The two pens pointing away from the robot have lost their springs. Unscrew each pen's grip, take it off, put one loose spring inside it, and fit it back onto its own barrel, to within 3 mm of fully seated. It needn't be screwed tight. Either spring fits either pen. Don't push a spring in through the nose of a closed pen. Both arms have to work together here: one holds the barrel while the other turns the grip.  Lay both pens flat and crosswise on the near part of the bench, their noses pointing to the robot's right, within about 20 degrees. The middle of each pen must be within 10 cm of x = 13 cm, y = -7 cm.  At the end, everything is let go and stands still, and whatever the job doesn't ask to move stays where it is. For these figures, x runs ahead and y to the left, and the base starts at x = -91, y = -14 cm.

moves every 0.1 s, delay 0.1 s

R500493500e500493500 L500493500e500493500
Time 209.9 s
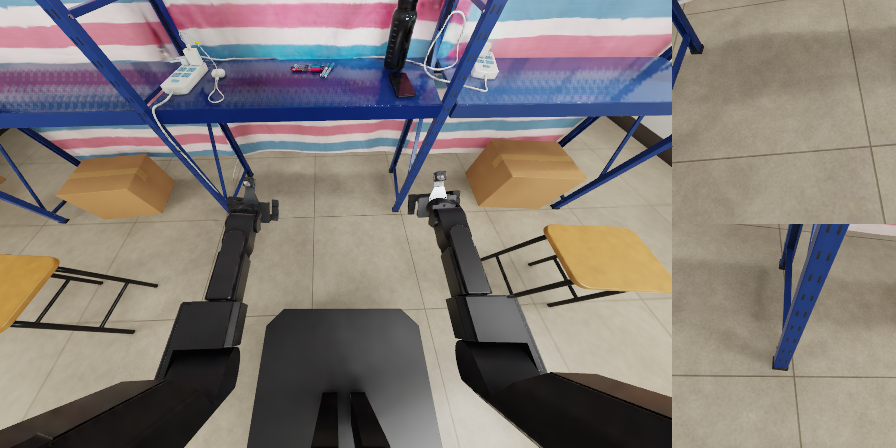C560 R575627351511553584598482498099e581604234 L433630347487555583598517504099e430605230

R500484501e501485501 L498485501e498485501
R500478501e501478501 L498478501e498478501
R501473501e501473501 L499473501e499473501
R501469501e501469501 L499468501e499469501
R501465501e501465501 L499464501e499466501
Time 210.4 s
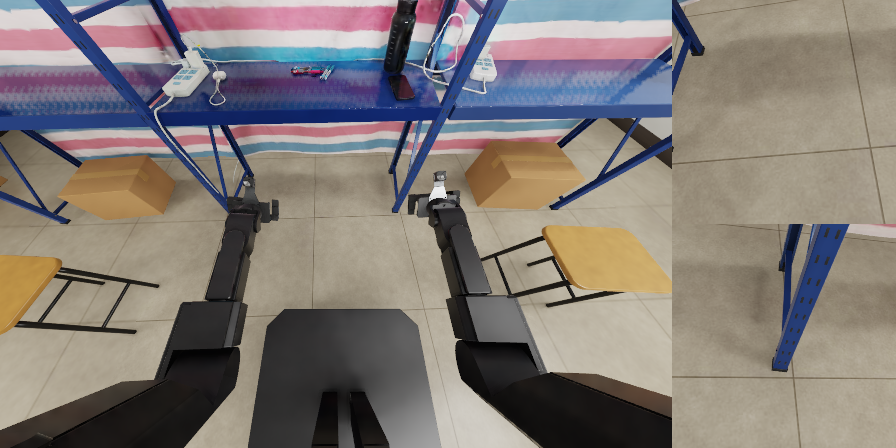C560 R577622350512553584598482497099e581600233 L434625347488555583598517503099e431600230

R501461501e501462501 L500462501e500462500
R500457502e500458500 L500458502e500458500
R501457502e500454500 L499456502e500454500
R502457502e500450500 L498457502e500450500
R501458501e499446499 L497456502e501446500
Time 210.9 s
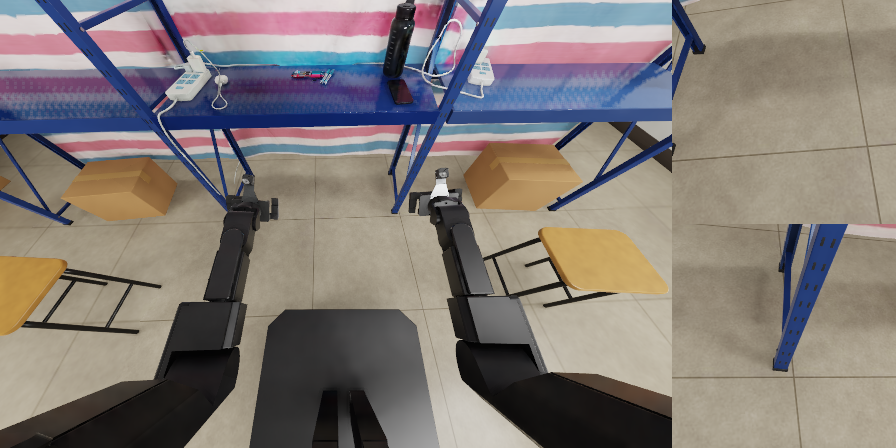C560 R577625349511554584599483497099e583605232 L435628345487556582599517504099e432606229

R501457501e497443499 L498457501e502443499
R500457502e496439499 L499457502e503439499
R500457502e495436499 L499457502e505435499
R500463503e494439499 L498464502e506439498
R500469504e492443498 L499469503e507442498
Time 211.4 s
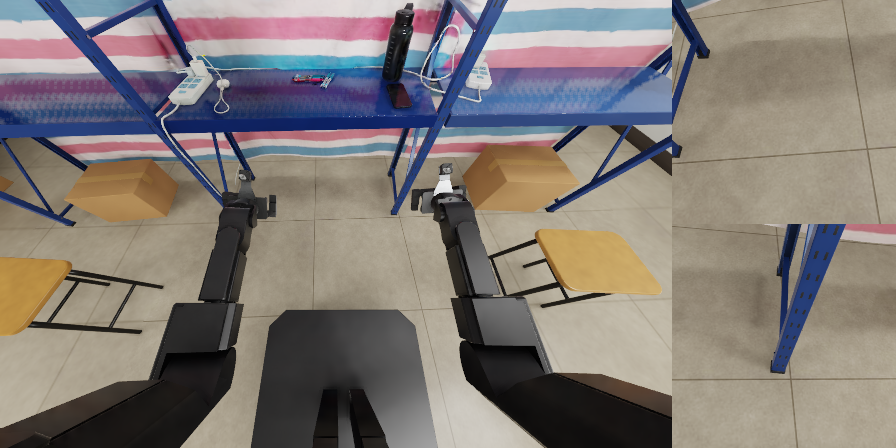C560 R577619349512554583599483497099e583604232 L434623346488556582599517503099e429604230

R501468503e492439498 L498468502e507438498
R501471502e492442499 L498471501e507441498
R501467503e492438498 L498467502e508437498
R501470502e492441499 L498471502e508440498
R501466503e492437499 L498466502e508436498
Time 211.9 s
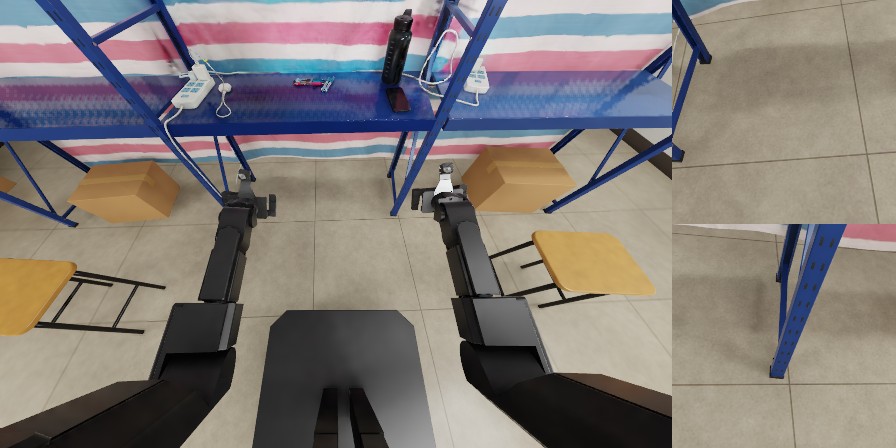C560 R580622348511554584599483497099e587607232 L438626345487556582598517504099e433607228

R501469503e492440499 L498469502e507439498
R500471503e492443498 L498472502e508442498
R501468503e492439499 L498468502e508438498
R501471502e492442499 L498471501e507441498
R501467503e492438498 L498467502e508437498
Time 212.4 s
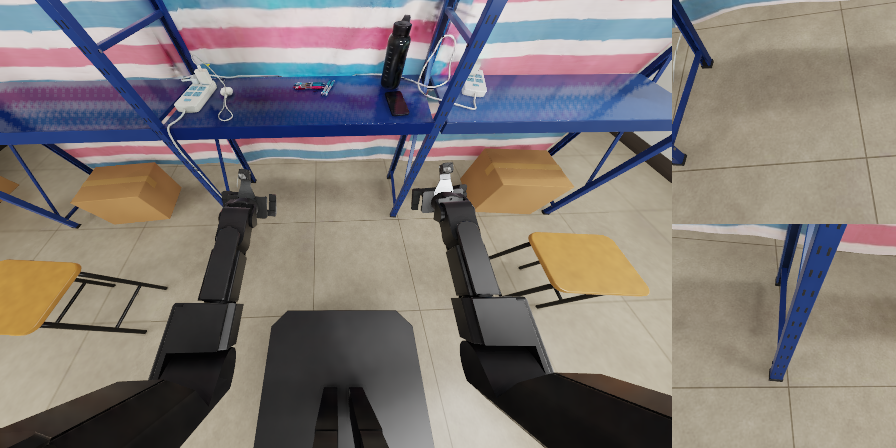C561 R577617352511553584599483498099e585602235 L434621347486556582598517505099e430603231

R501470503e492441499 L498471502e507440498
R501466503e492437499 L498466502e508436498
R501469503e492440499 L498469502e508439498
R501472503e492443499 L498472502e508442498
R501468503e492439499 L498468502e508438498
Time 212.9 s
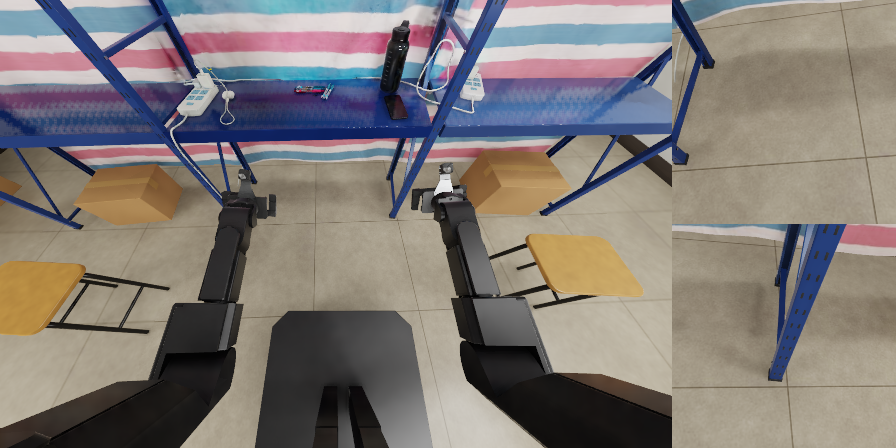C560 R575620350512553584599483497099e581605233 L432624347487556582599517504099e427605231

R501471502e492442499 L498471501e508441498
R501467503e492438499 L498467502e507437498
R501470503e492441499 L498471502e508440498
R501466503e492437499 L498466502e508436498
R501469503e492440499 L498470502e508439498
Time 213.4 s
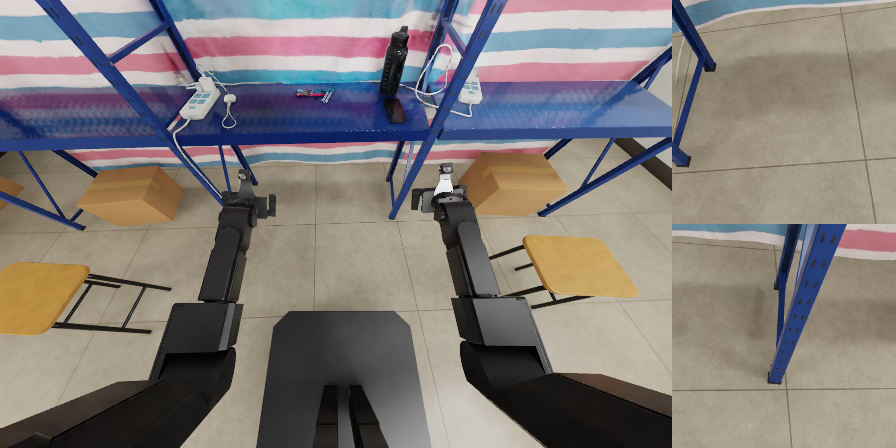C561 R574625348511554584599483497099e580610232 L431629345487556582598517504099e426611229

R501472503e492443499 L498472502e508442498
R501468503e492439499 L498468502e508438498
R501471502e492442499 L498471502e508441498
R501467503e492438499 L498468502e508437498
R501471502e492441499 L497471502e508440498
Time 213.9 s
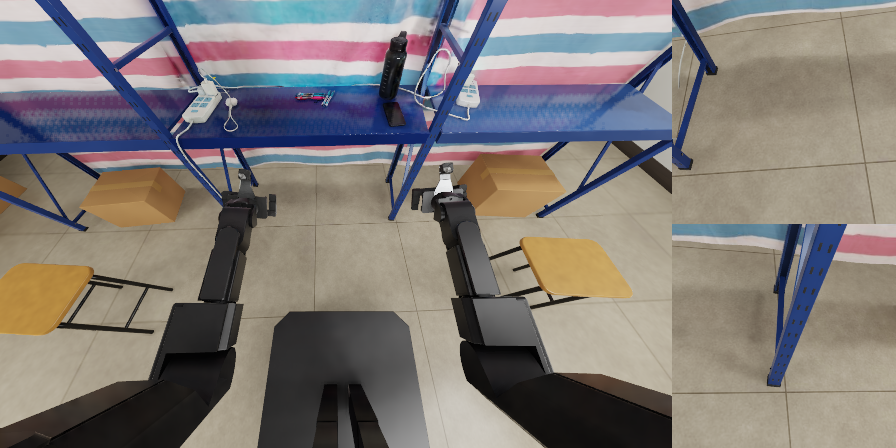C560 R577623348513553584599483496099e582608231 L434627346488556582599517503099e428609230

R501466503e492437498 L498466502e508436498
R501469503e492440499 L497470502e508439498
R501472503e492443498 L498472502e508442498
R501468503e492439499 L498468502e508438498
R501471502e492442499 L497471502e508441498
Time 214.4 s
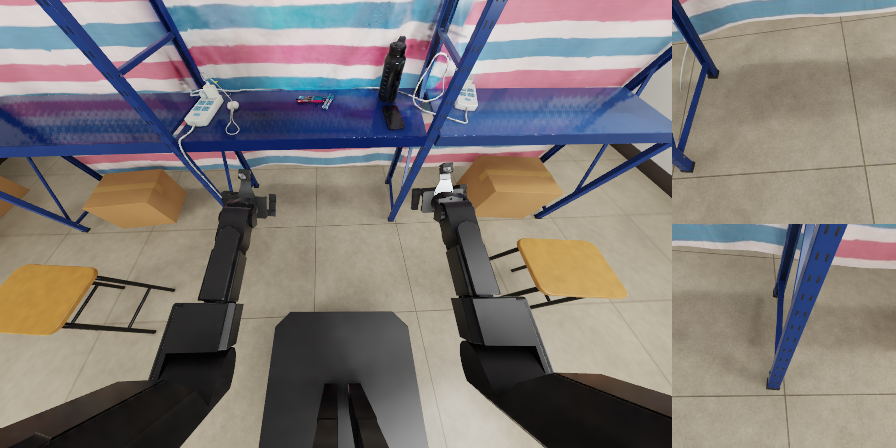C560 R579620350512553584599483497099e586605233 L437624347487555582599517504099e432605230

R501474503e492445499 L498475502e508444498
R501477503e492448499 L497478502e508447498
R501480502e492451499 L498479501e508450498
R502483501e493453498 L499483500e507453498
R502484501e493456499 L498484500e507456499
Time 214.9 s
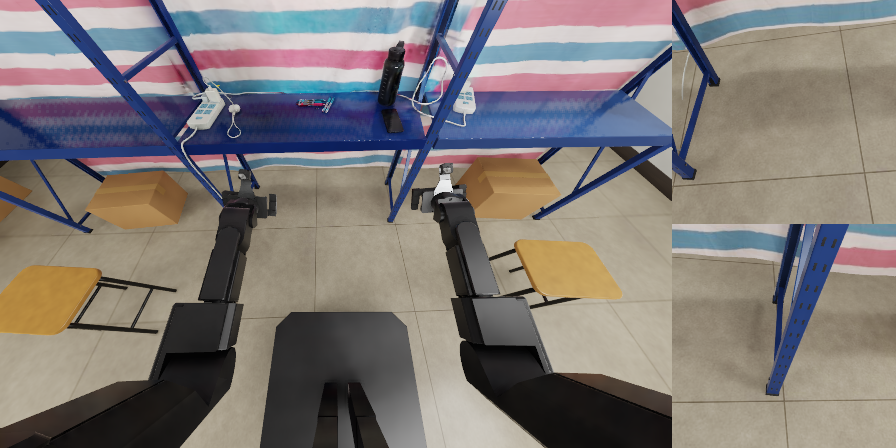C560 R576615350512552585599483497099e582599233 L434618347488554583599517503099e428599230

R501485500e493459499 L498484500e506459499
R500485500e493462499 L498484500e506462499
R500485500e494465499 L498484500e506465500
R501485500e495467500 L499484500e506468500
R502485500e496470500 L500484500e506471500
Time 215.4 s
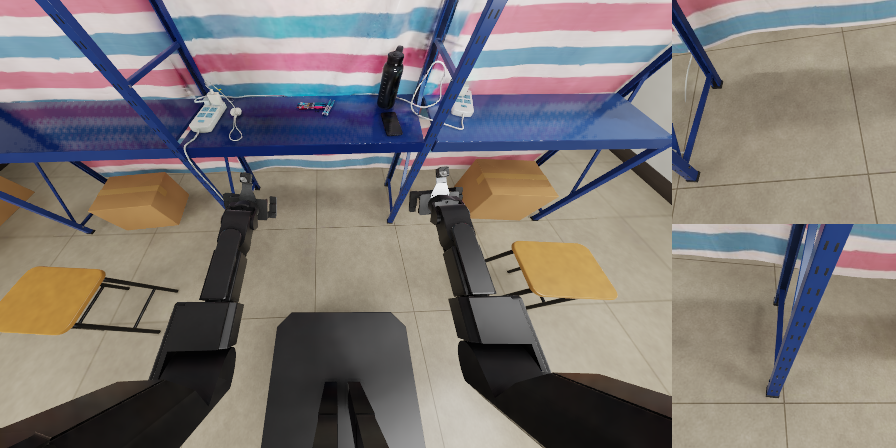C560 R577620349511552585598483498099e583602231 L434623346487554583598518504099e430602228

R502485500e497473500 L502484500e505474500
R502485500e498476500 L501485500e504476500
R502485499e499478500 L501485500e503479501
R502485500e500481500 L501485500e503482501
R502487500e500484501 L502487500e503485500
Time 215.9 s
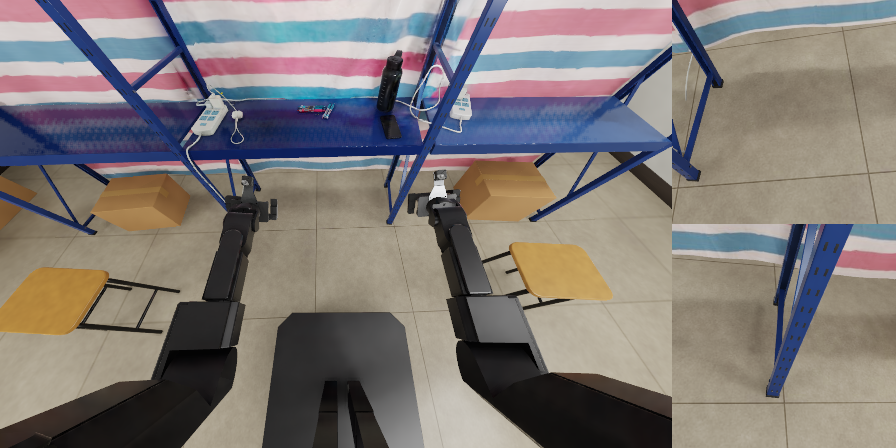C560 R577626347511552585598483498099e583605229 L434629343487554583598518504099e431605226

R502490500e500487501 L502490500e503488501
R502493500e500490500 L502493500e503491501
R502496500 L502495501
R502498501 L502498501
R502499501 L502499501
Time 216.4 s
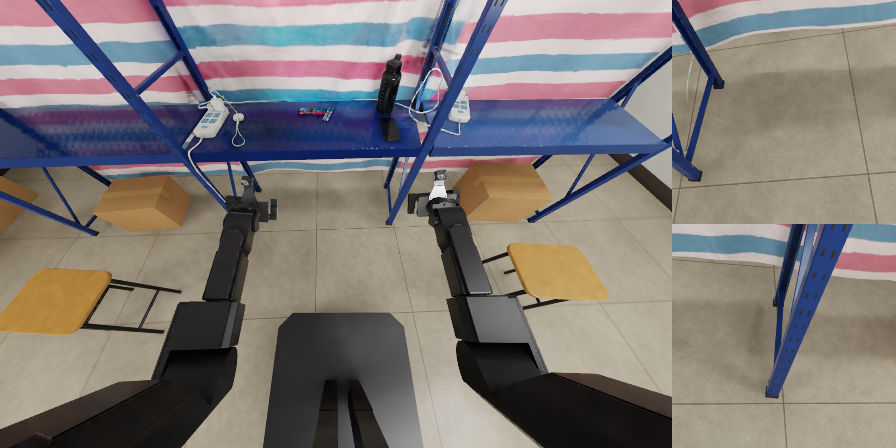C560 R574625353510552585598483499099e581604235 L431629347486554583598518505099e429604230

R502499501
R502499500 L502499501
R502499500 L502499500
hold
R502499501 L502500501
R502499501
L502500500
L502499500
L502499500
R498498496501497499460 L507498499499501499460
R495497493502494498460 L513498498499501499460
R492494489504489496460 L521496497499502499460
R489494484504486495466 L527494495498503498460
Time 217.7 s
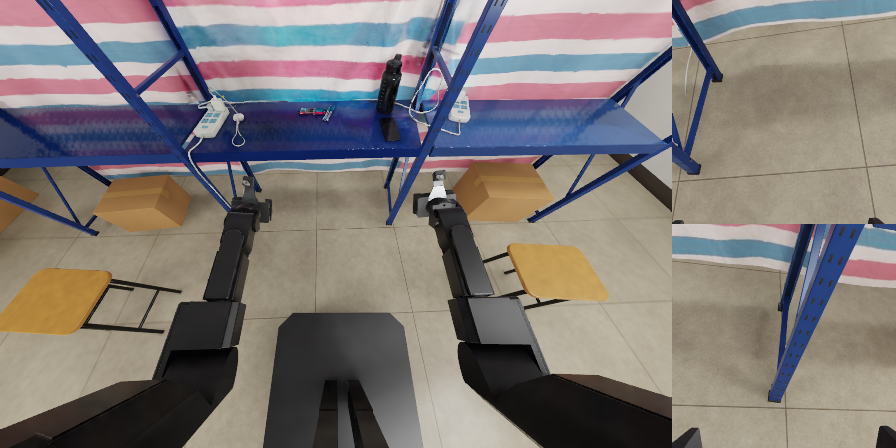C560 R572624352506550586598481504057e583604234 L432629347486556581598518504057e430605230

R486493480504484494481 L532493493498504498468
R481491480505482495494 L533493491498504498485
R481490480506482495500 L536495489497505498500
R482490480506482494500 L537494489497505498500
R480491479505482494500 L537493490497504498500
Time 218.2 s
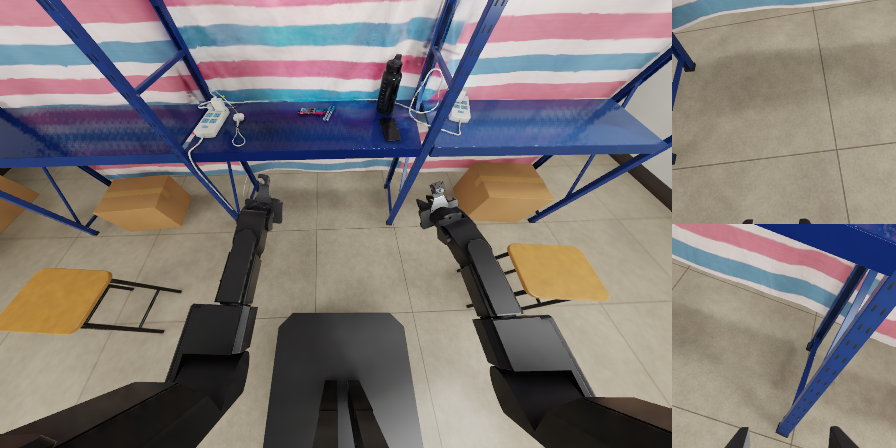C560 R566621344485542590591471529029e594600226 L445627344492561579599515498016e435606230

R481491479505482494500 L538492490497504498500
R480491479505481494500 L538493490497505498500
R481492478505482494500 L537493490497505498500
R481493478506482494500 L535494489497504498500
R480494478505481494500 L537493489497504497500
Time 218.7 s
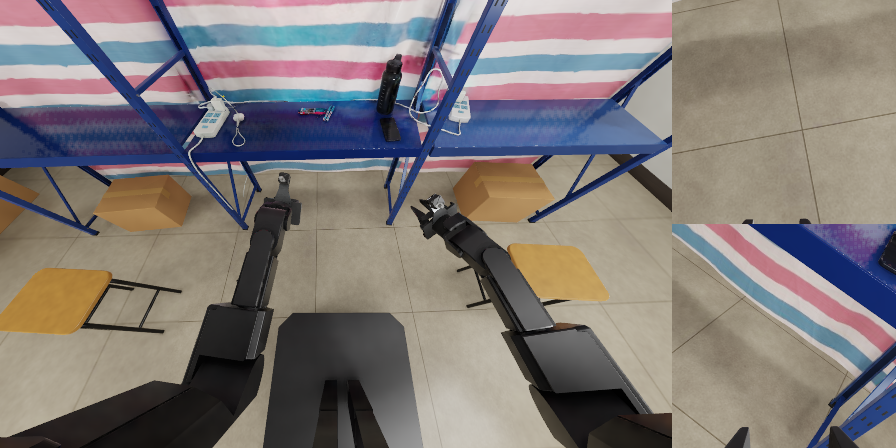C560 R558616335461535585575459551029e605594223 L461625340498567574599513491016e442607230

R480494478504481494500 L537494489497505497500
R482492479505482494500 L536493489497505498500
R480491478505482494500 L535493489497504498500
R480492478505481494500 L537492490497504497500e507500506
R480491478506481495500 L537492490497504497500e505499508
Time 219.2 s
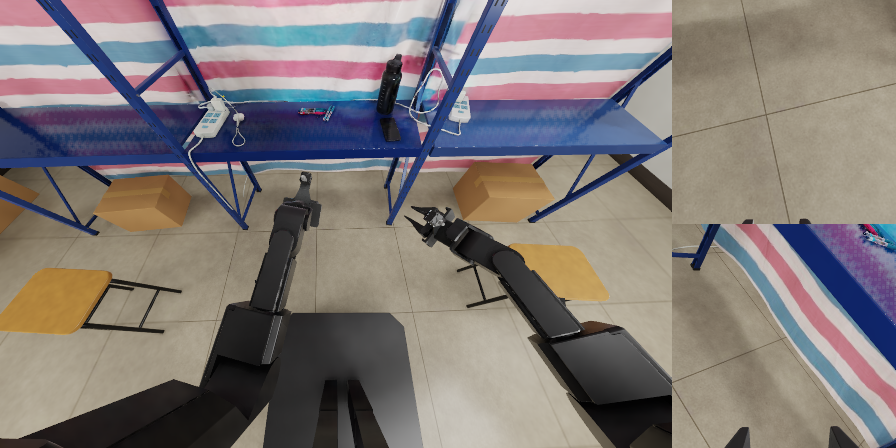C560 R549613325439532572552447567029e615587224 L477623336505572569598508484016e449608231

R481491479506482494500 L536491492497506498500
R480489480506482494500 L532490493497505498500
R480486482507481495500 L537486495499505497500
R482487484506483496500 L535484497500504498500e508498515
R485491486505486496500 L529485499500503498500e502497517
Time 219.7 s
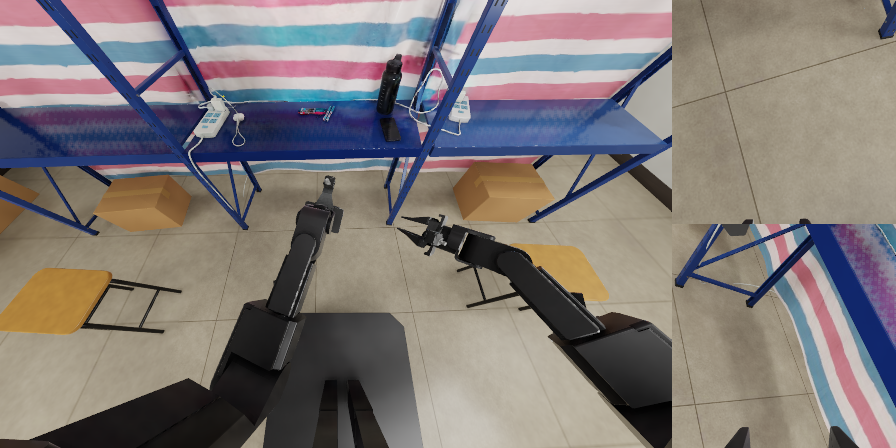C560 R541610315422532554524437573029e621581227 L493622330512578562597504477016e453608233

R486492487504488496500 L523487501500504499500
R491494492502492498500 L512492501
R493493494503493498500 L512494501500502499500
R493495493503493498500 L515493500e495497513
R492494492502493498500 L516492501500502498500e494497516
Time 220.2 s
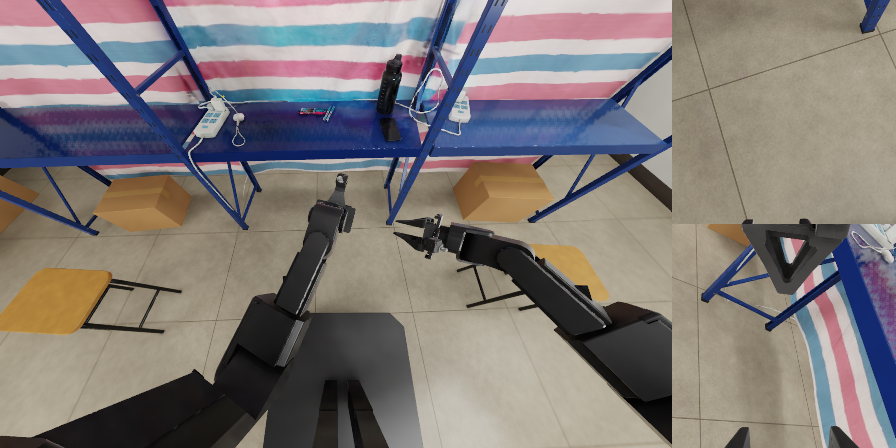C560 R537608311416533543511432573029e624578231 L501620329514579560597501475016e454608237

R493495493502494498500 L512492502501504500500
R494495494502494498500 L503497502
R494495494502495499500 L502498501
R494495494502495499500 L505497500500501500500e492497512
R495496494502495499500 L506497500e490496514
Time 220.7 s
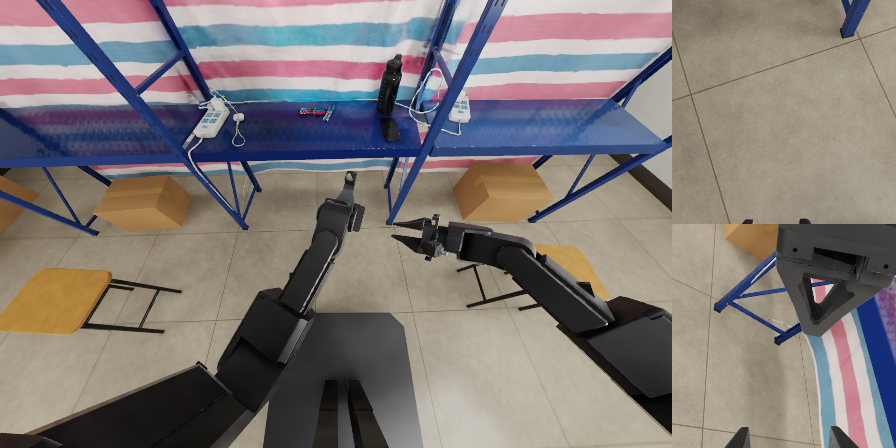C560 R534607308414534537503431572029e625577233 L507617328518579559596499473016e455607240

R497496497502497499500 L502497503501503502500
R498497498 L496499504
R498497498 L496500503
R498497498 L497500503
R498497498 L497500503
R498497498 L497500503
R498497498 L497500503
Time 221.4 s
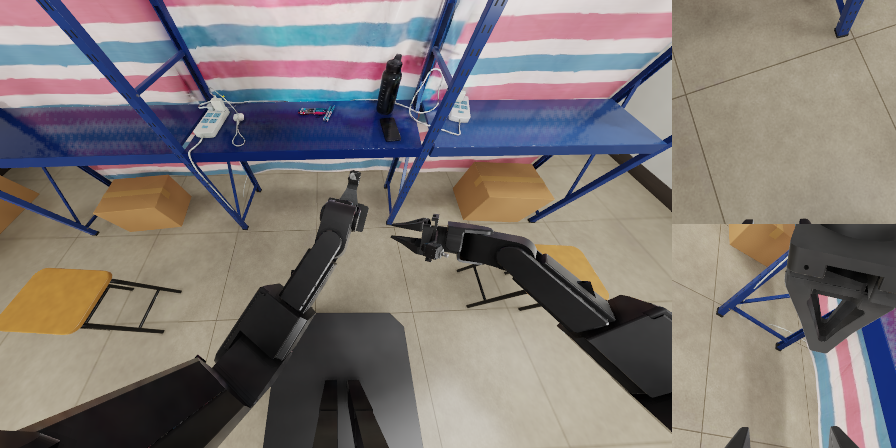C560 R534606307413534535501430571029e625576233 L508617328519579559596499471016e453606243

R498498499 L497500503
R499499500 L497500503
R499499500 L499501501
hold
hold
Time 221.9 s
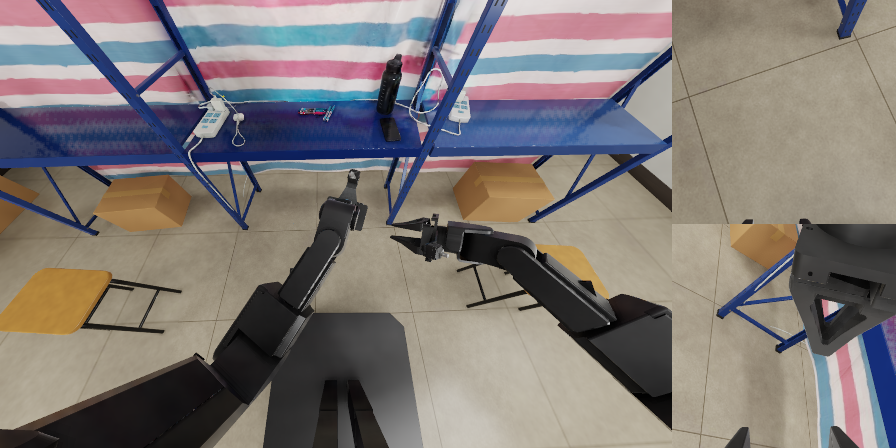C560 R533606307413534535501429571029e625576234 L508616328518579559596499471016e452606244

B505501501
B510502501
B515502500
B519503500
B520504500
B520504500
B520505500
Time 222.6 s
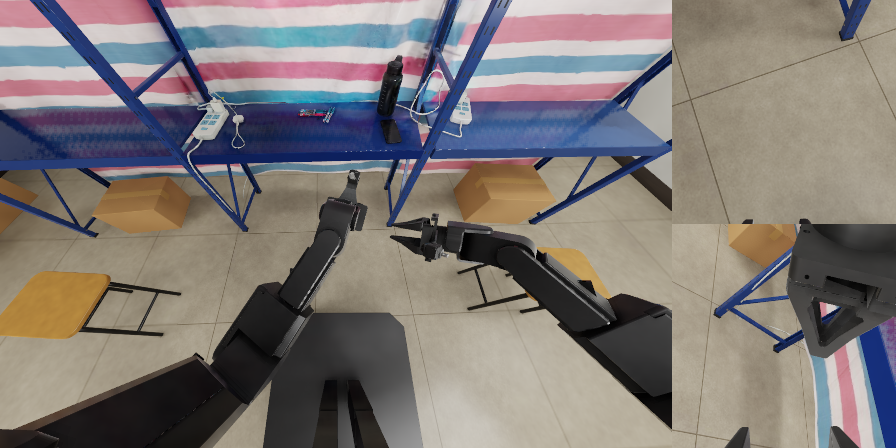C560 R532609306413534536502429571029e623579231 L507620328519579558595500469016e450609244

B520505500
B520505500
B520504500
B520504500
B520504500
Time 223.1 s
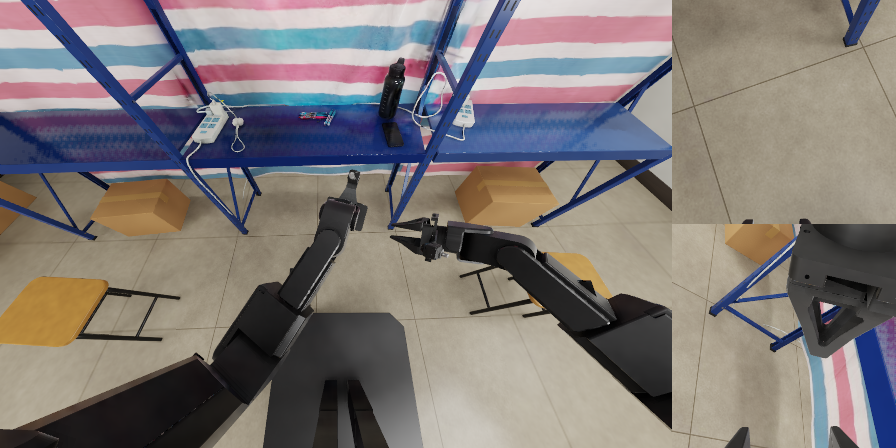C559 R539604310413534535501429571029e630575236 L513615332519579559595500470016e457605248

B520504500
B520505500
B520505500
B520505500
B520504500
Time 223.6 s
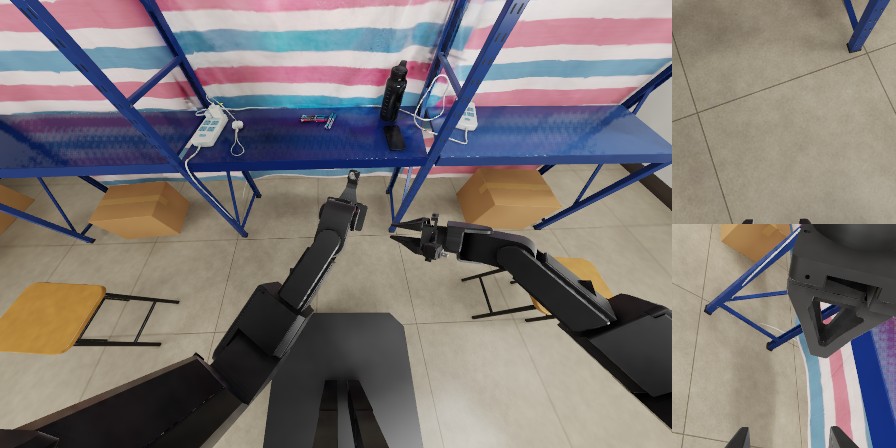C560 R537607308413534536502429571029e627578233 L512618330519579559595500469016e455608246

B520504500
B520504500
B520504500
B520504500
B520505500
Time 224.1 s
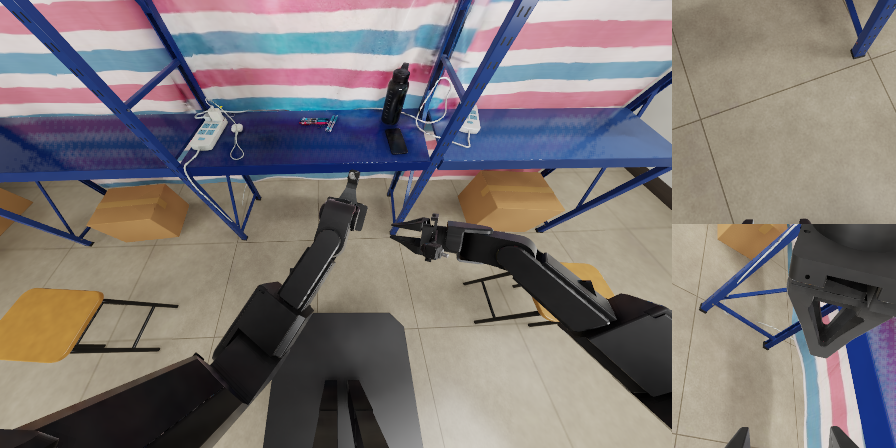C560 R533604309413534536502429571029e624574234 L508615331519579558595500469016e451604247

B519505500
B519505500
B520505500
B520504500
B520504500
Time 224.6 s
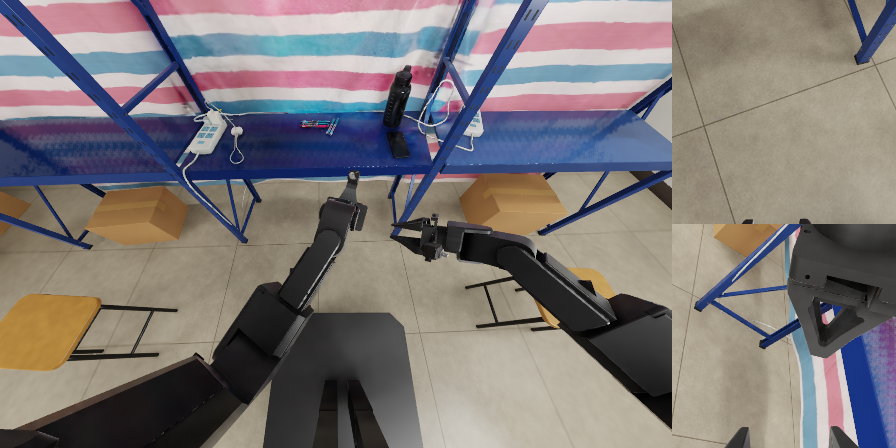C560 R538609304413534537502429571029e628579229 L513620326520579558595500468016e455609243

B520504500
B520504500
B520504500
B520505500
B520505500
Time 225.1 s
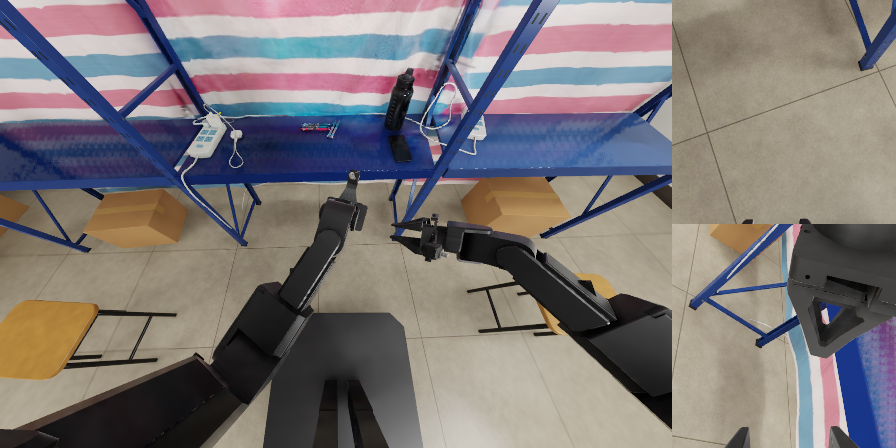C560 R536606306413534535501429571029e627576232 L510617328519579559595500470016e454606243

B520505500
B520504500
B520504500
B520504500
B520504500
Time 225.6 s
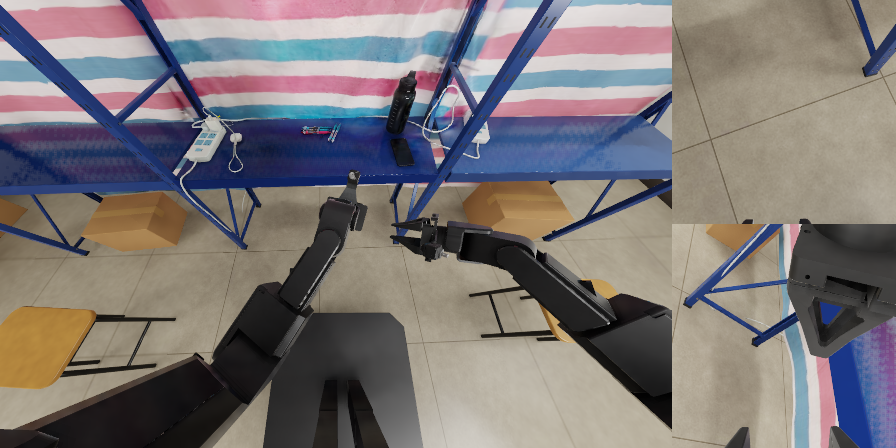C560 R540608304413534536501429571029e631578229 L515619326519579559595500469016e458608242

B520505500
B520505500
B520505500
B520504500
B520504500
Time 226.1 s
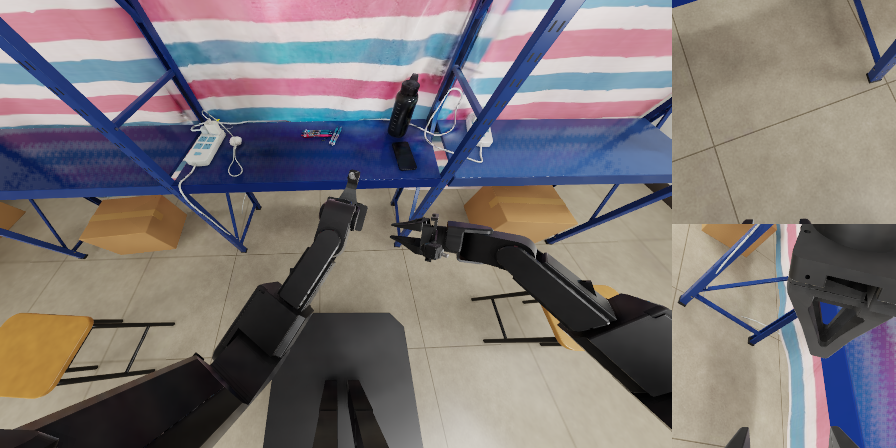C561 R533609309413534536502429571029e623580234 L508620331519579558595500469016e450610248

B520504500
B520504500
B520505500
B519505500
B519505500
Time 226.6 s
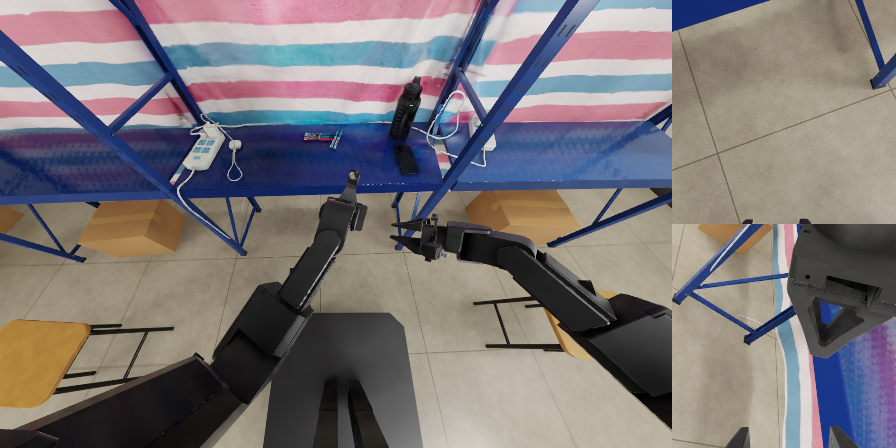C560 R535611303413534535501429571029e627581229 L510622325519579559595500470016e454611241

B520504500
B520504500
B520504500
B520504500
B520505500
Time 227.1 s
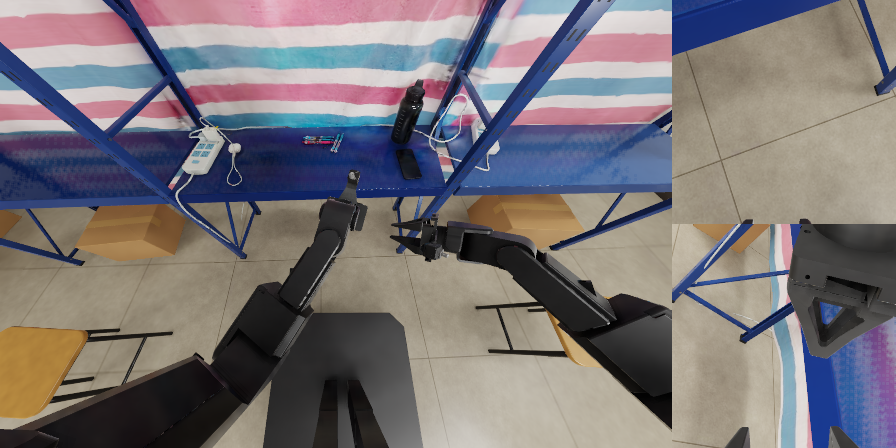C560 R541607308413534536501429571029e631577234 L515617330519579559595500469016e459607246

B520505500
B520505500
B520504500
B520504500
B520504500
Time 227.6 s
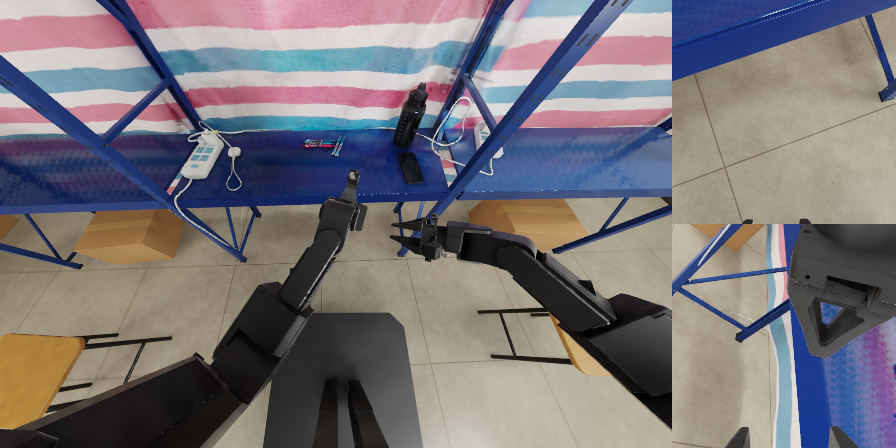C560 R535607308413534535501429571029e627577234 L510618330519579559595500470016e454607245

B520504500
B520505500
B520505500
B520505500
B520504500
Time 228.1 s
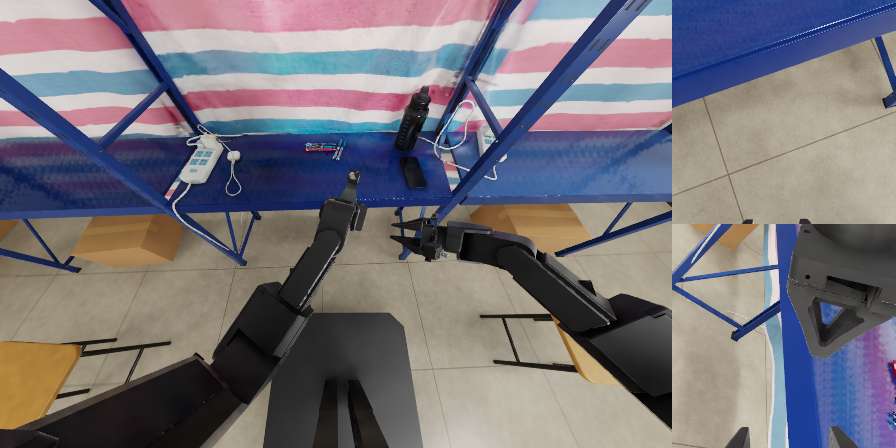C560 R537606309413534536501429571029e628576235 L512617331519579559595500470016e455606247

B520504500
B520504500
B520504500
B520505500
B519505500
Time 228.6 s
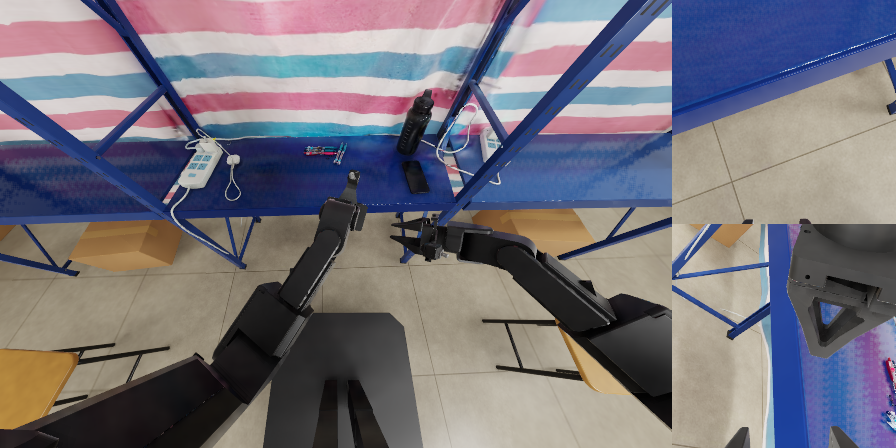C560 R539604304413534537502429571029e629575229 L514615327520579558595500468016e456605243

B519505500
B519504500
B520504500
B520504500
B520504500
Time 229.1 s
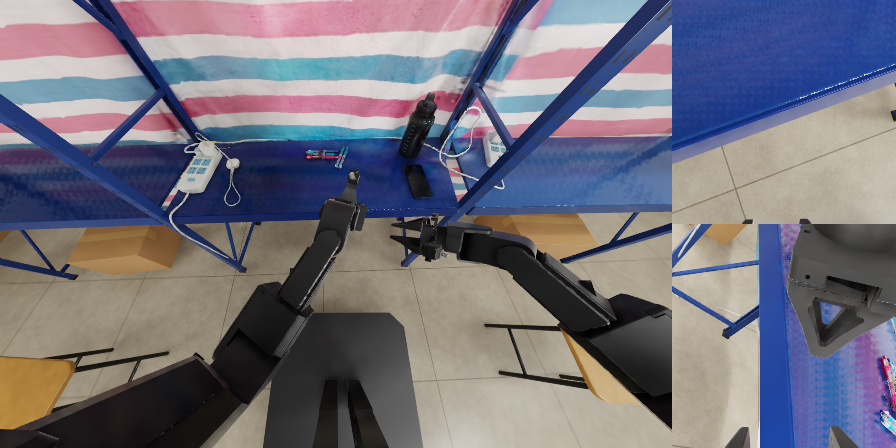C561 R537609306413534536502429571029e628579232 L513620328519579558595500469016e455610245

B520505500
B520505500
B520505500
B520505500
B520504500
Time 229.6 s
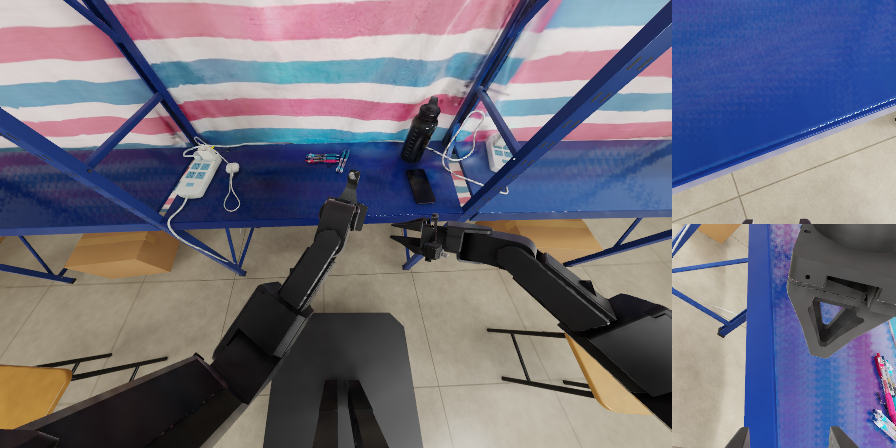C560 R533609307413534536502429571029e624580232 L508620329519579558595500469016e451610246

B520504500
B520504500
B520504500
B520505500
B520505500
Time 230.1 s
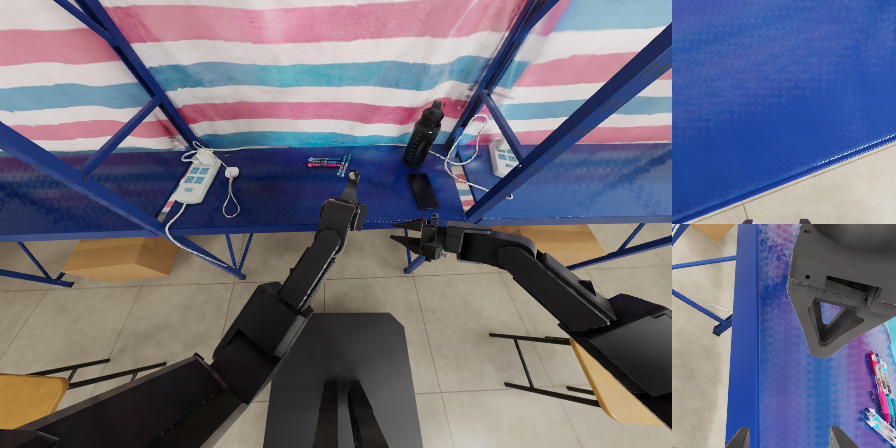C560 R534606308413534535500429571029e626576235 L509617330518579559596500471016e453606245

B520505500
B520504500
B520504500
B520504500
B520504500
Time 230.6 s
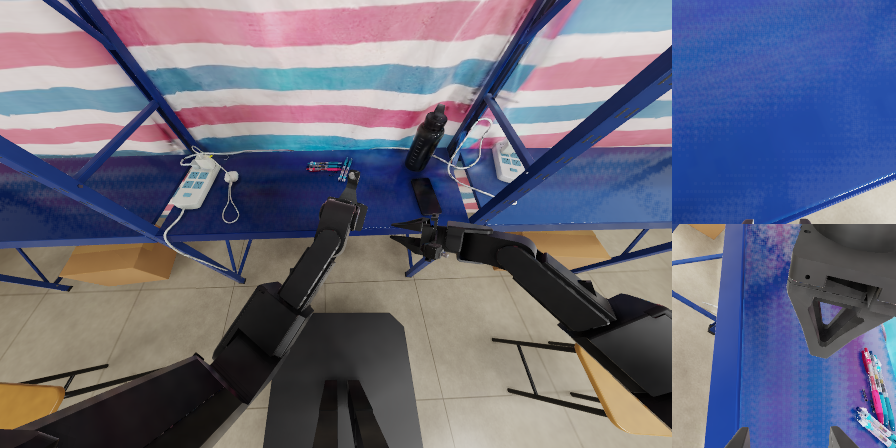C561 R537607305413534535501429571029e628577232 L512618327519579559595500470016e456607243

B520505500
B520505500
B520505500
B520504500
B520504500
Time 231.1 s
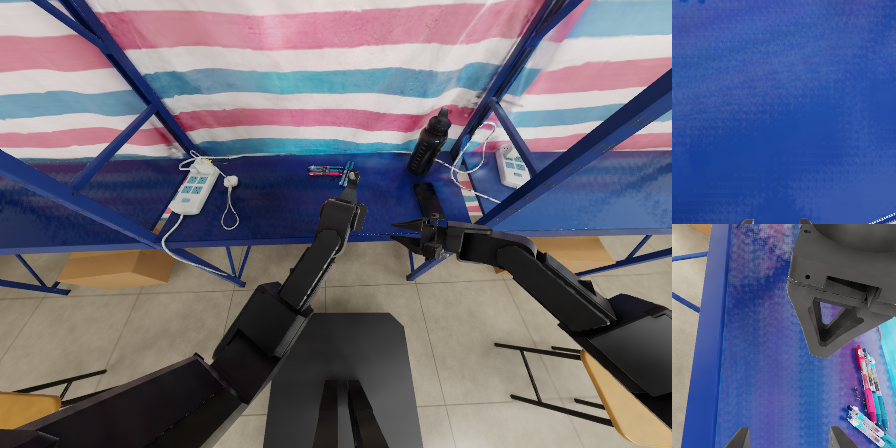C560 R535607309413534536501429571029e626577234 L510618330519579559595500470016e454607246

B520504500
B520504500
B520505500
B520505500
B520505500
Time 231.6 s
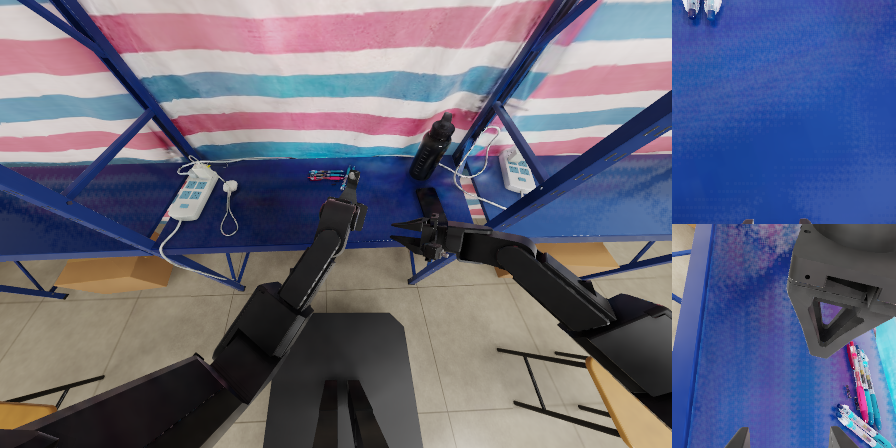C560 R535606307413534535501429571029e626576233 L510616328519579559595500470016e453606244

B520504500
B520504500
B519504500
B519504500
B519505500
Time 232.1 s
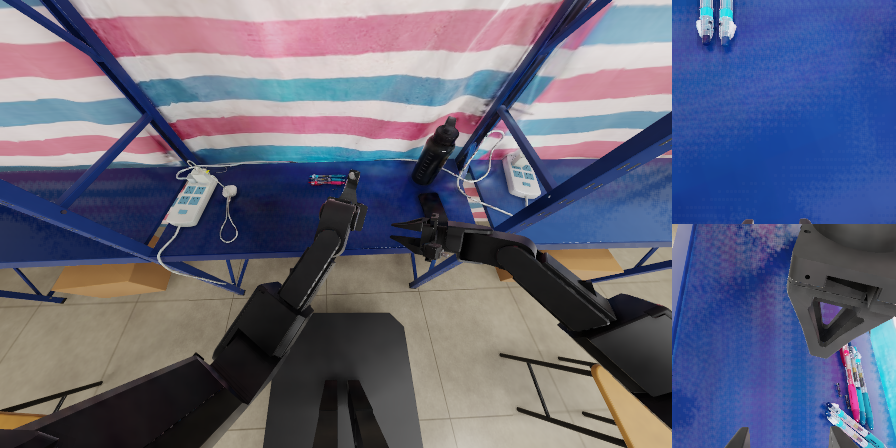C561 R536608309413534536502429571029e627578234 L511619331519579559595500469016e454609247

B520505500
B520505500
B520504500
B520504500
B520504500
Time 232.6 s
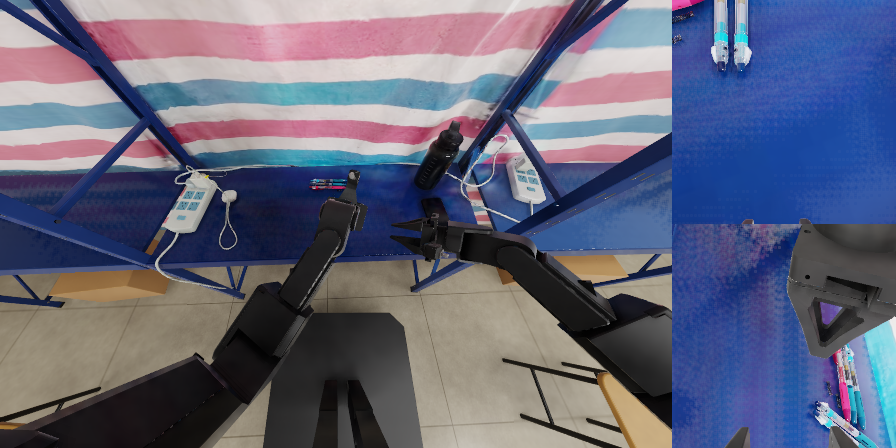C560 R534605307413534536502429571029e624575232 L509616329519579558595500469016e452605245

B520504500
B520505500
B520505500
B520505500
B520504500
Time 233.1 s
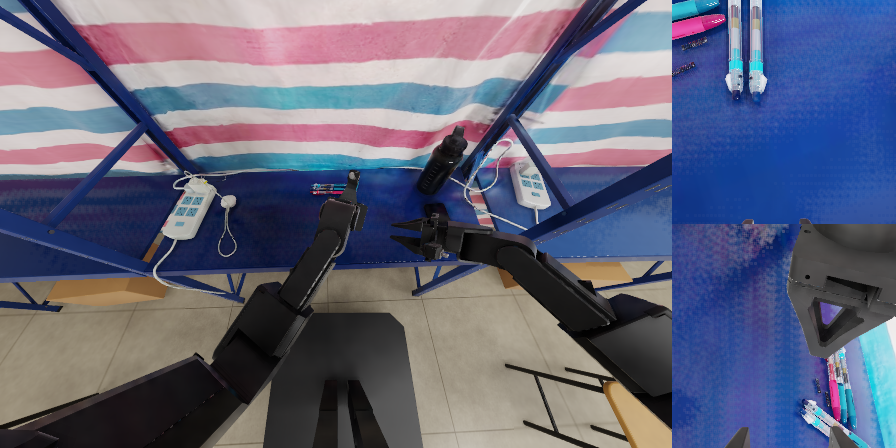C560 R535609308413534536501429571029e626579234 L510620330519579559595500470016e453609246

B520504500
B520504500
B520504500
B520505500
B520505500
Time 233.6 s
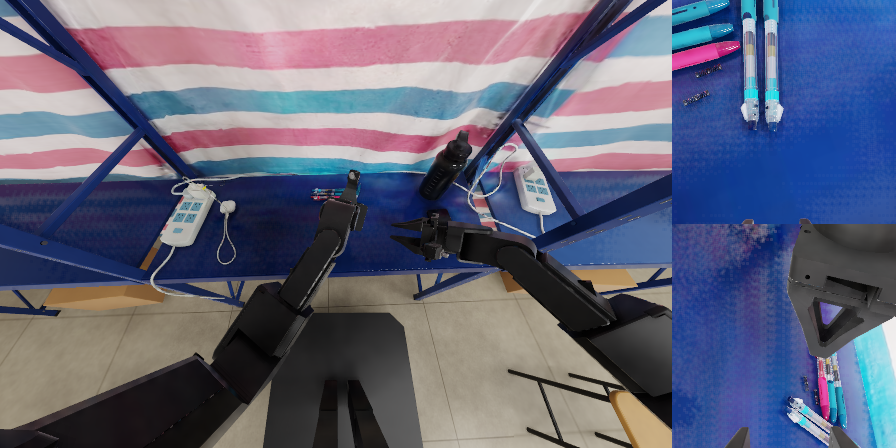C560 R537610305413534535501429571029e628580231 L512621327519579559595500470016e455610243

B520505500
B520504500
B520504500
B520504500
B520504500
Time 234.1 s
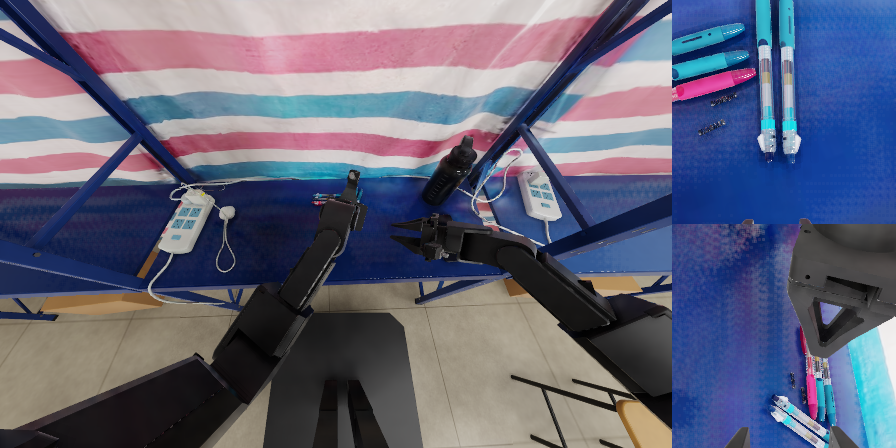C560 R536605308413534536501429571029e627575233 L511616329519579559595500470016e454606245

B515504500
B510503500
B505502500
hold
hold
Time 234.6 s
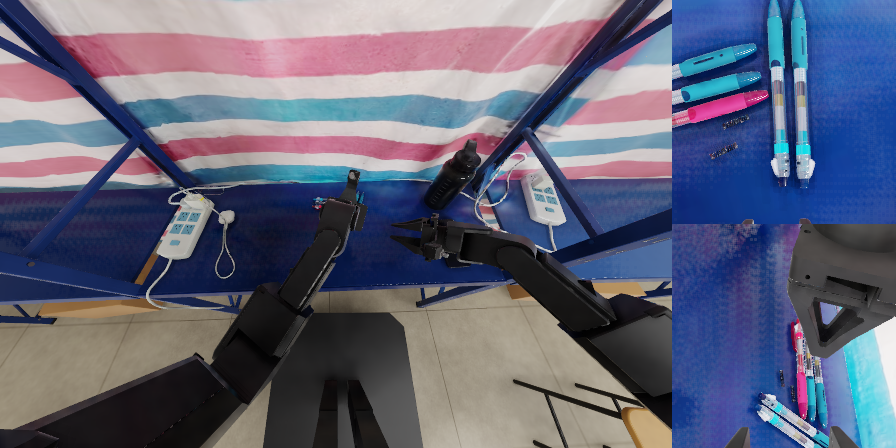C560 R538609302413534536501429571029e629579228 L513620324519579559595500469016e456609241

hold
L506506509502499499505
L512512519504499499505
L516520524502500499500
L522519524502500498500e510493522
L521516521502500498500e509493522
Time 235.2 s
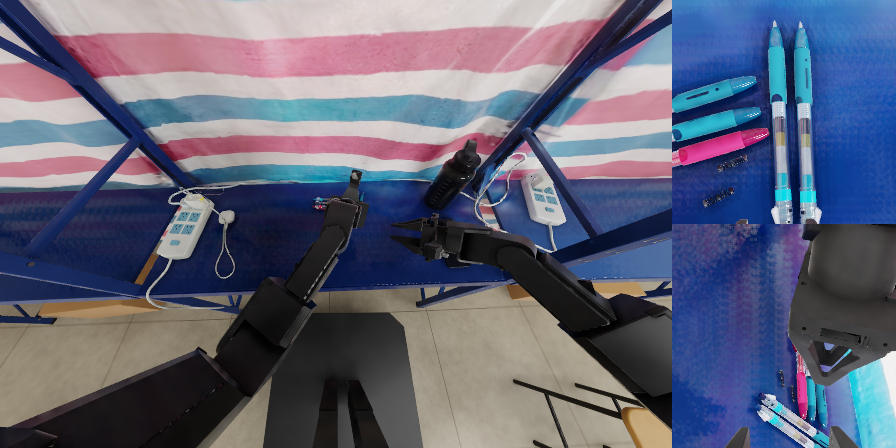C560 R538609302413534536501429571029e629579228 L515625332519575563596500471020e457608244

L517515517502501500500
L514514512501500499500
L515512508501500499500
L513507507e503495513
L509504505e498494514
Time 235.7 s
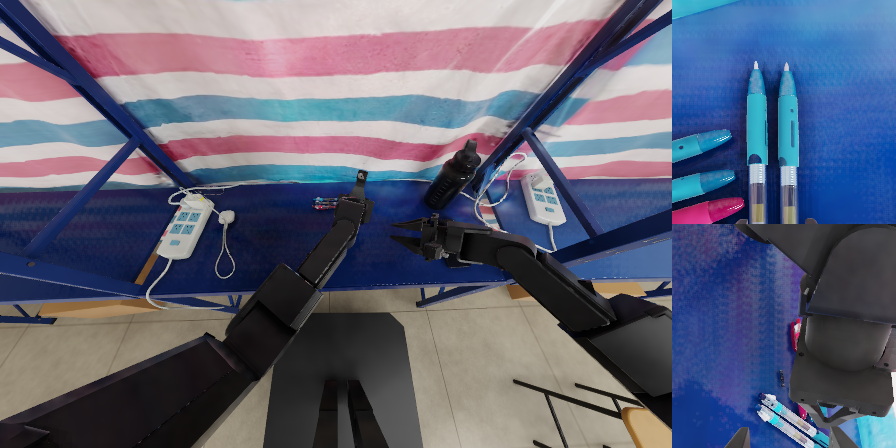C560 R538609302413534536501429571029e629579228 L521631339520572567596500471020e460606250

L506502504
L500507502
L499512499
L500511499
L501511499500500499500e494497506
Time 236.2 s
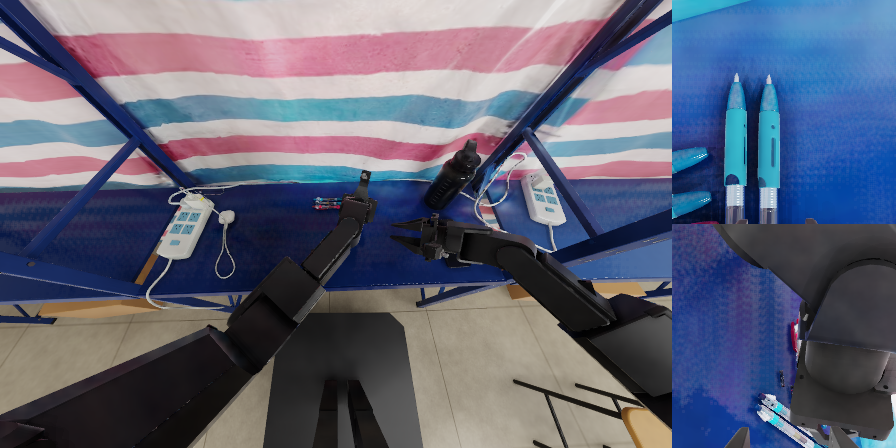C560 R538609302413534536501429571029e629579228 L524633341521571567596500471020e460605254

L501509499e493497507
L497505501500502503500
L496502502
L497500502
L498501500
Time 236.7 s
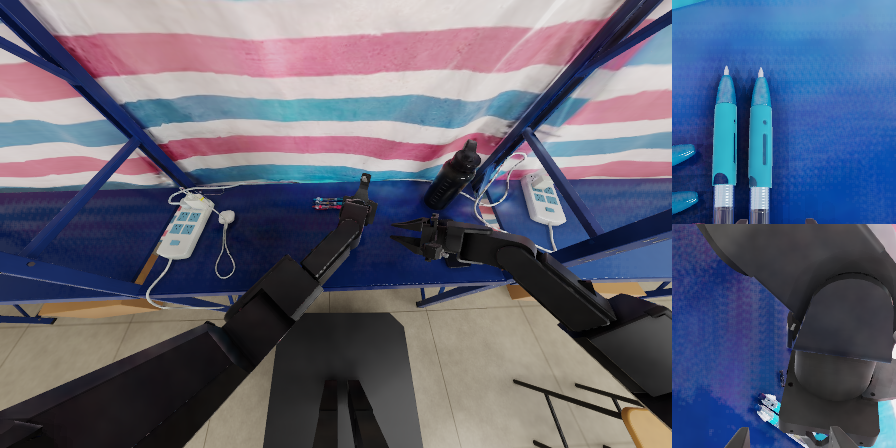C560 R538609302413534536501429571029e629579228 L524635341522571567595499470020e459604255

L498502500
L498502500
L498502500
L498501500
L498501500
L498501500
L498501500
L498501500
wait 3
L499501500
L498503499500499500500
L497505498
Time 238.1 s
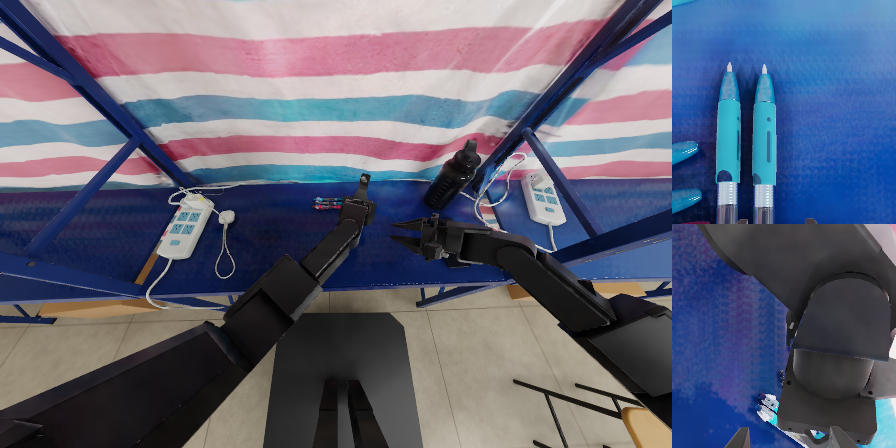C560 R538609302413534536501429571029e629579228 L524636341522571567595499470020e459604255

L498506498
L498506497e496499501
L498505497e496499501
L498502499
hold
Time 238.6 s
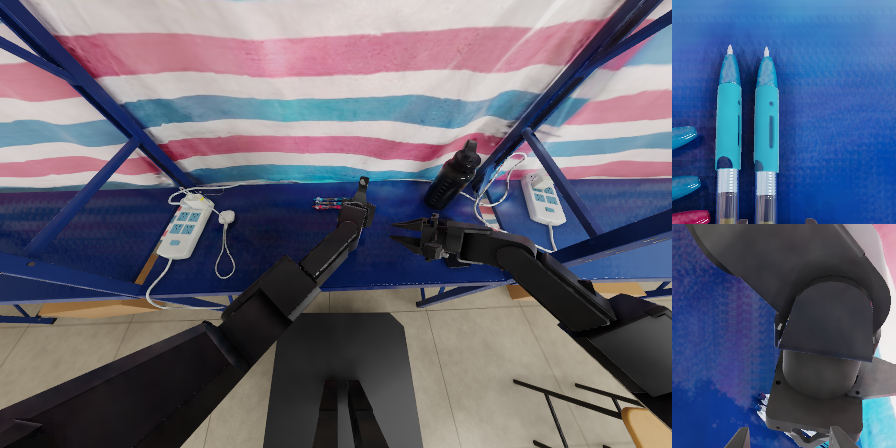C560 R538609302413534536501429571029e629579228 L523638340521572566596499470020e458604255

L501498501
L500498501
L501498501
L500498501
L501498501
L500498501
L501498501
L501498501
L500498501
L501498501
L501498501
L501498501
L500498501
L501498501
hold
L501498501
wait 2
L501502501
L500505501
L500505500
L501505499
L502506499
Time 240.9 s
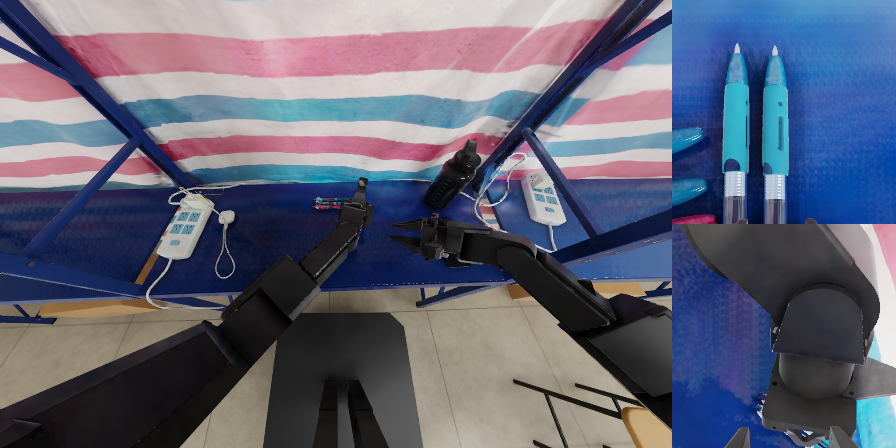C560 R538609302413534536501429571029e629579228 L523639341521571567596500471020e457604256

L503506498e498497505
L502507498e498497506
L500508499
L496508499
L497506498
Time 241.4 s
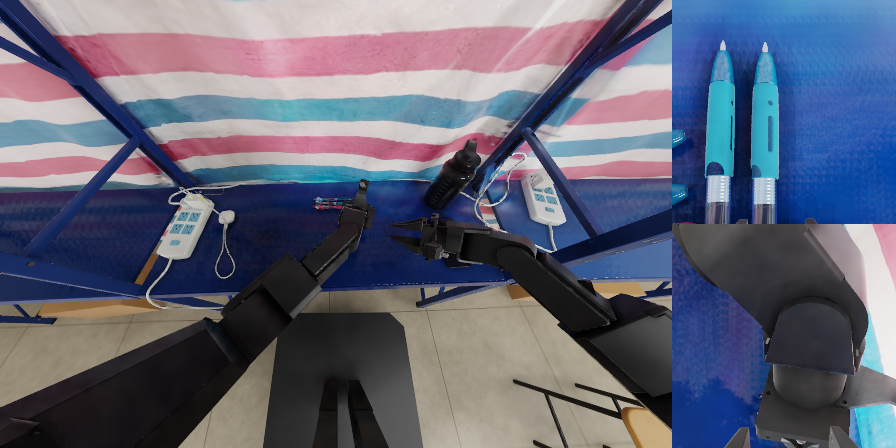C560 R538609302413534536501429571029e629579228 L524641341522571568596499471020e457603257

L498503499
L498503498
L498502498
L498502498
L498502498
L498502498
L498502498
L499502498
L500501498
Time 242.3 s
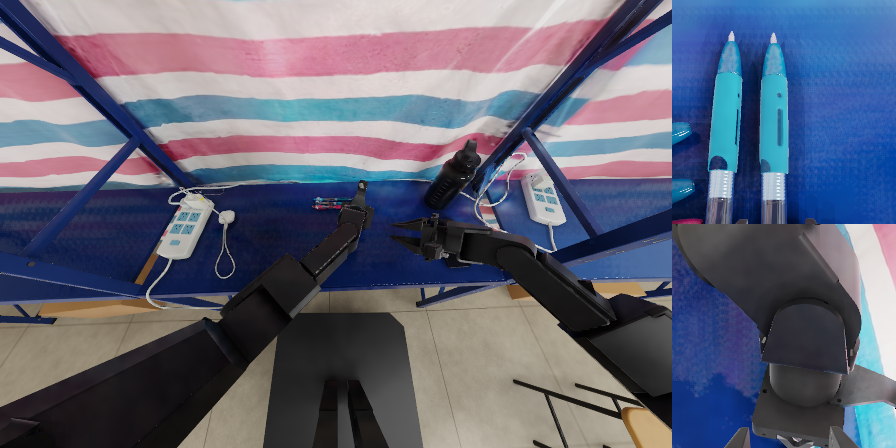C560 R538609302413534536501429571029e629579228 L523642341521571567596499471020e457603257

hold
hold
hold
L501501498
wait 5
L500499499
L501497500
L500497500500500500480
L500499500500500500480
L502500499500500500493
L502499499500500500493
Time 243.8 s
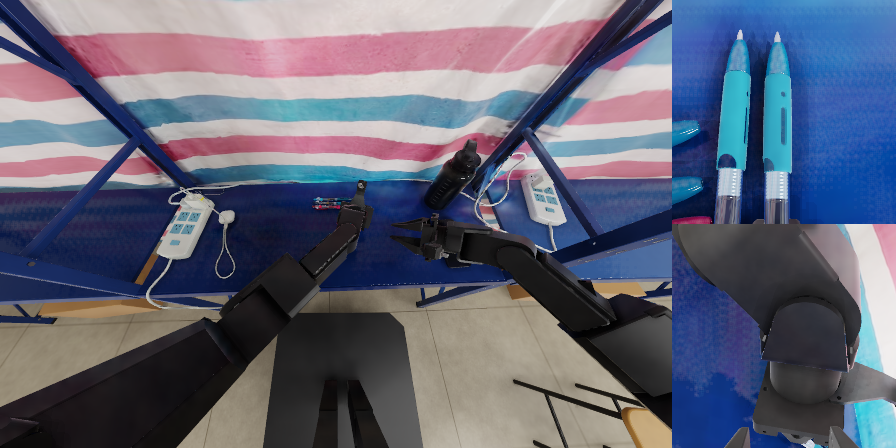C560 R538609302413534536501429571029e629579228 L522642341520571567596499472008e457603257

L503498499500501500493
L503497500
L502498499
L502499499
L502500499
L502499499
L502499499
L502499499
L502499499
L502499499
L502499499
L502499499
L502500499
hold
R499500500498500500500 L501486498501501500493
R497500501496500500500 L500472497501503500493
R494499503495500500500 L495470494502509499493
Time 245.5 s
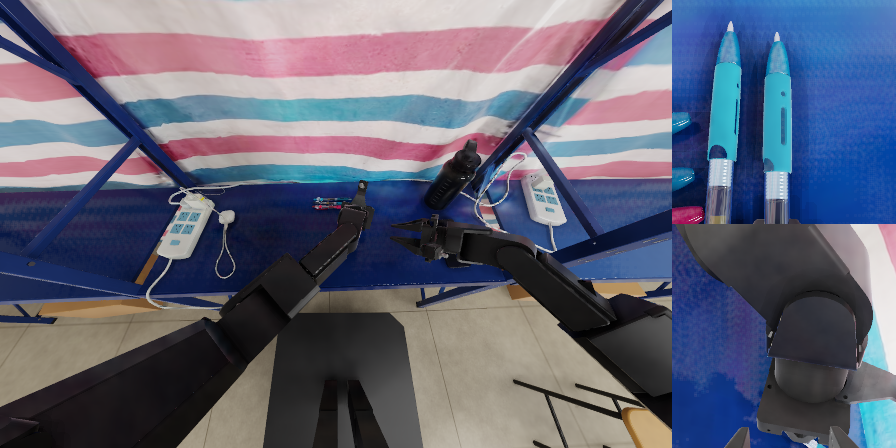C560 R538609302413536535501431572029e628579228 L523641339521573565595499470008e455603257

R493498505495500500500 L490472492504514499493
R490499504494500501500 L485479488503516499493
R489501503492500501500 L487482485502517499493
R489502505491500501500 L488482485502517499493
R490502507491500500500 L489481485503518499493
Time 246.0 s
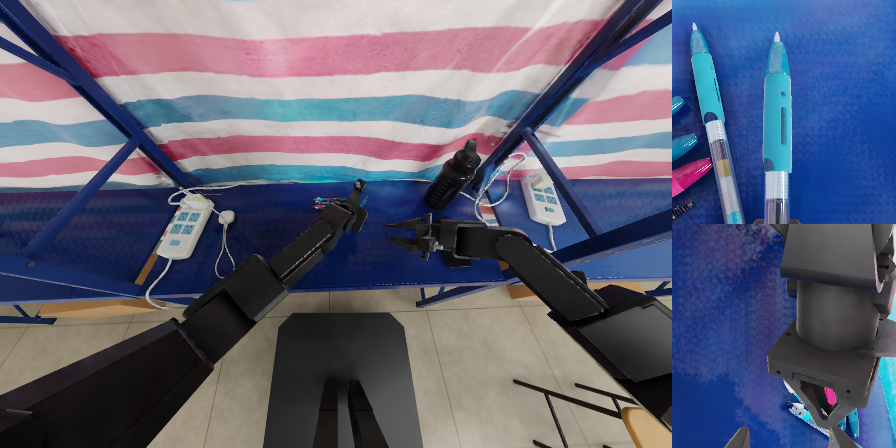C560 R534609302413540530500440580029e626581232 L520633331539573556583498444008e439601257

R491503507491500500500 L488481487503518499493
R491503507491501500500 L488479489503518499493
R491504506491501500500 L488478491504517499493
R490503506491500501500 L488479490504517499493
R490503506490500501500 L488481489503518499493
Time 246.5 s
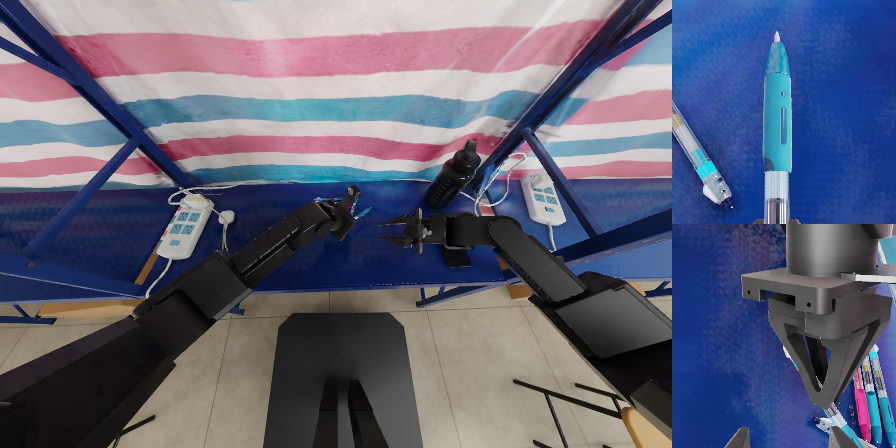C560 R529609303413544522500454589029e622584238 L515628321557572539558497419008e423594258

R490504507491501500500 L488481489503518500493
R491504506491501500500 L488481491503517500493
R490504505490500500500 L490481489503517499493
R491504506491500500500 L490483491503516499493
R492503507493501500500 L492485493502514499493
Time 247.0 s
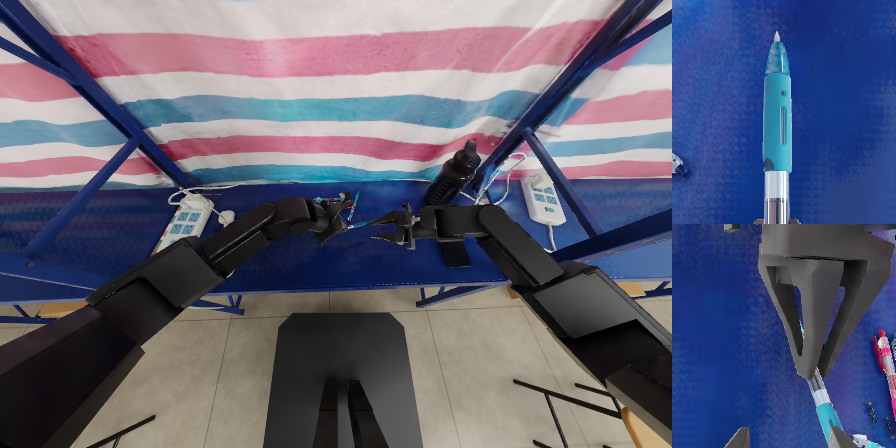C560 R524610304413547514500470595029e618586243 L510623311567572517527498404008e412585262

R494504505494501500500 L493487497502510499493
R496504503496500500500 L496491501502505499493
R497503504497500500500 L495493501502504500493
R497502503496500500500 L496492500501505500493
R496502503496500500500 L496490502501505499493
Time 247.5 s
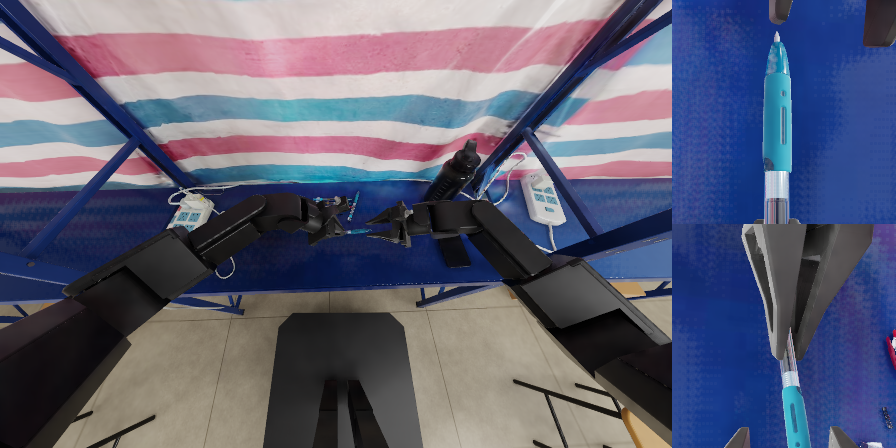C560 R522611304413548511500477597029e616586246 L508620306570571506510498401008e408581265

R495502504497500500500 L495491503502505499493
R495502503496501500500 L495492501502505499493
R495501503496501500500 L495493500501504500493
R497502503 L496494504
R498501504 L498495506
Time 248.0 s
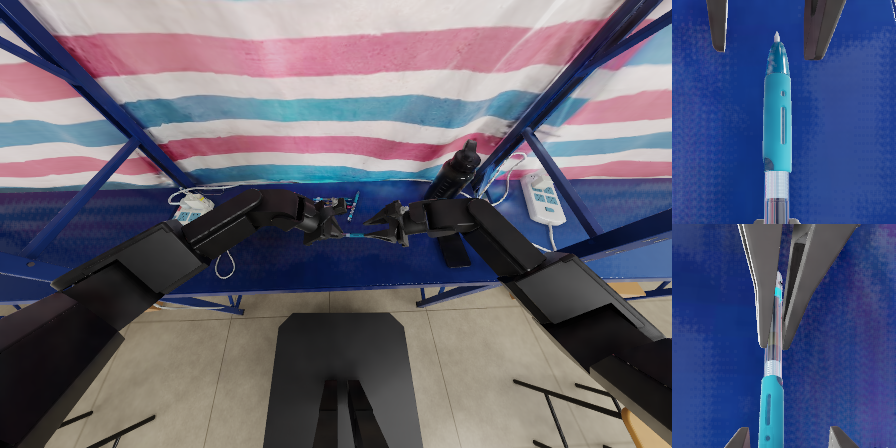C560 R521611304413549508499482598029e615587248 L507618303571571499500498400008e406578266

R499501503 L499496506
R499501503 L499496506
R499501502 L499496506
R499501503 L499496506
R499501503 L499496506
R499501503 L498496505
R499501503 L498497504
R499501503 L499498503
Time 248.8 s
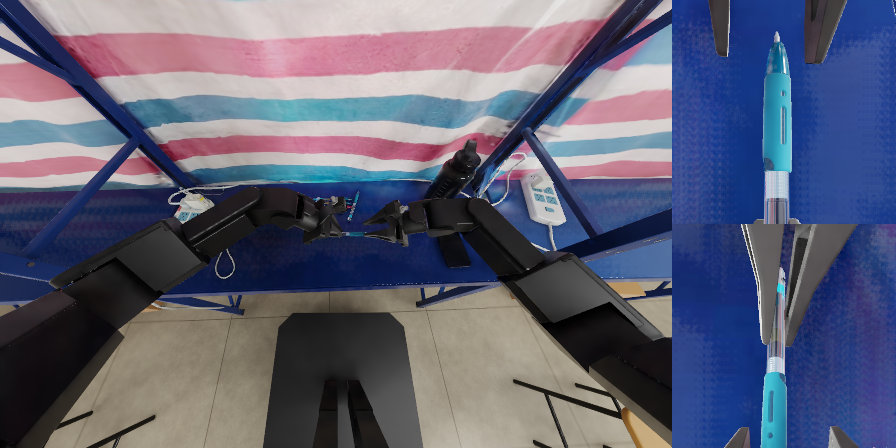C560 R521612305413549508500483598029e614587248 L506617304571571499500499400008e406577267

L500498502
L500498502
L500498502
L500498502
L500498502
L500499502
hold
R497505498
R495509497500501501500
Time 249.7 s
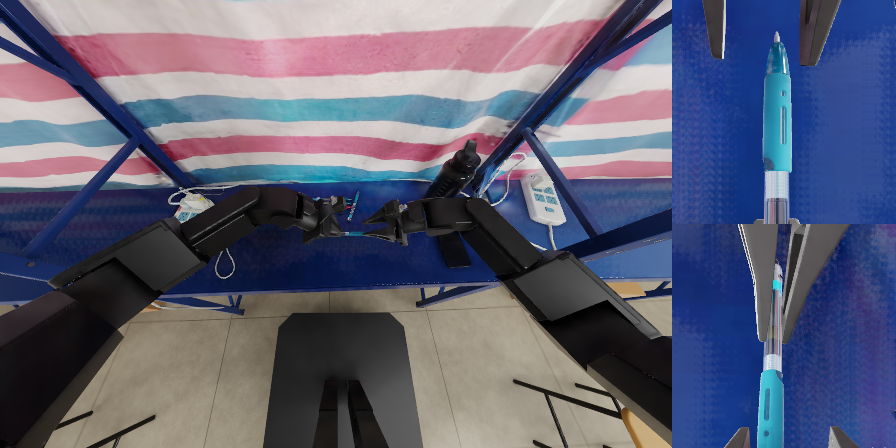C560 R520612305413549508500483599029e614587249 L506617304571571499500499400008e406577267

R494512496
R497510495
R498512494
R498512495
R497512495
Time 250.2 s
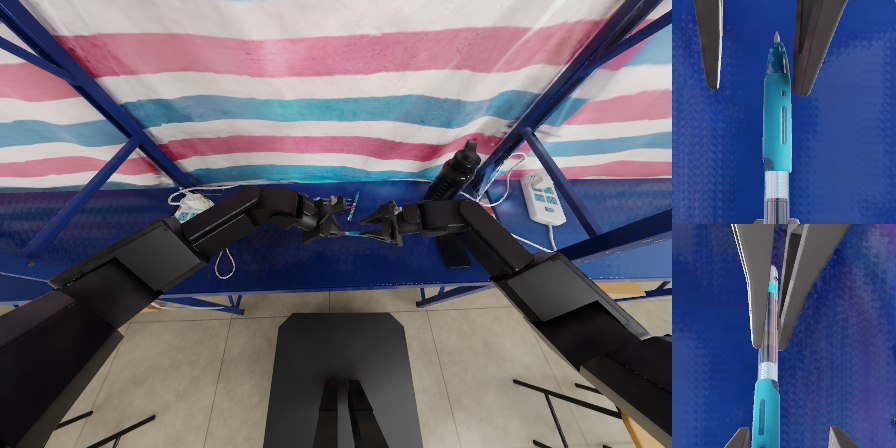C560 R518614306413548510501481598029e612589249 L506617304571571499500499400008e406577267

R498512495499501500500
R498512495
R499509494
R500506495
R501505496
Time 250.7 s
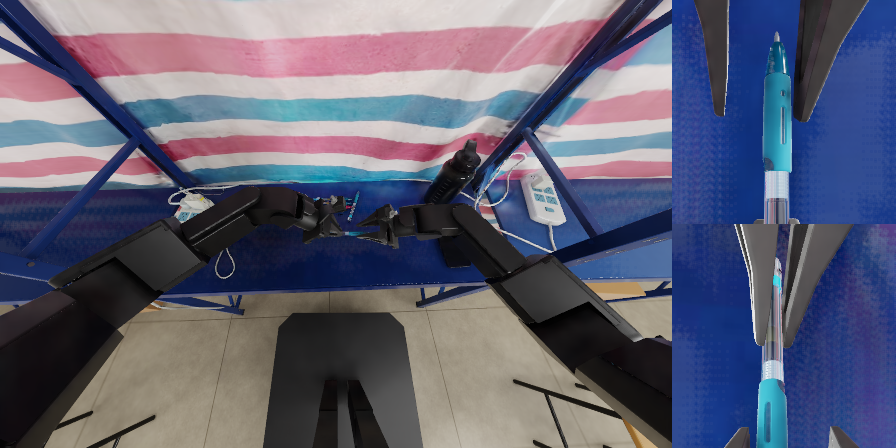C560 R517617306412547510502481598029e611590248 L506617304571571499500499400008e406577267

R501505496
R501505496
R501505496
R501505496499500500471
R501504496499500500471
R501503497499500500485
R501502499499500500491 L501499498
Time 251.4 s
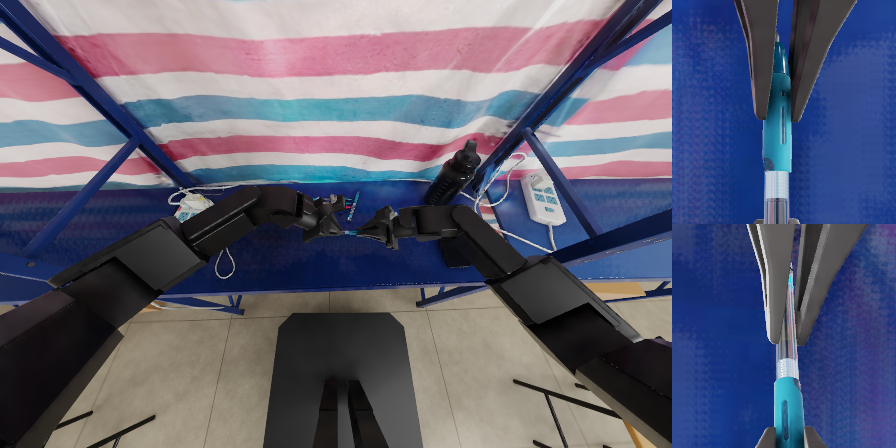C560 R517617305412547510501482598010e610590248 L506617305571571500501499400008e406577267

R502503499499501499491 L501499498
R501502499499501500491 L501499498
R502502499 L501499498
R502503499 L501499498
R502503499
R502503499
R502502499
R502502499
R502502499
R502502499
R502502499
R502503499
R501502498
R501502499
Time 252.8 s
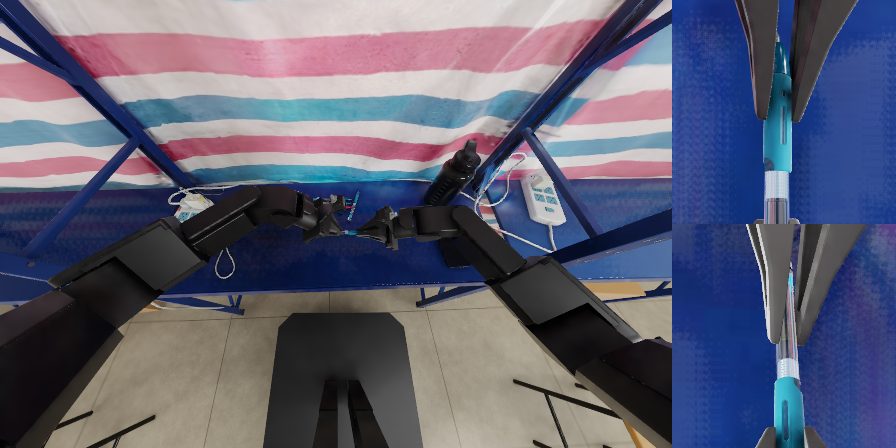C560 R516618305412546510502483598010e610590247 L506617305570571500501499400008e406577267

R501502499
R501502499
R501502499
hold
R501501499
hold
R501502499
R501502499
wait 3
R501500500508500499491
R501499500517500499491
R500498497520499499491
R501496496520499500491 L501497499
R502494497520499500491 L501497499
R502494497520499499491 L501498498
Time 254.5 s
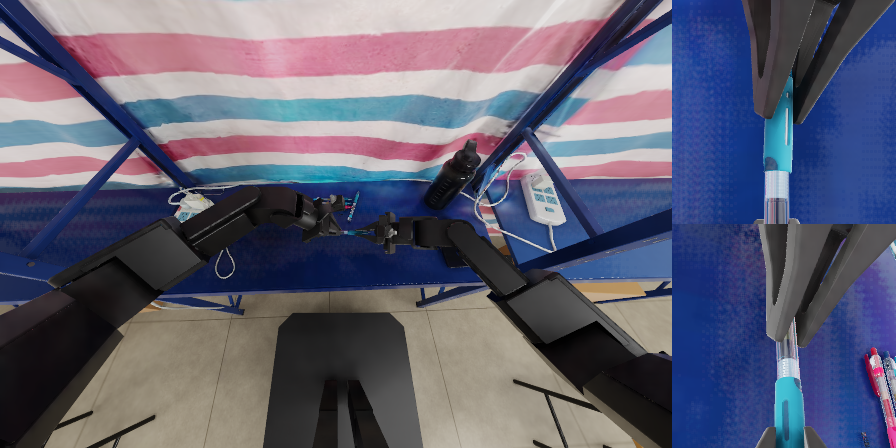C560 R516618306412541524503454589010e611592241 L505618306570571500501499400008e406577267

R501494498520499499491 L501498499
R501494498520499499491 L501498499
R502495498520499499491 L501498499
R502494498520499500491 L501499499
R502495498520499500491
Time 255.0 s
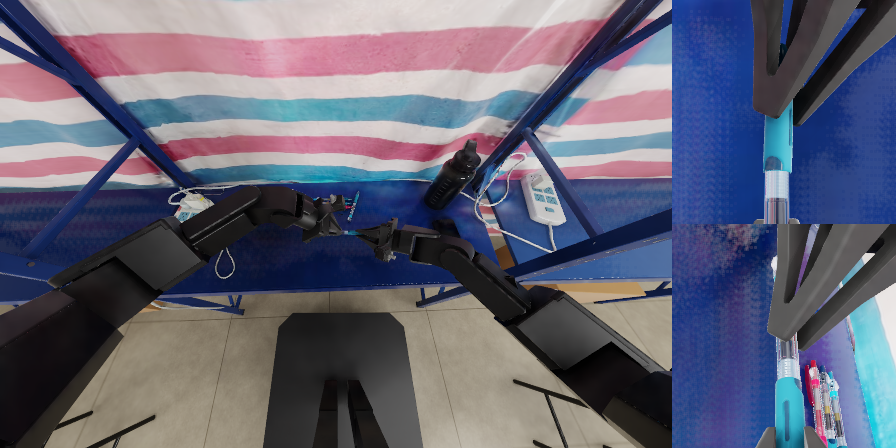C560 R516618306412530538503425566010e613592235 L506617305570571500501499400008e406577267

R503496499520499499491
R503497500519499499491
R503498501519499500491 L498501500
R503498501519499500491 L498502501
R501500501518500500491 L498502501
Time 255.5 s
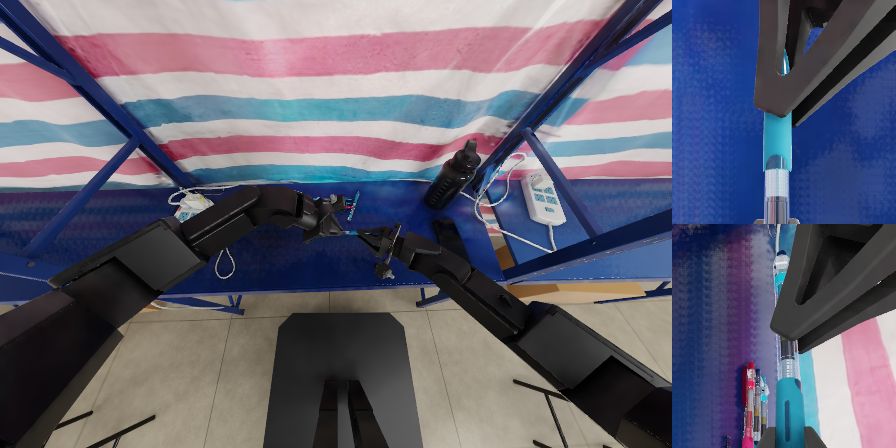C560 R517617305412515546502406534010e613593230 L506616305571570500500499400008e406577267

R501502501518500500491 L498502502
R500502501518500500491 L498502501
R500501502519500500491 L498502501
R500501502519500500491 L498502501
R500501502518500500491 L498502502
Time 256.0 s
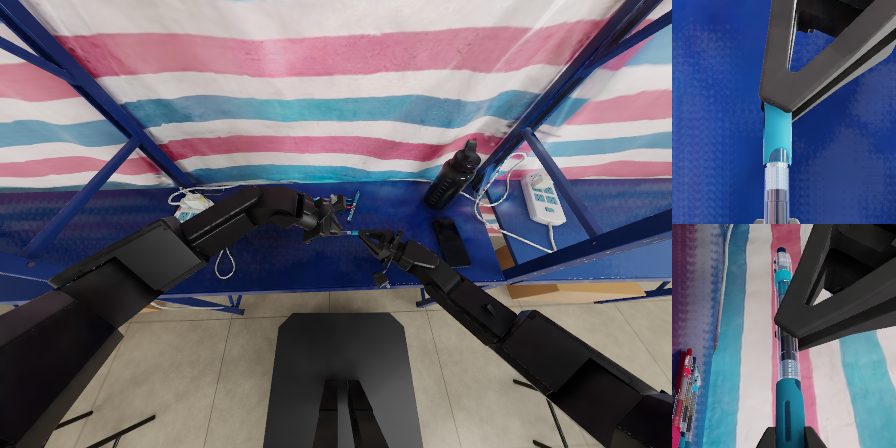C560 R518616305413497548502400498010e610596228 L506616305571570500500500400008e406577267

R499501502518500500491 L498502502
R500501503519500500491 L499502501
R500500504519500499491
R500501506510500499491 L499500503
R500501506 L499499504
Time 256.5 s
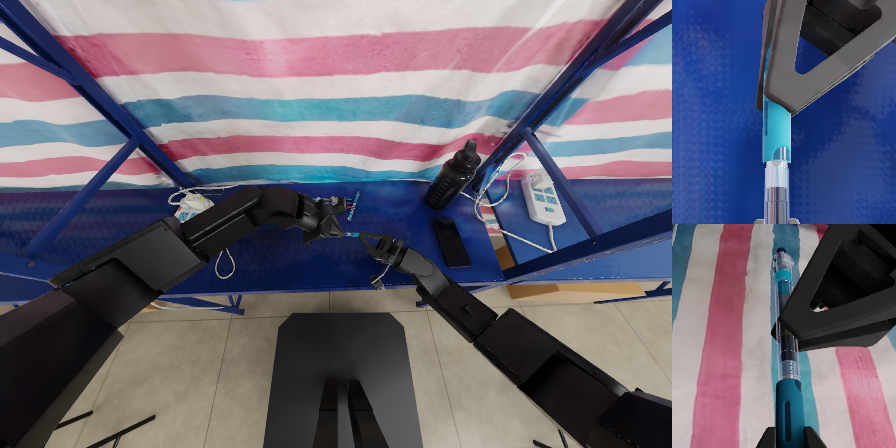C560 R518617304413481546503406466010e604599228 L506617304571571499499499400008e406577267

R500499505 L499499503
R501498505 L499500503
R501498505 L499500503
R501498504 L499499503
R501498505 L499499502
R500498505 L499500502
R500498504 L499499503
R501498504 L499499503
R501498505 L499499503
R501498505 L499499502
R500498504 L499499503
R501498505 L499499503
R501498505 L499499503
R501498505 L499500502
R501498505 L499500502
R501498505 L499499503
R500498504 L499499502
R500499503
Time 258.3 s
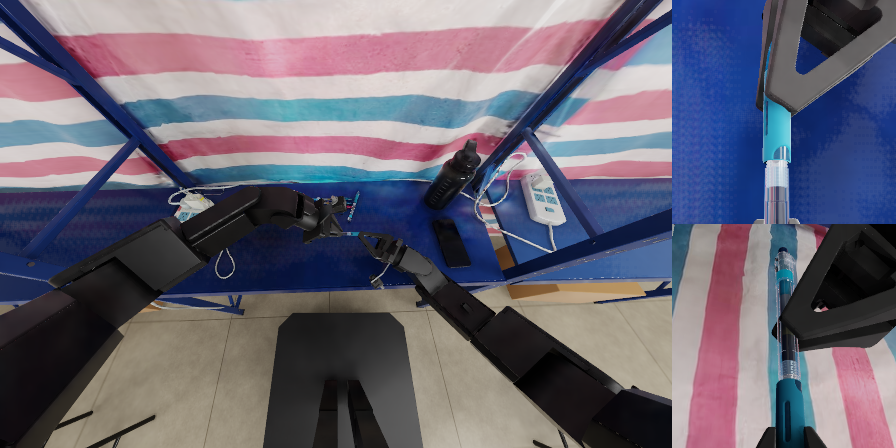C560 R518617304413481545503406465010e603599228 L506617304571571499500499400008e406577267

R500499502
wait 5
R509499500 L489500501
R518499500 L479500501
R525501500 L469502502
R534504501 L461503505501498503493
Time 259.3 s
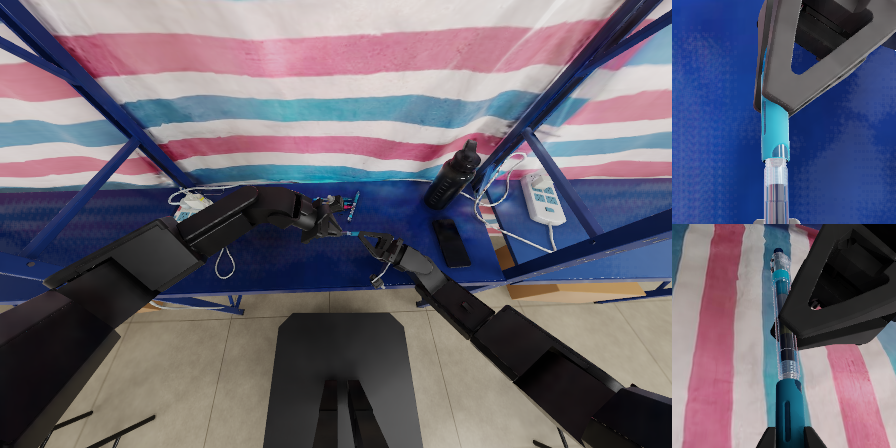C560 R518616304412479543506407465010e604599229 L506615303573568498497500400008e404576266

R542506503500502496491 L453511509500497505493
R544507504500503495491 L453518511500496505493
R516498499 L474527508499498503493
R499494497 L482532506
R497494497 L482534505497498502493
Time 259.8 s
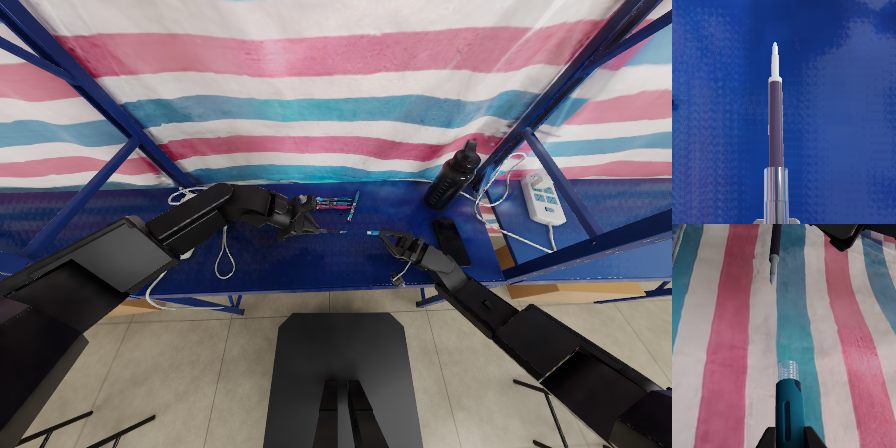C560 R532618306413483545500406465010e612594229 L489620308571570501499502400008e397571263

R497494497 L484533506497498501493
R497494497 L487530506
R497494497 L489528505498498501493
R497494497 L495523502
R497494497 L498520499
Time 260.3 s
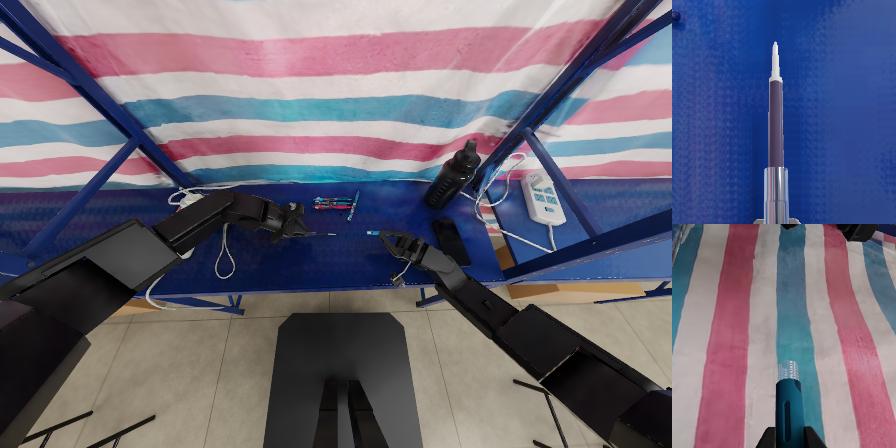C560 R532618306413483545500406465010e612594229 L481632312571571502500502400008e397572262

R497495498 L499518499
R498496498 L500516497
R498496498 L500515497
R498496498 L503512496
R498496498 L504512495
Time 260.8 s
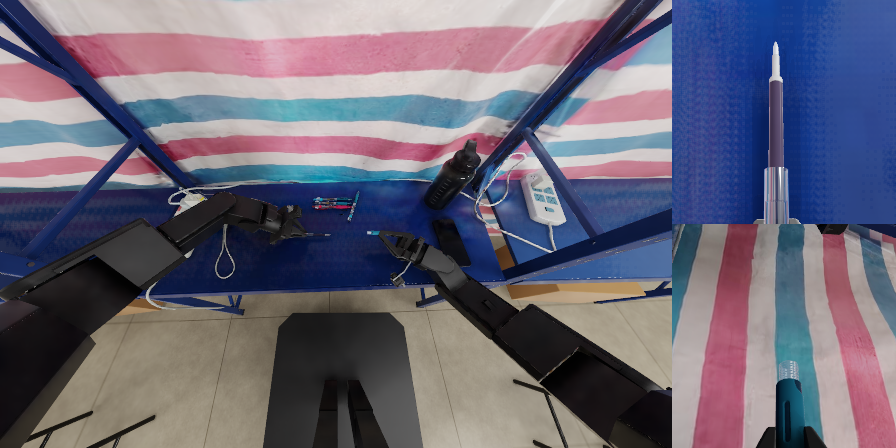C560 R532618306413483545500406465010e612594229 L479637314571571502501502400008e399573263

R498496498 L505512495
R498496498 L505514494
R498497498 L505515493
L505512492497501501493
L505510492497501501493
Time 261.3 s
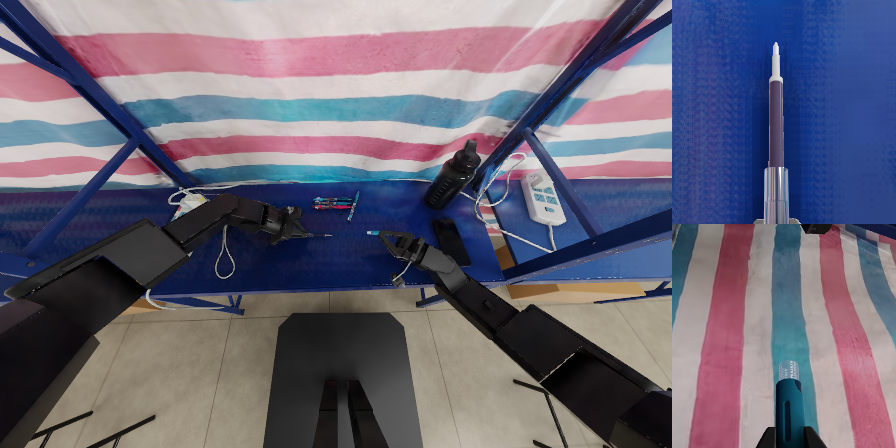C560 R532617305413482545501407464010e612594228 L478639314571570503501502400008e399574263

L505508493
L506507493
L506507493498501500521
L505507493498501500521
L505506493498501500517
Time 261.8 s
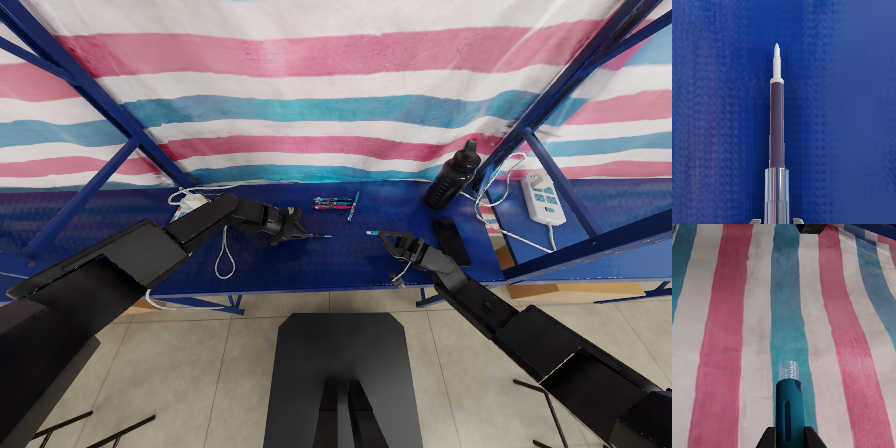C560 R532617305413482545501407464010e611594228 L478640314571571502502502400018e400574263

L505507493
L505507493
L505507493
L505507493
L505507493
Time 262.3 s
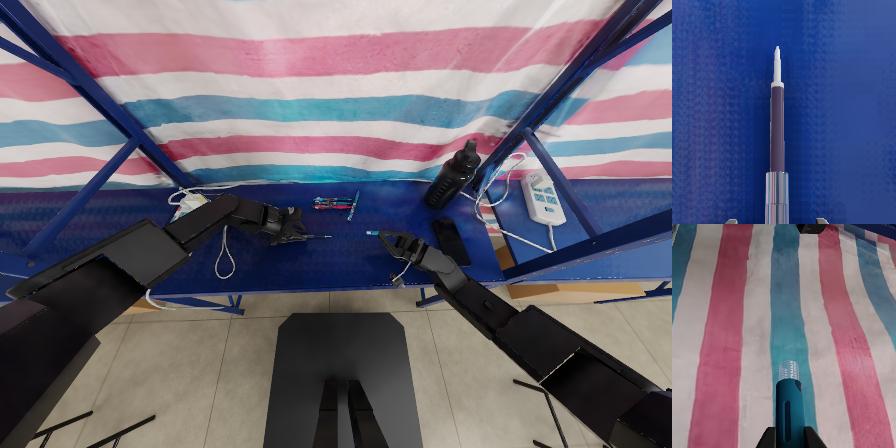C560 R532617305413482545501407464010e611594228 L478640314571571502501502400027e400574263

L505505494
L502503497
hold
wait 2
L501491500
L501481500
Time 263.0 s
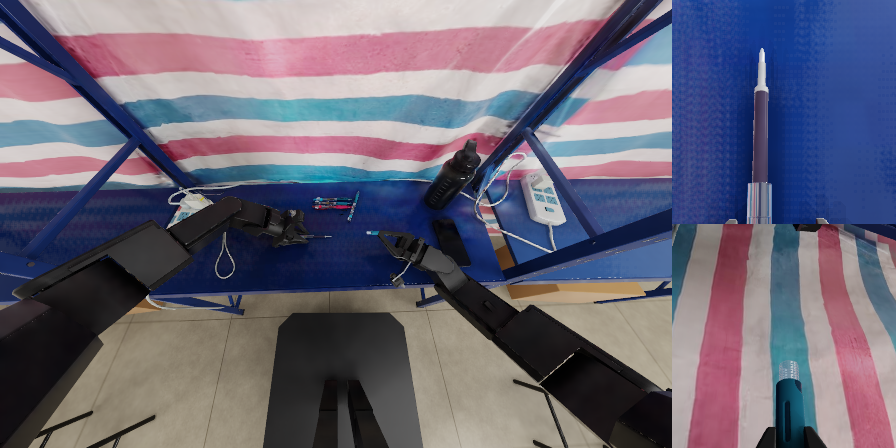C560 R532617305413482545501407464010e611594228 L479641312570571500501500400027e401574263

L506479507501500504487
L511481514502500509487
L516484522502499512493
L526482529503499514500
L533484528502500515500
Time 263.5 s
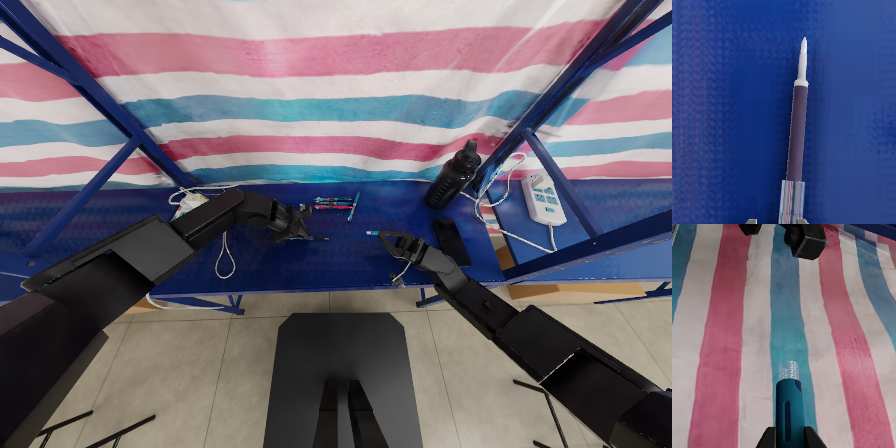C560 R532617305413482545501407464010e611594228 L481640316556583500506496400014e404574267

L531486527501500515500
L527488529501498516500
L523490531501497517500
L523491529500498517500
L522491528500497516500
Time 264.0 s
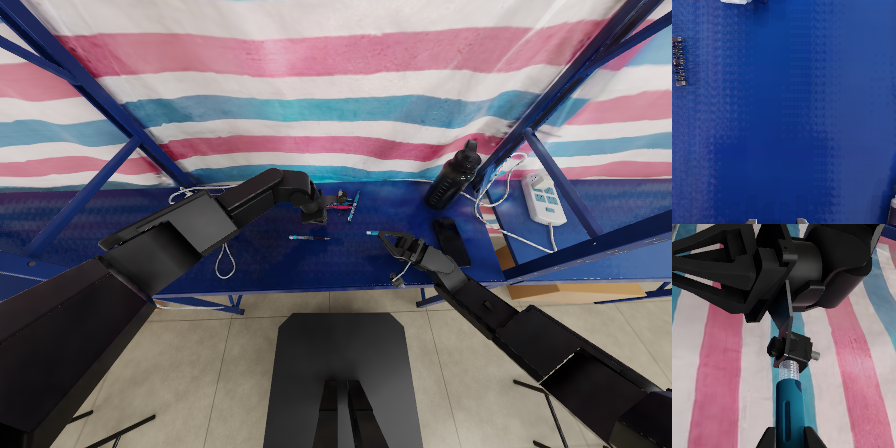C560 R532617305413482545501407464010e611594228 L494637327527596500509498400014e420574282

L515491522501498510500
L511493518500498508500
L506495517500497510500
L510493518500498508500
L511491515501500505500e519482518
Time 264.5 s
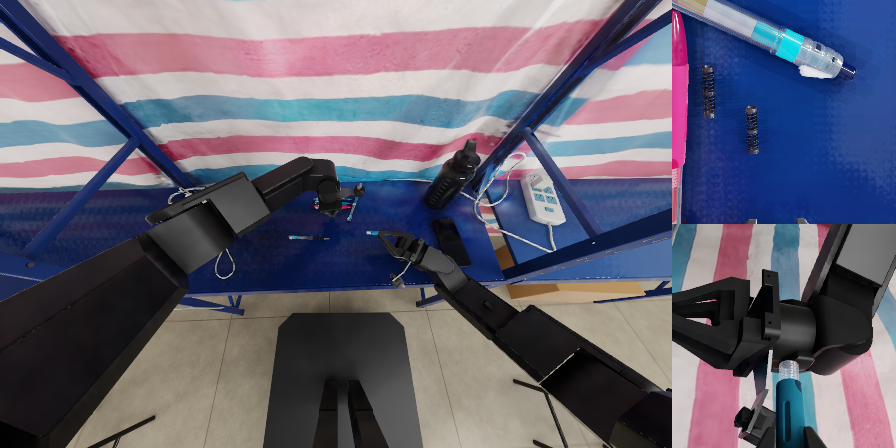C560 R532617305413482545501407464010e611594228 L500637334507600499513498401014e435571291

L504495513501499504500e511482514
L497499512502499504500
L500501509
L502501507
L501501507501500502500
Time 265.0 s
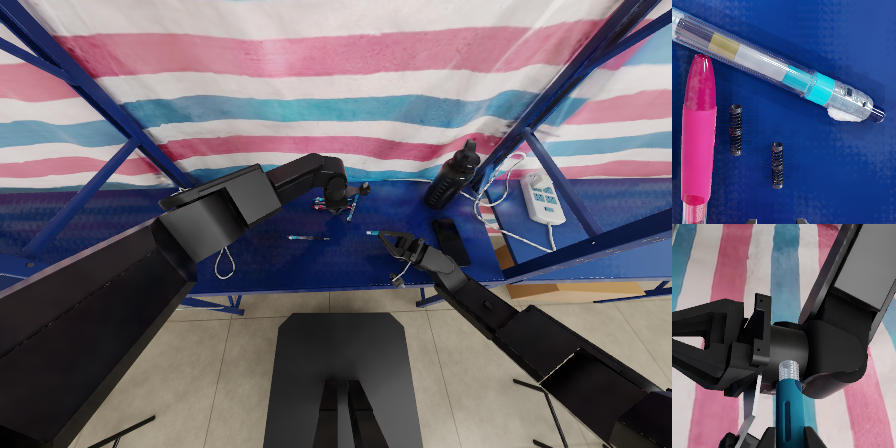C560 R532617305413482545501407464010e611594228 L503638336502600498514498401014e440568295

L500501507e506489508
L501498507e504489507
L499492509
L500490509
L501491508
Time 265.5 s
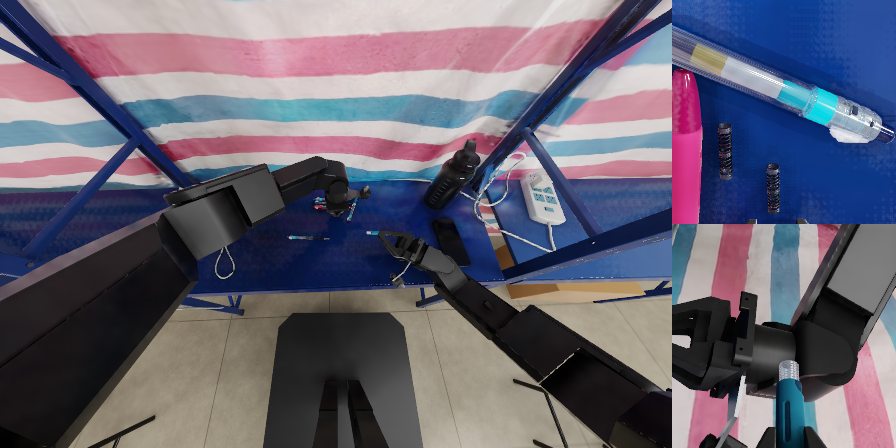C560 R532617305413482545501407464010e611594228 L503641336500600498513498401014e443566296

L501491508
L501491508
L501491508
L501491508
L501492507
L501495504
L501498501
hold
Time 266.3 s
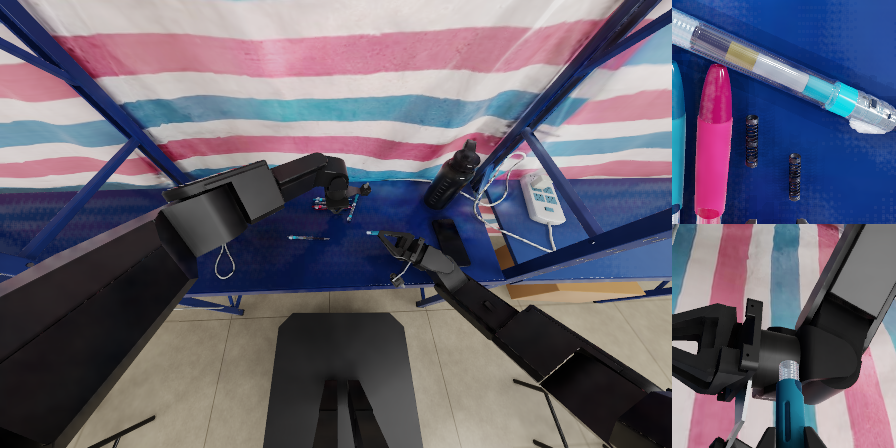C560 R532617305413482545501407464010e611594228 L503640338500600499513499401014e443565297

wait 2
L501501497500499500507
L501504495500498500507
L500505494
L500507493
L500509493
L499510492
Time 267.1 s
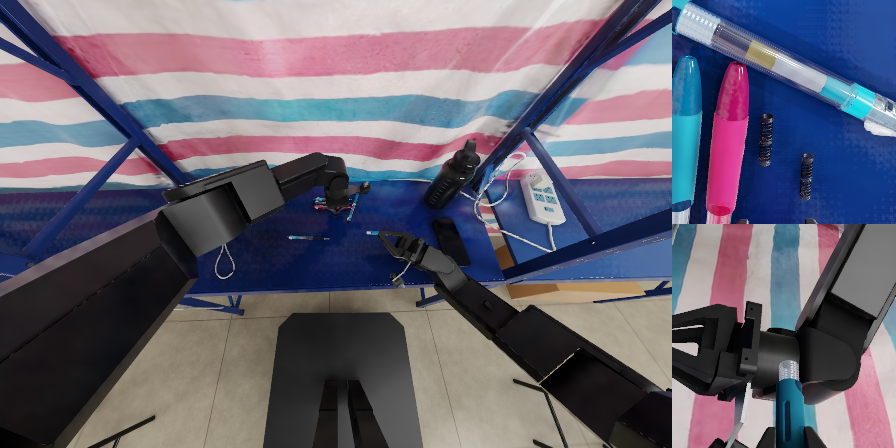C560 R532617305413482545501407464010e611594228 L503639339500600500516500401020e443565297

L499513492
L499515492e502500500
L500514490e502500500
L496510492
L497506496
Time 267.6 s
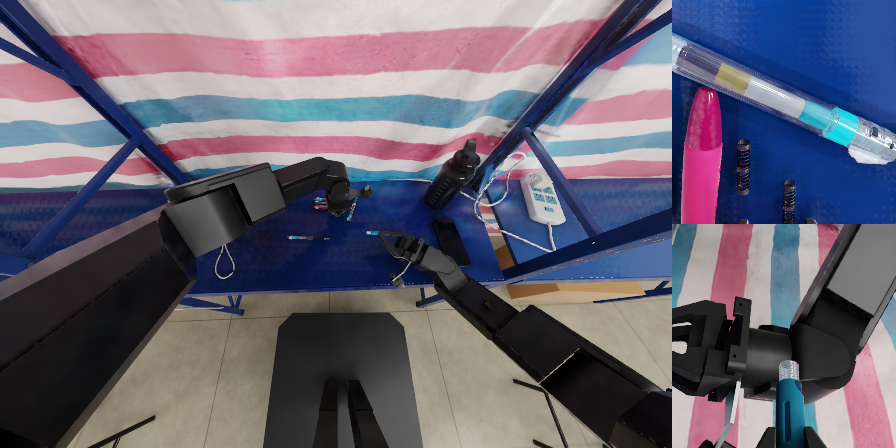C560 R532617305413482545501407464010e611594228 L504642337500600500515500401020e443565297

L497506496
L497506496
L497505496
L497505496
L497505496
L497505496
L497505496
L497505496
L498503498
L498502499
L498501499
hold
hold
L499501499
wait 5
L499501498
L500501496
L500501496
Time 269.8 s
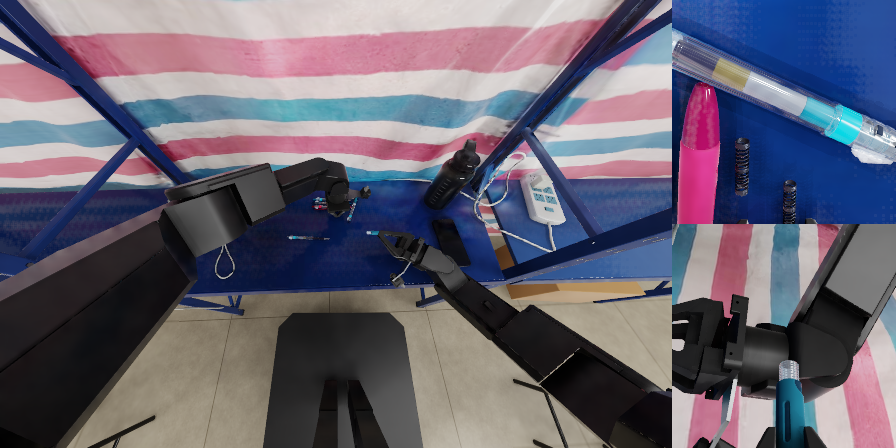C560 R532617305413482545501407464010e611594228 L503643337500600500516500401020e443565297

L501501495
L500502496
L500502496
L501502496
L500502496
L500502496
L500502495
L500502495
L501502496
L501502495
L501502496
L500502496
L500502496
L500502496
L500502496
L500502496
L501501496
L501500497
L502500497
L502500497500500500495
L502500497500500499495
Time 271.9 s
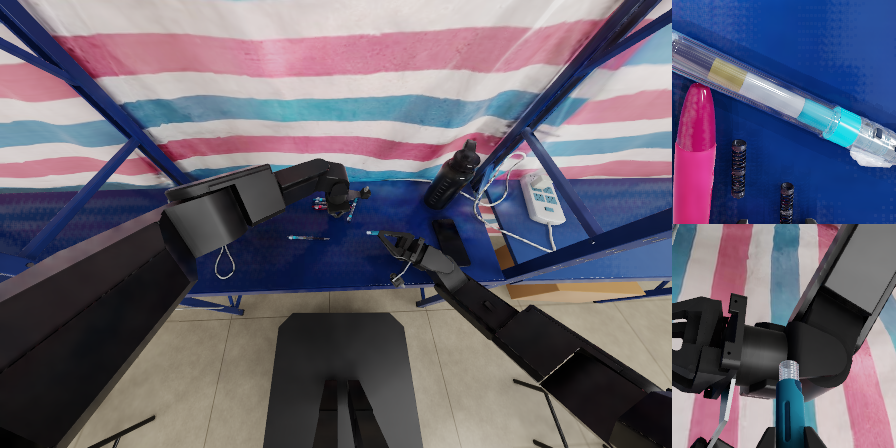C560 R532617305413482545501407464010e611594228 L503643337500600500516500401019e443566297

L502500498500501499492
L500500499500500500494
L500500499500500500495
L500500499500500500495
L500500499500500500495
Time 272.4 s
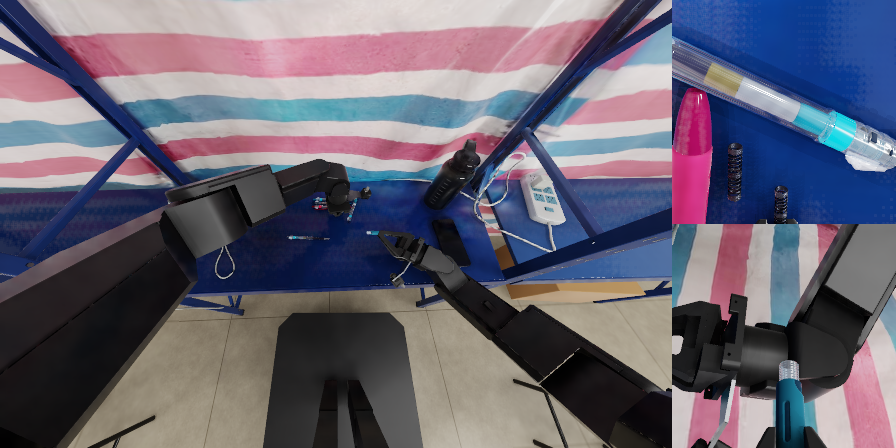C560 R532617305413482545501407464010e611594228 L504643336500600500516500401005e443566297

hold
hold
hold
L500500499500500500506
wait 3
L500500499500501500514
L500500499500500500513
L499500500500500500508
L498500502
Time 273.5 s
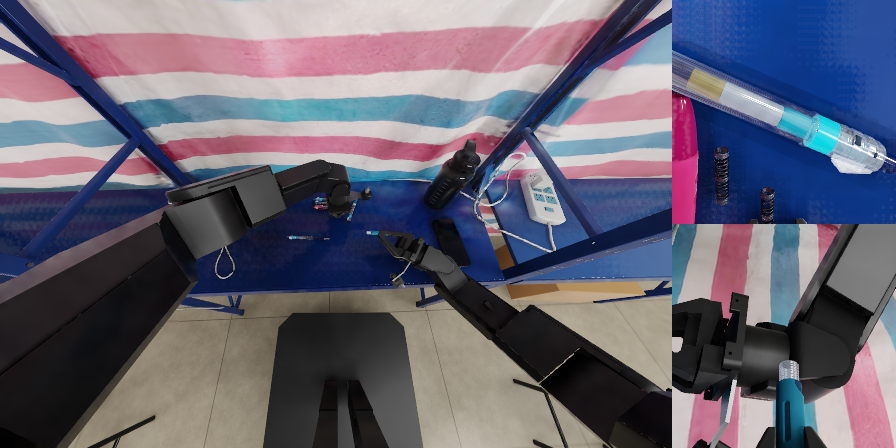C560 R532617305413482545501407464010e611594228 L504643335500600500515500401013e443566296

L498500502
L498500502
L498500502
L498500502
L498500502
L498500502
L499500502
L499500502
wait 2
L499499502
L498498503
L498498503
L498498504
L498498504
L499498503
L498498504
L499498503
L498498503
L498498504
L498498504
L498497503
L498498504
L498498504
L498498504
L498498504
L498498504
L498498503
L498498503
L498498504
L498498504
L498498503
L498498503
L498498503
L498498503
L498498504
L498498504
L498498503
L498498503
L498498503
L498498503
L498498503
L498498503
L498498503
L498498503
L498497504
L498498504
L498498503
L498499502
L498499503
L498498503
L498498503
L498498503
L498498503
L498499503
L498499502
L498499502
L498499502
L498500502
L498499502
L498499502
L498499502
L498499502
L498499502
L498499502
L498499502
L498500501
L498499502
L498499501
L498500501
L499499502
L497500502
L496500503
L496500503
L496500503
L496500503
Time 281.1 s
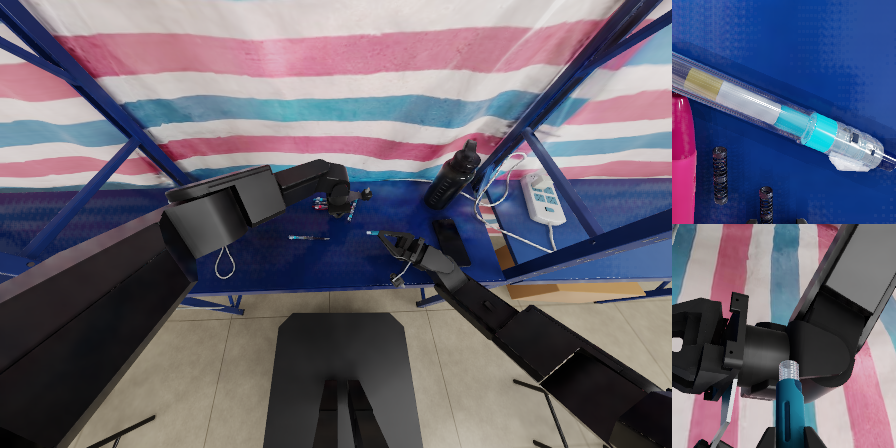C560 R532617305413482545501407464010e611594228 L504643335501600499514499401013e443566297

L496500503
L496500503
L497500503
L497500503
L497500503
L496501503
L496501503
L496501503
L496501504
L496501503
L496501503
L496501503
L496501503
L496501503
L496501503
L496501503
L496500504
L496501504
L496500504
L496500503
L496500503
L497501504
L497500504
L497500503
L496500503
L497500503
L497500503
L497500503
L497500503
L497500503
L497500503
L497500503
L497500503
L497500503
L497500503
L497500503
L497500503
L497500503
L497500503
L497500503
L497500503
L497500503
L497500503
L497501503
L497501503
L497501503
L497501503
L497501503
L497501503
L497501503
L497501503
L497501503
L497501503
L497501503
L497501503
L497501503
L497500503
L497500503
L497500503
L497500503
L497500503
L497500503
L497500503
L497500503
L497500503
L497500503
L497500503
L497500503
L497500503
L497500503
L497500503
L497500503
L497500503
L497500503
L497500503
L497501503
L497501503
L496501503
L496501503
L496501503
L496501503
L496501503
L496501503
L496501503
L496501503
L496499503
L496498503
L496499503
L497500503
L497500503
L497500503
L497500503
L497500503
L496500503
L497500503
L496500503
L497500503
L496497502
L496495502
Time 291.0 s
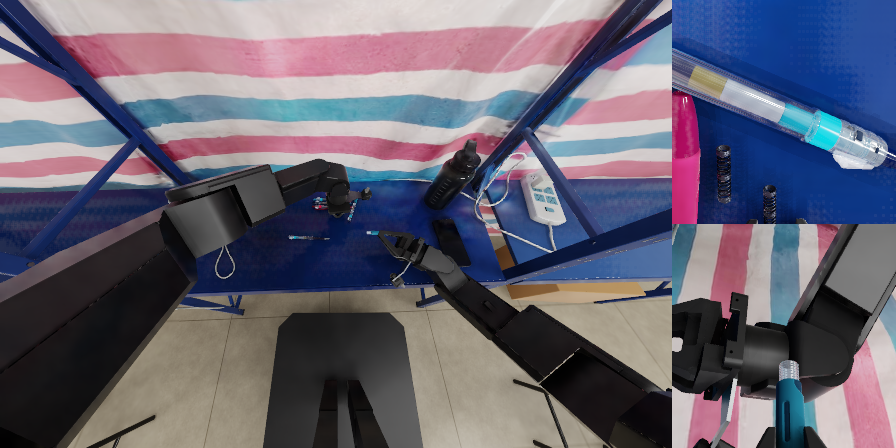C560 R532617305413482545501407464010e611594228 L504643336501600499514499401013e443566297

L498494501
L501494500
L502496500
L502499500
L502500500
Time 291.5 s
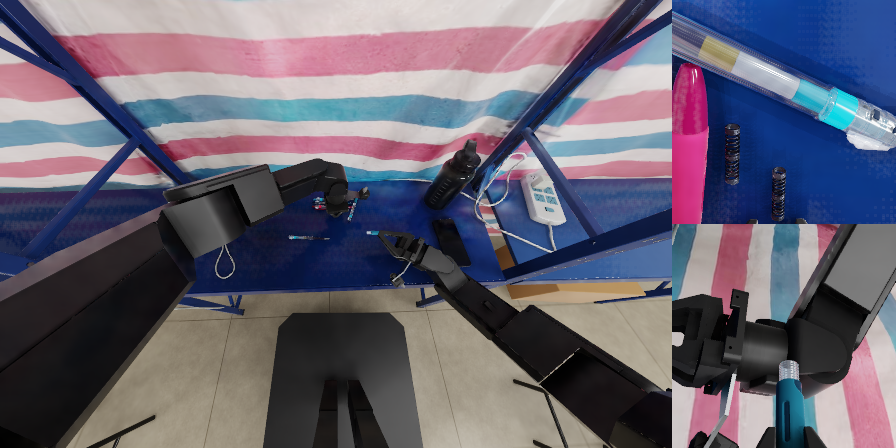C560 R532617305413482545501407464010e611594228 L502643336499600499516499401013e443566297

L502501500
L504500500
L504500500e502496503
L503500500
L502500500
L502500499
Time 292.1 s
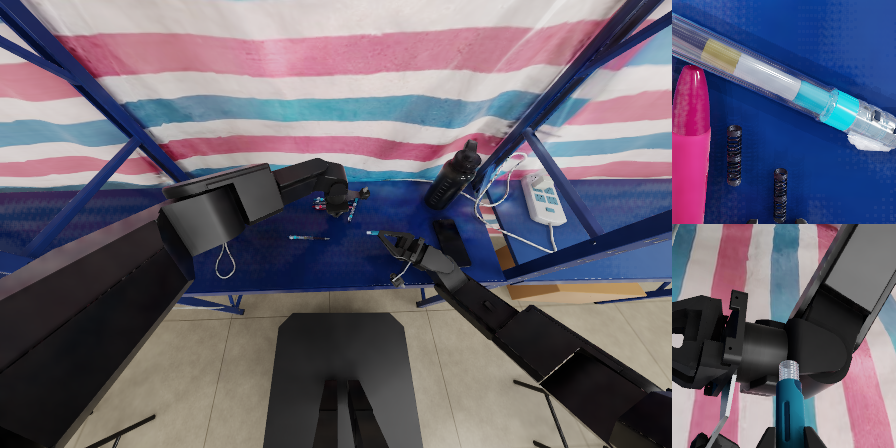C560 R532617305413482545501407464010e611594228 L503643336500600499515499401013e443565297

L502500499
L502500499
L502500499
L503500499
L503500499
L504500499
L504500500
L504500499
L504500500
L504500500
L504500500
L504500500
L504500500
L503500500
L503500500
L504499499
L504499499
L505498499
L505498499
L505498499
L505499499
L505498499
L505498499
L505499499
L505498499
L505498499
L505499499
L505499499
L505499499
L505498499
L505498499
L505499499
L505498499
L505499499
L505498499
L505499499
L505498499
L505499499
L505498499
L505498499
L505498499
L505499499
L505498499
L504497499
L504497499
L505496499
L505496499
L505496499
L506496499
L506496499
L505497499
L504497499
L505497499
L504497500
L504497500
L504497500
L505497499
L505497499
L505497499
L504497500
L504497500
L503497500
L503497500
L504498500
L504498499
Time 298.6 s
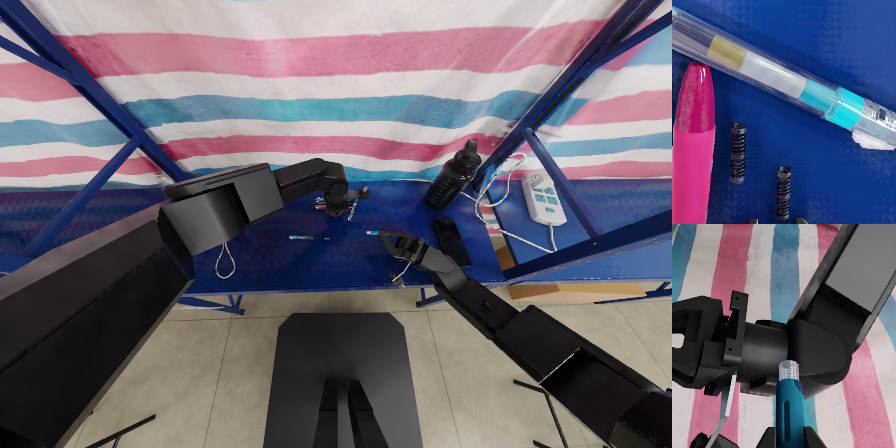C560 R532617305413482545501407464010e611594228 L502643336499600499516499401013e443565297

L503498500
L503498500
L503498500
L503497499
L503497499
L502498500
L505498499
L505498500
L504498500
L503499500
L504499500
L504499500
L504499499
L505498499
L505498499
L505498499
L505499499
L505499499
L504499499
L504498499
L505498499
L505499499
L504499500
L504499499
L505498499
L505498499
L505499499
L505498499
L505498499
L505498499
L504499499
L505499499
L504499499
L504499499
L504499499
L504499499
L504499499
L505499499
L506499499
L507500499
L506500499
L505500499
L503500500
L502500500
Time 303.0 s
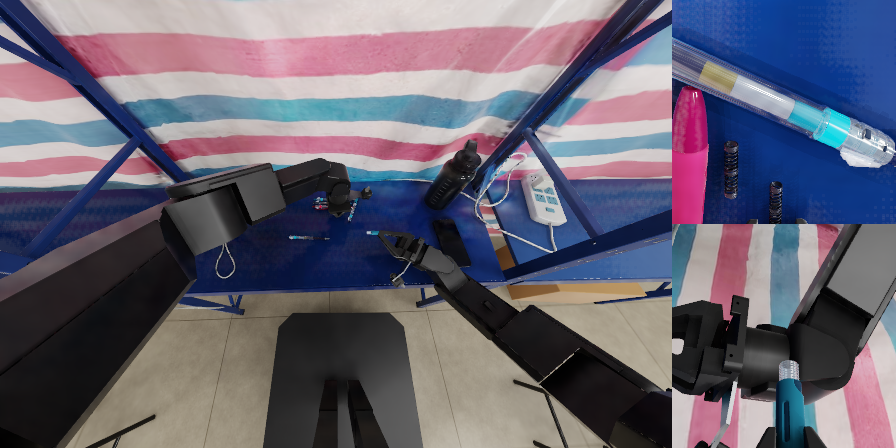C560 R532617305413482545501407464010e611594228 L504643336500600499515499401013e444565297

hold
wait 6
L499500500
L498500500500499501500
L497500500500498502500
L497500500
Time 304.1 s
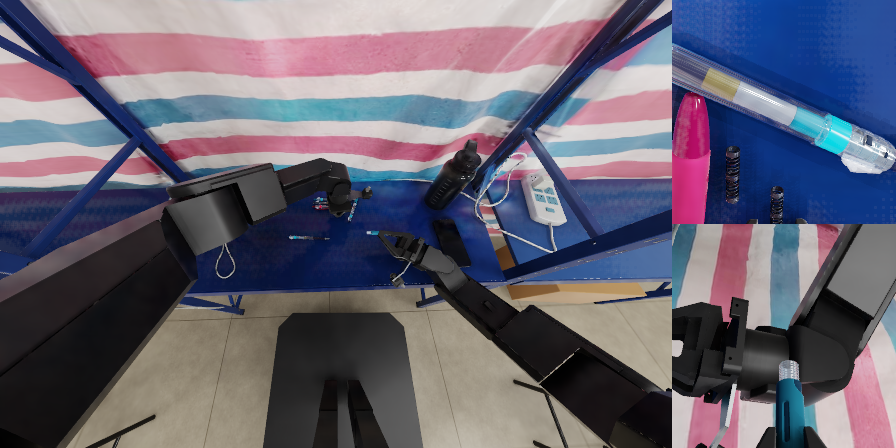C560 R532617305413482545501407464010e611594228 L504643336499600500516500401013e444565297

hold
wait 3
L499500499500500500495
L499500499500500501495
L499500499500500500495
L500500499500500500495
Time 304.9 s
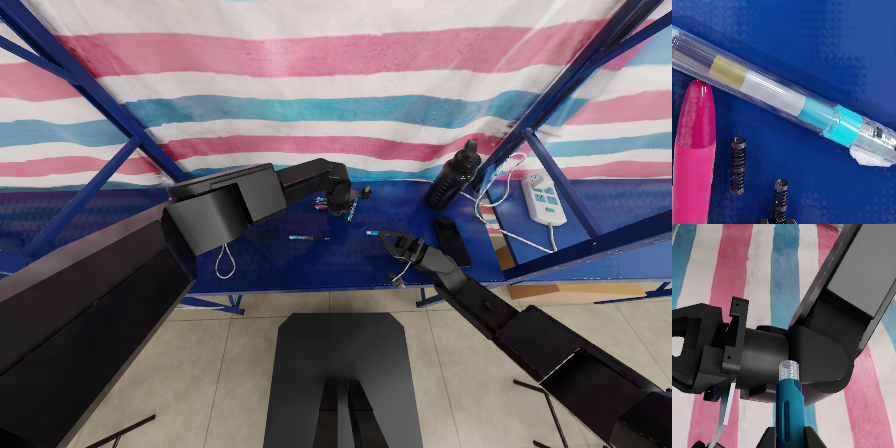C560 R532617305413482545501407464010e611594228 L504643336498600500517500401005e444565297

hold
hold
hold
hold
L501500499500500500506
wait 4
R499500500 L500488498
R498500500 L500476497
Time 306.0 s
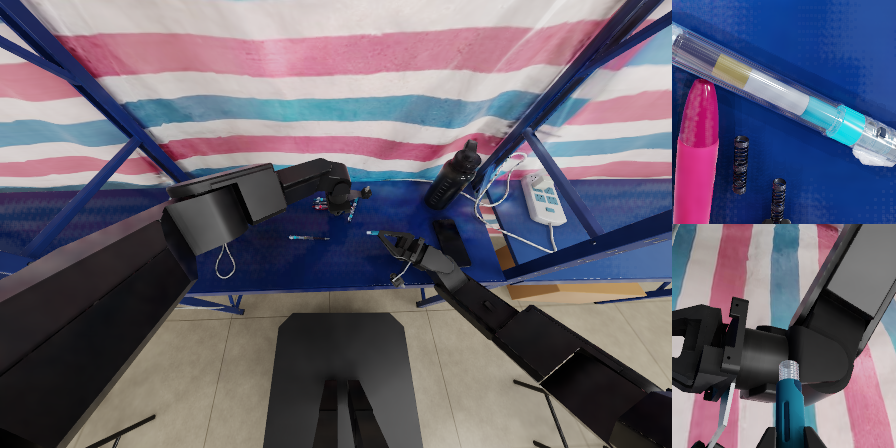C560 R532617305413482545501407464010e611594228 L503643336496600499518500402002e444565297

R497500500 L504467489500504497500
R495499500 L500464485501505497500
R496499500 L496475491502503497500
R496499500 L499478486502504497500e482482504
R496499500 L500476479501504498500e482478506
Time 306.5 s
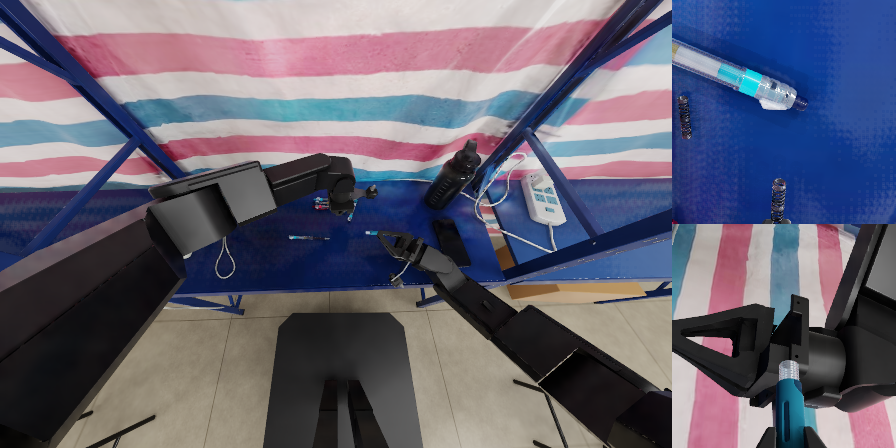C560 R531617305413481545501407464010e611595228 L506632329498600498513498401002e438563297

R495498500 L496472478503508500500
R495498501 L499474474501507499500
R495498500 L500477471500506498500e486482503
R494497500 L500479475500506498500e489477506
R494497500 L495482482502506501500
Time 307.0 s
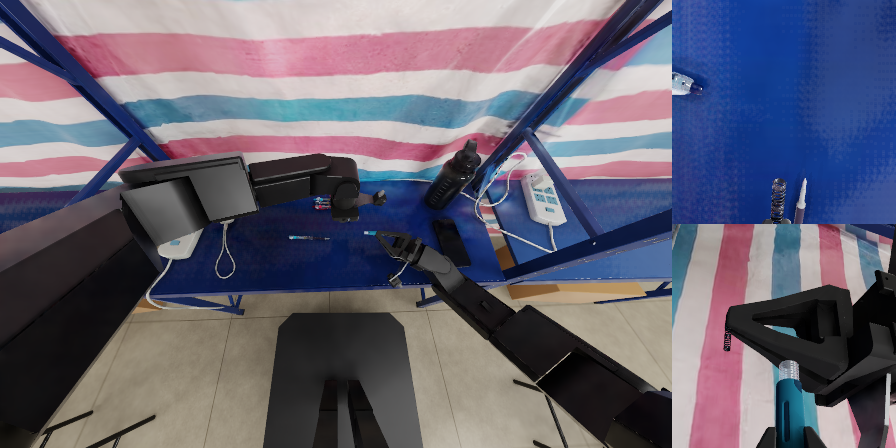C560 R530617305413482545501406465010e610595228 L507622316500600499504499400002e433556299

R494497500 L497488484
R494496500 L498493483e495484504
R496496500 L496497488e497479506
R496496500 L492495494
R496496500 L495495496
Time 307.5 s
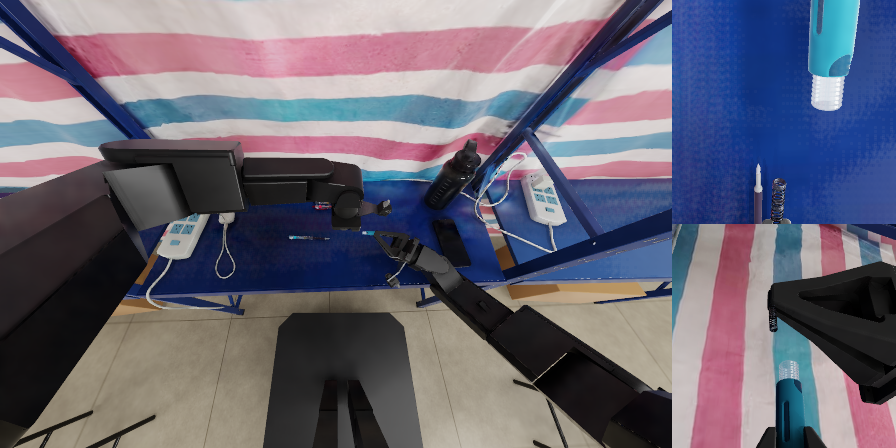C560 R529618305413482546501406465010e610596228 L508618309499600500500500400002e433549301

R495496500 L496498492e498484504
R495496500 L495499492e500480506
R495495500 L494496495
R496495500 L498496494
R496495500 L499498493
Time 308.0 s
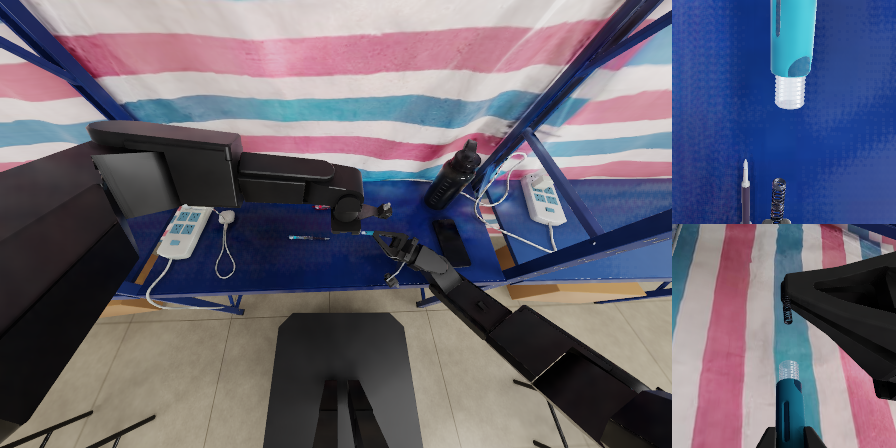C560 R528618305413482546501406465010e609596228 L508618306499600500501500400002e433544303

R496496500 L498499495e501487503
R496496500 L497500497e500487503
R498497500 L496496502
R499497500 L499495502
R499498500 L499496501
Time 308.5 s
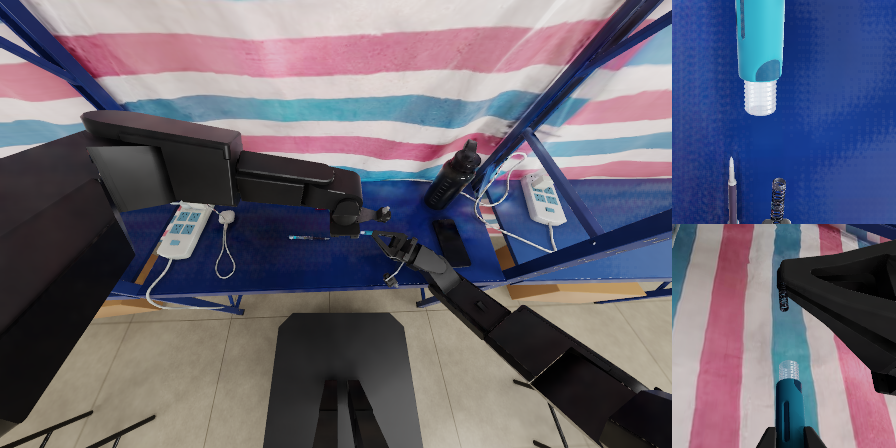C560 R527617305413482545501406465010e609596228 L507618304498600499501499400002e434542304

R499498499 L500496501
R499498500 L500496502
R499497500 L500497502
R499497500 L500497502
R499497500 L500497502
R499498500 L500497502
R499498500 L500497502
L500497502
R499498500 L500497501
R499498500 L500498501
hold
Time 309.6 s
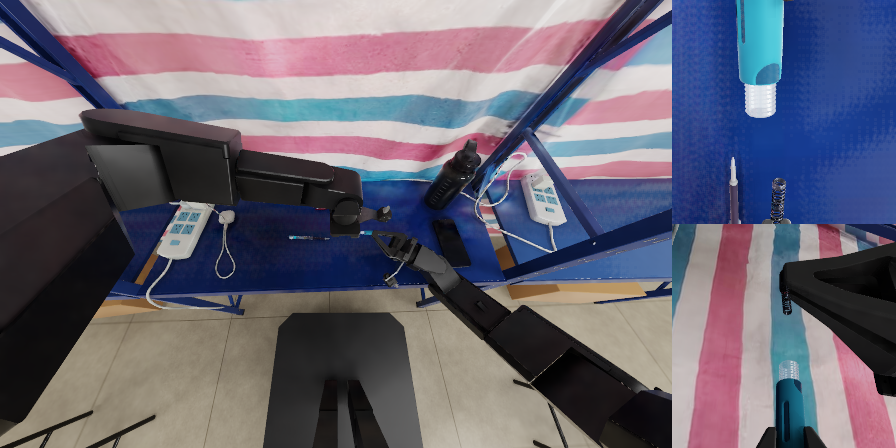C560 R527617305413481545502407464010e609596228 L507618304499600500500500400002e434542304

R499498500
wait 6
R498500498
R496501496
R494500497
R493501497 Le504486504
R494502497 Le505484505
R493502497 L496500501501502502500
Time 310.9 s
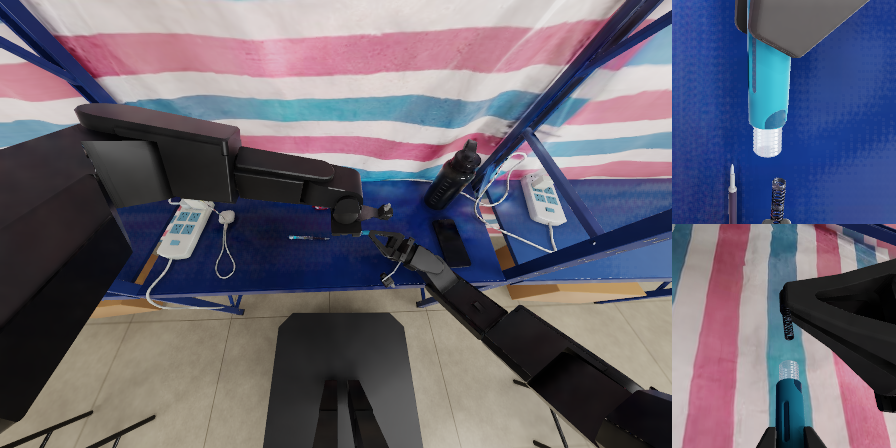C560 R525616305413481545502407463010e608597228 L508617305501600500502500400002e434540305

R493502498 L501503495
R492502497 L501504494
R495502497 L501504494e507495503
R497502497 L501504495e506495503
R499502497 L499502498
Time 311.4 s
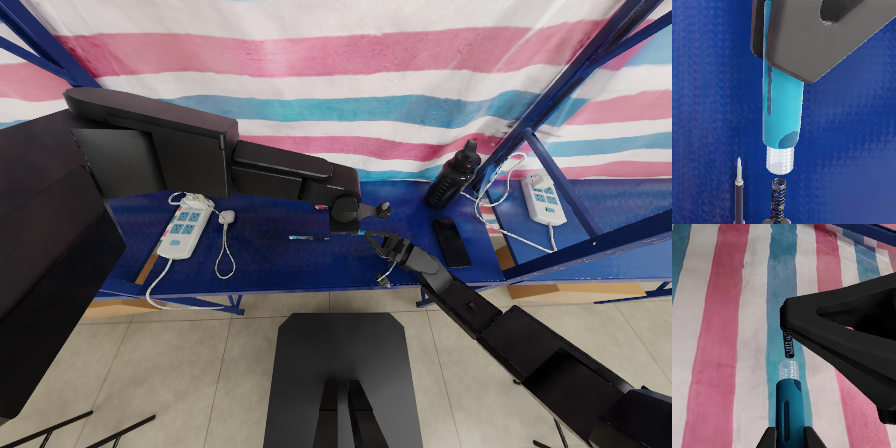C560 R522616305413480545502407463010e606598228 L507617305501600500502500400002e435537305

R500502497 L502501497
R499502497 L502502497
R499502497 L502502497
R500502497 L502502497
R500502497 L502502497
R500503497 L502502497
R500503497 L502502497
R500503497 L502501497
R500503497 L502501498
R500503497
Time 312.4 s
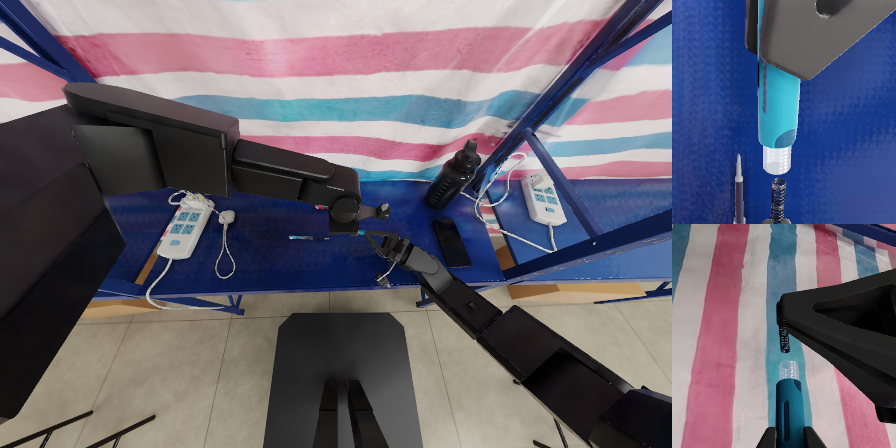C560 R522616305413480545502407463010e606598228 L507617305500600500501500400002e435536306

R500503497
R500503497
R500503497
R500503497
R500502498
R501502498
R501502499
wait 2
R501502499
R501502499
hold
R500500501
R498499501
R496498501
R494496502
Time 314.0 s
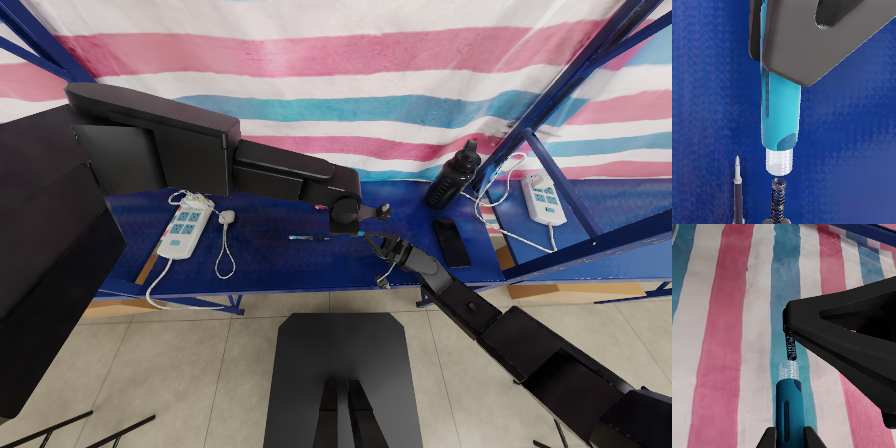C560 R522617305413482545501407464010e606598228 L507617305500600500500500400002e435536306

R492496501
R490495501
R490495501
R491495502
R494495502
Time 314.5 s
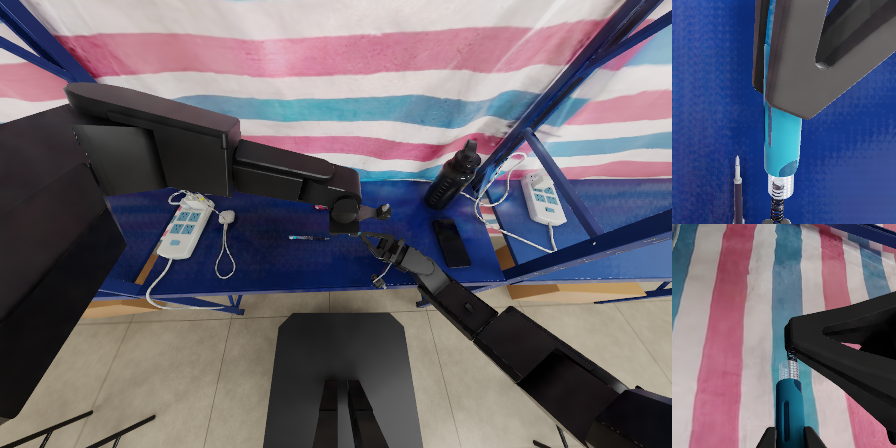C560 R519617305413482546501406465010e604599228 L507617305500600500500500400002e435536306

R496495502
R497495502
R498496502
R498496502
R498496502
R498496502
R497496502
R498497501
R498496501
R498497502
R498496502
R498497501
R498497501
R498497501
R498497501
R499497501
R499497501
R499498501
R499498501
R499498501
R499498500
R499498501
R499498500
R499498500
R499497501
R500497501501500501491
R500496502
R501498502500501501491
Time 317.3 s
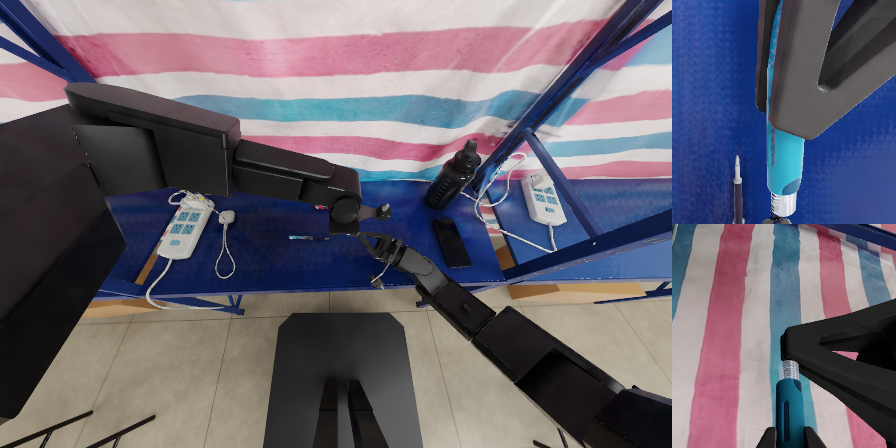C560 R518617304413481545502407464010e604599228 L507617305500600500500500400002e435536306

R501498502
R501498502
R500498502
R500498502
R501498502
R501498502
R501499501
R501498502
R501498502
R501498502
R501498501
R501499501
R501498502
R501498502
R501499501
R501499502
R501499502
R501499502
R501499502
R501499502
R501499502
R501499502
R501499502
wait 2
R500500501
R499501502
R497501502
R496501502
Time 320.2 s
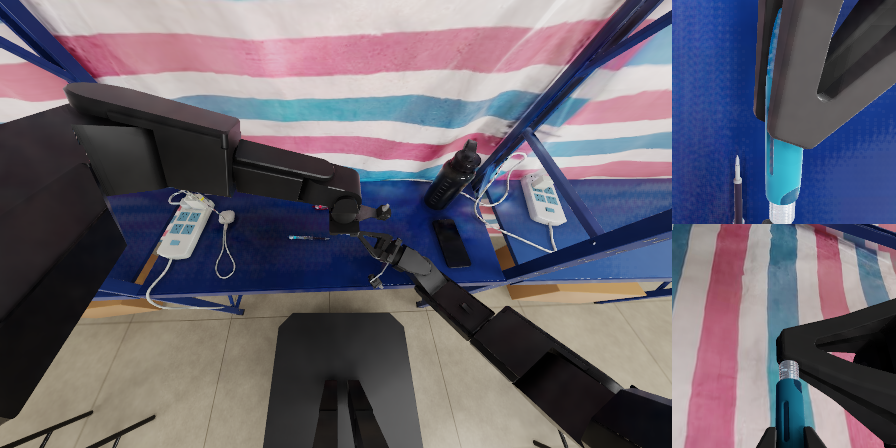C560 R517617305413480546502407464010e603600228 L507617305500600500500500400002e435536306

R496500502
R495500502
R495500501
R495500501
R496501501
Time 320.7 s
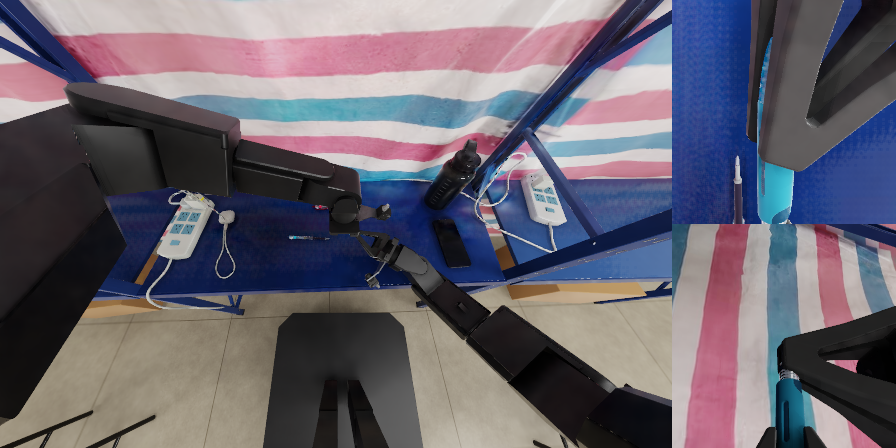C560 R515616305414480546503406465010e602600229 L507617305500600500500500400002e435536306

R498500500
R499501500
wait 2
L500499500500500500515
L500499500500500500515
L500499500500500500510
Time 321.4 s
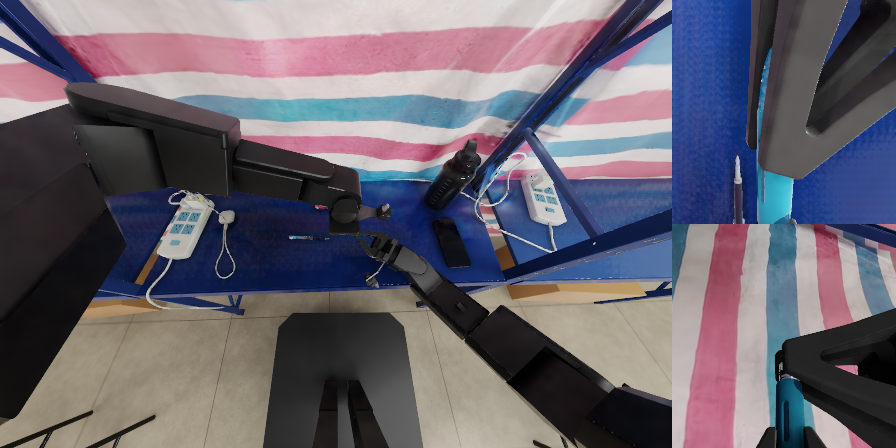C560 R515616305414480546503407464010e601601229 L507617305500600500500500400011e435536306

hold
hold
hold
L492500500
L484500500
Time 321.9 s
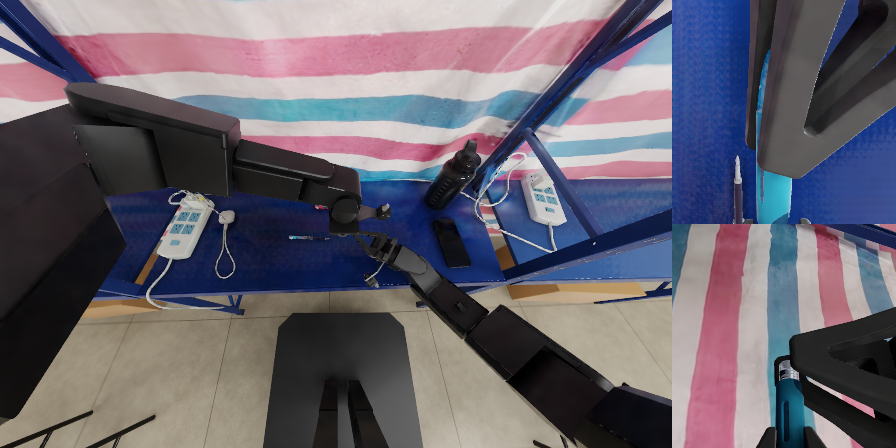C560 R515617305413480546503407464010e601601229 L507617305500600500500500400016e435536306

L478501499500500497509
L473501502500499495509
L471502502500498491505
L474503501501499486500
L472504500500498484500
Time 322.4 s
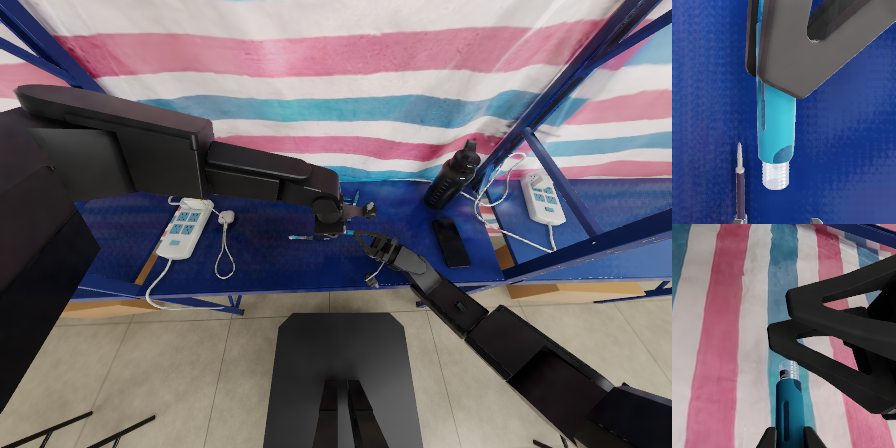C560 R515617305413480546502407464010e601601229 L500617306512599501499501400024e424535302

L471508498498498483500
L473510499498498482505
L473512505499497482505
L473516509499496483500
L471521515500495484500
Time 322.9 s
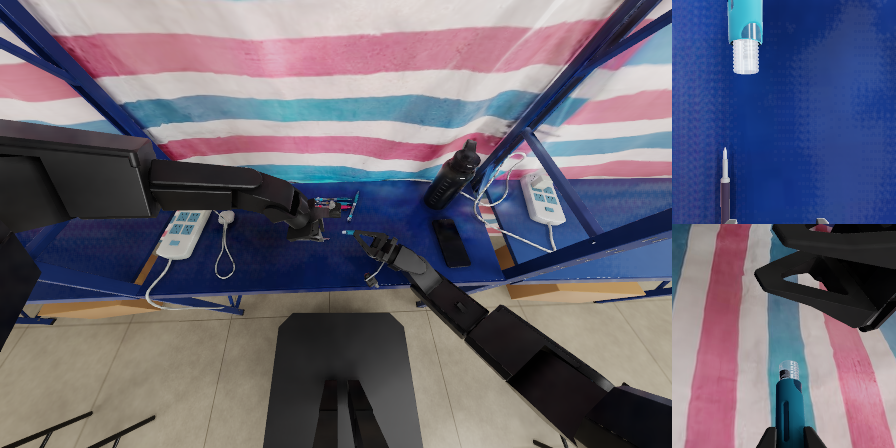C560 R515617305413480546502407464010e601601229 L492620304547588498495500400028e406537291

L471523517500495485500
L471524517499495486500
L477518514499496493500e490513487
L478517513500495495500e492512489
L483513512501496491500
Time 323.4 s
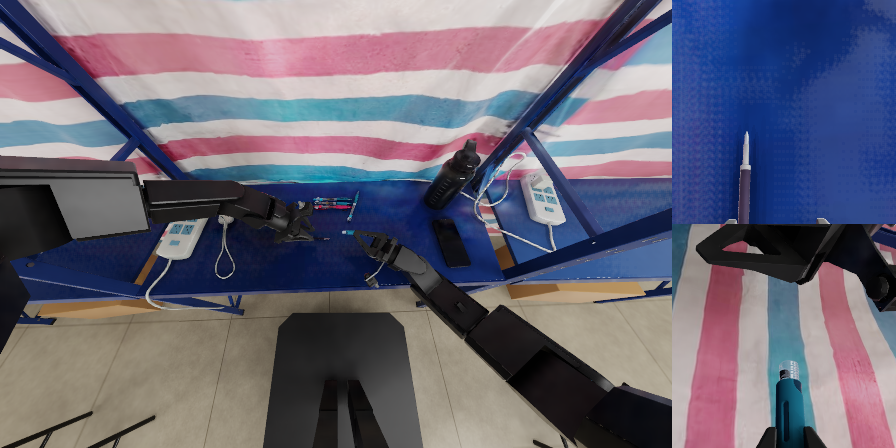C560 R515617305413480546502407464010e601601229 L486627309569572497497500400028e400543285

L478517509499497494500
L481514508499497498500
L486512507500497500500
L491510503
L492512501
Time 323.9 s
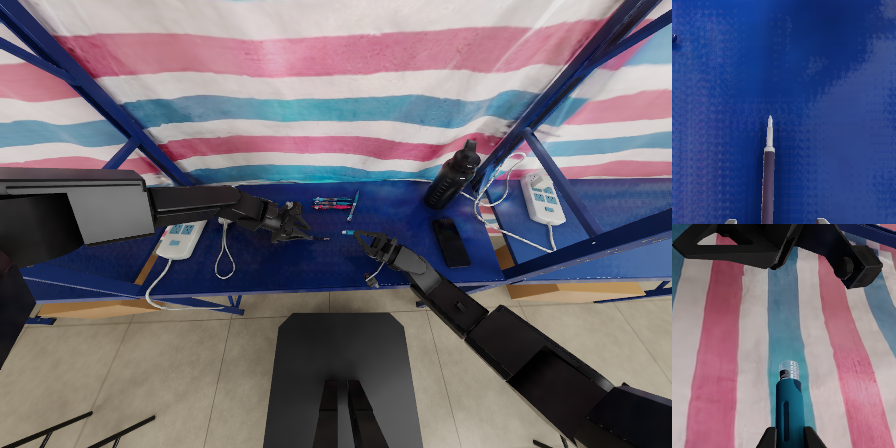C560 R515617305413480546502407464010e601601229 L482631312576565498498500400028e400546283

L492512501500498500500
L494512501
L495513500
L497509500
L498506500
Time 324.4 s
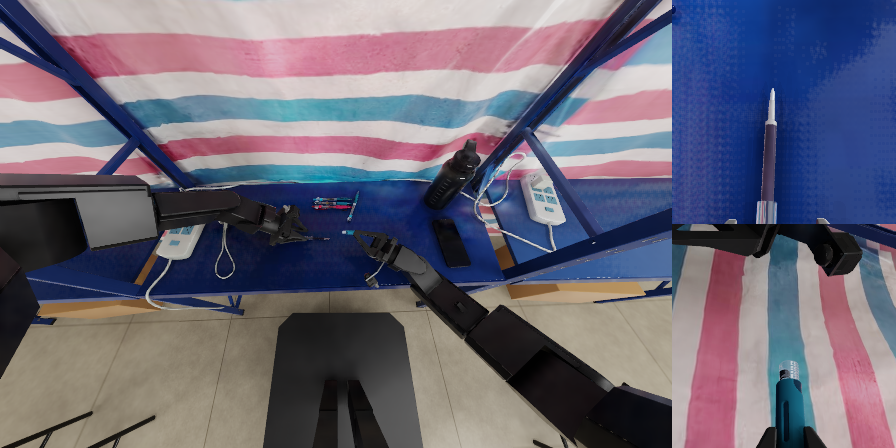C560 R515617305413480546502407464010e601601229 L480635312576565499499500400028e400548283

L498505499
L498505499
L499503499
hold
hold
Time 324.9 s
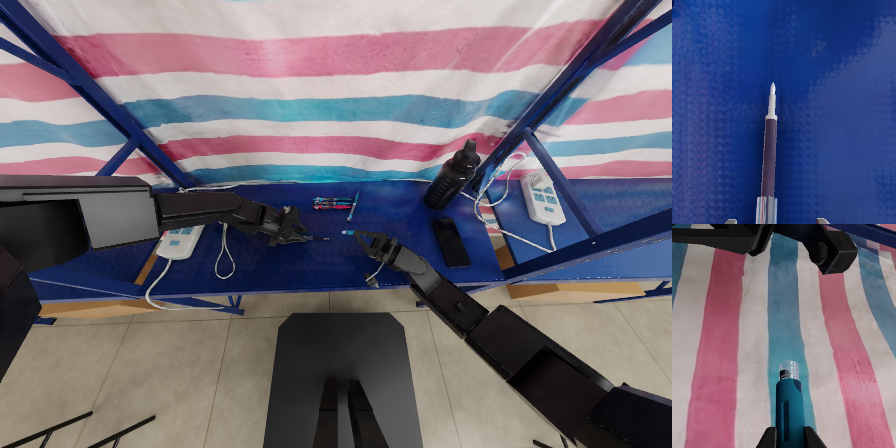C560 R515617305413480546502407464010e601601229 L480636312576565499500500400028e400549283

hold
hold
hold
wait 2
L499501502500501499500
L497503504500503499500
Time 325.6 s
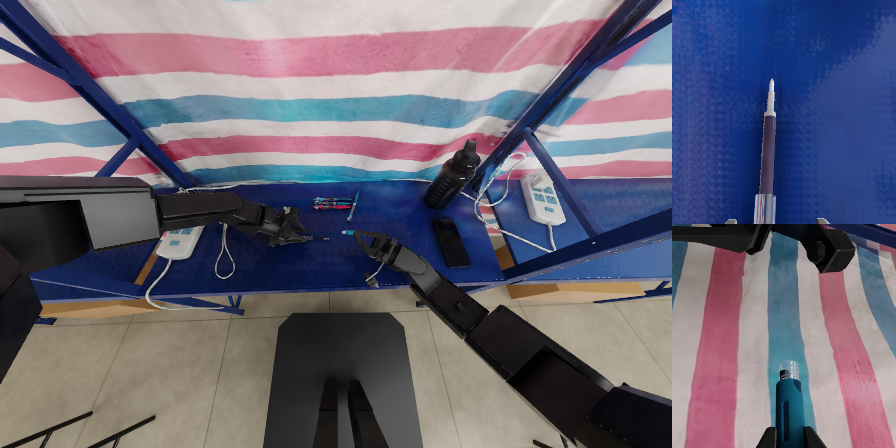C560 R515617305413480546502407464010e601601229 L479636312576565499499500400028e400549283

L496504504
L496504505
L496504504500502501500
L497503503
L499501503
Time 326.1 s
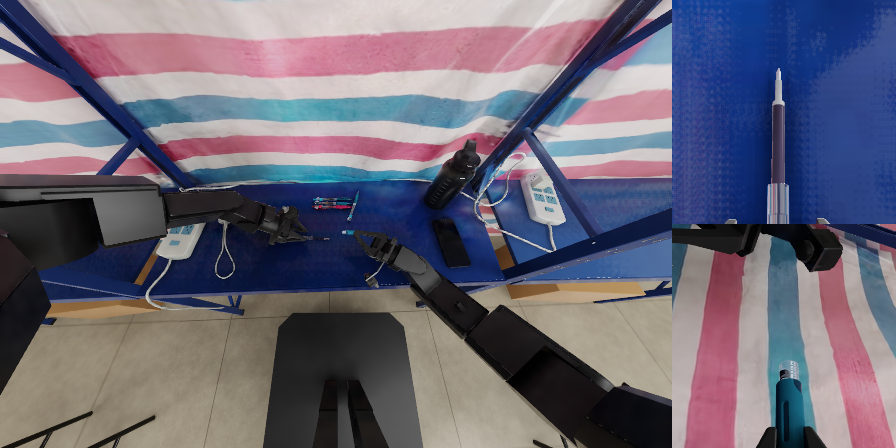C560 R515617305413480546502407464010e601601229 L479638313577564497496500400028e402550284

L498499501
L498499501
L498498501
hold
hold
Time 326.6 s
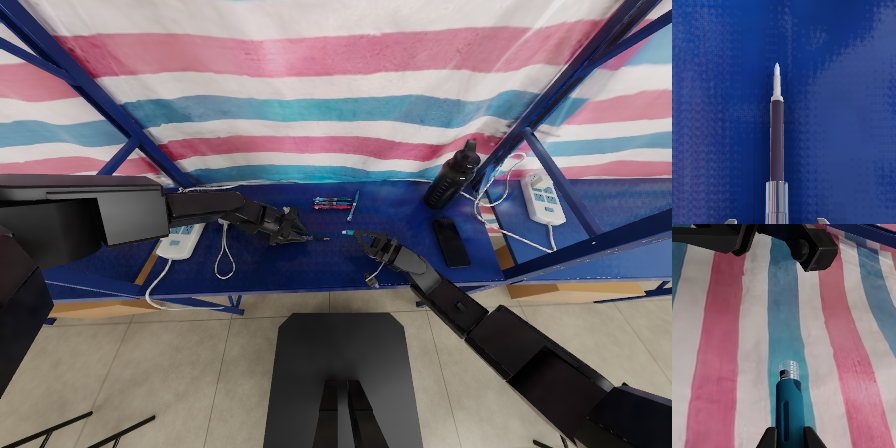C560 R515617305413480546502407464010e601601229 L478639313576564496496499400028e403550284

L499499501
hold
hold
hold
hold
hold
L499498501
L499498501
L499498501
L499498501
L499498501
L499498501
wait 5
L499503500
L499506500
L498506500
L497509499
L500511498
L501511497
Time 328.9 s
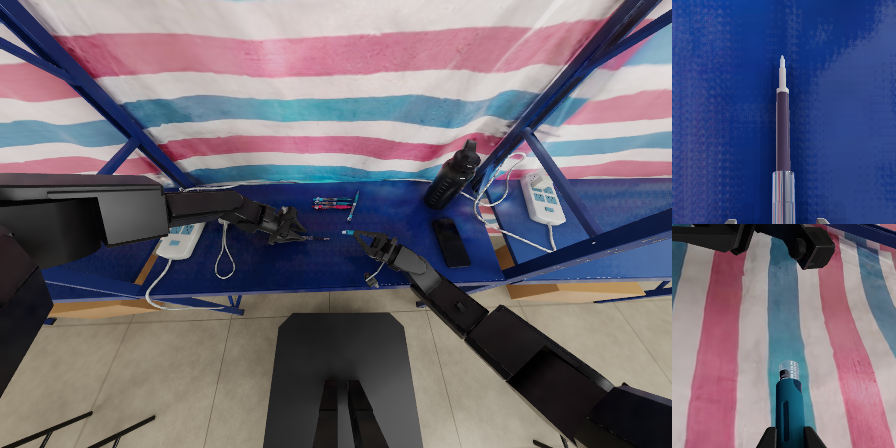C560 R515617305413480546502407464010e601601229 L477639314577564497496500400028e403550285

L503507497
L503506495
L502506495
L502506495
L502506495
L502506495
L502506495
L502506495
L502506494
L502504495
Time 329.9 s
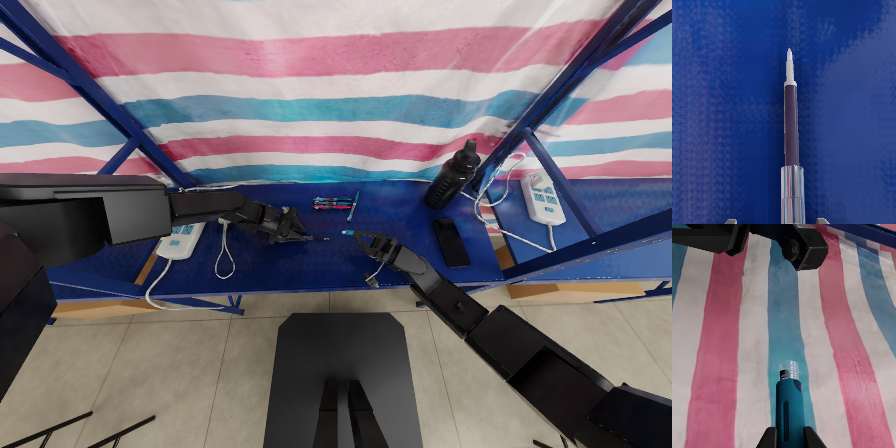C560 R515617305413480546502407464010e601601229 L478641314576564497496500400028e404550285

L501502497
L500501499
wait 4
L501502499
L501502499
hold
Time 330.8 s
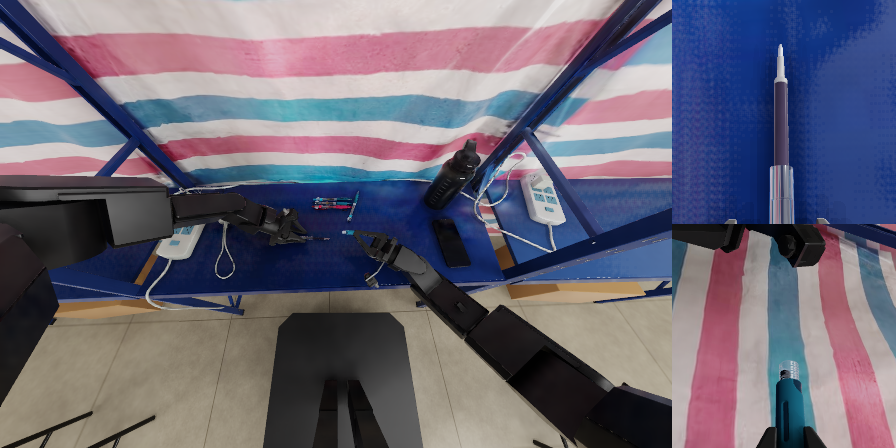C560 R515617305413480546502407464010e601601229 L478642313576564496496500400028e404551285

hold
hold
hold
L500500500500500500473
L500500500500500500473
L500500500500500500486
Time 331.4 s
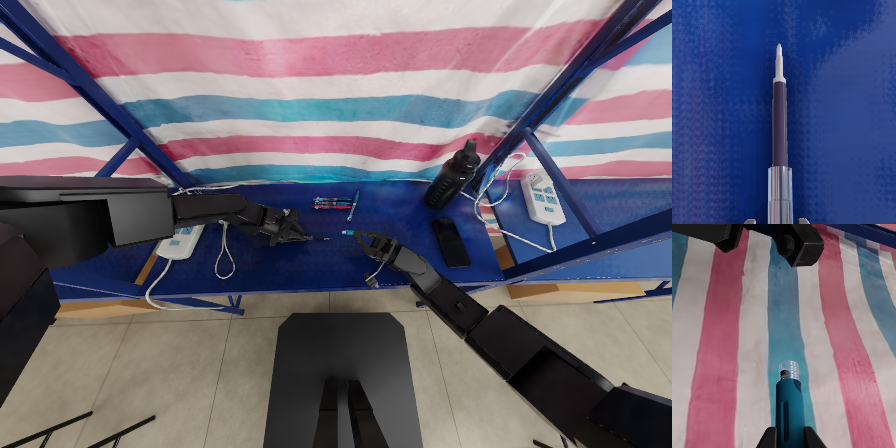C560 R515617305413480546502407464010e601601229 L478642313576564496496500400012e404551285

L500500500500500500493
L500500500500500500493
L500500500500500500493
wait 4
L500488499
L500477498
L500464495
L498453493501498497493
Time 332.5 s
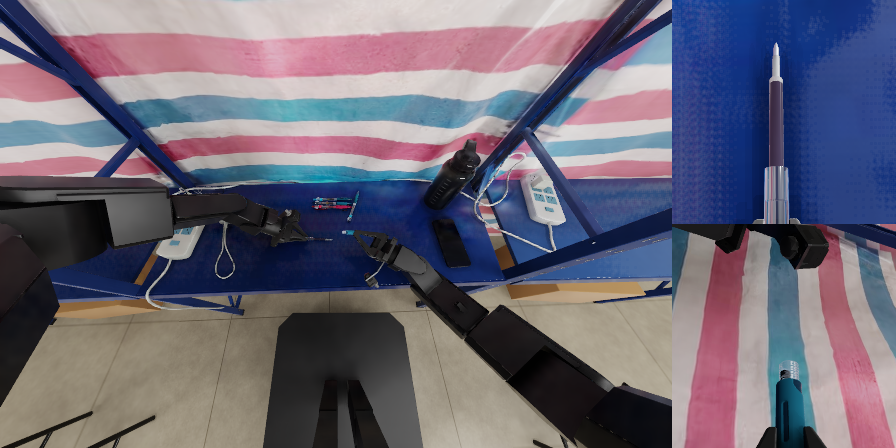C560 R515617305413480546502407464010e601601229 L479641311575566495495498400009e403550284

L497446492502498497493
L500444489502498497493
L507450489502499496493
L511459492503500496493e484488486
L511474497502500497493e492495492
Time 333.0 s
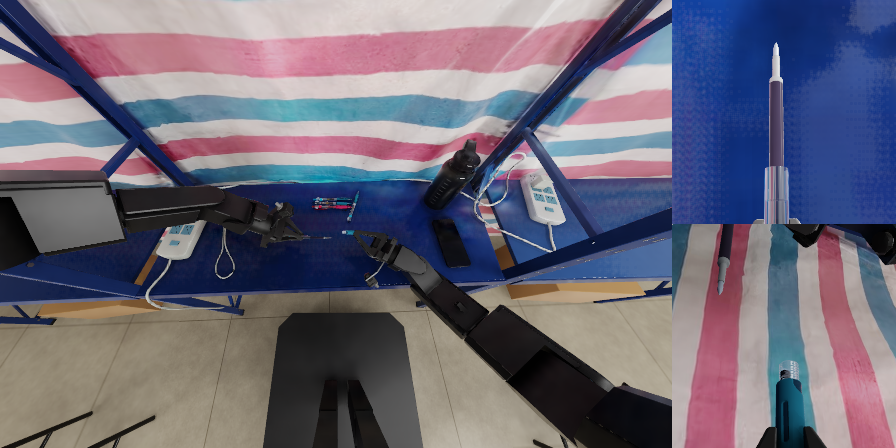C560 R515617305413480546502407464010e601601229 L479623305576565497498498400009e393542278

L509482500501499497493
L505493498
L508493497
L509493497
L509494496
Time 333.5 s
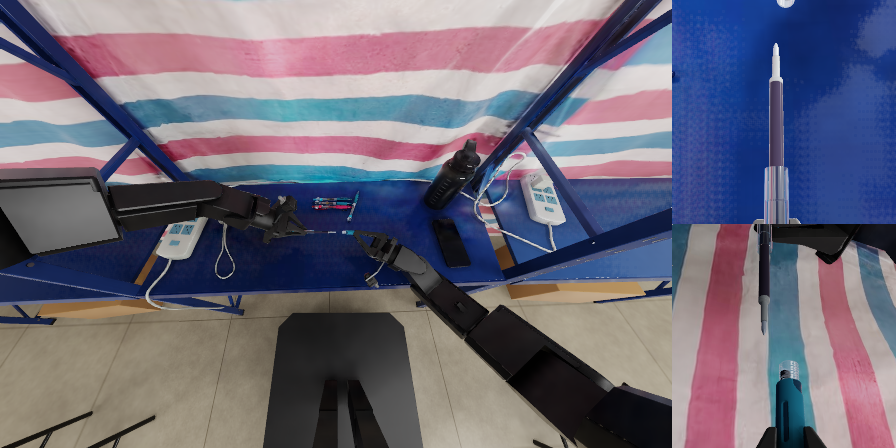C560 R515617305413480546502407464010e601601229 L482619307576565500500500400009e392541277

L508494495
L506494495
L505493496
L504493496
L505493496
L504493496
L504494496
L504494496
L504493497
L504493497
L504494497
L504494497
L504494497
L504493497
L504494497
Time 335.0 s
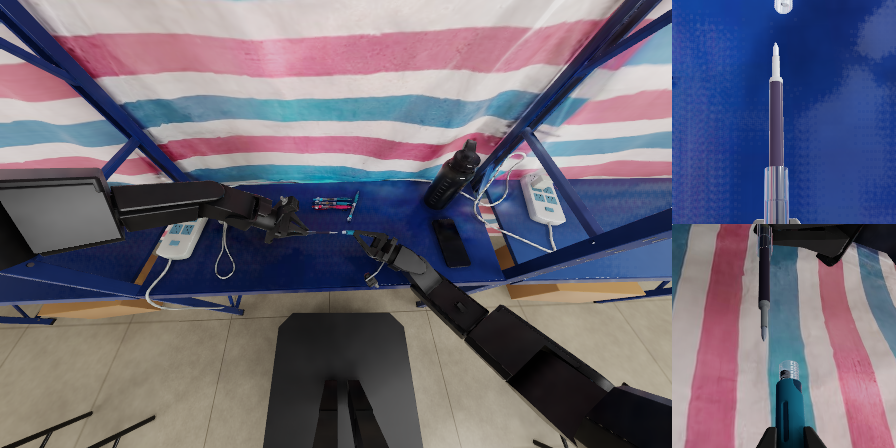C560 R515617305413480546502407464010e601601229 L483619306577564500500500400009e392542278

L503495497
L503495498
L503495497
L503495498
L502495498
L502495498
L502496498
L502495498
L502495498
L502495498
L504494498
L506493498
L507494499
L510494500
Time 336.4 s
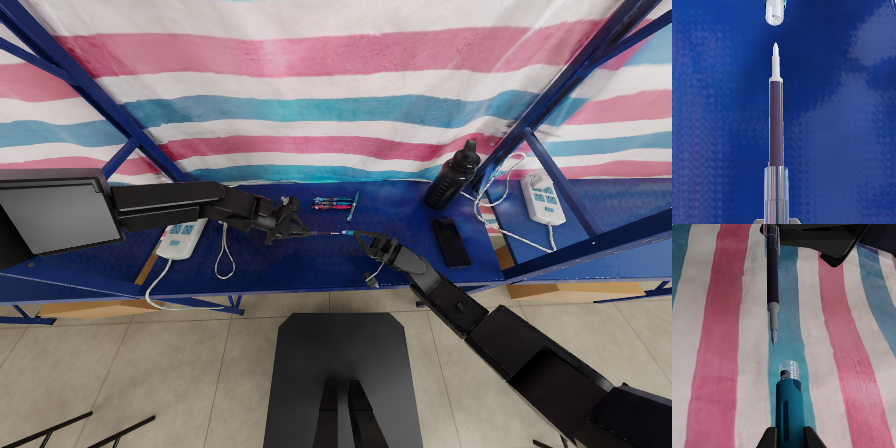C560 R515617305413480546502407464010e601601229 L484618305577564499500499400009e393542278

L509495500
L506495500
L503495500
L502495501
L502495500
L502495501
L502495501
L502496501
L502495501
L502495501
L502495501
L502496501
L502496501
L502496501
L502496501
L502496501
L501496501
L502496501
L501496501
L501496501
L501496501
L501497502
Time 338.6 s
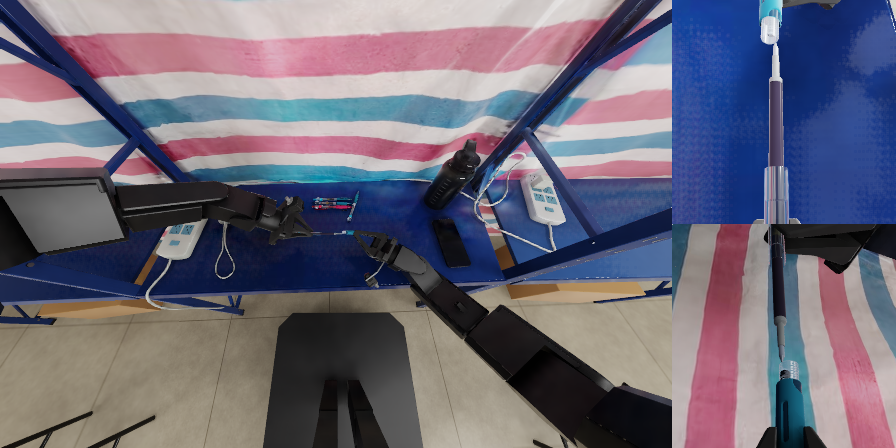C560 R515617305413480546502407464010e601601229 L486618305577564498499499400009e393542278

L500497502
L500497502
L500497502
L500497502
L503498501
L506499501
L509499500
L511499499
L509499498
L508500498
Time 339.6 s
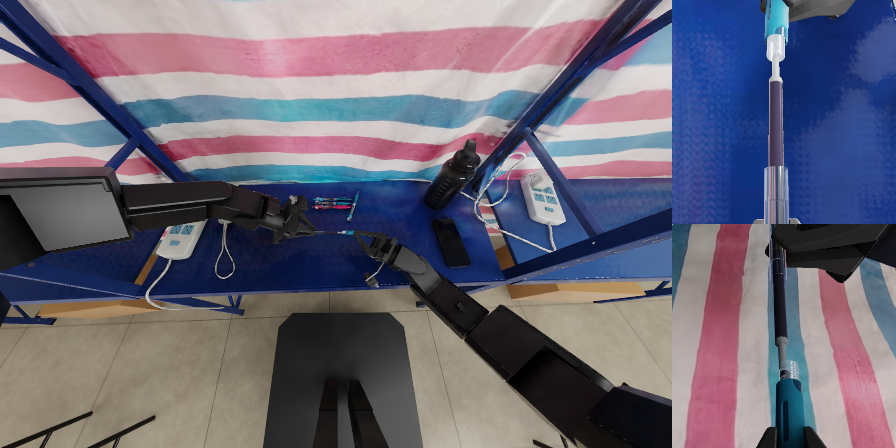C560 R515617305413480546502407464010e601601229 L489617305577564499499500400009e395543280

L508500498
L509500498
L507500497
L503500498
L501501498
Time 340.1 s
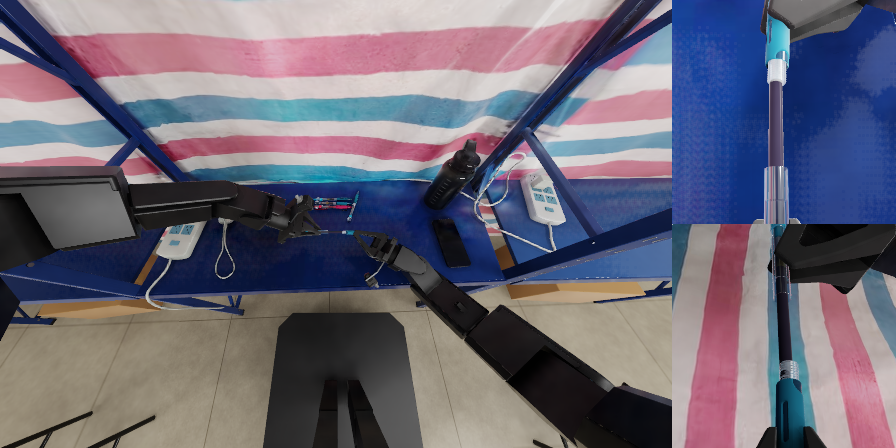C560 R515617305413480546502407464010e601601229 L492617305577564499499500400009e396544281

L501501498
L501501498
L501501498
L501501498
L501501498
L501501498
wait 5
L501500500
L502499501
L503499502
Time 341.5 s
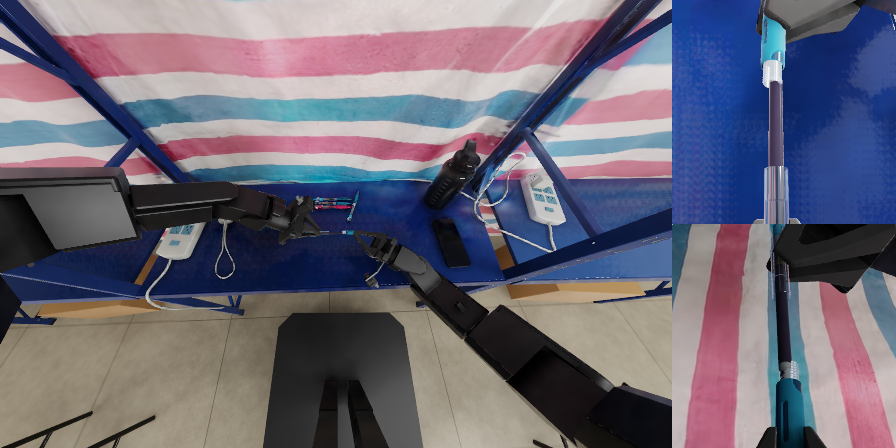C560 R515617305413480546502407464010e601601229 L492617305577563499499499400009e396544281

L503499502
L503499502
L503499502
L504499502
L504499501
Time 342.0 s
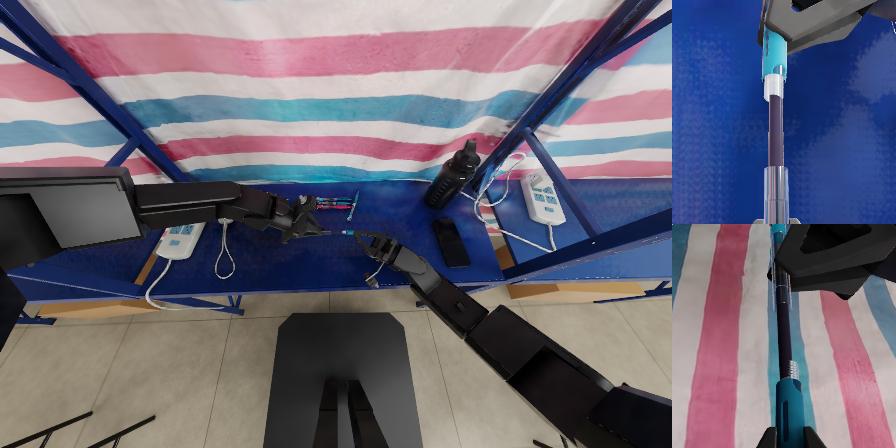C560 R515617305413480546502407464010e601601229 L494617305577563499499499400009e397544282

L504499501
L504499501
L503499501
hold
hold
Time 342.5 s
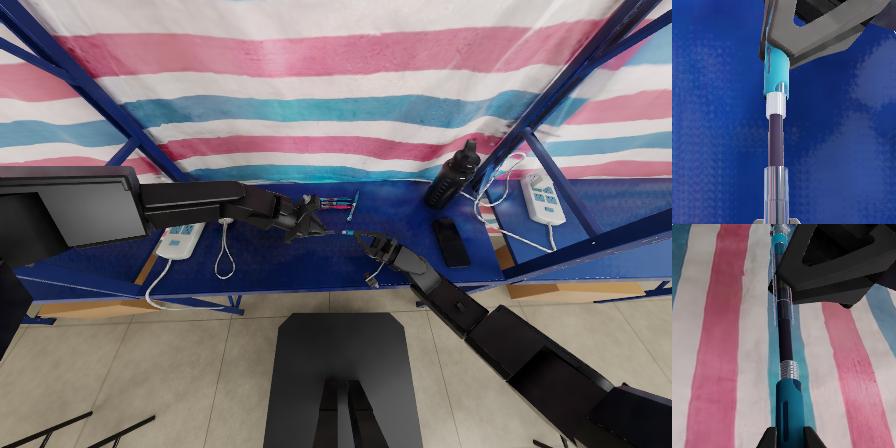C560 R515617305413480546502407464010e601601229 L496617305577563499499499400009e398545283

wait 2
L501500500
L502500499
L505500499
L507500498
L508499498
L506499499
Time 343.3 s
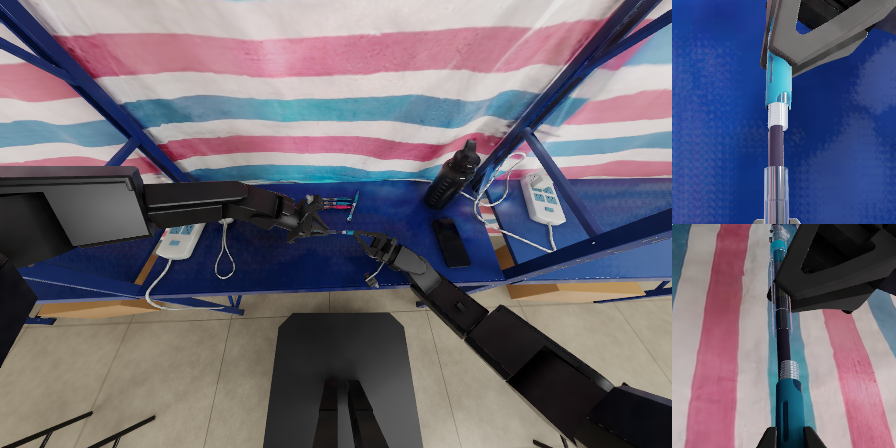C560 R515617305413480546502407464010e601601229 L497617305577564499499500400009e399545283

L506499499
L506499499
L507499499
L507499498
L507499498
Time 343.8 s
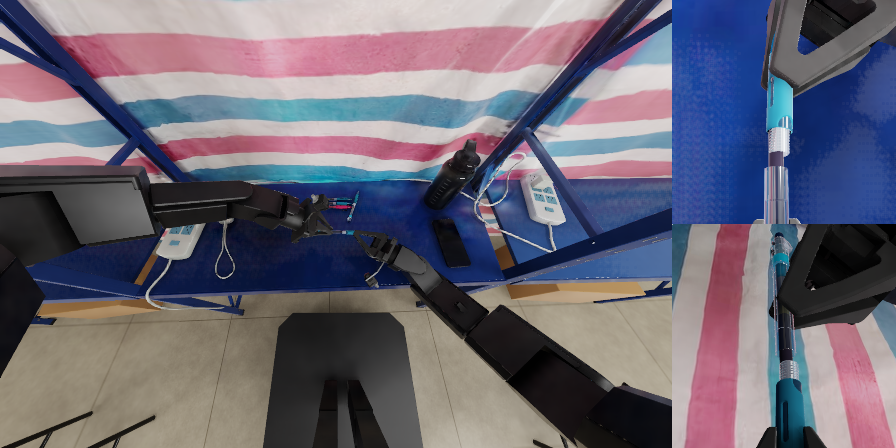C560 R515617305413480546502407464010e601601229 L500617306577564499499500400009e401546284

L507499498
L504499499
L502500499
hold
hold
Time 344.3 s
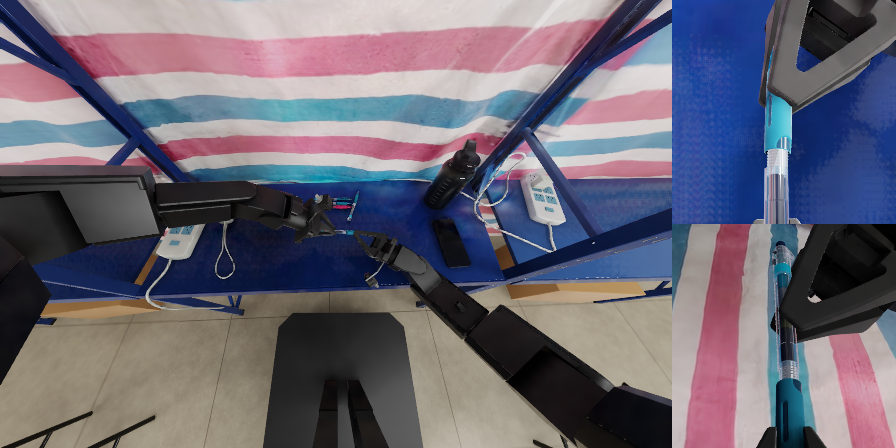C560 R515617305413480546502407464010e602600229 L502617305577564499499500400009e402547285

R500499500493500500491 L501500499
R500500500486500500491 L502500499
R499496498486499500491 L503499498
R500495496485499501491 L505498496
R500495496499499501491 L506499495
R500495495513499500491 L506499495
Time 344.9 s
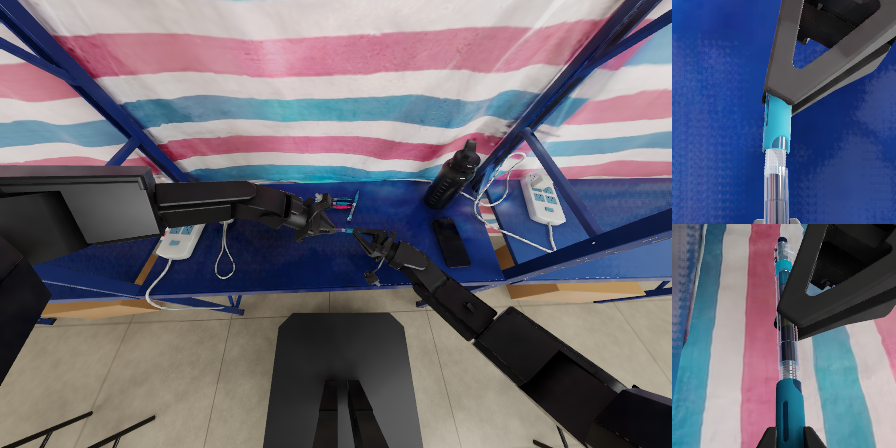C560 R515617307414490549503401484010e604599229 L502617307577564501501500400009e402547285

R500500499515500500491 L506500496
R497501501515501500491 L504501498
R496501502508501501491 L503500499
R496500503 L502500500
R497498501 L503499500
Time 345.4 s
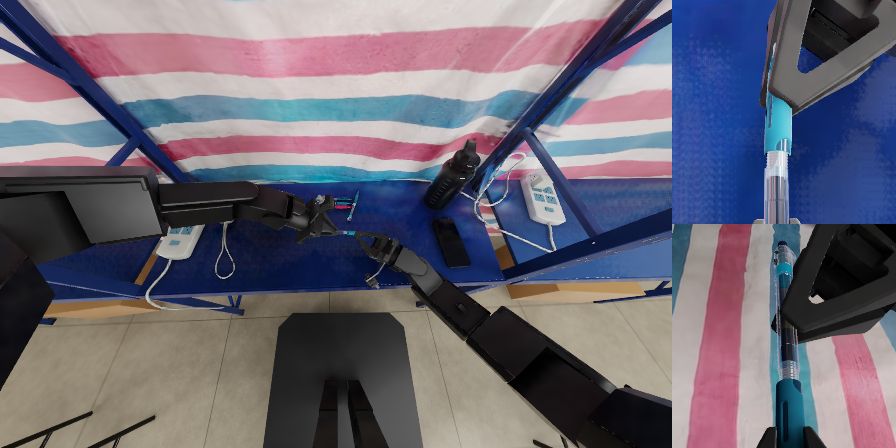C560 R515617305414480547502406465010e602600229 L503617305577564499499499400009e403547285

R497498501 L503499500
R497498501 L502499500
R497498501 L502499500
R497498501
R497498501
R497498501
R497498501
R498498501
R498498501 L502499500
R498498501
R498498501
R499498500
R499498500
hold
R498498500499499500491 L501499498
R497498500497499500491 L502499495
R496498500496500500491 L503501496
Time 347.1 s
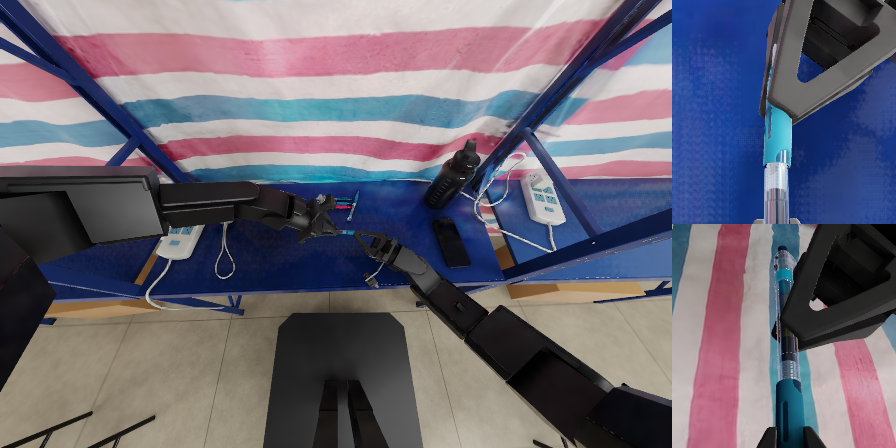C560 R515617306414481547502406466010e601601229 L503617306577564500500500400009e403548286

R495498497495499500491 L503503496
R495497495494499501491 L504502497
R497496494494499501491 L505501498
R497495493494498501491 L506497497
R497493493494498501491 L506494497
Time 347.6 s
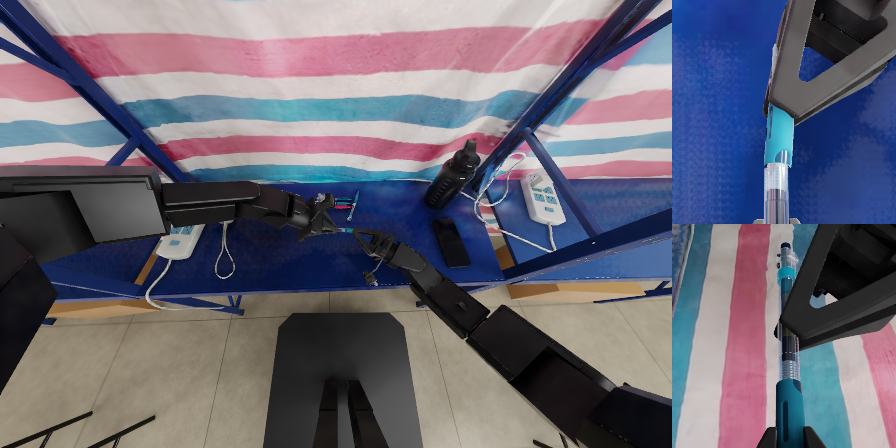C560 R514618308414487550501403476010e602600229 L503618308577564501502500400009e403548286

R497492493493498501491 L506492494
R497491493493499501491 L506490491
R497491493492499502491 L507492488500503499493
R497492492490499502491 L506493485500503498493
R496492493489498501491 L506496486500503498493
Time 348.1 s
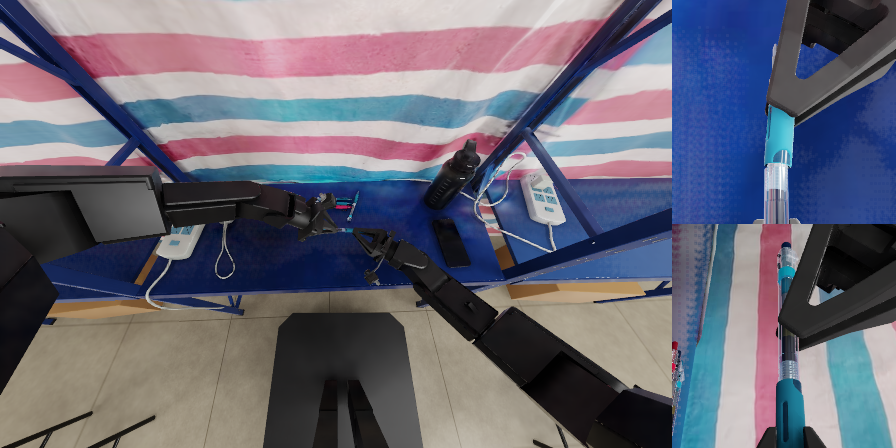C560 R514618308414495551502400493010e605599229 L503618308576565502502500400009e404548286

R496492492487498502491 L505498487500504498493
R495493492486498502491 L505499489500504498493
R495494492486498501491 L505500492499503498493
R496494493485498500491 L505497494
R497494493483498501491 L505494494
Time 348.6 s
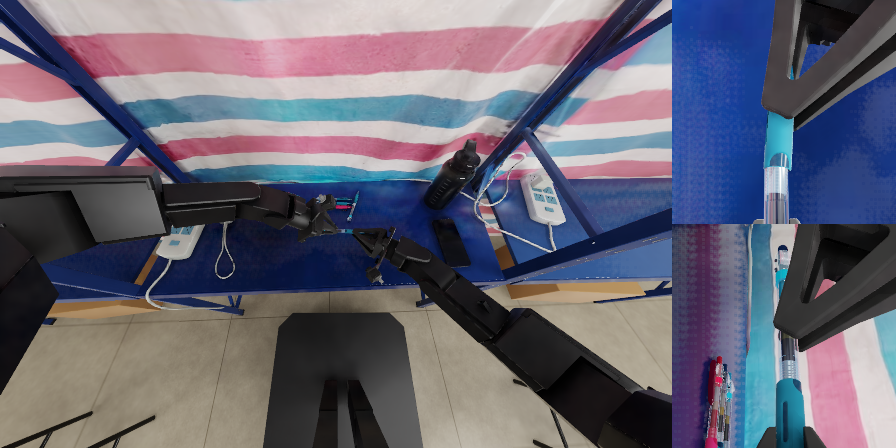C560 R514619307414508550504402521010e608597229 L503618307576565501501500400009e404548286

R498493495484498501491 L506493495
R498493496485499500491 L506493495
R499492496485499500491 L506493495
R499492496484498501491 L506492495
R499493497484498501491 L507492496
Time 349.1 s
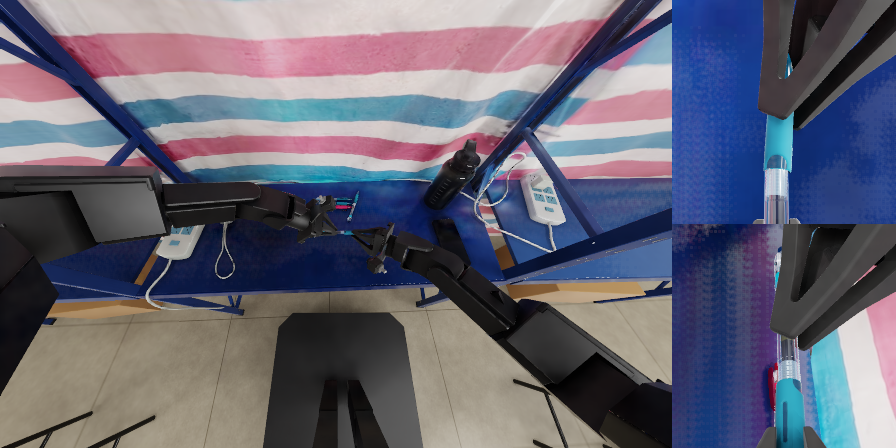C560 R514619306414523545504415553010e610595232 L503619306576565499500499400009e404548286

R499493498485499500491 L506493496
R499493497485499500491 L506493496
R499494497485499501491 L506493496
R498494498484499501491 L505493497
R497495499484499501491 L504494498
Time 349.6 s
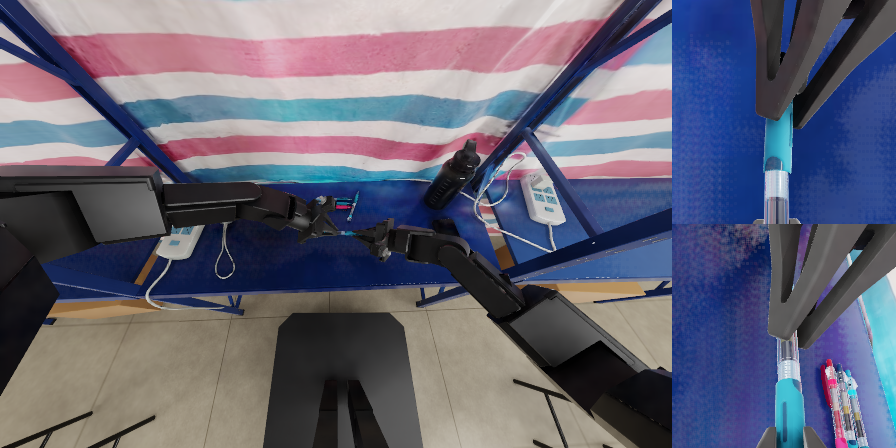C560 R514619305413536534504437577010e610594236 L503618305576565499499499400009e404548286

R496496500484500501491 L503495499
R496497500483500501491 L503495500
R496497500483500502491 L503495499
R496498500483500502491 L503495500
R496498500483500502491 L503496500
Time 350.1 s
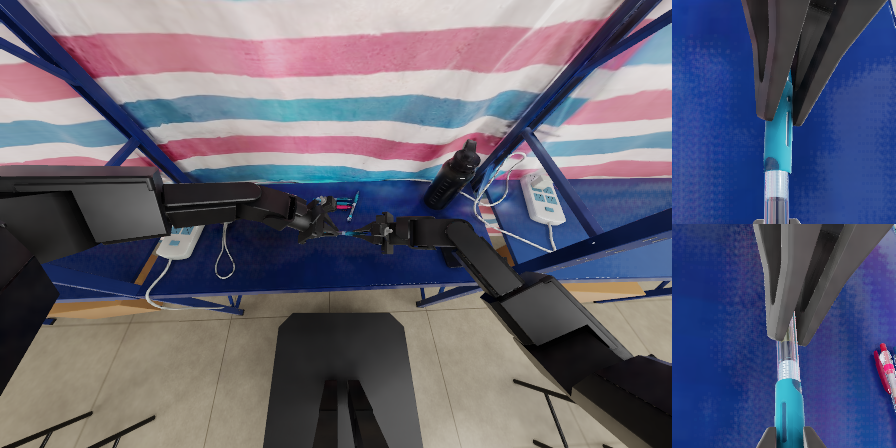C560 R514618305413545521504465594010e608594241 L504618305577564498499499400009e404548286

R496498500483499501491 L503496500
R496498501491499501491 L503496500
R495499501 L502496500
R495498497 L503496499
R495498497 L503496499
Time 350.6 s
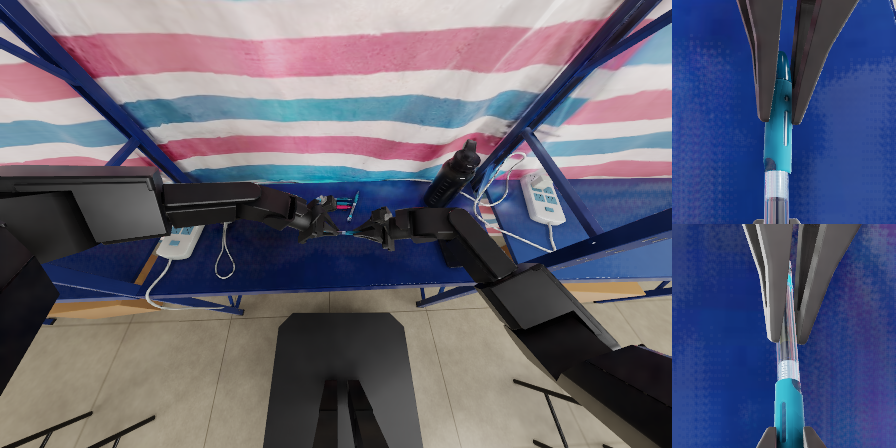C560 R515618305413548512504482598010e606594245 L504618306577564499499499400009e404548286

R495498497 L503496499
R495498497 L503496499
R495499497 L503496499
R495498497 L502496499
R495498497499499501521 L502496499
R495499497500499501521 L503496499
R496499498500499501517 L502496499
R502501498 L496500501
R504501499 L493501503
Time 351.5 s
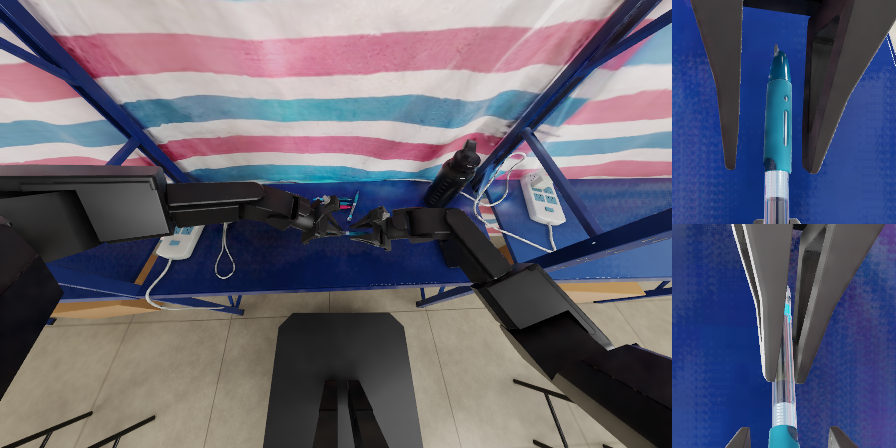C560 R512617305411545511504482598029e605595245 L506616304578563498498499400009e405548287

R504501499 L493502504
R504501499 L493502503
R513496499 L493510503
R522491499502500499500 L493519503
R528491501507501498500 L496530497500499503493
R527491500512501497500 L498536494500498505493
R523491497514500498500 L501539489499498505493
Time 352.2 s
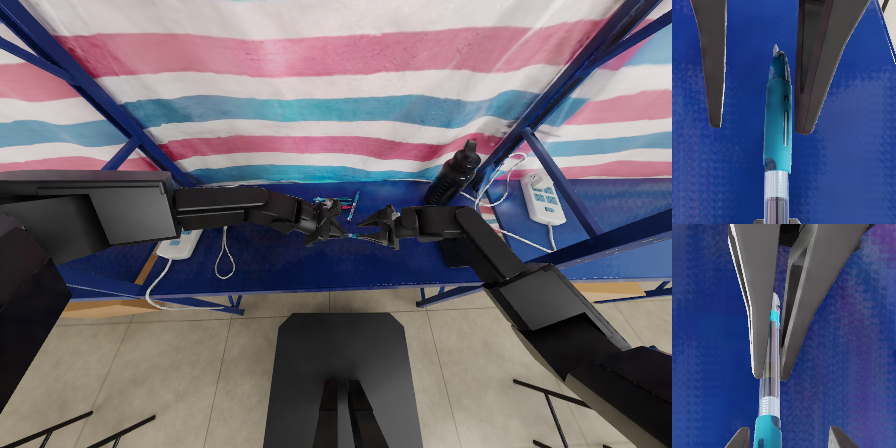C560 R518614305412545513503477597029e609593244 L509620303579561498497501400009e407551287

R522494491514499499500 L504540486499498505493
R518497492509500498500 L500532489499498504493
R519495494511500498500 L498529490499499504493
R519493496514500499500 L496529495501498505493
R518496492509500498500 L495526495500498504493e503515493
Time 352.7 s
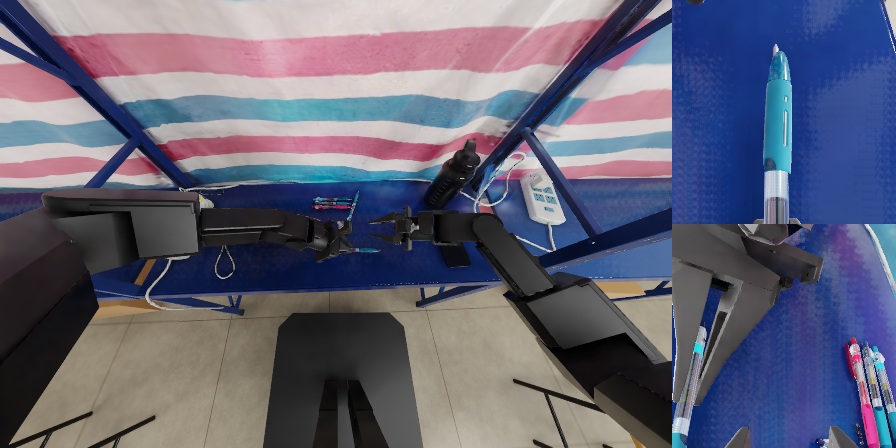C560 R525611305412541523502454589029e615590238 L514631298578562499499500400009e412560287

R517497492509500498500 L493522494499499504493e501512492
R516495495511500499500 L490519500499498504493
R518497493510500498500 L491515505501498503493
R512499494505500498500 L491513505501499503493
R509499494504500498500 L490513502500499503493
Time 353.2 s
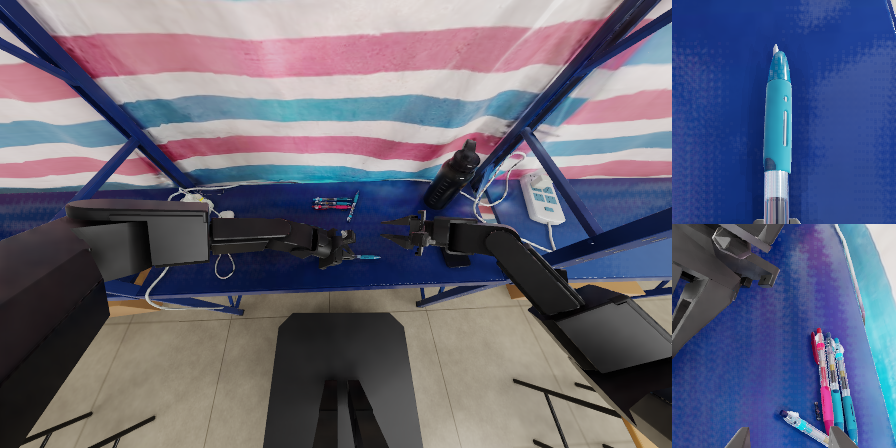C560 R532610304412538530502440580029e622586231 L516637295577563498498499400009e414564285

R510497496506500499500 L490513504500498503493
R513499494505500498500 L490514503500498503493
R513500495505500497500 L490515502500499503493
R511497495506500498500 L490514502501499504493
R510497495505500499500 L489514503501499504493
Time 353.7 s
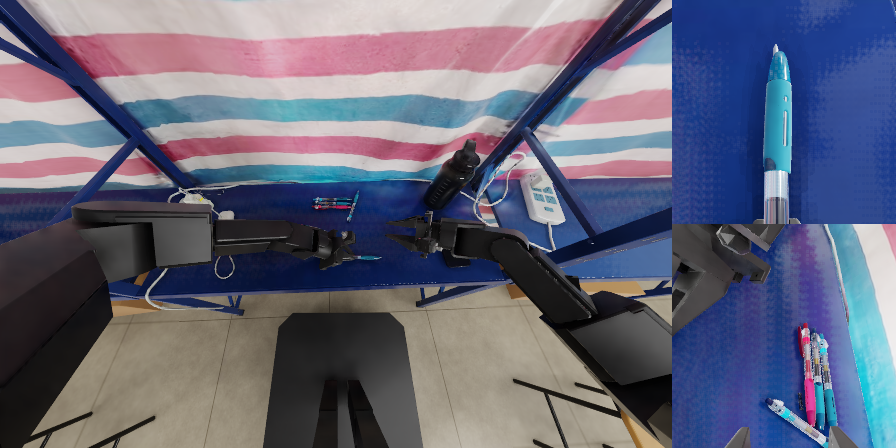C560 R535609304413535534501432573029e624583229 L516639295578563499499499400009e415565285

R508500495 L489512502500499503493
R506501497 L489511502500499503493
R505500497 L489510502500499503493
R505500497 L489510502500499504493
R505500497 L489510502500498504493
R505500497 L490510502500498503493
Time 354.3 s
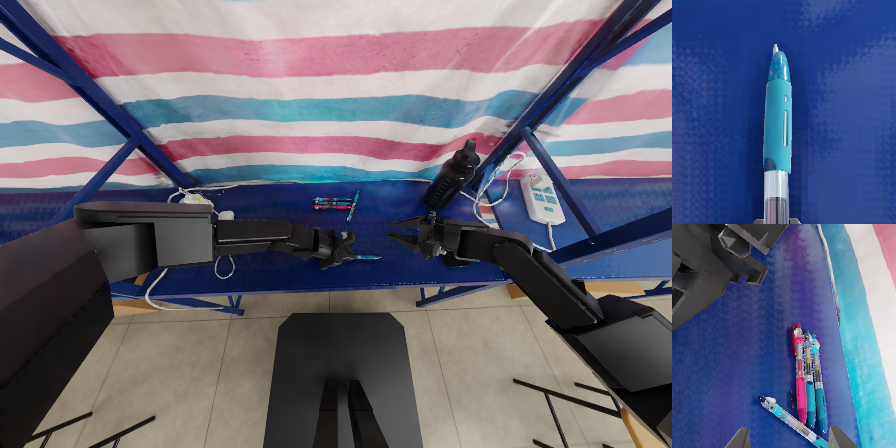C560 R536608303412534534501430571029e625583227 L516639296577563499499500400009e416566285

R505500497 L490509501
R504500498 L489510501500499503493
L489509501500499503493
L489509502500499503493
L489509502500499503493
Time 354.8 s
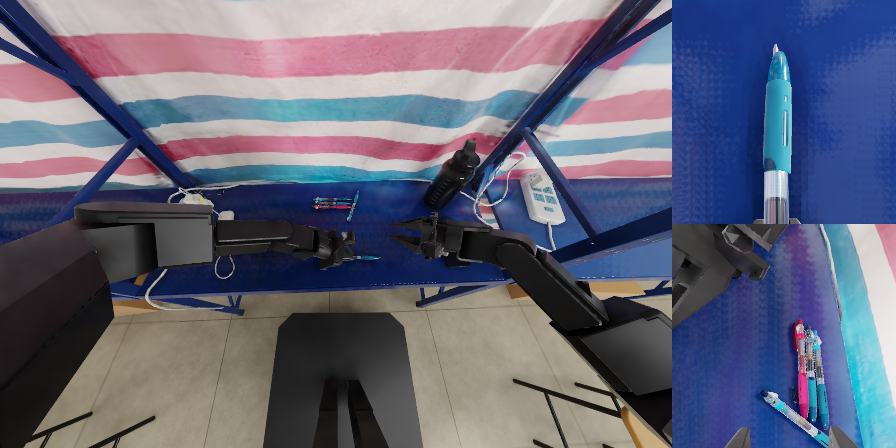C560 R537608302413535535500430571029e626582227 L516639295577563499499500400009e416566285

L489509502500499503493
L489509503500499503493
L489509503500499503493
L489510503500498504493
L489509503500498504493
L490509502500499503493
L490508502
L490509502500499503493
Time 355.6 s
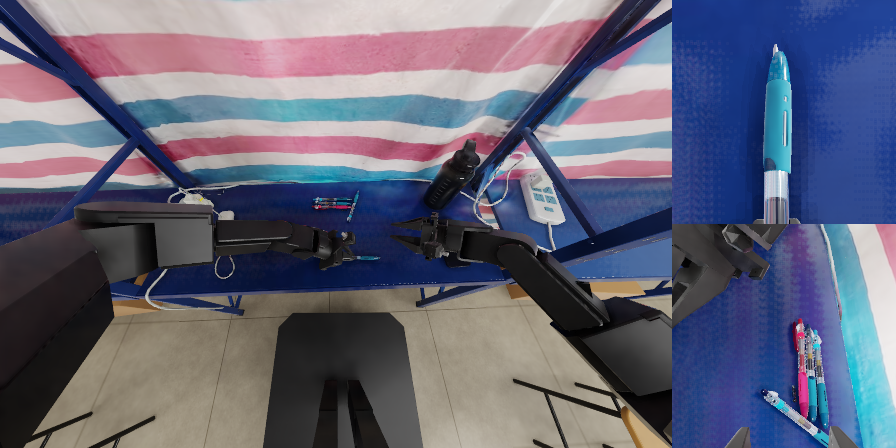C560 R537608302413535535500430571029e626582227 L516640295577563499499499400009e416566285

L490509503500499503493
L490509503500499503493
L490509504501498503493
L490508503501498503493
L489508501500499503493
L489509500
L489509501500499503493
L490509502500499503493
L489509502500499503493
L490509502500499503493
L489509502500499503493
L489509502500499503493
L489509502500499503493
L489509503500499503493
L489509503500498503493
L489509504501498503493
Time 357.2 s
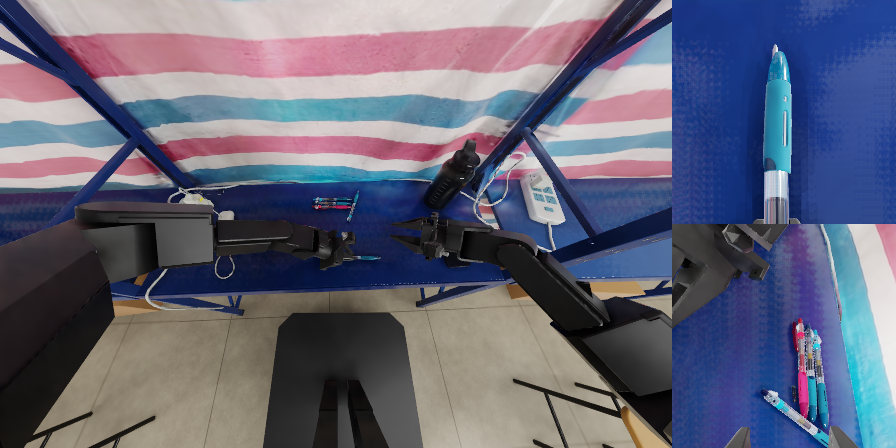C560 R537608302413535535500430571029e626582227 L516639295578563498498499400009e416566285

L489509502500499503493
L489510501500499503493
L489509502500499503493
L489510502500499504493
L489510503500498504493
L489509503500499503493
L490509501500499503493
L489509503500498503493
L489509502500499503493
L489509502500499503493
L489509502500499503493
L489509502500499503493
L489509503500498503493
L489509503501498503493
L489509502500499504493
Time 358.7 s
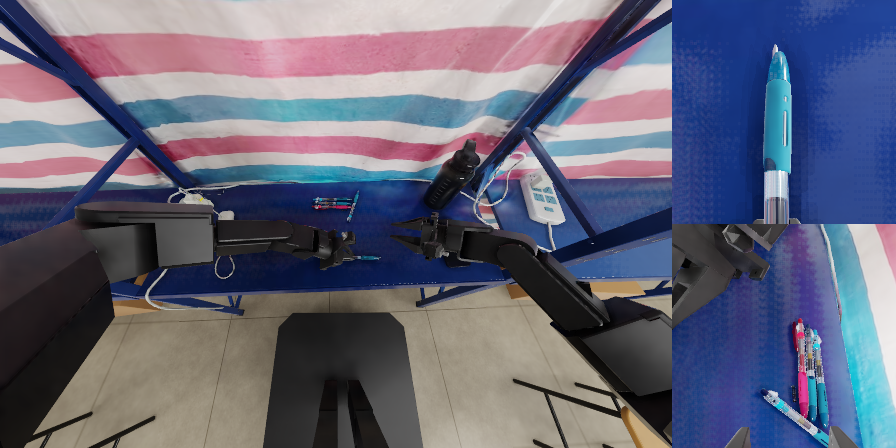C560 R537608302413535535500430571029e626582227 L516639295578563499499499400009e416566285

L489509501500499503493
L490508502500499503493
L489509502500499503493
L489511502500498504493
L489512502500498505493
L490513501500498505493
L491514501500498505493
L490513500499499504493
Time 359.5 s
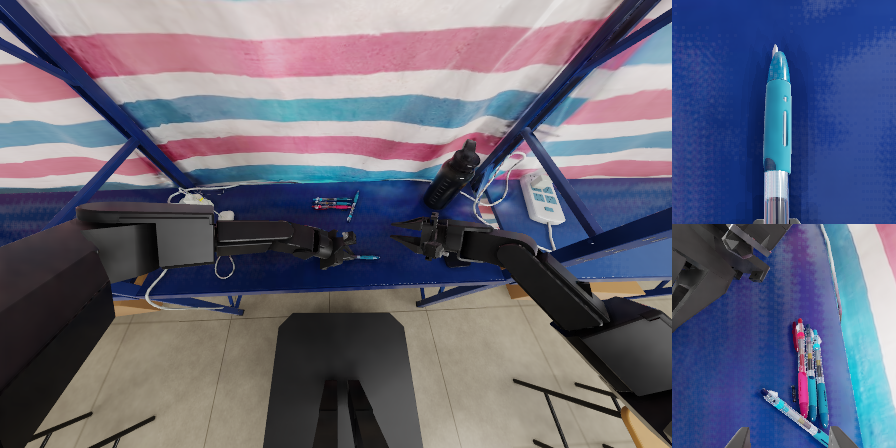C560 R537608302413535535500430571029e626582227 L516640296576565500500500400009e416566285

L489511501499499504493
L488511502500498504493
L489510502500498503493
L489510500500499503493
L488510500500499503493
L488510500499499503493
L488510500499499504493
L488510501500498504493
L489510502500499503493
L489509500500499503493
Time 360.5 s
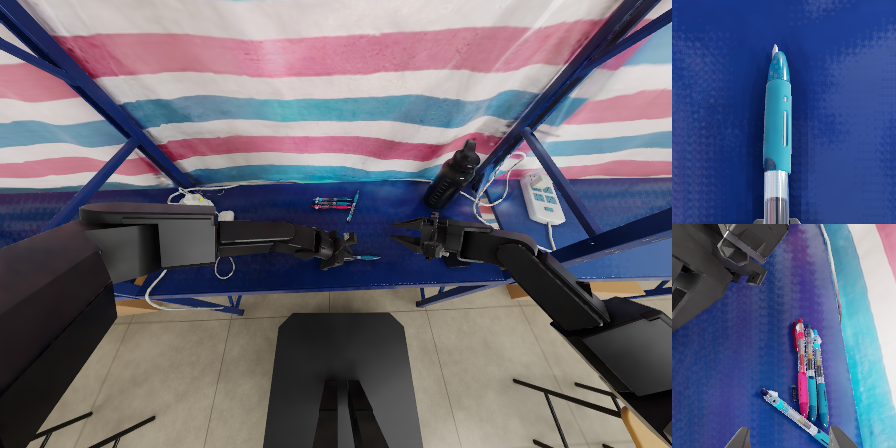C560 R537608302413535535500430571029e626582227 L516641296576565500500500400009e417566285

L489510501500499503493
L489510500499499503493
L488510501500499504493
L488510501500499504493
L489509500500499503493
L489509501500499503493
L489510500500499503493
L489510500500499503493
L489510500499499504493
L489510500499499504493
L489509501500499503493
L489509501500499503493
L489509501500499503493
L489509501500499503493
L489509501500499503517
L489509501500499503517
L489509501500499503514
L489509501500499503500
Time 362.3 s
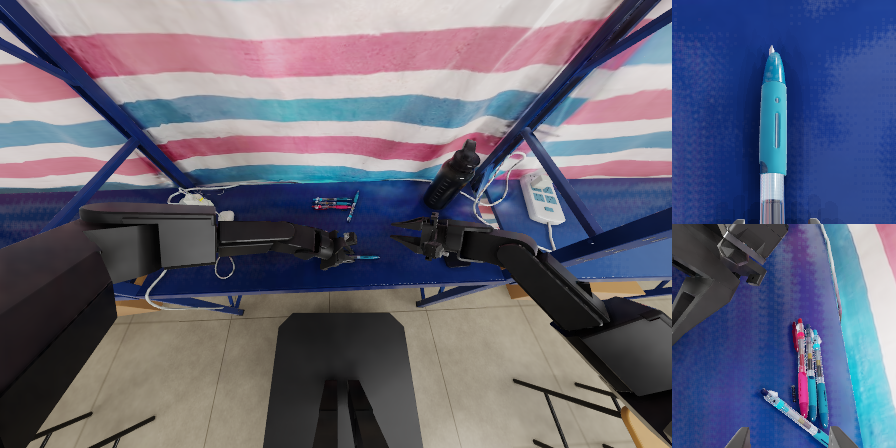C560 R537608302413535535500430571029e626582227 L516641296575566500500500400023e417566285

L491507500
L494505500
L495504500
L494495500
L495485500
L495482506499495501500
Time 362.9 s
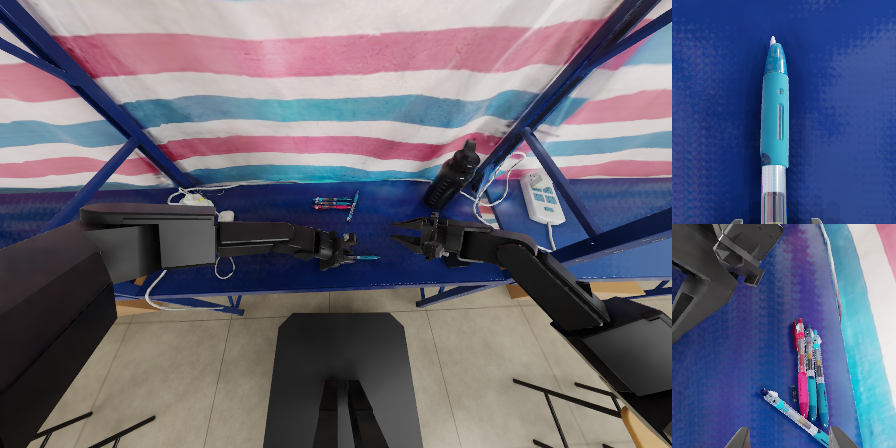C560 R537608302413535535500430571029e626582227 L515642296574567500500500400024e416566285

L495481513500491500500
L499485519501487499500
L502487521500485499500
L501492519499483500500
L502493518498482499500
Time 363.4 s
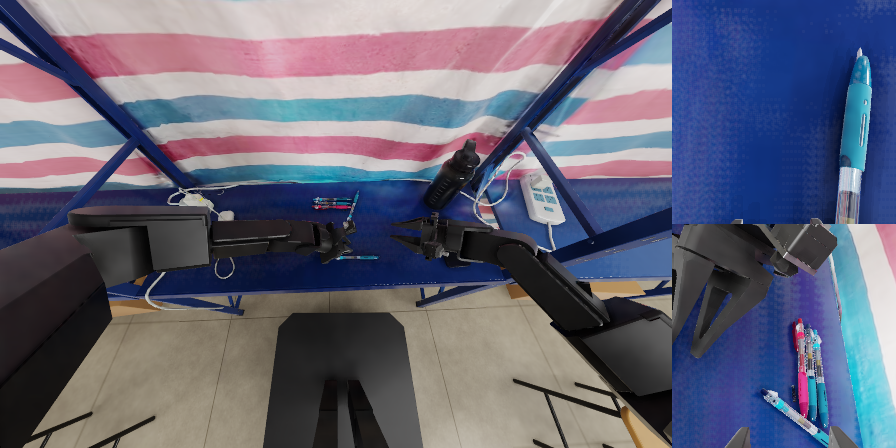C560 R537608302413535535500430571029e626582227 L514639304570570516522501402024e414567283

L506491517498483498500
L506491520499483499500
L511490519499483498500e509518491
L515489517499484497500e512520492
L514490516500483497500
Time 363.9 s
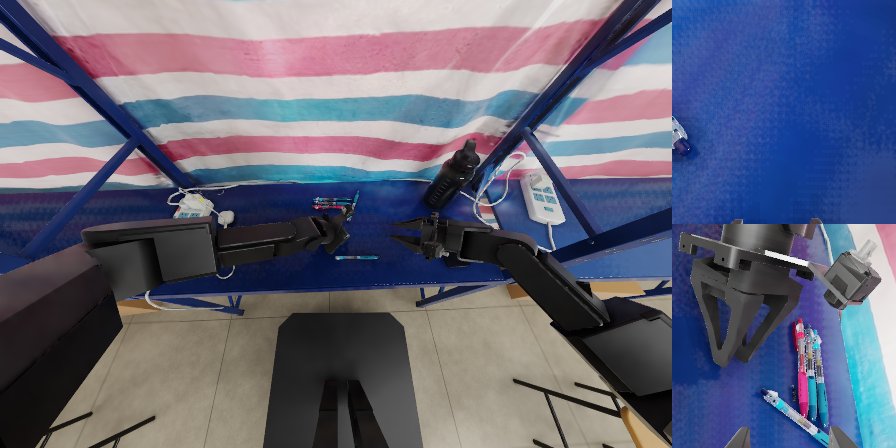C560 R537608302413535535500430571029e626582227 L512639316559572537554500416024e416573280

L510490519500483498500
L511489521500483498500
L510490522500483499500
L511492521500483499500
L507494523500482499500
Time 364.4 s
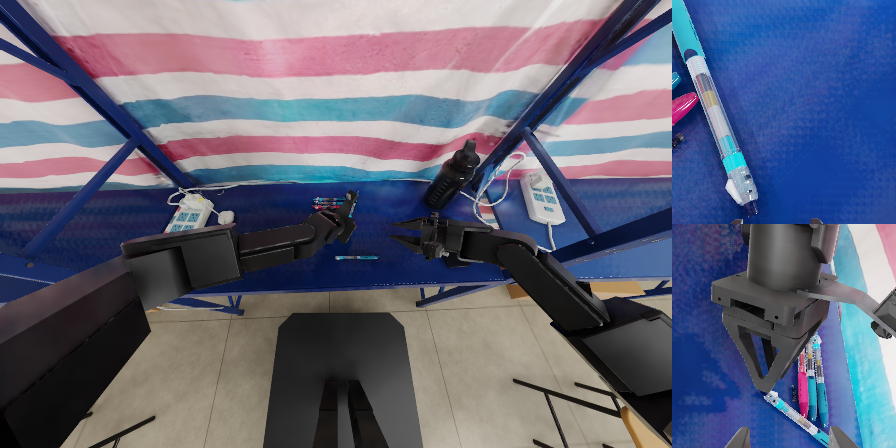C560 R537608302413535535500430571029e626582227 L514636326544572554578500438024e424580278

L505496523499482499500
L505497523499483500500
L505497515500490500500
L505497513500491500500
L500498516500489500500
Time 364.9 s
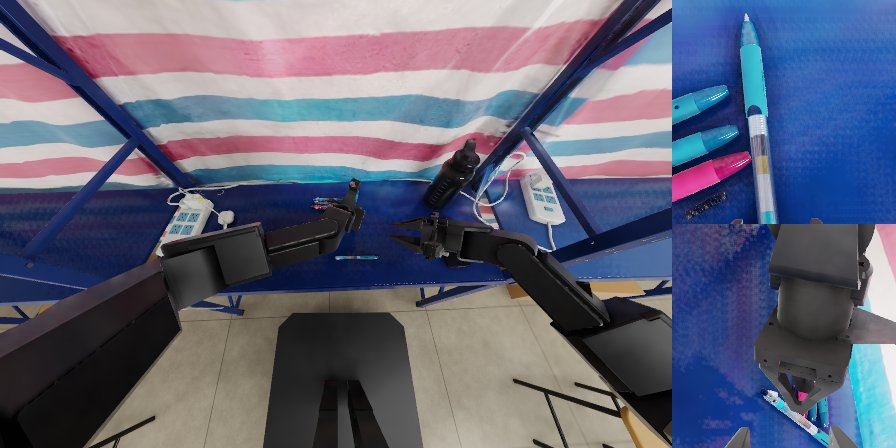C560 R537608302413535535500430571029e626582227 L516635335527572563592500461024e435584280

L504498516500489499500e520506499
L505497509500494499500e513505499
L503503503499497499500
L498506503
L500507503499498500500
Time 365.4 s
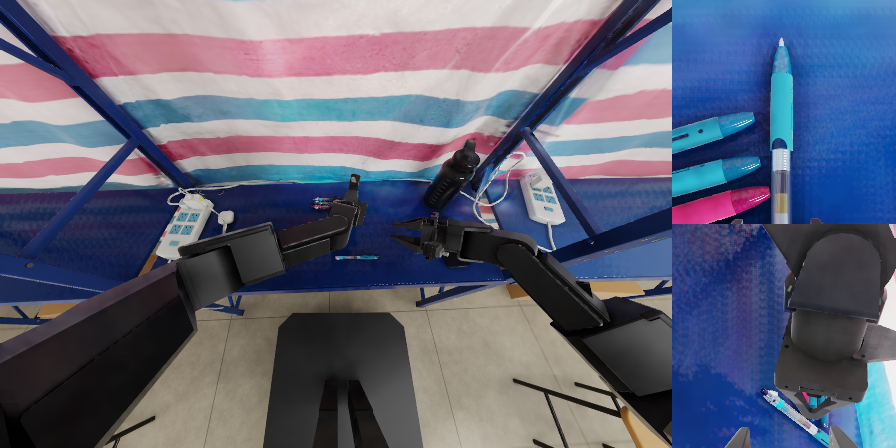C560 R537608302413535535500430571029e626582227 L516636340519573566596500472024e441586280

L502505503499498499500
L504505503500498499500
L503504502
L502503501
L502499501
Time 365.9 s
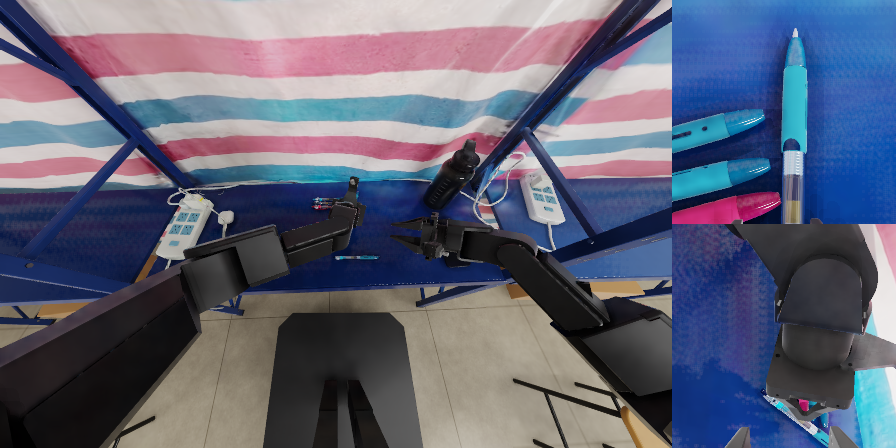C560 R537608302413535535500430571029e626582227 L515639341517573567596501474024e443587279

L502498501
L502498501
L503498501
L502498501
L502498501
L503498501
L502498501
L503498501
L502498501
L502498501
L503498501
L503498501
L503498501
L503498501
L503498501
L502498500
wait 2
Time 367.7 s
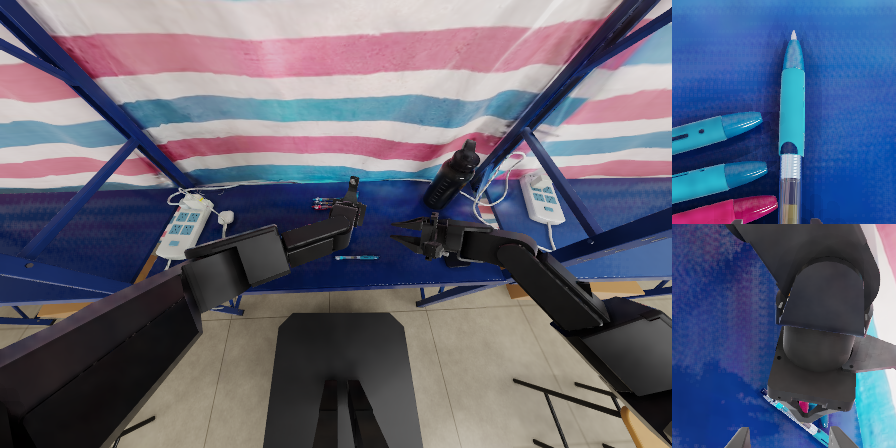C560 R537608302413535535500430571029e626582227 L516639341518573566597500474024e443587279

hold
L502498498500501499500
L504497497501503499500
L504499497502503499500
L500502497
L498503496
L498501498
L498499500
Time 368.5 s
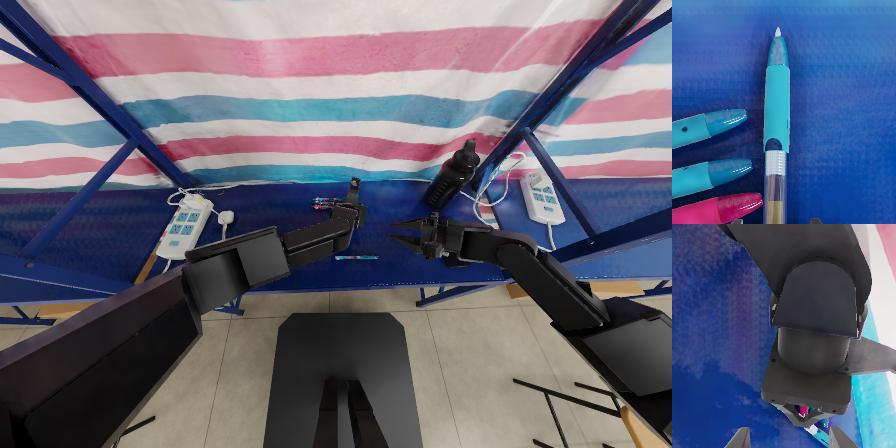C560 R537608302413535535500430571029e626582227 L517639340520572567596499472024e443588278

L498499500
L498499500
L498499500
L498499500
L498499500
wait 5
L499502499
L499505499500501500500
L498507498
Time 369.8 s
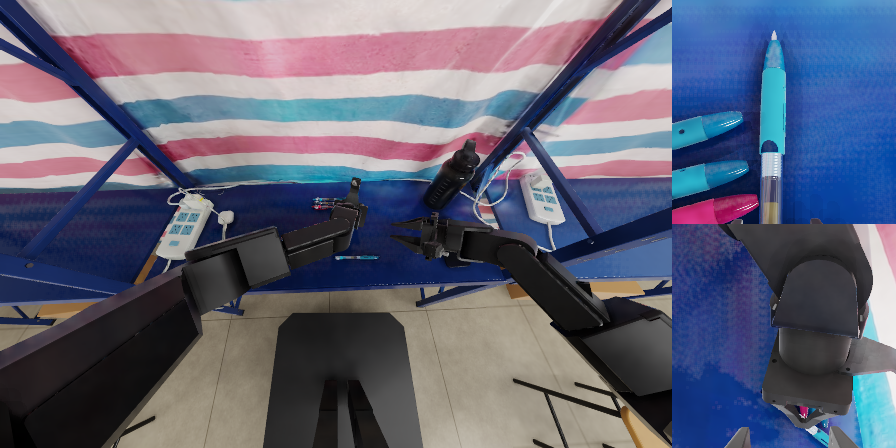C560 R537608302413535535500430571029e626582227 L518639340520571567596499472024e443588278

L496510499
L495512500
L495510500
L495510499
L496507500
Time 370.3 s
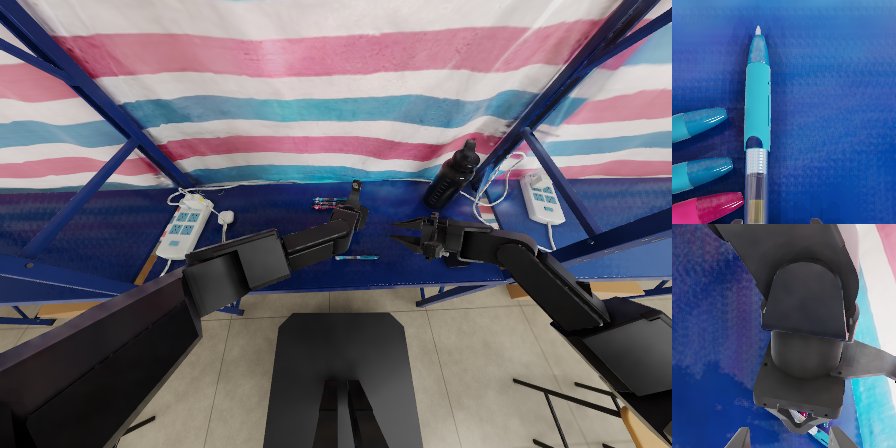C560 R537608302413535535500430571029e626582227 L519640339523570567595499469024e443589277

L496506500
L495506500
L496506500
L496505500
L496505500
L496505500
L497505500
L497505500
L497505500
L497505500
L497505500
L498504500
L499502499
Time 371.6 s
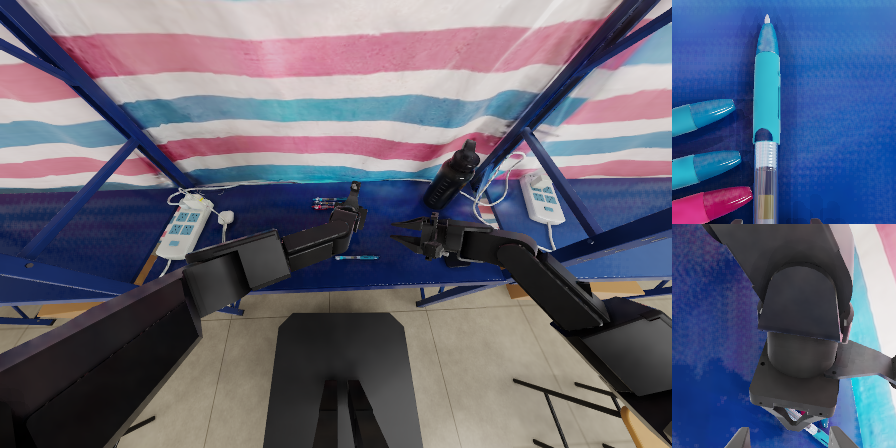C560 R537608302413535535500430571029e626582227 L518641339521571567595499470024e443589277

hold
hold
hold
hold
L500499500500500500477
L500499500500500500477
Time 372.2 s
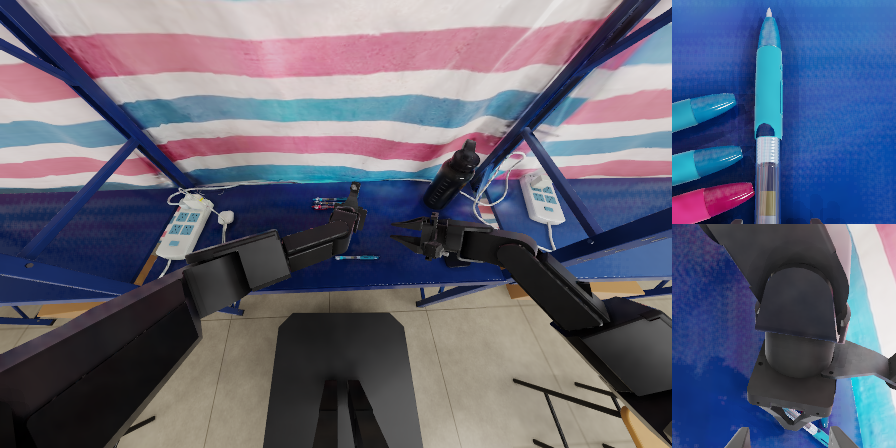C560 R537608302413535535500430571029e626582227 L517642339521571567595499470017e443589277

L501499500500500500490
L501499500500500500493
L501499500500501500493
L500499500500501500493
hold
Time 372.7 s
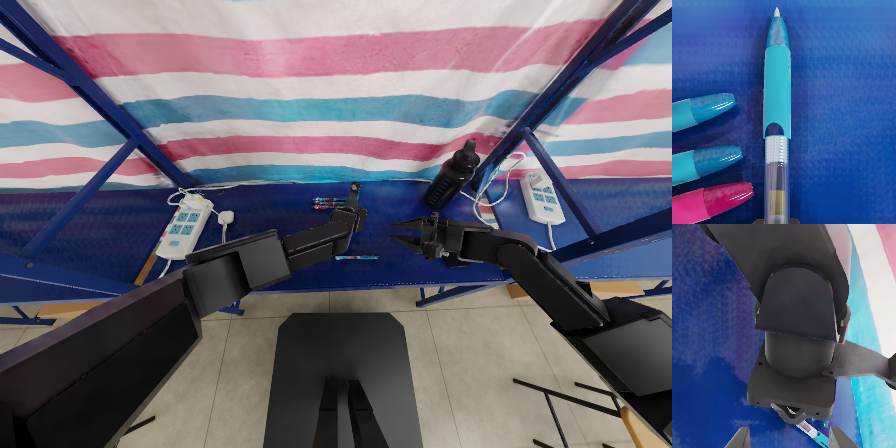C560 R537608302413535535500430571029e626582227 L518642339521571567595499470008e442589277

L501498501
L501498501
L501498501
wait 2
L500498501
L500498501
L500498501
L501498501
L501498501
L500498501
L500498501
L501498501
L501498501
L500498501
L500498501
L501498501
L500498501
L500498501
L500498501
L500498501
L500498501
L500498501
hold
R498500500498500500500 L499485500501501500493
R496501501496500500500 L499473498500502500493
R493499503496500500500 L496471493501510500493
R492499504495500500500 L495469494505516499493
R489496507494500502500 L489477490504517500493
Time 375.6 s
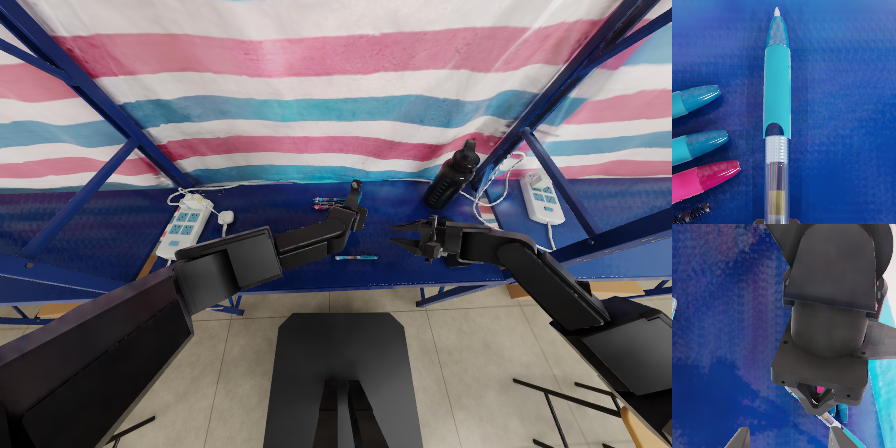C560 R537610301414539532499435576029e626582227 L518636336528573563592498462008e437586278

R489497508494500502500 L489484485502518500493
R491500509493501501500 L491483484501519500493
R491501508491501500500 L490481486502519500493
R490501508491501500500 L490481487503519500493e469481499
R489500510492501501500 L489483486502518500493e472481498
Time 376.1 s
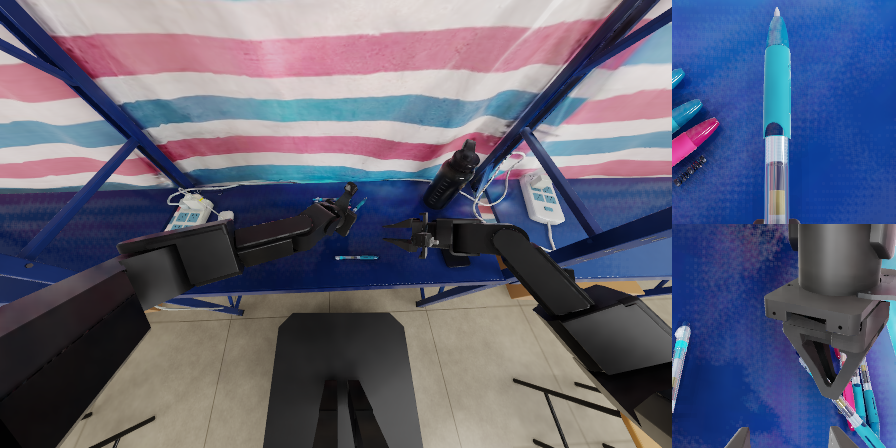C560 R532610301413542526499447585029e622585232 L513631327548572550574498433008e421578278

R489501509492501501500 L489484486502518500493
R490501509492501501500 L489482488502518500493
R490500509492500501500 L489483489502518500493
R490501509491500500500 L490485486502518500493
R489501509491501500500 L489486486502518501493
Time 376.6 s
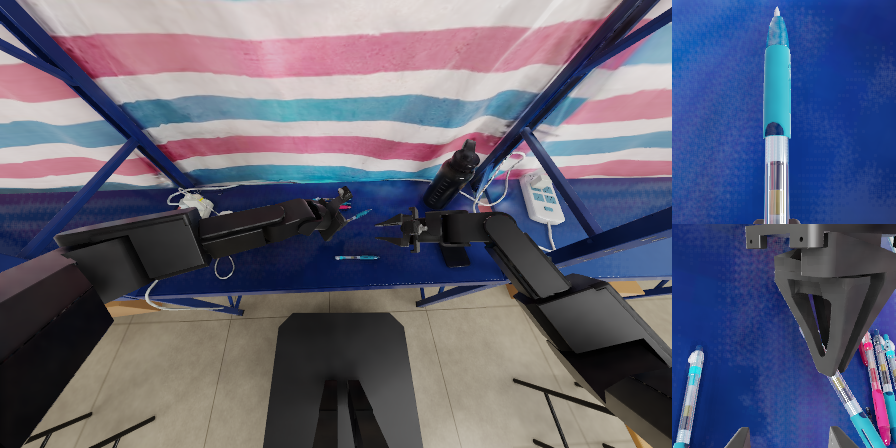C560 R528610303413546519500461592029e617588237 L510625318563571531546497411008e409569278

R488503507491501501500 L489485486502518501493
R489503505492500501500 L489486488502516500493
R491503506493500500500 L491488490501513500493e490486500
R492501506494500500500 L492492492501511501493
R494501505497500500500 L495494499502505500493
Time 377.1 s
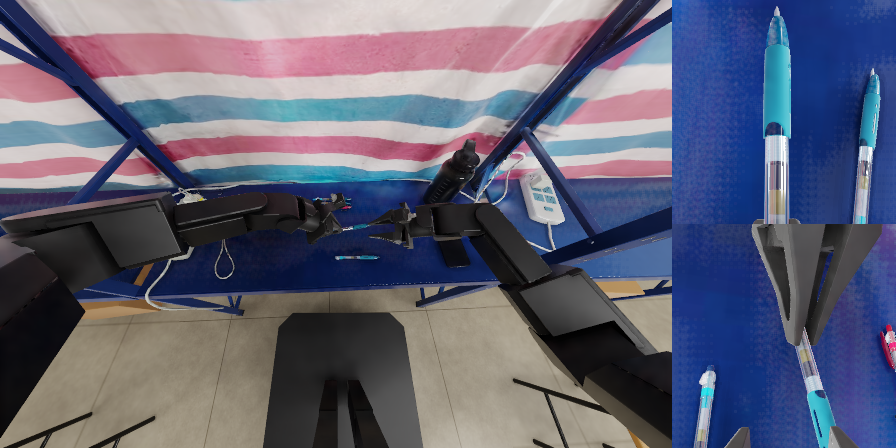C560 R524611304413548513500474597029e613590242 L506621308569571510517497402008e404560280

R494501504498500500500 L494493504503504500493
R494500504497500500500 L493494501502506501493
R493500504496499501500 L492494503503505502493
R494500505497499501500 L493494501502505501493
R495501505497500500500 L492496498502506501493
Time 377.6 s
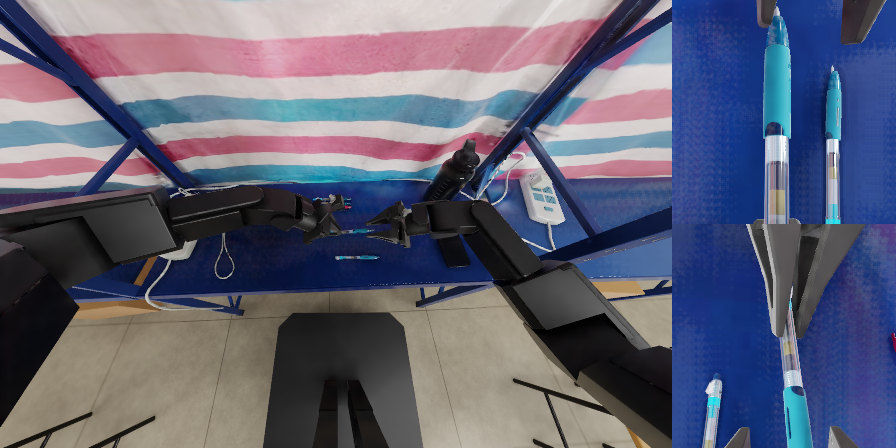C560 R522611304413548510500479598029e612590244 L505618305571570503506497400008e403558280

R494500504497500500500 L493496500502505501493
R495500504 L494498504502502502493
R496499504 L495499506
R497499504 L495500506
R497499503 L496500505
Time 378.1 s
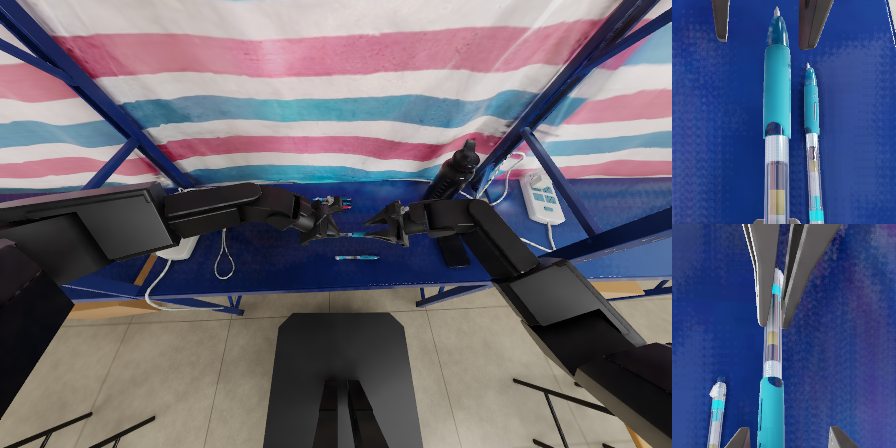C560 R521612304413549508500482598029e611590246 L505617303571570498500498400008e402556281

R497499503 L496500506
R497499503 L496499505
R497499503 L496499505
R497499503 L496500505
R497499503 L496500505
R497499503 L496499505
R498499502 L496499505
L496499505
L496499505
L496500505
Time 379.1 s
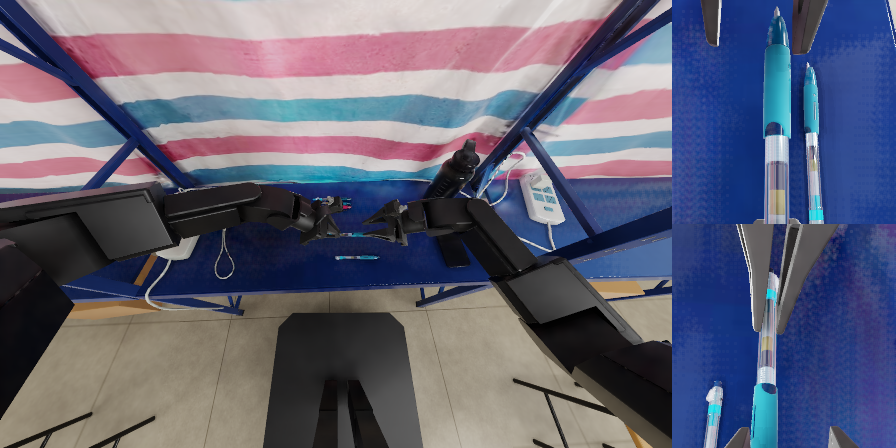C560 R520612305413549508500482598029e611590246 L505617303571570498500498400008e402556281

L496500504
L497501503
L497501503
L497500503
L497501503
L498500503
L498501503
L498500503
L498500503
L498500503
L498501503
L498501503
R499505498 L498501502
R498509497500501501500 L498501502
R498511496 L498501502
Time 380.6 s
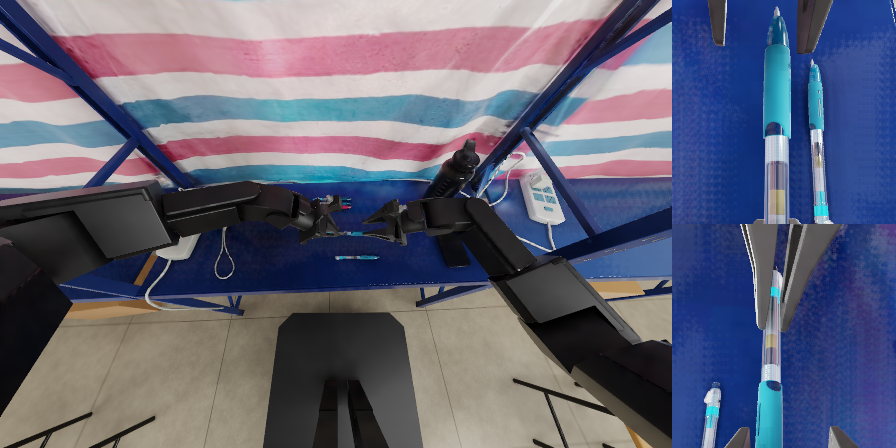C560 R520612305413548509500482598029e610591247 L504616304571570499500498400008e402555281

R499509496 L498501502
R500511495 L498501502
R499511497 L498500502
R498511497 L499500502
R499511497
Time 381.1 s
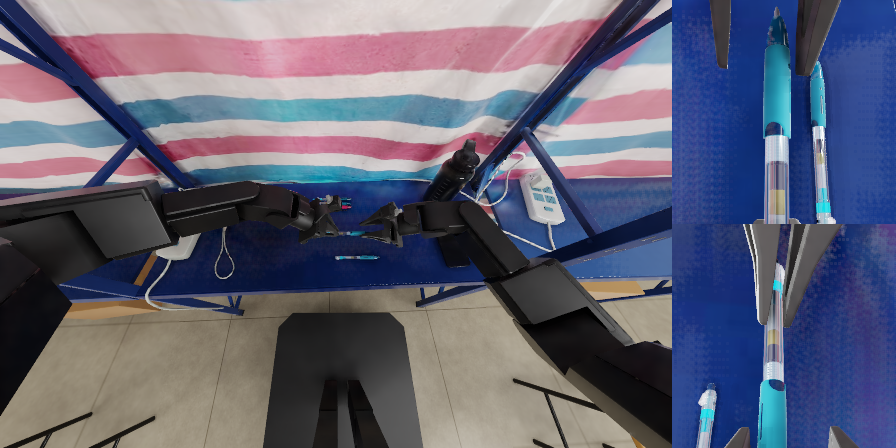C560 R518615306413548509500481598029e609592246 L504617304571571499500499400008e402555281

R500509496
R501507495
R501505496
R501505496
R501505496
R501504496
R501504495
R500504495499500500471
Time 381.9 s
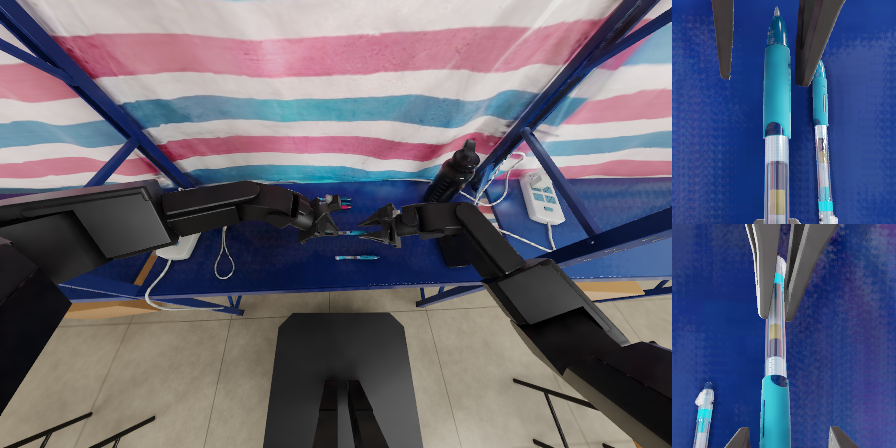C560 R518616306413548510500481598029e608592246 L503617305570571500501499400008e402555281

R501504496499500500471
R501504496499501500485
R501504497499501500491 L501500498
R501503497499501500491 L501500498
R501503497499501500491 L501500497
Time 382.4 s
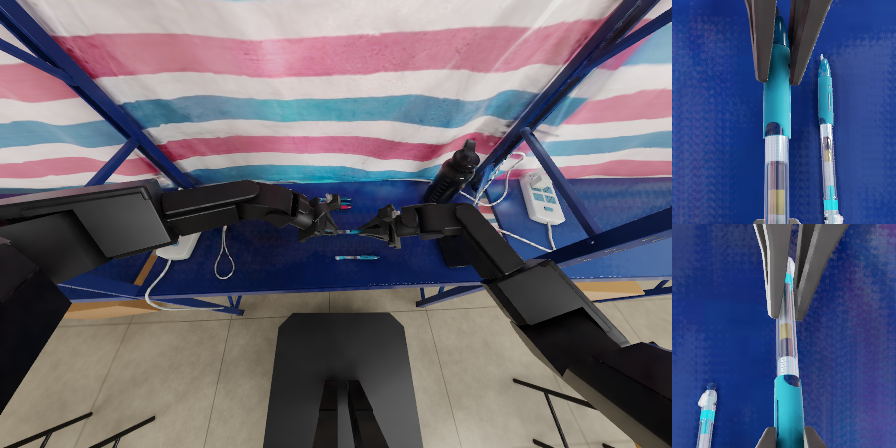C560 R518616305412547509501482598010e608593246 L503617305570571500501499400008e402555281

R501503497 L501500498
R501503497 L501500497
R501503497 L501500497
R501503497 L501500498
R501502497 L501499498
R501502498 L501499499
R501502498 L501498499
R501501498 L501498499
R501501498 L501499499
R501502498 L501499500
R501502498 L501499499
R501501498 L501499499
R501501498 L501498499
R501502498 L502498499
R501502498 L501499500
R501501498 L502498500
R501501498 L501498499
R501502498 L501498499
R501502498 L502498499
R501501498
R501501498
R501501498 L501499499
R501502498 L501498499
R501502498 L501499499
R501501498
R501501498508500500491
R501501498517500500491
R502500495519500499491 L501499499
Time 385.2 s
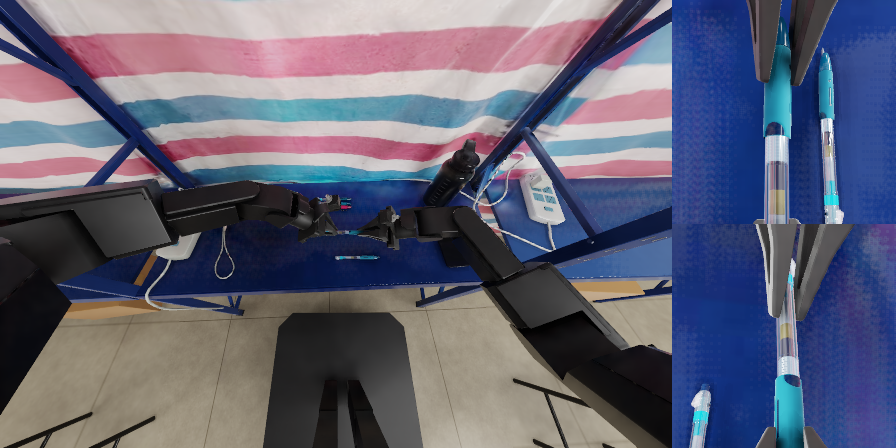C560 R517618306412546513501474597010e608593244 L503618306569572500502499400008e402555281

R501497494519499499491 L502499498
R503496495520499499491 L502498498
R504496496520500499491 L502499498
R503497496519500499491 L502499498
R503497496520499499491 L501499498
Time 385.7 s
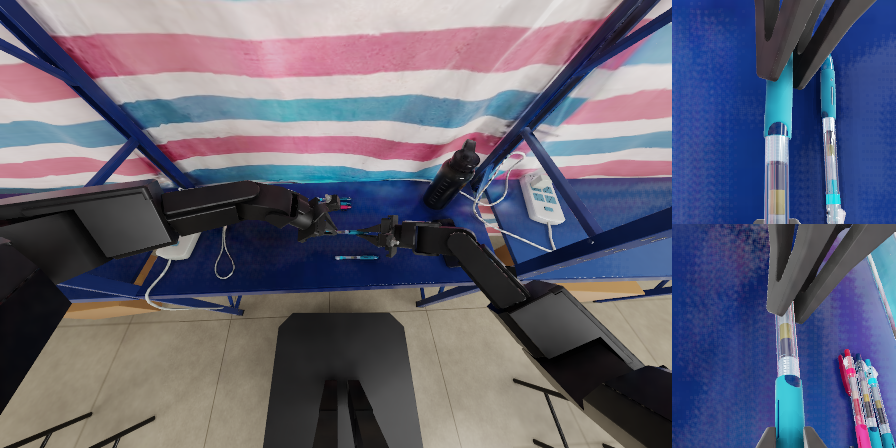C560 R517618306412538530503442581010e610594236 L503618306570572501502499400008e402555281

R504497496520499499491 L501499498
R504498496519499499491 L501499498
R503498496519499499491 L501499498
R504499497519500499491 L501500498
R505500497519500499491
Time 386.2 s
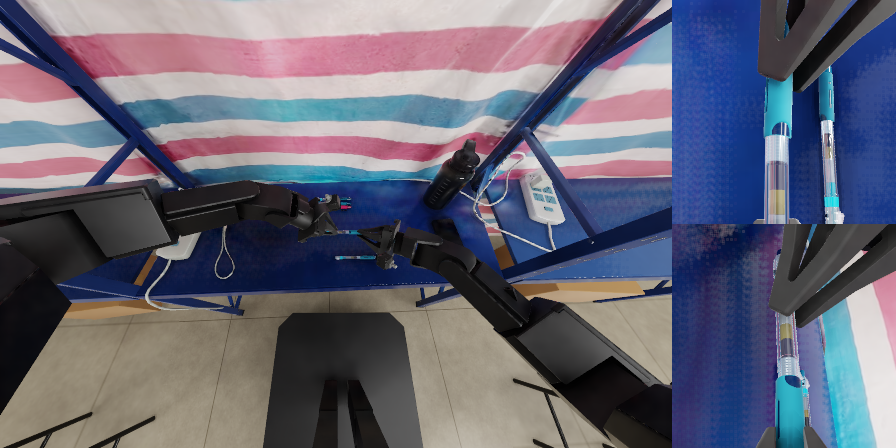C560 R518617305413525542502416554010e612594230 L503617306570571500501499400008e402555281

R504501497518500499491
R504502498518500500491
R503503499518500500491
R503505499517501499491
R502505500517501499491
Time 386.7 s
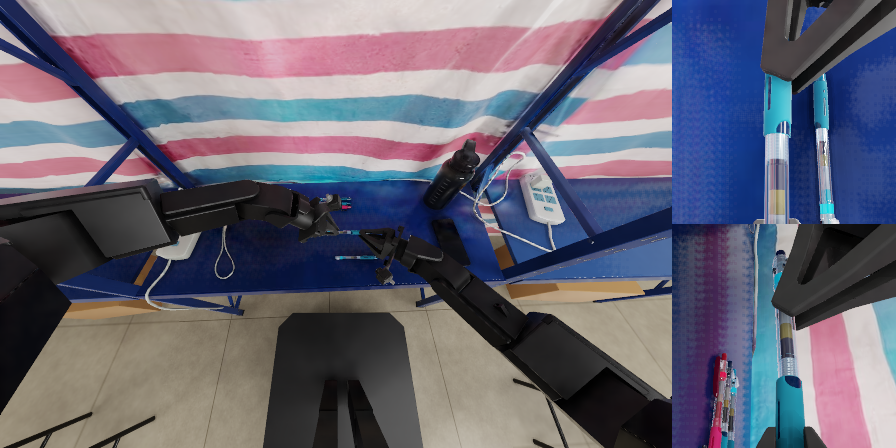C560 R519616305413508548502402519010e611595225 L504616305571570500500499400008e402555281

R502505500518500500491
R502505501518500500491
R502505501517501500491
R502504501518501499491
R502504503518501499491
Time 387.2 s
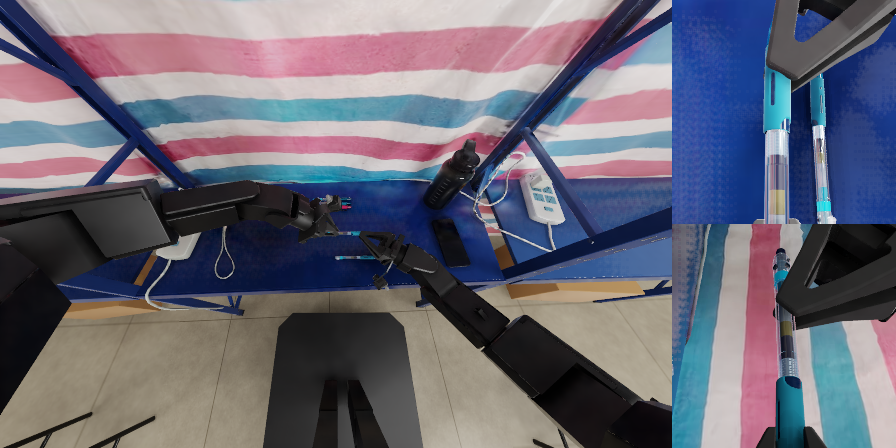C560 R519616304413490548502401483010e606598224 L504616304570571499500499400008e402555281

R502503504518501500491 L500499503
R502503504510500499491 L500498503
R502502505 L500498504
R503500502 L501497503
R503500502 L501497503
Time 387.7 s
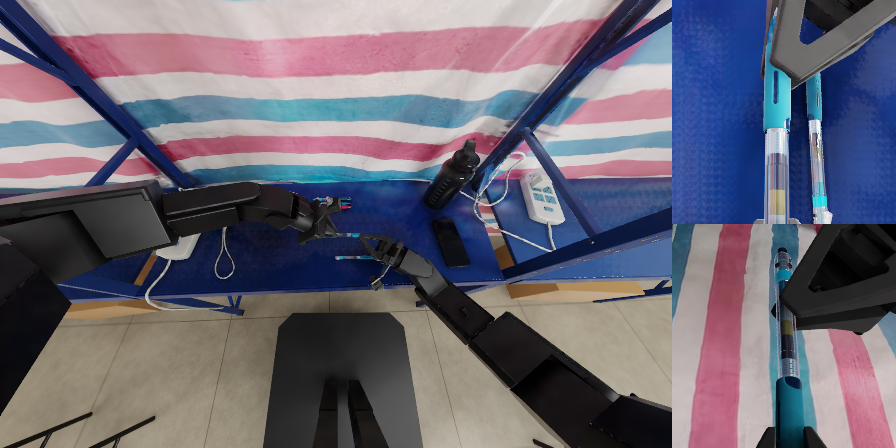C560 R518618303413481546502406465010e602601225 L503617304570572499500498400008e402555281

R503500502 L501497503
R503500502 L501498503
R503500502 L501498503
R503500502 L500497503
R502500502 L500497503
R502500502 L501498503
R502499502 L501497503
R502499502 L501497503
R502499502 L500498503
R502499502 L501498503
R502499502 L501498503
R501499502 L500497503
R502499502 L500497503
R502499502 L501497503
R501499502 L501497502
R501499502 L501497502
R502499502 L501498502
R501498502 L501497502
R501499502 L501497502
R502499502 L501497502
R501499501 L501497502
R510499501 L491497502
R519499501 L480498502
R528501502 L470499503
R534504503500502498491 L460503506501498503493
R543506505499504496491 L451512510501496505493
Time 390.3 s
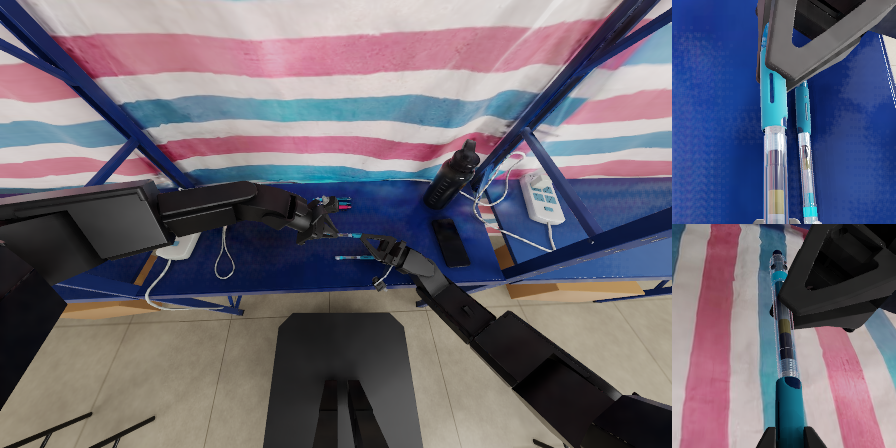C560 R519616302412477542507407464010e603600226 L503615302574567496496498400009e400554280

R551508509499505495491 L443520514501495507493
R531505505500503496491 L458526513500496504493
R503502500 L480528507
R496498499 L488528503
R497498499 L488532500
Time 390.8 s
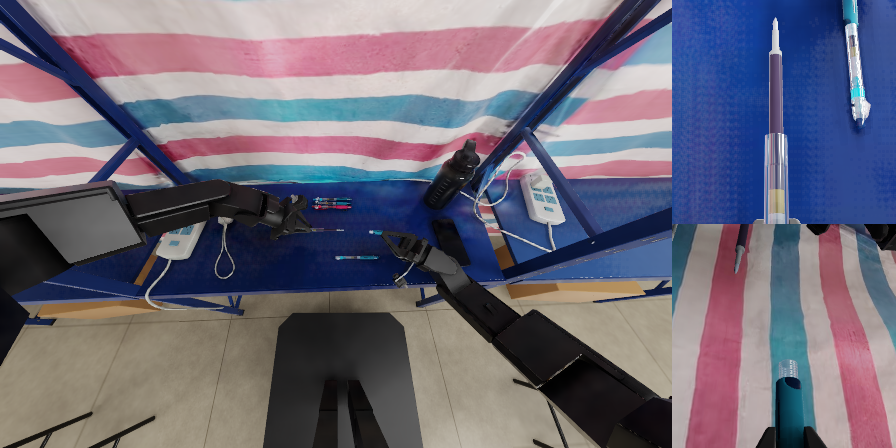C560 R534617305413481546501407463010e611595225 L483623310571571503502502400009e393551275

R498498499 L490531499
R498498498 L491528500e507515499
R498498498 L493523498e506513498
R498498498 L498518498
R498498498 L500513500
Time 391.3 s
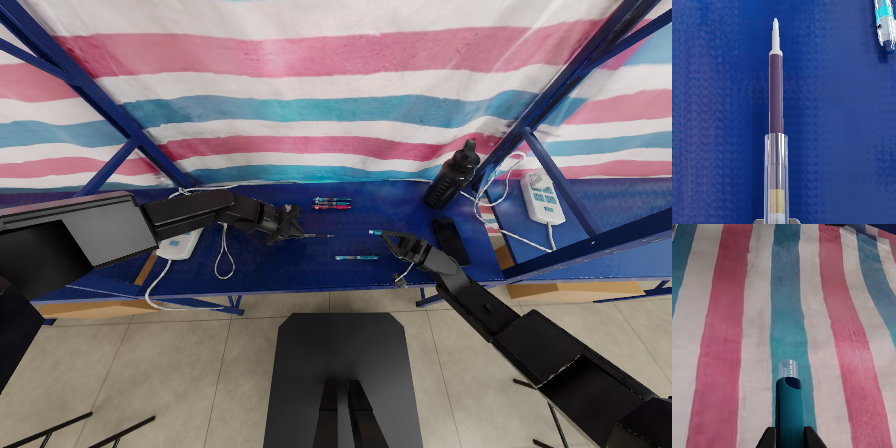C560 R534617305413481546501407464010e610595225 L477635312570572501502500400009e395555274

R498498498 L501512498
R498499498 L502512495
R498500498 L502510493
R499500499 L504510493
L505511493
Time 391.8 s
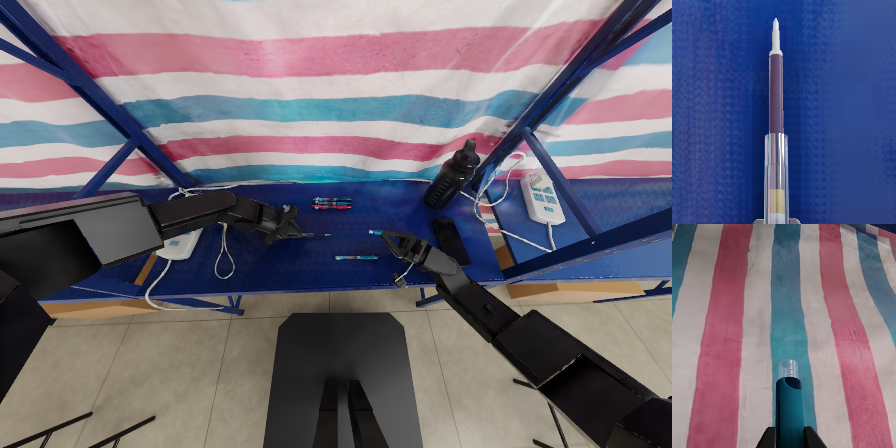C560 R534617305413481546501407464010e610595225 L475638314570572503503501400009e396556275

L506512492
R498499499 L505511492
R498499499 L505509492
L505507491
L506505490
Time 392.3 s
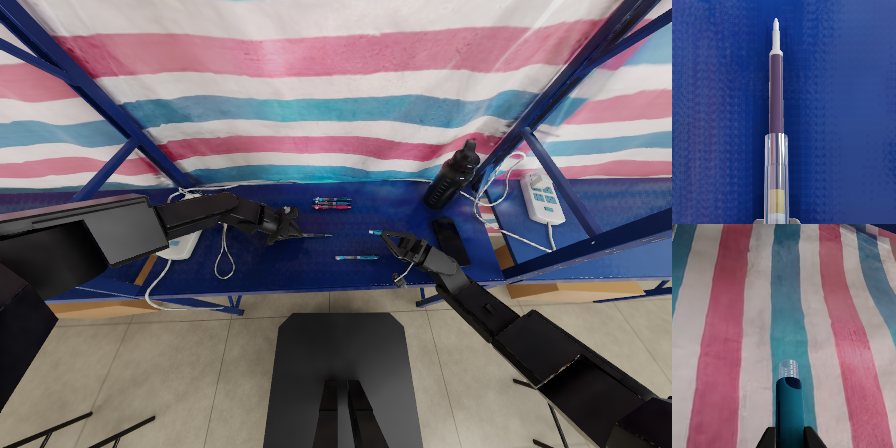C560 R534617305413481546501407464010e610595225 L475640315570571503503501400009e398557275

L506505490
L506505490498502499521
L506505490498502499521
L505505491498502500517
L505505491
L506505491
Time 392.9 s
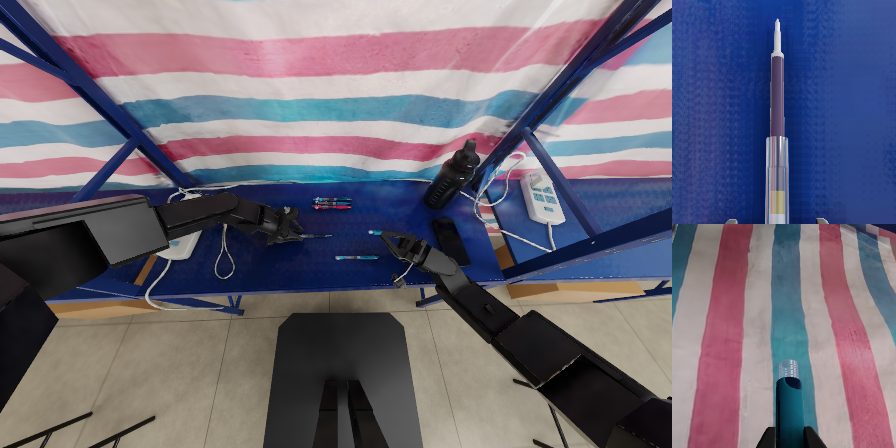C560 R533617305413481546501407464010e610596225 L475640315570571503503501400027e398557275

L506504491
L506505491
L506504491
L506505491
L506505491
L506505491
L505505491
L505504491
L504504493
L504503494
L503503494
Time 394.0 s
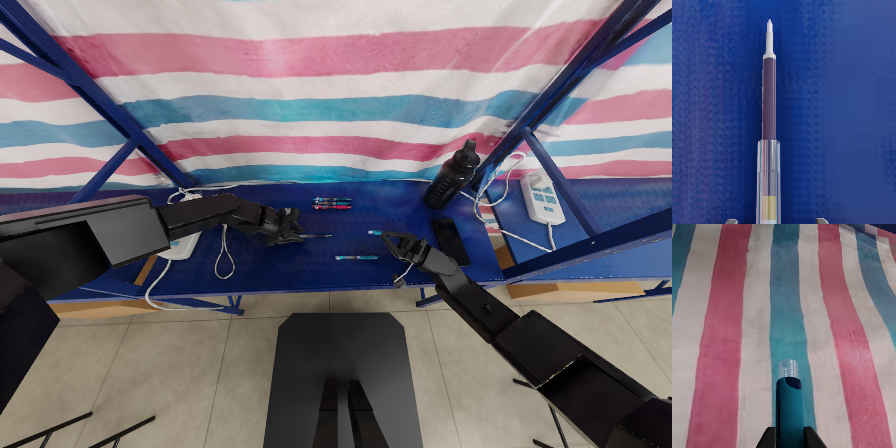C560 R533617305413481546501407464010e610596225 L476641314570571502502500400027e398558275

L504503494
L503503494
L503503494
L503503494
L503503494
L503503494
L503502495
L502501498
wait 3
L501490500
L501480500
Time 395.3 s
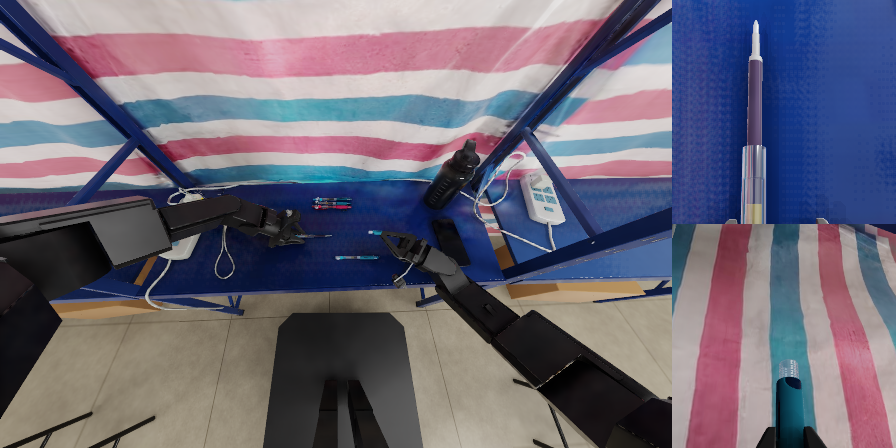C560 R533617305413481546501407464010e610596225 L476642312570572500501499400028e398558276

L507477508501499503485
L511479513501499507485
L519480526502499511492
L528481532503500514500
L539483531502501514500
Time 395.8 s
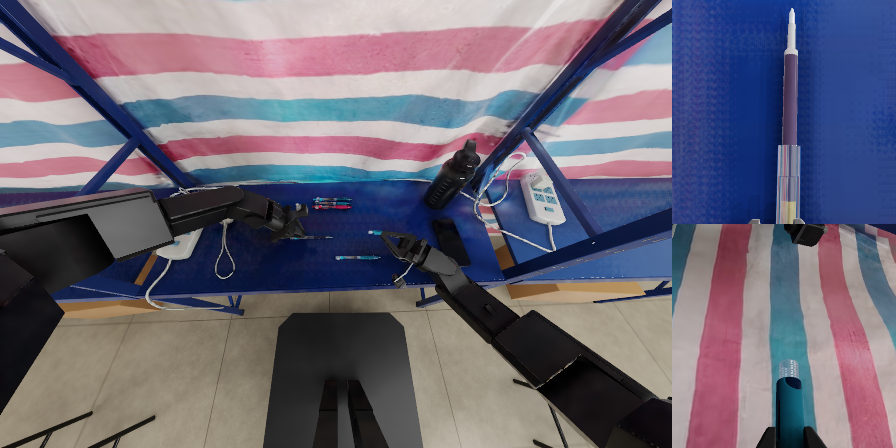C560 R533617305413481546501407464010e610596225 L478639316556583500505496400012e401556279

L535486530501499515500
L519489523502499509500
L516489525502499510500
L515492529500497517500
L518490526502498510500
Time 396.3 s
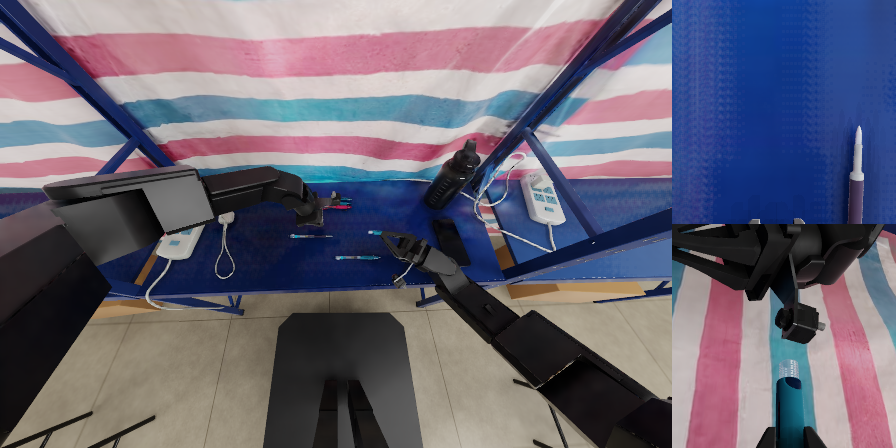C560 R533617305413481546501407464010e610596225 L491637325533595499506496400012e416556291

L526486526502499508500e533495518
L516491525500498514500
L515491527501497509500
L520485525502498507500
L509490522501497509500
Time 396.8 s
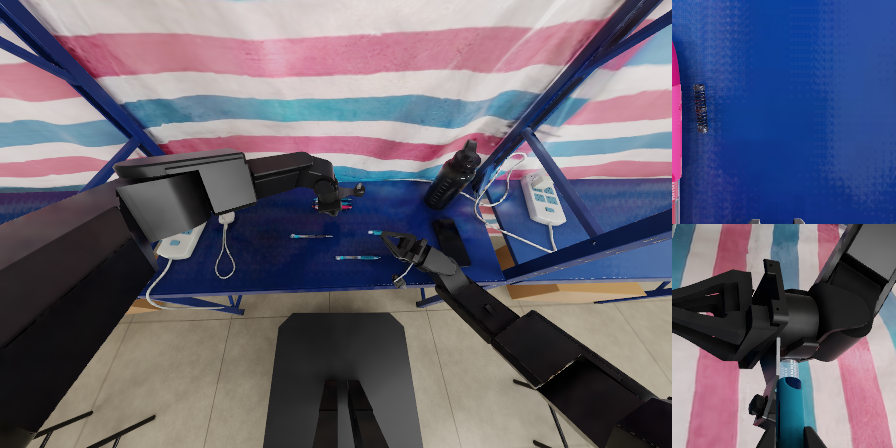C560 R533617305413481546501407464010e610596225 L501636333514599499507498400012e434555299

L509493521502498508500
L510491518501498506500
L505490514501498504500
L501494513502498502500
L499498510
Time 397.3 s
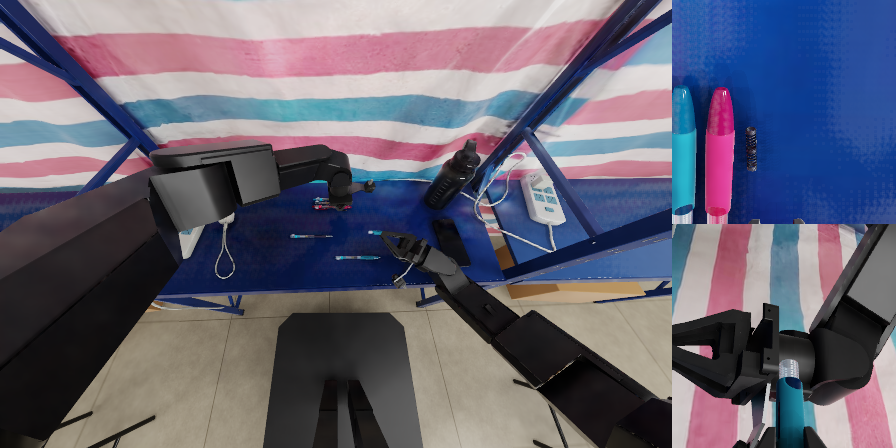C560 R533617305413481546501407464010e610596225 L506636338502600499509498400012e445554303

L499500509501499501500
L501501508
L502502508501500502500
L501502506
L500499506
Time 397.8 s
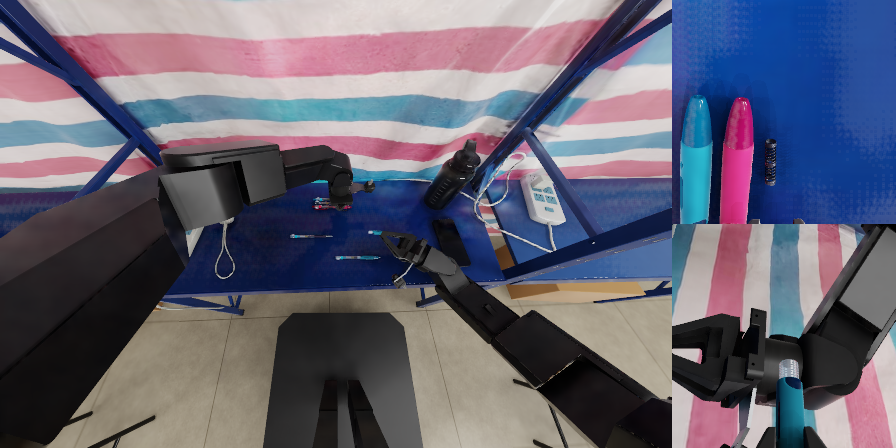C560 R533617305413481546501407464010e610596225 L506638340500600499511499401012e448554303

L499496505
L498496505
L499496505
L499495505
L499495505
L499495504
L499496504
L499496504
L499495504
L499495504
L499495504
L499495504
L500495504
L500497503
L499497503
L499497503
L499497503
L499497503
L499497503
L499497503
L499497503
L499497503
L499497503
L499497502
L499498501
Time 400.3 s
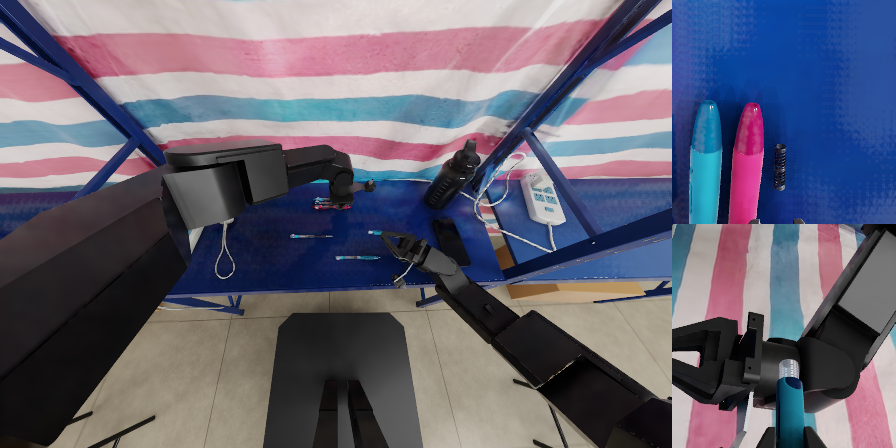C560 R533617305413481546501407464010e610596225 L506638341499600499511499401012e449554303

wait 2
L500502499
L501505498500502500500
L501507496499503500500
L501509495499503500500
L503509496
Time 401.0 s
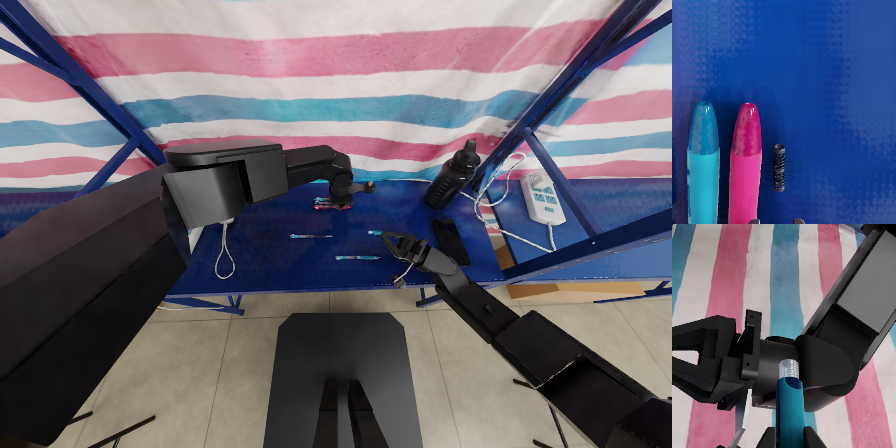C560 R533617305413481546501407464010e610596225 L506639341500600500508500400012e450553304

L505510493498502501500
L505508494
L504506496
L502504496
L502504496
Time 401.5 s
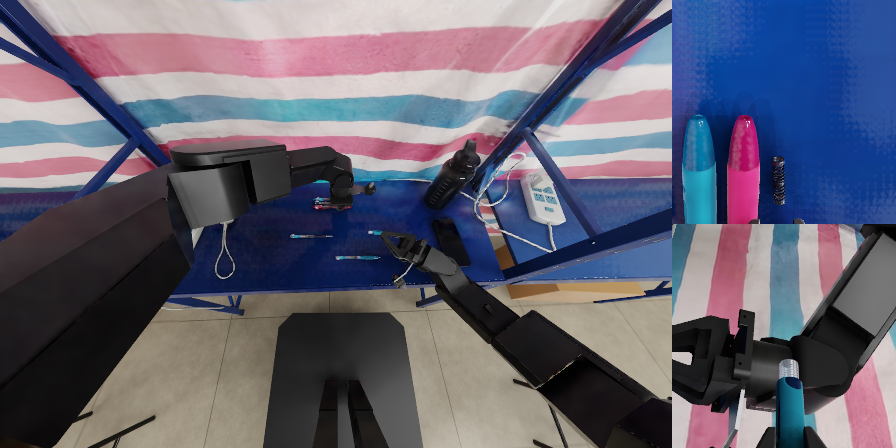C560 R533617305413481546501407464010e610596225 L506640341499600500505500400012e451554304

L502504495
L502504496
L502504495
L502504496
L502504495
L502504496
L502504495
L502505495
L502505495
L502504496
L502504496
L502504496
L502504496
L502504496
L502503496
L503503496
L502503496
L502503496
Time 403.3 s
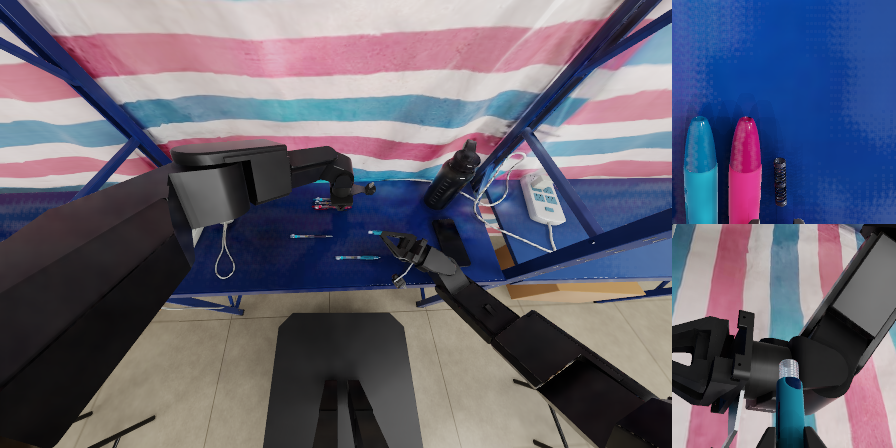C560 R533617305413481546501407464010e610596225 L506640341499600500506500400012e452554304

L501503496
L501503496
L501503496
L501504496
L501504496
L501504496
L500504496
L501504495
L501503496
L501502497
L501501498
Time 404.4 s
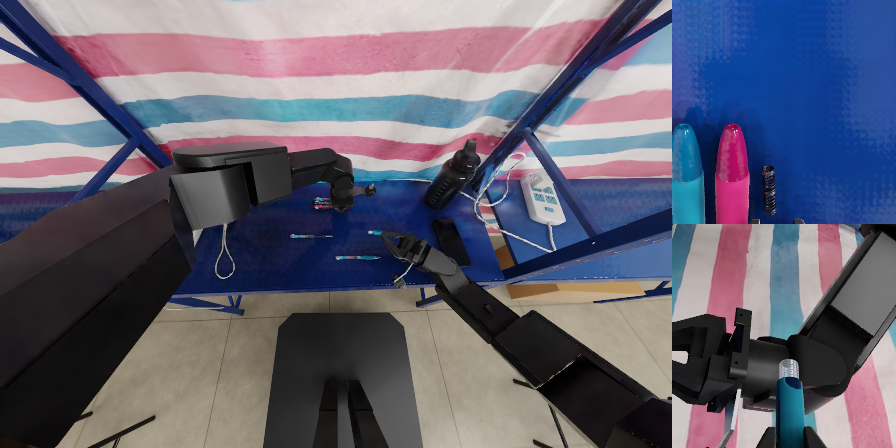C560 R533617305413481546501407464010e610596225 L506641340499600499505499400012e452554303

L501501498
L501501498
L501501497
L501501497
L501501498
L501501498
L501501498
L501501498
L501501498
L501501498
L501500498
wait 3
L500499501
L499499502501499500500
L499499502
hold
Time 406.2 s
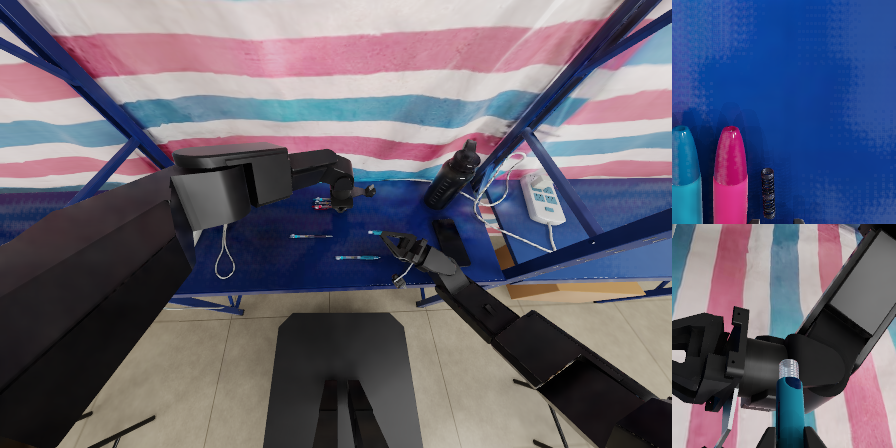C560 R533617305413481546501407464010e610596225 L506642340498600499506499400012e452555303

L498500501
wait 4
R500501500e500501501 Le499501500
R500502500e500502501 L499501500e499502500
R501504500e500503501 L499503500e499502500
R500504500e500504500 L499502501e499502500
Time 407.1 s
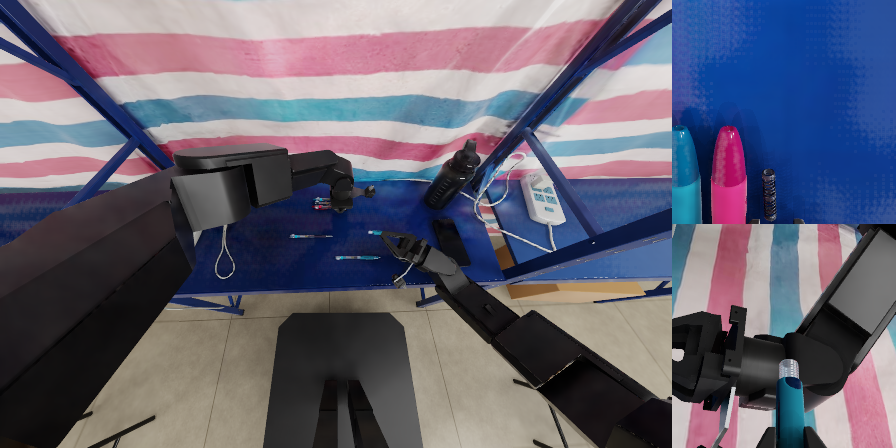C560 R533617305413481546501407464010e610596225 L506642340498600500506500400012e452555303

R500506500e500505500 L501501501e499502501
R500507501e500506500 L501501502e500502501
R500507501e500506500 L501501502e500502502
R500506501e501505500 L501501502e500502502
R500504499e501505500 L501500502e500501502
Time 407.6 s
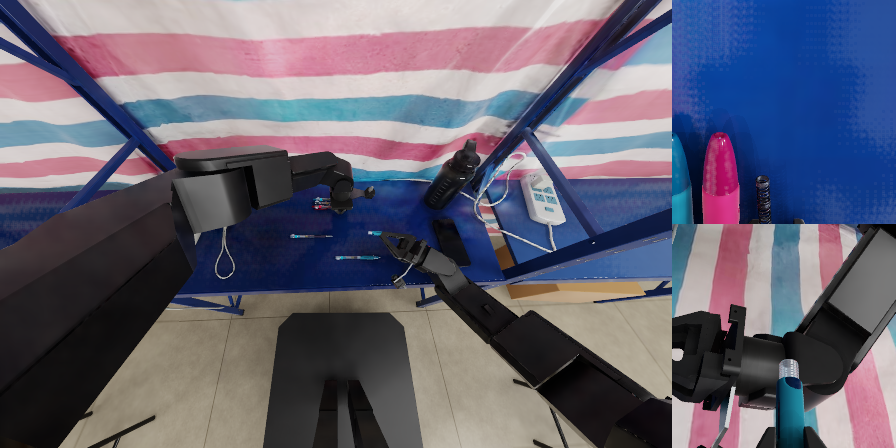C560 R533618305413481546501407464010e610596225 L506643339499600499506499400012e452556303

R501504500e501505500 L501500503e500501502
R501503500e501504500 L501500502e500500502
R501503501e501504501 L501500502e500500502
R500503500
R500503500
R500503500
R500503500
R500503500
R500503500
R500502500
hold
R500502501
R500502501
R500502500
R500502500
R500502500 L501500502
R500502500
R500502500
R500503500
R500503500
R500502500
R500502500
L501500502
L501500502
hold
hold
R500502500 L501500502
hold
R500502500
hold
R500502500
L501500502
hold
L501500502
L501500502
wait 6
L501499502
L502499503
L503499504501499499500
L503499504
L503498504501499499495
L502499503500499499495
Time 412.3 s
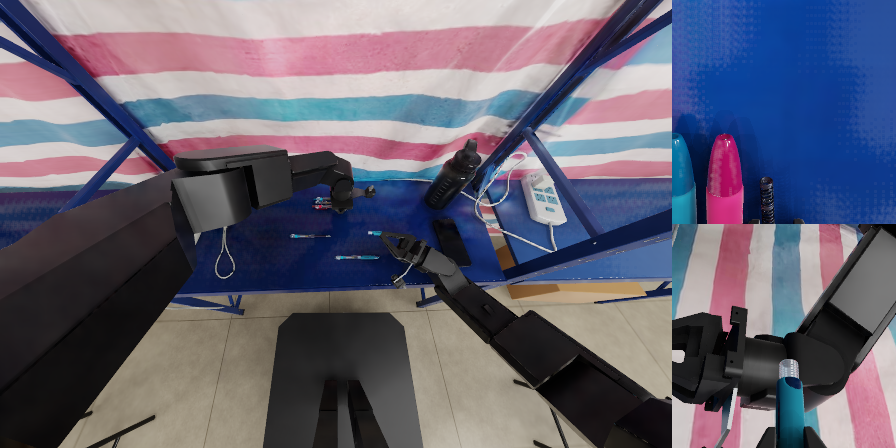C560 R533618305414481546501407464010e610596225 L507643340499600500507500400010e452556303

L502499503500500499495
L501499503
L501498503
L501498502
L501498503
L501499502
L501498502
L501498503
L501498503
L501498502
L501499503
L501499502
L501498502
R499501500 L501486501
R497500500 L501473500
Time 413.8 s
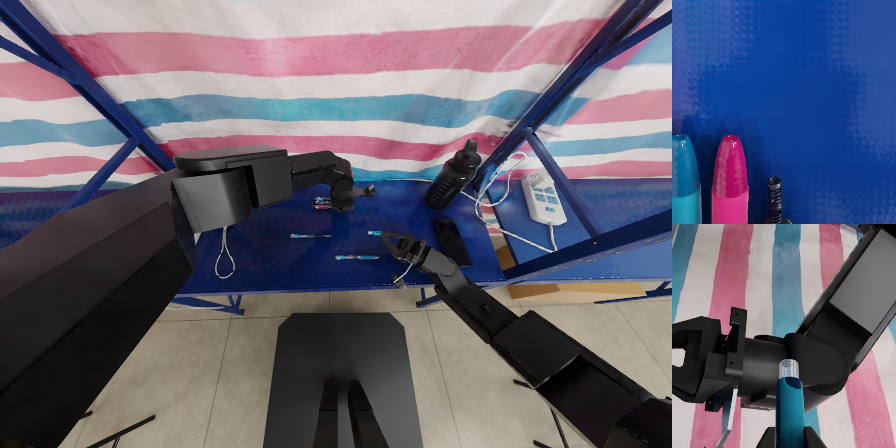C560 R533618305414481546501407464010e610596225 L506643340499600500507500400002e451556303

R496500500 L504466489
R495499500 L498464485502501498500
R496499500 L497471489502502498500
R497498500 L501473485501503498500
R497498499 L502471480501502499500
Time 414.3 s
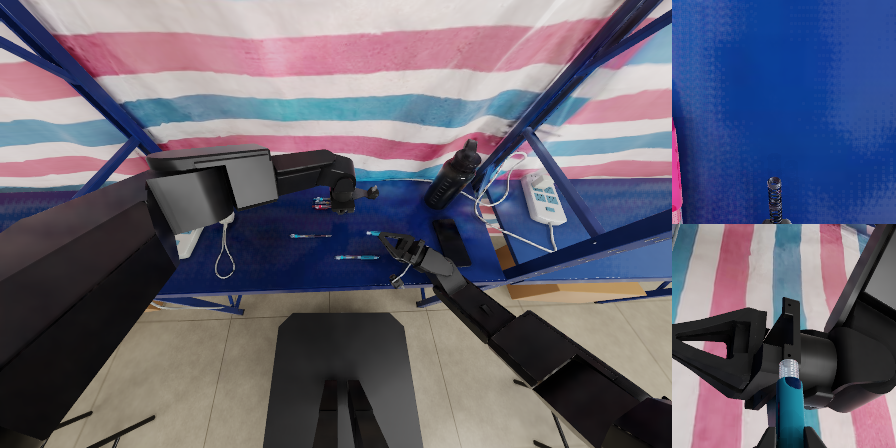C560 R532618305414481546501407464010e609596225 L507634331498600498506499400002e442554302

R496498499 L500469476502503498500
R495497499 L499469474501503498500
R494497500 L499471472501503498500e482479503
R495497500 L500474475501504498500e487474506
R495496499 L496478481502505501500
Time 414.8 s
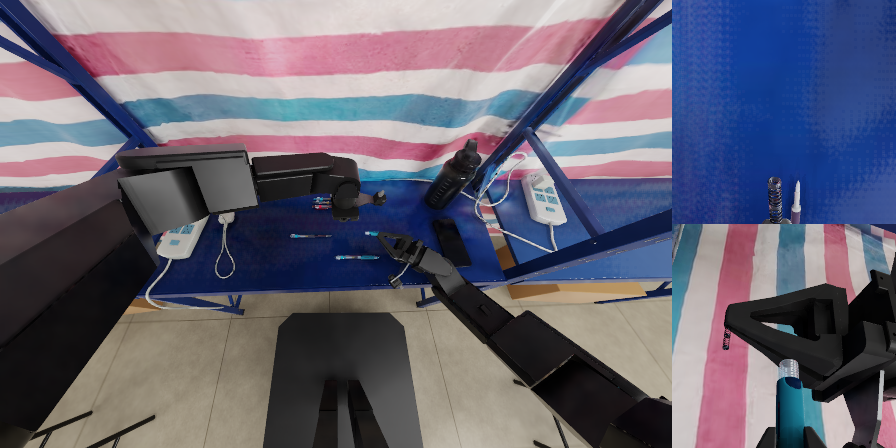C560 R531619305414482547501406465010e609597225 L508623317499600499504499400002e435552301

R495496499 L497485484
R494495499 L496490485
R495494499 L496494490e498479506
R495494499 L496496492e501476508
R495494499 L493492498503502502500
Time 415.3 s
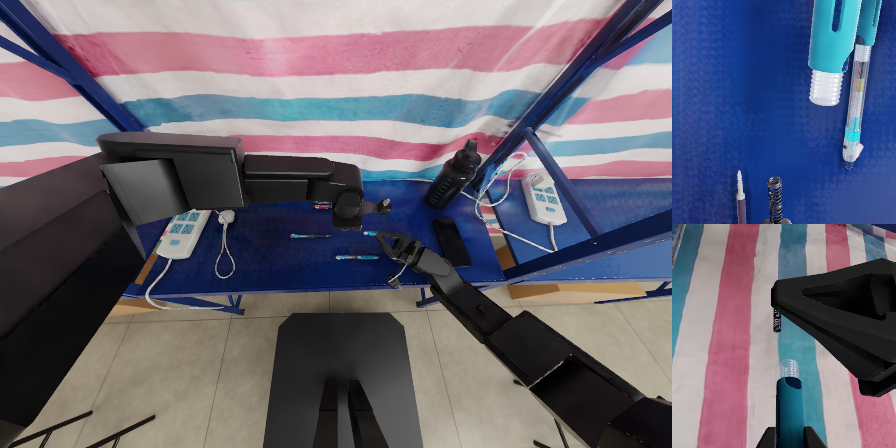C560 R530619305414482547500406465010e608597225 L508620309500600498502498400002e433547302

R495494499 L499491497
R495494499 L499495495e501486504
R495495499 L497496496e503483505
R495495498 L496494497
R495495498 L500493497
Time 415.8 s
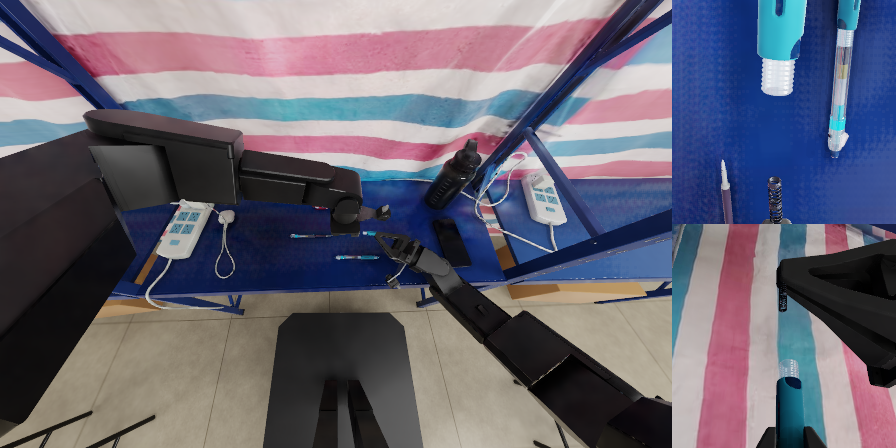C560 R530619305414482547500406465010e608597225 L508619306499600499501499400002e435542304

R496494499 L500495497
R496494499 L499495500e502490503
R496494499 L499496502e502490503
R496495498 L498494504
R496495498 L500493504
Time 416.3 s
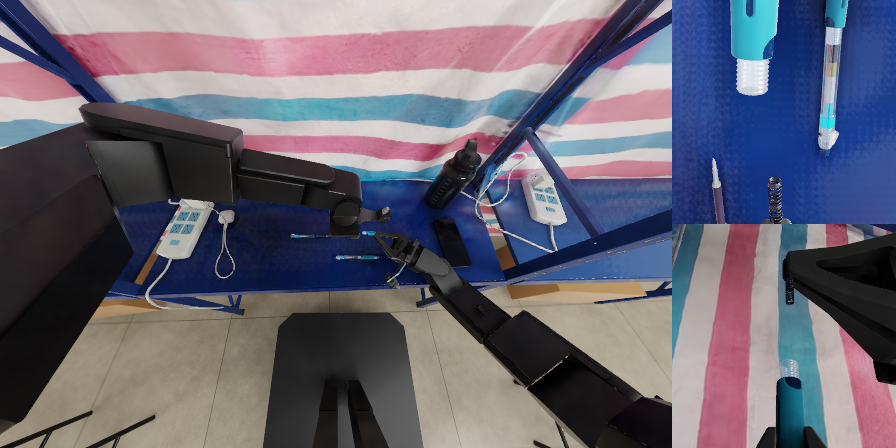C560 R529619305414482547500406465010e607597225 L507619304499600499501499400002e435540305

R496495499 L500494503
R497494499 L500494503
R497495498 L500494503
R497495498 L500494503
R497495499 L500495503
R497495499 L499498502
R497495499
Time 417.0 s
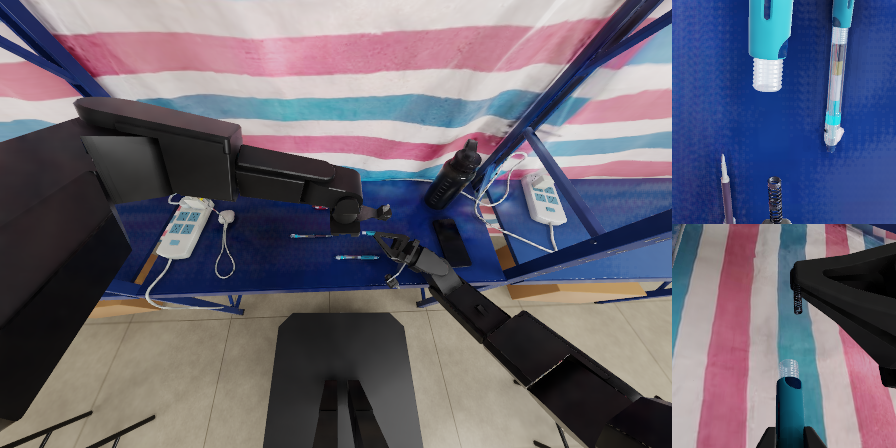C560 R529619305414482547500406465010e607597225 L507618305499600500501500400002e435539305

R497495499
R497495499
R497495498
R498496499
R498498499
hold
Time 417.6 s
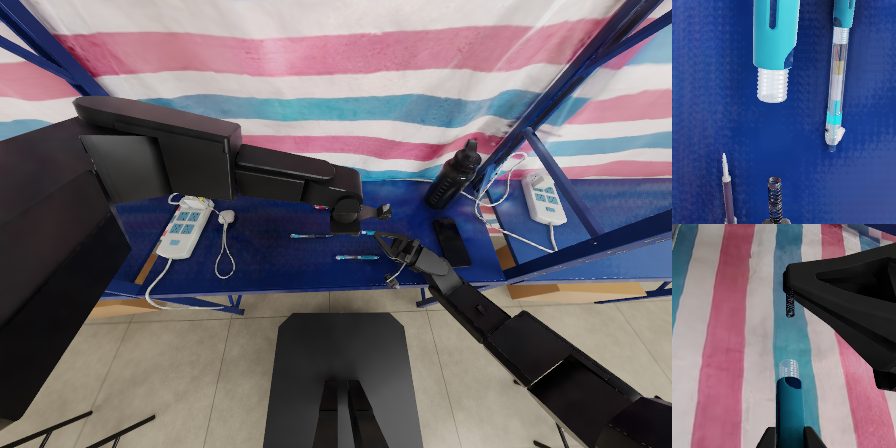C560 R529618305414481547501407464010e607598225 L507618305499600500501500400002e435539305

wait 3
R496498499
R493498500
R490498500
R490499499 Le505491503
R492500499 Le507489504
R493500499 L499499502
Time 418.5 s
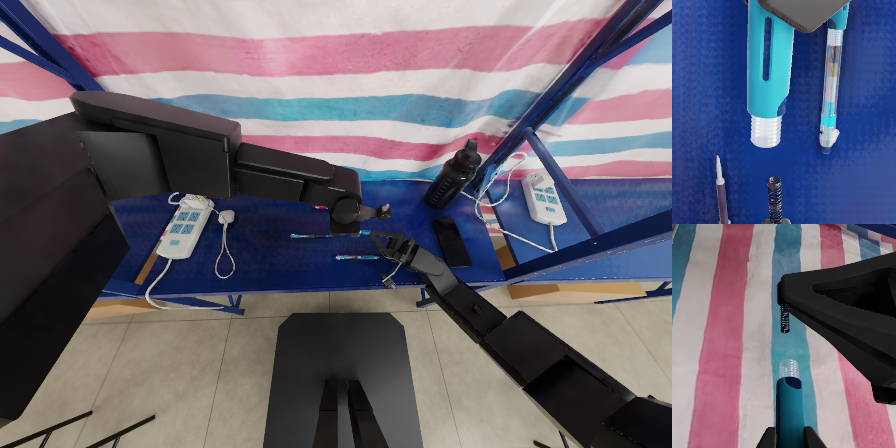C560 R525617305414481547501407464010e606598225 L507618305500600499502499400002e435537305

R492501499 L504500498
R491500499 L504502496
R494500499 L504502497
R497500499 L504502497e506498502
L504502497e506498502
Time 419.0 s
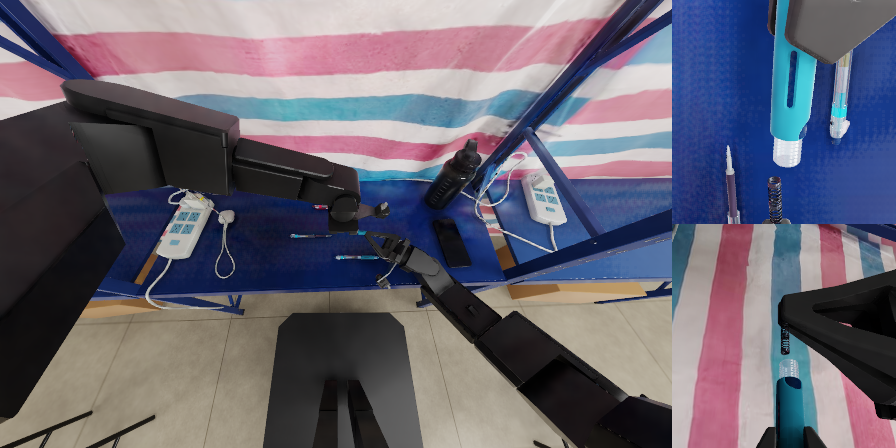C560 R523617305414481547501407464010e604599225 L506617306499600500502500400002e436535306

L503500499
L504500499
L504500499
L504500499
L504500499
L504500499
L504500499
L503500499
hold
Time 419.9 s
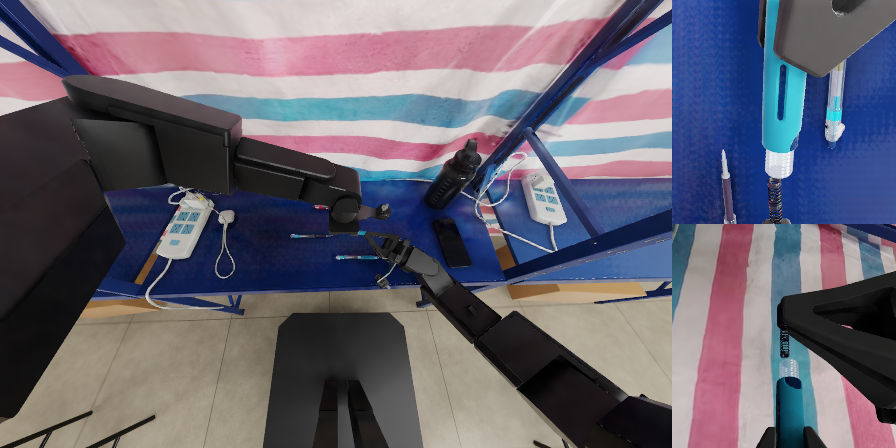C560 R522617305414481547501407464010e604599225 L507618305499600500501500400002e437534306

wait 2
R499500501
R497500501
R494499501
R492499501
R492499501
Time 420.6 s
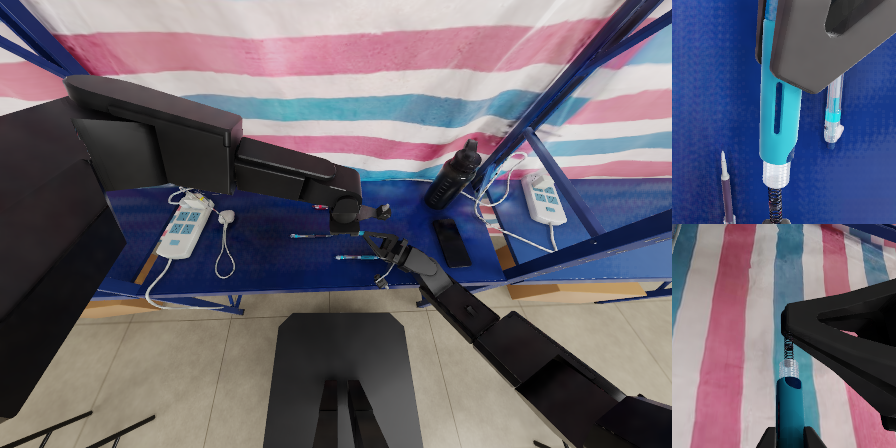C560 R521617305413482547501406465010e603600225 L507617305499600500501500400002e437534306

R493499501
R496499502
R499499502
hold
hold
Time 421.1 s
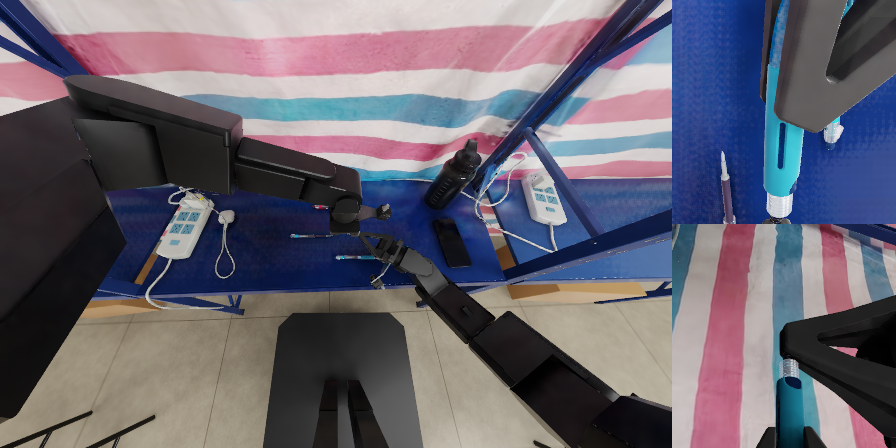C560 R519617304413482547501406465010e602601225 L507617305499600500501500400002e437534306

R500499502
R500500502
hold
hold
R500500502
R500499502
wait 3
R499500501
R497500501
R495499501
R494499500
R494499500
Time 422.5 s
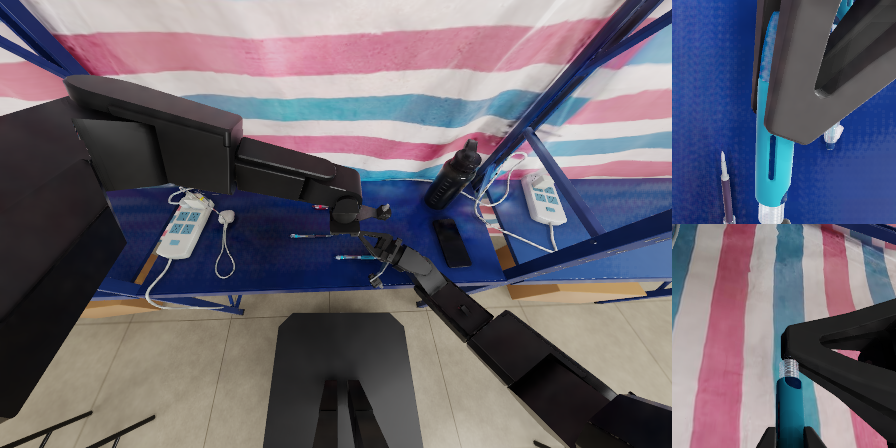C560 R517617305414482547501406465010e601601226 L507617305499600500501500400002e437534306

R493499500
R496499500
R498499500
hold
hold
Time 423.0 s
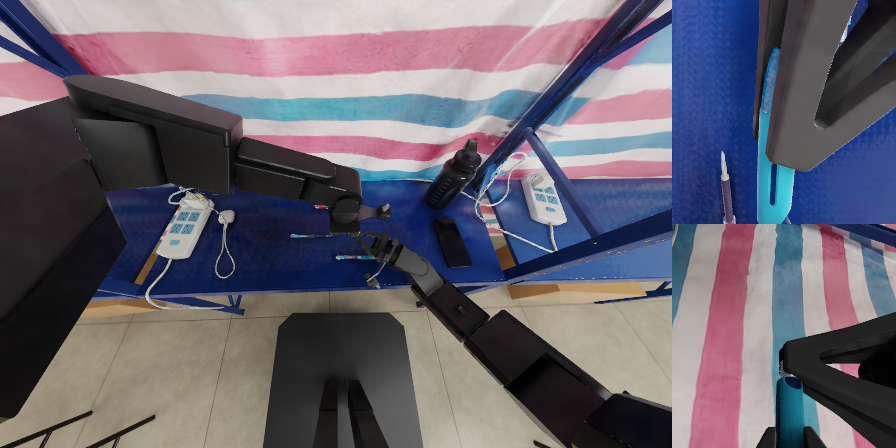C560 R516617305414482547501406465010e600602226 L507617305499600500501500400002e437534306

L500501500500500500515
L500501500500500500515
L500501500500500500511
hold
hold
hold
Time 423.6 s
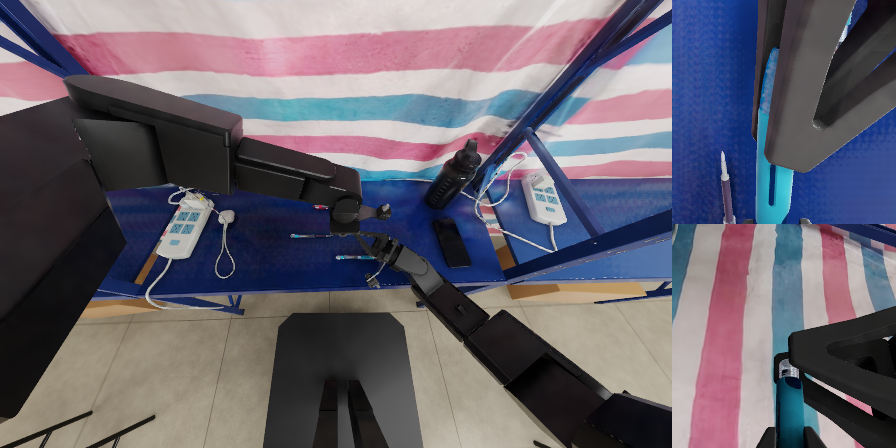C560 R516617305414481547501406465010e600601226 L507617305499600500501500400016e436534306

hold
L492501500
L484501500
L478502501500499497509
L471503504501498495509
L468504505500497492505
L471505501499498488500
L470508502500497485500
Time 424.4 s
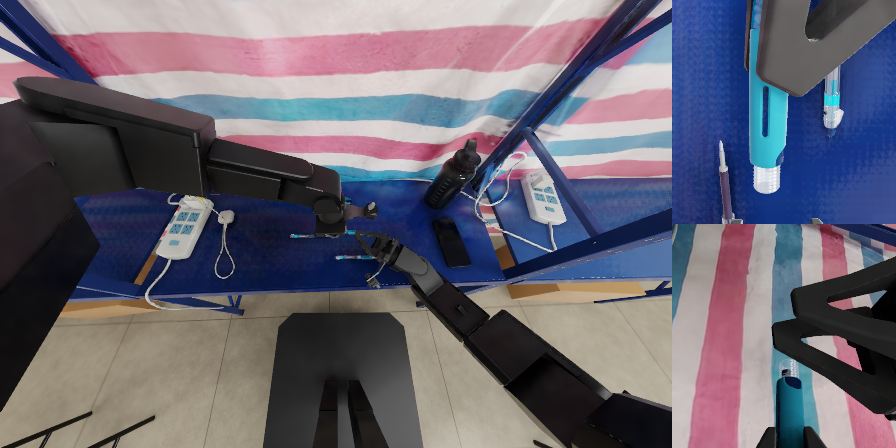C560 R516617305413481547501406465010e600601226 L501617305512599500499501400024e425534303

L469510501499497483500
L469515499497497482505
L470517503498496483505
L469520510499495484500
L468524517499494484500
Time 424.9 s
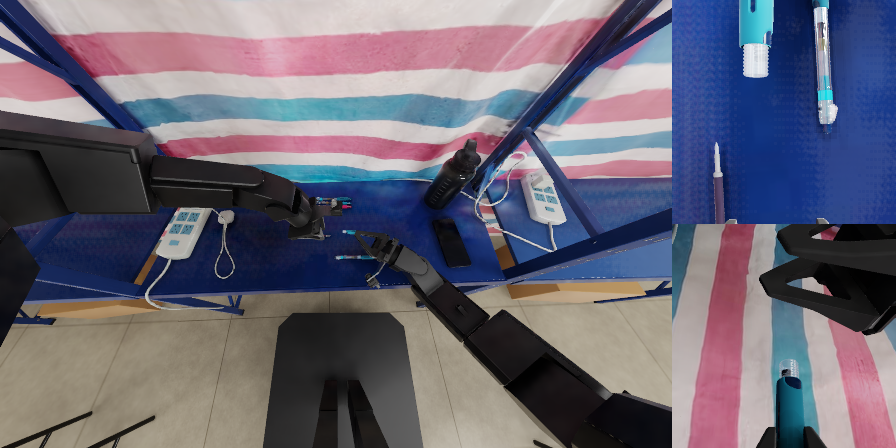C560 R516617305413481547501406465010e600601226 L493619305547588499496501400028e407536292

L466528519499493485500e478520476
L467529519499493487500e483521480
L472523514498493493500
L474520513499495495500
L479516511500497492500
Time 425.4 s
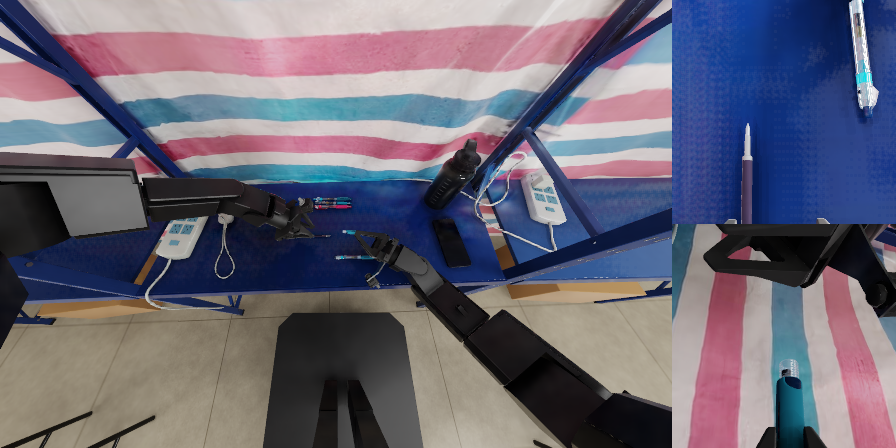C560 R516617305413481547501406465010e600601226 L486626311569572499499500400028e400542285

L475522511499495495500
L478520506498495498500
L483517504499496501500
L487515502
L489516501499498500500
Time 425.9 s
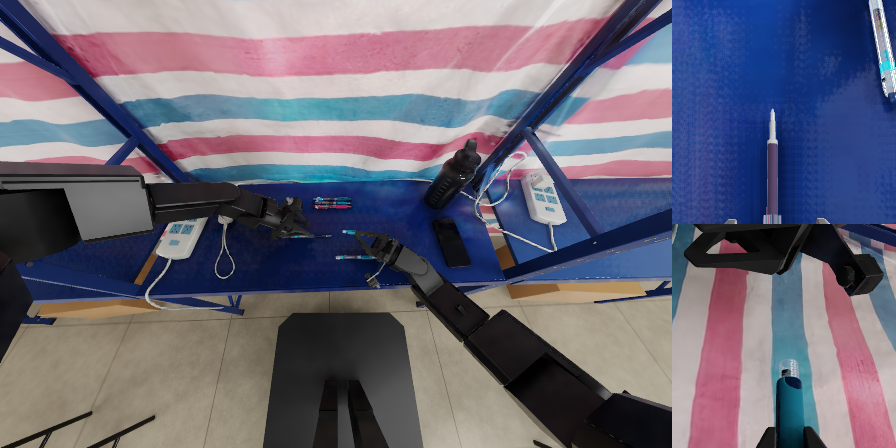C560 R516617305413481547501406465010e600601226 L482630314576565501501500400028e400545284

L489517500
L489518500499497501500
L492517499
L494514498
L495511499
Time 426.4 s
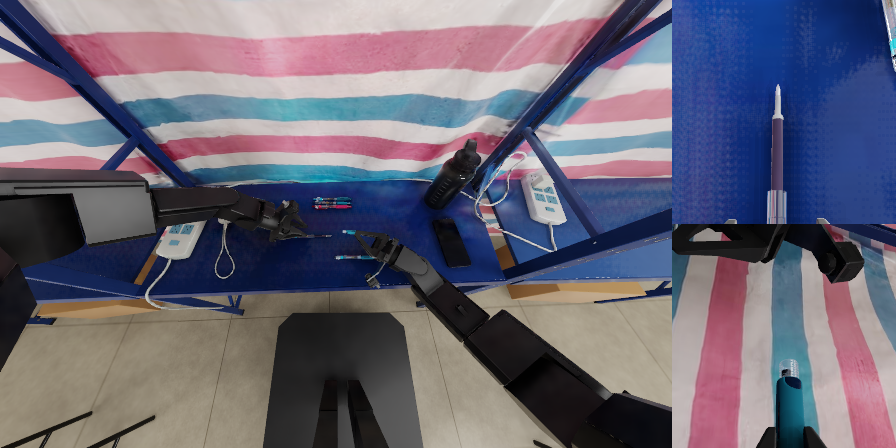C560 R516617305413481547501406465010e600601226 L480633314577564502502500400028e400546283

L495509498
L495509498
L496507498
L497506498
L497506498
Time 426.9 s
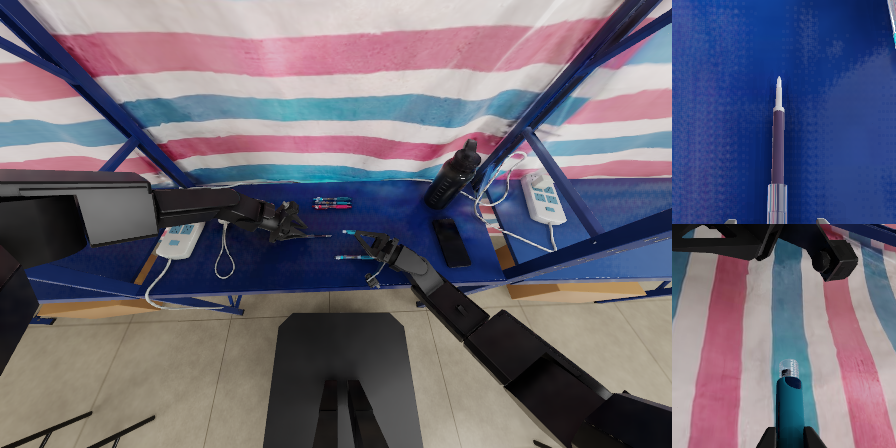C560 R516617305413481547501406465010e600601226 L479634314576565502503500400028e400547283

L497506498
L497506498
L497506498
L498505499
L498503501
L499501501
hold
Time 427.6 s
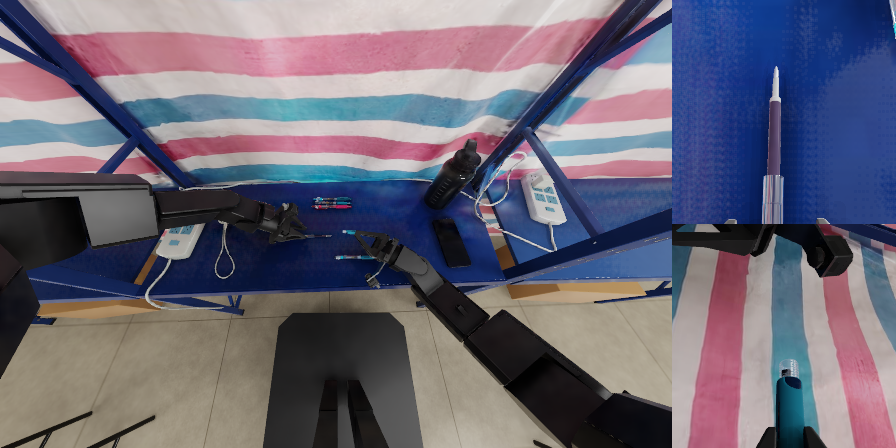C560 R516617305413481547501406465010e600601226 L478636314576565502503499400028e400548283

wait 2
L502504501500501500500
L503508502
L503507502
L501508499
L499508499
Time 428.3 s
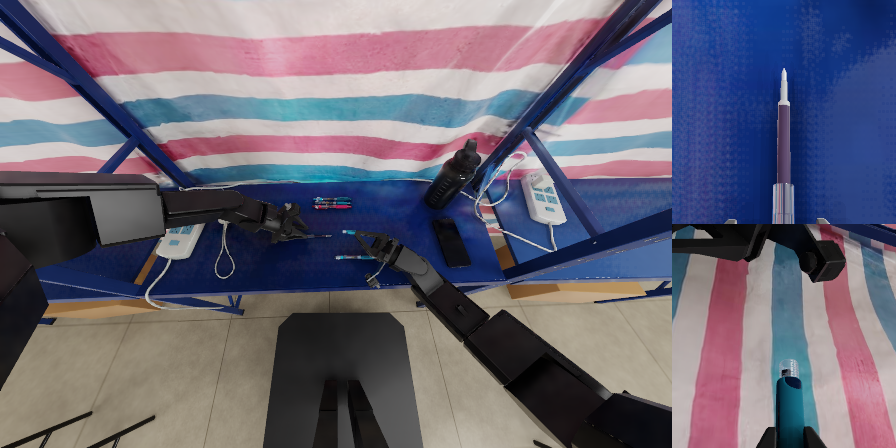C560 R516617305413481547501406465010e600601226 L480637315576565502503500400028e402549284

L499509499
L500509499
L499509499
L499509499
L499506499
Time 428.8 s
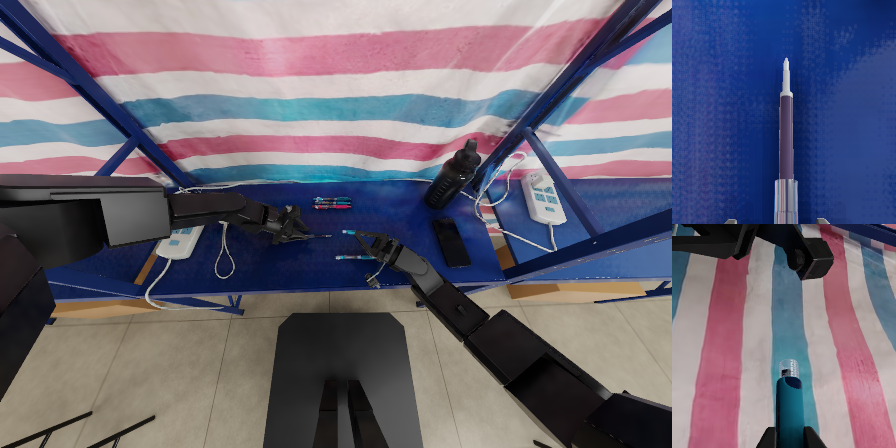C560 R516617305413481547501406465010e600601226 L480640315576565502503500400028e403550285

L499504498
L499502498
L499502498
L499502498
L499502498
L499502498
L499502498
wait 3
L500501500499501500473
L500501500499501500473
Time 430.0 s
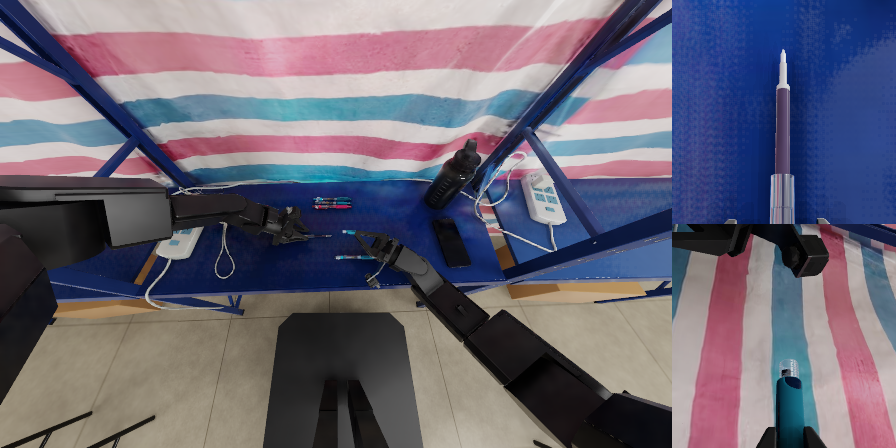C560 R516617305413481547501406465010e600601226 L480641315576565501502499400021e404551285

L500501503501500500486
L500501503501500500493
L500501502500500500493
L500501502500500501493
L500501503
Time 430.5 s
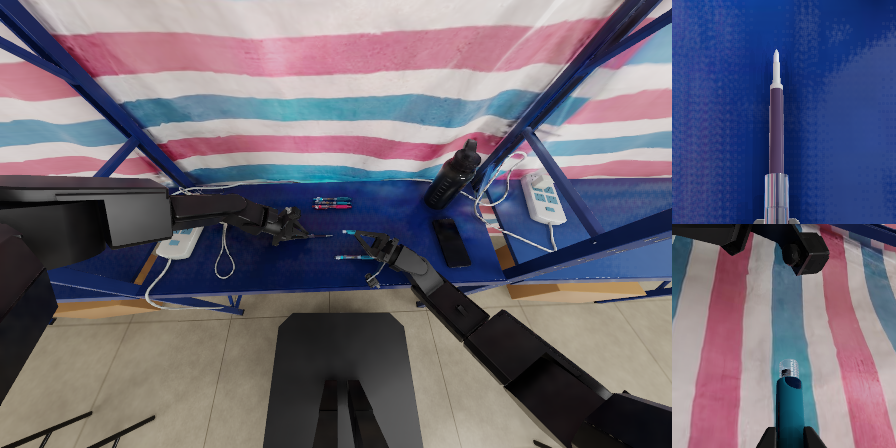C560 R516617305413481547501406465010e600601226 L479641315577564501502499400008e403551285

L501500502
L501500503
L501500502
L501500503
L501500502
L501500503
L501500503
L501500502
L501500503
L501500502
L501500502
L501500502
L501500502
L501500502
L501488502
L501476501
L499464497501501500493
L498452495502502498493
L496446493502502499493
L500444490502503499493
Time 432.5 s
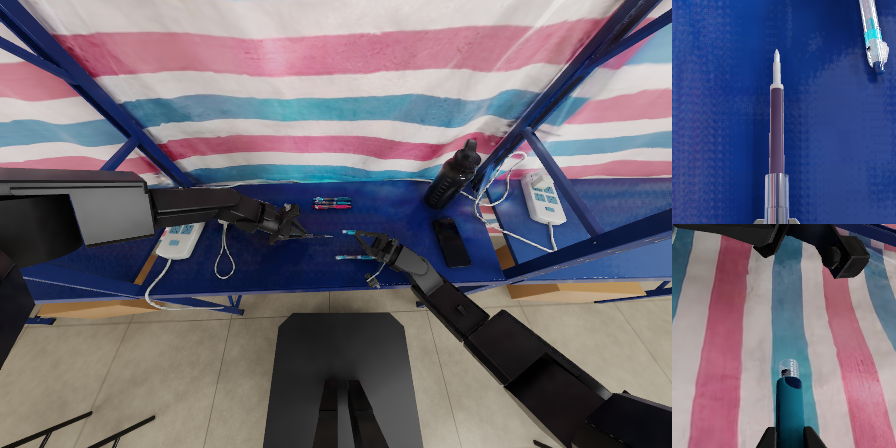C560 R516617305413481547501406465010e600601226 L480634311574567498500497400008e400546283

L507451491502504497493
L510460494502503497493e487488490
L510476498e493496494
L509484502502499497493
L506494500
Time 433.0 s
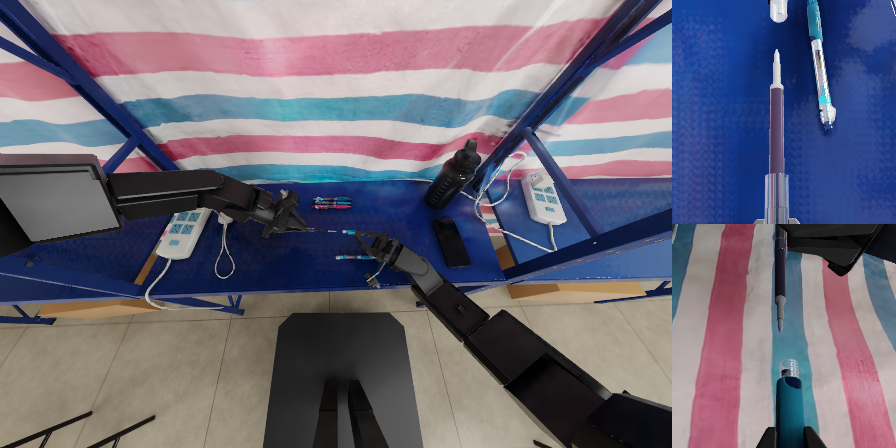C560 R516617305413481547501406465010e600601226 L482616307574567496495499400008e393538280

L508494499
L509495498
L508496498
L508496497
L507496497
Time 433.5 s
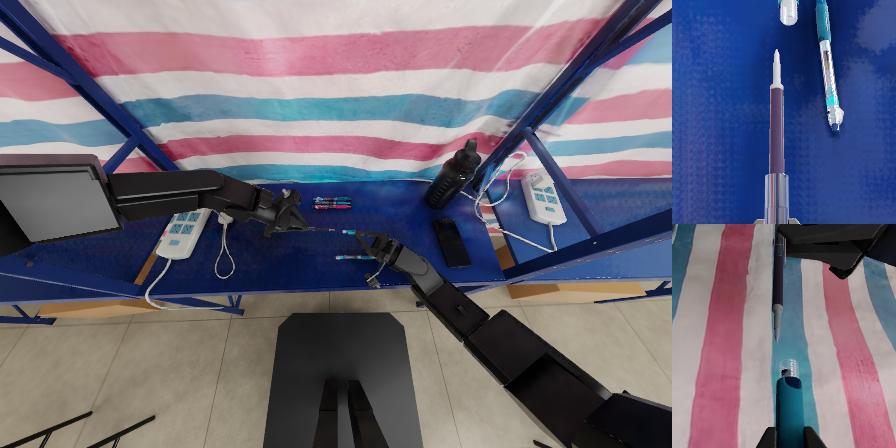C560 R516617305413481547501406465010e600601226 L483616308574567497497500400008e393538280

L506496497
L506496497
L506496497
L506496497
L506496497
L506496497
L504497497
L503498499
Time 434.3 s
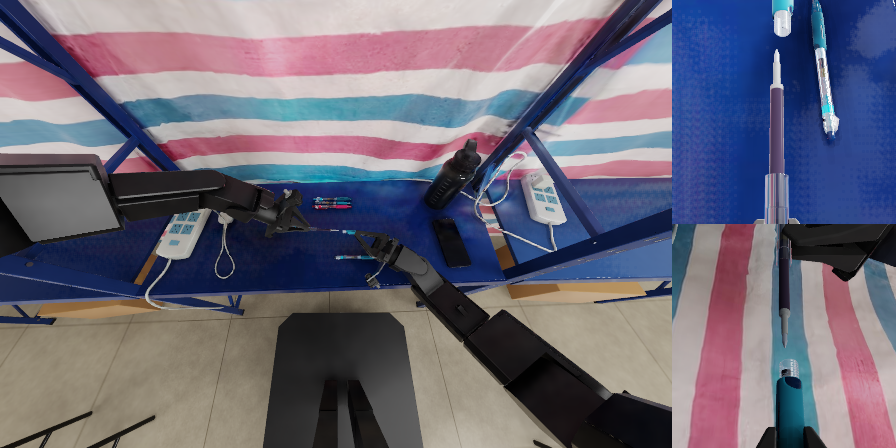C560 R516617305413481547501406465010e600601226 L484615307574567497496499400008e394538280

hold
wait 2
L503501500
L505502499
L507503497
L508502497
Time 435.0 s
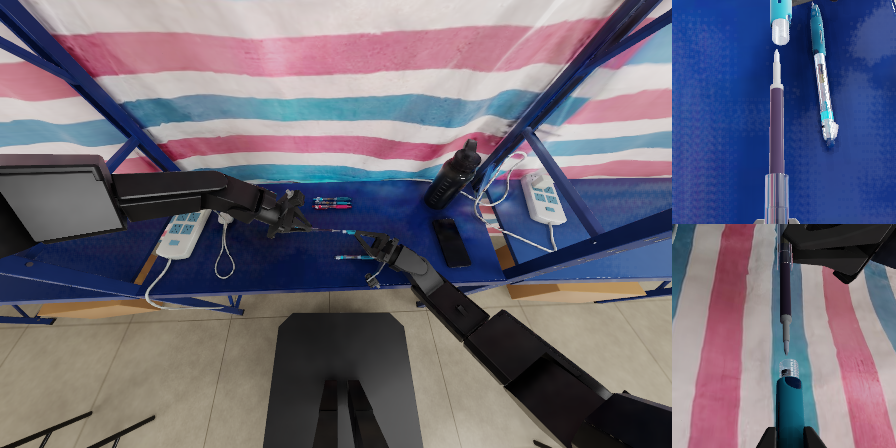C560 R516617305413481547501406465010e600601226 L486615307575567497496499400008e394539281

L509501498
L510500499
L510500498
L509500498
L507500499
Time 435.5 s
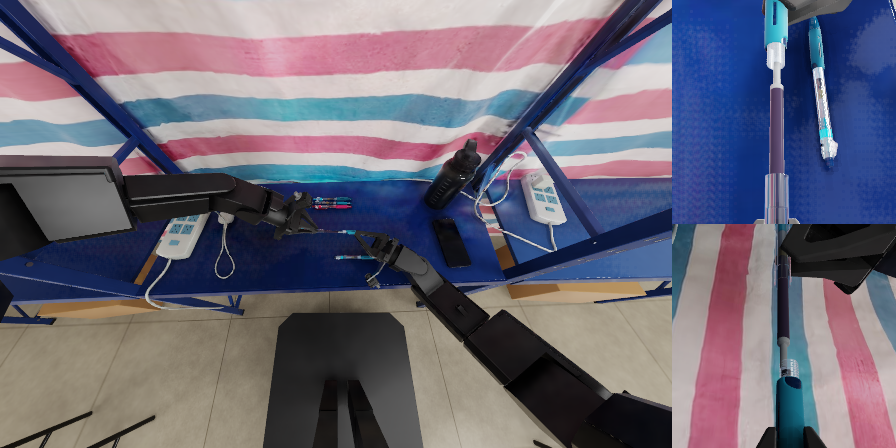C560 R516617305413481547501406465010e600601226 L490616306574567496496499400008e396541282

L507500500
L507500500
L507500500
L504499499
hold
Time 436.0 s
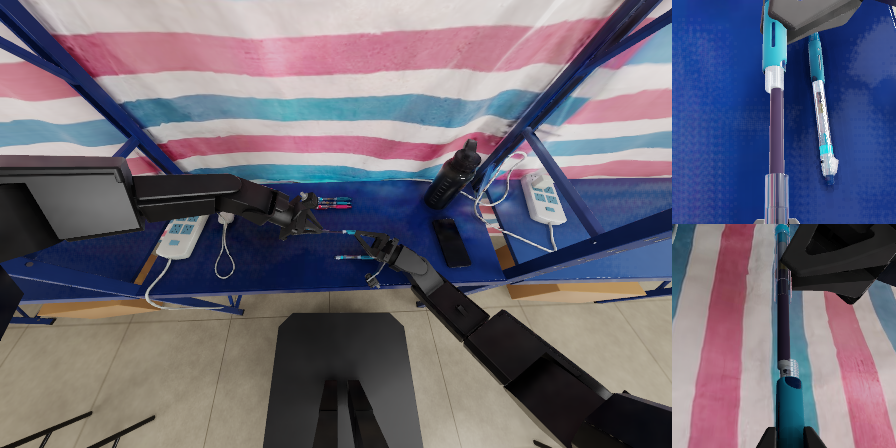C560 R516617305413481547501406465010e600601226 L493616306575567496496499400008e398542283

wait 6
L500501501
L501501502
L503501502
L505501502
L507501502
L508501501
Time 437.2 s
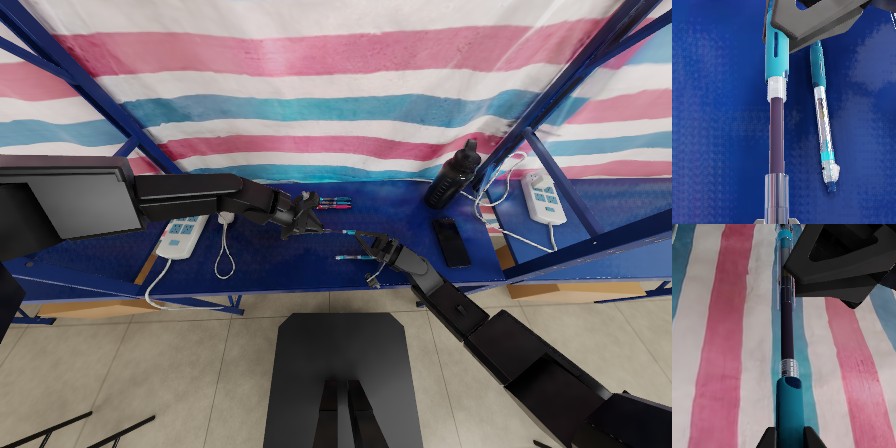C560 R516617305413481547501406465010e600601226 L494616306575566497496499400008e399542284

L507501501
L506501500
L505501500
L504501500
L503501500
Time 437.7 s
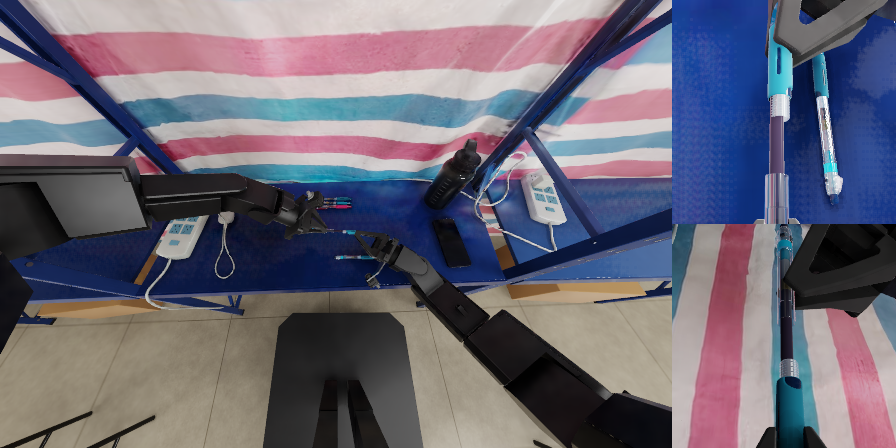C560 R516617305413481547501406465010e600601226 L496616306575566497496499400008e400542285

L502501500
L502501500
L502501500
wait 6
L501501500
L502502499
L504502499
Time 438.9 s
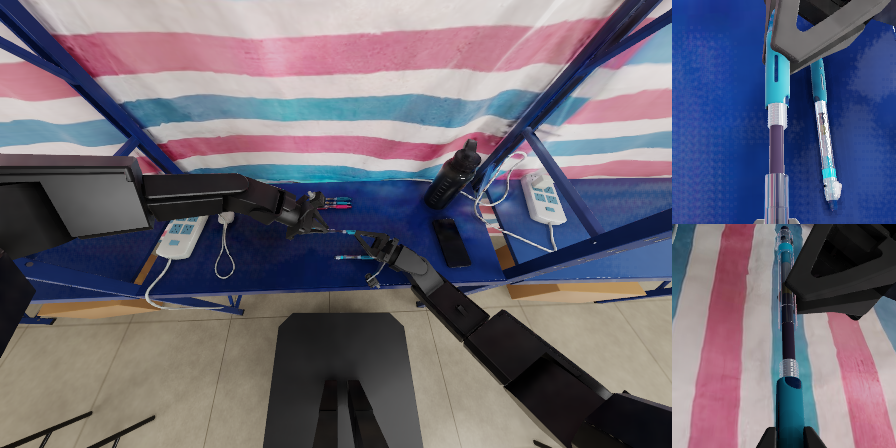C560 R516617305413481547501406465010e600601226 L497616306575566496496499400008e400543285

L505502499
L506501499
L506501499
L506500499
L506500499
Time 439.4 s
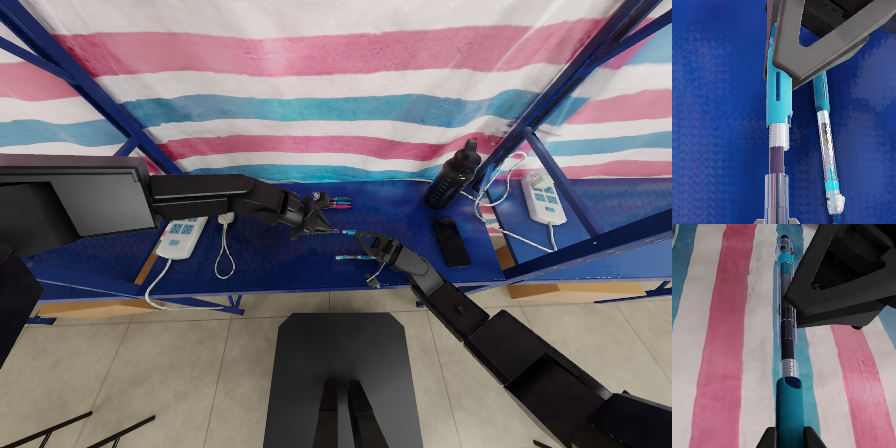C560 R515617305413482547501406465010e600601226 L499616306575566497496500400008e402544286

L506500498
L506500498
L506499498
L507499498
L505499498
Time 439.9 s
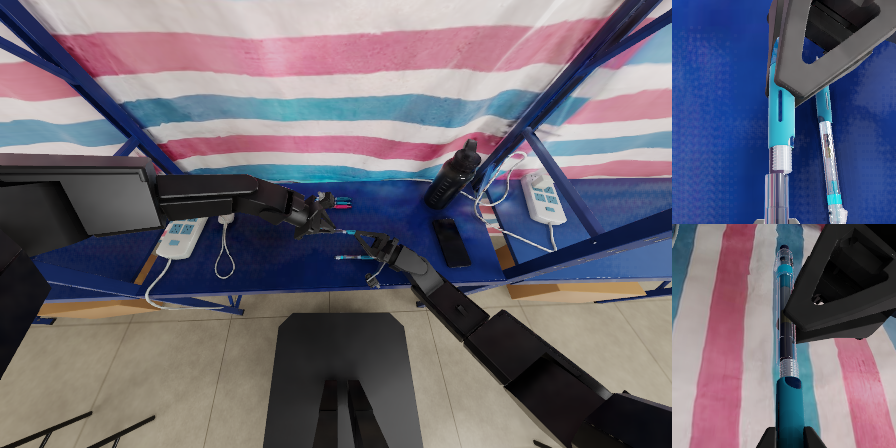C560 R516617305413482547501406465010e600601226 L502616306574567497496500400008e403544287

L503499497
L503499497
L503499497
L503499497
L502499497
L503499497
L502499497
L502499497
L503499497
L502499497
L502499497
L503499497
L502499497
L502499497
L502499497
L503499497
L502499497
L502499497
L502499497
L502499498
L502499497
L502499498
L502499498
L502500498
L502499498
R500501500497500500491 L502499498
R500501500494499501491 L503499497
R499498498491499501491 L503499497
R499499497487499500491 L501500497
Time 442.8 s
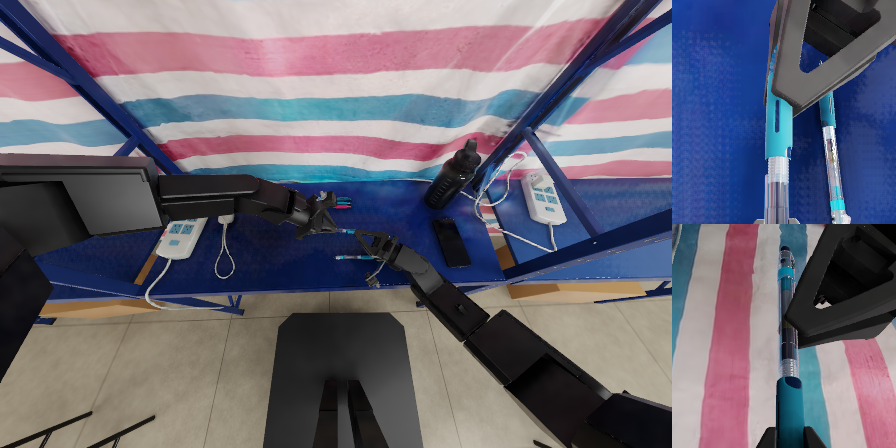C560 R515617306414484548502404471010e600601226 L503616307574567498497500400008e404545287

R500498495486499501491 L502499496
R499498496486499501491 L501500494
R499499495486499501491 L501500494
R499499495486499501491 L501500494
R500499495498500501491 L501500494
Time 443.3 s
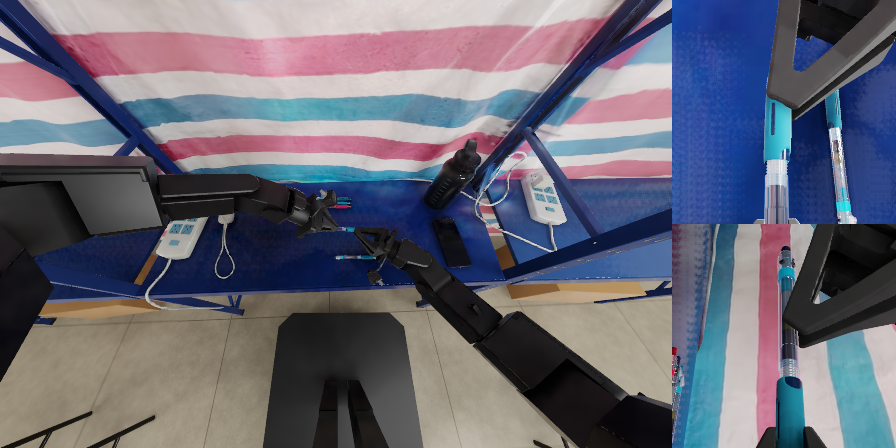C560 R515616307413496549503400497010e604599226 L503615308574567499498501400008e404545287

R500499495511500500491 L502500494
R500504497513501499491 L500502496
R498506499513501500491 L498503499
R497506499512501500491 L498504500
R497508500512501500491 L498504501
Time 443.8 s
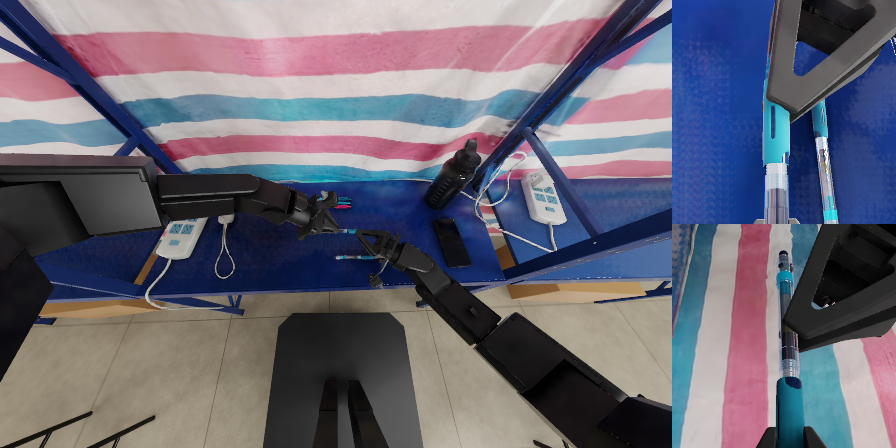C560 R516615305413487548502403477010e604600225 L504614305575566497496500400008e404545287

R498506501509501500491 L498502503
R498505503506501500491 L498502503
R498504502 L498502504
R498505503 L498502504
R499504502 L498502504
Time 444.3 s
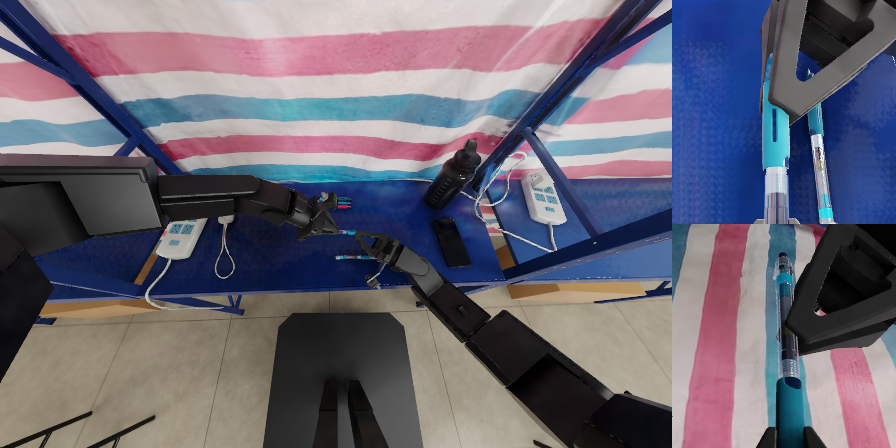C560 R515616304413480546502407464010e600601226 L504615305575566496495500400008e404545287

R499503502 L498502504
R499503502 L498502504
R499504501 L498502503
R499503502 L498502503
R499504502 L498502503
R499503502 L498502503
R499504502 L498502503
R499503501 L498502503
R499504502 L498502503
R499503502 L499502502
R499503502 L499501502
R499503501
R499504501
R499503501
R499503501
R499503501
R499503501
R499503502
R499503501
R499503501
R499503501
R499503501
R498503501498500499491 L501500498
R497503501496500499491 L502501497
R497501500495500500491 L502503498
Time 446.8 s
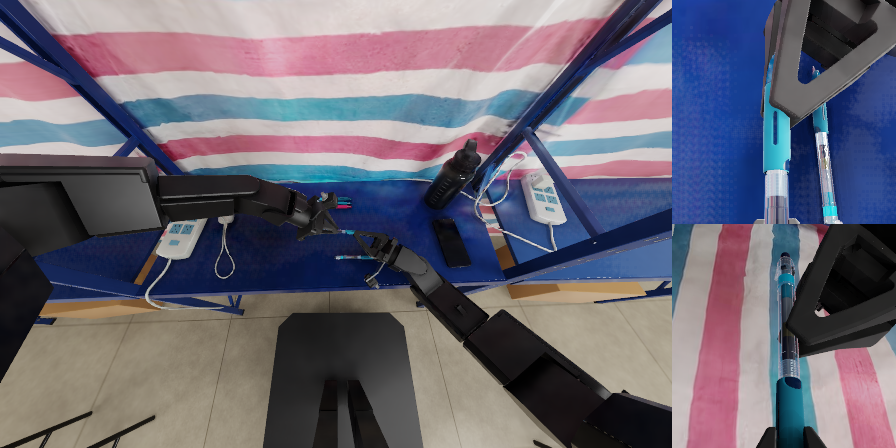C560 R515616305413481546502406466010e600602226 L503615306575567497497500400008e404545287

R497500498495500501491 L503504498
R499500497494500501491 L504503499
R499499497493499501491 L505502499
R500497497494499501491 L506499498
R499496495494499501491 L507496497
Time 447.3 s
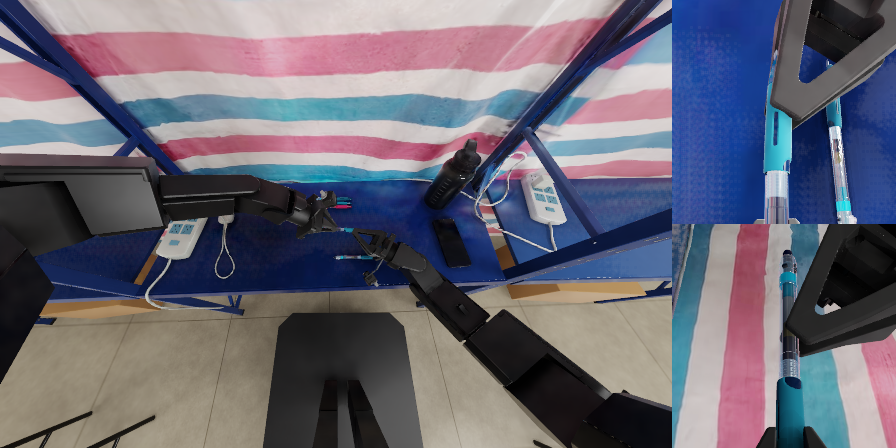C560 R514617307414487549502403476010e600601226 L503616308574567499498500400008e404545288

R499496495493499501491 L507495495
R499496495492499501491 L507494493
R499496495490499501491 L507495490
R500496494490499501491 L508496488
R500496494489499501491 L507498488500503499493
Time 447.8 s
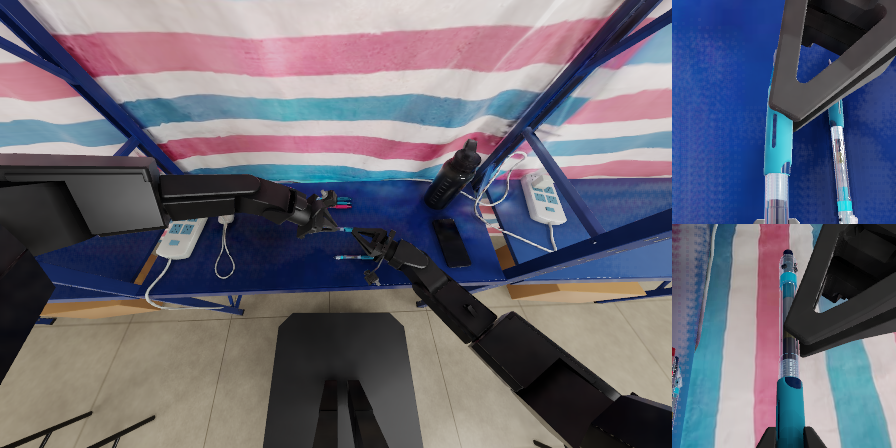C560 R514617307414494550503400493010e603600226 L503616308574567499499500400008e404545288

R499496494487499501491 L507500489500503499493
R499496494486499501491 L507501490499503499493
R499496494485498502491 L507502492499503499493
R499496495484498501491 L507499493500503498493
R499497496484499501491 L507497495
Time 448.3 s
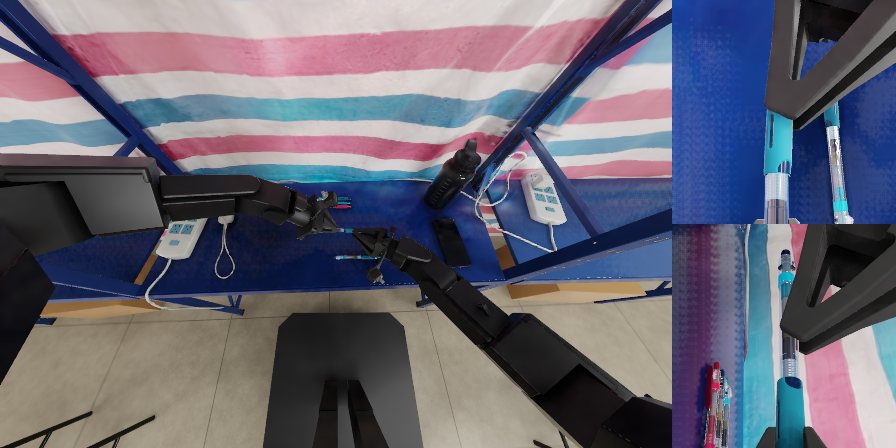C560 R514618306413507549505403522010e606598226 L503617307574568498498499400008e404545288

R500495497484499501491 L507495496
R500495498484499501491 L507495497
R500495499485498501491 L507495497
R500496499485499501491 L507495497
R500496499485499500491 L507495497
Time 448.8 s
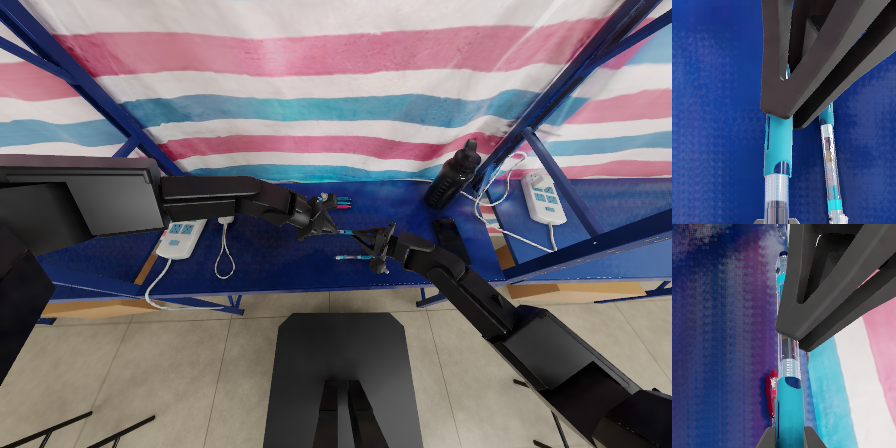C560 R514618305412521544506415553010e608597228 L503617306574567498498499400008e404545288

R500495498484499501491 L507495497
R500496499484499501491 L507495497
R500497499484499500491 L506496498
R500498500484499500491 L505497498
R498499500484499501491 L504497499
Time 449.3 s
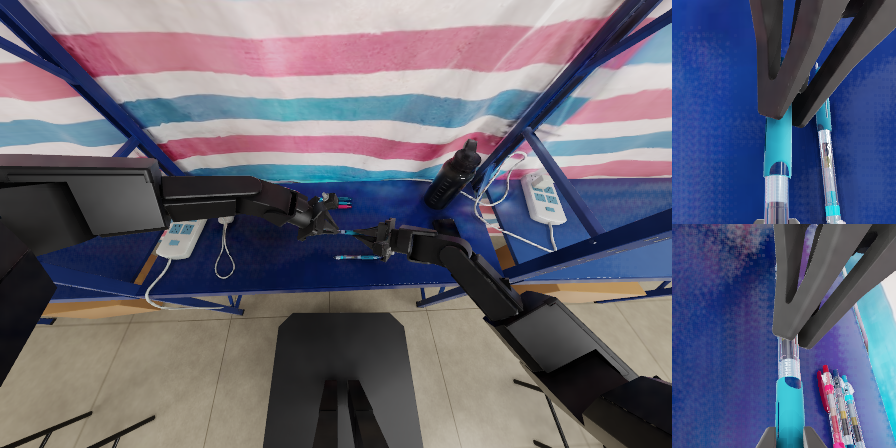C560 R515617305412533534506437577010e608596233 L504616306574567497497499400008e404545288

R497500500483500502491 L503498499
R496500501482500502491 L502499499
R497501501482500502491 L502499500
R496501501483499502491
R497502501483500502491
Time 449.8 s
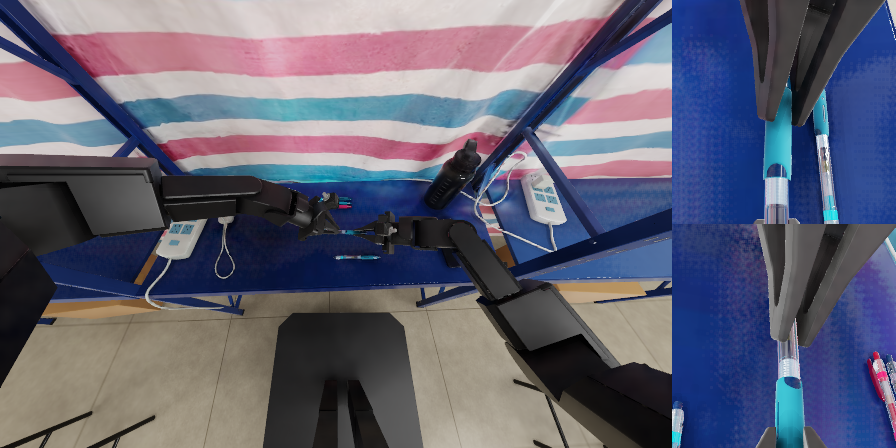C560 R515616305411541521506465593010e605597237 L504616305575567497497499400008e405545288

R496502501482500502491
R496502501489500502491
R496503502497500501491
R496501499
R496501499
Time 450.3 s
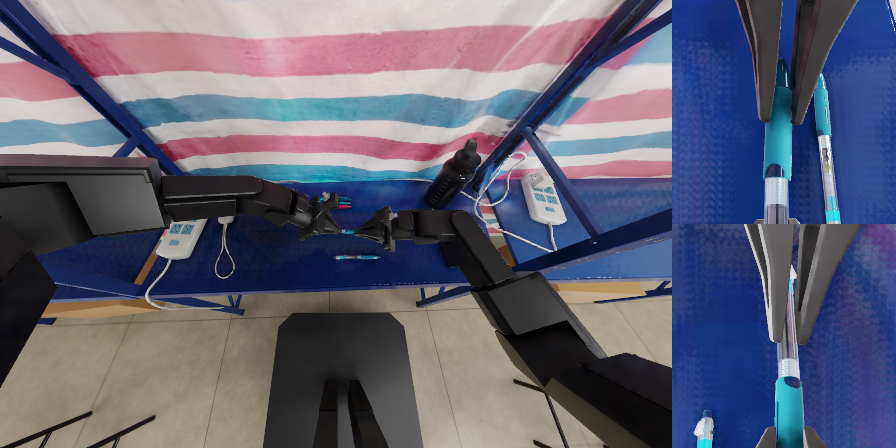C560 R515616305411543513506483598010e602598241 L504616306575566497497500400008e405545288

R496502499
R496501499
R496501499
R496501499
R496502499500499501521
R496502499500499501521
R496502499499500500517
R499502499 L494505502
R500502499 L492506503500498502493
R500502499 L492505503
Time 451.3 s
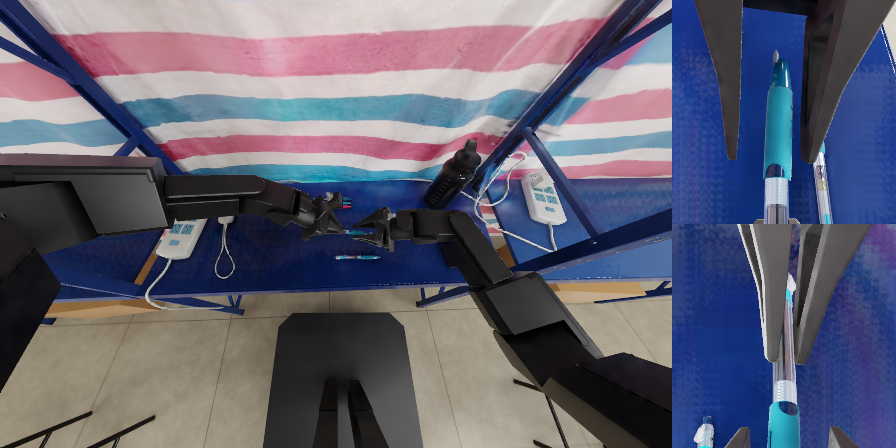C560 R514616305410542513506483598029e602598241 L507614305576565496495500400008e406546289

R500502499 L492505502
R509497499 L493514502
R518492499501500500500 L494522502
R525492500507500498500 L497531502498497502493
R526492499512500497500 L501537502498497503493
R523492496515500497500 L506542503498497503493
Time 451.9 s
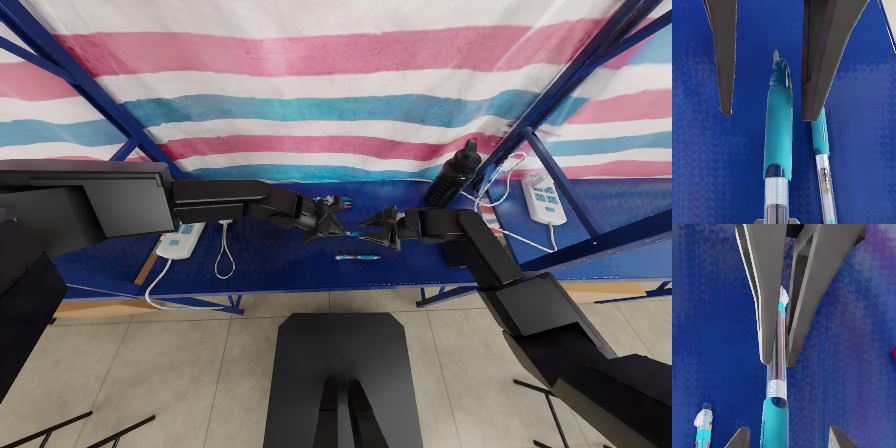C560 R519614305410541515505477597029e606596240 L508618305577564497495501400008e407548289

R521494492515499497500 L508544504498496503493
R515498490509499498500 L502535503499496503493
R516496493511500497500 L499531502499496503493e509520496
R517495494514500497500 L499530504499496503493
R515497491509499498500 L500526504498497502493
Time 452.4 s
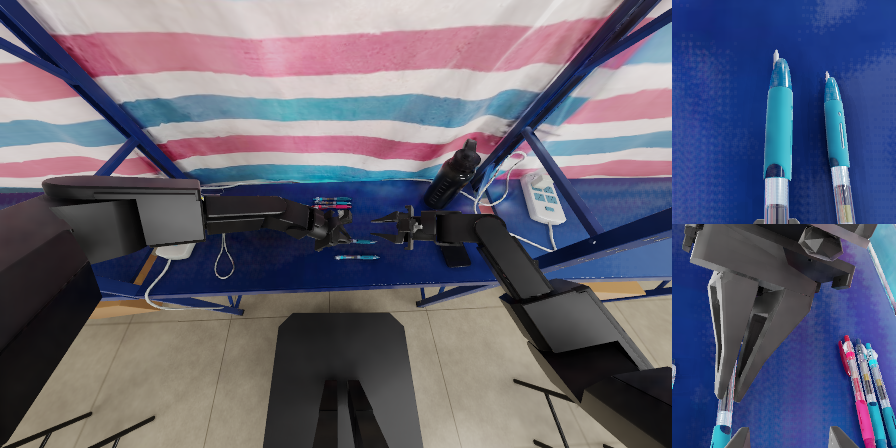C560 R526610305411539524504454589029e613592235 L513631305576565498498500400008e414557290

R514498492508499498500 L498519504
R514497494511499497500 L494517506501497502493
R515500490509499497500 L493518504500497503493
R509501491504499498500 L494516499498498503493
R506501492504499498500 L494514501
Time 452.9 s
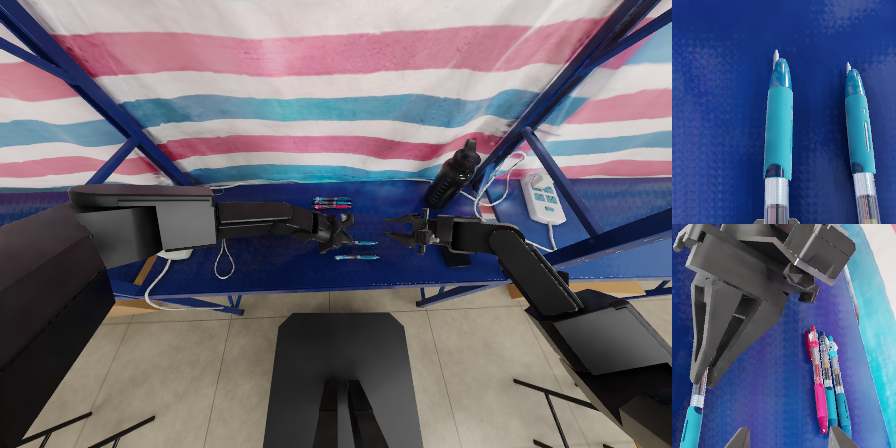C560 R533608305412537531503439580029e619588229 L515636306576564500500500400008e417560290

R507499494506499499500 L494514501
R509501492505499498500 L492515501
R510502492505500497500 L493515500
R508500492505499498500 L493515500
R507501492504499498500 L493515500
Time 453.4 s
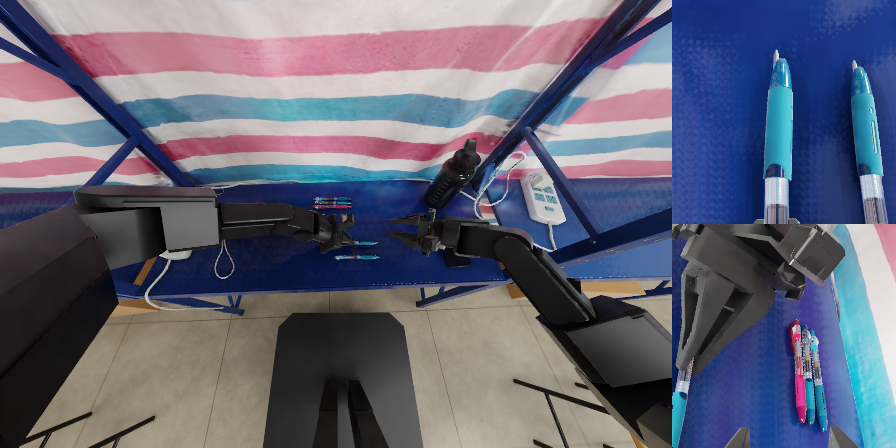C560 R536607304413535535502431573029e622586227 L516637307577564500501500400008e418561290

R505502494 L493513500
R502502493 L493512500
R501502494 L493512500
R501503494 L493511500
R501503495 L493511499
R502503495 L493511499
R502503495 L493511499
R502503495 L493511499
R502503495 L493511499
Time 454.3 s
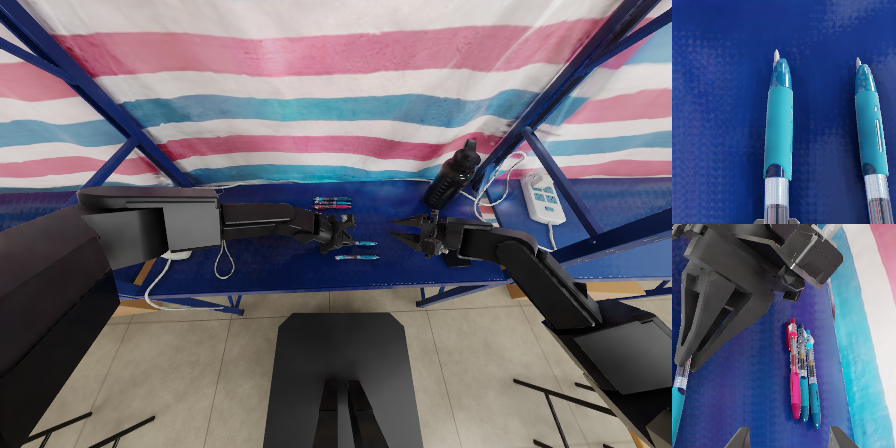C560 R537607304413534536501429570029e623585225 L516638307576564501501500400008e419562290

R502503495 L494510499
R501502496 L495506500
R500501498 L497503501
L497502501
L498502501
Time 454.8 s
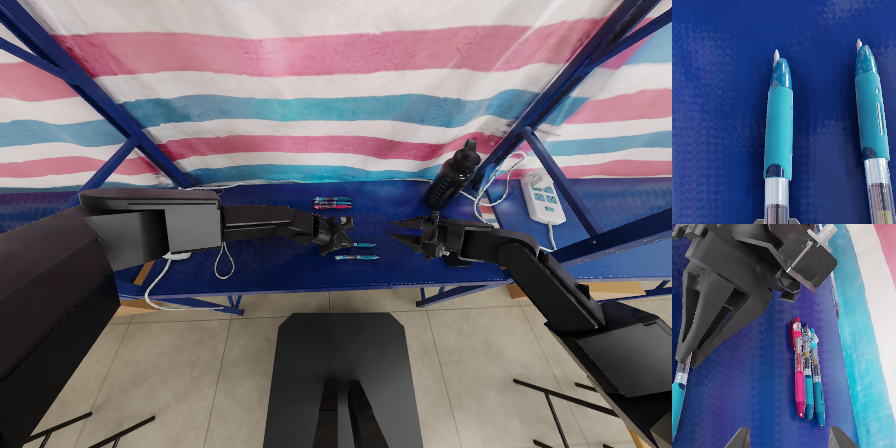C560 R537607303413535535500429571029e624584225 L514640306576566500501499400008e419562289

L498502501
L498502501
L498502501
L498502501
L498502501
L498502500
L498501500
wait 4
L499501500500500500517
L499501500500500500517
L499501500500500500514
hold
L498501501
L498501501
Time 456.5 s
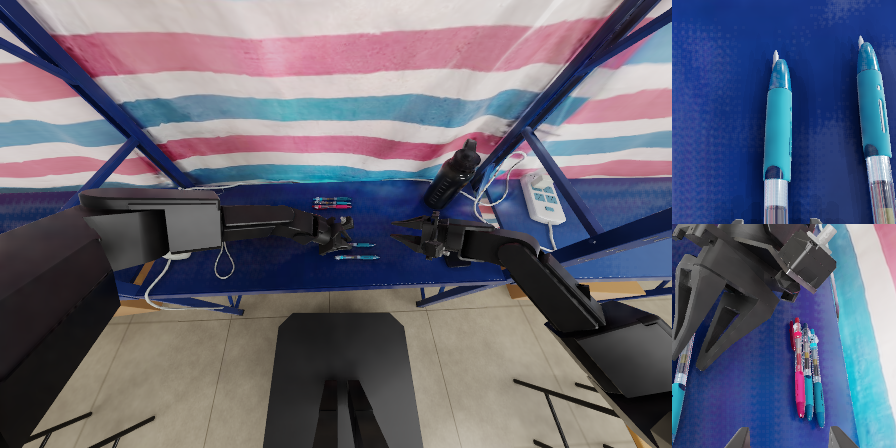C560 R537607303413535535500429571029e624584225 L514640307575566500501499400023e418562289

hold
L499492501
L499482501
L497472499
L493465496
L484454497502499498500
L481446493503500498500
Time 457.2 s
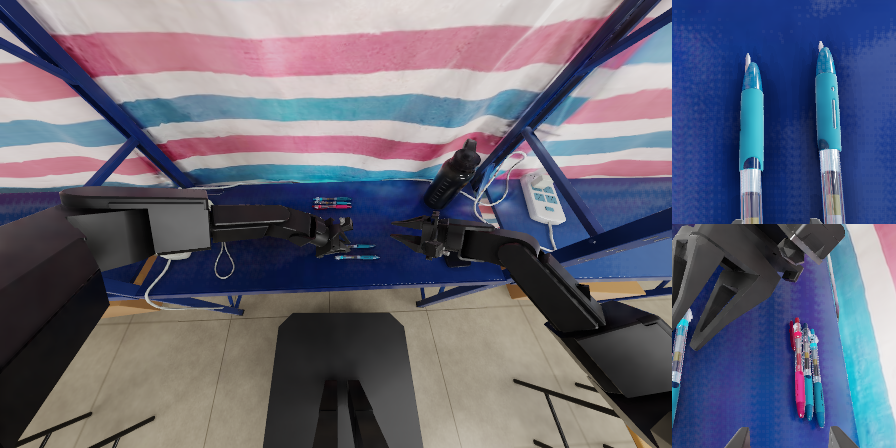C560 R537607303413535535500429571029e624584225 L512635302574567498501497400023e414560288

L488460494502501497500
L498478499501501497500e489494494
L503490503e497501498
L503492506
L501498501
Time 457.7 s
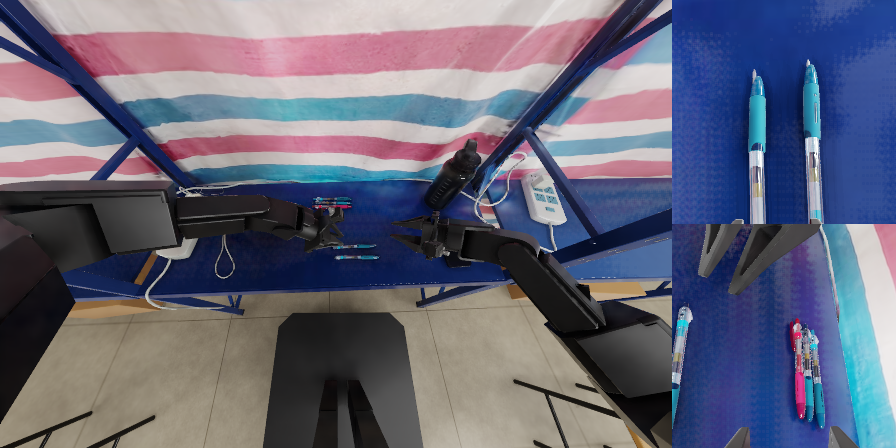C560 R537607303413535535500429571029e624584225 L507623302575567500501499400023e406554285

L501498500
L501497500
L501497500
L502498500
L502498501
L501498500
L501498500
L501497500
L501497500
L501498500
L502498500
L502498500
L501498500
L501498500
L501498500
L501498500
L501498500
L502498501
L502498500
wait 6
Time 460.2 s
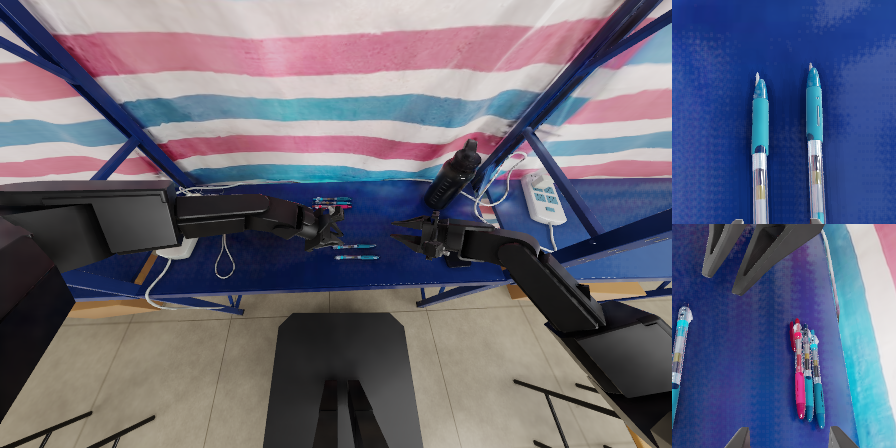C560 R537607303413535535500429571029e624584225 L507623302575566501501499400023e406554285

hold
hold
hold
hold
hold
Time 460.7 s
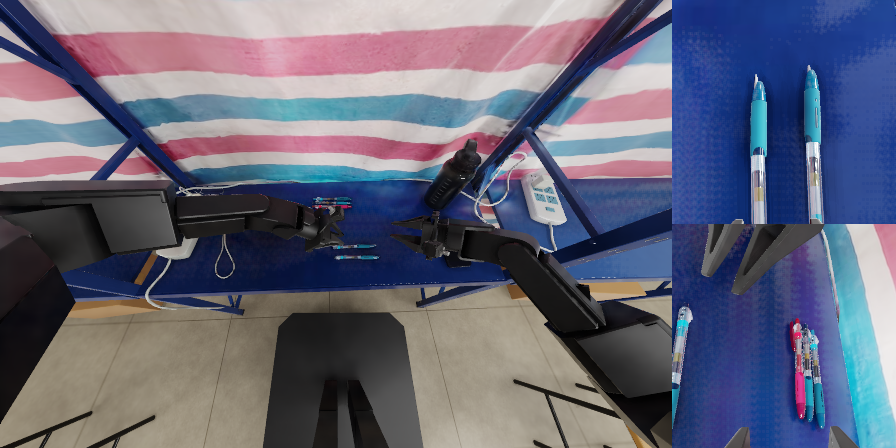C560 R537607303413535535500429571029e624584225 L507622302575566500501499400023e406554285

hold
hold
hold
hold
hold
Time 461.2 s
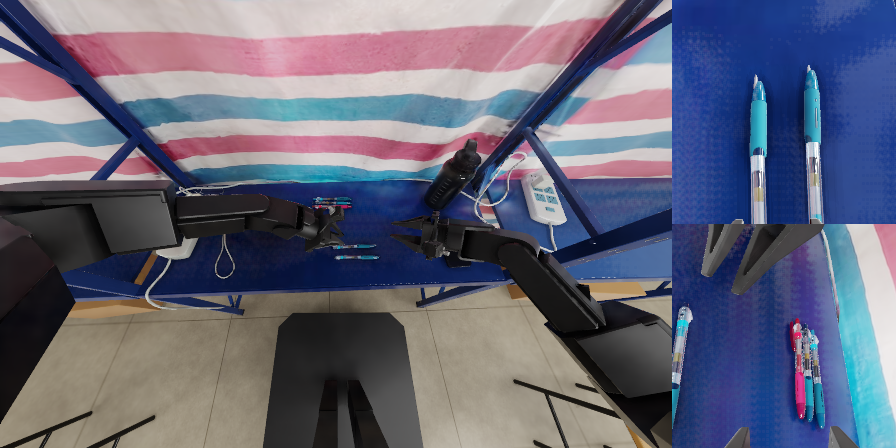C560 R537607303413535535500429571029e624584225 L507622302575566500501499400023e406554285

done
